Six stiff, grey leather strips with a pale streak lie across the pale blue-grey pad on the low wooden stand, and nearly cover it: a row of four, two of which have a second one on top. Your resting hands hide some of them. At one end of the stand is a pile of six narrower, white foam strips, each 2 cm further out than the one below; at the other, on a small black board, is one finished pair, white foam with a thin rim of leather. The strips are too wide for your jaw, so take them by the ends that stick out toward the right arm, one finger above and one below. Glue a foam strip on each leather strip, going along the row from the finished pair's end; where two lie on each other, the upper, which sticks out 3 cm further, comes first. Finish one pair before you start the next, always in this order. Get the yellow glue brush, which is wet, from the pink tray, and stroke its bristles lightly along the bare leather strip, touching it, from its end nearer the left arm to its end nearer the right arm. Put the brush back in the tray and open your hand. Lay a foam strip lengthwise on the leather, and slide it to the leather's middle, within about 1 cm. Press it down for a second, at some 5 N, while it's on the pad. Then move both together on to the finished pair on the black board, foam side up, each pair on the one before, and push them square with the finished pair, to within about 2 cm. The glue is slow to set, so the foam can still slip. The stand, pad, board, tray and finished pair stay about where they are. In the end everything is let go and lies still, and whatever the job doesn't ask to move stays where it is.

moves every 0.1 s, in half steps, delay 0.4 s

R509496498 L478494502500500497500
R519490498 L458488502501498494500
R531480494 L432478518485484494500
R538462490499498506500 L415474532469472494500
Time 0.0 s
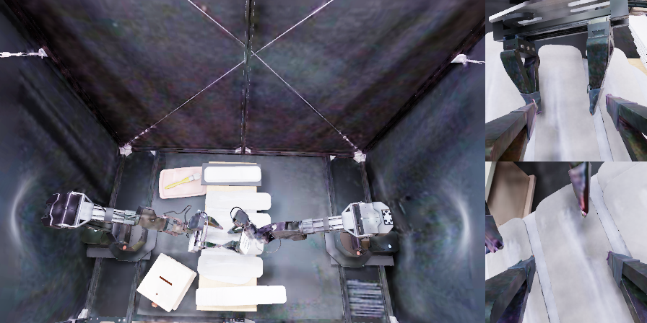C565 R491781296420560500531542585059 L489769295591538485490485402060

R546454487485502510500 L416480551453458496500
R553454486469506512500 L422488569444448501500
R554454488458510515494 L435496579440442502495
R555454495455514518494 L443500583441440503495
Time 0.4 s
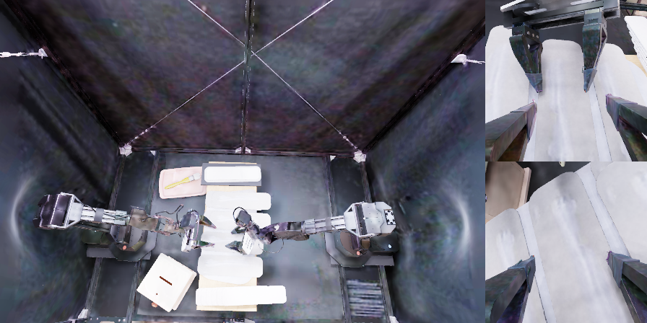C565 R496782295421561500532541585059 L478766297593535489496478403060

R554454498454516519494 L449502584442440500495
R556456496454518519500 L453504583443440499500
R557456495456518522500 L455504582442438498500
R559458494457518524500 L457502580443438496500
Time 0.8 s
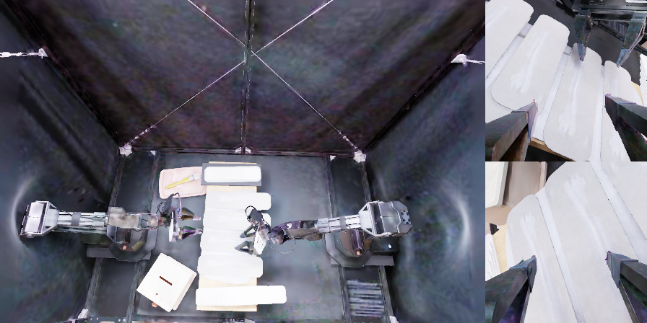C565 R505776292417555491532560573054 L466764310594534508527445421056

R561464487455518523500 L457500578448438495500
R563468480455516523500 L460494578449436494500
R567476465456512522493 L463488578451436493500
R569482455458510521493 L464486577454436493500
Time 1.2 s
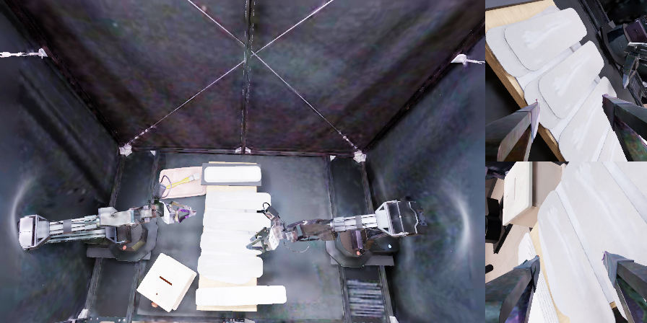C565 R516770290411543487532581550052 L457766324587540529549422462054

R566494448460506517494 L464488577454436493495
R562502443463504514500 L463490575454436493495
R558512441469502509500 L463492575453436492500
R556514438474502506500 L463492575453434492500
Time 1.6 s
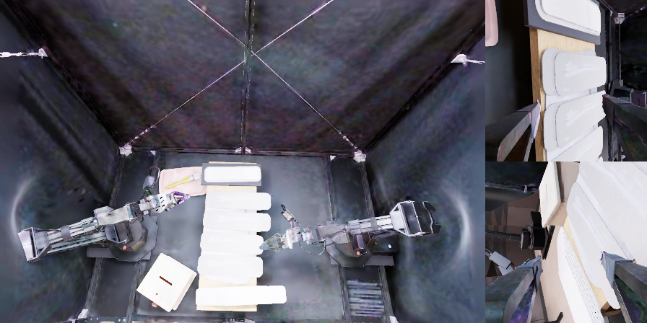C565 R527767285405528485525594522045 L450767337574550546551415512054

R555518441478502502494 L464496574453434492500
R556522438483500498494 L465502571453434492500
R555528441489502496494 L468514566452434494500
R555528441496502495500 L467526562451434496500
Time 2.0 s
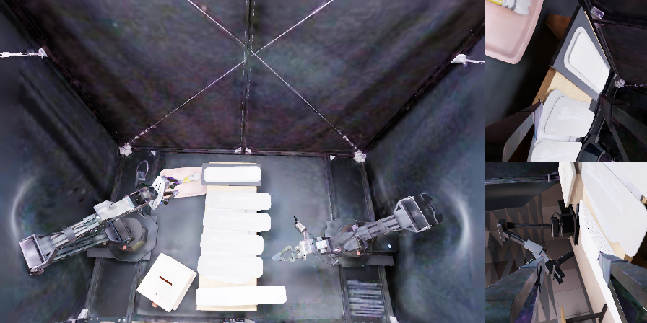C565 R538767273404518481519598501043 L442767349556563554533423555049

R552526443 L474540551448438498495
R549526449505506496500 L478550543446440502495
R540522453508508497500 L487562528443440505500
R535518454510512497500 L491568517442442508500
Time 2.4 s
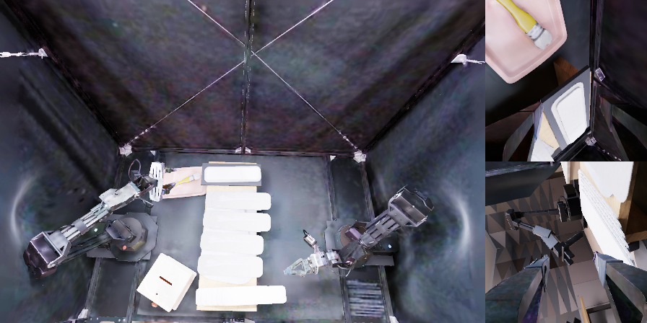C565 R548770261404517479519598491035 L436771359536578551501445584049

R526518459514516499494 L496580511450458514500
R522520460514516499494 L498590507455472518500
R508522471513512500500 L499586506465486517500
R497524477513508500500 L498578507472494517500
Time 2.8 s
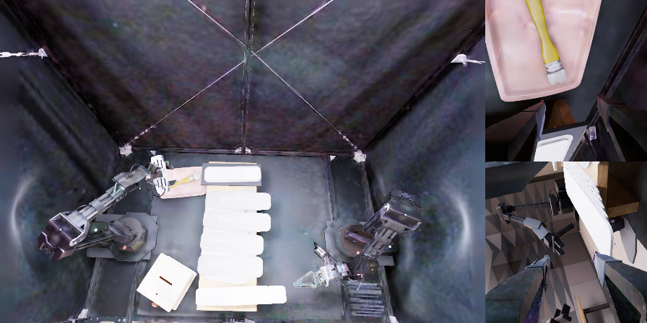C565 R556774252404520483522597493035 L433783364518594529468478592045

R489520486512506498500 L499558508482496512500
R487516493510506500500 L499546508487496510500
R489508499506504501500 L502522509494498505500
R491504502 L502504509
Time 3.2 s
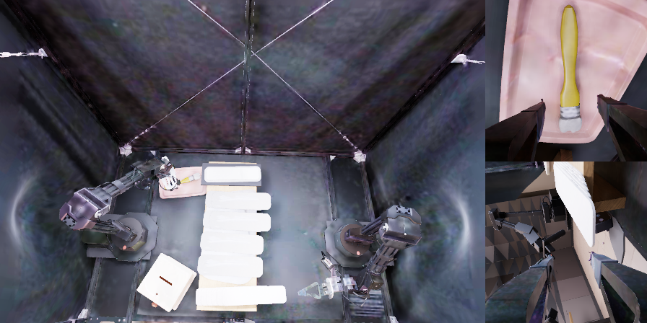C565 R558778247403522491522597498029 L432799363505600507460496592045

R494500502 L502494509
R496500501 L502492509
R496500501 L502492509
R496500501 L501492507
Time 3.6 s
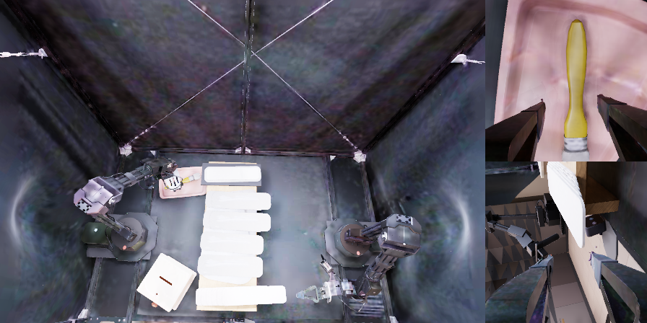C565 R557780246403523493523597500029 L432806363501600500460500591045

R496500501 L501492507
R496498501 L501492507
R496498501 L501492507
R496498501 L501492507
R496498501 L501494507
R497500502 L501494507
L501494507
L501494507
L501494507
L499496506
L498496504
L498496504
L500498503
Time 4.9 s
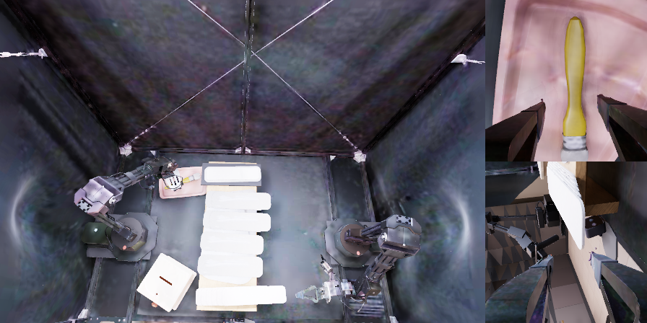C565 R557780246403523494523597501029 L433805364501600500460500591045

L500498503
hold
hold
L500498503
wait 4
L494502499
L488508494
L488514494500504500500
L488520489
L491522489498504501481
L490524487497504502481
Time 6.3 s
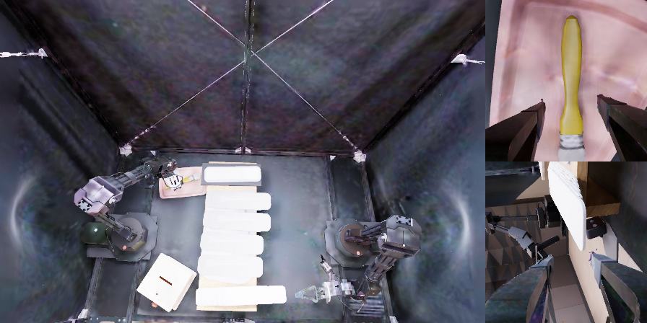C565 R557780246403522494522597501029 L432805365501600501458500591045

L491522489497504502488
L493520488
L493518488497502502495
L492518486497502502495
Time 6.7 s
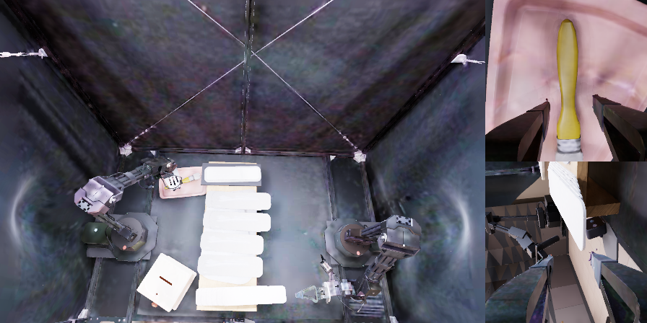C565 R557780246403522494522597501029 L432807365502600502460499592027

L492516486495502504488
L492516486495502504490
L494512487497502502491
L496510488496502501493
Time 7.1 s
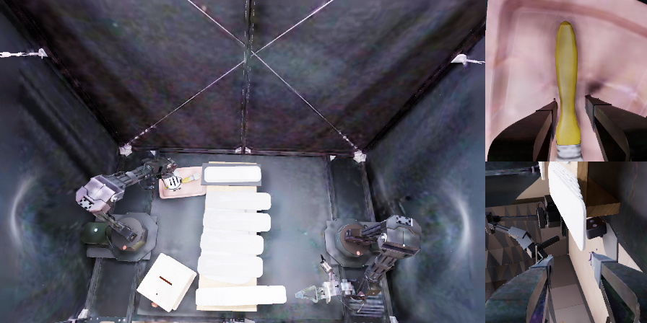C565 R557780246403522494522597501029 L432809365502600503460498592021

L493512488496502501494
L494512487497500502494
L494512487
L490488487497500502487
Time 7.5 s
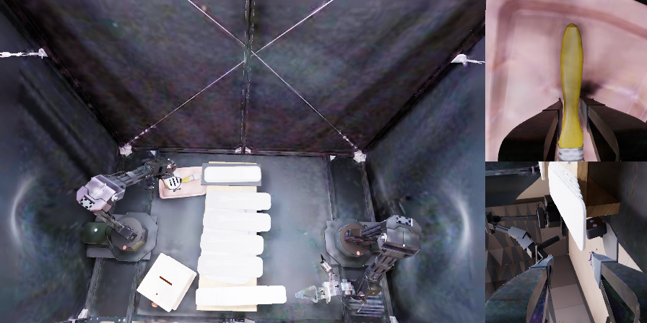C565 R557780246403522494522597501029 L431809365502600503461498592014

L489466486
L487430490496514501490
L489402496498528501490
L487386500500558500490
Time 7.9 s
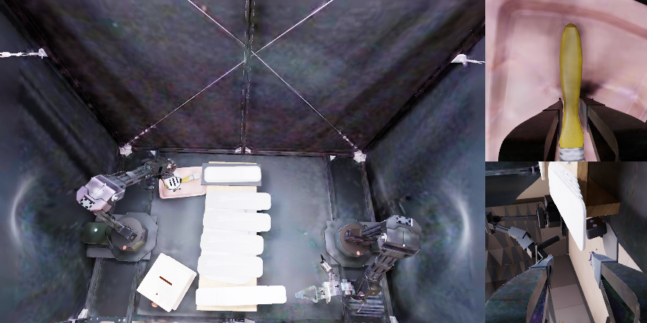C565 R557780246403522494522597501029 L431809365501600502461499592013

L489382499502582499490
L493380498502594499490
L500378497500596500490
L525386493500596500490
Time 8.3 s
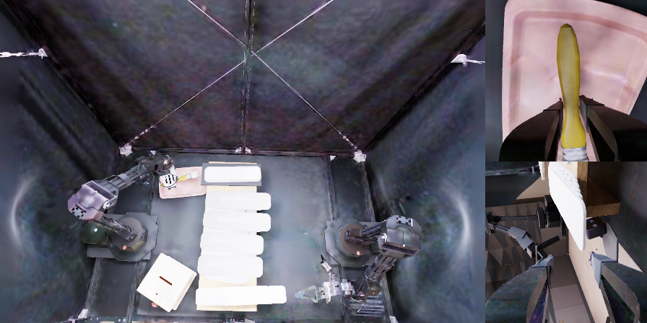C565 R557780246403522494522597501029 L429794364501600500478500598013

L546396487500596500490
L579420478502600499490
L601442473502600499490
L613470472503600500490
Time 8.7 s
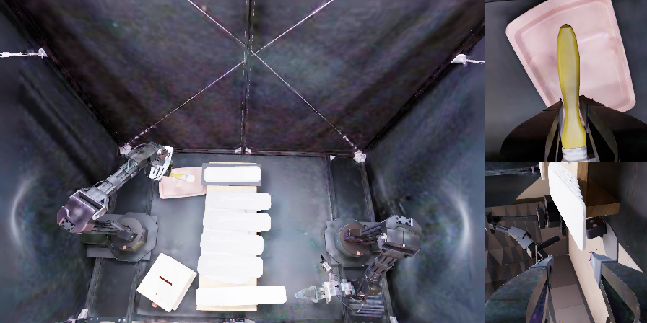C565 R557780246403522494522597501029 L429774364501600499537500593013

L616488472505600503490
L615496475518596506490
L614500476528596506490
L615498478536596500490
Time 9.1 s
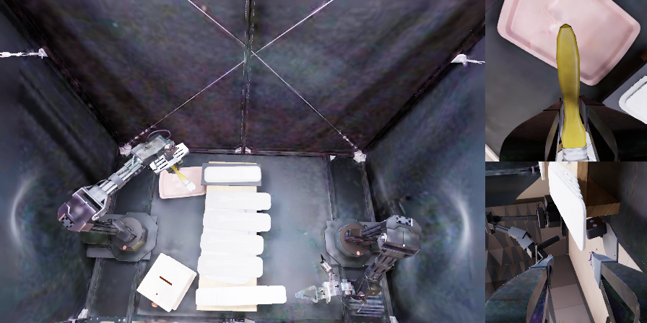C565 R557780246403522494522597501029 L444762360501600499584499553013

L616498479537596496490
L616498479538594490490
L616498479537594486490
L617498476532594480490
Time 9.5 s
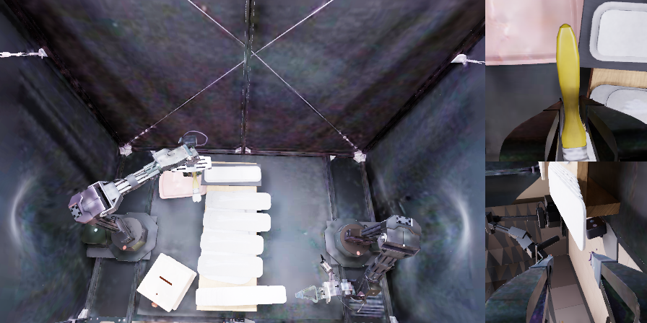C565 R557780246403522494522597501029 L464763355501599512600499496013

L614502473530594476490
L603506472523584477490
L594506474517576476490
L573506476512558480490
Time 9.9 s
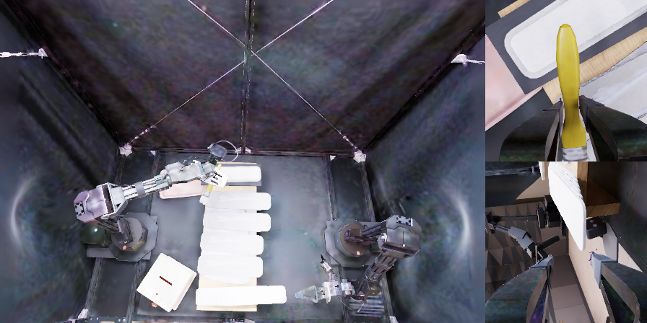C565 R557780246403522494522597501029 L484762352522594528580499441013

L556504481506544482490
L523526484499524496490
L497550490495508509490
L489542493495502509490
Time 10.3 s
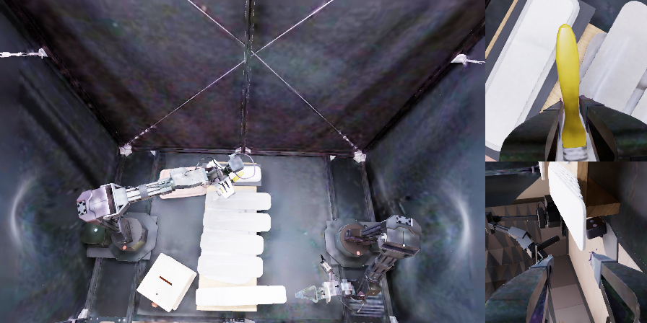C565 R557780246403522494522597501029 L500762348547585523543500410013

L493522495
L496510498
L498506497
L498506497
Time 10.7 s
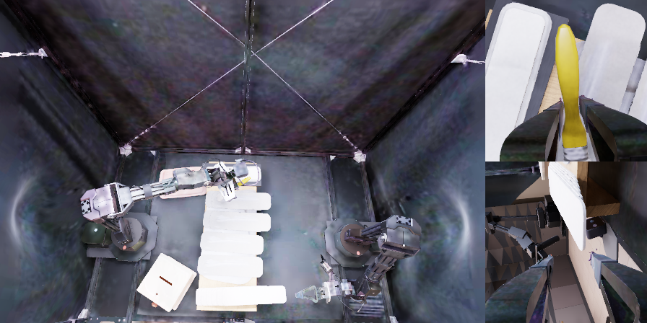C565 R557780246403522494522597501029 L503767346548586517534499406013

L499504498
L499504498
L499504498
L499504498
L499504498
L499504498
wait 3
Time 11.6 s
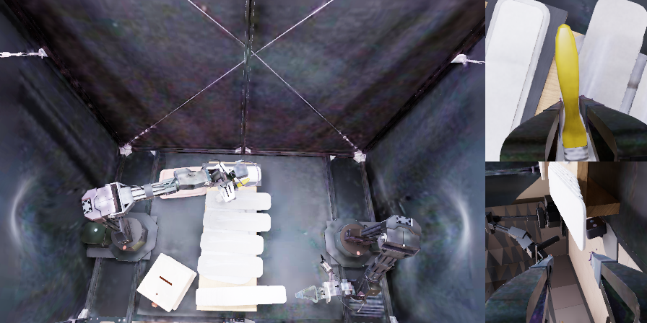C565 R557780246403522494522597501029 L502767346548586516534499406013

hold
L503514500500500500506
L507530502
L510540503
L510542503
L531528501502500499500
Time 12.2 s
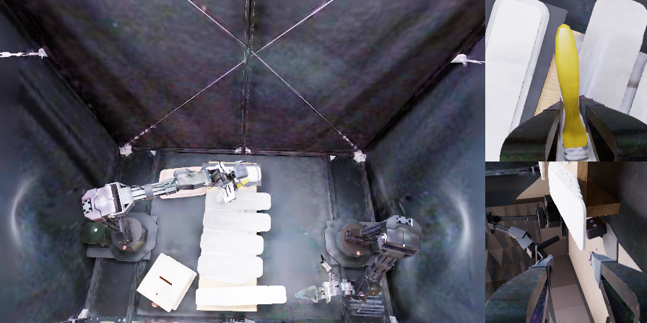C565 R557780246403522494522597501029 L502768346548586516534499406013

L550516499500500497500
L570502495502500496500
L585490494504502492500
L589488493504502492506
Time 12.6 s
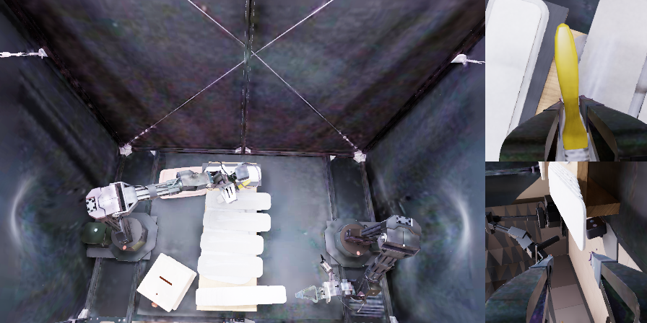C565 R557780246403522494522597501029 L504775347548586517534499406013

L590488495503502490500
L500500500500500500506
L500500500500500500506
L503492500
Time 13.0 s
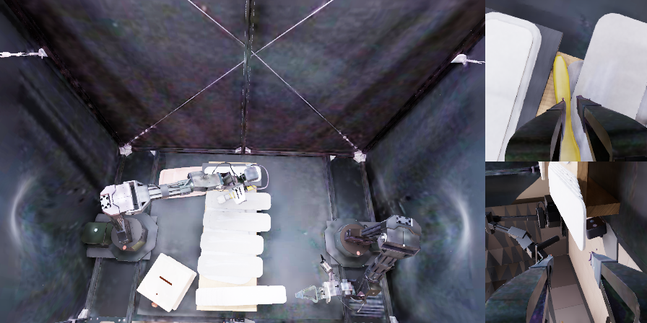C565 R557780246403522494522597501029 L516777347549585517534499406007

L513482500502500496506
L510486500
L510486497500500497506
L509486498
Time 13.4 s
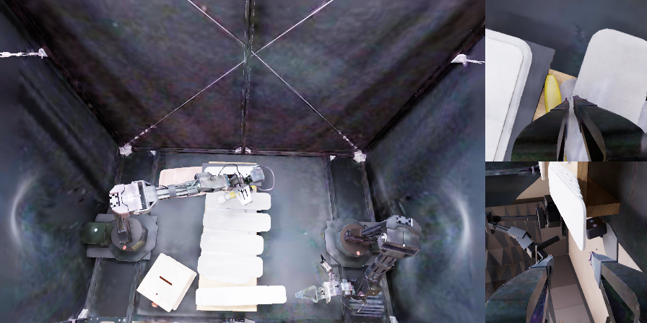C565 R557780246403522494522597501029 L519779347549586517534499406002

L510486497
L509486498
L509486498
L509486498
L496486498494498515537
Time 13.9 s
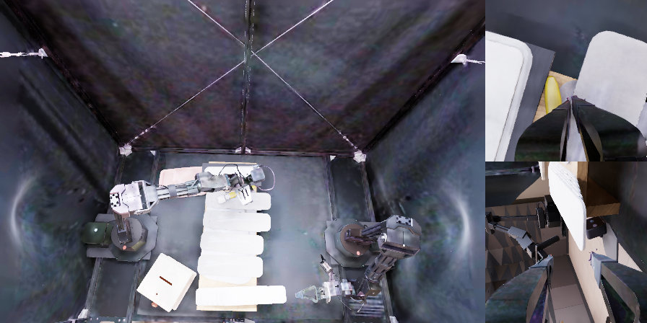C565 R557780246403522494522597501029 L519779347549586517534500406000

L482488499486496534537
L471488502480494546522
L468488505480492549500
L467492503480492549500
L467494500479492550500
L477502503486494534500
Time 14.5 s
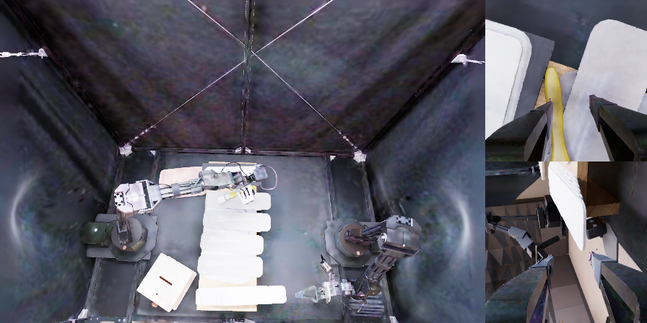C565 R557780246403522494522597501029 L516779346532594511535499406035

L487508503492496516500
L497500502
L501492502
L501488502
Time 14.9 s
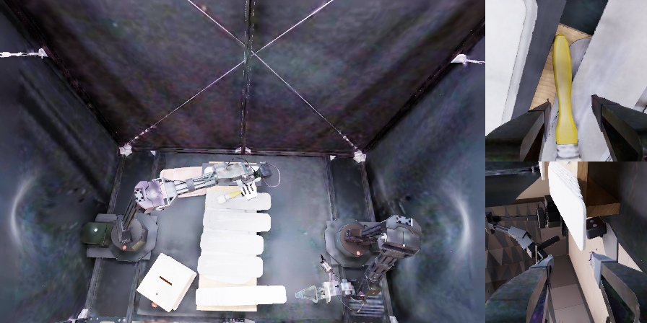C565 R557780246403522494522597501029 L510781347503600500538499408035

L501488502
L503488500
L503488500
L503488500
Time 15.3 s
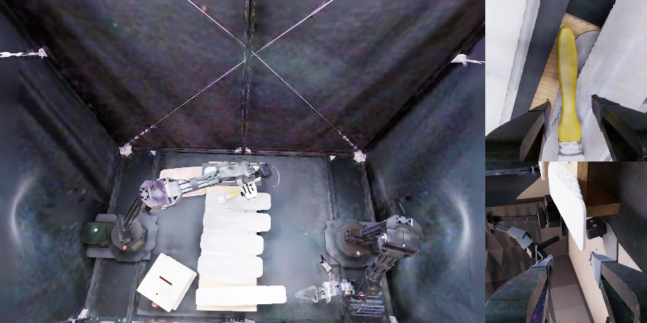C565 R557780246403522494522597501029 L509783347500600499539498408035

L503488500
L503488500
L502488503
L502488503
L503488500
L503490500
L501494502
L498502501
L496508501502500499494
L494512502500498500494
L494510499500500500492
L496510501500500500495
L497508500500500500495
L497506500
L496508498
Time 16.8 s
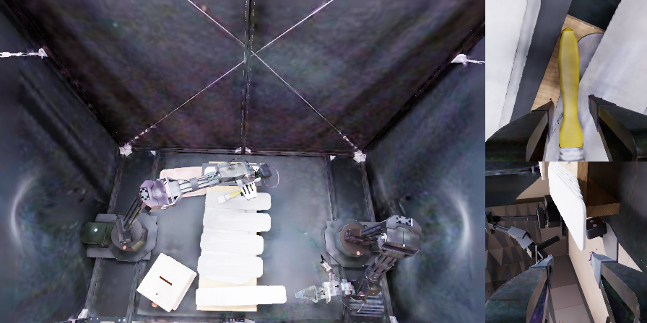C565 R557780246403522494522597501029 L509785347501600499539498408027

L496506498
L496506498
L497506500
L497504500
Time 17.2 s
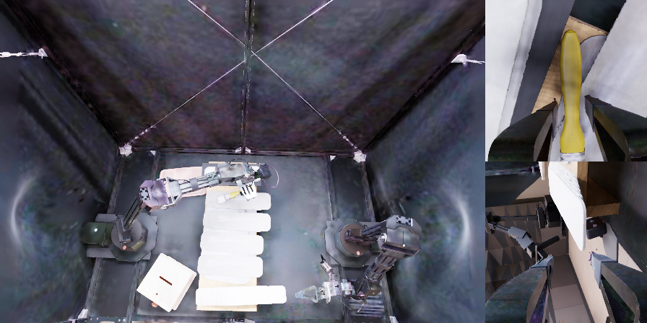C565 R557780246403522494522597501029 L509787348501600499540498408023

L496504498
L496504498
L496504498
L497504500
L497504500
L497504500
L497504500
L496504498
L497504500
L497504500
L496504498
L496504498
L496504498
L500498500
L503494500
L502496499501500502478
L503496500500500500478
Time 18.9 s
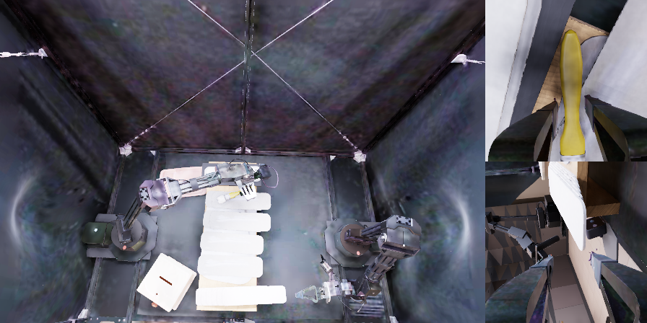C565 R557780246403522494522597501029 L509787347501600499540498408022

L503498500500500500487
L503498500500500500487
L503498500500500500488
L504478502
L504460502
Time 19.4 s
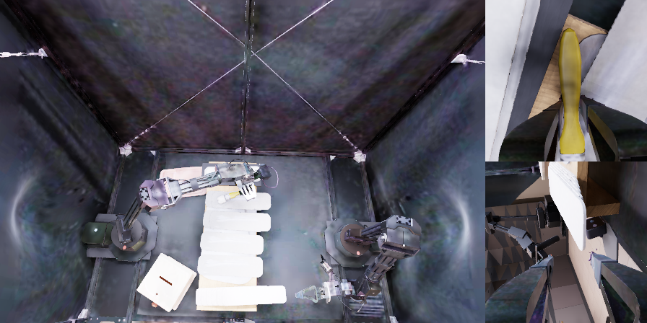C565 R557780246403522494522597501029 L509787347501600498540498408013

L504438502509502480490
L504426502517504464490
L500408500523506449490
L495408497525508445490
L489416493522508444490
L487420493522508447490
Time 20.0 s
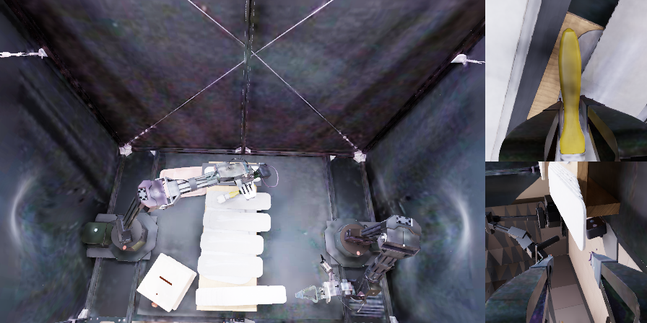C565 R557780246403522494522597501029 L509781347508600502539498408013

L486436496518506455490
L488448497514504463490
L483492495506502485490
L481528495498500504490
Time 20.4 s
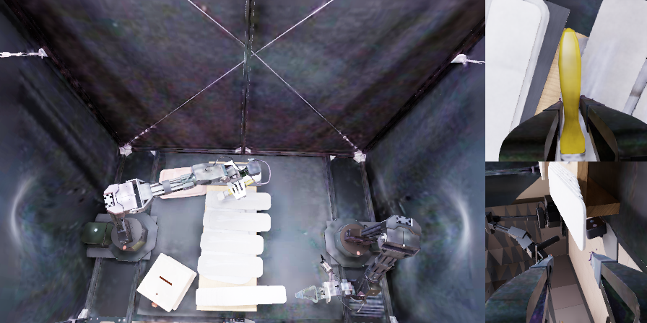C565 R557780246403522494522597501029 L507767347540591514535499406013

L486530496496500508490
L495514497
L499508498
L500508500
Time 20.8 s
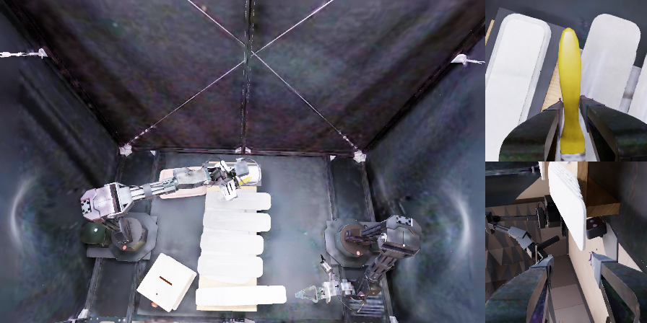C565 R557780246403522494522597501029 L504764346551584517534499406013

L500506500
L500506500
L500506500
L501504502
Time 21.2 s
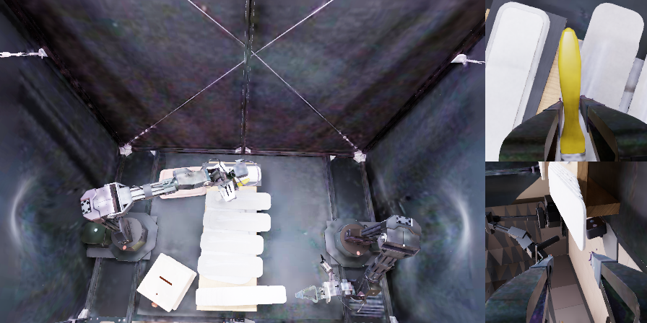C565 R557780246403522494522597501029 L503766346550585517534499406013

L500506500
L500506500
L500504500
L500504500
L501504502
L501506502
L501504502
L502504499
L503516500501502502506
L504526499
L506534501
L507538499
L507538499
L506538498
L529526498
L552512497500502497500
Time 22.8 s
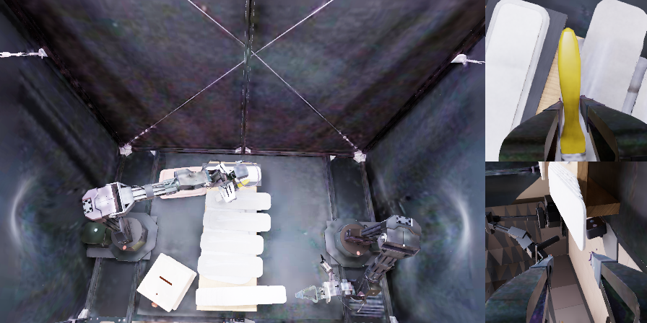C565 R557780246403522494522597501029 L504770346550585517534499406013

L570504495501502494500
L583494493504502492500
L589490493504502492500
L592488494504502492500
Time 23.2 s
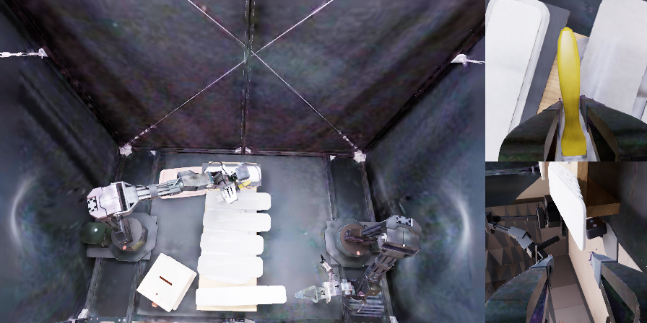C565 R557780246403522494522597501029 L506775347549586517534499406014

L590490495503502490500
L590488495503500490500
L589488493503500490500
L588488492504502492500
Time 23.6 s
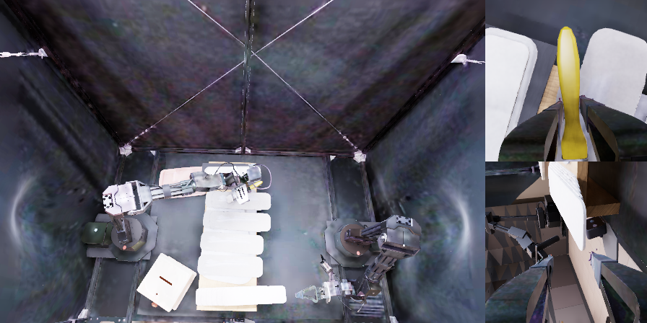C565 R557780246403522494522597501029 L520775347552584518534499406014

L588486492505502491500
L588486492505502491500
L589482493504502489500
L589484493503502490500
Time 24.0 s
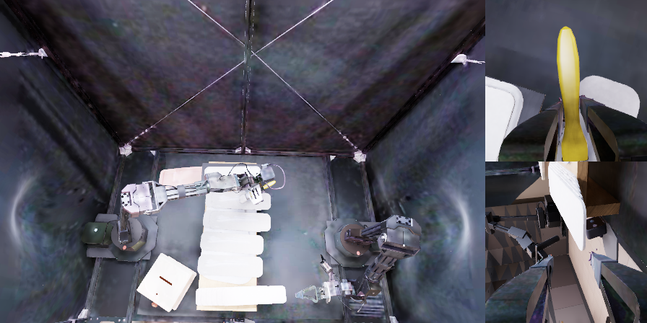C565 R557780246403522494522597501029 L534776347555581519534499406014

L588482492503502490500
L585480491503500490500
L575480489503502490500
L567478488504502492500
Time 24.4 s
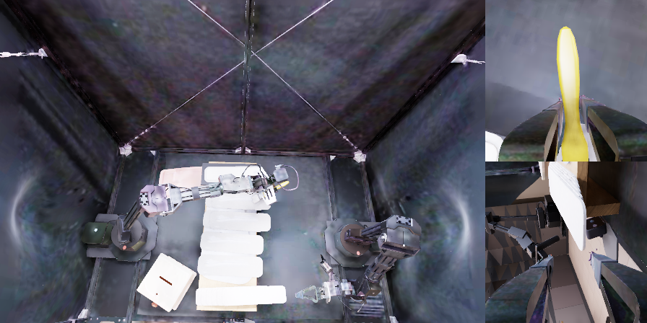C565 R557780246403522494522597501029 L548776347558579520534499406014

L543478489502502493500
L523476490502500493500
L513474490502500493500
L509474493
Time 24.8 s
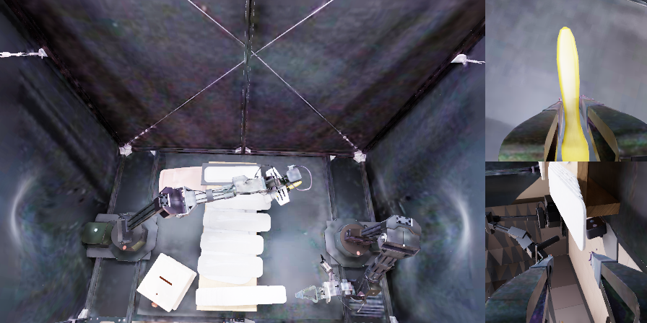C565 R557780246403522494522597501029 L560776348560577521534499406014

L510476490
L510476490
L508476488
L508476488
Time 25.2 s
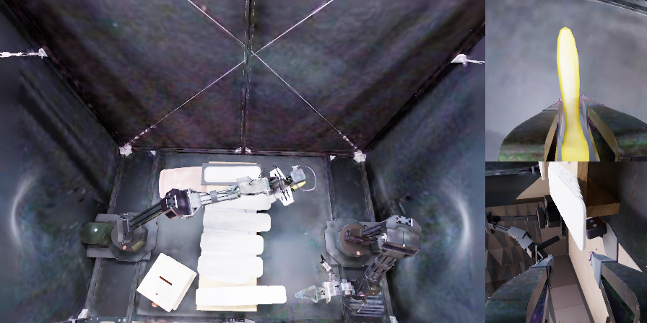C565 R557780246403522494522597501029 L562777348560577521534500406014

L510476490
L510476490
L508476488
L508476488
L508476488
L507452489
L504430489
L466416496497488505500
L428414506493472513500
L386420514490448516500
L360426519490430516500
L342454520486424518500
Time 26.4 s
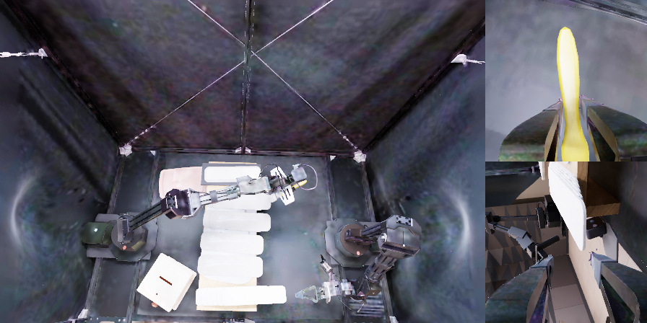C565 R557780246403522494522597501029 L561771347558578522536499407014

L337474520483422521500
L335480521481420518500
L335484526478418515500
L333486531476418511500
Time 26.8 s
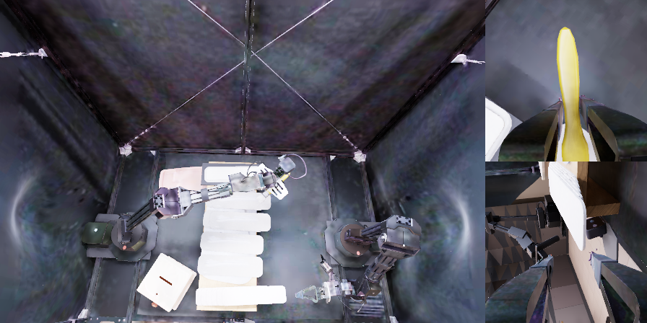C565 R557780246403522494522597501029 L539764350537587533570498428014

L331488532476418509500
L333490528477418503500
L335494524478418502500
L335494524487418500500
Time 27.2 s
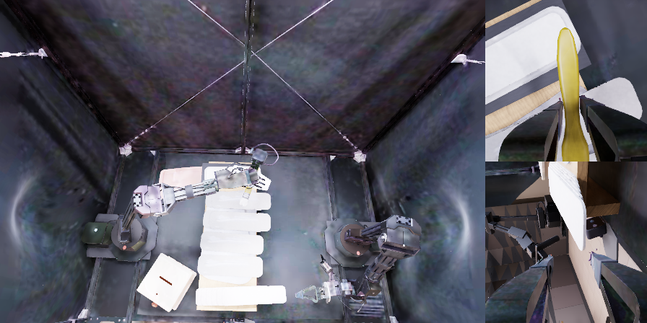C565 R557780246403522494522597501029 L512763353511594532596499472014

L335498521496418501500
L337500520498418501500
L337502520500420503500
L335506521500418503500
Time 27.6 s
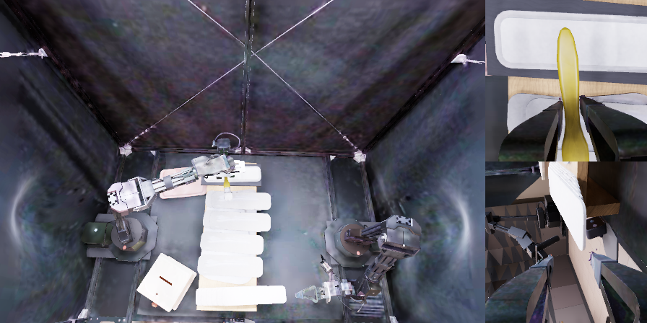C565 R557780246403522494522597501029 L483763358496598521597499524013

L335508521498418504500
L346536518498418504500
L356562515497418502500
L402604509497418502500
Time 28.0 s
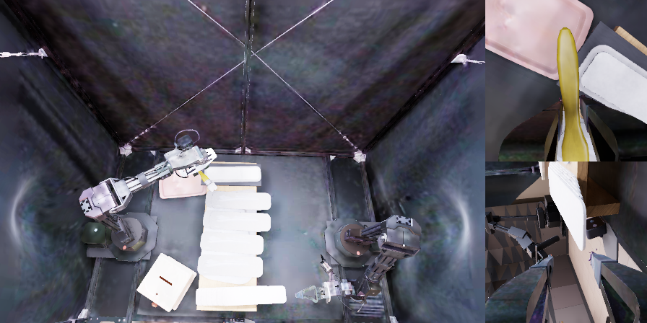C565 R557780246403522494522597501029 L456762362488598516573498569013

L441634503497418502500
L479648496495450504500
L497648492494480505500
R493508501500500513500 L501628494494496505500
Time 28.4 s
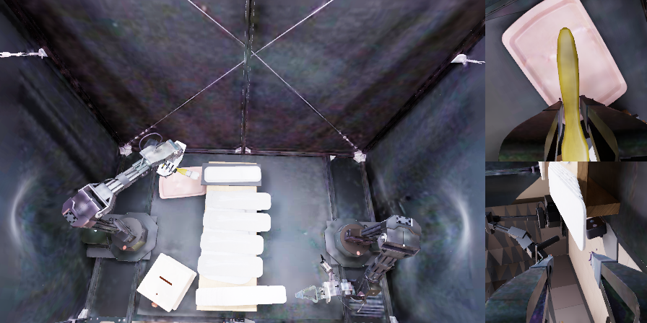C565 R557780246403522494522597501029 L431771366482598508527497596013

R484518502500498526500 L501612492494500505500
R477522506500498533500 L498586491495502507500
R472522507502498532500 L497568490497502505500
R471518505503498520500 L496550488497502505500
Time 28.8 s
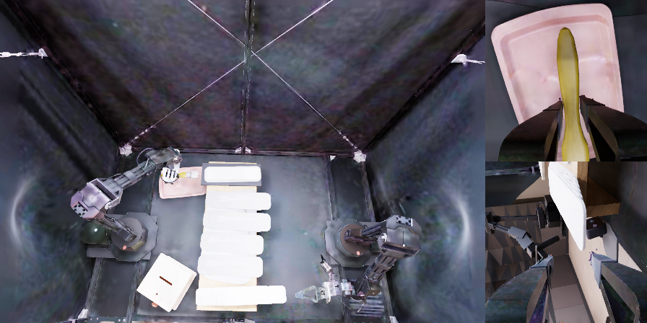C565 R556781246402520494520598500029 L431794367481598503505497600013

R468512505502500509500 L494542487497502505500
R467506500 L493536488495502507500
R470502498 L493534488494500505500
R483500498 L492526486494500505500
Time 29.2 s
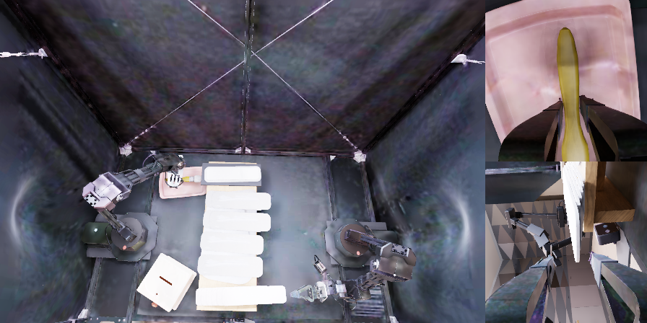C565 R552785247400503493503600501029 L432805367481598504505497600013

R493498498 L490518487495500504500
L490516487495500507527
L489514486495500507527
L489512486495500507517
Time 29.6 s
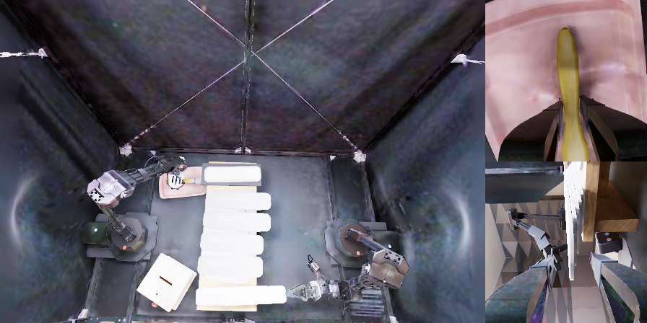C565 R547786247400502493502600501029 L432809367481598504506497600014

L489512486494502505500
L490512485494502505500
L490510487494500505500
L490510487495500507500
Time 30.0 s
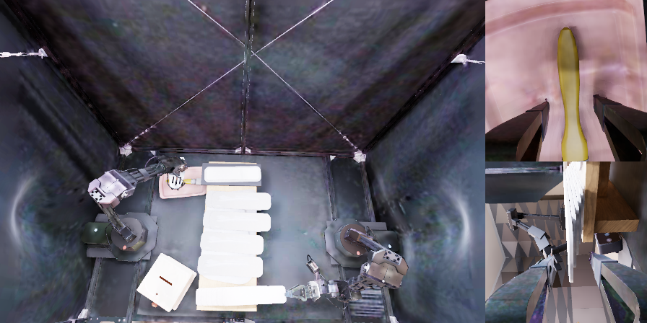C565 R547786246400502493502600501029 L432809367481598504505497600039

L490510487495502507500
L490510487497502505500
L490510487497502505500
L490510487495500504500
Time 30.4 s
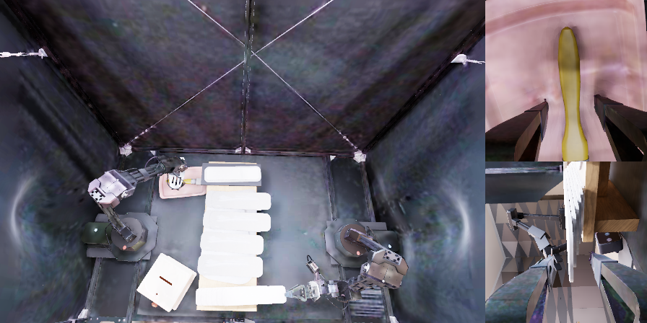C565 R547786246400503493502600501029 L432809367481598503505498600039

L491510489495500504500
L490510487495500507500
L490510487495502507500
L491510489495502504500
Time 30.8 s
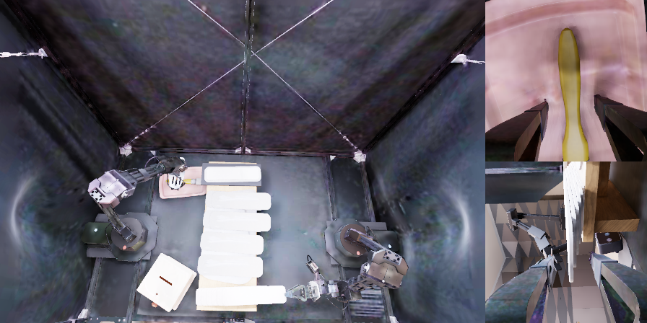C565 R547786246400503493502600501029 L432810367481598504505497600039

L491510489495502504500
L490510487495500507500
L490510487495500507500
L490510487495502507500
L491510489495502504500
L491510489495502504500
R499500498500500500470 L490510487494500505500
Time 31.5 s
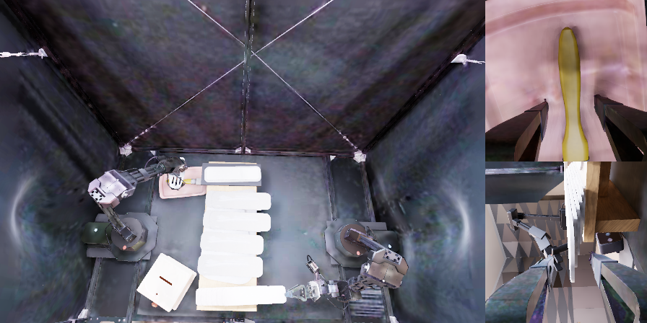C565 R547785246400502493502600500029 L432810367481598504505497600039

R500500500500500500470 L490510487495500507500
R500500500500500500485 L490510487495502507500
L491510489497502505500
L491510489495502504500
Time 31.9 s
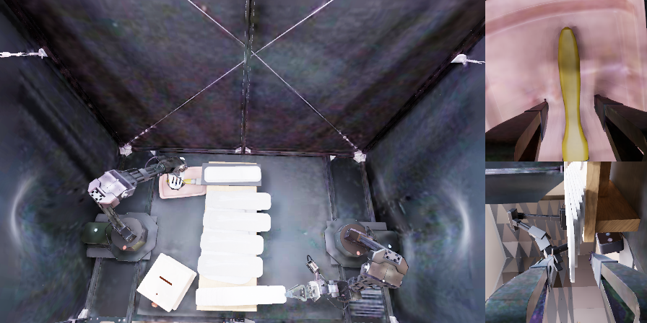C565 R547785246400502493502600500015 L432810367481598504505497600039

L491510489495502504500
R498482501 L490490487494500505500
R498464501 L490468487495500507500
R488452530 L493430491
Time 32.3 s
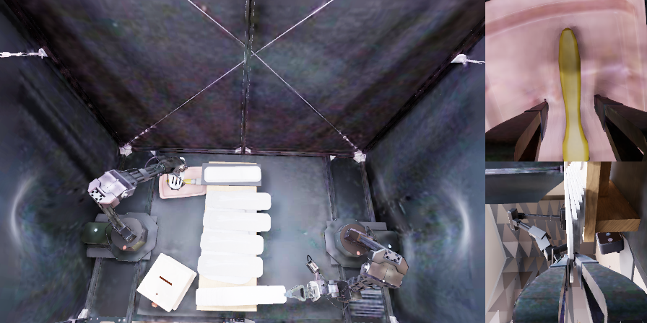C565 R547785246400502493502600500002 L432810367481598504505497600039

R479448560 L498404497
R466468596 L499380496497514500500
R460490614 L500366497499524498500
R457506623 L522370485499536498489
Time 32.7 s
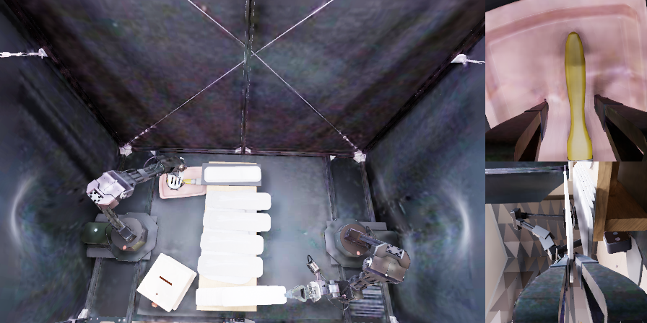C565 R546780246400502493502600499002 L431805366479598502504499600039

R457510623 L544376475499542496489
R460510621 L585418458499548496481
R464512618 L609456447499548496487
R476510618 L624488437499550496483
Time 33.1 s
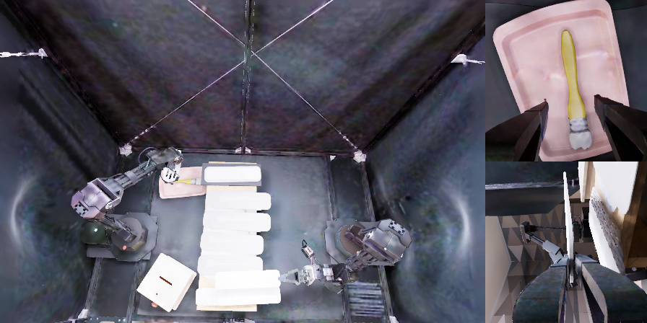C565 R538775265400501495501600499002 L432783366482598504517499599035

R489512618502496496498 L627504438498550497489
R509512621501496492498 L628510439498548497489
R520512619500498487498 L628512439498548497500
R526510620500500487498 L616512444500544497500
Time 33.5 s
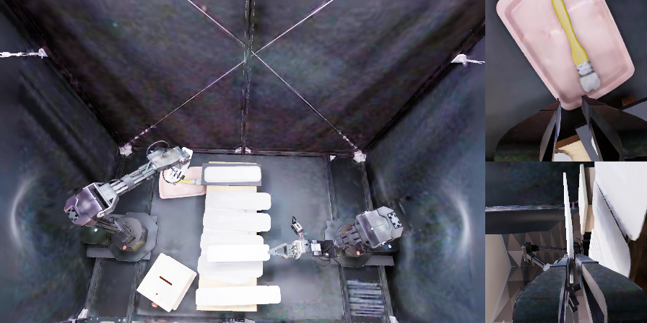C565 R530775288400501495501600499002 L449771357488599509545497589011

R523508619500500487499 L609512447500542497500
R521508613502500486499 L592510458499536498500
R519508610502500486498 L578510463500530500500
R510518589501500489498 L560506473500522500500
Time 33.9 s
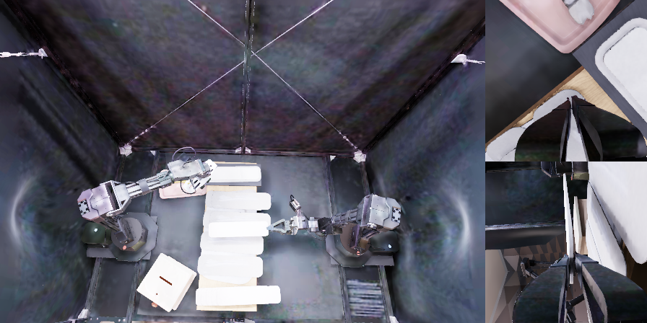C565 R532776311400507496507600498002 L471773347495599511568495573000

R500532574500502490499 L547504478500518500500
R490540541498500491499 L516522485498510507500
R486542521498500494498 L490536487497504515500
R489530509 L487530493497502515500
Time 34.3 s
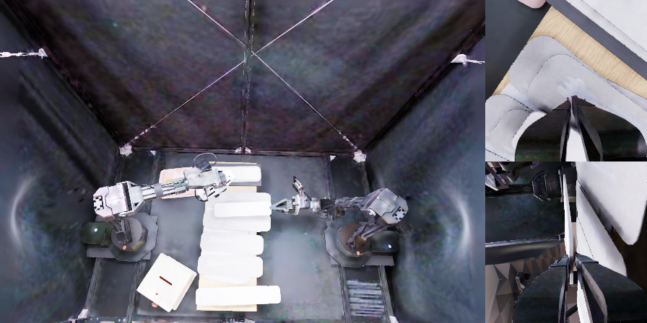C565 R536777331401513498513599499002 L486774340499599512580493559000

R492518503 L488520494497502510500
R494510502 L492514496499502506500
R496508501 L495512497499502506500
R494508499 L493510495499502506500
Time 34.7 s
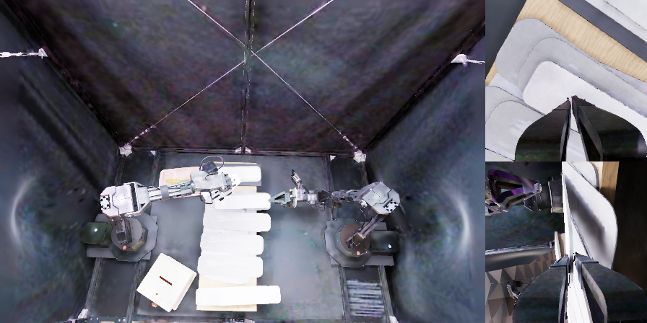C565 R535782336401517498517599499002 L488776339497599511583497556000

R496508498 L493510495499502506500
R496508498 L495510497
R496508498 L495510497
R496508498 L495510497
R496508498 L495510497
R496508498 L495510497
R496504498 L495506497
L496504498
L496504498
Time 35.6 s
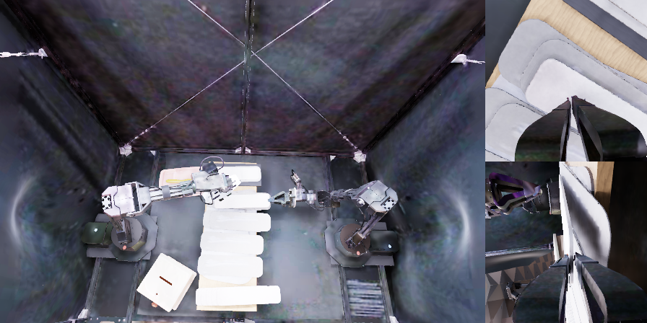C565 R535783337401517498517599499002 L487777338496599511583498556000

L497504500
hold
hold
hold
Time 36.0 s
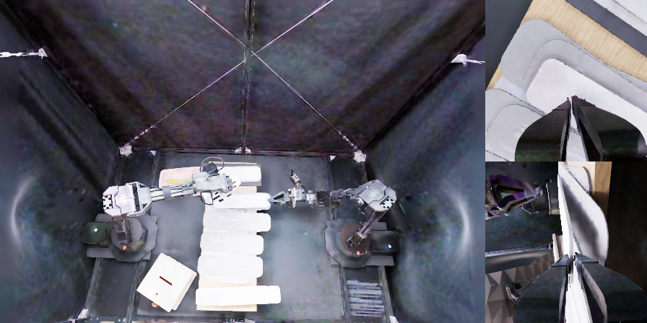C565 R534783337401517498517599499002 L487778338494599511583499556000

hold
R504498505499504498499 L498502497
R506492511499506498499 L498504494
R507492509500506500499 L499502493
R505492506
R505492503
R505492503
R505494503
R504494502
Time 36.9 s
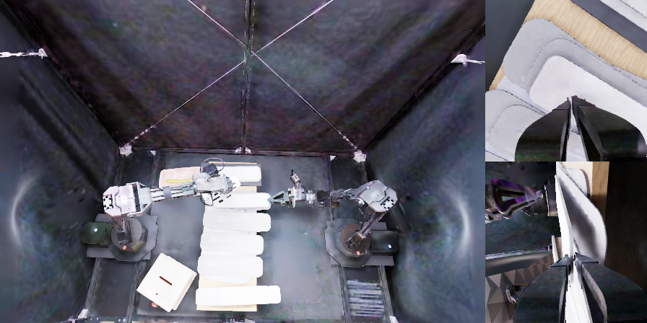C565 R534784337402518499518598498002 L486779337493599510583500555000

R506494501
R505494503
R505494503
R505494503
R506494501
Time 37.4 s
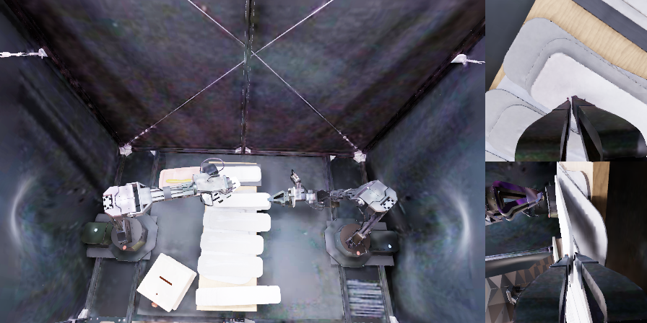C565 R534783338402518500518598498002 L486779337493599510583500555000

R506494501
R506494501
R506496501
R506496501
R506496501
R506496501 L500514500
R506496501 L500530503
R504496502 L501534502
L498532501
L498530501
L500528503
L500528503
L498528501
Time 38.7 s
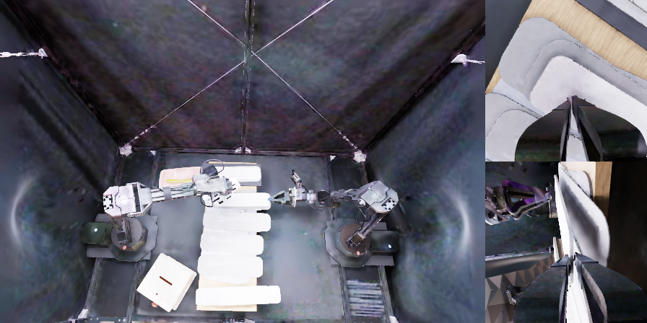C565 R535783338402517500517598498002 L486782337495599511583499555000

L497524502
L497518502
R498498501500500500514 L496516501
R500498500500500500511 L498516501
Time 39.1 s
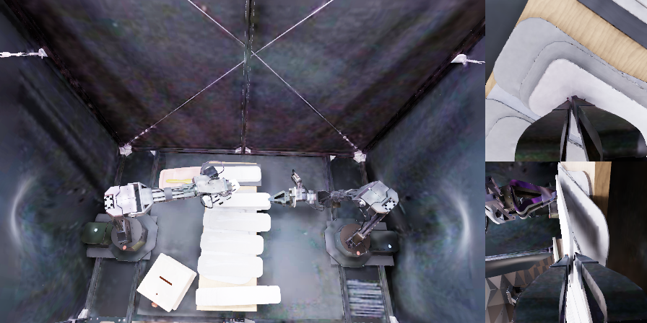C565 R535783338402518500518598498002 L487785337495599511583498555000

R500500500500500500506 L498516501
L497514502
L497514502
L497514502
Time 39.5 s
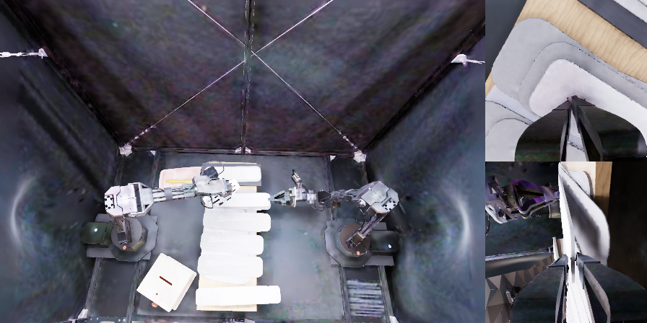C565 R535782338402517500517598498012 L487785337495599511583498555000

R513506500 L497514502
R526510500 L497514502
R534514501 L497514500
R538516500 L497514500
R537522499498498507515 L498508501
R536528497497498515515 L498508501
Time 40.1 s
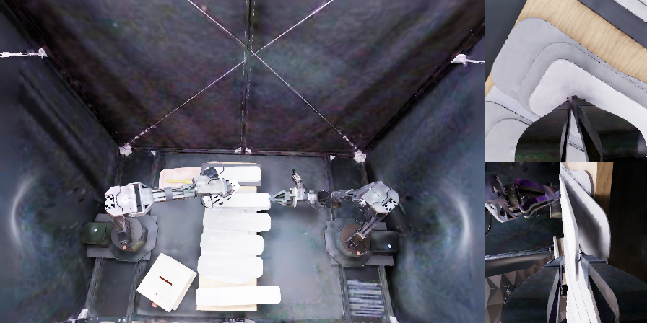C565 R537782338401517500517599499012 L487786337495599511583498555000

R509530495495498519517 L498508501
R482526494496496521510 L498508501
R464520493497496512505 L498508501
R454514493497496505500 L498508501
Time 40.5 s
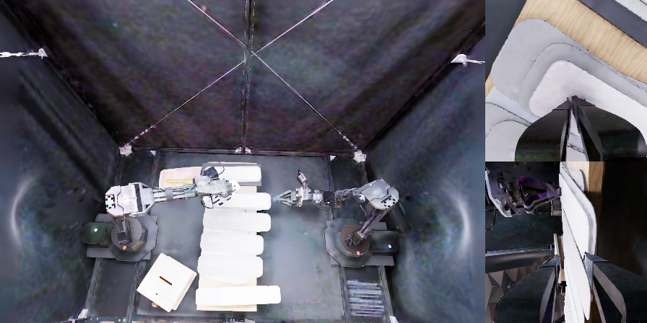C565 R543784338401511500511599500025 L487786337495599511583498555000

R455512495 L498508501
R458512495 L498508501
R472510497 L498508501
R485510497 L498508501
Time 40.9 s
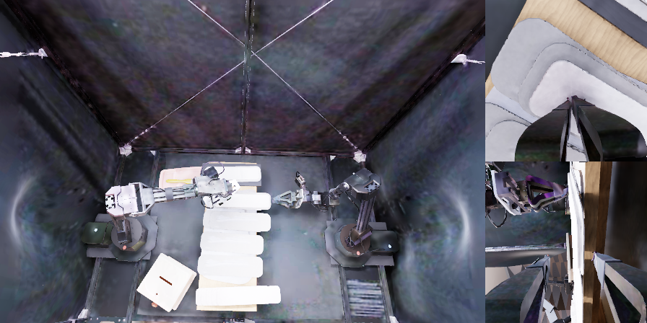C565 R539786338400502500502600499035 L487786337495599511583498555000

R493510498 L498508501
R495510497 L498508501
R496510495 L498508501
R496510495 L498508501
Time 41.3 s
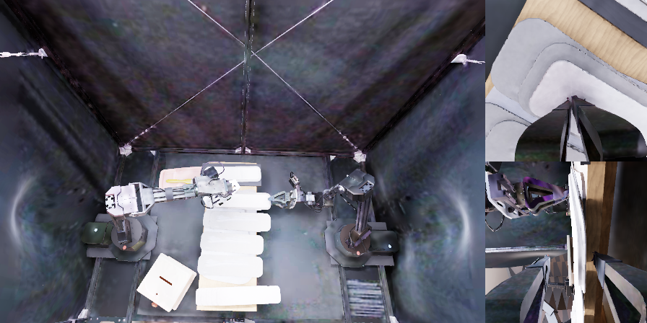C565 R534787338400502499502600499035 L487786337495599511583498555000

R496510495 L498508501
R496510495 L498508501
R496510495 L498508501
R496508495 L498508501
R496504495 L498508501
L498508501
L498508501
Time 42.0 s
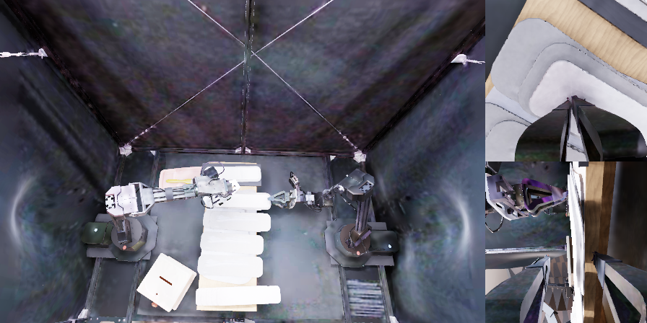C565 R534787338400502499502600498035 L487786337495599511583498555000

L498508501
L498508501
L498494501
L498478501
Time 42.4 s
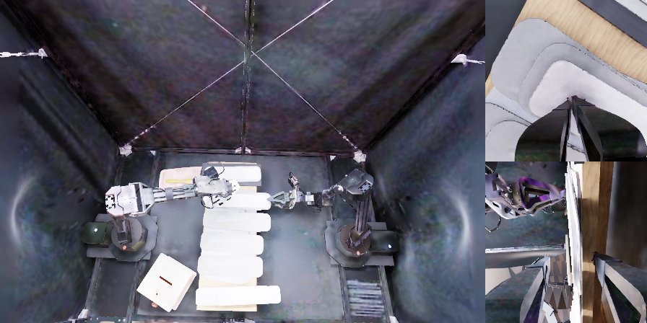C565 R534788337400503499503600498035 L487786337495599511583499555000

L500464500
L507454502
R500500500500500500465 L492436512501490494514
R500500500500500500465 L476422521499480493507
R500500500500500500479 L438430544498466488506
R500500500500500500495 L406448565500456487500
L380470574498450488508
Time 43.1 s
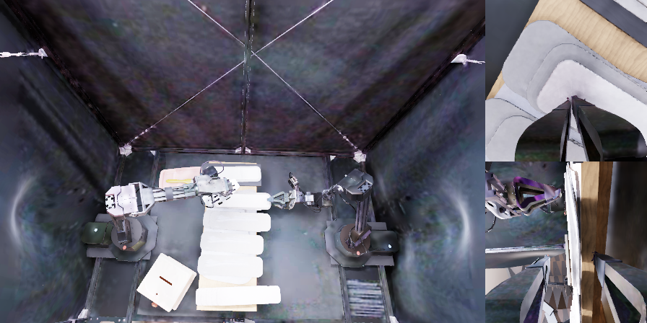C565 R534788337400503499503600498021 L485782337491599510583502556003

L372484576497448490507
R500484500 L370490575497448490510
R500466500 L372492573498448491507
R498428504 L372504571498448491509
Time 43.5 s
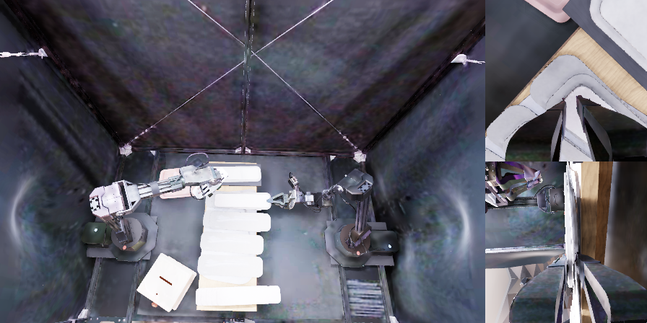C565 R534788337400503499503600498005 L470774346493600507567499574011

R499402506504498499496 L375518568497450492506
R497410541 L406552552497454492508
R491428579506498498496 L435582537497456492506
R488458617506500498496 L470590516498464494507
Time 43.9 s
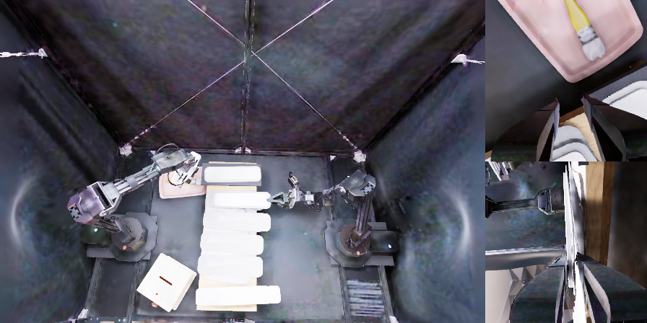C565 R533783338400503499503600496005 L447774359496600504540498592023

R484478630506500498496 L488588507498468494500
R484502625506498498496 L497570502498476497500
R485518616505498496496 L498556501498482497500
R493538585 L498532501499490498500
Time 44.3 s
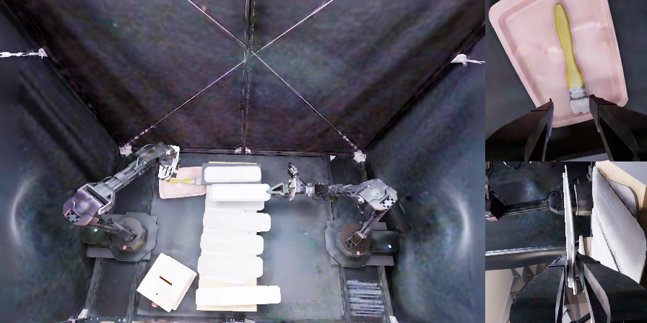C565 R530772348400505496505600496005 L433786367500600502514498599032

R498550558 L497514502
R501544530 L497506500
R501532517 L498504501
R504512515 L497504500
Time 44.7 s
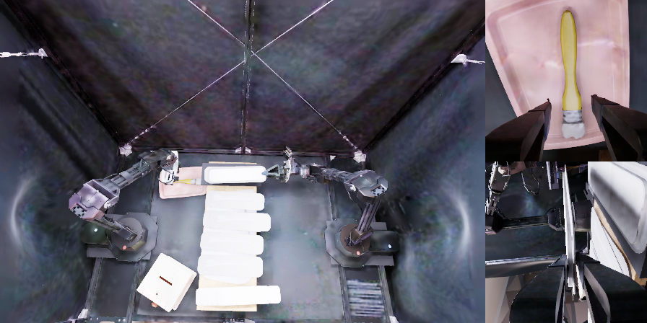C565 R527775366400508494508600497005 L433795367501600501503498600034

R504498515 L497504500
R506492513 L498504501
R506492513 L498504501
R506490513
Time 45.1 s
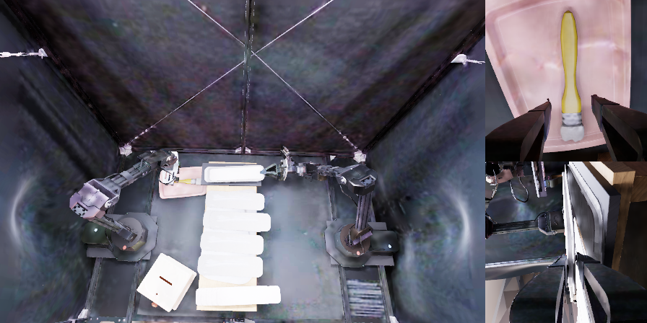C565 R527784368401508493508600497005 L433796367501600501502499600034

R506490513
R506490513
R506490513
R503492510
R502494506
R500496503
R501496502
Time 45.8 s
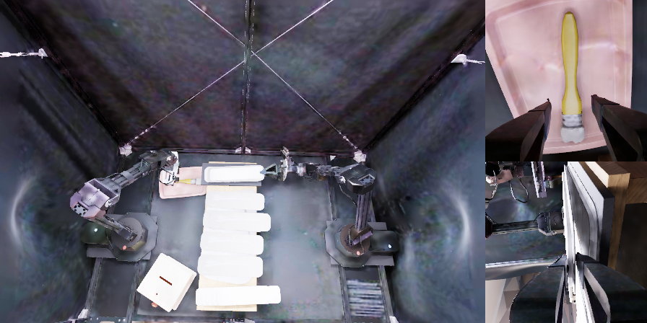C565 R527783369400508494508600497005 L433796367501600501502499600034

R501496502
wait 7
R500498500500500500514
R500498500500500500509
R500498500500500500505
hold
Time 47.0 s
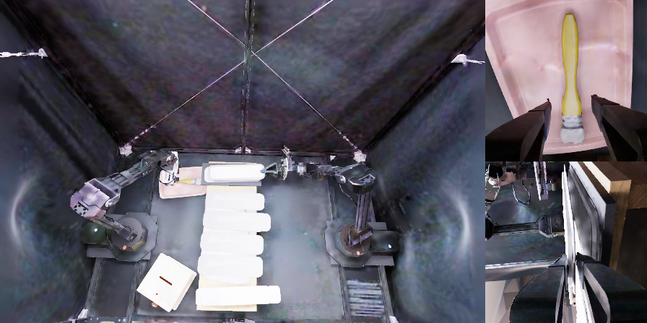C565 R527783370400507495507600498005 L433796367501600501502499600034

hold
hold
R494496499501500482505
R490492500501500463505
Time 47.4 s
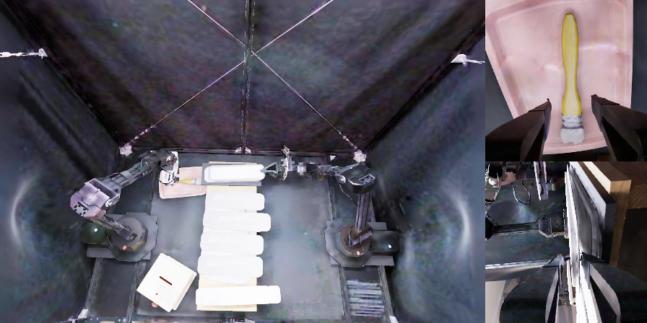C565 R527783370400507495507600498013 L433796367501600501502499600034

R483486498503500449510
R478486495506498444507
R471488492507496441508 L498518501
R471492492508496440505 L497538502
R476492496509496450500 L497554500500502500494
R480494498512496460500 L496564495498502501494
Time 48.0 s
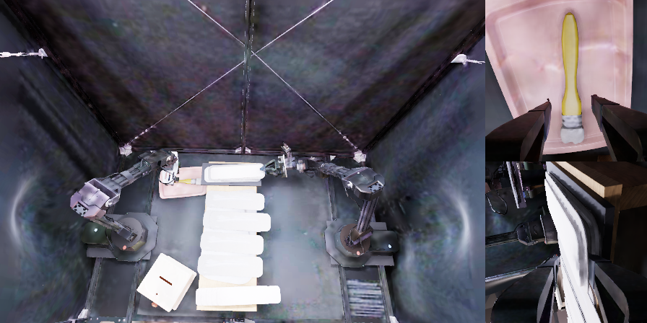C565 R526783371406534496534594496023 L433796367501600501502499600034

R498496501510496477500 L495554494497502500494
R511494501508496491500 L494542492
R525494503 L494528492
R531494504 L494522492
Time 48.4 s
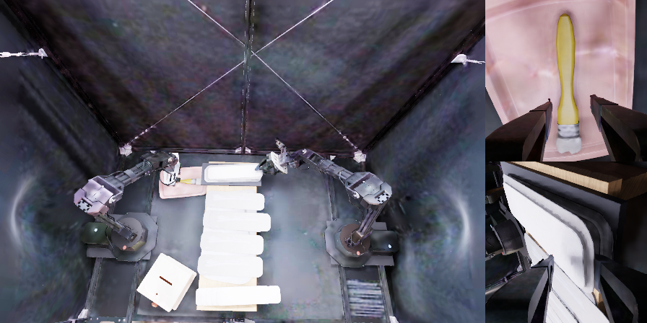C565 R523782370422562495562578497028 L434804368502600502501498600029

R538500503 L495514491
R537502501 L494510492
R524502501 L495506491
R512500498 L494506492
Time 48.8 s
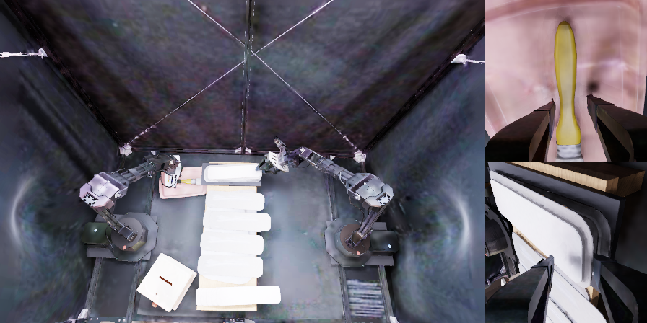C565 R526782370424565495565576502028 L433809368502600501501498600027

R504500499 L494504492
L494504492
L495504491
L495504491
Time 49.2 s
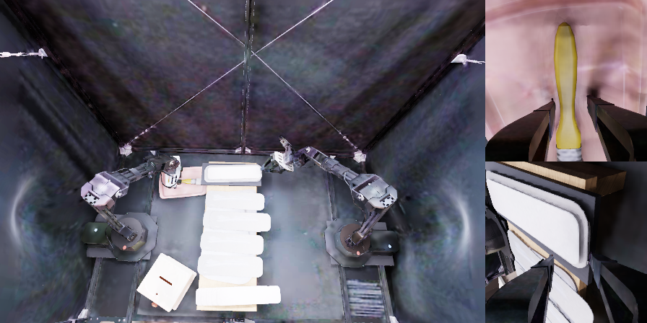C565 R531782371424565495565576502028 L433810368502600501501499600027

L495504491
L495504491
L495504491
L498502494
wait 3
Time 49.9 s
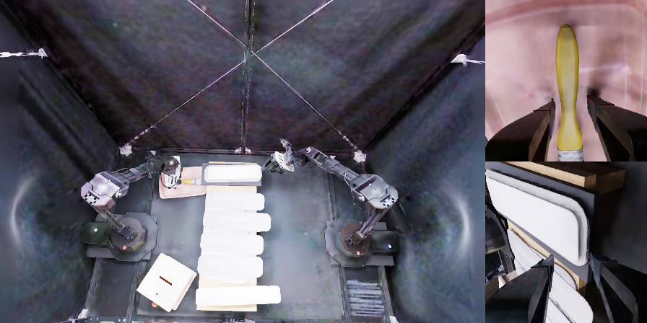C565 R531782371424565495565576502028 L433810368502600501502499600027

R515492496 L500500500500502500484
R529484495 L500500500501502502484
R539474469499500518500 L500500500501500502487
R540470448499500534500 L499500498500500500493
R522474419494502548500 L496478498500500500487
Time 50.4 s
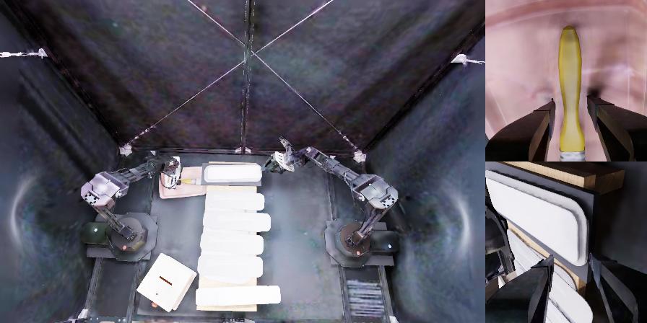C565 R531782370424565495565576502028 L433810367502600501502499600020

R504478402492502555500 L493458498500500500487
R491486389491502553500 L487420500500514500487
R485490387491502550500 L483394508502528499490
R480494375492500532500 L483374511503556498490
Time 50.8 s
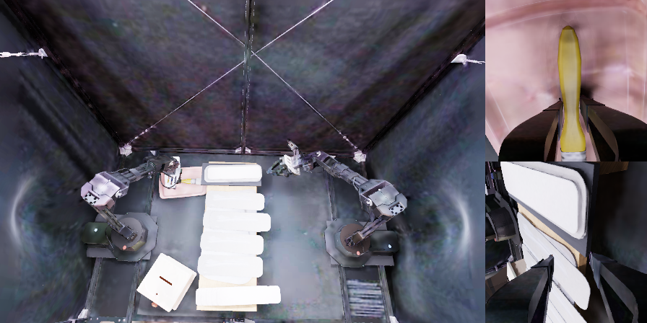C565 R538777363414551495551586503028 L433810367501600500503500600013

R481496372493500513500 L483366511503578498490
R481496367495500504500 L491362507503590498490
R484500367 L497362505505592496490
R486502366 L530374496505592496490
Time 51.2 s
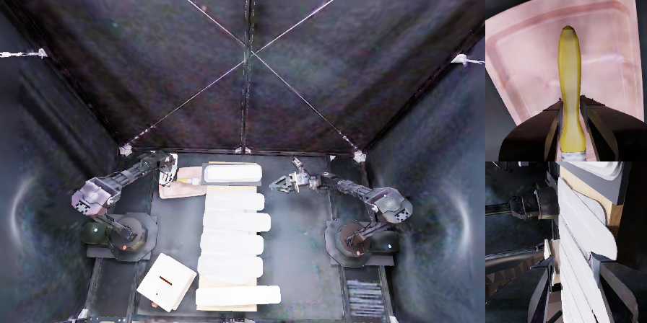C565 R536774343403525496525597501028 L429795366501600498522502597013

R485506369493498498500 L558384490505592496490
R485508369495498497500 L595418478503596498490
R486508370495498497500 L614446470503598498490
R498512369495498497500 L623474471516594500490
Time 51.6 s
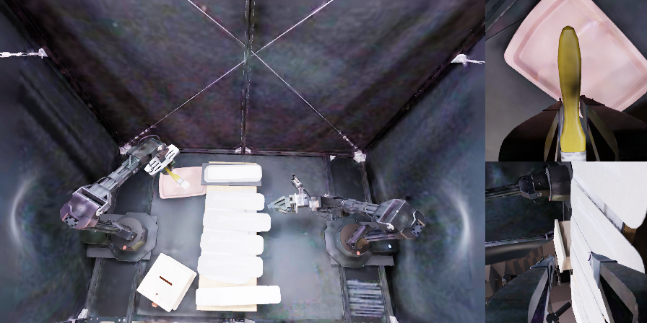C565 R533772321403523496522597502028 L428774366501600497573501569013

R506514370493500495500 L623486474528592500490
R524520376493502495500 L624490476537590496490
R538522378493502495500 L623492479541590490490
R556528387495502497500 L625490480540590483490
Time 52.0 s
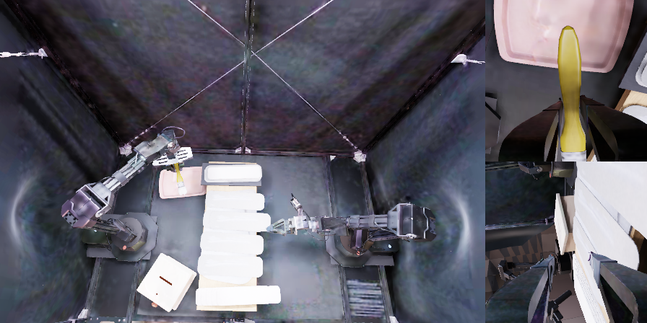C565 R531771298403522495522598503028 L446764360500600499599500514013

R565532395 L624494476537590479490
R570536401 L621498473534588475490
R571534403 L620500471530586471490
R562530410 L607498474523576471490
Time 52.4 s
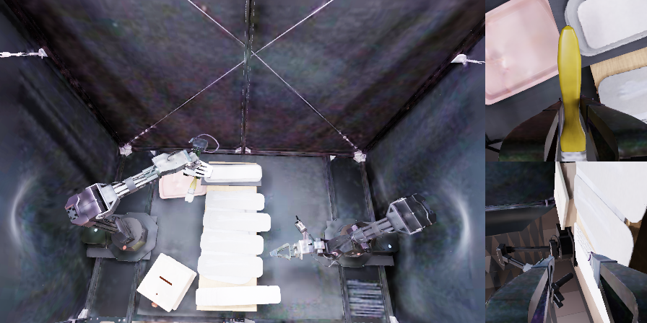C565 R536771275402521494521598500028 L467763355510598519591499458013

R553524415 L595496475518566471490
R536528426 L575496479511550476490
R522532434506498501500 L560496483507538479490
R502532458 L529518485498520494490
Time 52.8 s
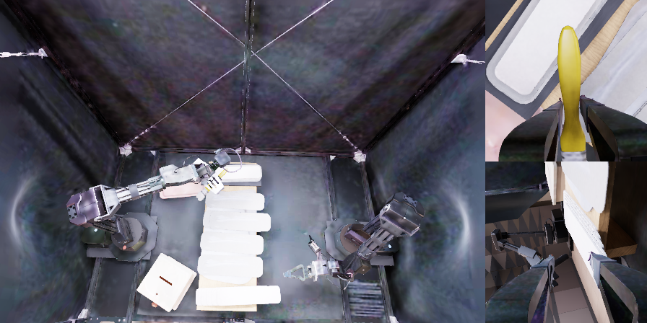C565 R549776259403523494523597499028 L486764350536590524555500416013

R487530474 L503538488494506505490
R489522486 L495532494495500507490
R491514492 L499512498
R497510492
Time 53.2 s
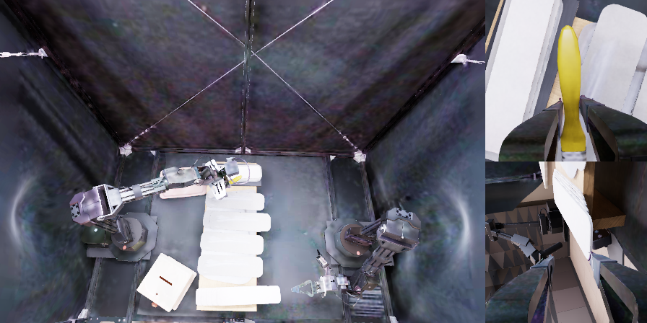C565 R553780249403523495523597499028 L496765347551585517531500405013

R497508492 L503498500
R498508494 L506496501
R498508494 L506496501
R498506494 L506496501
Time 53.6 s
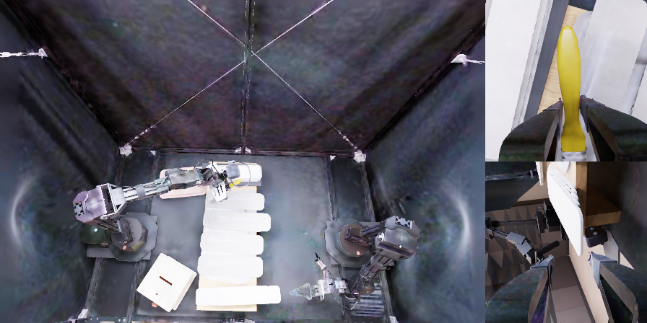C565 R552782248403523495523597500028 L495769346548587515530499405013

R498506494 L506494501
R498506494 L506494501
R499506496 L506494501
R499506496 L506494501
R498506494 L504496502
R498506494 L503494500
R498506494 L503494500
R498506494 L503496500
R498506494 L507506502500500497506
R499506496 L510520503
R499506496 L510532503
R498506494 L507540502
R498508494 L527528499
R498506494 L547514496502502499500
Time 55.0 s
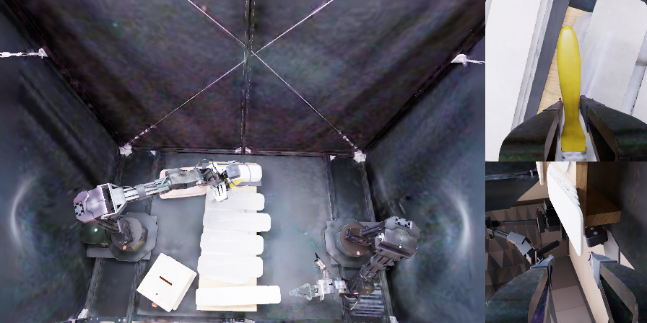C565 R552782248403523495523597500028 L496770347549586515531499405014

R499506496 L567502495502502496500
R499506496 L581494492504502492500
R498508494 L583492495504502492500
R498506494 L584490497504502492500
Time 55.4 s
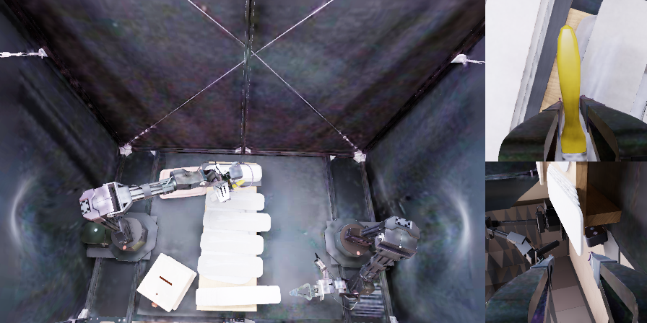C565 R552782248403523495523597500028 L500776347548587515531499405014

R499506496 L586488496503502490500
R499506496 L585488494503500490500
R498506494 L583488495504500492500
R498508494 L585484494505502491500
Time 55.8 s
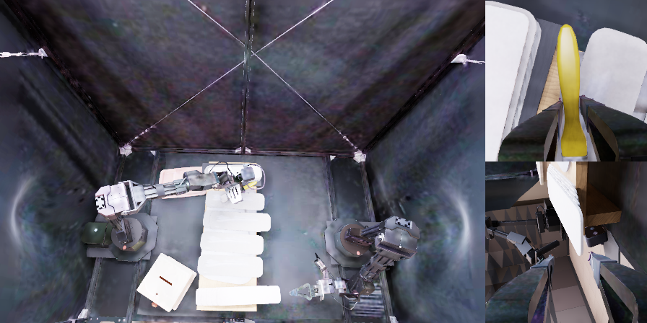C565 R552782248403523495523597500028 L513776347551585515531499405014

R498508494 L585484494505502491500
R499506496 L583484495504502492500
R499506496 L582482494503502490500
R498506494 L582480494503500490500
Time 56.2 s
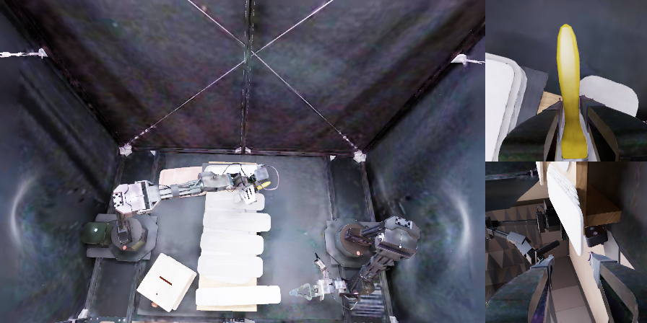C565 R552782248403523495523597500028 L528776346554582517531499405014

R498506494 L583478495504500489500
R499506496 L582480494505502491500
R499506496 L572480494504502492500
R498506494 L562478494504500492500
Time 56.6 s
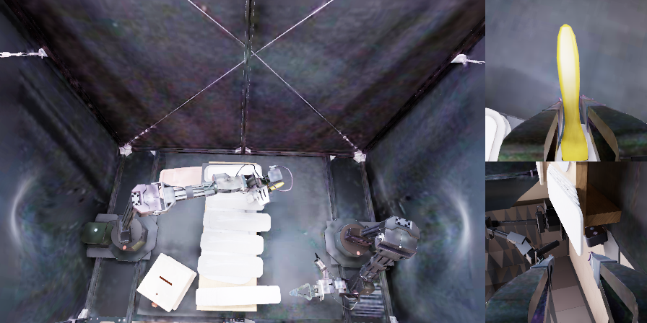C565 R552782248403523495523597500028 L542776346557580517531499405014

R498506494 L536452494502500493500
R498508494 L515428496
R499506496 L470408504498486504500
R498508494 L432404511494472512500
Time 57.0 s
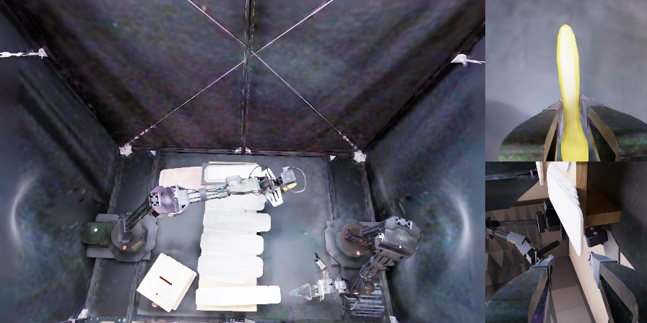C565 R552782248403523495523597500028 L554777346559578519531499405014

R498506494 L388410517493448513500
R499506496 L362414523493430513500
R499506496 L345440523490422516500
R498506494 L338462524486420518500
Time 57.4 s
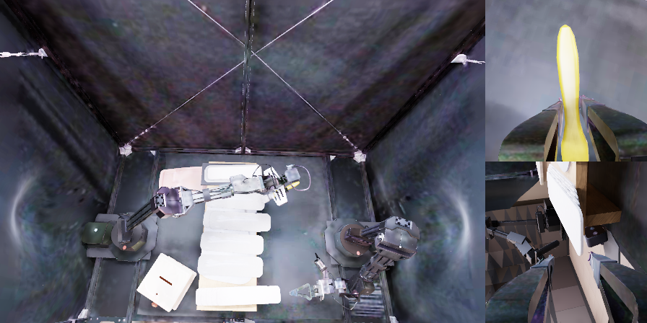C565 R552782248403523495523597500028 L551772346552583521538499408014

R498506494 L336472525484420515500
R499506496 L334474529483418514500
R498506494 L331478535479416512500
R498506494 L331480532476416509500
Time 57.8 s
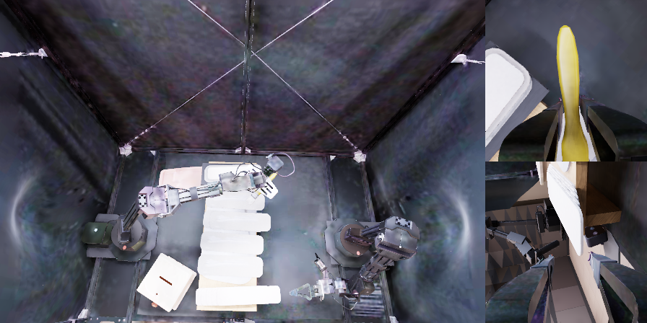C565 R552782248403523495523597500028 L527765350530590532577498436014

R499506496 L332482529478416502500
R499506496 L335484526482416499500
R498506494 L335488524489418499500
R498506494 L337492522497418500500
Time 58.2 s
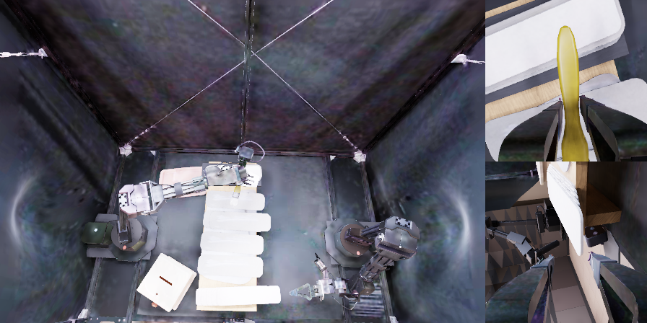C565 R552782248403523495523597500028 L499764354505596528599500483014

R498508494 L335494521500418500500
R499506496 L335494521501418502500
R498508494 L334498522501416502500
R498506494 L335502521500416503500
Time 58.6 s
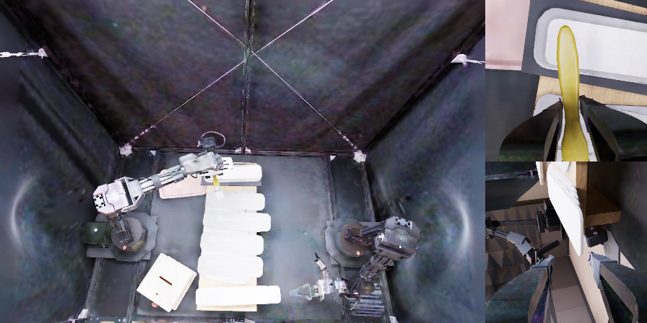C565 R552782248403523495523597500028 L472763359494598519593499536014

R499506496 L347532519500416503500
R499506496 L357560516498416504500
R498506494 L409602508500418503500
R498506494 L453632502497422502500
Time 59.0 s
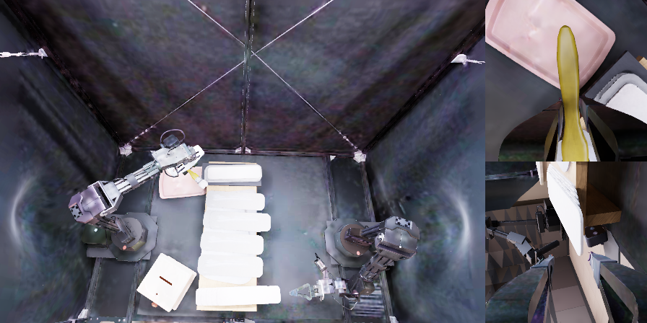C565 R552782248403523495523597500028 L444762364486598514563498578014

R499506496 L492644493497454502500
R499506496 L505640493495482504500
R489514493503498513500 L508620491495496504500
R481522492503498526500 L507602489
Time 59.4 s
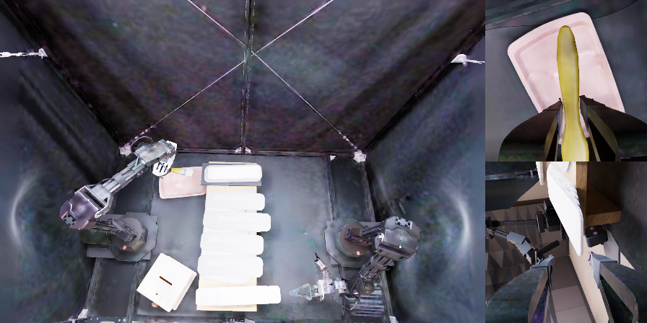C565 R552782248403523495523597500028 L427777367481598505514498599014

R474524493505498535500 L504578489
R471522492505498535500 L501560489
R469518494505498522500 L497542490
R468516492505498509500 L494534489
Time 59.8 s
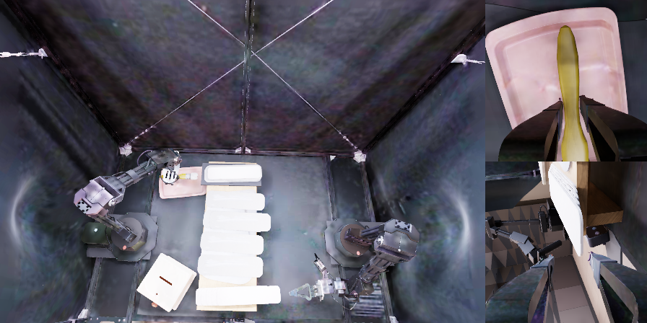C565 R550783247402517495517599498028 L430798367481598502505499600014

R469512494505498503500 L493530488
R472510494 L494530487
R483512495 L493520488
R493512495 L492512486
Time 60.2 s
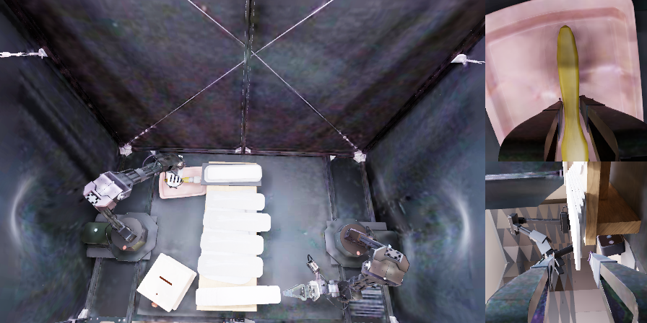C565 R545785247400503495503600499028 L431806367481598502505499600014

R499512493 L490508487498502504527
R501510494 L490508487498502504527
R501510494 L488506489498502504517
R501510494 L488506489497500505500
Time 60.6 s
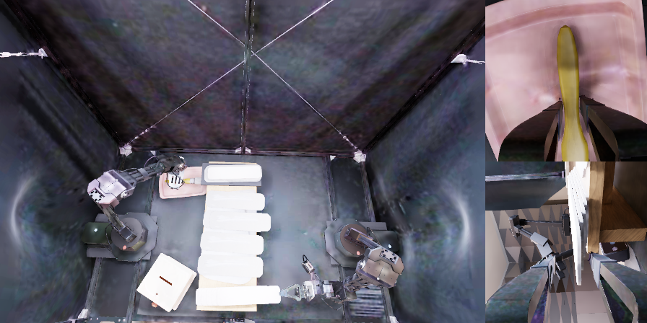C565 R541785247400502495502600499028 L432809367481598502505499600014

R501510494 L490504487
R499510496 L490504487
R501510494 L491504489
R500510497 L491504489
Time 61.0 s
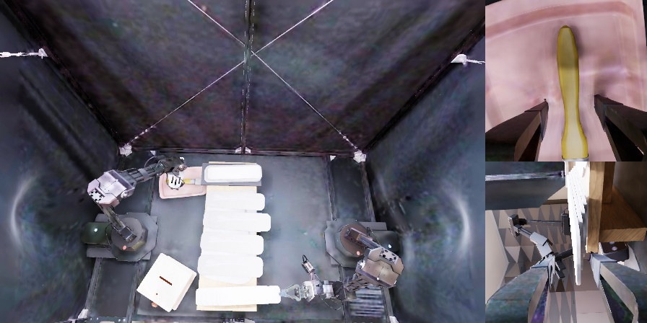C565 R541785247400502495502600499028 L432809367481598503505498600039

R500510497 L491504489
R500510497 L491504489
R500510497 L491504489
R500510497 L491504489
R500506497 L493504491
R500504497 L495502494
L495502497
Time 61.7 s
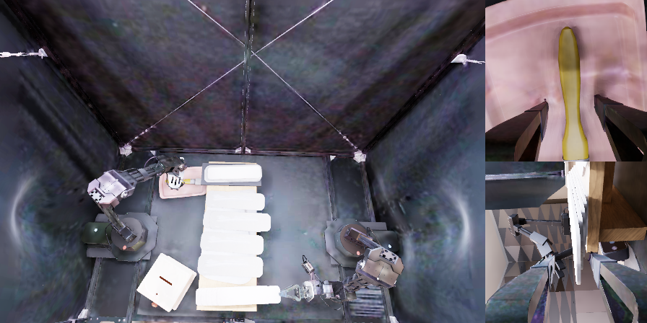C565 R541786247400502495502600499028 L431809367480598502505498600039

hold
hold
hold
R500500500500498500472
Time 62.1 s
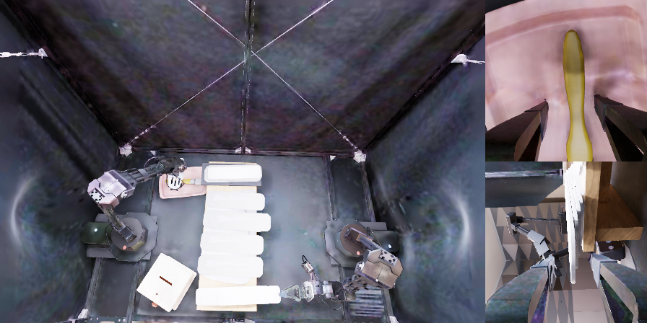C565 R541786246400502494502600500028 L431809366479598502505499600039

R500500500500498500472
R500500500500500500485
hold
hold
hold
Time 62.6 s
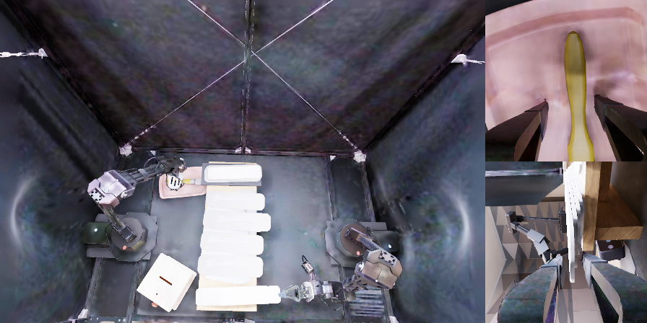C565 R541786246400502494502600501002 L430810366479598502505499600039

R501482502 L500482500
R500464503 L500462500
R494446531 L502430503
R486438560 L509402508
R475458597 L510378510503512495500
R470478616 L510364510504522492500
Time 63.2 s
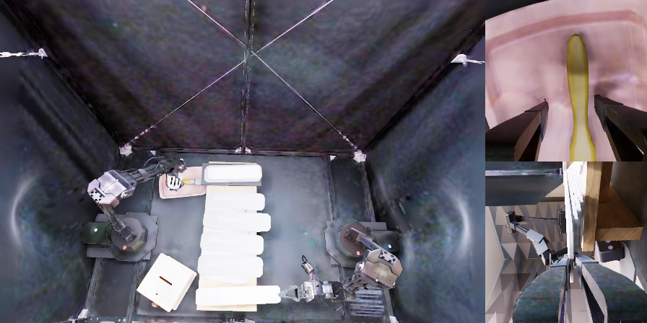C565 R541784246400502494502600502002 L429808365477597500505501600039

R470496626 L526362500505534491489
R470498626 L542366492504540489489
R473500624 L577402472503546490481
R475500622 L605434458504546489486
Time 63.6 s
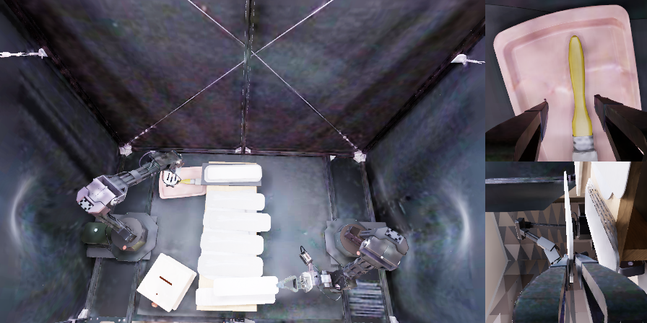C565 R537777260400502495502600501002 L429790365478598501512502599039

R483498623 L623468446503548488483
R490498623 L629484444501550489490
R500500622499498496499 L627496445503548490490
R507500622498500491499 L627500445503546490500
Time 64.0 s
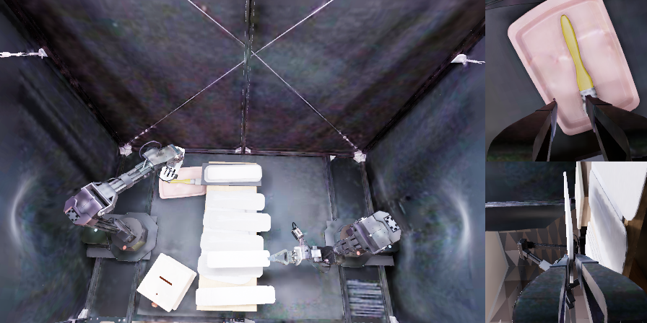C565 R530777283400502496502600500002 L439774360483598506536500593017

R506496620500502490498 L618498452501542489500
R503494623503504488499 L609498457500540490500
R502494618504504489499 L592496465501534492500
R501496614504504489499 L580494469501528492500
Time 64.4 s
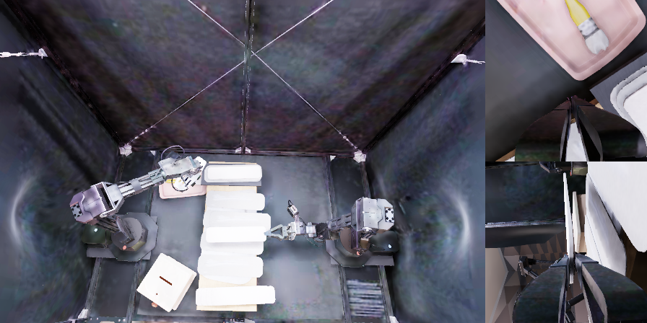C565 R529778306400506496506600498002 L460774350490599510562498579000

R495508593504504492498 L567492475501522492500
R487520574504502492499 L555492482502516493500
R484530541501502494499 L526506487500510500500
R482530522499502496499 L503520490496506508500
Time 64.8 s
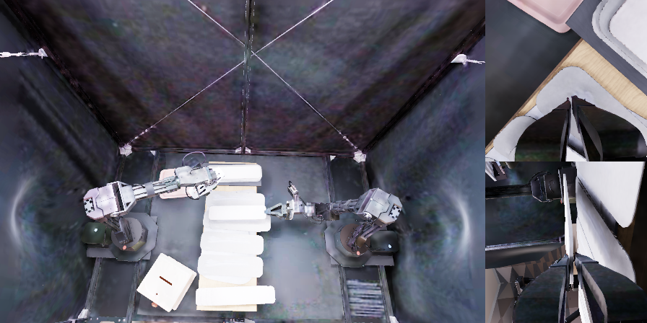C565 R530778328401513500513599497002 L475775342495599511577497564000

R487520510 L498512497497502505500
R492506506 L500504500
R494500502
R496498501 L504498499
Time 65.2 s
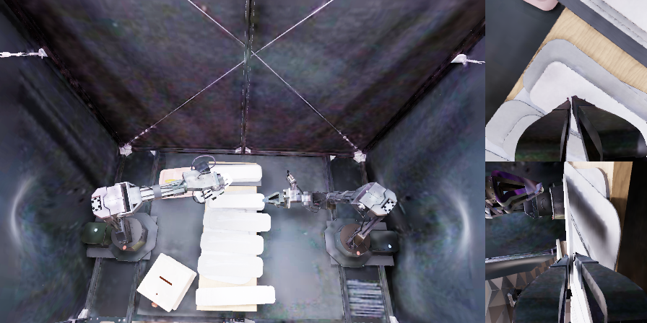C565 R528783337402517501517598498002 L480777339494599511581498559000

R496498498 L503498500
R496498498 L504498499
R496498498 L503498500
hold
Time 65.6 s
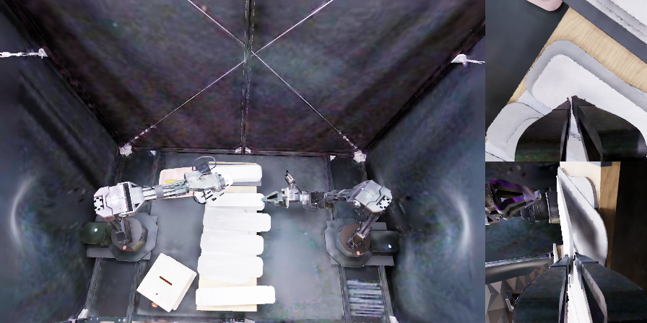C565 R528784338402518502518598497002 L480778339493599510581500558000

R496498498
R496496498
R496498498
R496498498
R496498498
R496496498 L502514499
R496498498 L502532499
R498498497 L500540497
L499540498
L499532498
L499526498
L499524498
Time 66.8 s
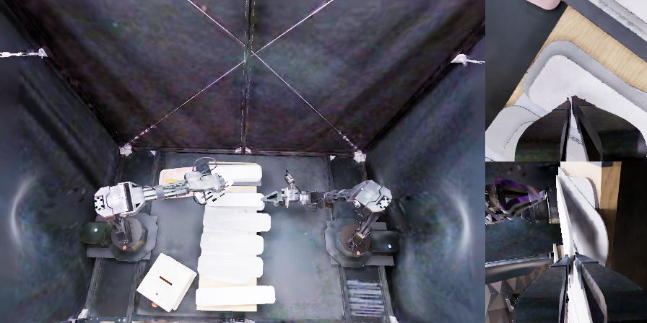C565 R527784338402518502518598497002 L480782339494599510582499558000

L499524498
L499518498
L499518498
R499498498500500500514 L500516500
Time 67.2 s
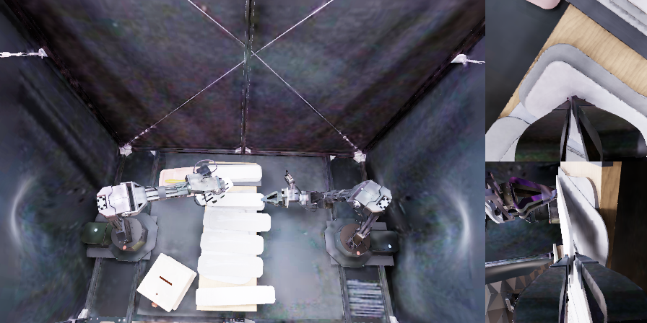C565 R527784338402518502518598498002 L480786339494599510582499558000

R500498500500500500511 L500516500
R499498498500500500506 L500516500
L499514498
L499514498
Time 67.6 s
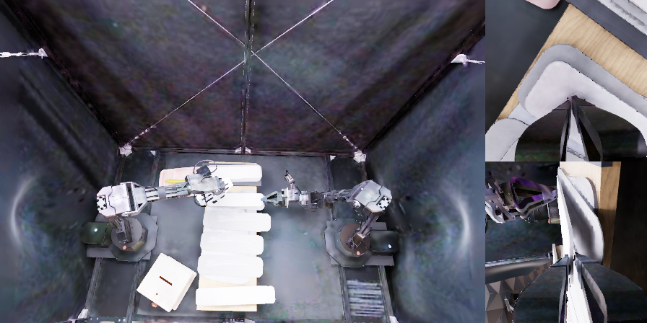C565 R527784338402518502518598498005 L480786339495599510582499558000

L499514498
R513502500 L499514498
R526506500 L499514498
R537510499 L499514498
R545514502 L498514501
R547516501499502508515 L497514500
R547522501500502516515 L497512500
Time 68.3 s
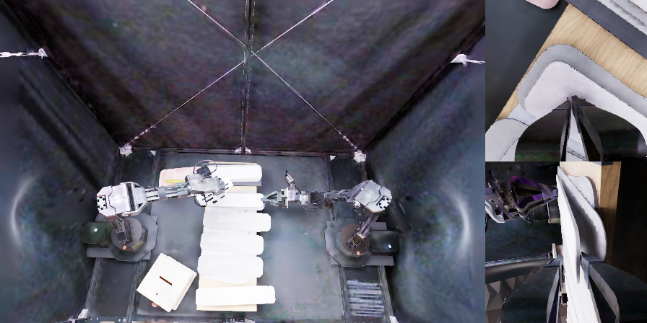C565 R528784337402518501518598498012 L480786339495599510582499558000

R523526500498504520517 L497512500
R498524501496504521510 L497512500
R477520500497502512505 L497512500
R464512500 L499512498
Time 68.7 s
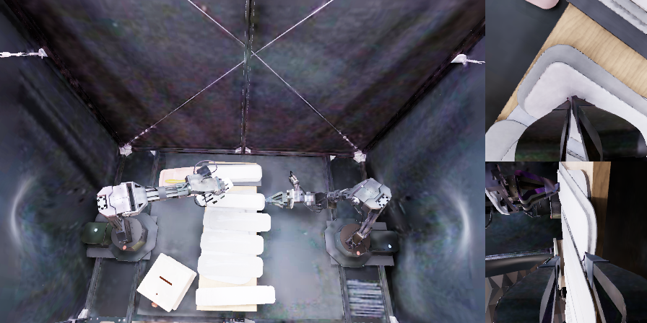C565 R534785337401512501512599500026 L480787339495599510582499558000

R463510501 L497512500
R467510503 L497512500
R481508502 L497512500
R494506502 L497512500
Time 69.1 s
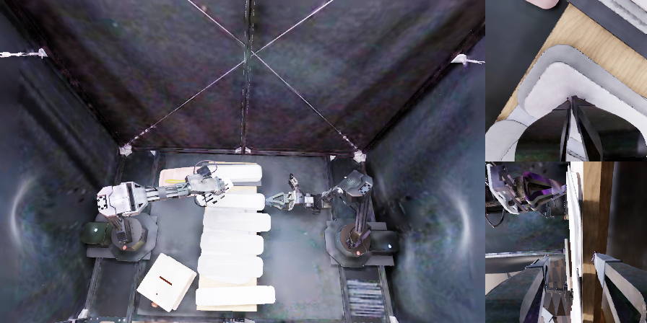C565 R531788337400502502502600499035 L480787339495599510582499558000

R501508502 L497512500
R501506502 L497512500
R502506503 L499512498
R503506500 L497512500
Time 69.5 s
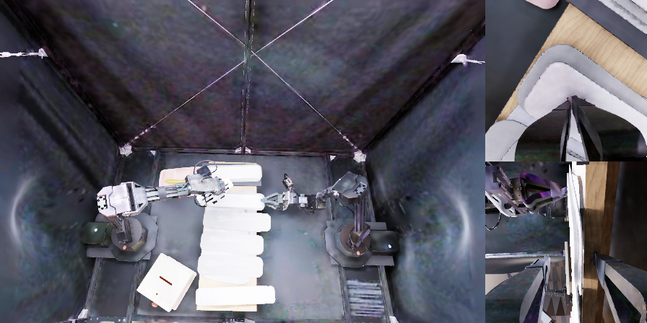C565 R526788337400502502502600499035 L480787339495599510582499558000

R503506500 L497512500
R503506500 L497512500
R503506500 L497512500
R503506500 L497512500
R503506500 L497512500
R503506500 L497512500
R503504500 L497512500
R503504500 L499512498
R503502500 L497512500
L497512500
L497512500
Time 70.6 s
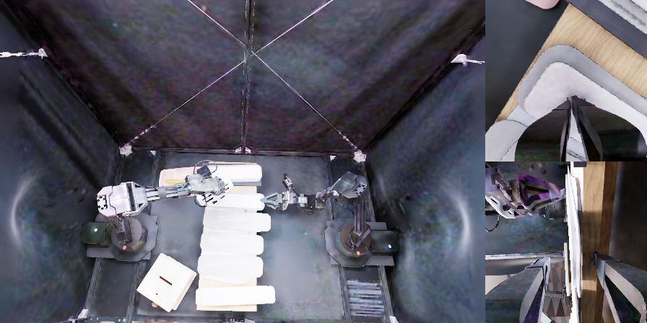C565 R526789337400502502502600499035 L480787339495599510582499558000

L499512498
L499512498
L499512498
L497512500
L497496500
L497482500
L498468501
L503456500
R500500500500500500465 L495436509502490496514
R500500500500500500465 L484422515501480492507
R500500500500500500479 L449432538500466490506
R500500500500500500496 L414448563500456490500
L388472574498450491508
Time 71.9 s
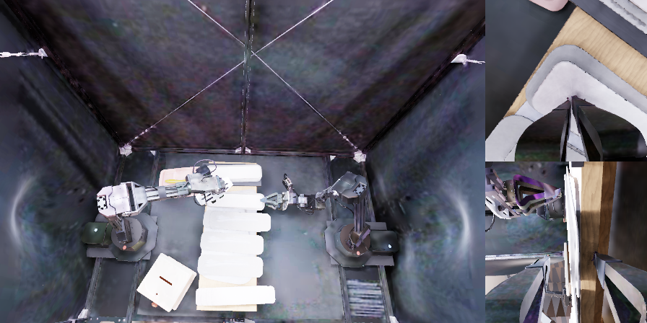C565 R526789337400502502502600499021 L478783338491599509581502559003

L378486574498448491507
R500482500 L376494573497448492510
R500464500 L375498571497448492507
R501426502 L381514569497448492510
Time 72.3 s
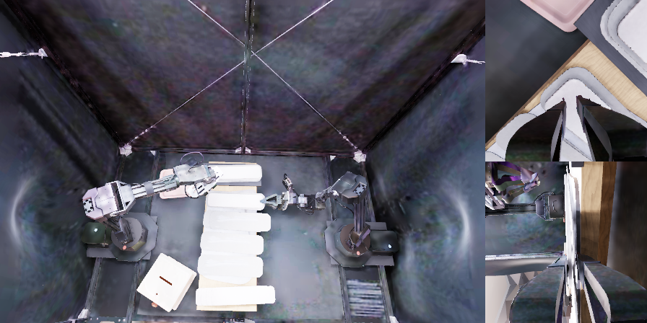C565 R526789337400502502502600499005 L466774347494600506566499575011

R500400503503498500496 L386532565497450492507
R503398536504496499496 L418562547498454494508
R503406569504494499496 L445586531498458494505
R504438612506496498496 L477590510498466494506
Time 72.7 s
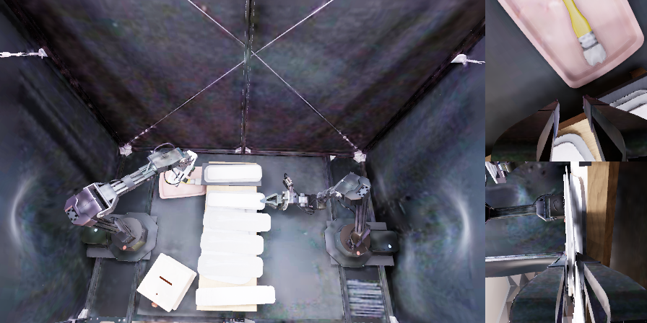C565 R527784337400504502504600497005 L444774360497600503539498592023

R502466628509496498496 L491586502496470495500
R502494628507494499496 L496568501498476497500
R502514621506494498496 L497554500497482500500
R498534588 L497534500497488500500
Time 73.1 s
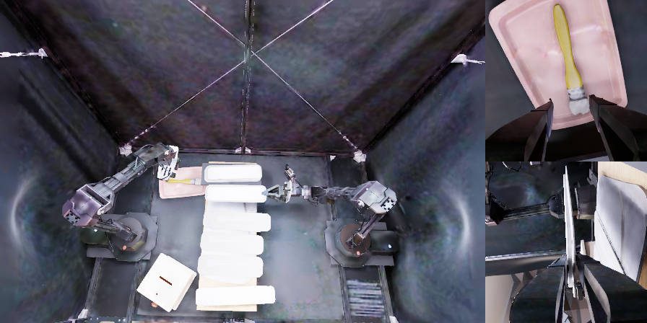C565 R527771346400506498506600495005 L433786367500600502514498599032

R499548560 L496518498497494500500
R498544532 L496510498
R496532518 L496508498
R498514514 L496506498
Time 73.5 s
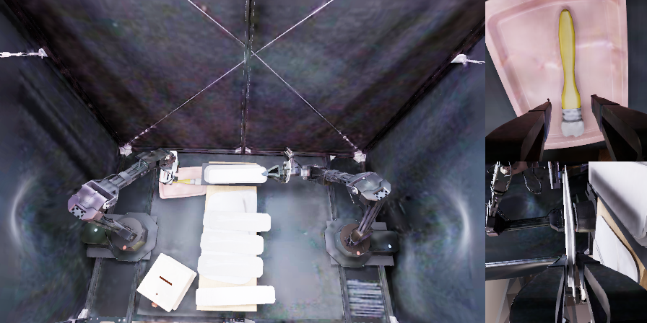C565 R528773365400508496508600497005 L433795367502600501503499600034

R498498514 L496506498
R500490516 L496506498
R500488516 L496506498
R498488514 L496506498
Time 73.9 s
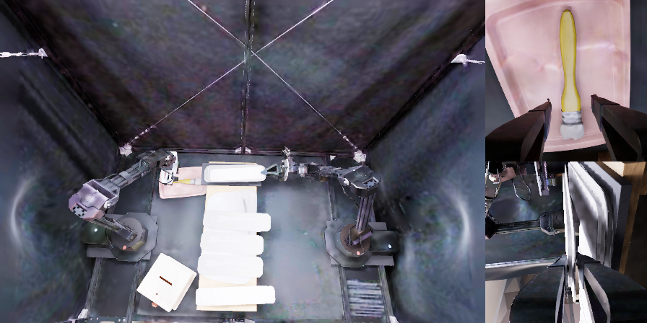C565 R527782367401508494508600497005 L433795367502600501503499600034

R498490514 L496506498
R498490514 L497504500
R500492510 L497504500
R499494508
R499494508
R499494508
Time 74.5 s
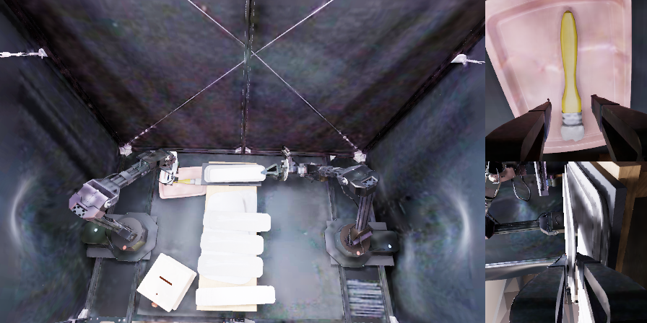C565 R527781368400508494508600497005 L432796367502600501502499600034

R499492508
R499492508
R499494508
R499496506
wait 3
R500500500500500500514
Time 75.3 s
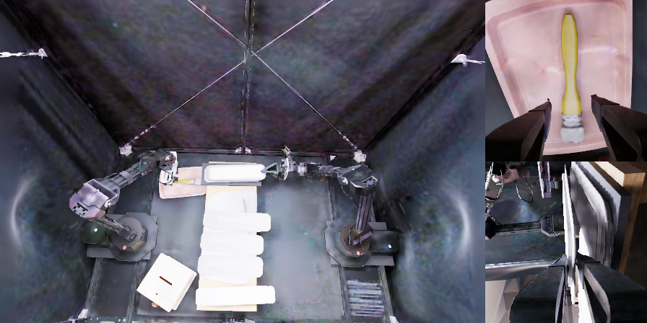C565 R527781369400507495507600498005 L432796367502600500502500600034

R500500500500500500509
R500500500500500500505
hold
hold
hold
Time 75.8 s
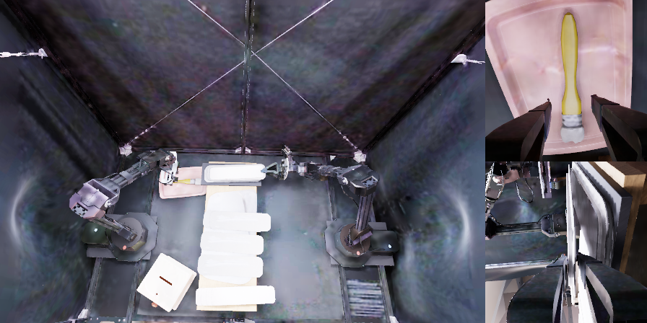C565 R527780369400507495507600499014 L432796367502600500502500600034

R494496499501500482505
R489494499500500464505
R482484499503498449509
R475478494508496443507
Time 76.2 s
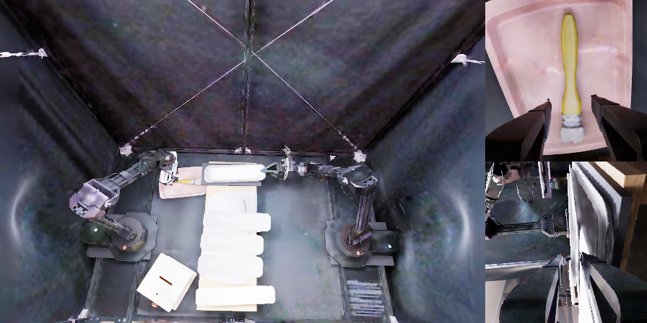C565 R527780369400507495507600499013 L432796367502600500502500600034

R471478492511496440508 L498518501
R471480492511496440505 L497538500
R476484496511496450500 L494556499500498500494
R482484499513496462500 L493562498500498500494
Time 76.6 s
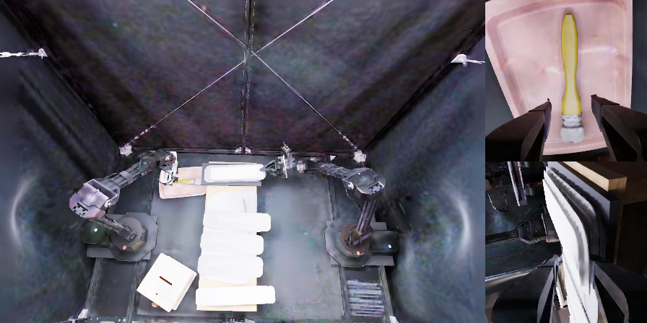C565 R526782370406534495534594495023 L432796367502600500502500600034

R500486503511498481500 L496550498500500500494
R514484502509498493500 L496538498
R525482503507500499500 L496526498
R532484502 L496520498
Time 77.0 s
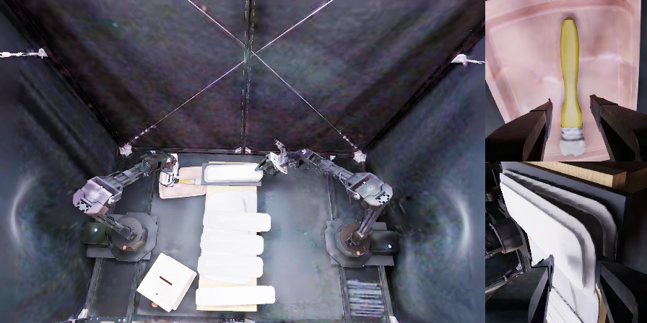C565 R523782369422562494563578497028 L432804367502600501501499600029

R539490505 L498512497
R540492502 L498508497
R526492500 L498504497
R513490500 L496502495
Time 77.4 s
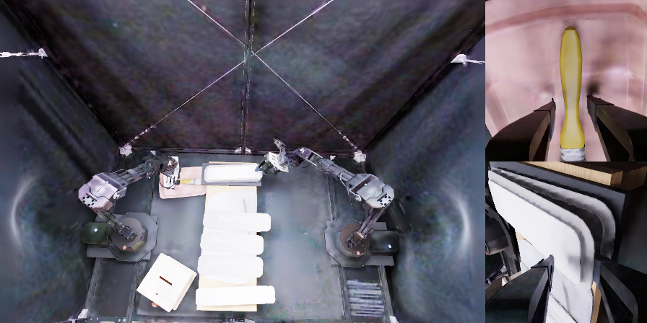C565 R526781369424565494565576501028 L432809367502600501501499600026

R504492499 L498502497
R503490498 L498502497
R503490498 L498502497
R502490499 L498502497
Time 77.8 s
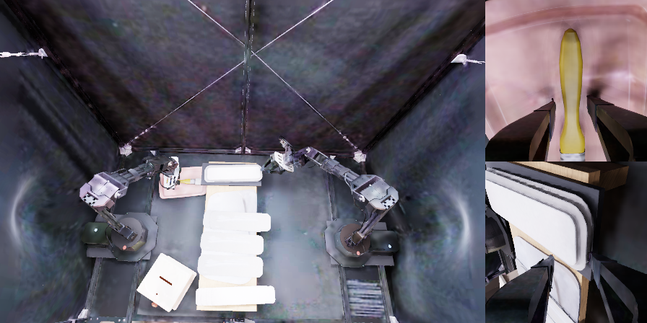C565 R530781370424565495565576501028 L432810367502600501501499600026

R502490499 L498502497
R502492499
R502490499
R502492499
R502494499
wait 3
R516490498 L499500498498500501485
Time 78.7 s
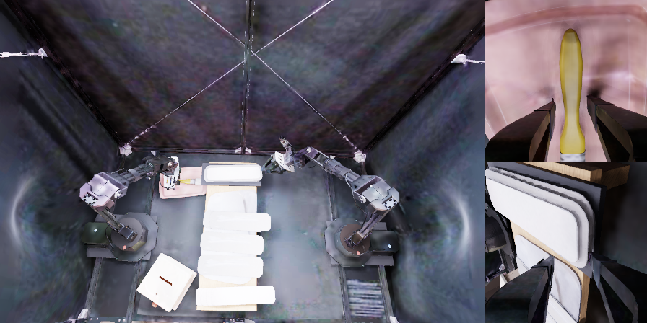C565 R531780370424565495565576502028 L432810367502600501501499600026

R530482496 L499500498498500501485
R539474475498500517500 L499500498500500500487
R541470449496500534500 L500502497500500500493
R523476423496502547500 L499476498500500500487
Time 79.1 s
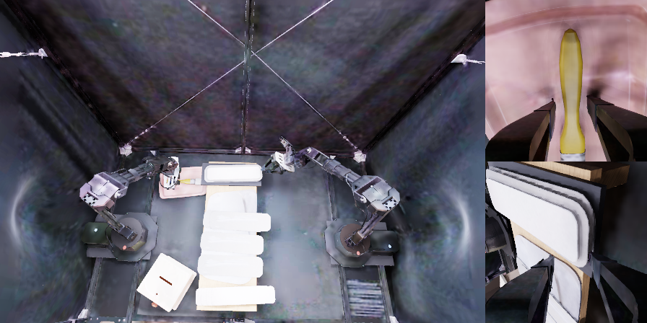C565 R531780369424565496565576502028 L431810367502600501501499600020

R505484407494504553500 L493454498500500500487
R492490397493502552500 L488412502502512499487
R487494390491500550500 L486382508503524498490
R483496378492500532500 L486356514505554496490
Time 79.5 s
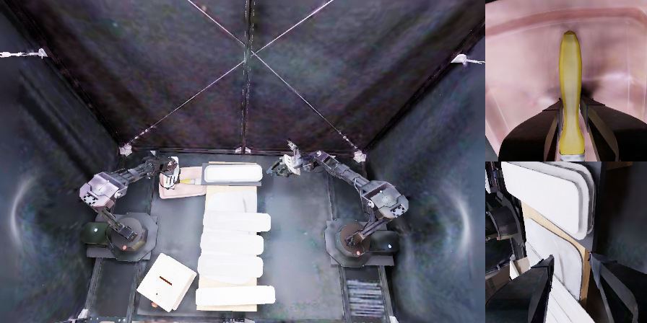C565 R537775362414551495551586503028 L431810367501600500501500600014

R482498374494500515500 L484344512505580496490
R482500368495500504500 L502338503506594495490
R484504370 L518340494506596495490
R485506372 L562368472505598496490
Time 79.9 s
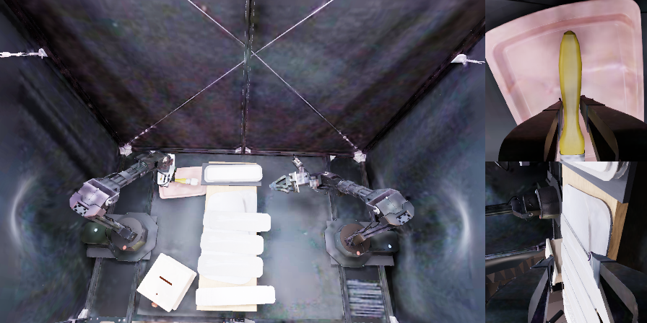C565 R536773343403525495525597501028 L427794365500600498519502598014

R486510370 L598396453505600496490
R488510372 L628434439506602495490
R488512372495498497500 L637460435506602495490
R495514371495498497500 L638480436518600496490
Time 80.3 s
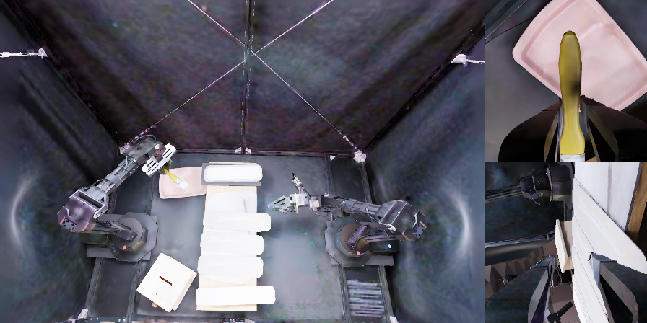C565 R533771321403523496523597501028 L428770363500600496571502570014

R501518372495500497500 L635486439529596498490
R517522377493500495500 L636486440539596492490
R530526380493502495500 L636486440542596485490
R545534386498502494500 L639484441541594478490
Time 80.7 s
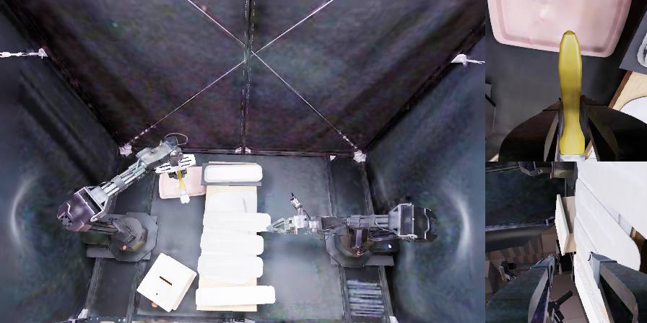C565 R531771298403522495522598503028 L449764351499600499599501514014

R555538390 L638484439537594473490
R558538396 L634486437532592470490
R559536400 L628488437528588468490
R548530406 L613490443521576468490
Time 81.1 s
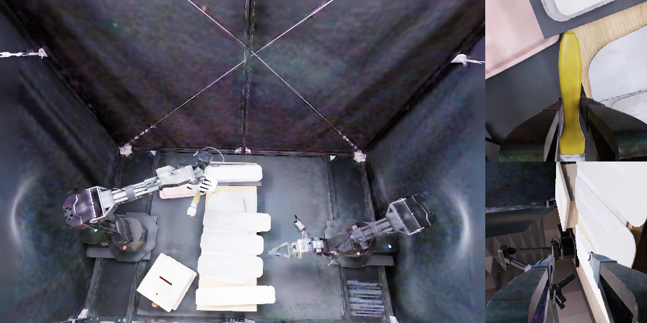C565 R535772276402521494521598500028 L471765340510598519589500455014

R542528411 L600490449516566469490
R526530426 L576488458510550474490
R515534435 L561488464505538478490
R496534460 L530510474499520493490
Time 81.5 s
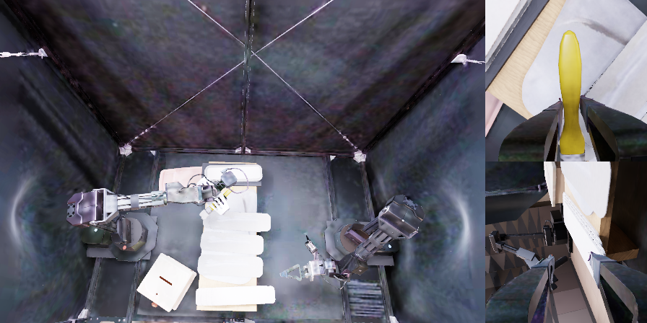C565 R545776259403523495523597499028 L493764330537590522552499415014

R486530473 L506530482497508505490
R486522486 L497522487498504507490
R491512492 L503504490
R496508495 L508490491
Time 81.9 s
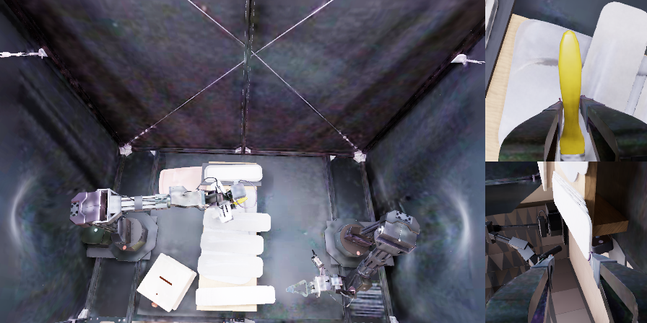C565 R548781249403523496523597500028 L502765325550585515530499405014

R497506492 L511488491
R497506492 L511488491
R498508494 L511486491
R498508494 L511484491
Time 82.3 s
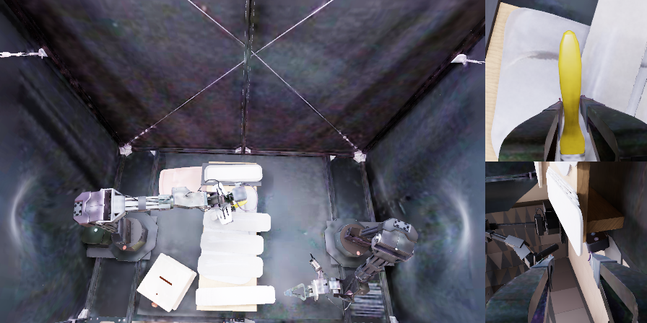C565 R547783248403523495523597500028 L500770325546587514529500404014

R498508494 L508486491
R498506494 L509488493
R498506494 L508488494
R499504496 L508488497
R498504497 L508488497
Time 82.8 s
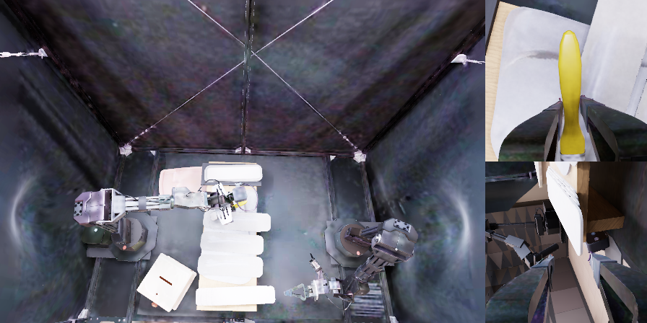C565 R547783248403523495523597500028 L500770324546588514529500404014

R498504497 L508488497
R498504497 L508488497
R498504497 L508488497
R498504497 L506488498
R498504497 L504490499
R498504497 L504490502
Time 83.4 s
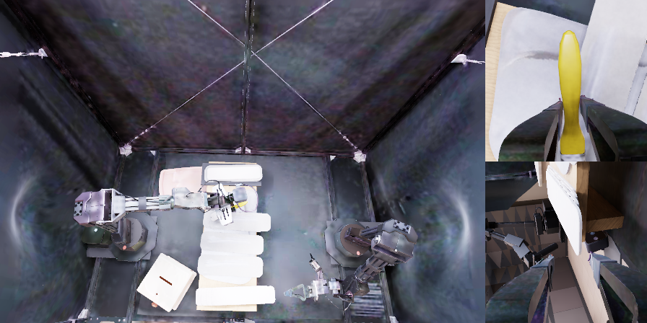C565 R547783247403523495523597501028 L501770324547587513528500404014

L504490502
L503490500
L503490500
L503490500
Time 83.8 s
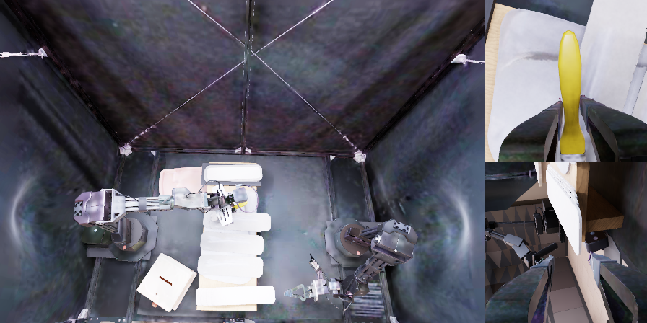C565 R547783247403523495523597501028 L501770324547587513528500404014

L503490500
L503490500
L503494500
L501494502
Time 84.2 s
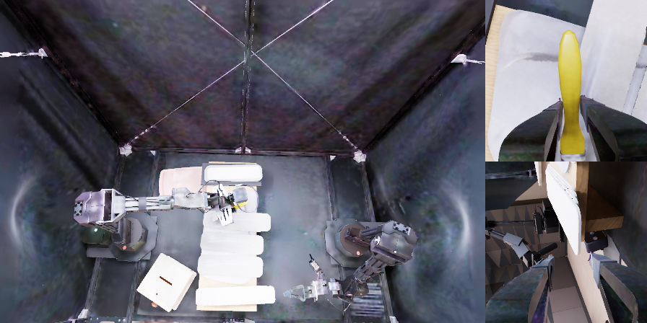C565 R547783247403523495523597502028 L501769324547587513528499404014

hold
hold
hold
hold
L502510503502498499506
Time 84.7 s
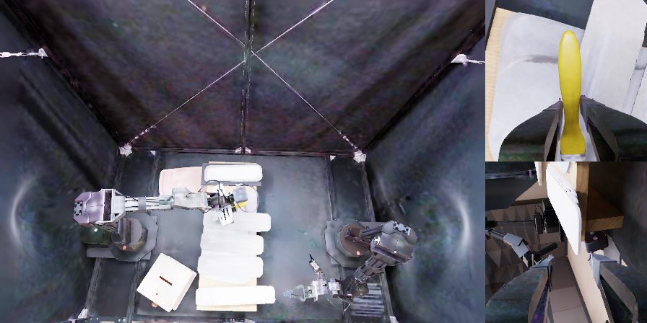C565 R547783247403523495523597502028 L501768324548587513528499404014

L505522503
L507534502
L503548500
L522546498498500504500
L543536496500500503500
L565520495500500500500
L575512494500500497500
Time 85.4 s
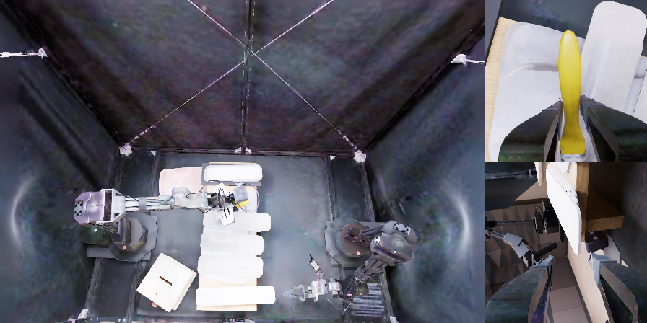C565 R547783247403523495523597502028 L504769324551585514529499404014

L577512495502500496500
L579512493
L579510493502500496500
L577510495502500496500
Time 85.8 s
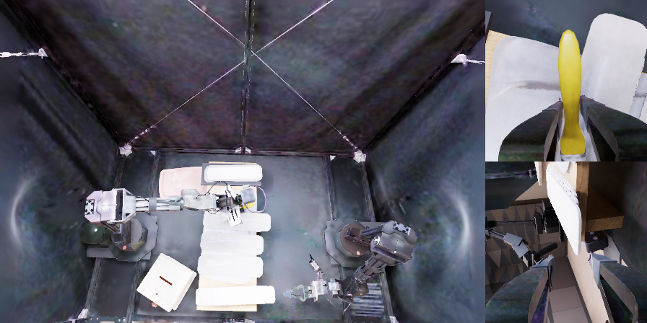C565 R547783247403523495523597502028 L513772324552584514529499404014

L579508496502500496500
L579508496502500496500
L577508495502500496500
L577508495502500496500
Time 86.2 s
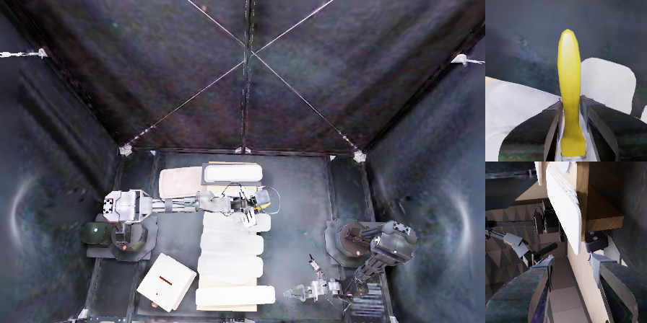C565 R547783247403523495523597502028 L527772323555582515529499404014

L577506495502500496500
L577506495502500496500
L577506495502500496500
L576504493503500495500
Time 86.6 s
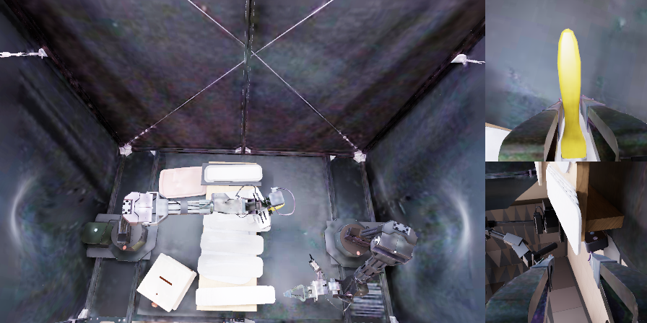C565 R547783247403523495523597502028 L541772323558580516528499404014

L567504495
L557502495502500496500
L532480498
L510454500
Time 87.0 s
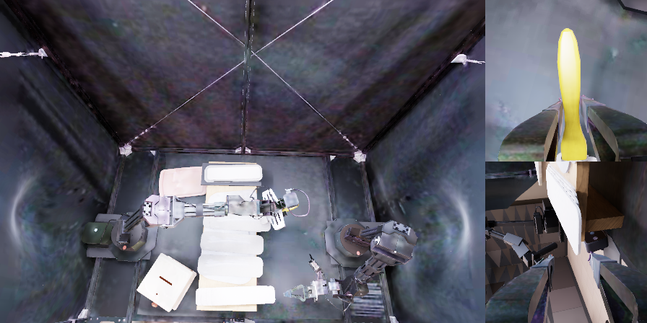C565 R547783247403523495523597502028 L555773322560578517528499404014

L467436510498488507500
L432432521494476515500
L391436536491452517500
L365442548491434517500
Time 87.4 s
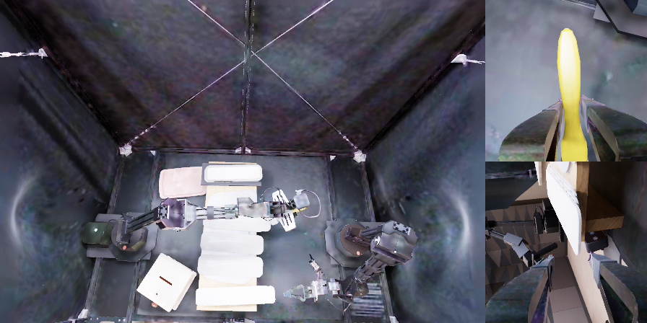C565 R547783247403523495523597502028 L562769322562577518528499404014

L347468552488426520500
L343488553486424521500
L341494557485422520500
L339498561482420519500
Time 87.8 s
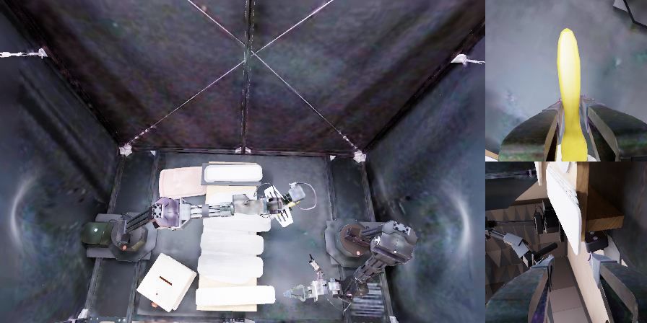C565 R547783247403523495523597502028 L547762326547584526552497415014

L338498562480420516500
L337500558477420513500
L339502554476422509500
L339506551475420507500
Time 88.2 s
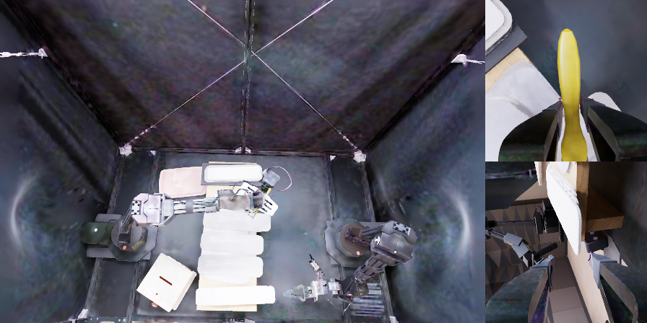C565 R547783247403523495523597502028 L522761334522592533586497449014

L340508550481420505500
L339510548488420504500
L341512547495422504500
L340512546497422505500
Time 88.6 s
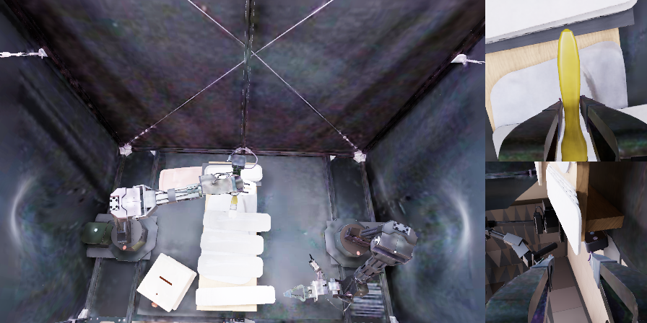C565 R547783247403523495523597502028 L495760343504597525600497496014

L340514546498422507500
L338516544498420507500
L340520543497420505500
L340522543495420507500
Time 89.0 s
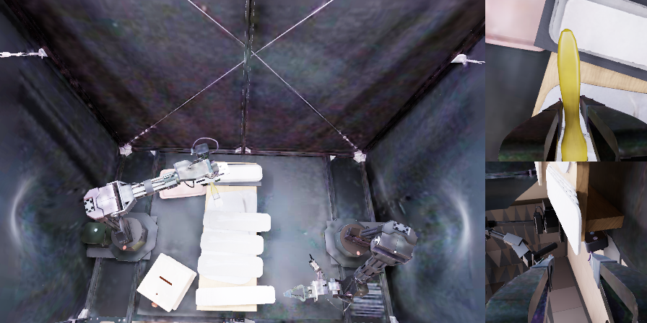C565 R547783247403523495523597502028 L469760352494598520589496545014

L353552540495420507500
L366580534495420507500
L414622520494426505500
L455646508494432505500
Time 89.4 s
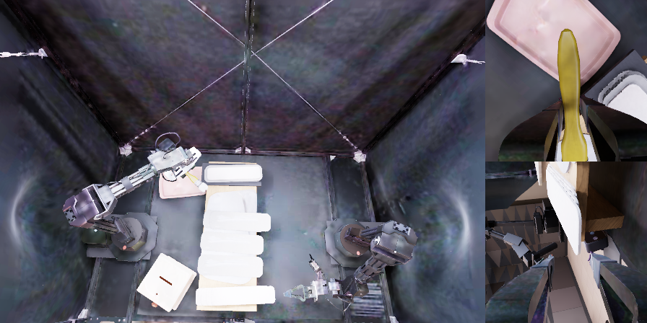C565 R547783247403523495523597502028 L443761361486598514557496582014

L491654495492460506500
L504650489491484507500
R492508499498500514500 L504630486492498506500
R482516499497500525500 L503614485492500506500
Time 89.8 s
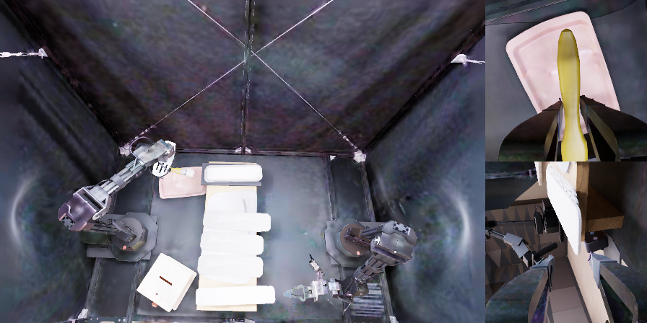C565 R547783247403523495523597502028 L427776367482598507513495599014

R476516501500500533500 L498588484493500508500
R472512500500500533500 L495574484493500508500
R469508499502502522500 L489556483493500508500
R466506502500502510500 L488546482492500506500
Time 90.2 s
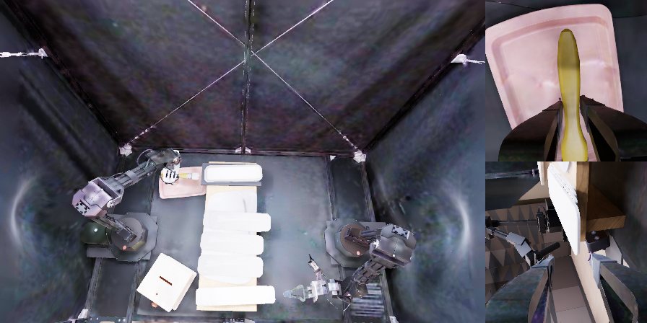C565 R546785246402516494516599500028 L431797368482598505505496600014

R467502500 L487542480491500507500
R470500501 L487542480492500509500
R481500502 L485534481493500508500
R492500503 L484526480493500508500
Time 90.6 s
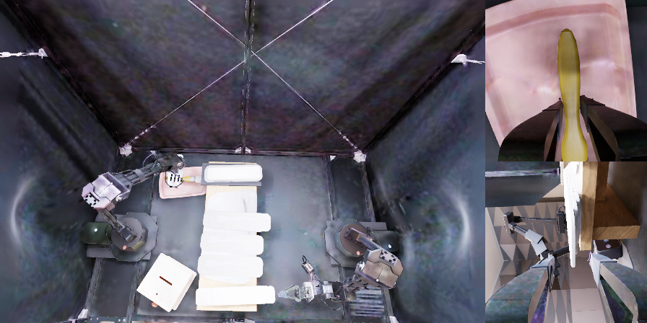C565 R540787246400503494503600501028 L432804368482598505505496600014

L482520481493500508527
L482518481492500506527
L482518481492500506517
L482518481492500506500
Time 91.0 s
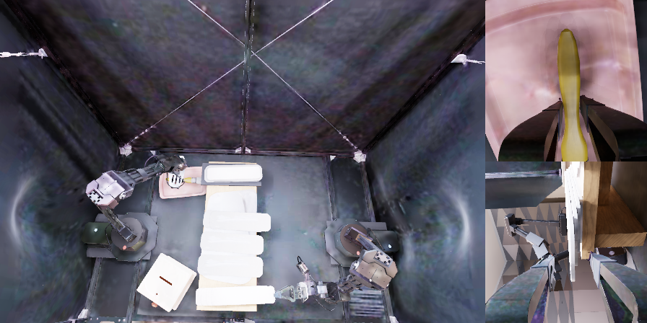C565 R537787246400502494502600500028 L433807368482598505505496600014

L482518481493500508500
L482518481493500508500
L482518481493500508500
L482518481493500508500
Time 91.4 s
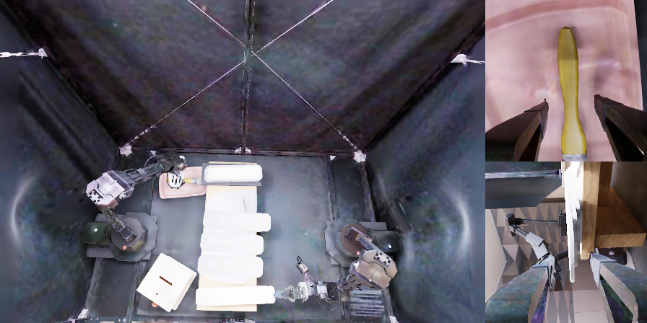C565 R537787246400502494502600500028 L433807368482598505505496600039

L481518479492500506500
L481518479492500506500
L482518481493500508500
L482516481493500508500
L481516482493500508500
L482518481492500506500
L482518481492500506500
L482518481492500506500
L482516481493500508500
L482516481493500508500
L481516482492500509500
L481516482492500509500
L481518482493500508500
L484516482492500506500
L484516482492500506500
L484516482492500506500
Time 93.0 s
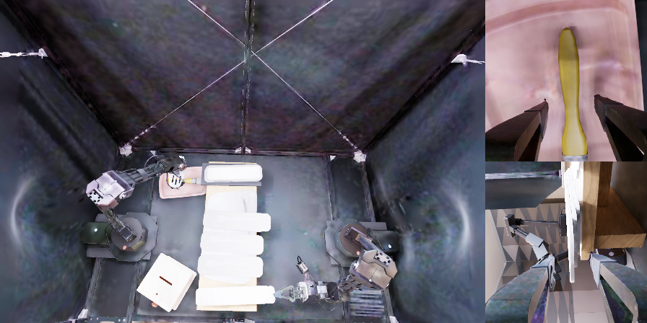C565 R537787246400502495502600500028 L432808368482598504505496600039

L484516482493500508500
L484516482493500508500
R499498498500500500472 L482516484493500508500
R499498498500500500472 L482516484493500508500
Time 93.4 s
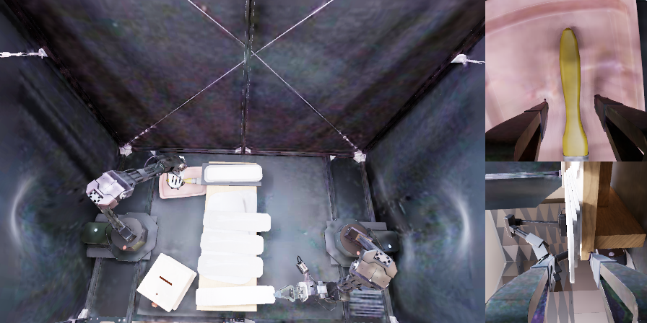C565 R537787246400502495502600500028 L433808368482598504505496600039

R500498500500500500485 L484516482492500506500
L484516482492500506500
L484516482492500506500
L484516482493500508500
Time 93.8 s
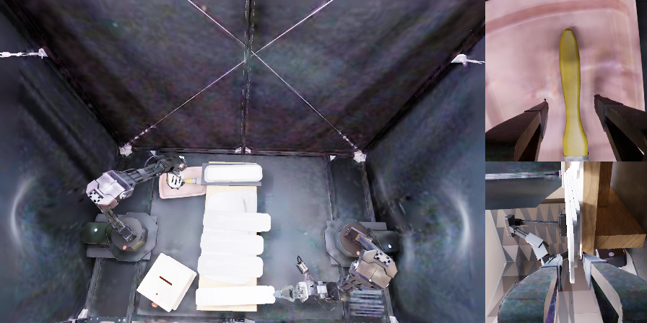C565 R537787246400502495502600500002 L432808368482598505505496600039

R500480500 L484494482493500508500
R500464500 L484470482493500508500
R496440527 L487426487495500504500
R493430552 L490394490
R486452592 L494372489497514502500
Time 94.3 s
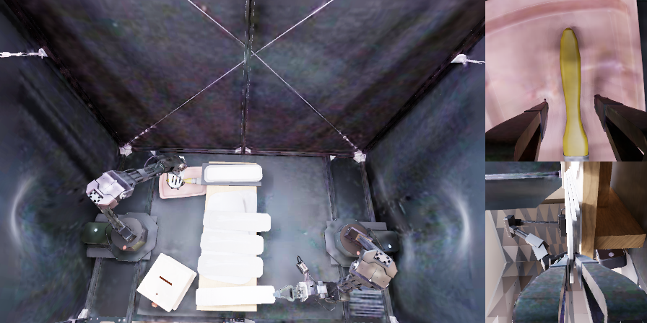C565 R536787246400503495503600500002 L432807367481598503505497600039

R484476615 L497362487497528502500
R481494627 L529378462496542501489
R483500626 L557402437496550498489
R485504626 L588450412496556498481
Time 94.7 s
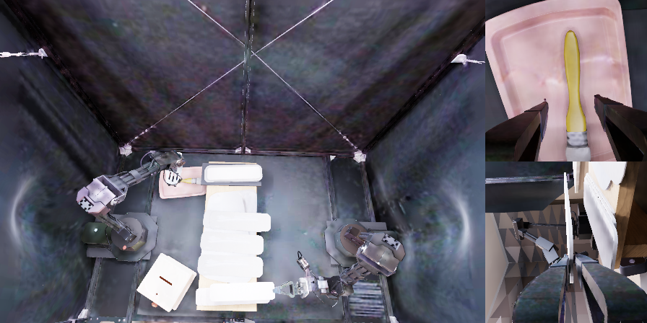C565 R535776254400502495502600499002 L432790367481598504508498600040

R489502624 L603484401496558498487
R503504626503500490498 L609504396496558498483
R514504621502504486498 L610512397497558500490
R527506611502506483498 L610516400497556500489
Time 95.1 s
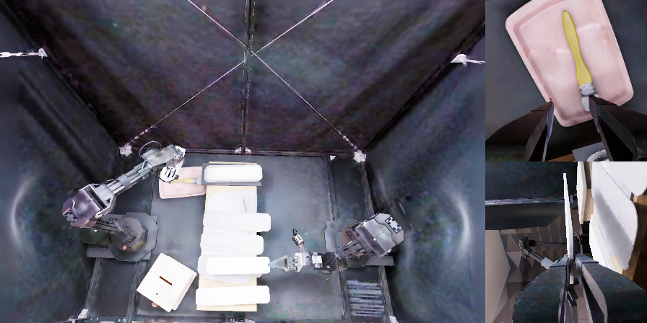C565 R530776277400502496502600499002 L441771358486599508536497593024

R534508604502506483498 L611520399497556500495
R526522584500506484498 L603520405498554501500
R515534567500504487498 L597518410498550501500
R500540533500502490498 L583518424498544501500
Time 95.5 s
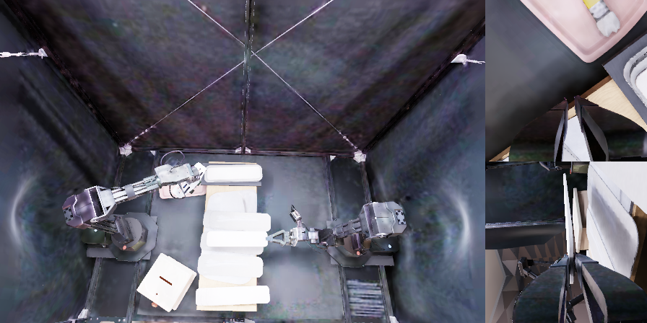C565 R531776301400508500508600498002 L462770340494599512567495574000

R490540516498502491498 L570518437500536500500
R487524500 L551516455500528503500
R490512497 L538516465501520504500
R493508495 L508530481500512513500
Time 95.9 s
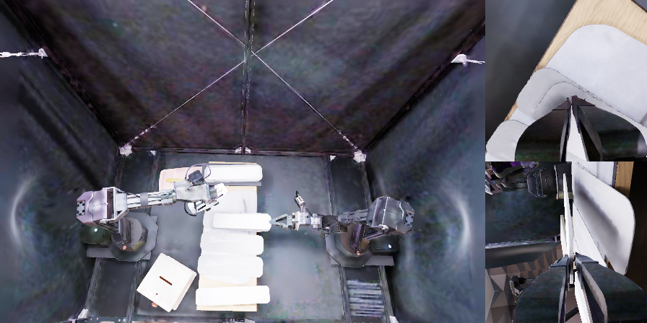C565 R535780315401516505516599498002 L480771324501599512587493550000

R495506494 L484544492499504518500
R495504497 L479538499501500517500
R496504495 L483530501500500513500
R495504497 L484524502500500510500
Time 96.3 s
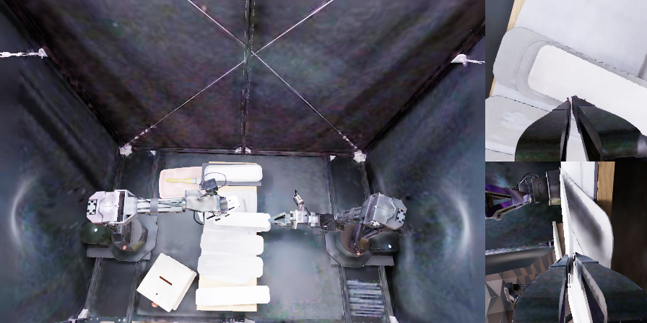C565 R534782315402517506517598497002 L488772317503599512592493537000

R495504497 L484524502500500510500
R495504497 L484522502500500510500
R495504497 L484522502500500510500
R495504497 L484522502500500510500
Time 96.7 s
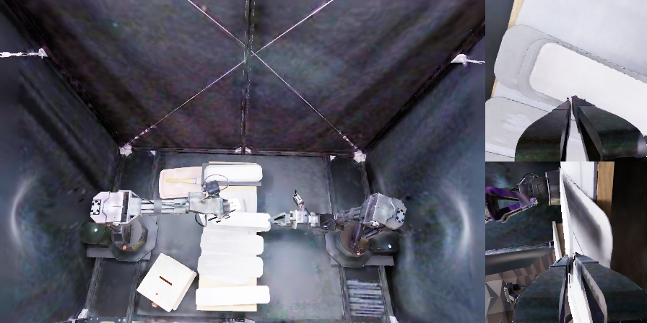C565 R534782315402517506517598497002 L488774316500599512593495537000

R495504497 L484522502500500510500
R495504497 L484522502500500510500
R495504497 L484522502500500510500
R496506495 L486522501500500510500
R496504495 L484522502500500510500
R498504494 L486520501499500508500
R498504494 L487520503499500508500
R496502495 L486520501499500508500
R498504494 L486520501502500509500
R498504494 L486520501502500509500
R497504490 L484536502502502509500
R496502482 L484554502500500510500
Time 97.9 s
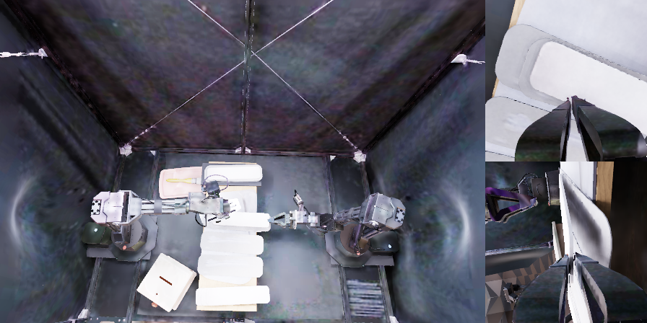C565 R534782315402518506517598497002 L488774316500599511593496537000

R496504485 L484564500500500510500
R500504490 L484566500501500507500
R501504494 L483558498501500507500
R501504494 L483552498500500510500
R502504496 L483544498500500510500
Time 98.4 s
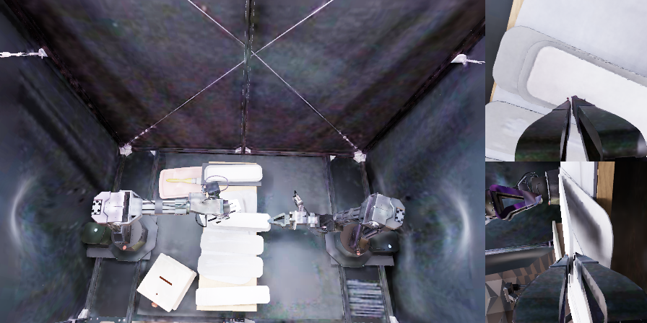C565 R533782314402517505517598497002 L487778316499599511593496537000

R502504496 L482544499502500509500
R501504494 L482542499502500509500
R501504494 L482542499500500510500
R502502496 L482540499500500510500
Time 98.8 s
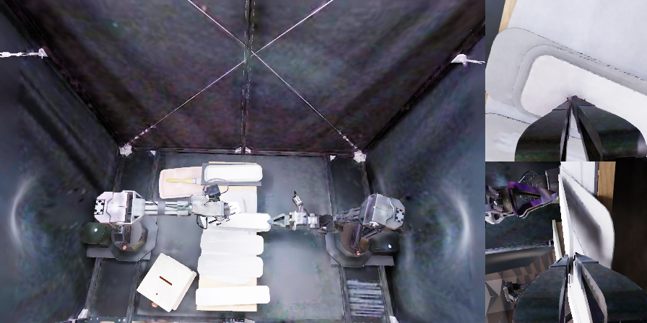C565 R533782314402517505517598497002 L487784316500599511593496536000

R502502496 L482538499500500510500
R501502494500498500514 L482536499500500510500
R501502494500498500511 L482538499500500510500
R501502494500498500506 L482536499500500510500
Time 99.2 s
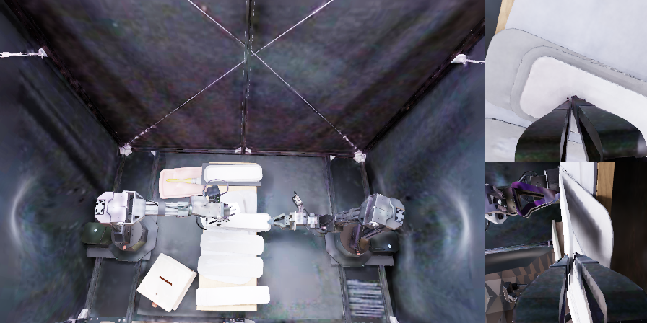C565 R533782314402518505518598497002 L488785316501599512593495536000

R502502496 L482536499500500513500
R502502496 L482536499500500513500
R500502497 L479536499500500513500
R515506496 L479536499500500513500
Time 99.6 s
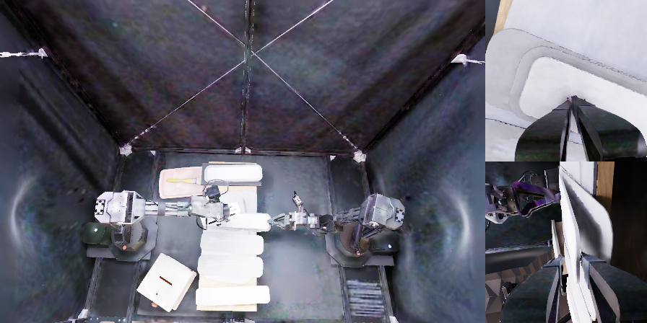C565 R533782314402518505518598498013 L488785316501599512593494536000

R526510494 L479536499500500513500
R537514496 L479536499500500513500
R540516499 L479536499500500513500
R541520500501498507515 L482532499500500510500
R543524499500496516515 L482528499500500510500
R518522504499498521517 L482528499500500510500
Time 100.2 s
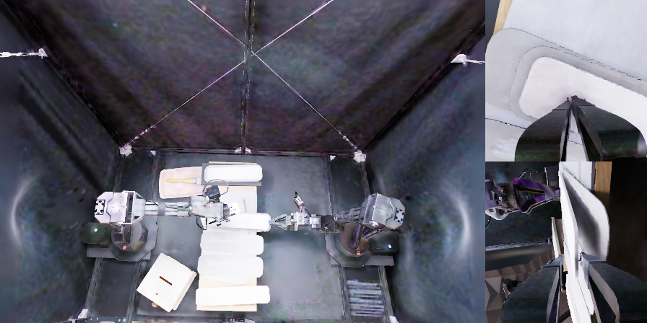C565 R536783313402517504517599498012 L488786316501599512593495536000

R494520505497498522510 L482528499500500510500
R473516498497496512505 L482528499500500510500
R463510499499496506500 L482528499500500510500
R461508493 L482528499500500510500
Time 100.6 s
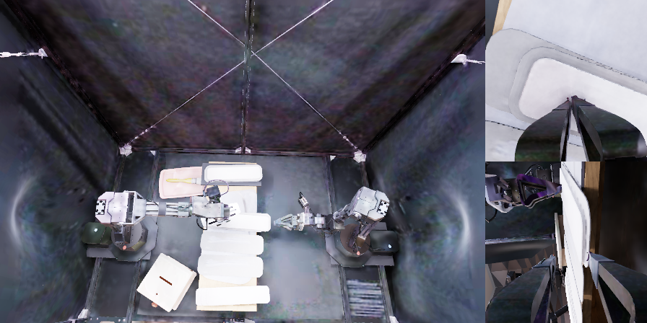C565 R541786314400508504508600499030 L488786316501599512593495536000

R462508497 L482528499500498510500
R476506496 L482528499500498510500
R489504496 L482528499499500508500
R499502496 L482528499499500508500
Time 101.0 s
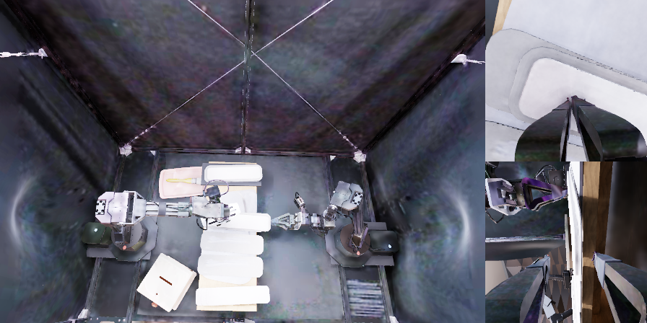C565 R536787315400502502502600499035 L488786316501599512593495536000

R501502494 L482528499499500508500
R499502493 L482528499499500511500
R499502493 L482528499499500511500
R501502494 L482528499499500511500
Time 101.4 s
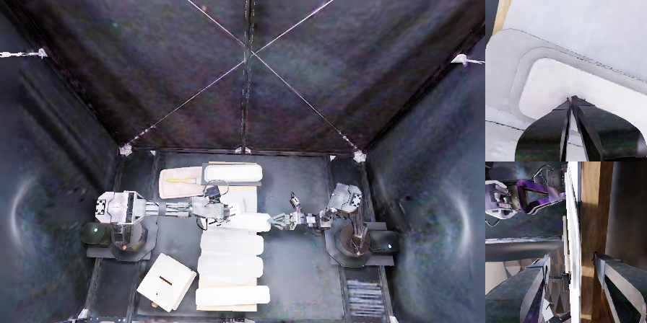C565 R533788315400503502503600499035 L488786316501599512593494536000

R501502494 L483528498499500511500
R501502494 L483528498499500511500
R501502494 L483528498499500511500
R501502494 L482528499499500511500
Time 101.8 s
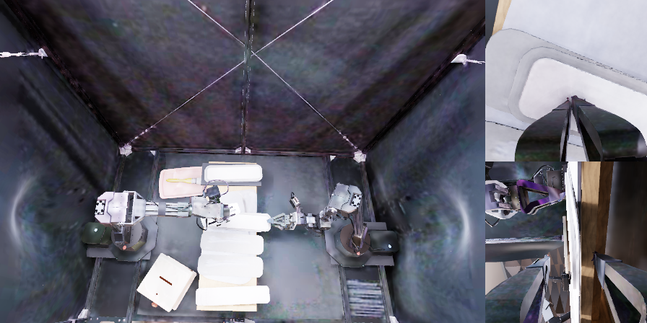C565 R533788315400502502502600499035 L488786316501599512593494536000

R499502496 L482528499499500511500
R499502496 L482528499499500511500
R499502496 L482530499499500511500
R501502494 L482532499499500511500
R501502494 L483532501500500510500
R502502496 L482532499499500511500
R502502496 L482532499499500511500
R502502496 L482532499499500511500
R502502496 L482532499499500511500
R502502496 L482532499499500511500
L482532499499500511500
R502502496 L482532499499500511500
R502502496 L482532499499500511500
R502502496 L482532499499500511500
R502502496 L482532499499500511500
R502502496 L482532499499500511500
R502502496 L482516499499500511500
L482500499499500511500
L482486499499500511500
L484472500499500508500
R502502499499500498465 L487446510500488503514
R502502499500500500465 L482424519499476498507
R502502499500500500479 L451428554498462494506
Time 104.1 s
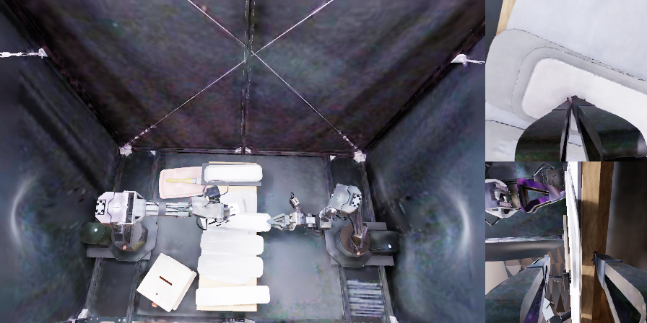C565 R533788314400502502502600499035 L486786316498599512593498536000

L422444588498452494500
L396472608498446494506
L386492611496446495505
R500482500 L384500608495446497508
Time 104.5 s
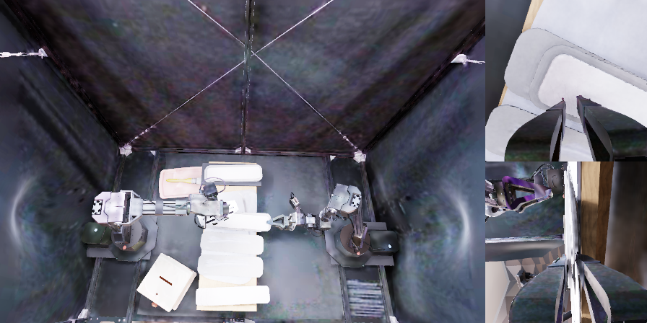C565 R533788314400502502502600498005 L483776318496599510589499545007

R500462500 L385502606496446498506
R500424500 L384504605496446498508
R500400500 L386506604495448497506
R500396528502498499496 L387518602495448497508
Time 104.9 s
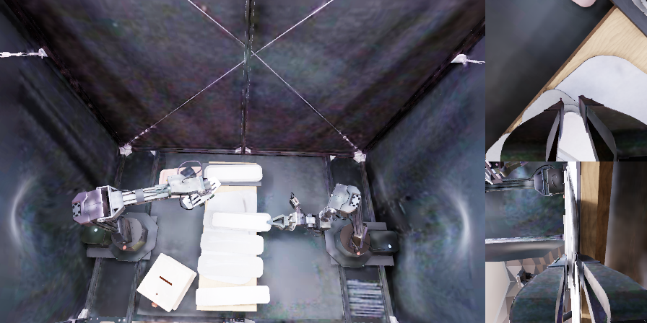C565 R532788314400503502503600498005 L465772337498600507570496572014

R498404558 L387528599493448498506
R493438607505500496496 L412564575493452498507
R489468631506500498496 L437596550493456498505
R487488641506498498496 L468606520493462498505
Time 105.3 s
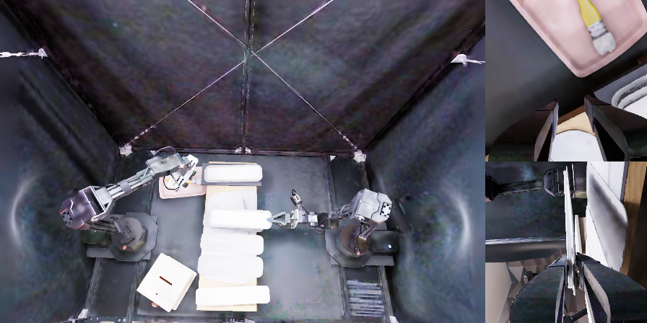C565 R532774314400504499504600497005 L446773357499600505543496590025

R487496641504496499496 L482602504493466501500
R487496641504496499496 L488582494493474501500
R488494642 L489566493493482501500
R490502636504498499496 L489542493496488501500
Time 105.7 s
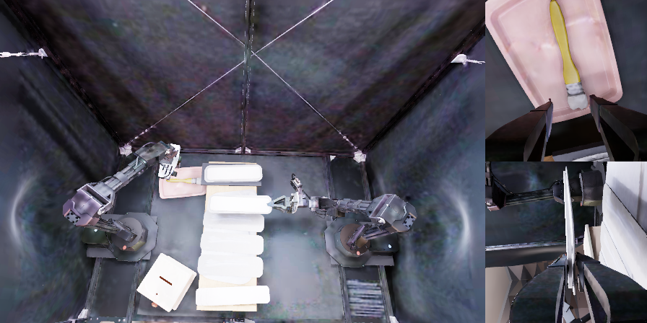C565 R531767333400506499506600496005 L435784368502600503516496599032

R489510628 L489524493497494502500
R495530596 L489514493495496504500
R497544567 L488512492495498504500
R500540538 L489512493
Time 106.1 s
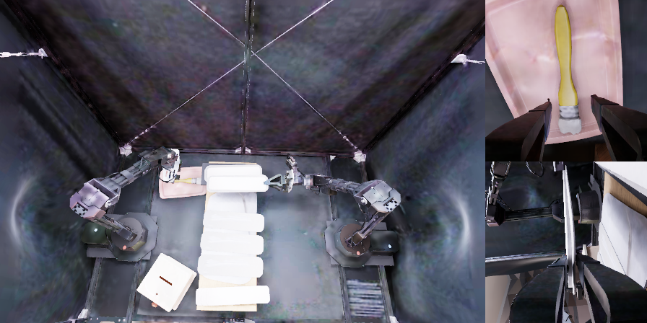C565 R528769356400507496507600496005 L435795369503600502504497600034

R500530526 L489512493
R502510522504502502496 L489512493
R503496520505504503496 L488512492495498504500
R502488519507504502496 L488510492
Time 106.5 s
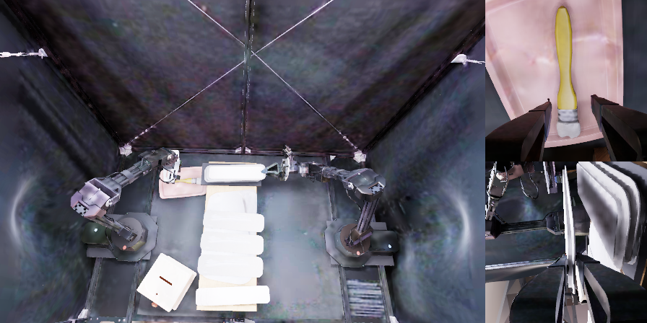C565 R527777367400508495508600496005 L435795369503600503503497600034

R502488519507504502496 L488510492
R502488519504504502496 L488512492495498504500
R502488519 L489512493
R502488519 L488510492
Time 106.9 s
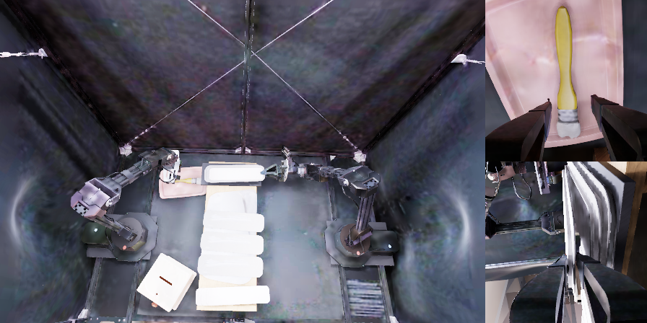C565 R527780367400508494508600496005 L435795369503600503503497600034

R502488519 L488510492
R502488519 L488512492495498504500
R504490515 L489512493
R503492510 L488510492
R502492506 L488510492
R500492503 L488512492495498504500
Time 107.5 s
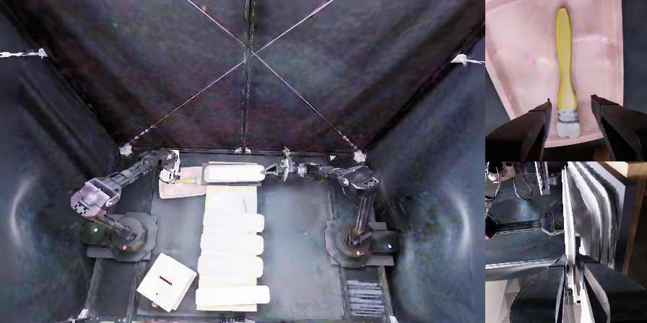C565 R527780368400508495508600497005 L435795369503600503503497600034

R500494503 L489512493
R500492503 L488510492
R500494503 L488510492
R500494503 L488512492495498504500
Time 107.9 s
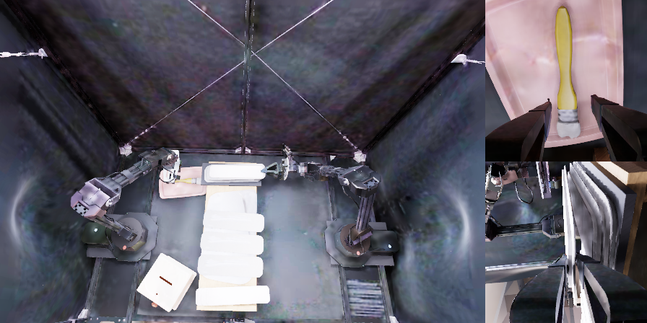C565 R527779369400507496507600497005 L435795369503600502503497600034

R500494503 L489512493
R500494503 L488512492495498504500
R500494503 L488510492
R500494503 L488510492
R500496500 L488512492495498504500
L489512493
L488510492
L488510492
L488512492495498504500
L489512493
L488510492
L488510492
L488512492495498504500
L489510493
L488512492495498504500
L488510492
L488510492
L488512492495498504500
R500500500500500500514 L489512493
R500500500500500500509 L488512492495498504500
R500500500500500500505 L488510492
L488510492
L488512492495498504500
L489510493
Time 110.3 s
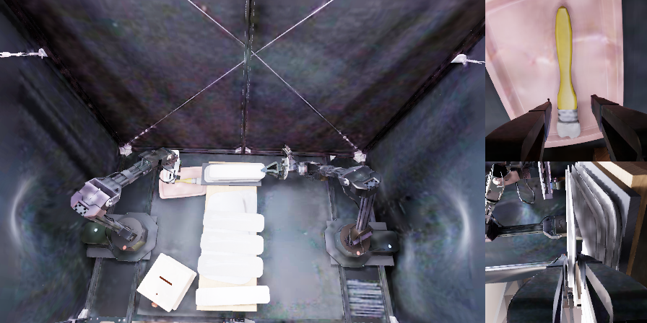C565 R527779369400507496507600498014 L435795369503600502503497600034

R494498499501500482505 L488510492
R490494500501500463505 L488510492
R483492498503498449509 L489512493
R476492496505496442507 L489510493
R469494494508496440509 L487526490
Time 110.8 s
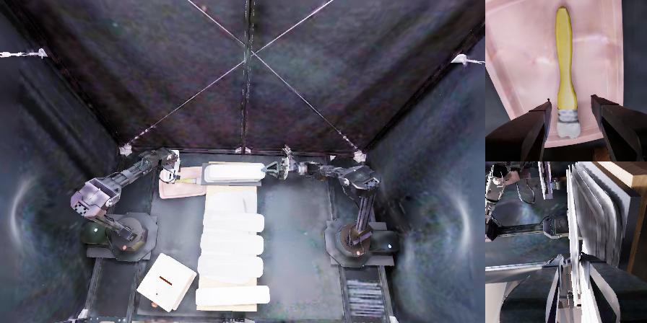C565 R527779369401510496510599497015 L435795369503600502503497600034

R469494496510496439506 L484542490
R476498499509496450500 L483556491495498504496
R480498501510494461500 L483564491495498504500
R500500503508496478500 L483562491495498504494
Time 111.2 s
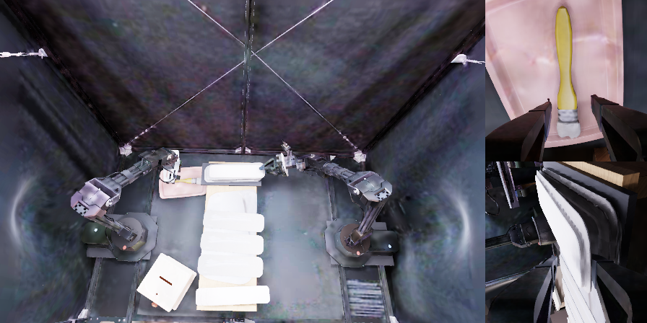C565 R525778370410543496543590495026 L435796369503600503503497600034

R512498503507498489500 L484558490
R524498504 L485546491
R529502505 L487534490
R538506506 L487528490
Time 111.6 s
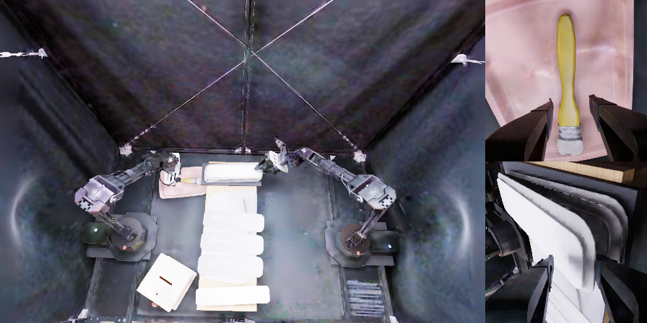C565 R523778369423564496564577498029 L434804368503600503503497600029

R539508505 L487524490
R525506503 L486520488
R511504501 L486514488
R503504500 L486512488
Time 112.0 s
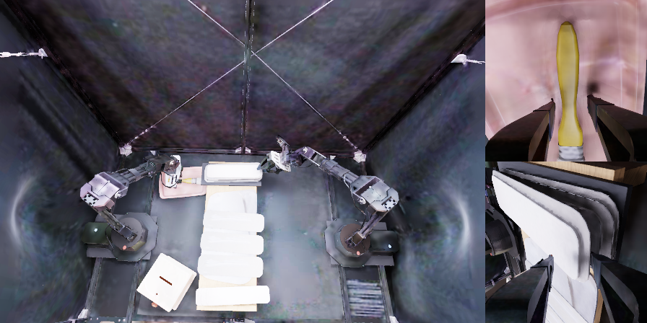C565 R528777369424565496565576500029 L434809369503600503502497600027

R500506500 L487512490
R500506500 L487512490
R500506500 L486512488
R500506500 L486512488495498504500
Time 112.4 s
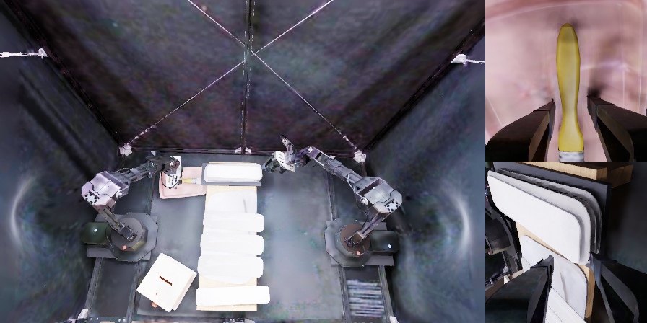C565 R531778370424565497565576500029 L434810369503600503503497600027

R500506500 L486512488495498504500
R500506500 L487512490
R501506502 L487512490
R501506502 L486512488
R500504500 L486512488
R500504500 L486512488
R500506500 L486512488
R500504500 L486512488
L487510490
R500504500 L487510490
R500504500 L487510490
R500504500 L487510490
L487510490
L488510492
L488510492
L488510492
L488510492
L488510492
L488510492
L488510492
L488510492
L488510492
L488510492
L488510492
R514494499 L488510492495500504484
R529486498500500503500 L488510492495500504484
R540474473499500518500 L490510490494500502487
R541462449500500536500 L491510489494498502493
R523466423500500548500 L488488489494500502487
R506474408497500554500 L484464487494500502487
R493484398494502553500 L480424491497512502487
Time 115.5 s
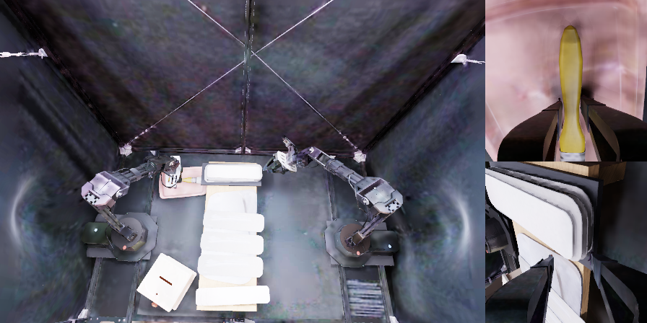C565 R535777368422563496563578500029 L433810369503600503502497600014

R488486395495502552500 L480392501502524499490
R482490381496500534500 L481366508503556498490
R483490376495500517500 L480354511503580498490
R482494371497500505500 L491350502503592498490
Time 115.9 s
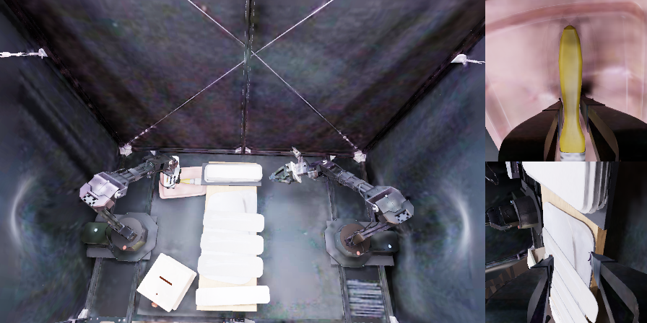C565 R538773353407538495537593501029 L431806366501600499505501600014

R484498370 L501348494503596498490
R486500370 L536368474503596498490
R488502372 L569386455503596498490
R489504373 L604426438503600498490
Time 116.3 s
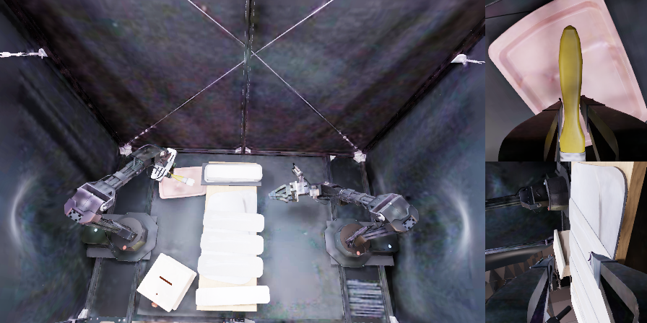C565 R534772333403524495524597500029 L427783366501600498549501587014

R488506372 L617454432502602496490
R493508373 L623476433516600498490
R499512373493500498500 L621488437527596499490
R511516379493500498500 L624494437536594494490
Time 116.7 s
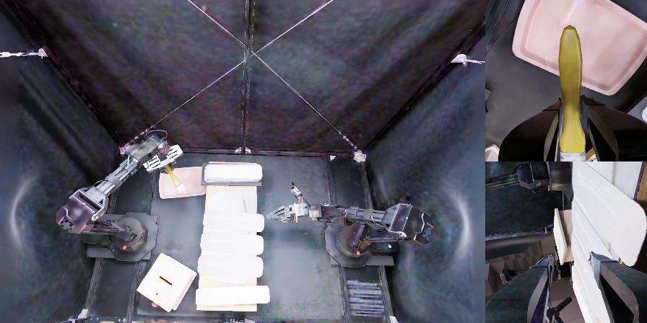C565 R532771310403523496523597502029 L436765359500600497590501544014

R521520381495502497500 L622494439540594489490
R533528384 L622494439539594482490
R542530385 L618496437537592479490
R544526391 L616496436533590474490
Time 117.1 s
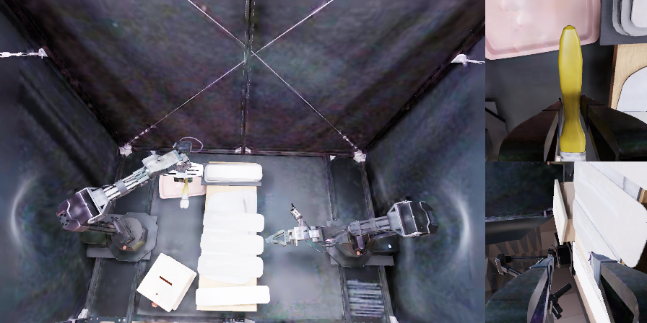C565 R531771287403523494522597502029 L456764347502600509599499484014

R544522394 L614496435529588469490
R537524405 L599496442522578470490
R532522411 L589494448516568472490
R517526425 L567494459508550478490
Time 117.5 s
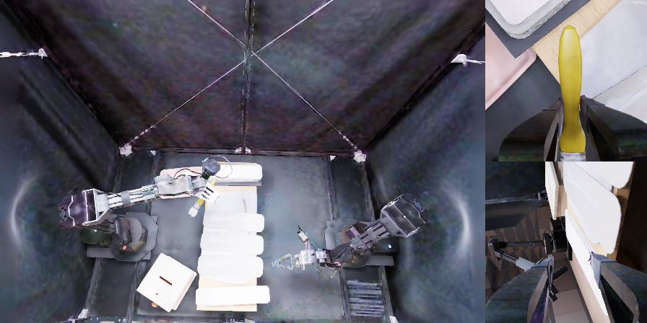C565 R538776267403524494524597501029 L477764336524594524573499432014

R506528437 L554496468504538482490
R490526459 L524518476499520496490
R483524475 L500540484498508507490
R487514487 L494532489499504508490
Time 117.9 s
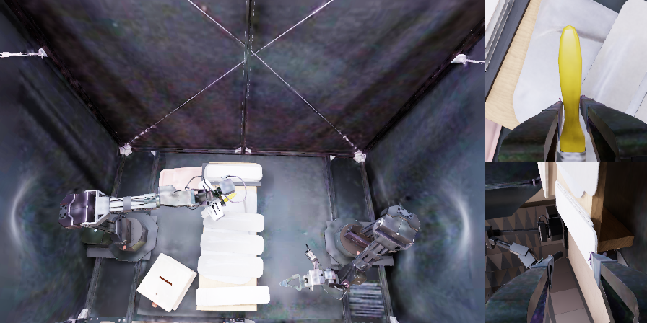C565 R544780252403524495524597501029 L492763327548586518537499407014

R492506493 L499514493
R495500494 L505500493
R496500495 L505498493
R496500498 L505498493
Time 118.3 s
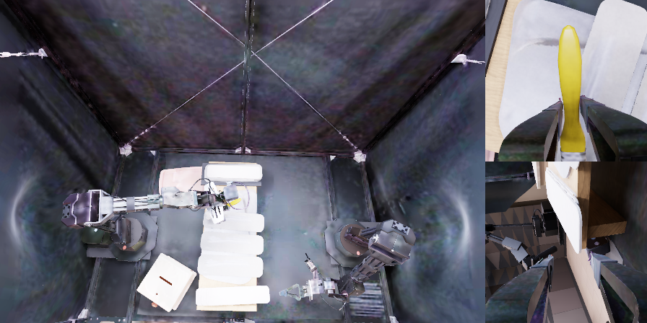C565 R543784247403524495524597501029 L494768325548586514529499404014

R496500498 L505496493
R496500495 L505498493
R498500497 L505498493
R498500497 L505496493
R498500497 L505498493
R498500497 L505498493
R498500497 L505498493
R498500497 L505498493
L505496493
L505498496
L505496496
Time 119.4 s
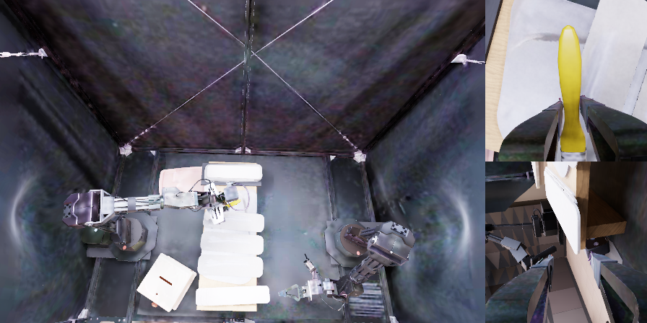C565 R542784247403524495524597501029 L494769325548587514529499404014

L504496499
L504496499
L504496499
L504496499
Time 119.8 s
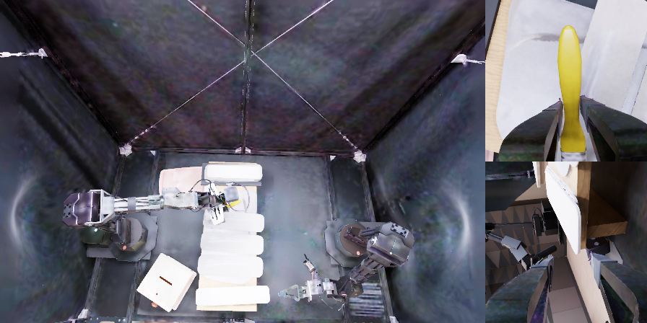C565 R542784247403523495523597501029 L494769324548587514528499404014

L504496499
L504496499
L503498498
L502496499
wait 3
L504512502500498500506
L510526503
L511538501
L508546501
L527532499499500498500
L546520497
L565506495501500494500
L579496493501500492500
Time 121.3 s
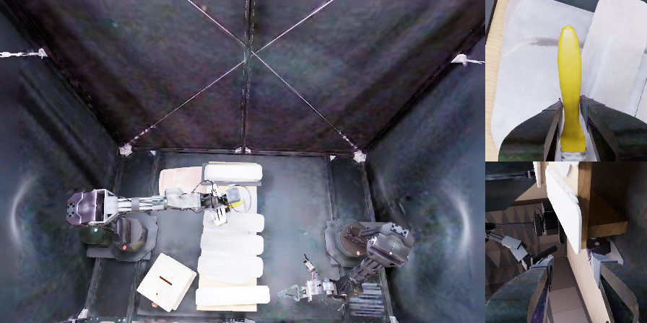C565 R542784247403523495523597501029 L496773324549586514528499404014

L583492495503500490500
L584490497503498490500
L584490497503498490500
L583490495503500490500
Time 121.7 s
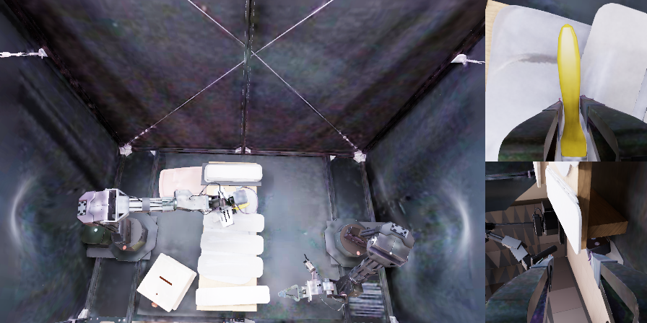C565 R542784247403523495523597501029 L506777324550586514528499404014

L585488494503500490500
L584486497501500492500
L583486495501498492500
L583486495503498490500
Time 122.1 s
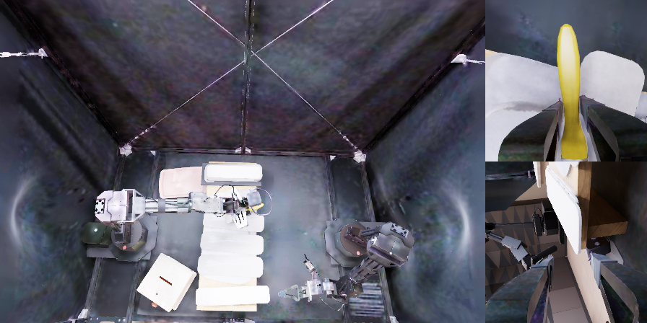C565 R542784247403523495523597501029 L520777323553583515528500404014

L583486495503498490500
L583484495503500490500
L582482497503500490500
L582480497503498490500
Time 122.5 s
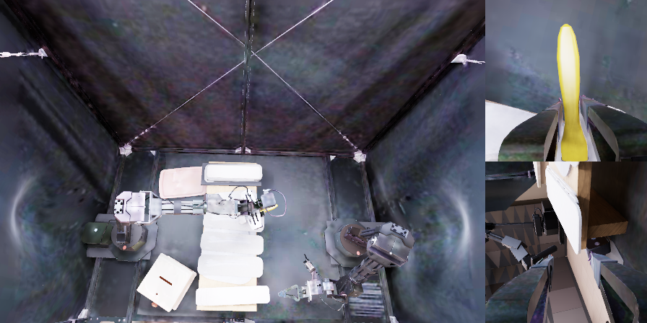C565 R542784247403523495523597501029 L534777323556581516528499404014

L572480497501498492500
L563478496501500492500
L537456499499500493500
L516432500501500494500
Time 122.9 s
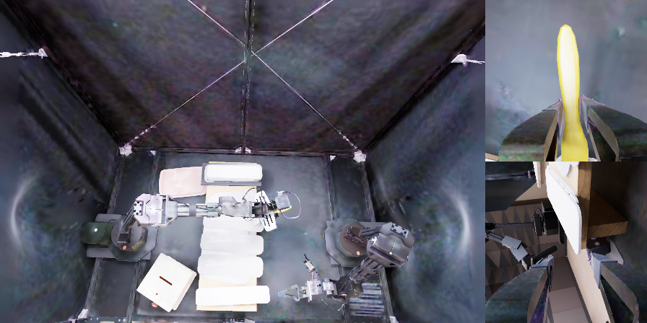C565 R542784247403523495523597501029 L548778322559579517528500404014

L473412511498488501500
L439404520495476509500
L401404536492452512500
L375412548492432512500
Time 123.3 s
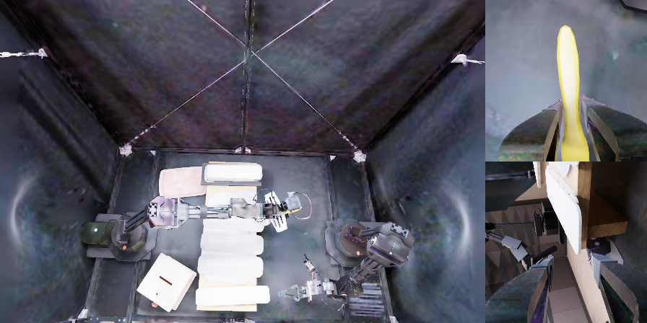C565 R542784247403523495523597501029 L555775321560578517528500404014

L356440553490422516500
L349464554488422517500
L345470556484422515500
L343474563483420514500
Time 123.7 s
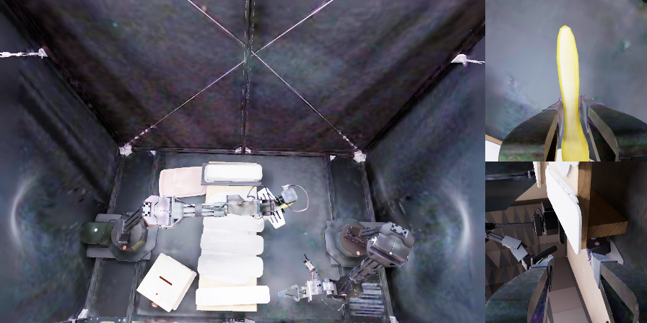C565 R542784247403523495523597501029 L541767326546585526552498414014

L343478563480418511500
L344480557478418507500
L344482555478418505500
L345484552477418503500
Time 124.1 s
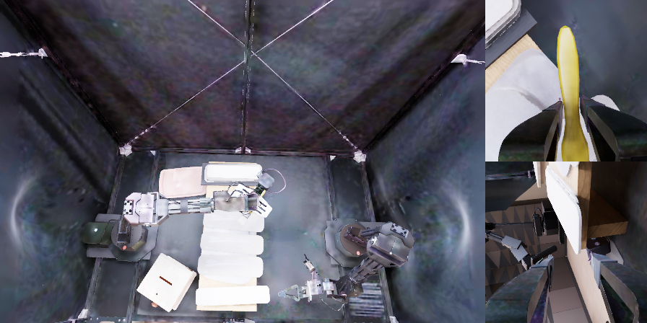C565 R542784247403523495523597501029 L516765333520592533586499448014

L345486552484418500500
L345490549492418499500
L346492548497420500500
L346494548500420500500
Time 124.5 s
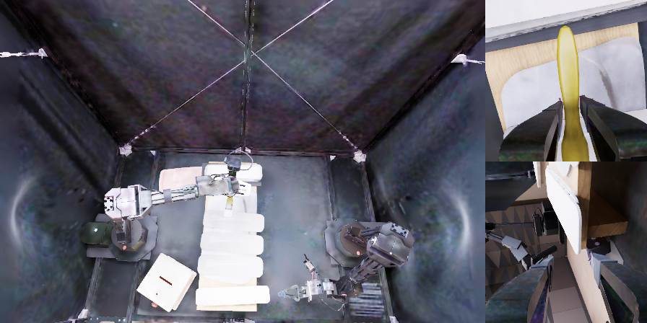C565 R542784247403523495523597501029 L491764343501597524600499496014

L345496546500420503500
L345498546500418503500
L345504546498418501500
L346510543498418501500
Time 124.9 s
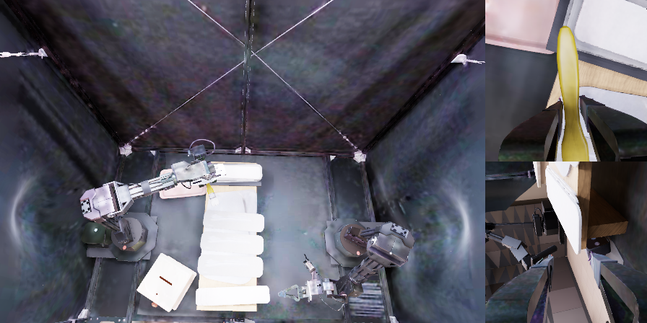C565 R542784247403523495523597501029 L466763352492598519589499545014

L365544538500418503500
L382578532500418503500
L432614518500428503500
L471636508497434502500
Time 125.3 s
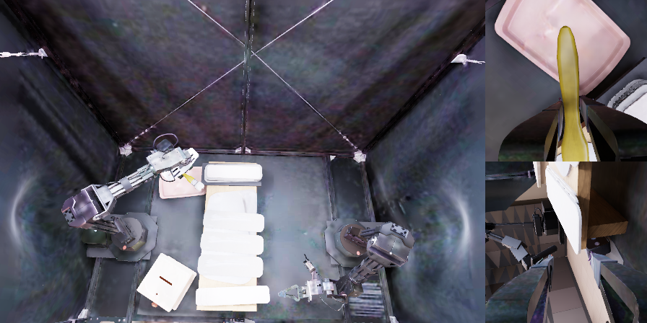C565 R542784247403523495523597501029 L440763361484598512557499582014

L500638497495462504500
L508630494495484504500
R492508499498500514500 L507610492
R482516499498500527500 L505594491
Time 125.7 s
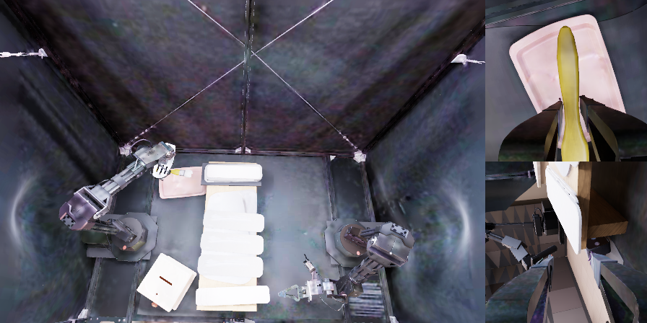C565 R542784247403523495523597501029 L427780366481598505513498599014

R474516500500500533500 L503570490
R470512501500500533500 L498554488
R467508500500500523500 L494540489
R466504502500500510500 L494532489
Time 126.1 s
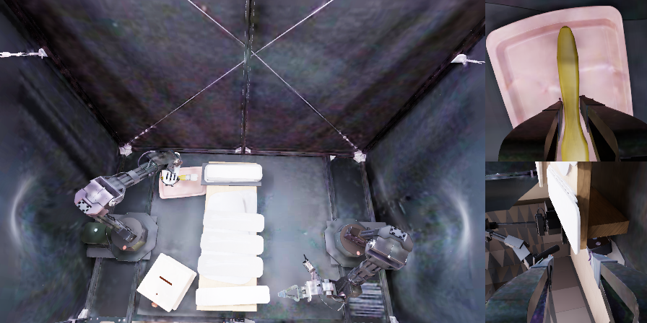C565 R541786246402517494517599500029 L430799366481598503506498600014

R467500500 L493528491
R470498501 L493526491
R480498501 L491520489
R491500502 L488512489
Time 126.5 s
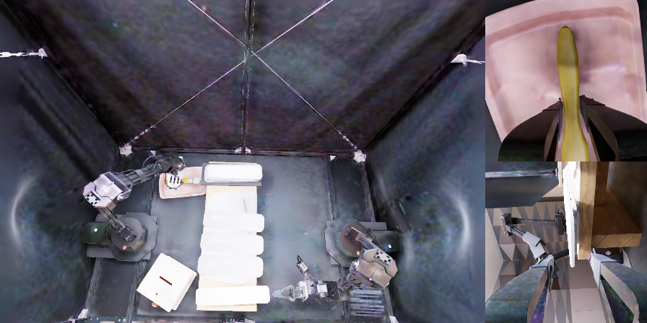C565 R535788246400503493503600501029 L431806366481598503506498600014

L488508489498500504527
L488506489498500504527
L488506489497500505517
L488506489
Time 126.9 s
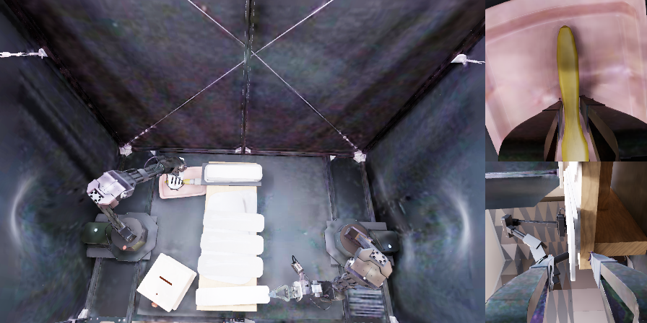C565 R532788246400503493503600500029 L432809366481598503506498600014

L488506489
L490504490
L490504490
L491504492
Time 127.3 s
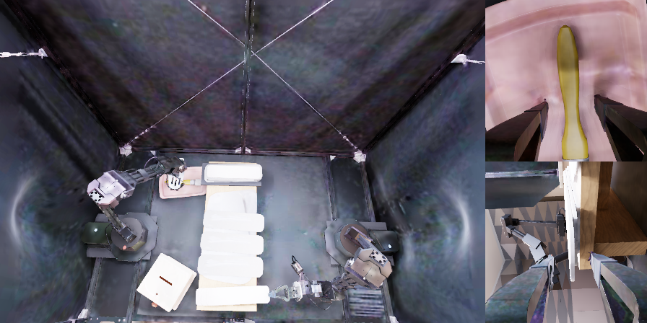C565 R532788246400503493503600500029 L432809366480598503506498600040

L494504492
L495502494
L495502494
L496502495
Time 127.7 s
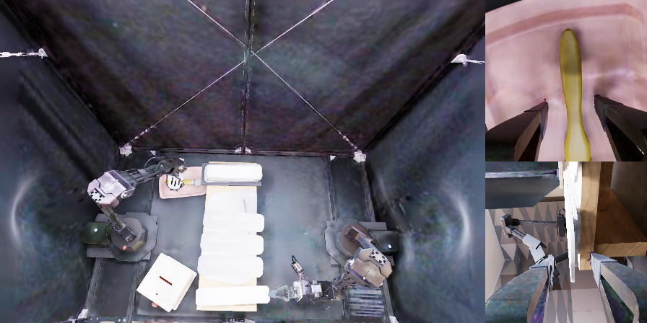C565 R532788246400503494503600500029 L431810366479598502506499600040

L496502495
L496502495
L496502495
L496502495
L496502495
L496502498
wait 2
R498500501500500500471
R500500500500500500471
R500500500500500500485
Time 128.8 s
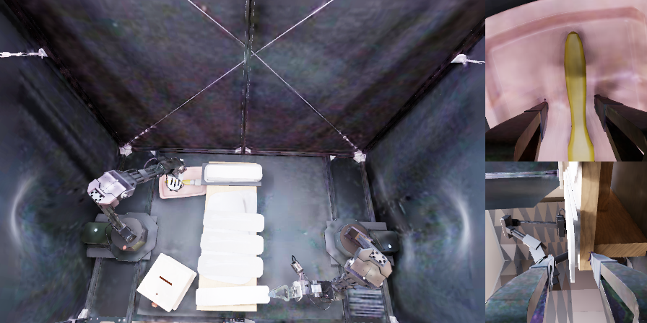C565 R532788246400503494503600500029 L430810365479598502506500600040

hold
hold
hold
R500482500 L500478500
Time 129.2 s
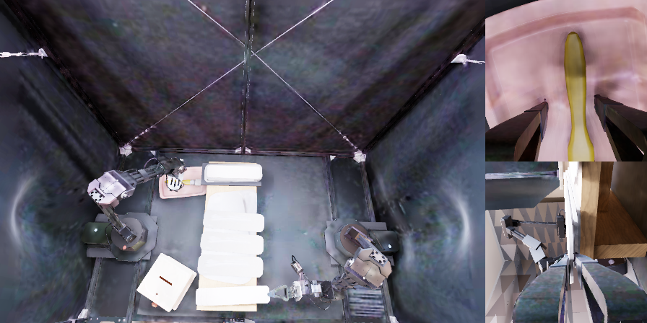C565 R532788246400503494503600500002 L430810365479598502506500600040

R500464500 L502456499
R499440524 L501416502
R500428548 L509384508503500495500
R498450591 L512360508504512492500
R500476615 L512348506504526492500
R501494630 L535358483504540492489
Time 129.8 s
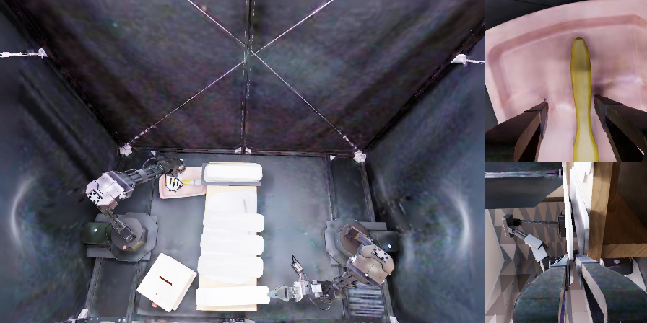C565 R531783246400503493503600500002 L429805364477597500506502600040

R501498630 L557374460503550490489
R504502627 L591420431501556489481
R504502627 L607458413501558489487
R504502624499504493499 L613482405503558488483
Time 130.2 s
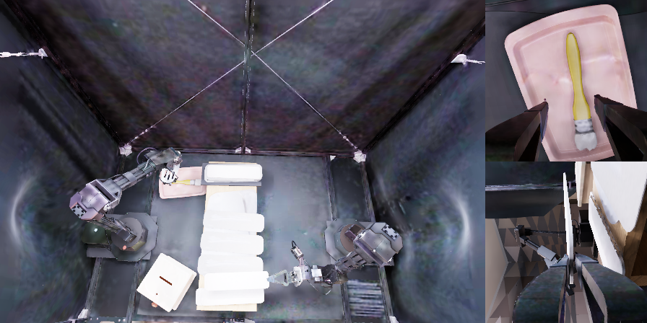C565 R530777265400503495503600500002 L430782363479598503519501598036

R504502624500508487499 L617492402503558488489
R504506614499508483499 L618494404501558489489
R503510610501508482499 L618496404501558489500
R494520586500506484499 L610500410500554490500
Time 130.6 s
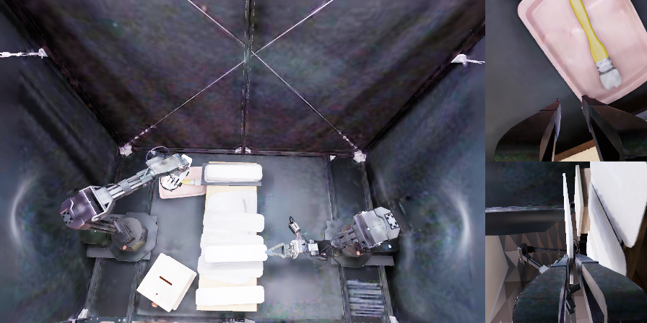C565 R529776289400504497504600499002 L446774348485599508552501585011

R487528567501506489499 L604500415500550490500
R482534535501502492499 L591496428500542490500
R482536516499502493499 L580496437500536490500
R487524506 L564494452499526493500
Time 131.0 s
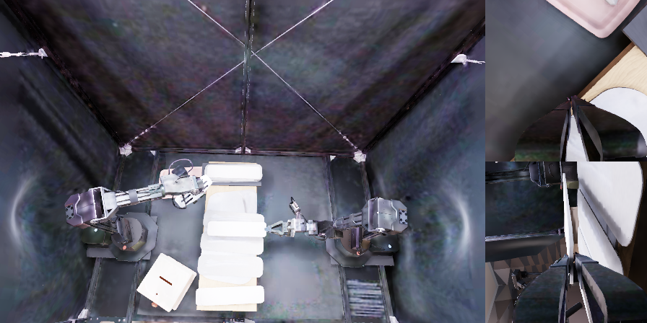C565 R529778310401514503513599498002 L465774331493599512578498562000

R493514501 L551492465499520493500
R496508501 L522506480498512501500
R497506500 L500520490499506508500
R497504500 L498514497499502506500
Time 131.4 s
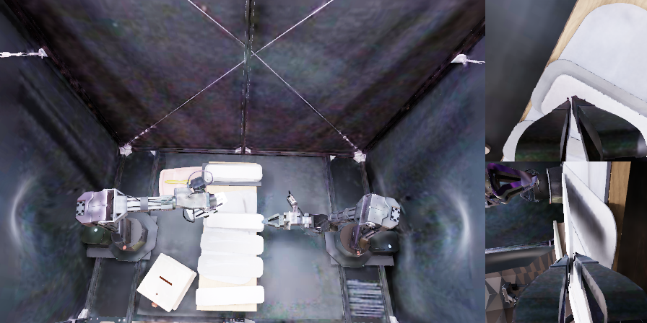C565 R527783314402517505517599498002 L477776319499599512590496543000

R497504500 L500504497
R497504500
R497504500
R497504500
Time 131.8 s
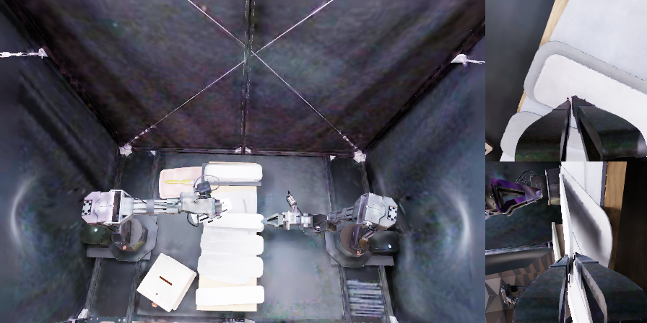C565 R527783314402517505517599498002 L479778317496599511592499539000

R497504500
R499506498
R499504498
R499504498
R499504498
R499504498
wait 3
L500516500
L500534500
L497542500
L496540501
L496532501
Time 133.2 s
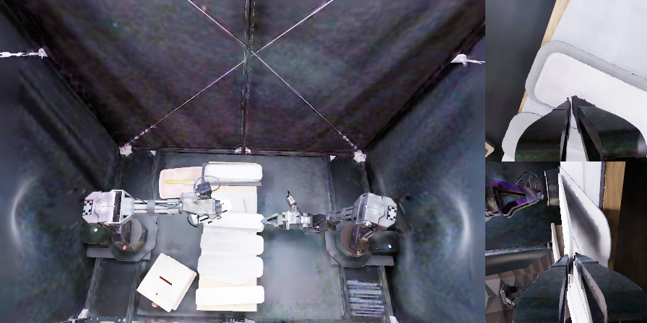C565 R526783314402517505517598498002 L479779317496599511592499538000

L496526501
L496524501
L496524501
L496520501
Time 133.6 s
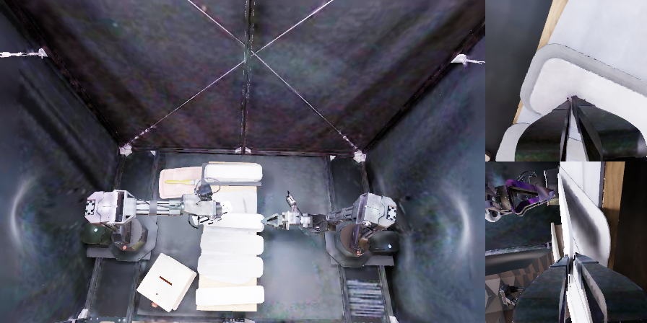C565 R526783314402518505517598498002 L479785317497599511593499538000

L496518501
R500498500498500501514 L496518501
R500498500498500501511 L497516500
R498498501498502501506 L496516501
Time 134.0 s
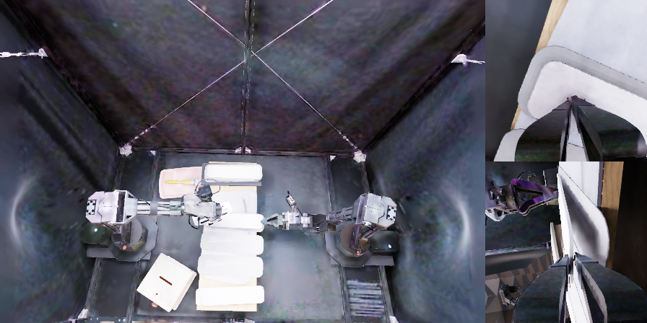C565 R526784314402518505518598498002 L479786317498599511593498538000

L496516501
L496516501
L496516501
R512500498 L496516501
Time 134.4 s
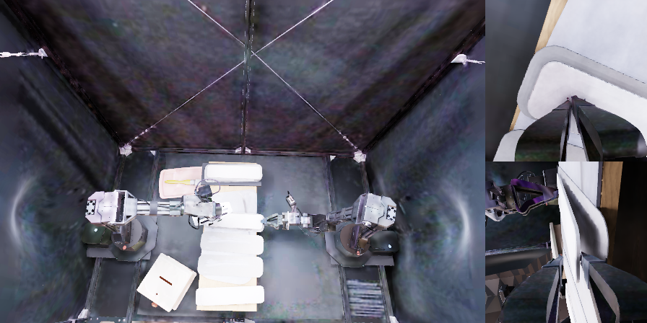C565 R526784314402518505518598498012 L479786317498599511593498538000

R526504497 L496516501
R539510497 L496516501
R543516499 L496516501
R545520502502502506515 L496516501
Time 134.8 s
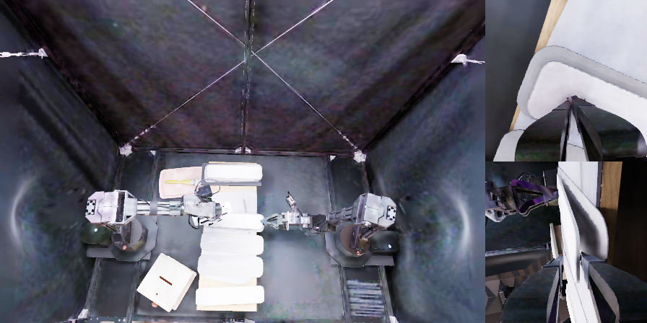C565 R526784314402518505517598498012 L479786317498599511593498538000

R547524501501502514515 L496512501
R522524503501502520517 L494514499
R495522504501502520510 L494514499
R477516503499502511505 L494514502
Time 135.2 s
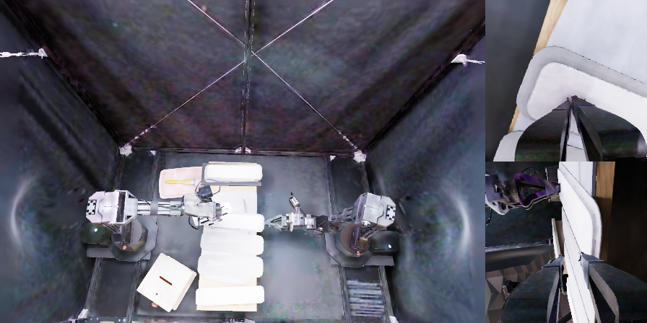C565 R532785313401515504515599498018 L479787317498599511593498538000

R466510502 L494514502
R466506502 L494514499
R467508503 L494514499
R481506502 L494514502
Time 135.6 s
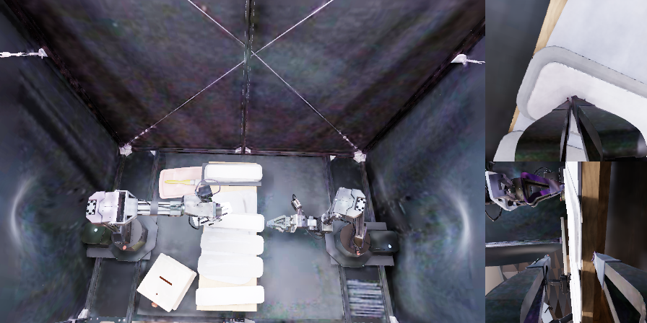C565 R532788313400503505503600498035 L479787317498599511593498538000

R493506501 L494514502
R501504502 L494514499
R502504503 L494514499
R502504503 L494514502
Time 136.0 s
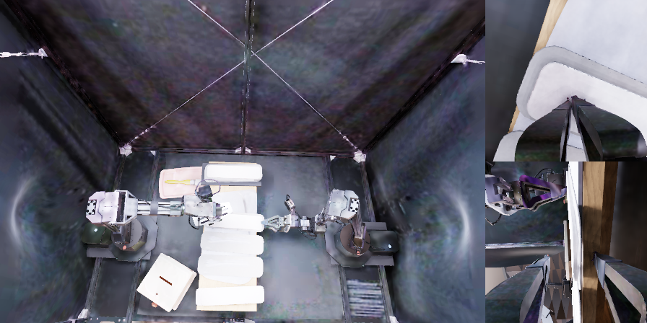C565 R526788313400502505502600499035 L479787317498599511593498538000

R504502502 L494514502
R504504502 L494514499
R504504502 L494514499
R504502502 L494514502
R504502502 L494514502
R504502502 L494514499
R504502502 L494514499
R504502502 L494514502
R504502502 L494498502
L494484499
L494472499
L500458500
R501500502502500499465 L496438511500488497514
R501500502502500499465 L488422520498476494507
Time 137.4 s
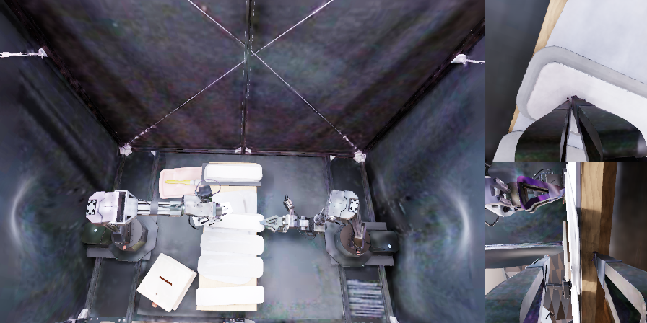C565 R525789313400503505502600498035 L478787317496599511593499538000

R501500502500500500479 L458430554498462491506
R501496502 L432448585498452491500
L411472604498446491506
R501496502 L401488607498446494505
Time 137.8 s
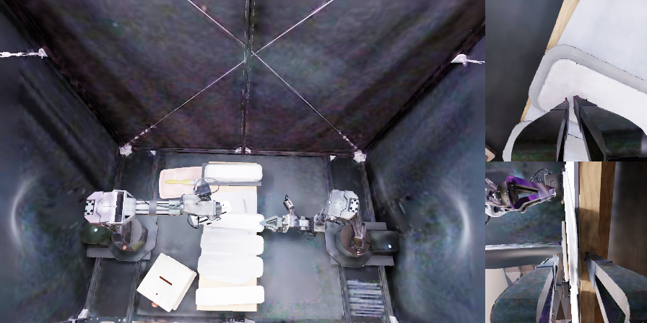C565 R525789313400503505503600498005 L477779317494599510591501542009

R501478502 L400496605497446492508
R501458502 L400498605495446494506
R501422502 L400498602495446494509
R500396503 L400500602496446495506
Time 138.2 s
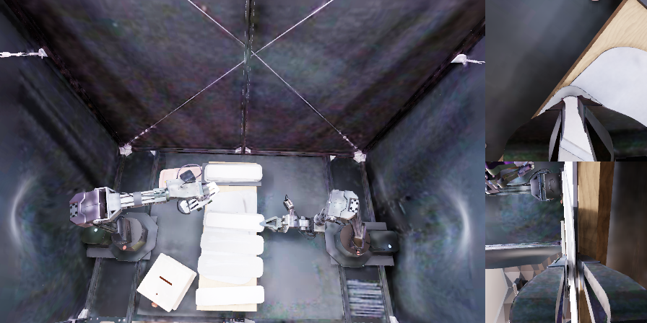C565 R525789313400503505503600498005 L463773333496600508575498567012

R501386527503498500496 L402518598498446494508
R503388552502496499496 L407534595498448494506
R503426597504496499496 L429564569496452495507
R501460624507494499496 L454590544496456495505
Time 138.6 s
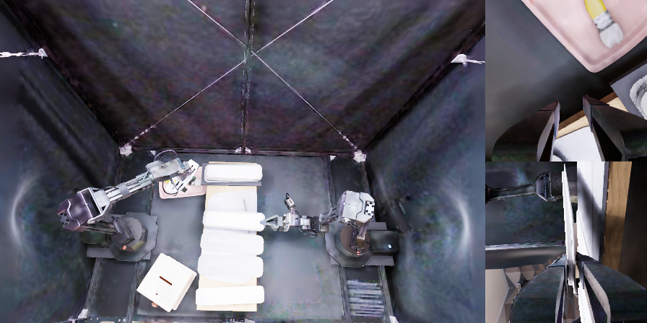C565 R525779313400504505504600498005 L446773352497600504549498587022

R501484640507494499496 L478594517495462497505
R501494640506494498496 L489588506496468498500
R498496636504492499496 L493570501496474498500
R500496638504492499496 L494556499498480497500
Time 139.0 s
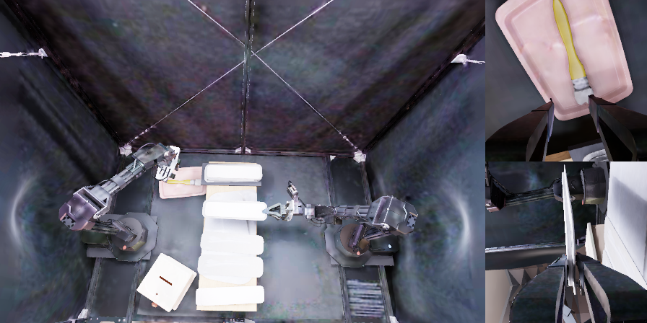C565 R526766326400505501505600496005 L433782365500600503521497598031

R499504634504492499496 L494532499497486500500
R502510631504494499496 L493518498498492501500
R500530597 L493508498
R499546567 L493506498
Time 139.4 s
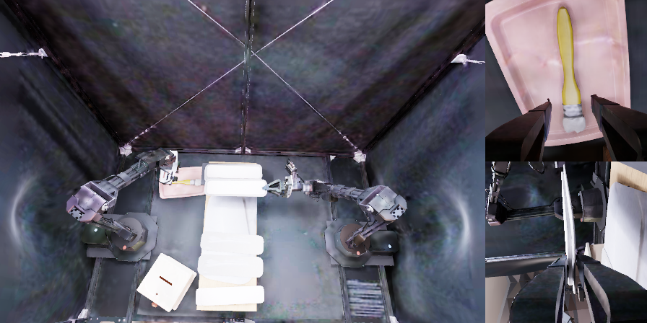C565 R527766350400507498507600496005 L433794366502600501506499600034

R497544535 L494504499
R498536520 L494504499
R498514514505500503496 L494504499
R498498517504502505496 L494504499
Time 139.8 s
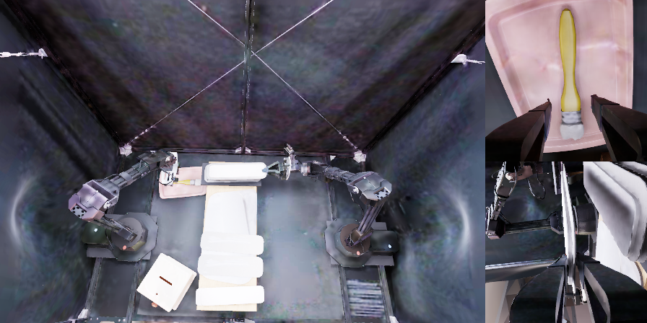C565 R528773367400508495509600496005 L433796366502600501504499600034

R500490516505502503496 L494504499
R498488514505502503496 L494504499
R498488514505502503496 L496504498
R498488514505502503496 L496502498
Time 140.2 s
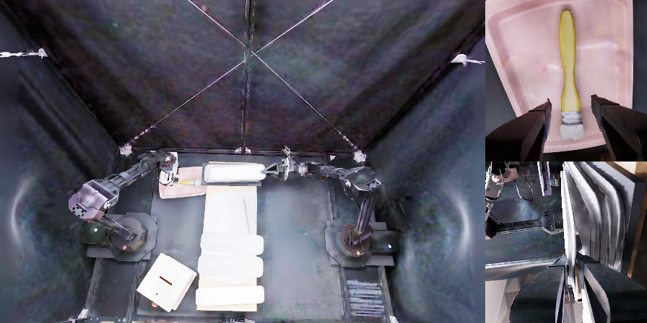C565 R527778367401509494509600496005 L433796366502600501503499600034

R498488514505502503496 L496502498
R498488514505502503496
R498490514505502503496
R499492511
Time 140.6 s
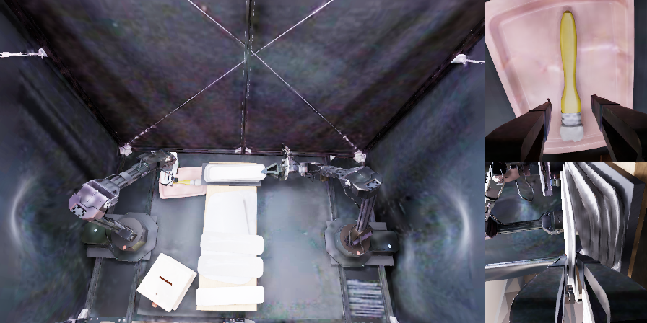C565 R527778367401508494509600496005 L432796366501600501503499600034

R501494507
R499496506
R499496506
R500498503
R500498503
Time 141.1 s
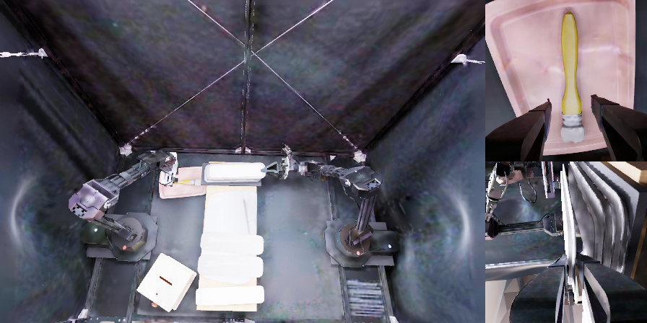C565 R527778368400508495508600498005 L432796366501600501503499600034

R500496503
R500496503
R500496503
R500496503
R500496503
R500498503
R500498503500500500514
R500498503500500500509
R500498503500500500505
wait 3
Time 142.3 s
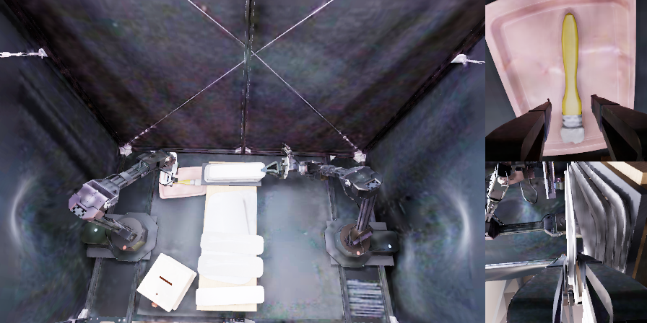C565 R527777369400507495507600498014 L432796366501600501502499600034

R496498501501500482505
R490494500501500463505
R483484498506500449509
R478478495509498444507
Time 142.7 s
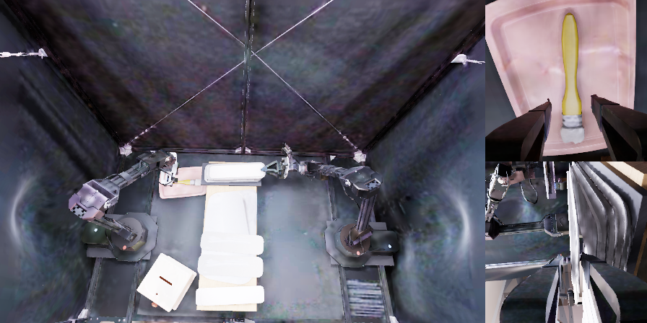C565 R527777369400507495507600498013 L432796366501600501502499600034

R473480491510496441509 L500520500
R472482494511496440506 L498540501
R476484496513496452500 L497558502500500500494
R482486496513494462500 L496566501498500501494
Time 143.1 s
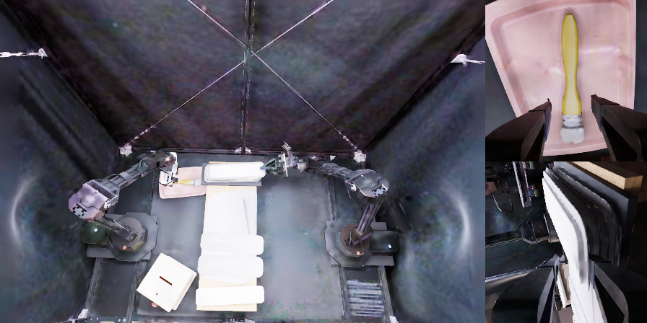C565 R526778370406535495535594495023 L432796366501600501502499600034

R499486498511496478500 L497556500498500501494
R513486500509498493500 L497544500
R524486501507500499500 L496532498
R533488500 L496526498
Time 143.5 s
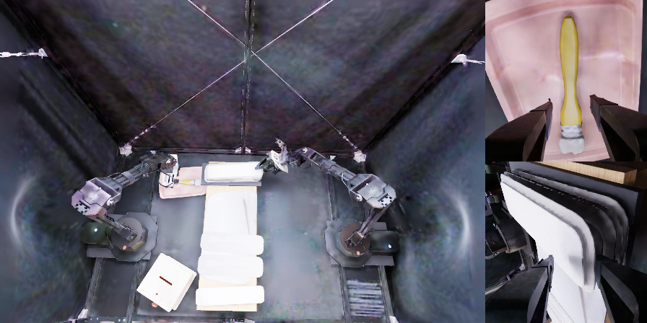C565 R523778369422562494563578497029 L432804366502600502502498600029

R540492502 L496516498
R540494502 L496510498
R526494500 L496506498
R513494497 L496506498
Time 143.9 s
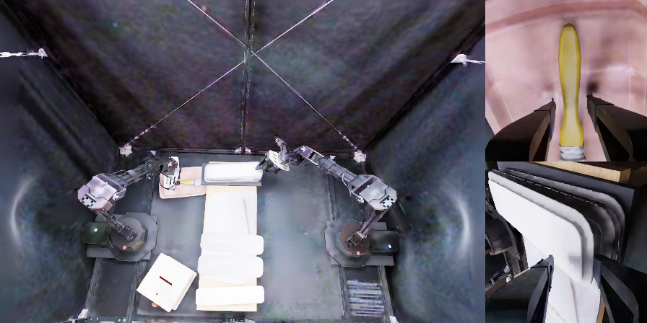C565 R526777369424565495565576500029 L432809366502600502502498600026

R505494496 L498506497
R503492498 L498506497
R502492499 L498506497
R502494499 L498506497
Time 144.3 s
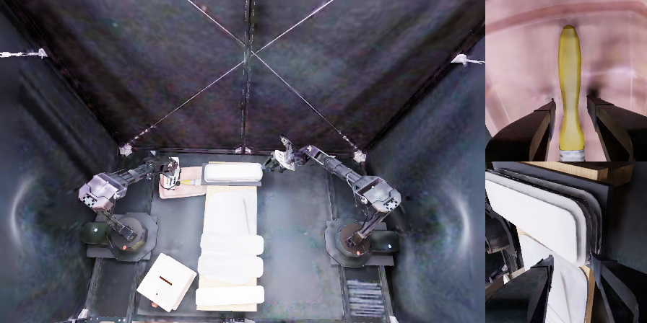C565 R531777370425565495565576500029 L432810366502600502502498600026

R502492499 L498506497
R502492499 L496506498
R502494499 L496504498
R502494499
R502494499
R502496499
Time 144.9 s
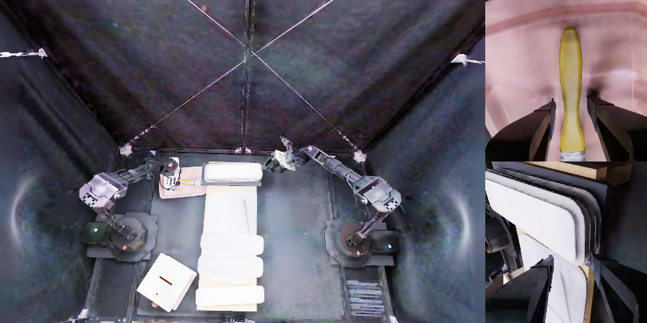C565 R531777370425565495565576500029 L432810366501600501502499600026

R502496499
R502496499
R502496499
hold
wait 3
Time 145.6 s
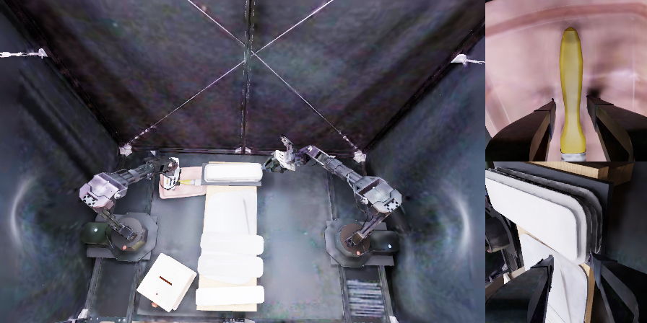C565 R531777370424565495565576501029 L432810366501600501502499600026

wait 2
R515492496 L500500500500500500485
R529484495 L500500500500500500485
R537476473499498518500 L502500499499500498487
R540474451499498534500 L502502496497500500493
R523480423496500547500 L498478497497500500487
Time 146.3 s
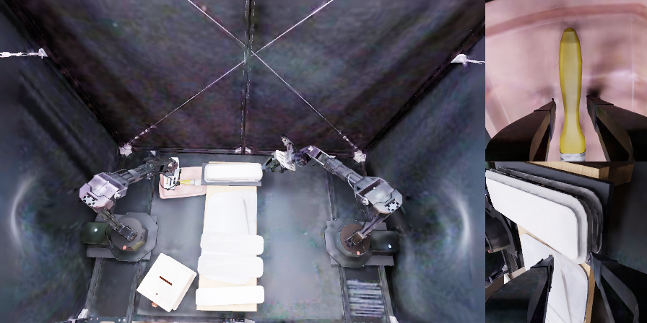C565 R531776369424565496565576501029 L432810367502600502502498600020

R506488408494502553500 L495454497498500501487
R493494398491502553500 L490410500502510499487
R487496393490502551500 L489376509505522496490
R481500382492500532500 L486350511505554496490
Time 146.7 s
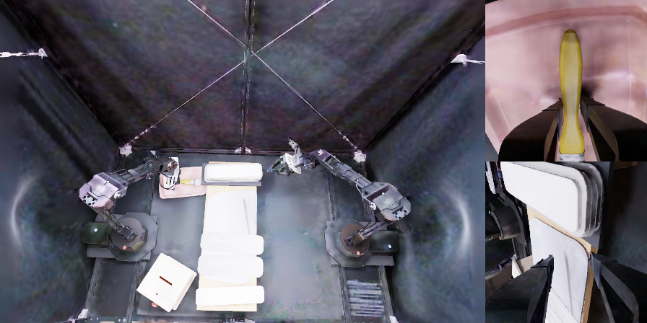C565 R538772362414552496552586503029 L431810366501600500502500600014

R480504375493500513500 L485338510505580496490
R482506371495498504500 L502336493505592496490
R484510370 L518336478503596495490
R483510373 L558372444503598495490
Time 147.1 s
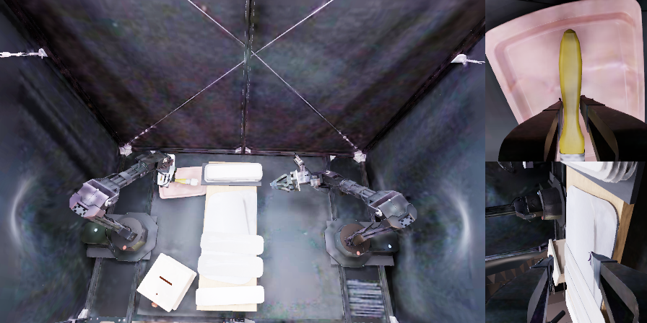C565 R536770344403525496525597501029 L427794365500600498519502598014

R484512370494498499500 L591406418503600495490
R485514372493498498500 L617446402505602496490
R486518373495498497500 L624468396503604495490
R492520374495500497500 L624480399516602495490
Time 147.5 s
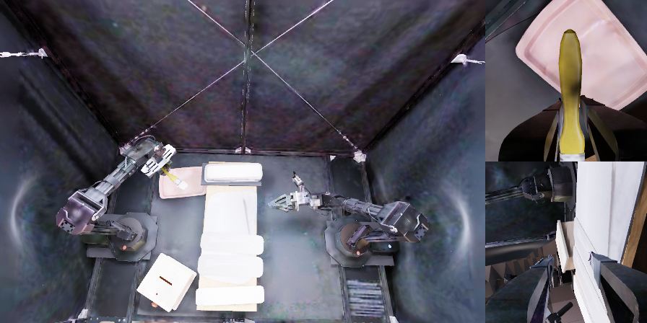C565 R533770322403523496523597502029 L428769361500600497571502571014

R495522374493500495500 L621486404529598495490
R503524375493500495500 L623490405538598490490
R511530376493500495500 L625490403542600485490
R520536380496502495500 L624490402538598477490
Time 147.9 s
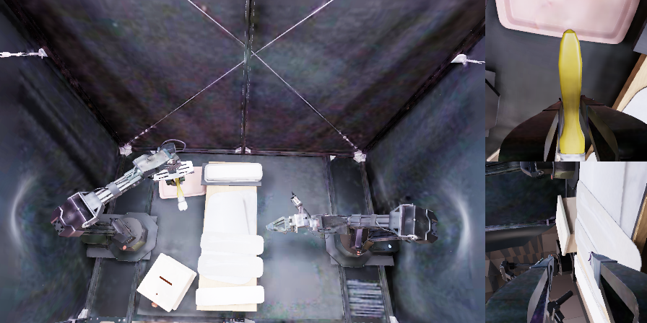C565 R531770300403522495522598503029 L447764343499600499599501514014

R525538380 L623492400536598474490
R528534384 L615494401530594471490
R529534388 L612494403526590469490
R525534396 L598494415519578469490
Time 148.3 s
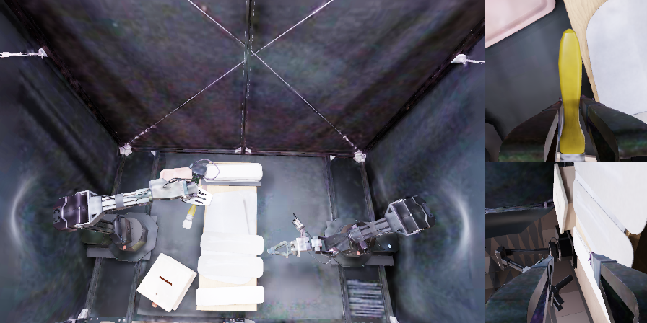C565 R533773278403523494523597501029 L468764325511598519589499455013

R519532405 L584494423513566472490
R506534421 L564492439507550477490
R497538436 L551492452505538481490
R486536457 L524512469502522493490
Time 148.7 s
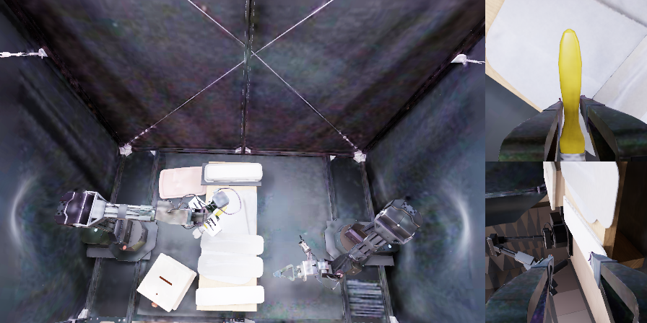C565 R538778259403523495523597499029 L486764309538590521551498414013

R480530472 L499530483501510504490
R486520483 L494522487499504506490
R493514491 L500506487
R495508494 L506494488
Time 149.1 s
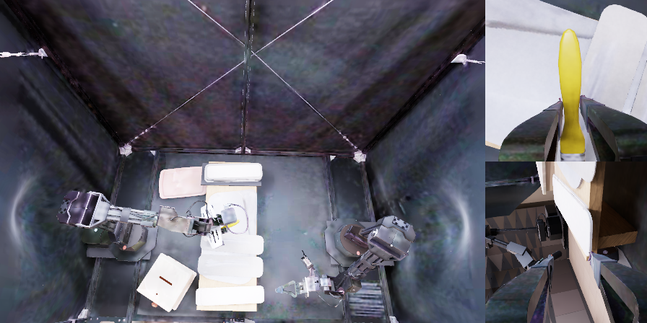C565 R538783249403524496524597500029 L494766303551585514530498404013

R497508492 L506492488
R498508494 L506490488
R498508494 L506490488
R497508492 L506490488
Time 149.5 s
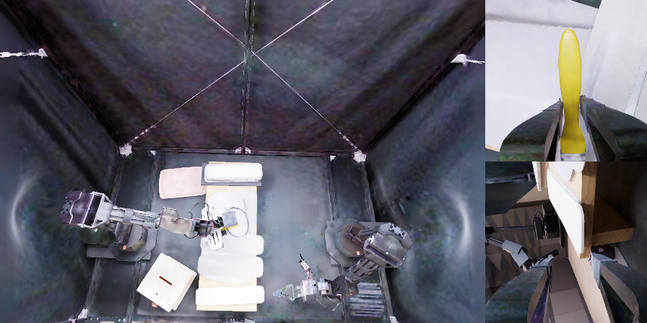C565 R537784247403524495524597500029 L493770303547587514529500404013

R497508492 L506490488
R498508494 L506490488
R498506494 L505490491
R498506494 L505492493
R498506494 L505494496
R498506494 L506494498
R498506494 L503494498
R498506494 L503494498
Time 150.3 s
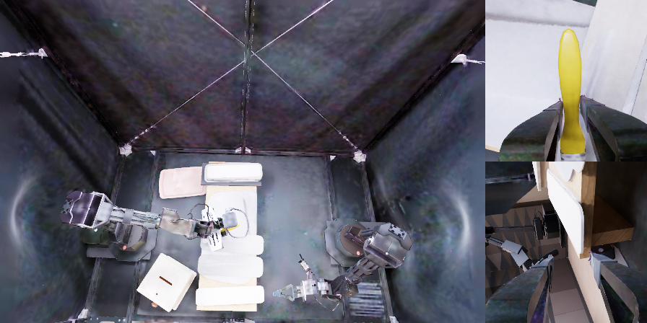C565 R537784247403524495524597500029 L493770302548587513528499404013

R498506494 L504492499
R499506496 L504494499
R498504497 L504494499
L503492500
L503494500
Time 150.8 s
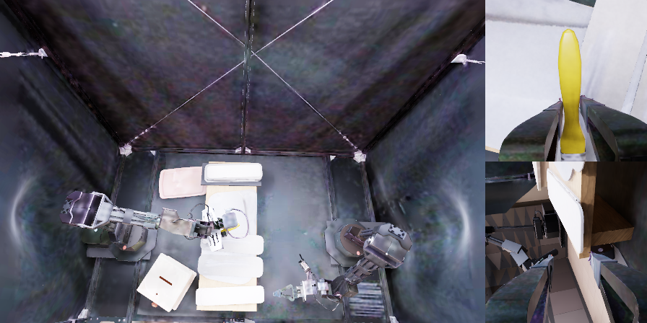C565 R537785247403523495523597501029 L493770301548587513528499404013

L504494499
L504494499
L503492500
L503494500
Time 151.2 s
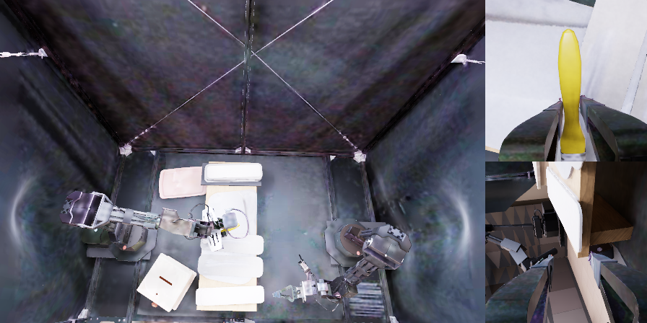C565 R537785246403523495523597502029 L493770301548587513528499404013

L504494499
L506508501500500500506
L510522500
L511532501
L510540503
L530528502500498497500
L551514500
L570504498501498494500
L581494499501498492500
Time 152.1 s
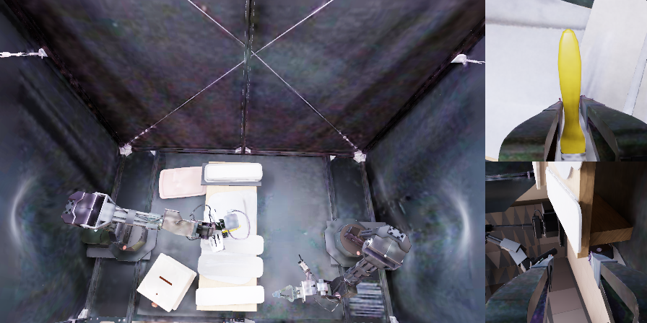C565 R537785246403523495523597502029 L495774301548587513527499404014

L586490498501498489500
L586490498501498489500
L588488499501498489500
L588488499501498489500
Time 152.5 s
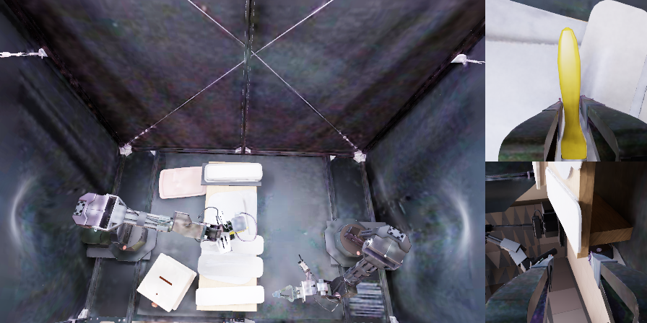C565 R537785246403523495523597502029 L504777300549586514527500404014

L587488500501498492500
L587486497500498490500
L587484500500498490500
L585484501501498489500
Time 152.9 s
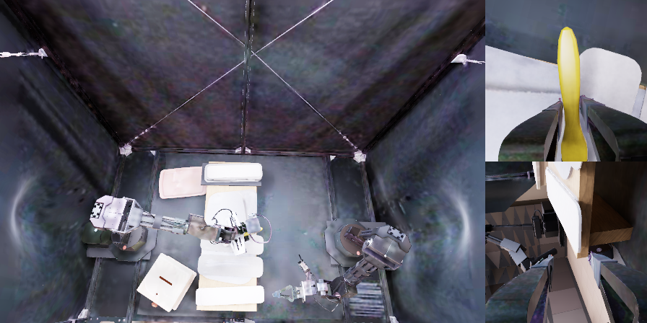C565 R537785246403523495523597502029 L518777299553584515526500404014

L585484501503498490500
L585482501503498490500
L585480501503498490500
L585478501501498489500
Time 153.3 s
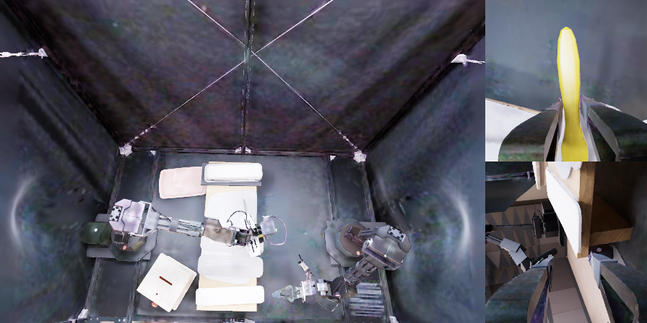C565 R537785246403523495523597502029 L533778298556581515527499404014

L574478503501500489500
L564478503501500492500
L538454506499498493500
L517428509499498493500
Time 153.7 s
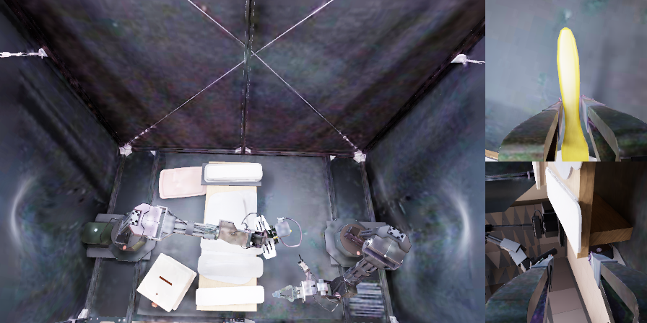C565 R537785246403523495523597502029 L547778297559579517527500404014

L476410527498486501500
L441398544495474509500
L403400564490448510500
L380414577487430510500
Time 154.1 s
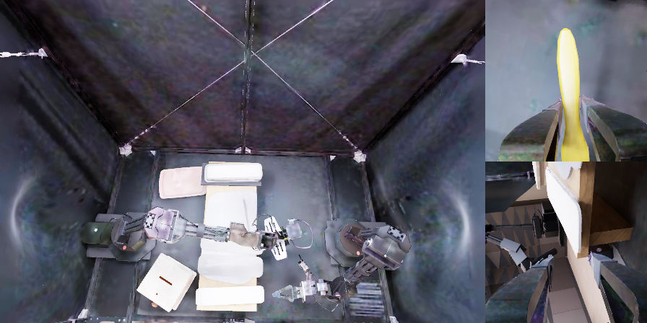C565 R537785246403523495523597502029 L554776297560578517526500404014

L362442587487420513500
L356462586487420516500
L353470586484420512500
L353472586482420512500
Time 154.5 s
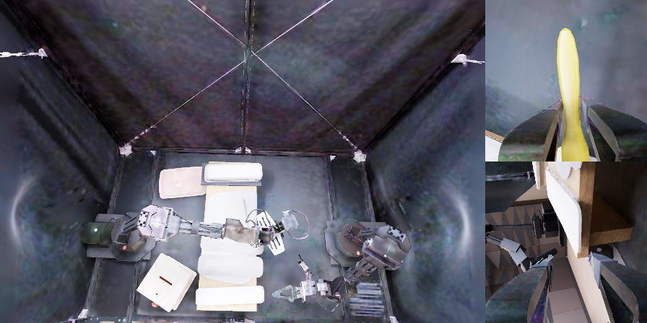C565 R537785246403523495523597502029 L540767304545585526550500414014

L354476583479420509500
L353480578478418507500
L352482577477418503500
L353484576476418501500
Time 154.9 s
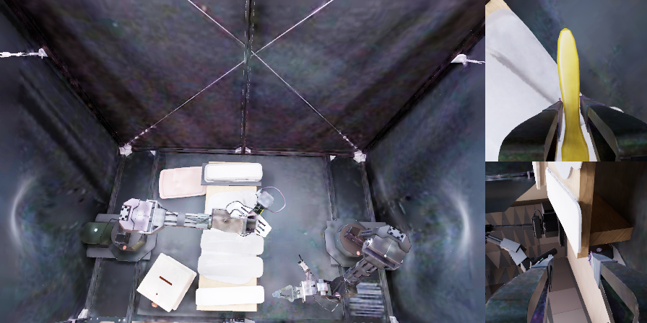C565 R537785246403523495523597502029 L515765317520592533585500448014

L353488576483420498500
L355490574490418497500
L354492570496420498500
L354494570500420500500
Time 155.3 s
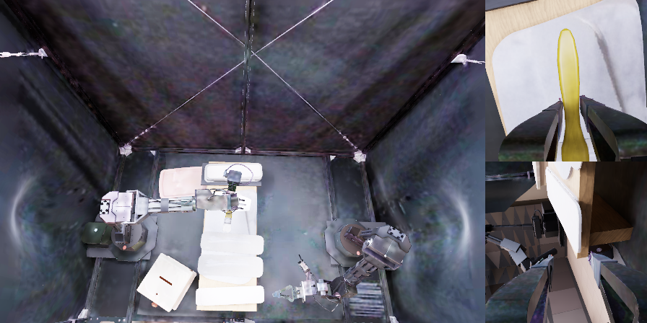C565 R537785246403523495523597502029 L491764330501597525600500495014

L354494570500420500500
L352496571500418500500
L353500568498418501500
L353504568500418503500
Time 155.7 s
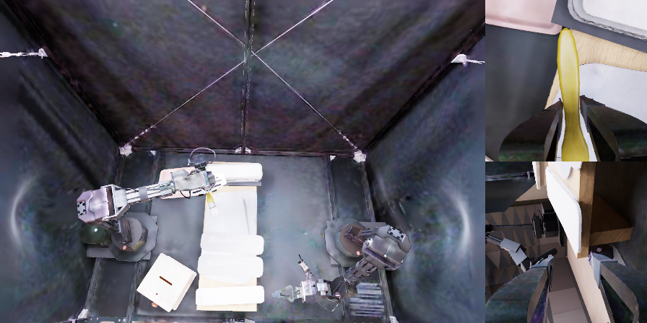C565 R537785246403523495523597502029 L466763344492598519590499544014

L364532564500418503500
L376558560498418501500
L420600541498424501500
L461632521498430501500
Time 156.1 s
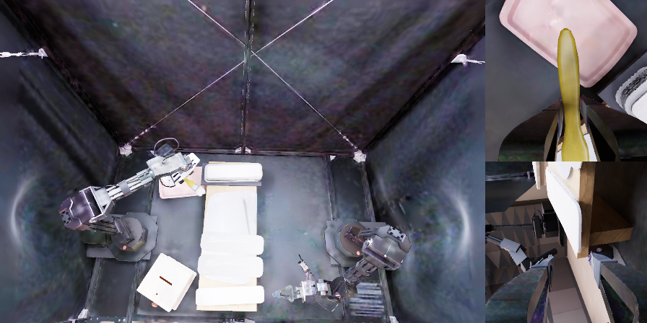C565 R537785246403523495523597502029 L441763356484598513558499581014

L497642505497460502500
L510638500497484502500
R491508502500500513500 L512618496497496502500
R483516501497498525500 L511600494
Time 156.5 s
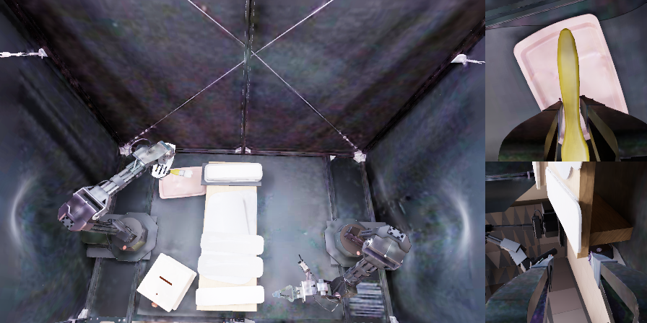C565 R537785246403523495523597502029 L426778365480598504513498599014

R476514501499498534500 L507576492
R471512502500498533500 L502558493
R468506498500498523500 L499542493
R466504499500500510500 L497534492
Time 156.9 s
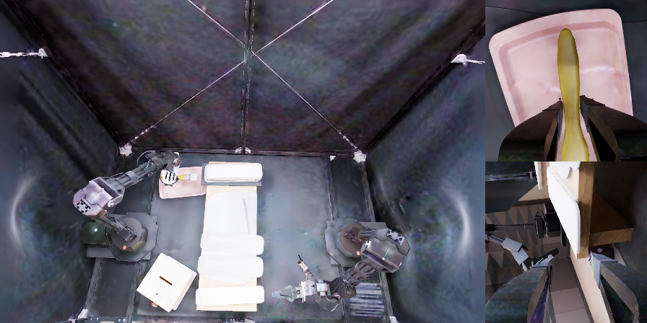C565 R536787246402517494517599500029 L429799366481598502506499600014

R469500499 L497528492
R472498500 L497526492
R482498496 L494518492
R492498499 L494510492
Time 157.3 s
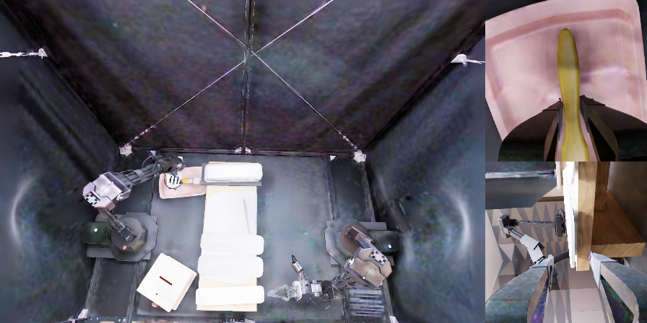C565 R530789247400503493503600501029 L431807366481598503507499600014

L493508491498498504527
R497496500 L493506491498498504527
R497496500 L491504492497498502517
R497496500 L491504492
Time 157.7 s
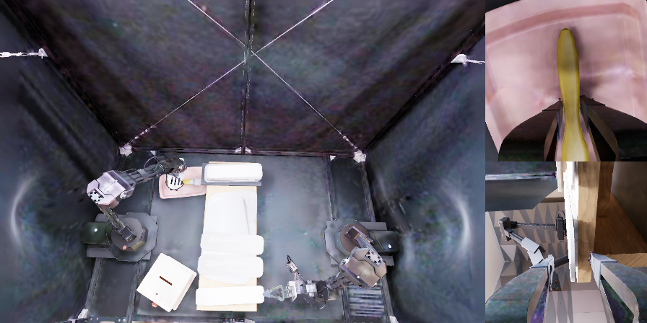C565 R527789246400503494503600500029 L431809366480598503507499600014

R499496498 L491504492
R499496498 L491504492
L491504492
L491504492
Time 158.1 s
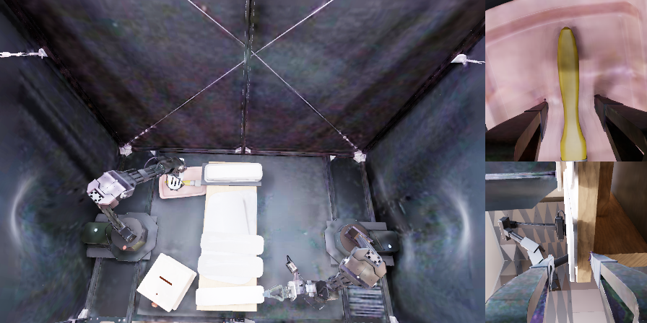C565 R527790246400503494503600500029 L431809366481598503506498600039

L491504492
L492504493
L495504497
L496502498
hold
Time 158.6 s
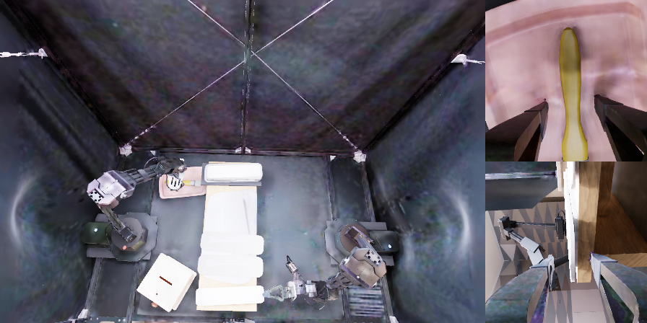C565 R527789246400503494503600500029 L431810365480598502506499600040

hold
R500498500498500501471
R500498500498500501471
R500500500500498500485
hold
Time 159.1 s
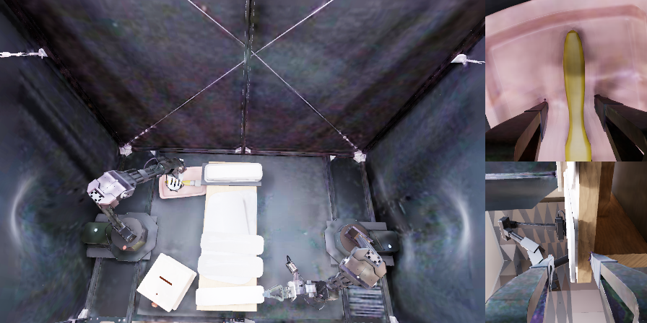C565 R527789246400503494503600500029 L431810365480598502506500600040

hold
R501500504
R501482504 L498476501
R501464504 L500454500
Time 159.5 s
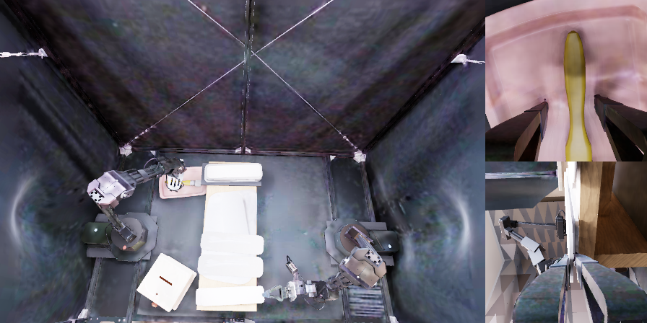C565 R527789246400503493503600501002 L431810365479598501506500600040

R501438527 L504412505
R503424549 L509380511
R504442589 L512356508505510496500
R507470615 L512344506505520493500
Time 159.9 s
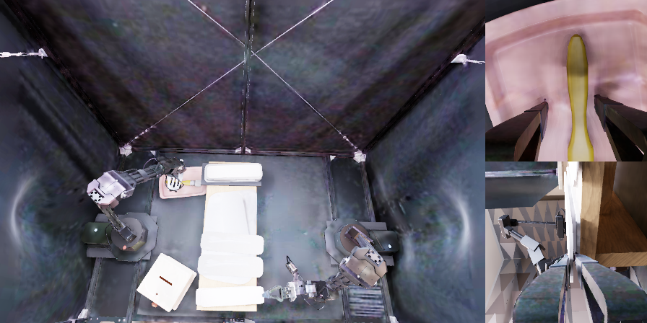C565 R526787245400503493503600501002 L429808364478597500506502600040

R508490632499504498498 L535358470504538492494
R509498633499504496498 L557378440503552490494
R510502622501508489499 L582424407503562490485
R511504617501512482499 L592462391503564490488
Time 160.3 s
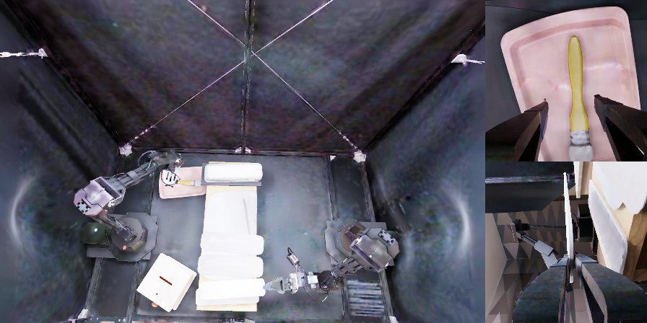C565 R526777258400503493503600500002 L429787364478598500511502599040

R504516592499512483499 L596486380501564492482
R498532571499510483499 L593500375498564491488
R494538541499506486499 L591504374498564491482
R491540517498504488499 L590504375500564490488
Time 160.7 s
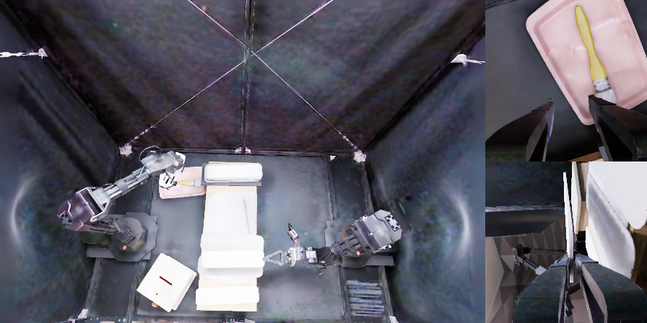C565 R527777281400508499508600500002 L440772350484598507543500590024

R494530505499502493499 L590504372499564493500
R494516499 L593506373499564493500
R497506500 L592502381498560491500
R497506500 L590498388498556491500
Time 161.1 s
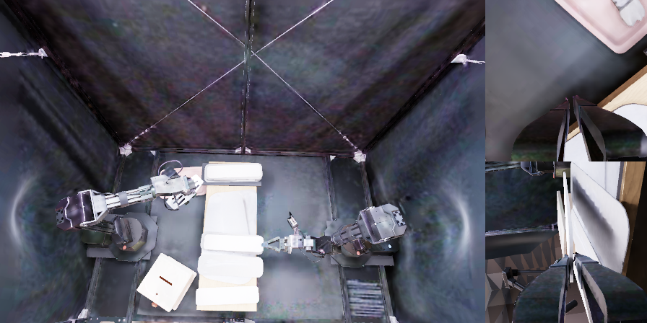C565 R526782291401516505516599499002 L456773328491599511574499568000

R497506500 L578496405498548491500
R497506500 L568496415498542491500
R499506498 L555494434498532491500
R499504498 L545492447499524493500
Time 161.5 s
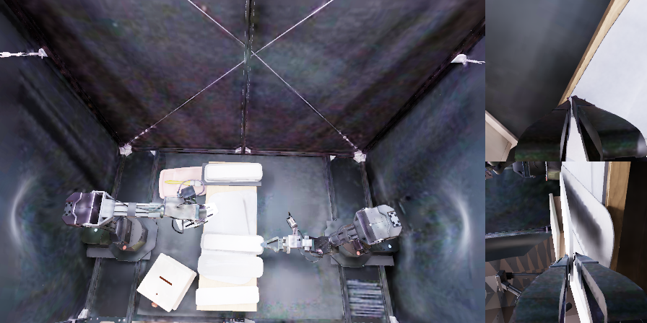C565 R526783291402517505517599499002 L469775307497599512593498536000

L519506469500514500500
L499518486502508509500
L498514494502504506500
L502504496
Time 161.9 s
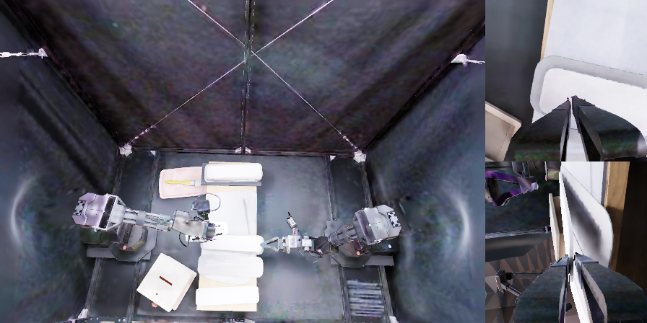C565 R525783291402517505517598499002 L478776296502599512598496517000

L503498495
L503498495
L503498495
L503498495
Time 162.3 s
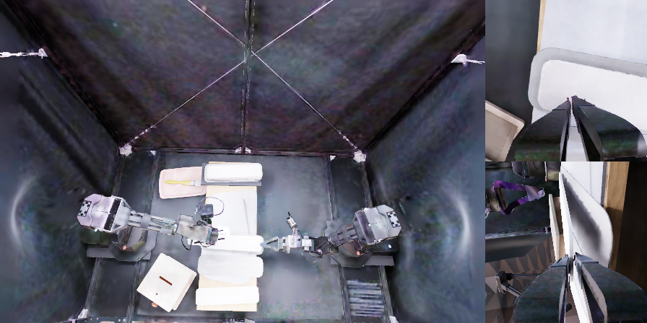C565 R525783291402517505517598499002 L477779295498599512599500515000

L503498495
L503498495
L503498495
L503498495
L503498495
L503498495
L503498495
L503498495
L503498495
L503516495
L501532494
L501536494
L502532496
L502526496
L501522494
L500518497
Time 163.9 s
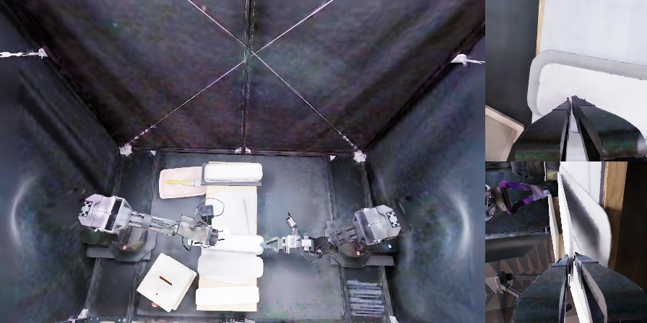C565 R525783291402518505518598498002 L477783295498599512599500514000

L499520496
L502518496
L502516496
R500498500500500500514 L502516496
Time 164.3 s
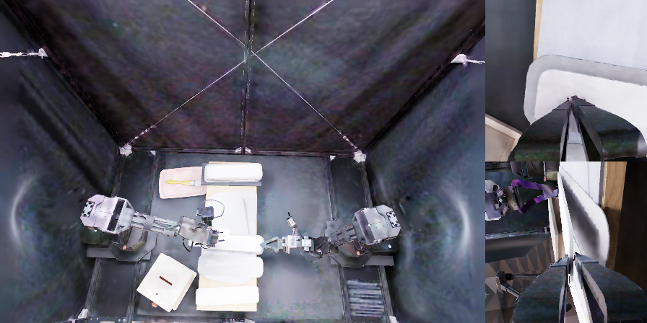C565 R525784291402518505518598498002 L477786295499599513599499514000

R500498500500500500511 L502516496
R500498500500500500507 L499516496
L499516496
L499514496
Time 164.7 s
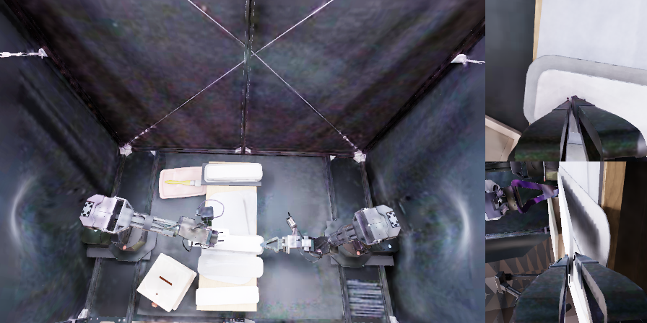C565 R525784291402518505518598498005 L477786295500599513599499514000

L499514496
R513500500 L499514496
R526504500 L499514496
R537508499 L499514496
R542514498 L499514496
R543520499502502509514 L499514496
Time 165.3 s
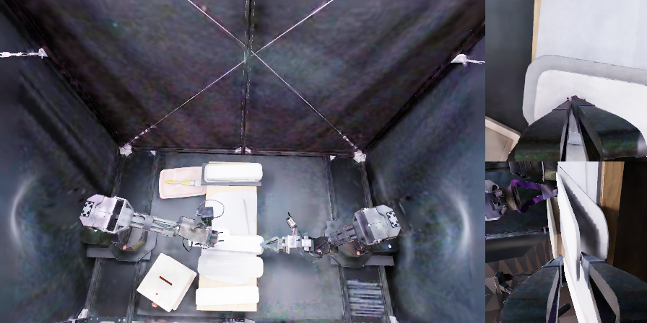C565 R525784291402518505518598498013 L477786295500599513599498514000

R542526502502502516514 L499512496
R519526505503500520517 L499512496
R496526508505500519510 L499512496
R476520511503502510506 L499512496
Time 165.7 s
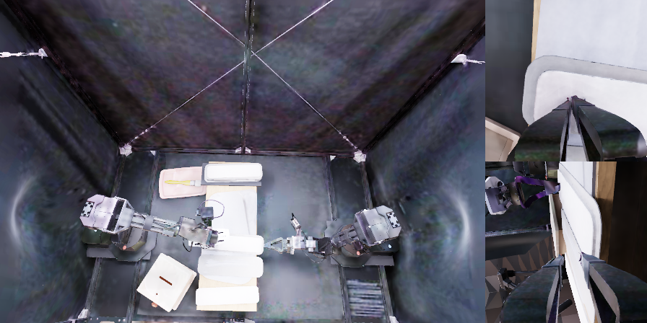C565 R531784290401514505514599498018 L477787295500599513599498514000

R463512514 L499512496
R463510514 L499512496
R467512513 L499512496
R480510513 L499510496
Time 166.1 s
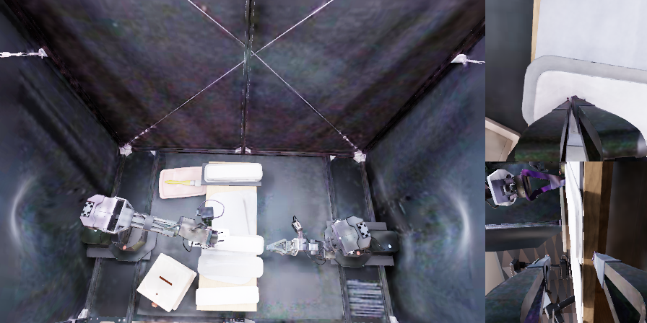C565 R531788289400502504502600499035 L477787295500599513599498514000

R492510512 L499512496
R500508510 L499512496
R502508509 L499512496
R503508510 L498512497
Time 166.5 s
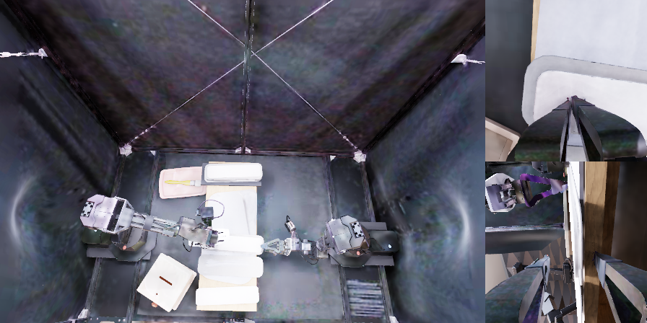C565 R525788290400501504501600498036 L477787295500599513599498514000

R503508510 L499512496
R503506510 L499510496
R503506510 L498512497
R503506510 L498512497
R502506509 L499510496
R503506508 L499510496
R503506508 L498512497
R503506508 L498512497
R503506508 L499510496
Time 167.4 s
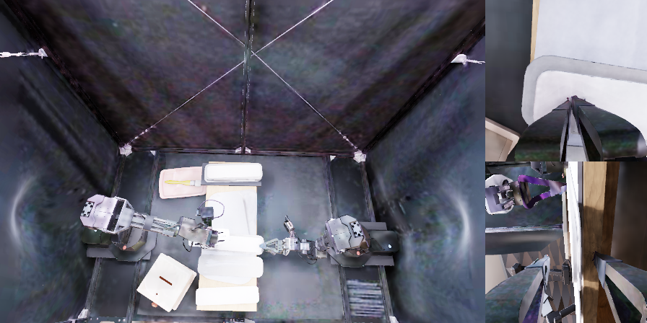C565 R524788290400502504502600498036 L477787295500599513599498514000

R503504508 L499510496
R503504508 L498512497
R502504506 L498512497
R501504504 L499510496
R504504505 L499510496
R504504505 L498512497
R501504504 L498512497
R501504504 L499510496
R504504505 L499510496
R504504505 L498512497
R501504504 L498512497
R501504504 L498512497
R504504505 L499496496
R504504505 L498482497
R501504504 L498470497
R501504504 L503456495
R504504505500500497464 L502436506496488495514
R504504505500500497464 L495418519497476492506
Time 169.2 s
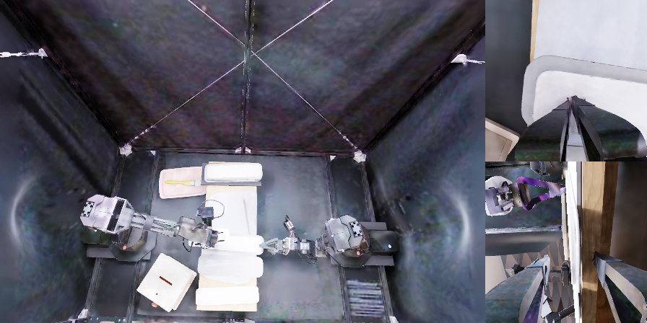C565 R524789290400502505502600499036 L477787295499599513599499514000

R502502506502502499479 L472428558497462490505
R504502505 L452446594496452488500
R502502503 L435470618495446491506
L425486624495444494505
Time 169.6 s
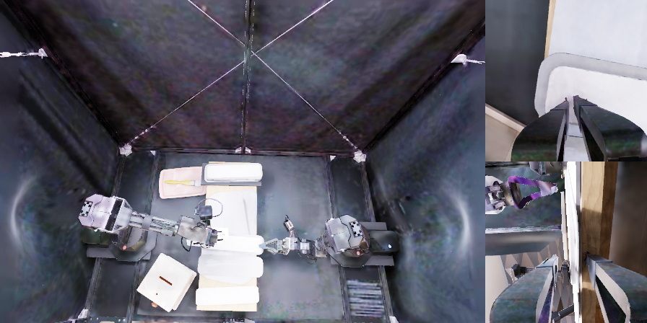C565 R524789290400502504502600499005 L474780296496599512598502519008

R504484502 L422492621495444494508
R503464500 L422494621497444492505
R502424503 L423496622497446492507
R504398502 L425498621497448492505
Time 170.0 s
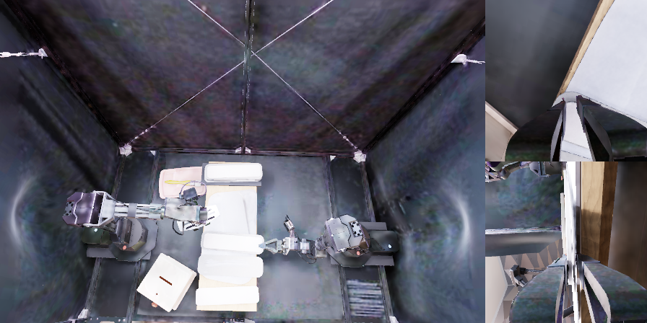C565 R524789291400502505502600499005 L464774314497600509588499548010

R508384519499498498496 L422498621496446495508
R509382534 L422496621498446494505
R511422581500496497496 L425510618498446494507
R510458612 L429522620497446492505
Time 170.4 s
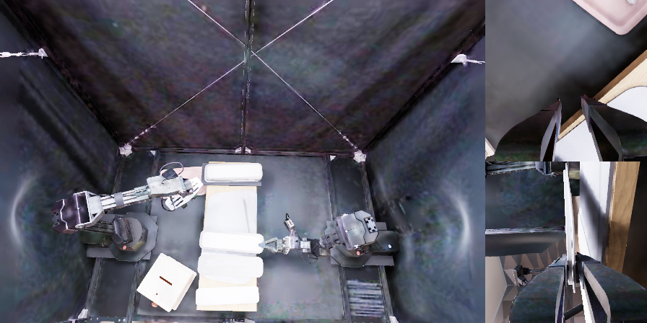C565 R523778291400502505502600500005 L450773336497600505566498575019

R507488637503496498496 L452554594497450492507
R507496635505494496496 L471578569499454493500
R505498632505492496496 L490588533499462496505
R504502630505492496496 L497586515499468496500
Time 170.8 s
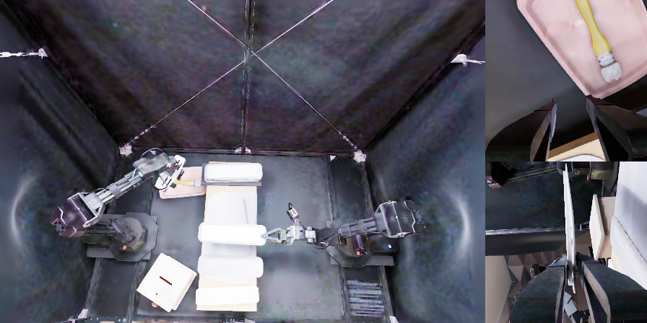C565 R525763302400504503504600497005 L435776357498600502537499593028

R504502630503492498496 L501568504498474497500
R503502633502492499496 L502554503499480498500
R504500637502494499496 L501530502499488498500
R505500639502494499496 L501512502
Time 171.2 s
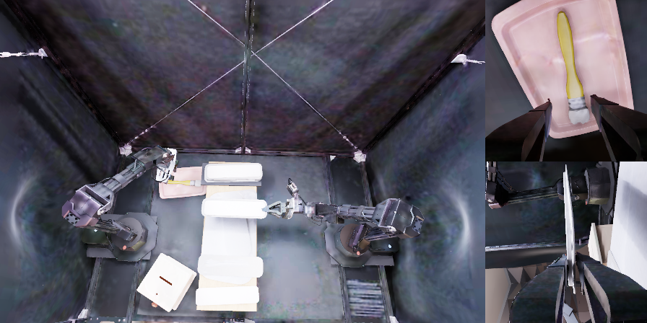C565 R526763327400506500506600498005 L431790365501600501513499599034

R506506633
R505510629
R503532594
R503548564
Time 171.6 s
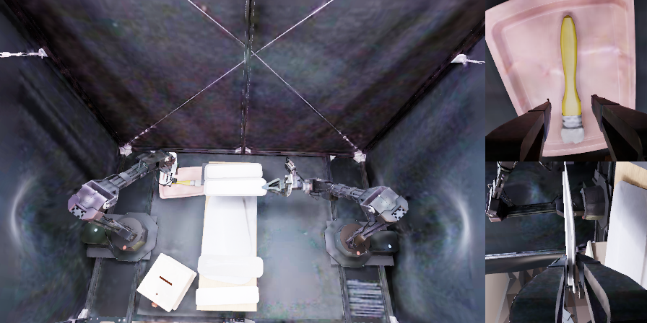C565 R527764350400507496507600497005 L431796365501600501505499600034

R500546533
R498536517
R500516513
R500500513
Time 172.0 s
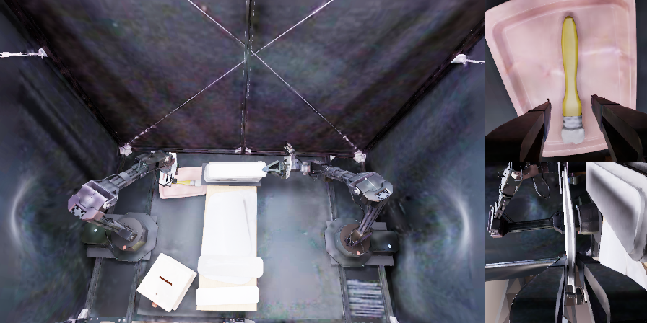C565 R528771367400507495507600497005 L431796365501600500505500600034

R500492513
R502490512
R502490512
R502488512
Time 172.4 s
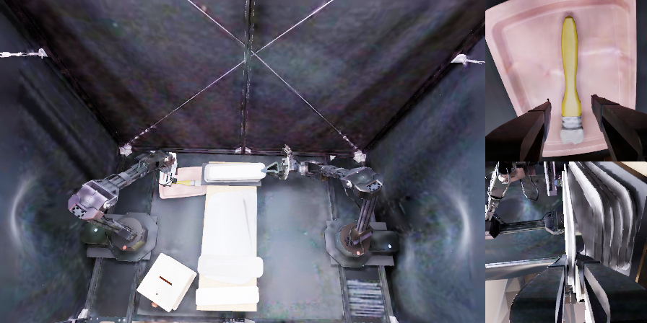C565 R527776367400508494508600497005 L431796365502600500504500600034

R502490512
R502490512
R502490512
R502490512
R502490512
R502492509
R501492507
R501492507
R501492507
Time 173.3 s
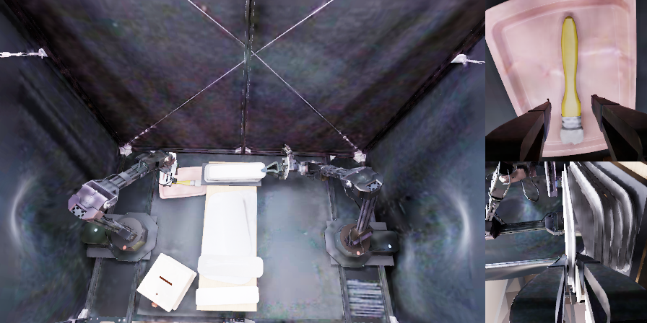C565 R527776368400507494507600497005 L431796365502600500504500600034

R501494507
R500496503
hold
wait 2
R500498500502498499514
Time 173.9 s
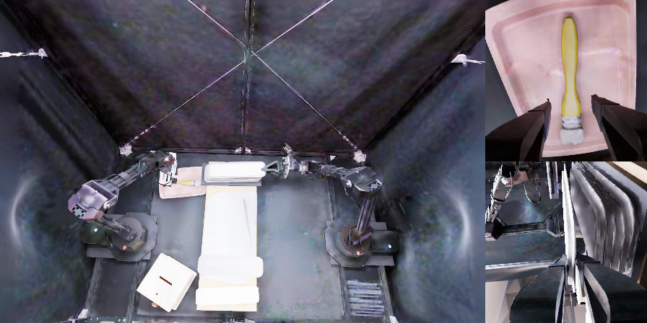C565 R527776369400507495507600497005 L431796365502600500504500600034

R500498500502498499509
R500498500502500499505
hold
hold
hold
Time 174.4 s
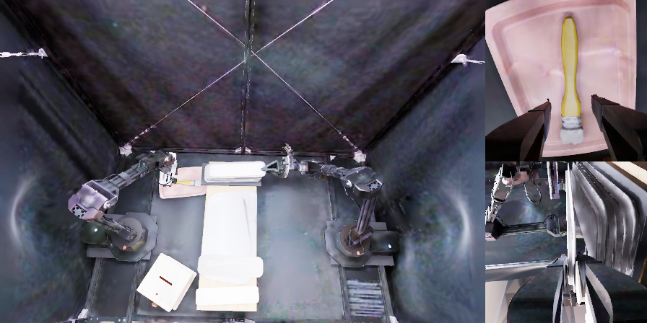C565 R527775369400507495507600498014 L431796365502600500504500600034

R493494498501500482505
R488492497501500463505
R482486496503500449509
R475486491505496442507
R473486491507496441508 L500520500
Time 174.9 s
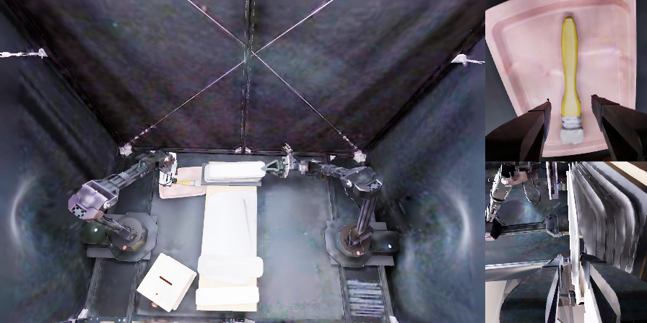C565 R527776369401510495511599497015 L431796365502600500504500600034

R471488495510496441505 L504538502
R475490497510496451500 L502556499500500500493
R480492498512496460500 L502562499500500500493
R500494500510498477500 L500552497500500500494
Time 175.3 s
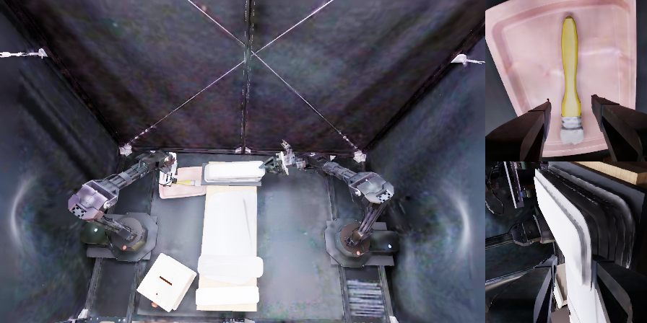C565 R525775370410543495543590495026 L431797366502600501504499600034

R514490502508498491500 L499542496
R527490502 L498530494
R534492504 L499522496
R541498503 L499512496
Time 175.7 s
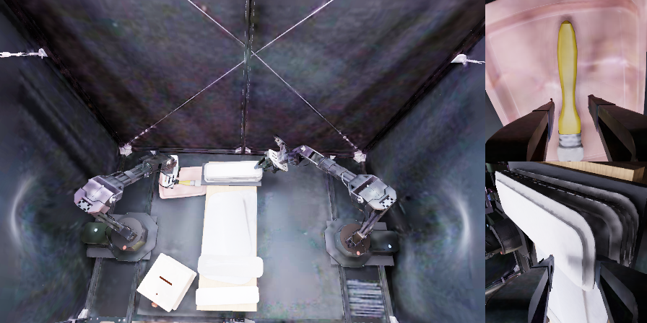C565 R523776369424565495565576499028 L432806366502600501504499600027

R541500503 L499506496
R527500502 L499504496
R513500500 L499504496
R505500496 L499504496
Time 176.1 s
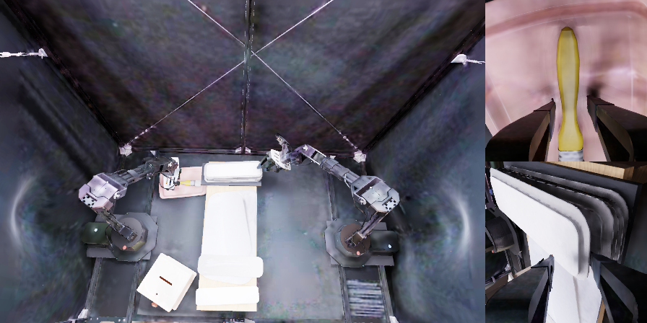C565 R527774370424565495565576501028 L432810366502600501504499600027

R503500498 L499502496
L499502493
L499502496
L499504493
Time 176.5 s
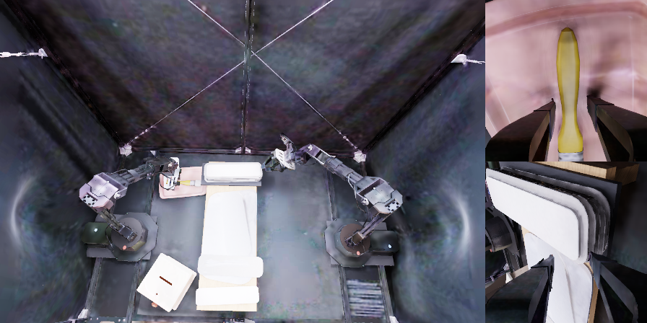C565 R530775370424565495565576501028 L432810366502600501504499600026

L499502493
L499502496
L499502496
L499502496
L499502493
L499502496
R513492497 L499502496498502501485
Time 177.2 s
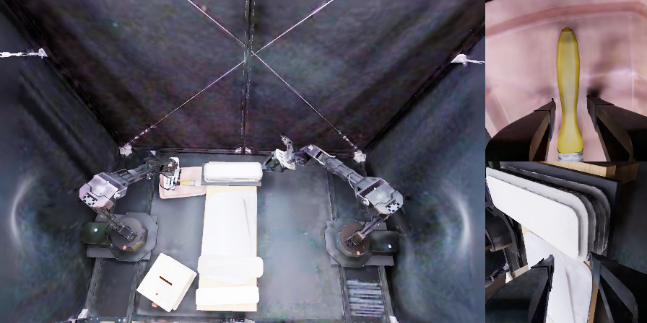C565 R531774370424565496565576501028 L432810366502600501504499600026

R528484496 L499502493498502501485
R538478477500500516500 L499502493498500501487
R540476458498498530500 L499502493498500501493
R525484432497500541500 L495480494498500501487
R508490414494500548500 L491458495498500501487
R494496405494500551500 L486414498500506500487
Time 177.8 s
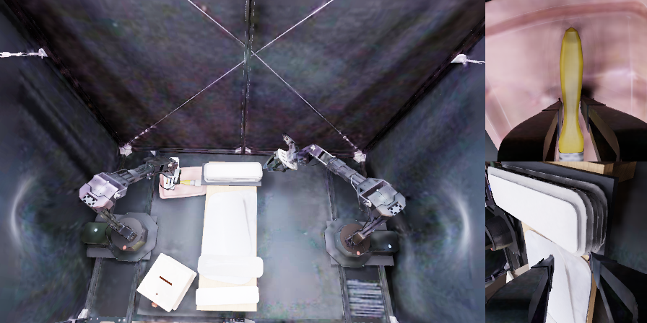C565 R534772368422563496563578502028 L432810367502600502504498600014

R489500402493500552500 L484384505502510499490
R484504393493500536500 L482358509503540498490
R483506386493498521500 L481346508503566498490
R481506380495496509500 L491344492503578498490
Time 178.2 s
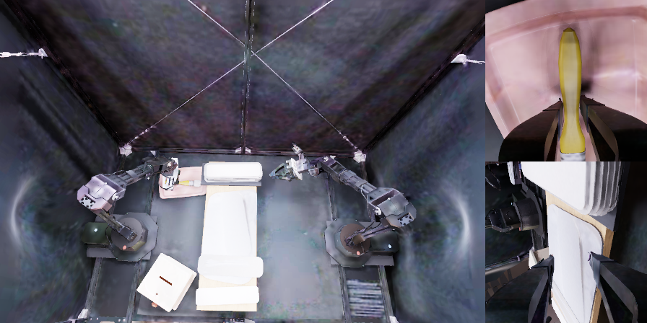C565 R538769355408540496540592502028 L430805364500600499505501600013

R483510378 L503346475503580498490
R484512377 L536374439502582496490
R484514377 L564404411502584496490
R484516377 L589442391503588498490
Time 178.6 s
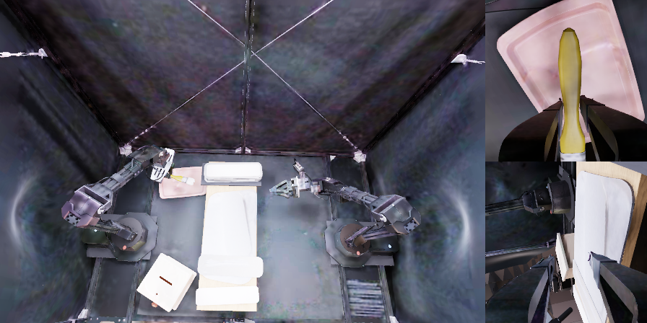C565 R535769337403523496523597501028 L426781364501600499539501592013

R487518378 L597470387503588498490
R487520378 L600486385506588498490
R488520379495500497500 L599492383509588498490
R497524380495500494500 L597494385520588497490
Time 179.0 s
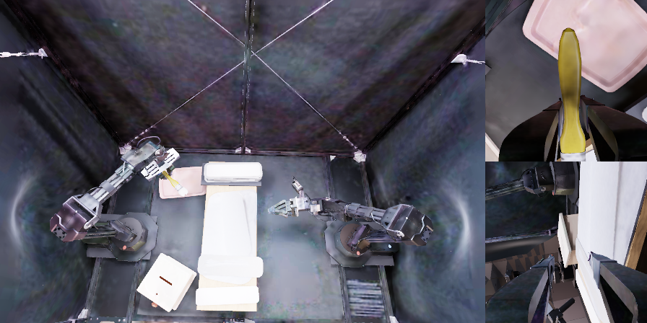C565 R532769316403522495522598502028 L435765351500600497579501561013

R502526381493500495500 L601494386532586495490
R513532385496500495500 L604496387537586491490
R520538387 L606496385538586487490
R530542390 L606494385535586480490
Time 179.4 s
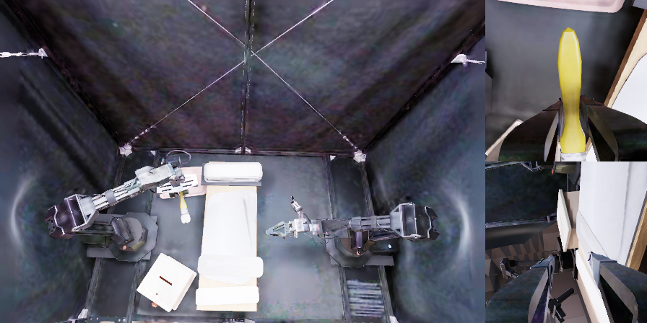C565 R530770295403522495522598502028 L451764330500600502599500512013

R535540390 L607494384533586477490
R536536395 L603492388527582473490
R534534399 L598492395524578473490
R529532408 L585490407519566472490
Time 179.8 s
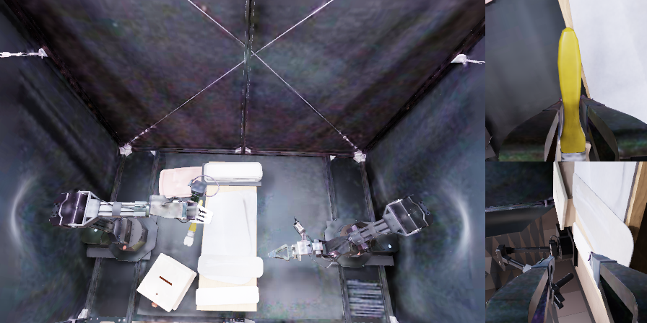C565 R534774275403523494523597500028 L468765309511597521591498459013

R527530415 L573490419513556474490
R522532431 L557488437509544480490
R520534441506496501500 L547488450506534482490
R513534459 L520506474506518495490
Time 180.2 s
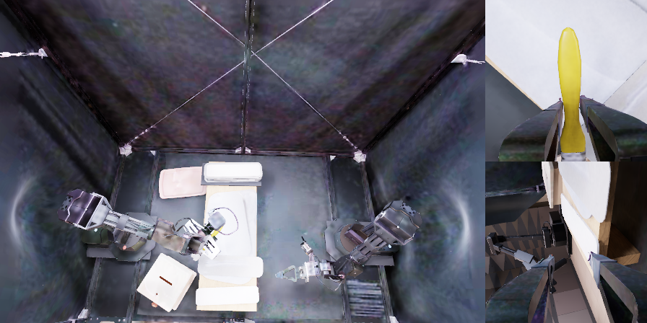C565 R540779258403523495523597499028 L483766291536590524562496422013

R509534470 L503524490507508505490
R504524482 L496520498505504506490
R503516488 L496510498505504503490
R503508488
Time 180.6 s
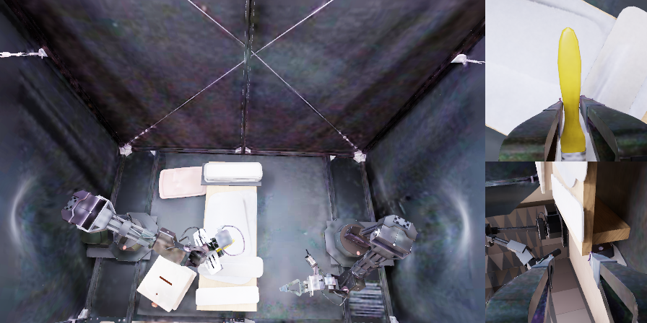C565 R544783250403523495523597499028 L490766283547586520545496411013

R503508488504496502500 L501498494
R502506486504496502500 L501498494
R503508488504496502500 L501498494
R504508486504496502500 L501496494
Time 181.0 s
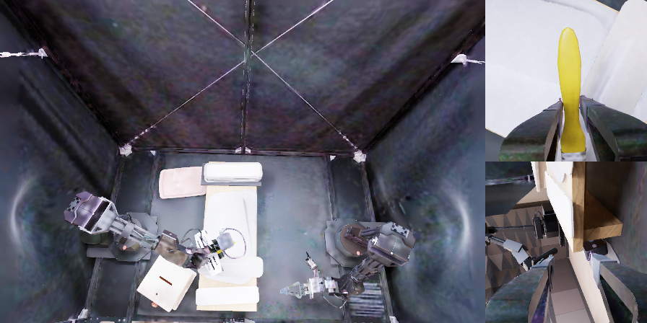C565 R544785249403523496523597499028 L490769283545587522545499411013

R503506488504496502500 L501496494
R503508488506496501500 L501496494
R503508488506496501500 L501496494
R503508488506496501500 L502498496
R503508488506494501500 L502496496
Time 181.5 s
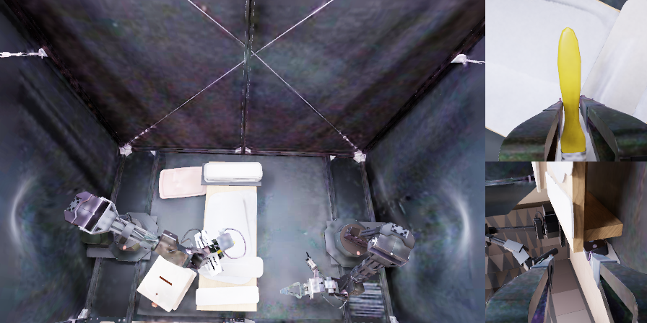C565 R544785249403523496523597499028 L490769283545587522545499411013

R503508488506494501500 L502496496
R503508488506494501500 L505510496499502498506
R503508488506496501500 L508524497
R503508488506496501500 L510536500
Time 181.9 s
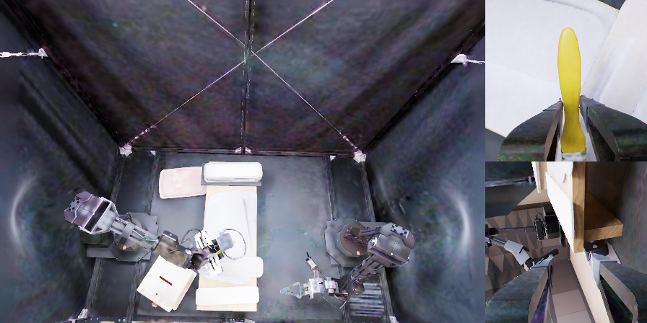C565 R544785249403523496523597499028 L490769283545587522545500411013

R503508488506496501500 L512538498
R503508488506494501500 L532522502502500499500
R503508488506494501500 L552510502502500496500
R503508488506494501500 L573498498502500493500
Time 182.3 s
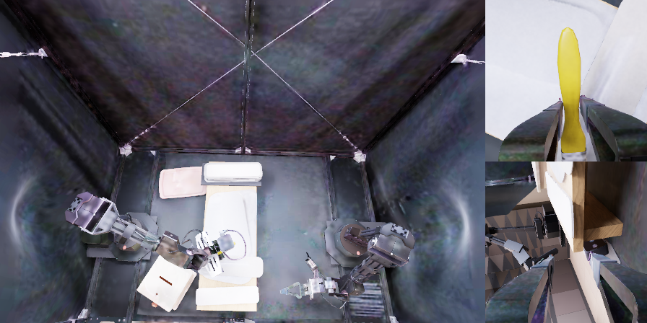C565 R544785249403523496523597499028 L490773282545587521543499410013

R503508488506494501500 L586488498503500490500
R504508489506496501500 L590486498501500489500
R503506490506496501500 L590484498501500489500
R504508489506496501500 L590484498501500489500
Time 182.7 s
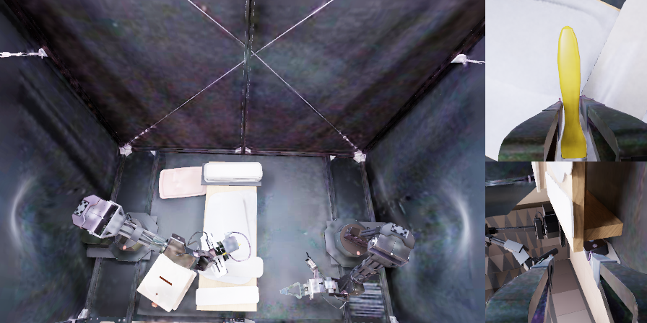C565 R544785249403523496523597499028 L497777282545587522543501410014

R503506488504494502500 L591482499501500489500
R503506488504494502500 L591482499501500489500
R504506489506494501500 L590482500501500489500
R503508490506496501500 L590480500504500489500
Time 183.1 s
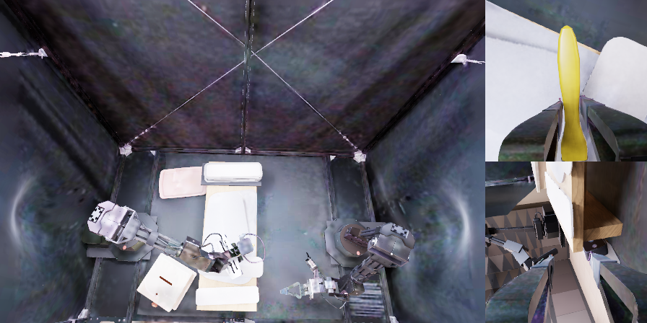C565 R544785249403523496524597499028 L511778282548585524544501410014

R503508490506496501500 L588480502504500489500
R503506490506496501500 L590478500501500489500
R503506490506496501500 L591474502501500489500
R503506490504496502500 L589472503501500489500
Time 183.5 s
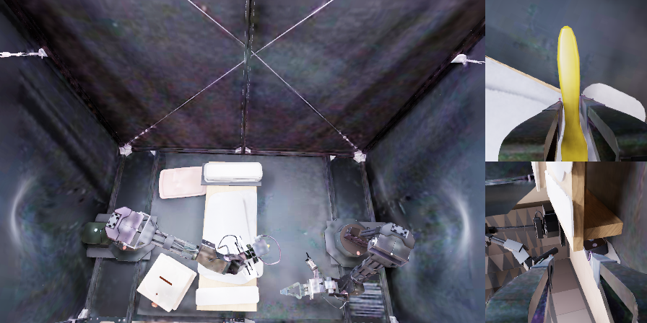C565 R544785249403523495523597499028 L525778281551582525543501410014

R504506489504496502500 L587474503501498489500
R504506489504496502500 L577472500500498487500
R503508488506494501500 L567472501501500489500
R501506489506494501500 L542448502500500490500
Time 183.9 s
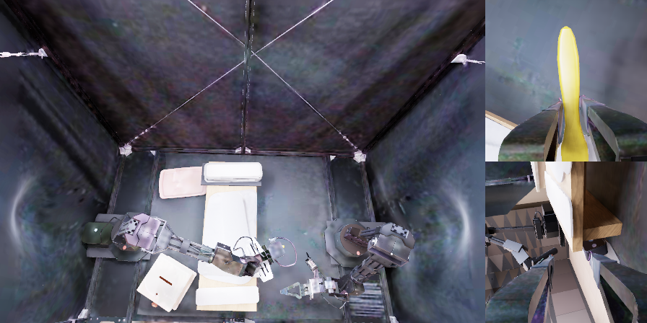C565 R544785249403524496524597499028 L540779281553580527543502410014

R503508490506496501500 L521424507498500491500
R503506490504496502500 L482404522494490499500
R503506490504496502500 L453394540491482505500
R503506490506496501500 L417396566488460507500
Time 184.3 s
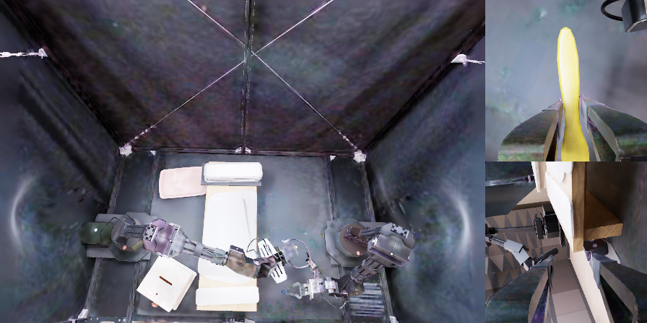C565 R544785249403523495523597499028 L550779280555578528543502410014

R503506490506496501500 L395406580487442506500
R503506490506496501500 L379436589483432508500
R501506489504496502500 L372456589482430509500
R501506489504496502500 L370464590481430508500
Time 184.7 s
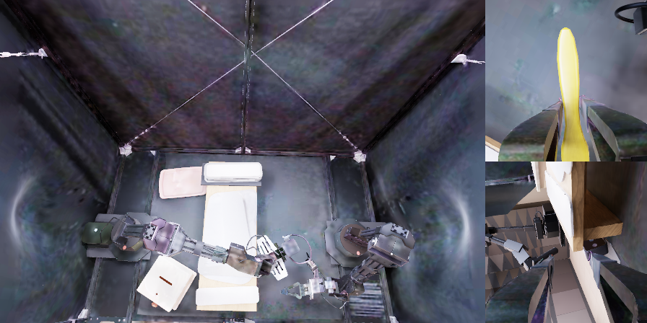C565 R544785249403523496523597499028 L543770286546583531552503415014

R501506489504496502500 L369468589479430506500
R501506489506494501500 L369470586478430505500
R501506489506494501500 L371474585477430503500
R503506490 L369478583476430501500
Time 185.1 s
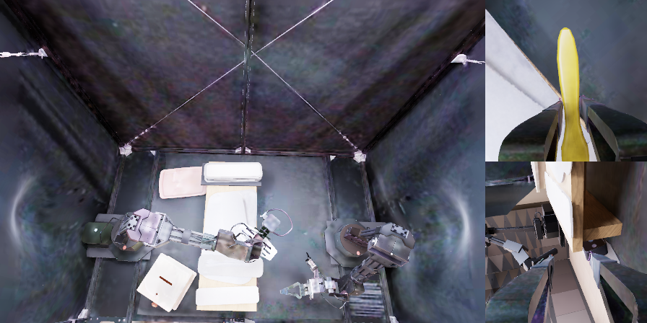C565 R544785249403523496523597499028 L521766301523590538583502445014

R502506493 L369480583476428499500
R502506493 L369482583481428495500
R502506493 L370486580485430494500
R502506493 L370486580491430495500
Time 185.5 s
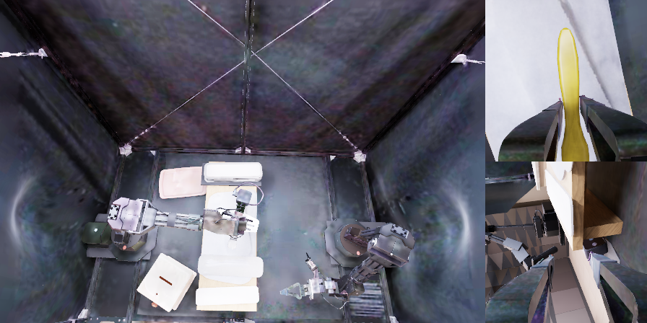C565 R544785248403523495523597500028 L499765316503595531599502485014

R502506493 L371488579496430495500
R502504493 L371492579499430496500
R503504495 L371492579500430497500
R500500497 L370494580500430500500
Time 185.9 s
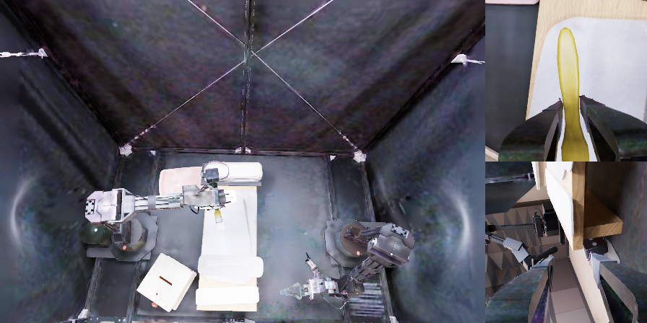C565 R544785248403523495523597500028 L476764331493598521596500529014

L370496578500430500500
L371502579500428500500
L374506577500428497500
R484504500499502508500 L389540570500428500500
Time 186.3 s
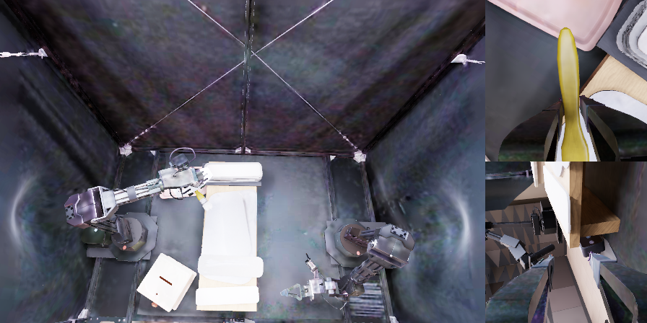C565 R544786247403523494523597502028 L454763345486598516574500567014

R470508498498500517500 L406572565500428500500
R458508502497502522500 L451610541500442500500
R455508508499502524500 L485632522500452500500
R454508506499502524500 L509634505499474498500
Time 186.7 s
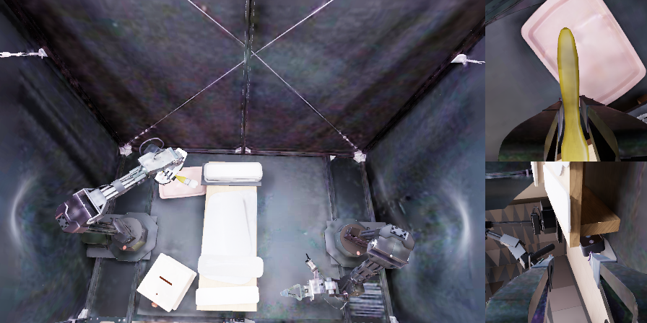C565 R544786247403522493522598502028 L432765359481598508537500593014

R455508505499502521500 L517626499497490500500
R455508505498502514500 L518606496
R457506506498502507500 L516590495
R455506508 L512568496
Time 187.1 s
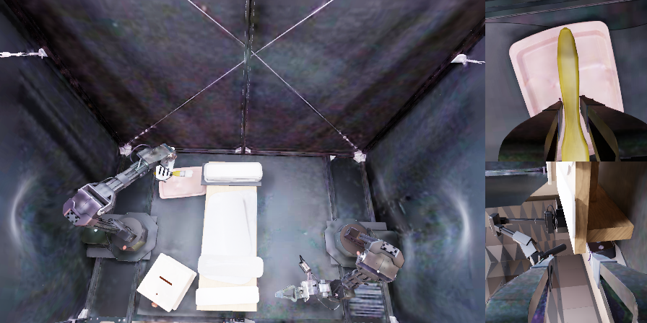C565 R537788246401508493508600501028 L426786365479598503507499600014

R455504508 L510550497
R457504506 L505536496
R459502507 L505528496
R474500506 L503524495
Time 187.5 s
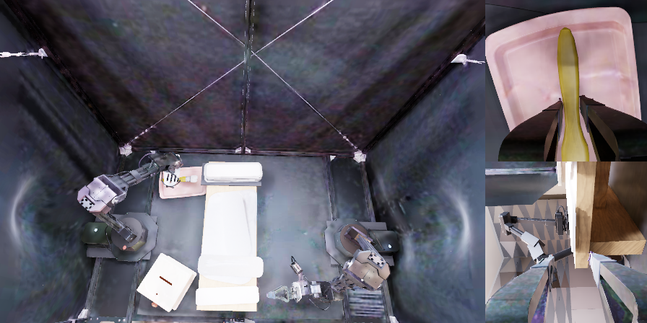C565 R530790245400502492502600501028 L429803366479598502505500600014

R486498508 L503522495
R495498507 L502516493
R496498508 L499510493
R496498508 L499504493498500501527
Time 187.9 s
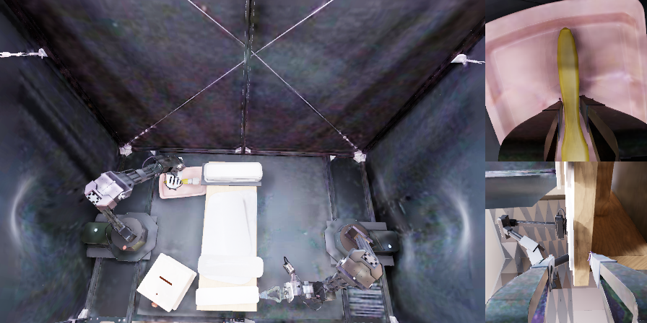C565 R523791245400502493502600500028 L430808366479598502506499600014

R496498508 L499502493498500501527
R496498508 L499502493498500501517
R496498508 L498502494
R497496505 L498502494
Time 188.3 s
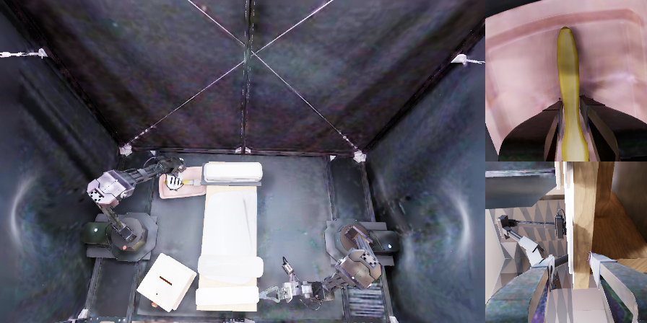C565 R523791245400502492502600500028 L430810366479598502506499600023

R498496504 L499502496
R500496500 L499502496
R500496500 L499502496
R500496500 L499502496
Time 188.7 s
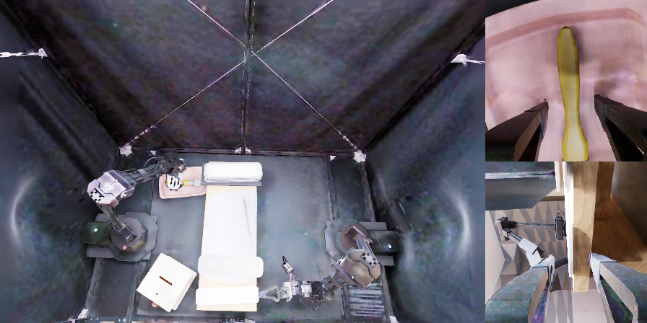C565 R523791246400503493503600500028 L430810366479598502506499600039

R500496500 L499502496
R500496500 L499502496
R500496500 L499502496
R500496500
R500496500
R500496500
hold
R500496500
R500496500
R500496500
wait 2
R500494500500500500496
R500492500
R500492500500500500473
R500492500500500500475
R500494500500500500489
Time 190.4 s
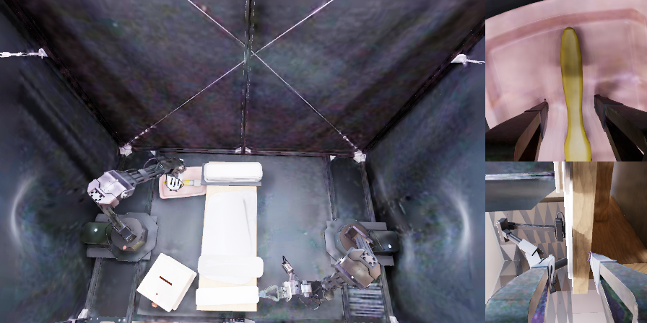C565 R523791246400503493503600500027 L430810365479598501506500600039

R500496500
hold
hold
R500496500
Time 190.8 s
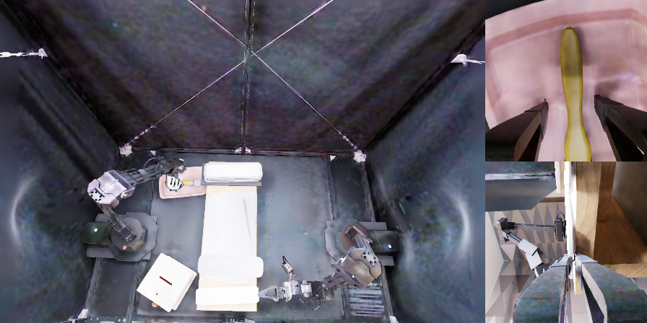C565 R523790246400503494503600501002 L430810365479598501506500600039

R500496500
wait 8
R501482502 L500476500
R503462500 L500452500
R507440528 L504406505
R515428554 L507376509
R520452589501504494499 L511352504505508496500
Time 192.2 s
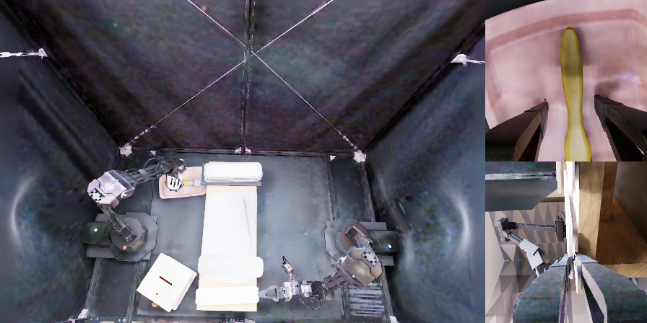C565 R522789246400503493503600500002 L430810364478598500505501600039

R526482610500506490499 L513342500503514495500
R518514603502510483499 L531362462502534493500
R509532585501512479499 L548388426501552492500
R500542548501510479499 L568434390501564492488
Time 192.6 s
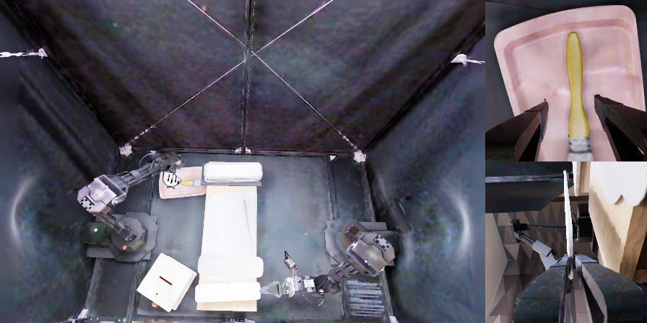C565 R524777253400503494503600500002 L429792364477597500506501600039

R493544523501506482499 L576468374501566492488
R495532507501504489499 L574494365499566493483
R496522501 L570504363498566494489
R497516500 L570506363498566494485
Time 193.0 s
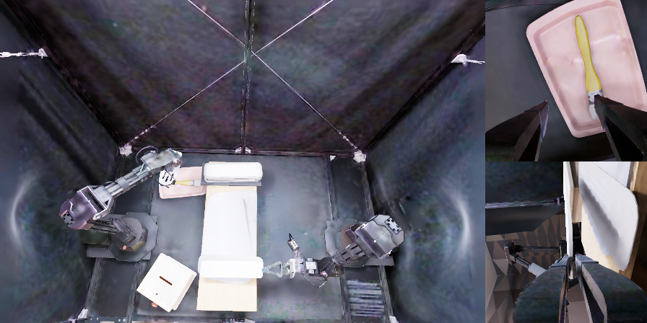C565 R526780269401513501513599499002 L436772353482598505532501595035

R497514500 L570506363498566494490
R498514497 L573506363498566494487
R498514497 L574508362498566494492
R498514497 L579506361498566494500
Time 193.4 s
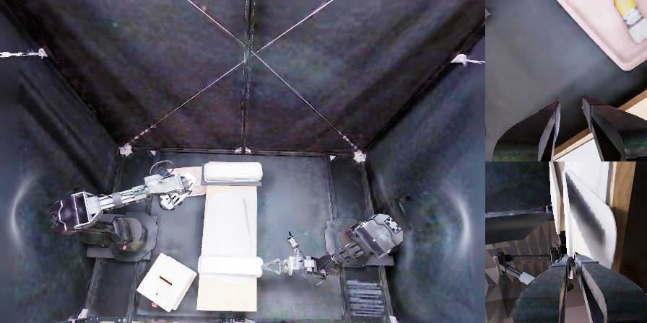C565 R526782270401516502516599499002 L449772328488599511567500574013

R498514497 L581502361497566492500
R498514497 L578502367497564492500
R499508498 L576500374497560492500
R498504501 L567500391497550492500
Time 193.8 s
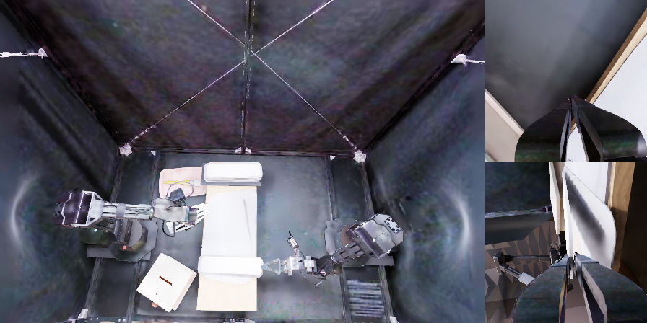C565 R526782270401516502516599499002 L461774303495599513591499541000

L559498404497542492500
L548496429497532492500
L539496443498526494500
L516508469501514502500
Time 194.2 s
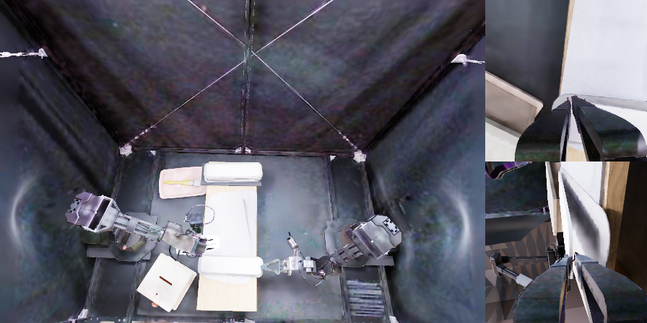C565 R525783270402517503517598499002 L472775281502599512600497506000

L498522491505506509500
L497516502503502508500
L501504502
L504500499
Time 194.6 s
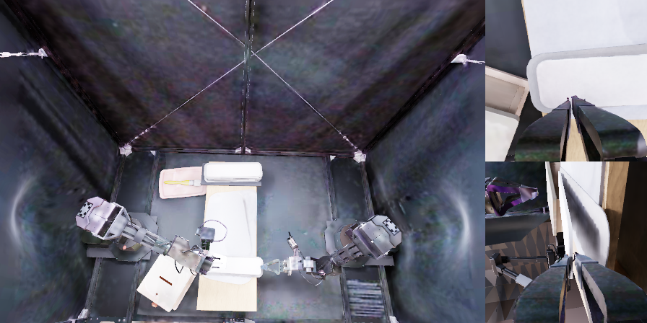C565 R525783270402517503517598499002 L477777272504599511599497490000

L506498498
L506498498
L507498499
L507498499
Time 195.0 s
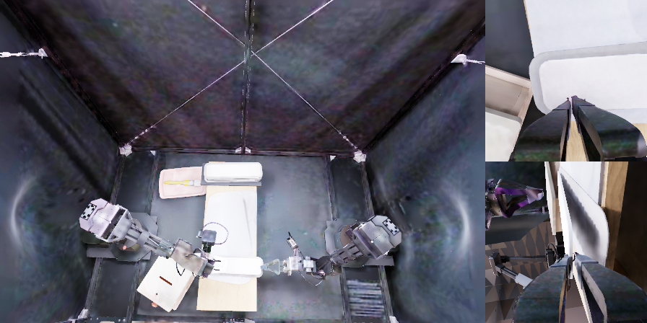C565 R525784270402518502518598500002 L476779272501599512599500490000

L506498498
L506496498
L506496498
L506496498
L507496499
L506496498
L504514499
L504530499
L500538500
L495538504
L495532504
L495526504
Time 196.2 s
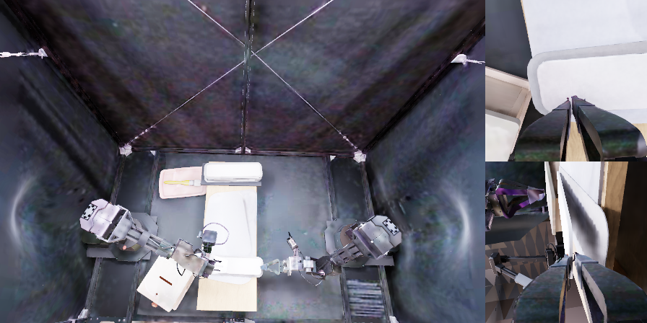C565 R525784270402518502518598500002 L477781271502599512599500489000

L494526505
L494526505
L492522503
L494518505
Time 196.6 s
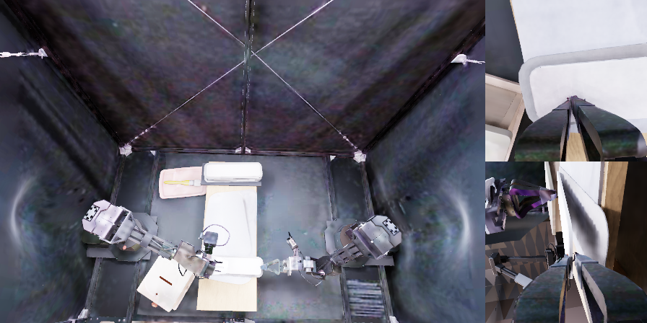C565 R525784270402518502518598500002 L477786271502599511599499488000

R502498499498498501514 L494518505
R500498500500500500511 L495518504
R500498500498500501507 L494518505
L494518505
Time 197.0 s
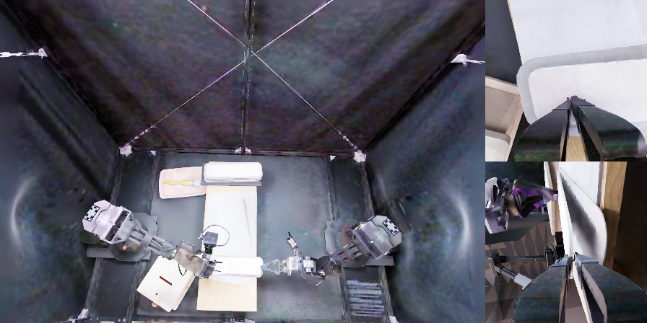C565 R525784270402518502518598500002 L477786271503599511599499488000

L494516505
L492518503
R513502497 L494516505
R526508497 L494516505
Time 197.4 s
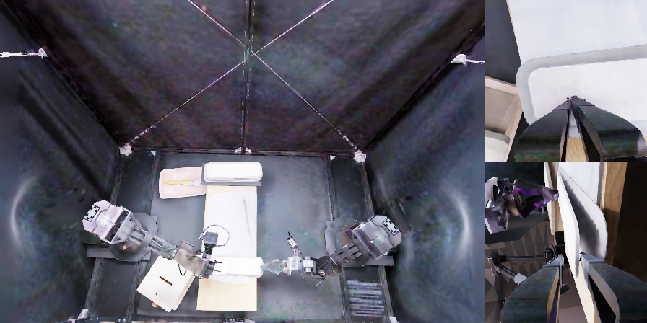C565 R525784270402518502518598500012 L477786271503599511599498488000

R537512499 L494518505
R543516496 L492516503
R543520496502498506514 L492514503
R542526498502498516514 L494514505
R514524499503498520517 L494514505
R490520500503498520511 L494514505
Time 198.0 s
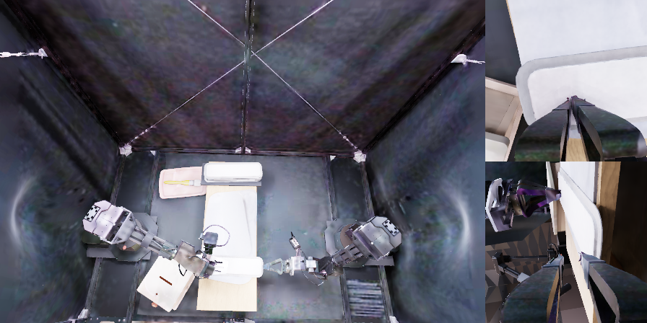C565 R529784270401516503516599498012 L477787271503599511599499488000

R471514505504500512506 L492514503
R461508505 L494514505
R460506504 L494514505
R463506501 L494514505
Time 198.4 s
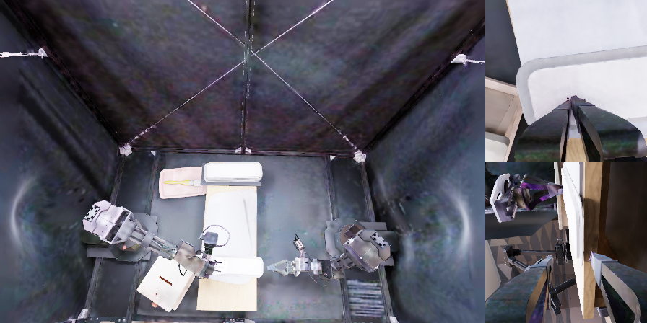C565 R532788269400505501505600499035 L477787271503599511599499488000

R478506502 L494514505
R491504502 L492514503
R498504501 L492514503
L494514505
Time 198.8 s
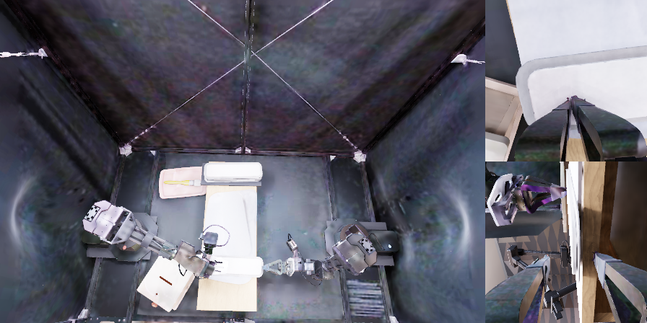C565 R525789270400502502502600499035 L477787271503599511599499488000

L494514505
L494514505
L494514505
L492514503
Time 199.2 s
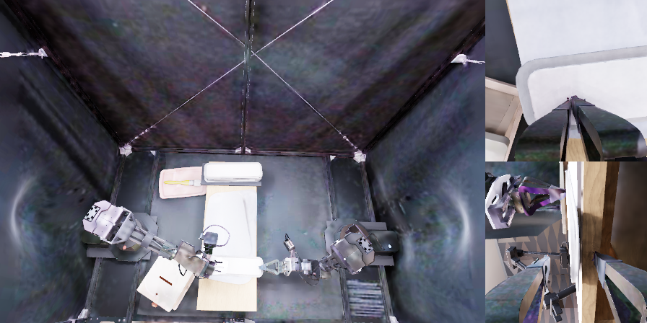C565 R524789270400502501502600499035 L477787271503599511599499488000

L492514503
L494514505
L494514505
L494514505
L492514503
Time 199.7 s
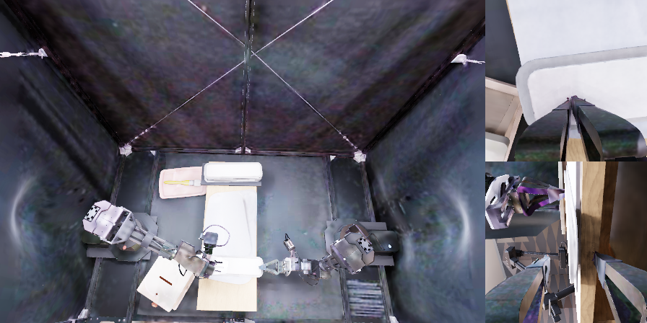C565 R524789270400503502503600500035 L477787271503599511599499488000

L492500503
L494484505
L494472505
L498458501
R500500500500500500464 L493436498499500496514
R500500500500500500464 L485418497499500496509
R500500500500500500479 L450412491499500496515
L419414485498500497508
L401426481498500497514
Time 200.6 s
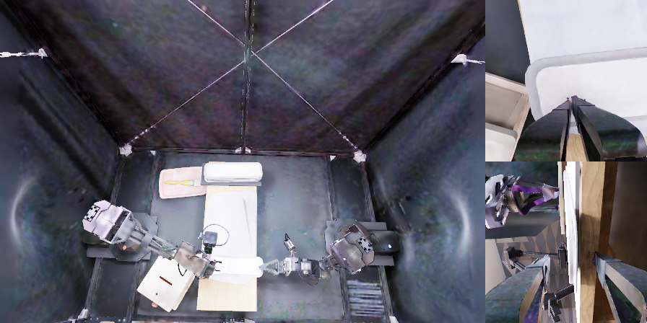C565 R524789270400503502503600500021 L475782272500599513599502489003

L395442484500500500510
R500480500 L409454488500500500512
R500460500 L420464492501500502507
R501422502 L439476497501500502507
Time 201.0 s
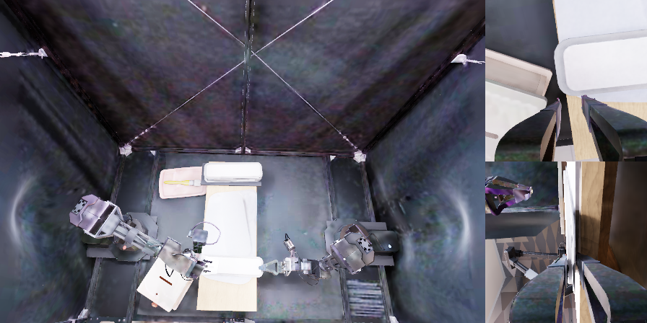C565 R524789270400503502503600500005 L465767269502599512599499489021

R503398500 L452484497
R506380511 L472492500
R506374521497498500496 L484500502
R507406563 L491504502
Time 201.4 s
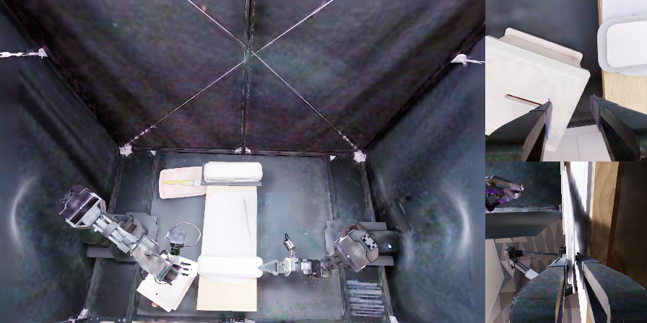C565 R523784270400503502503600501005 L451760267503599512599499488034

R508444601496496498496 L492506503
R509478628 L494504502
R511494629502496499496 L494504502
R511500627503494498496 L494504502
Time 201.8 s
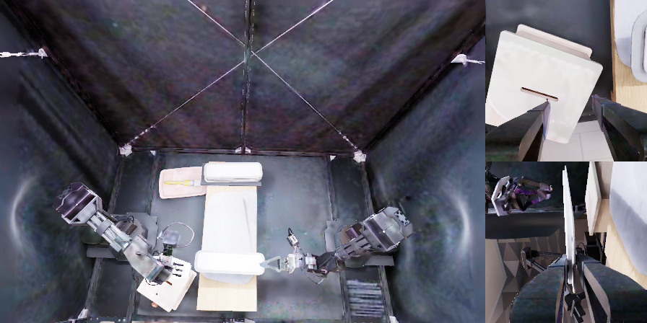C565 R523763274400503501503600500005 L448758267503599512599499488036

R510502622505492496496 L494504502
R511504624506492498496 L494504502
R509502621506492498496 L496504501
R503500623504492499496 L498502501
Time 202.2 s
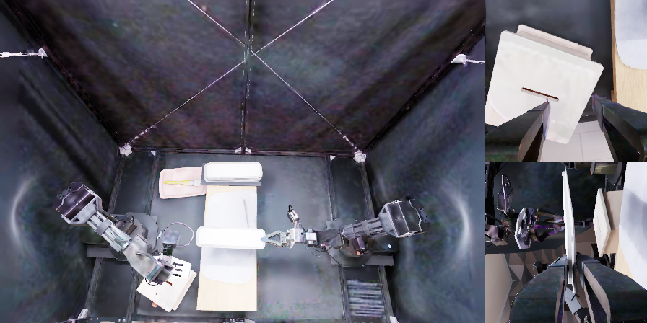C565 R524761298400504501504600497005 L448758267503599512599499488036

R503500623503492498496 L498502501
R503500626503494498496
R504500630503494498496
R502500631
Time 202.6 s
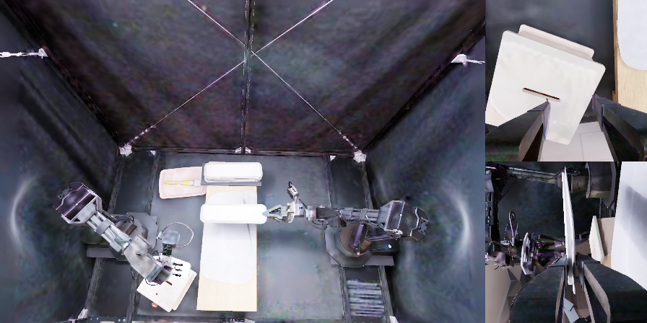C565 R526762322400506499506600498005 L447759267502599512599499488036

R503498633
R503504626500496500496
R503510620
R502532586
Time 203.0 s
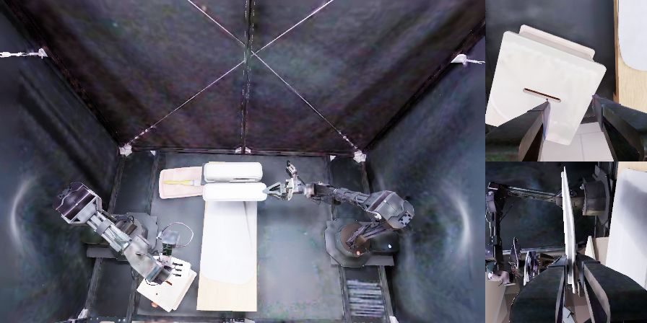C565 R527762345400507497508600498005 L447759267502599512599499488036

R500548558
R497546528
R497536512
R498516507
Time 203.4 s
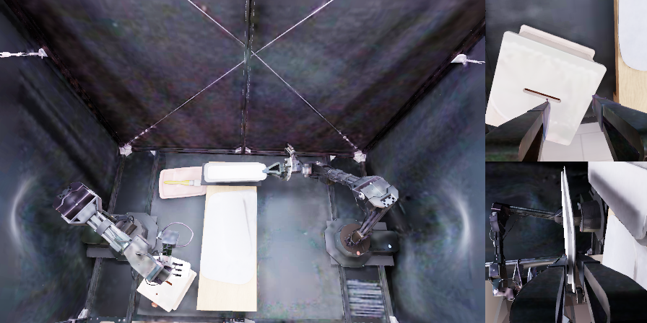C565 R528766366400508496508600498005 L447759267502599512599499488036

R497500505
R498492507
R497490505
R497490505
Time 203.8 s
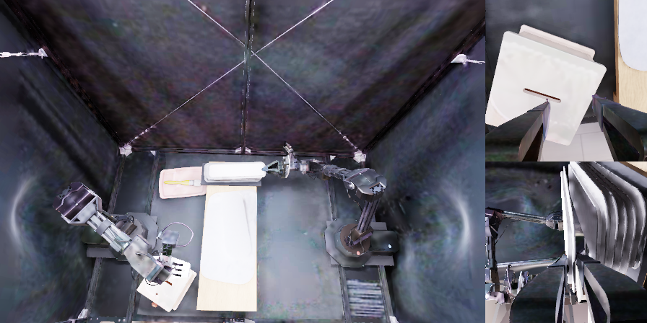C565 R528774368401508494509600498005 L447759267502599512599499488036

R498490507
R499490506
R498490504
R498490504
R498490504
R498490504
R498490504
R498492504
R500494503
R500496500
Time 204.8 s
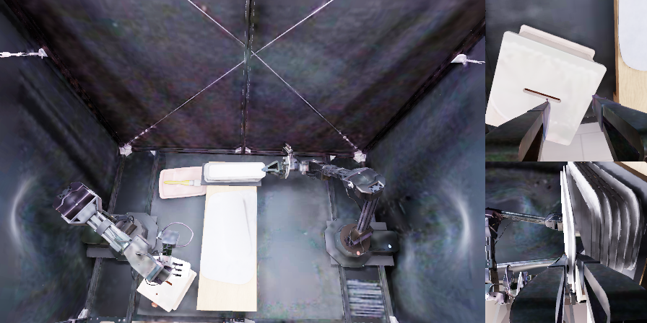C565 R528774368400508495508600497005 L447759267502599512599499488036

hold
hold
hold
hold
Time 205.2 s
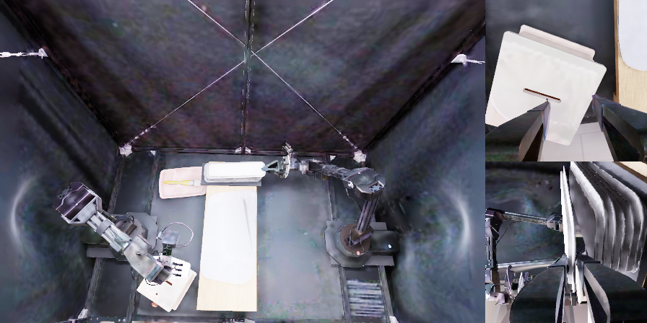C565 R527774369400507495508600498005 L447759267502599512599499488036

R500498500501500502514
R500500500500500500509
R500498500500500500505
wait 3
R496498501501500482505
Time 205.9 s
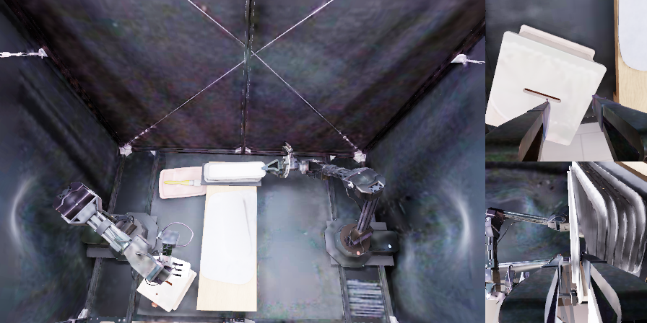C565 R527774369400507495507600498013 L447759267502599512599499488036

R490496500501500463505
R483488501506500449510
R476486496506498444507
R473486491508496440508
R474488493510496439505
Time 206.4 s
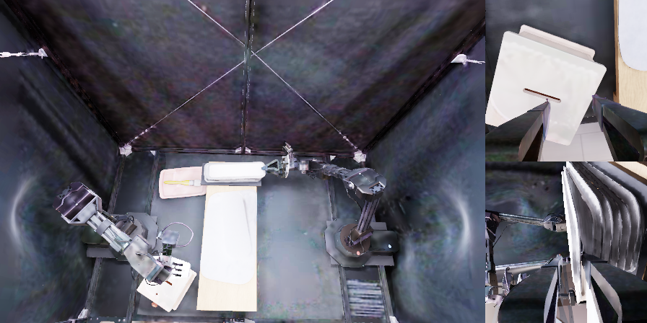C565 R528774370402517496517598496017 L447759267502599512599499488036

R479492496511496450500
R483492498510496461500
R501494502508498478500
R514492502508498491500
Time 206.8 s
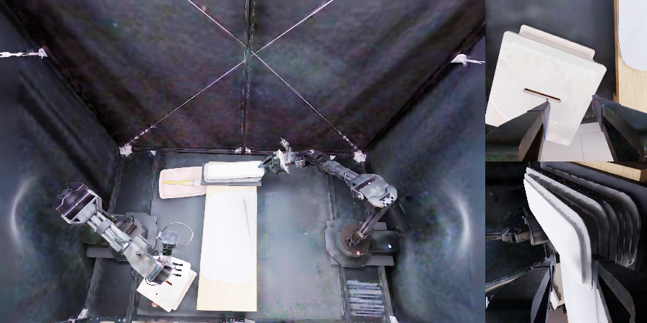C565 R525774370414551495551586495028 L447759267502599512599499488036

R525490503506500498500
R534494501
R540500502
R540500502
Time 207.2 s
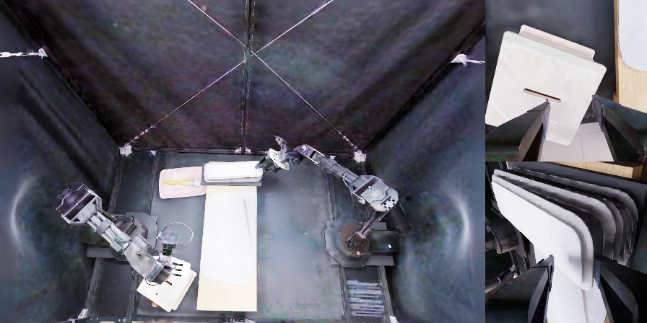C565 R524774369424565495565576500028 L447759267502599512599499488036

R526500500
R512500498
R505500496
hold
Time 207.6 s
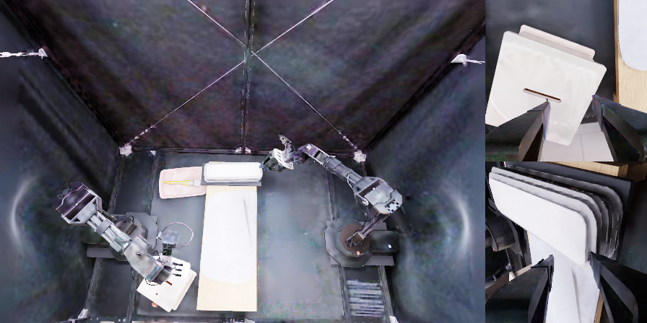C565 R530773369424565495565576501028 L447759267502599512599499488036

hold
hold
hold
hold
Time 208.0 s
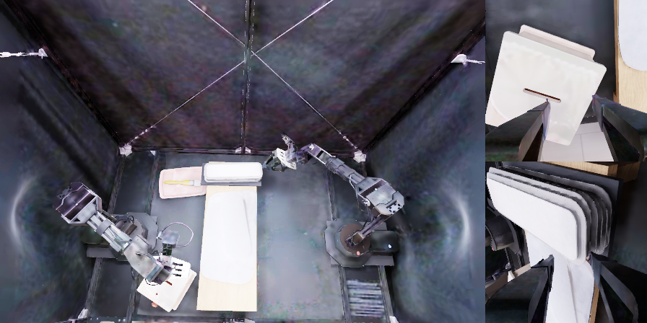C565 R531773369424565495565576501028 L447759267502599512599499488036

hold
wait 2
R518496501
R537494499
R562476494500500510500
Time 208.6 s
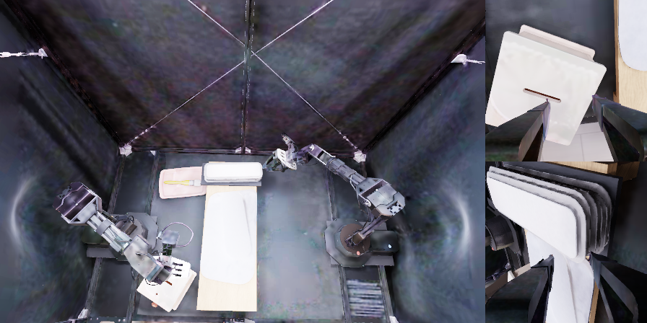C565 R531773369424565496565576501028 L447759267502599512599499488036

R574464487499500518500
R566450483497500522500
R551448477496500524500
R533456477496500521500
R524466481497500515500
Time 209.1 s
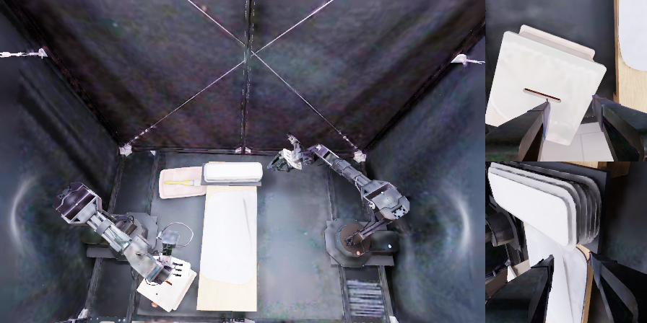C565 R540769368421561496561579502028 L447759267502599512599499488036

R511482488497500510500
R503494495
hold
R499504498
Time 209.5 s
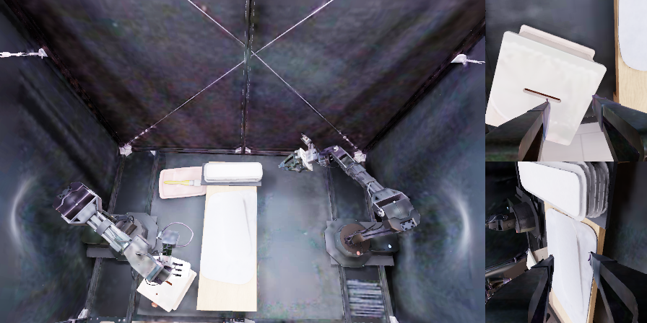C565 R548760365414551496551586501028 L447759267502599512599499488036

R500504500
R500504500
hold
R500506500
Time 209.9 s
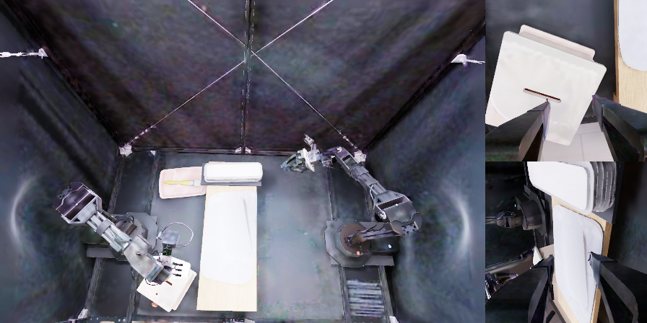C565 R548759364413549496549587501028 L447759267502599512599499488036

R501504502
hold
hold
R498504501
R498504501
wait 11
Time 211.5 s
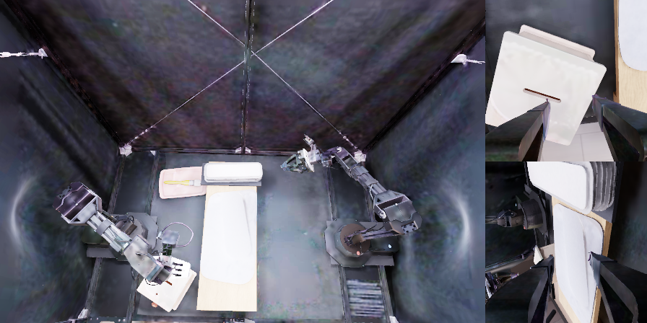C565 R548760364413549496549587500028 L447759267502599512599499488036

done
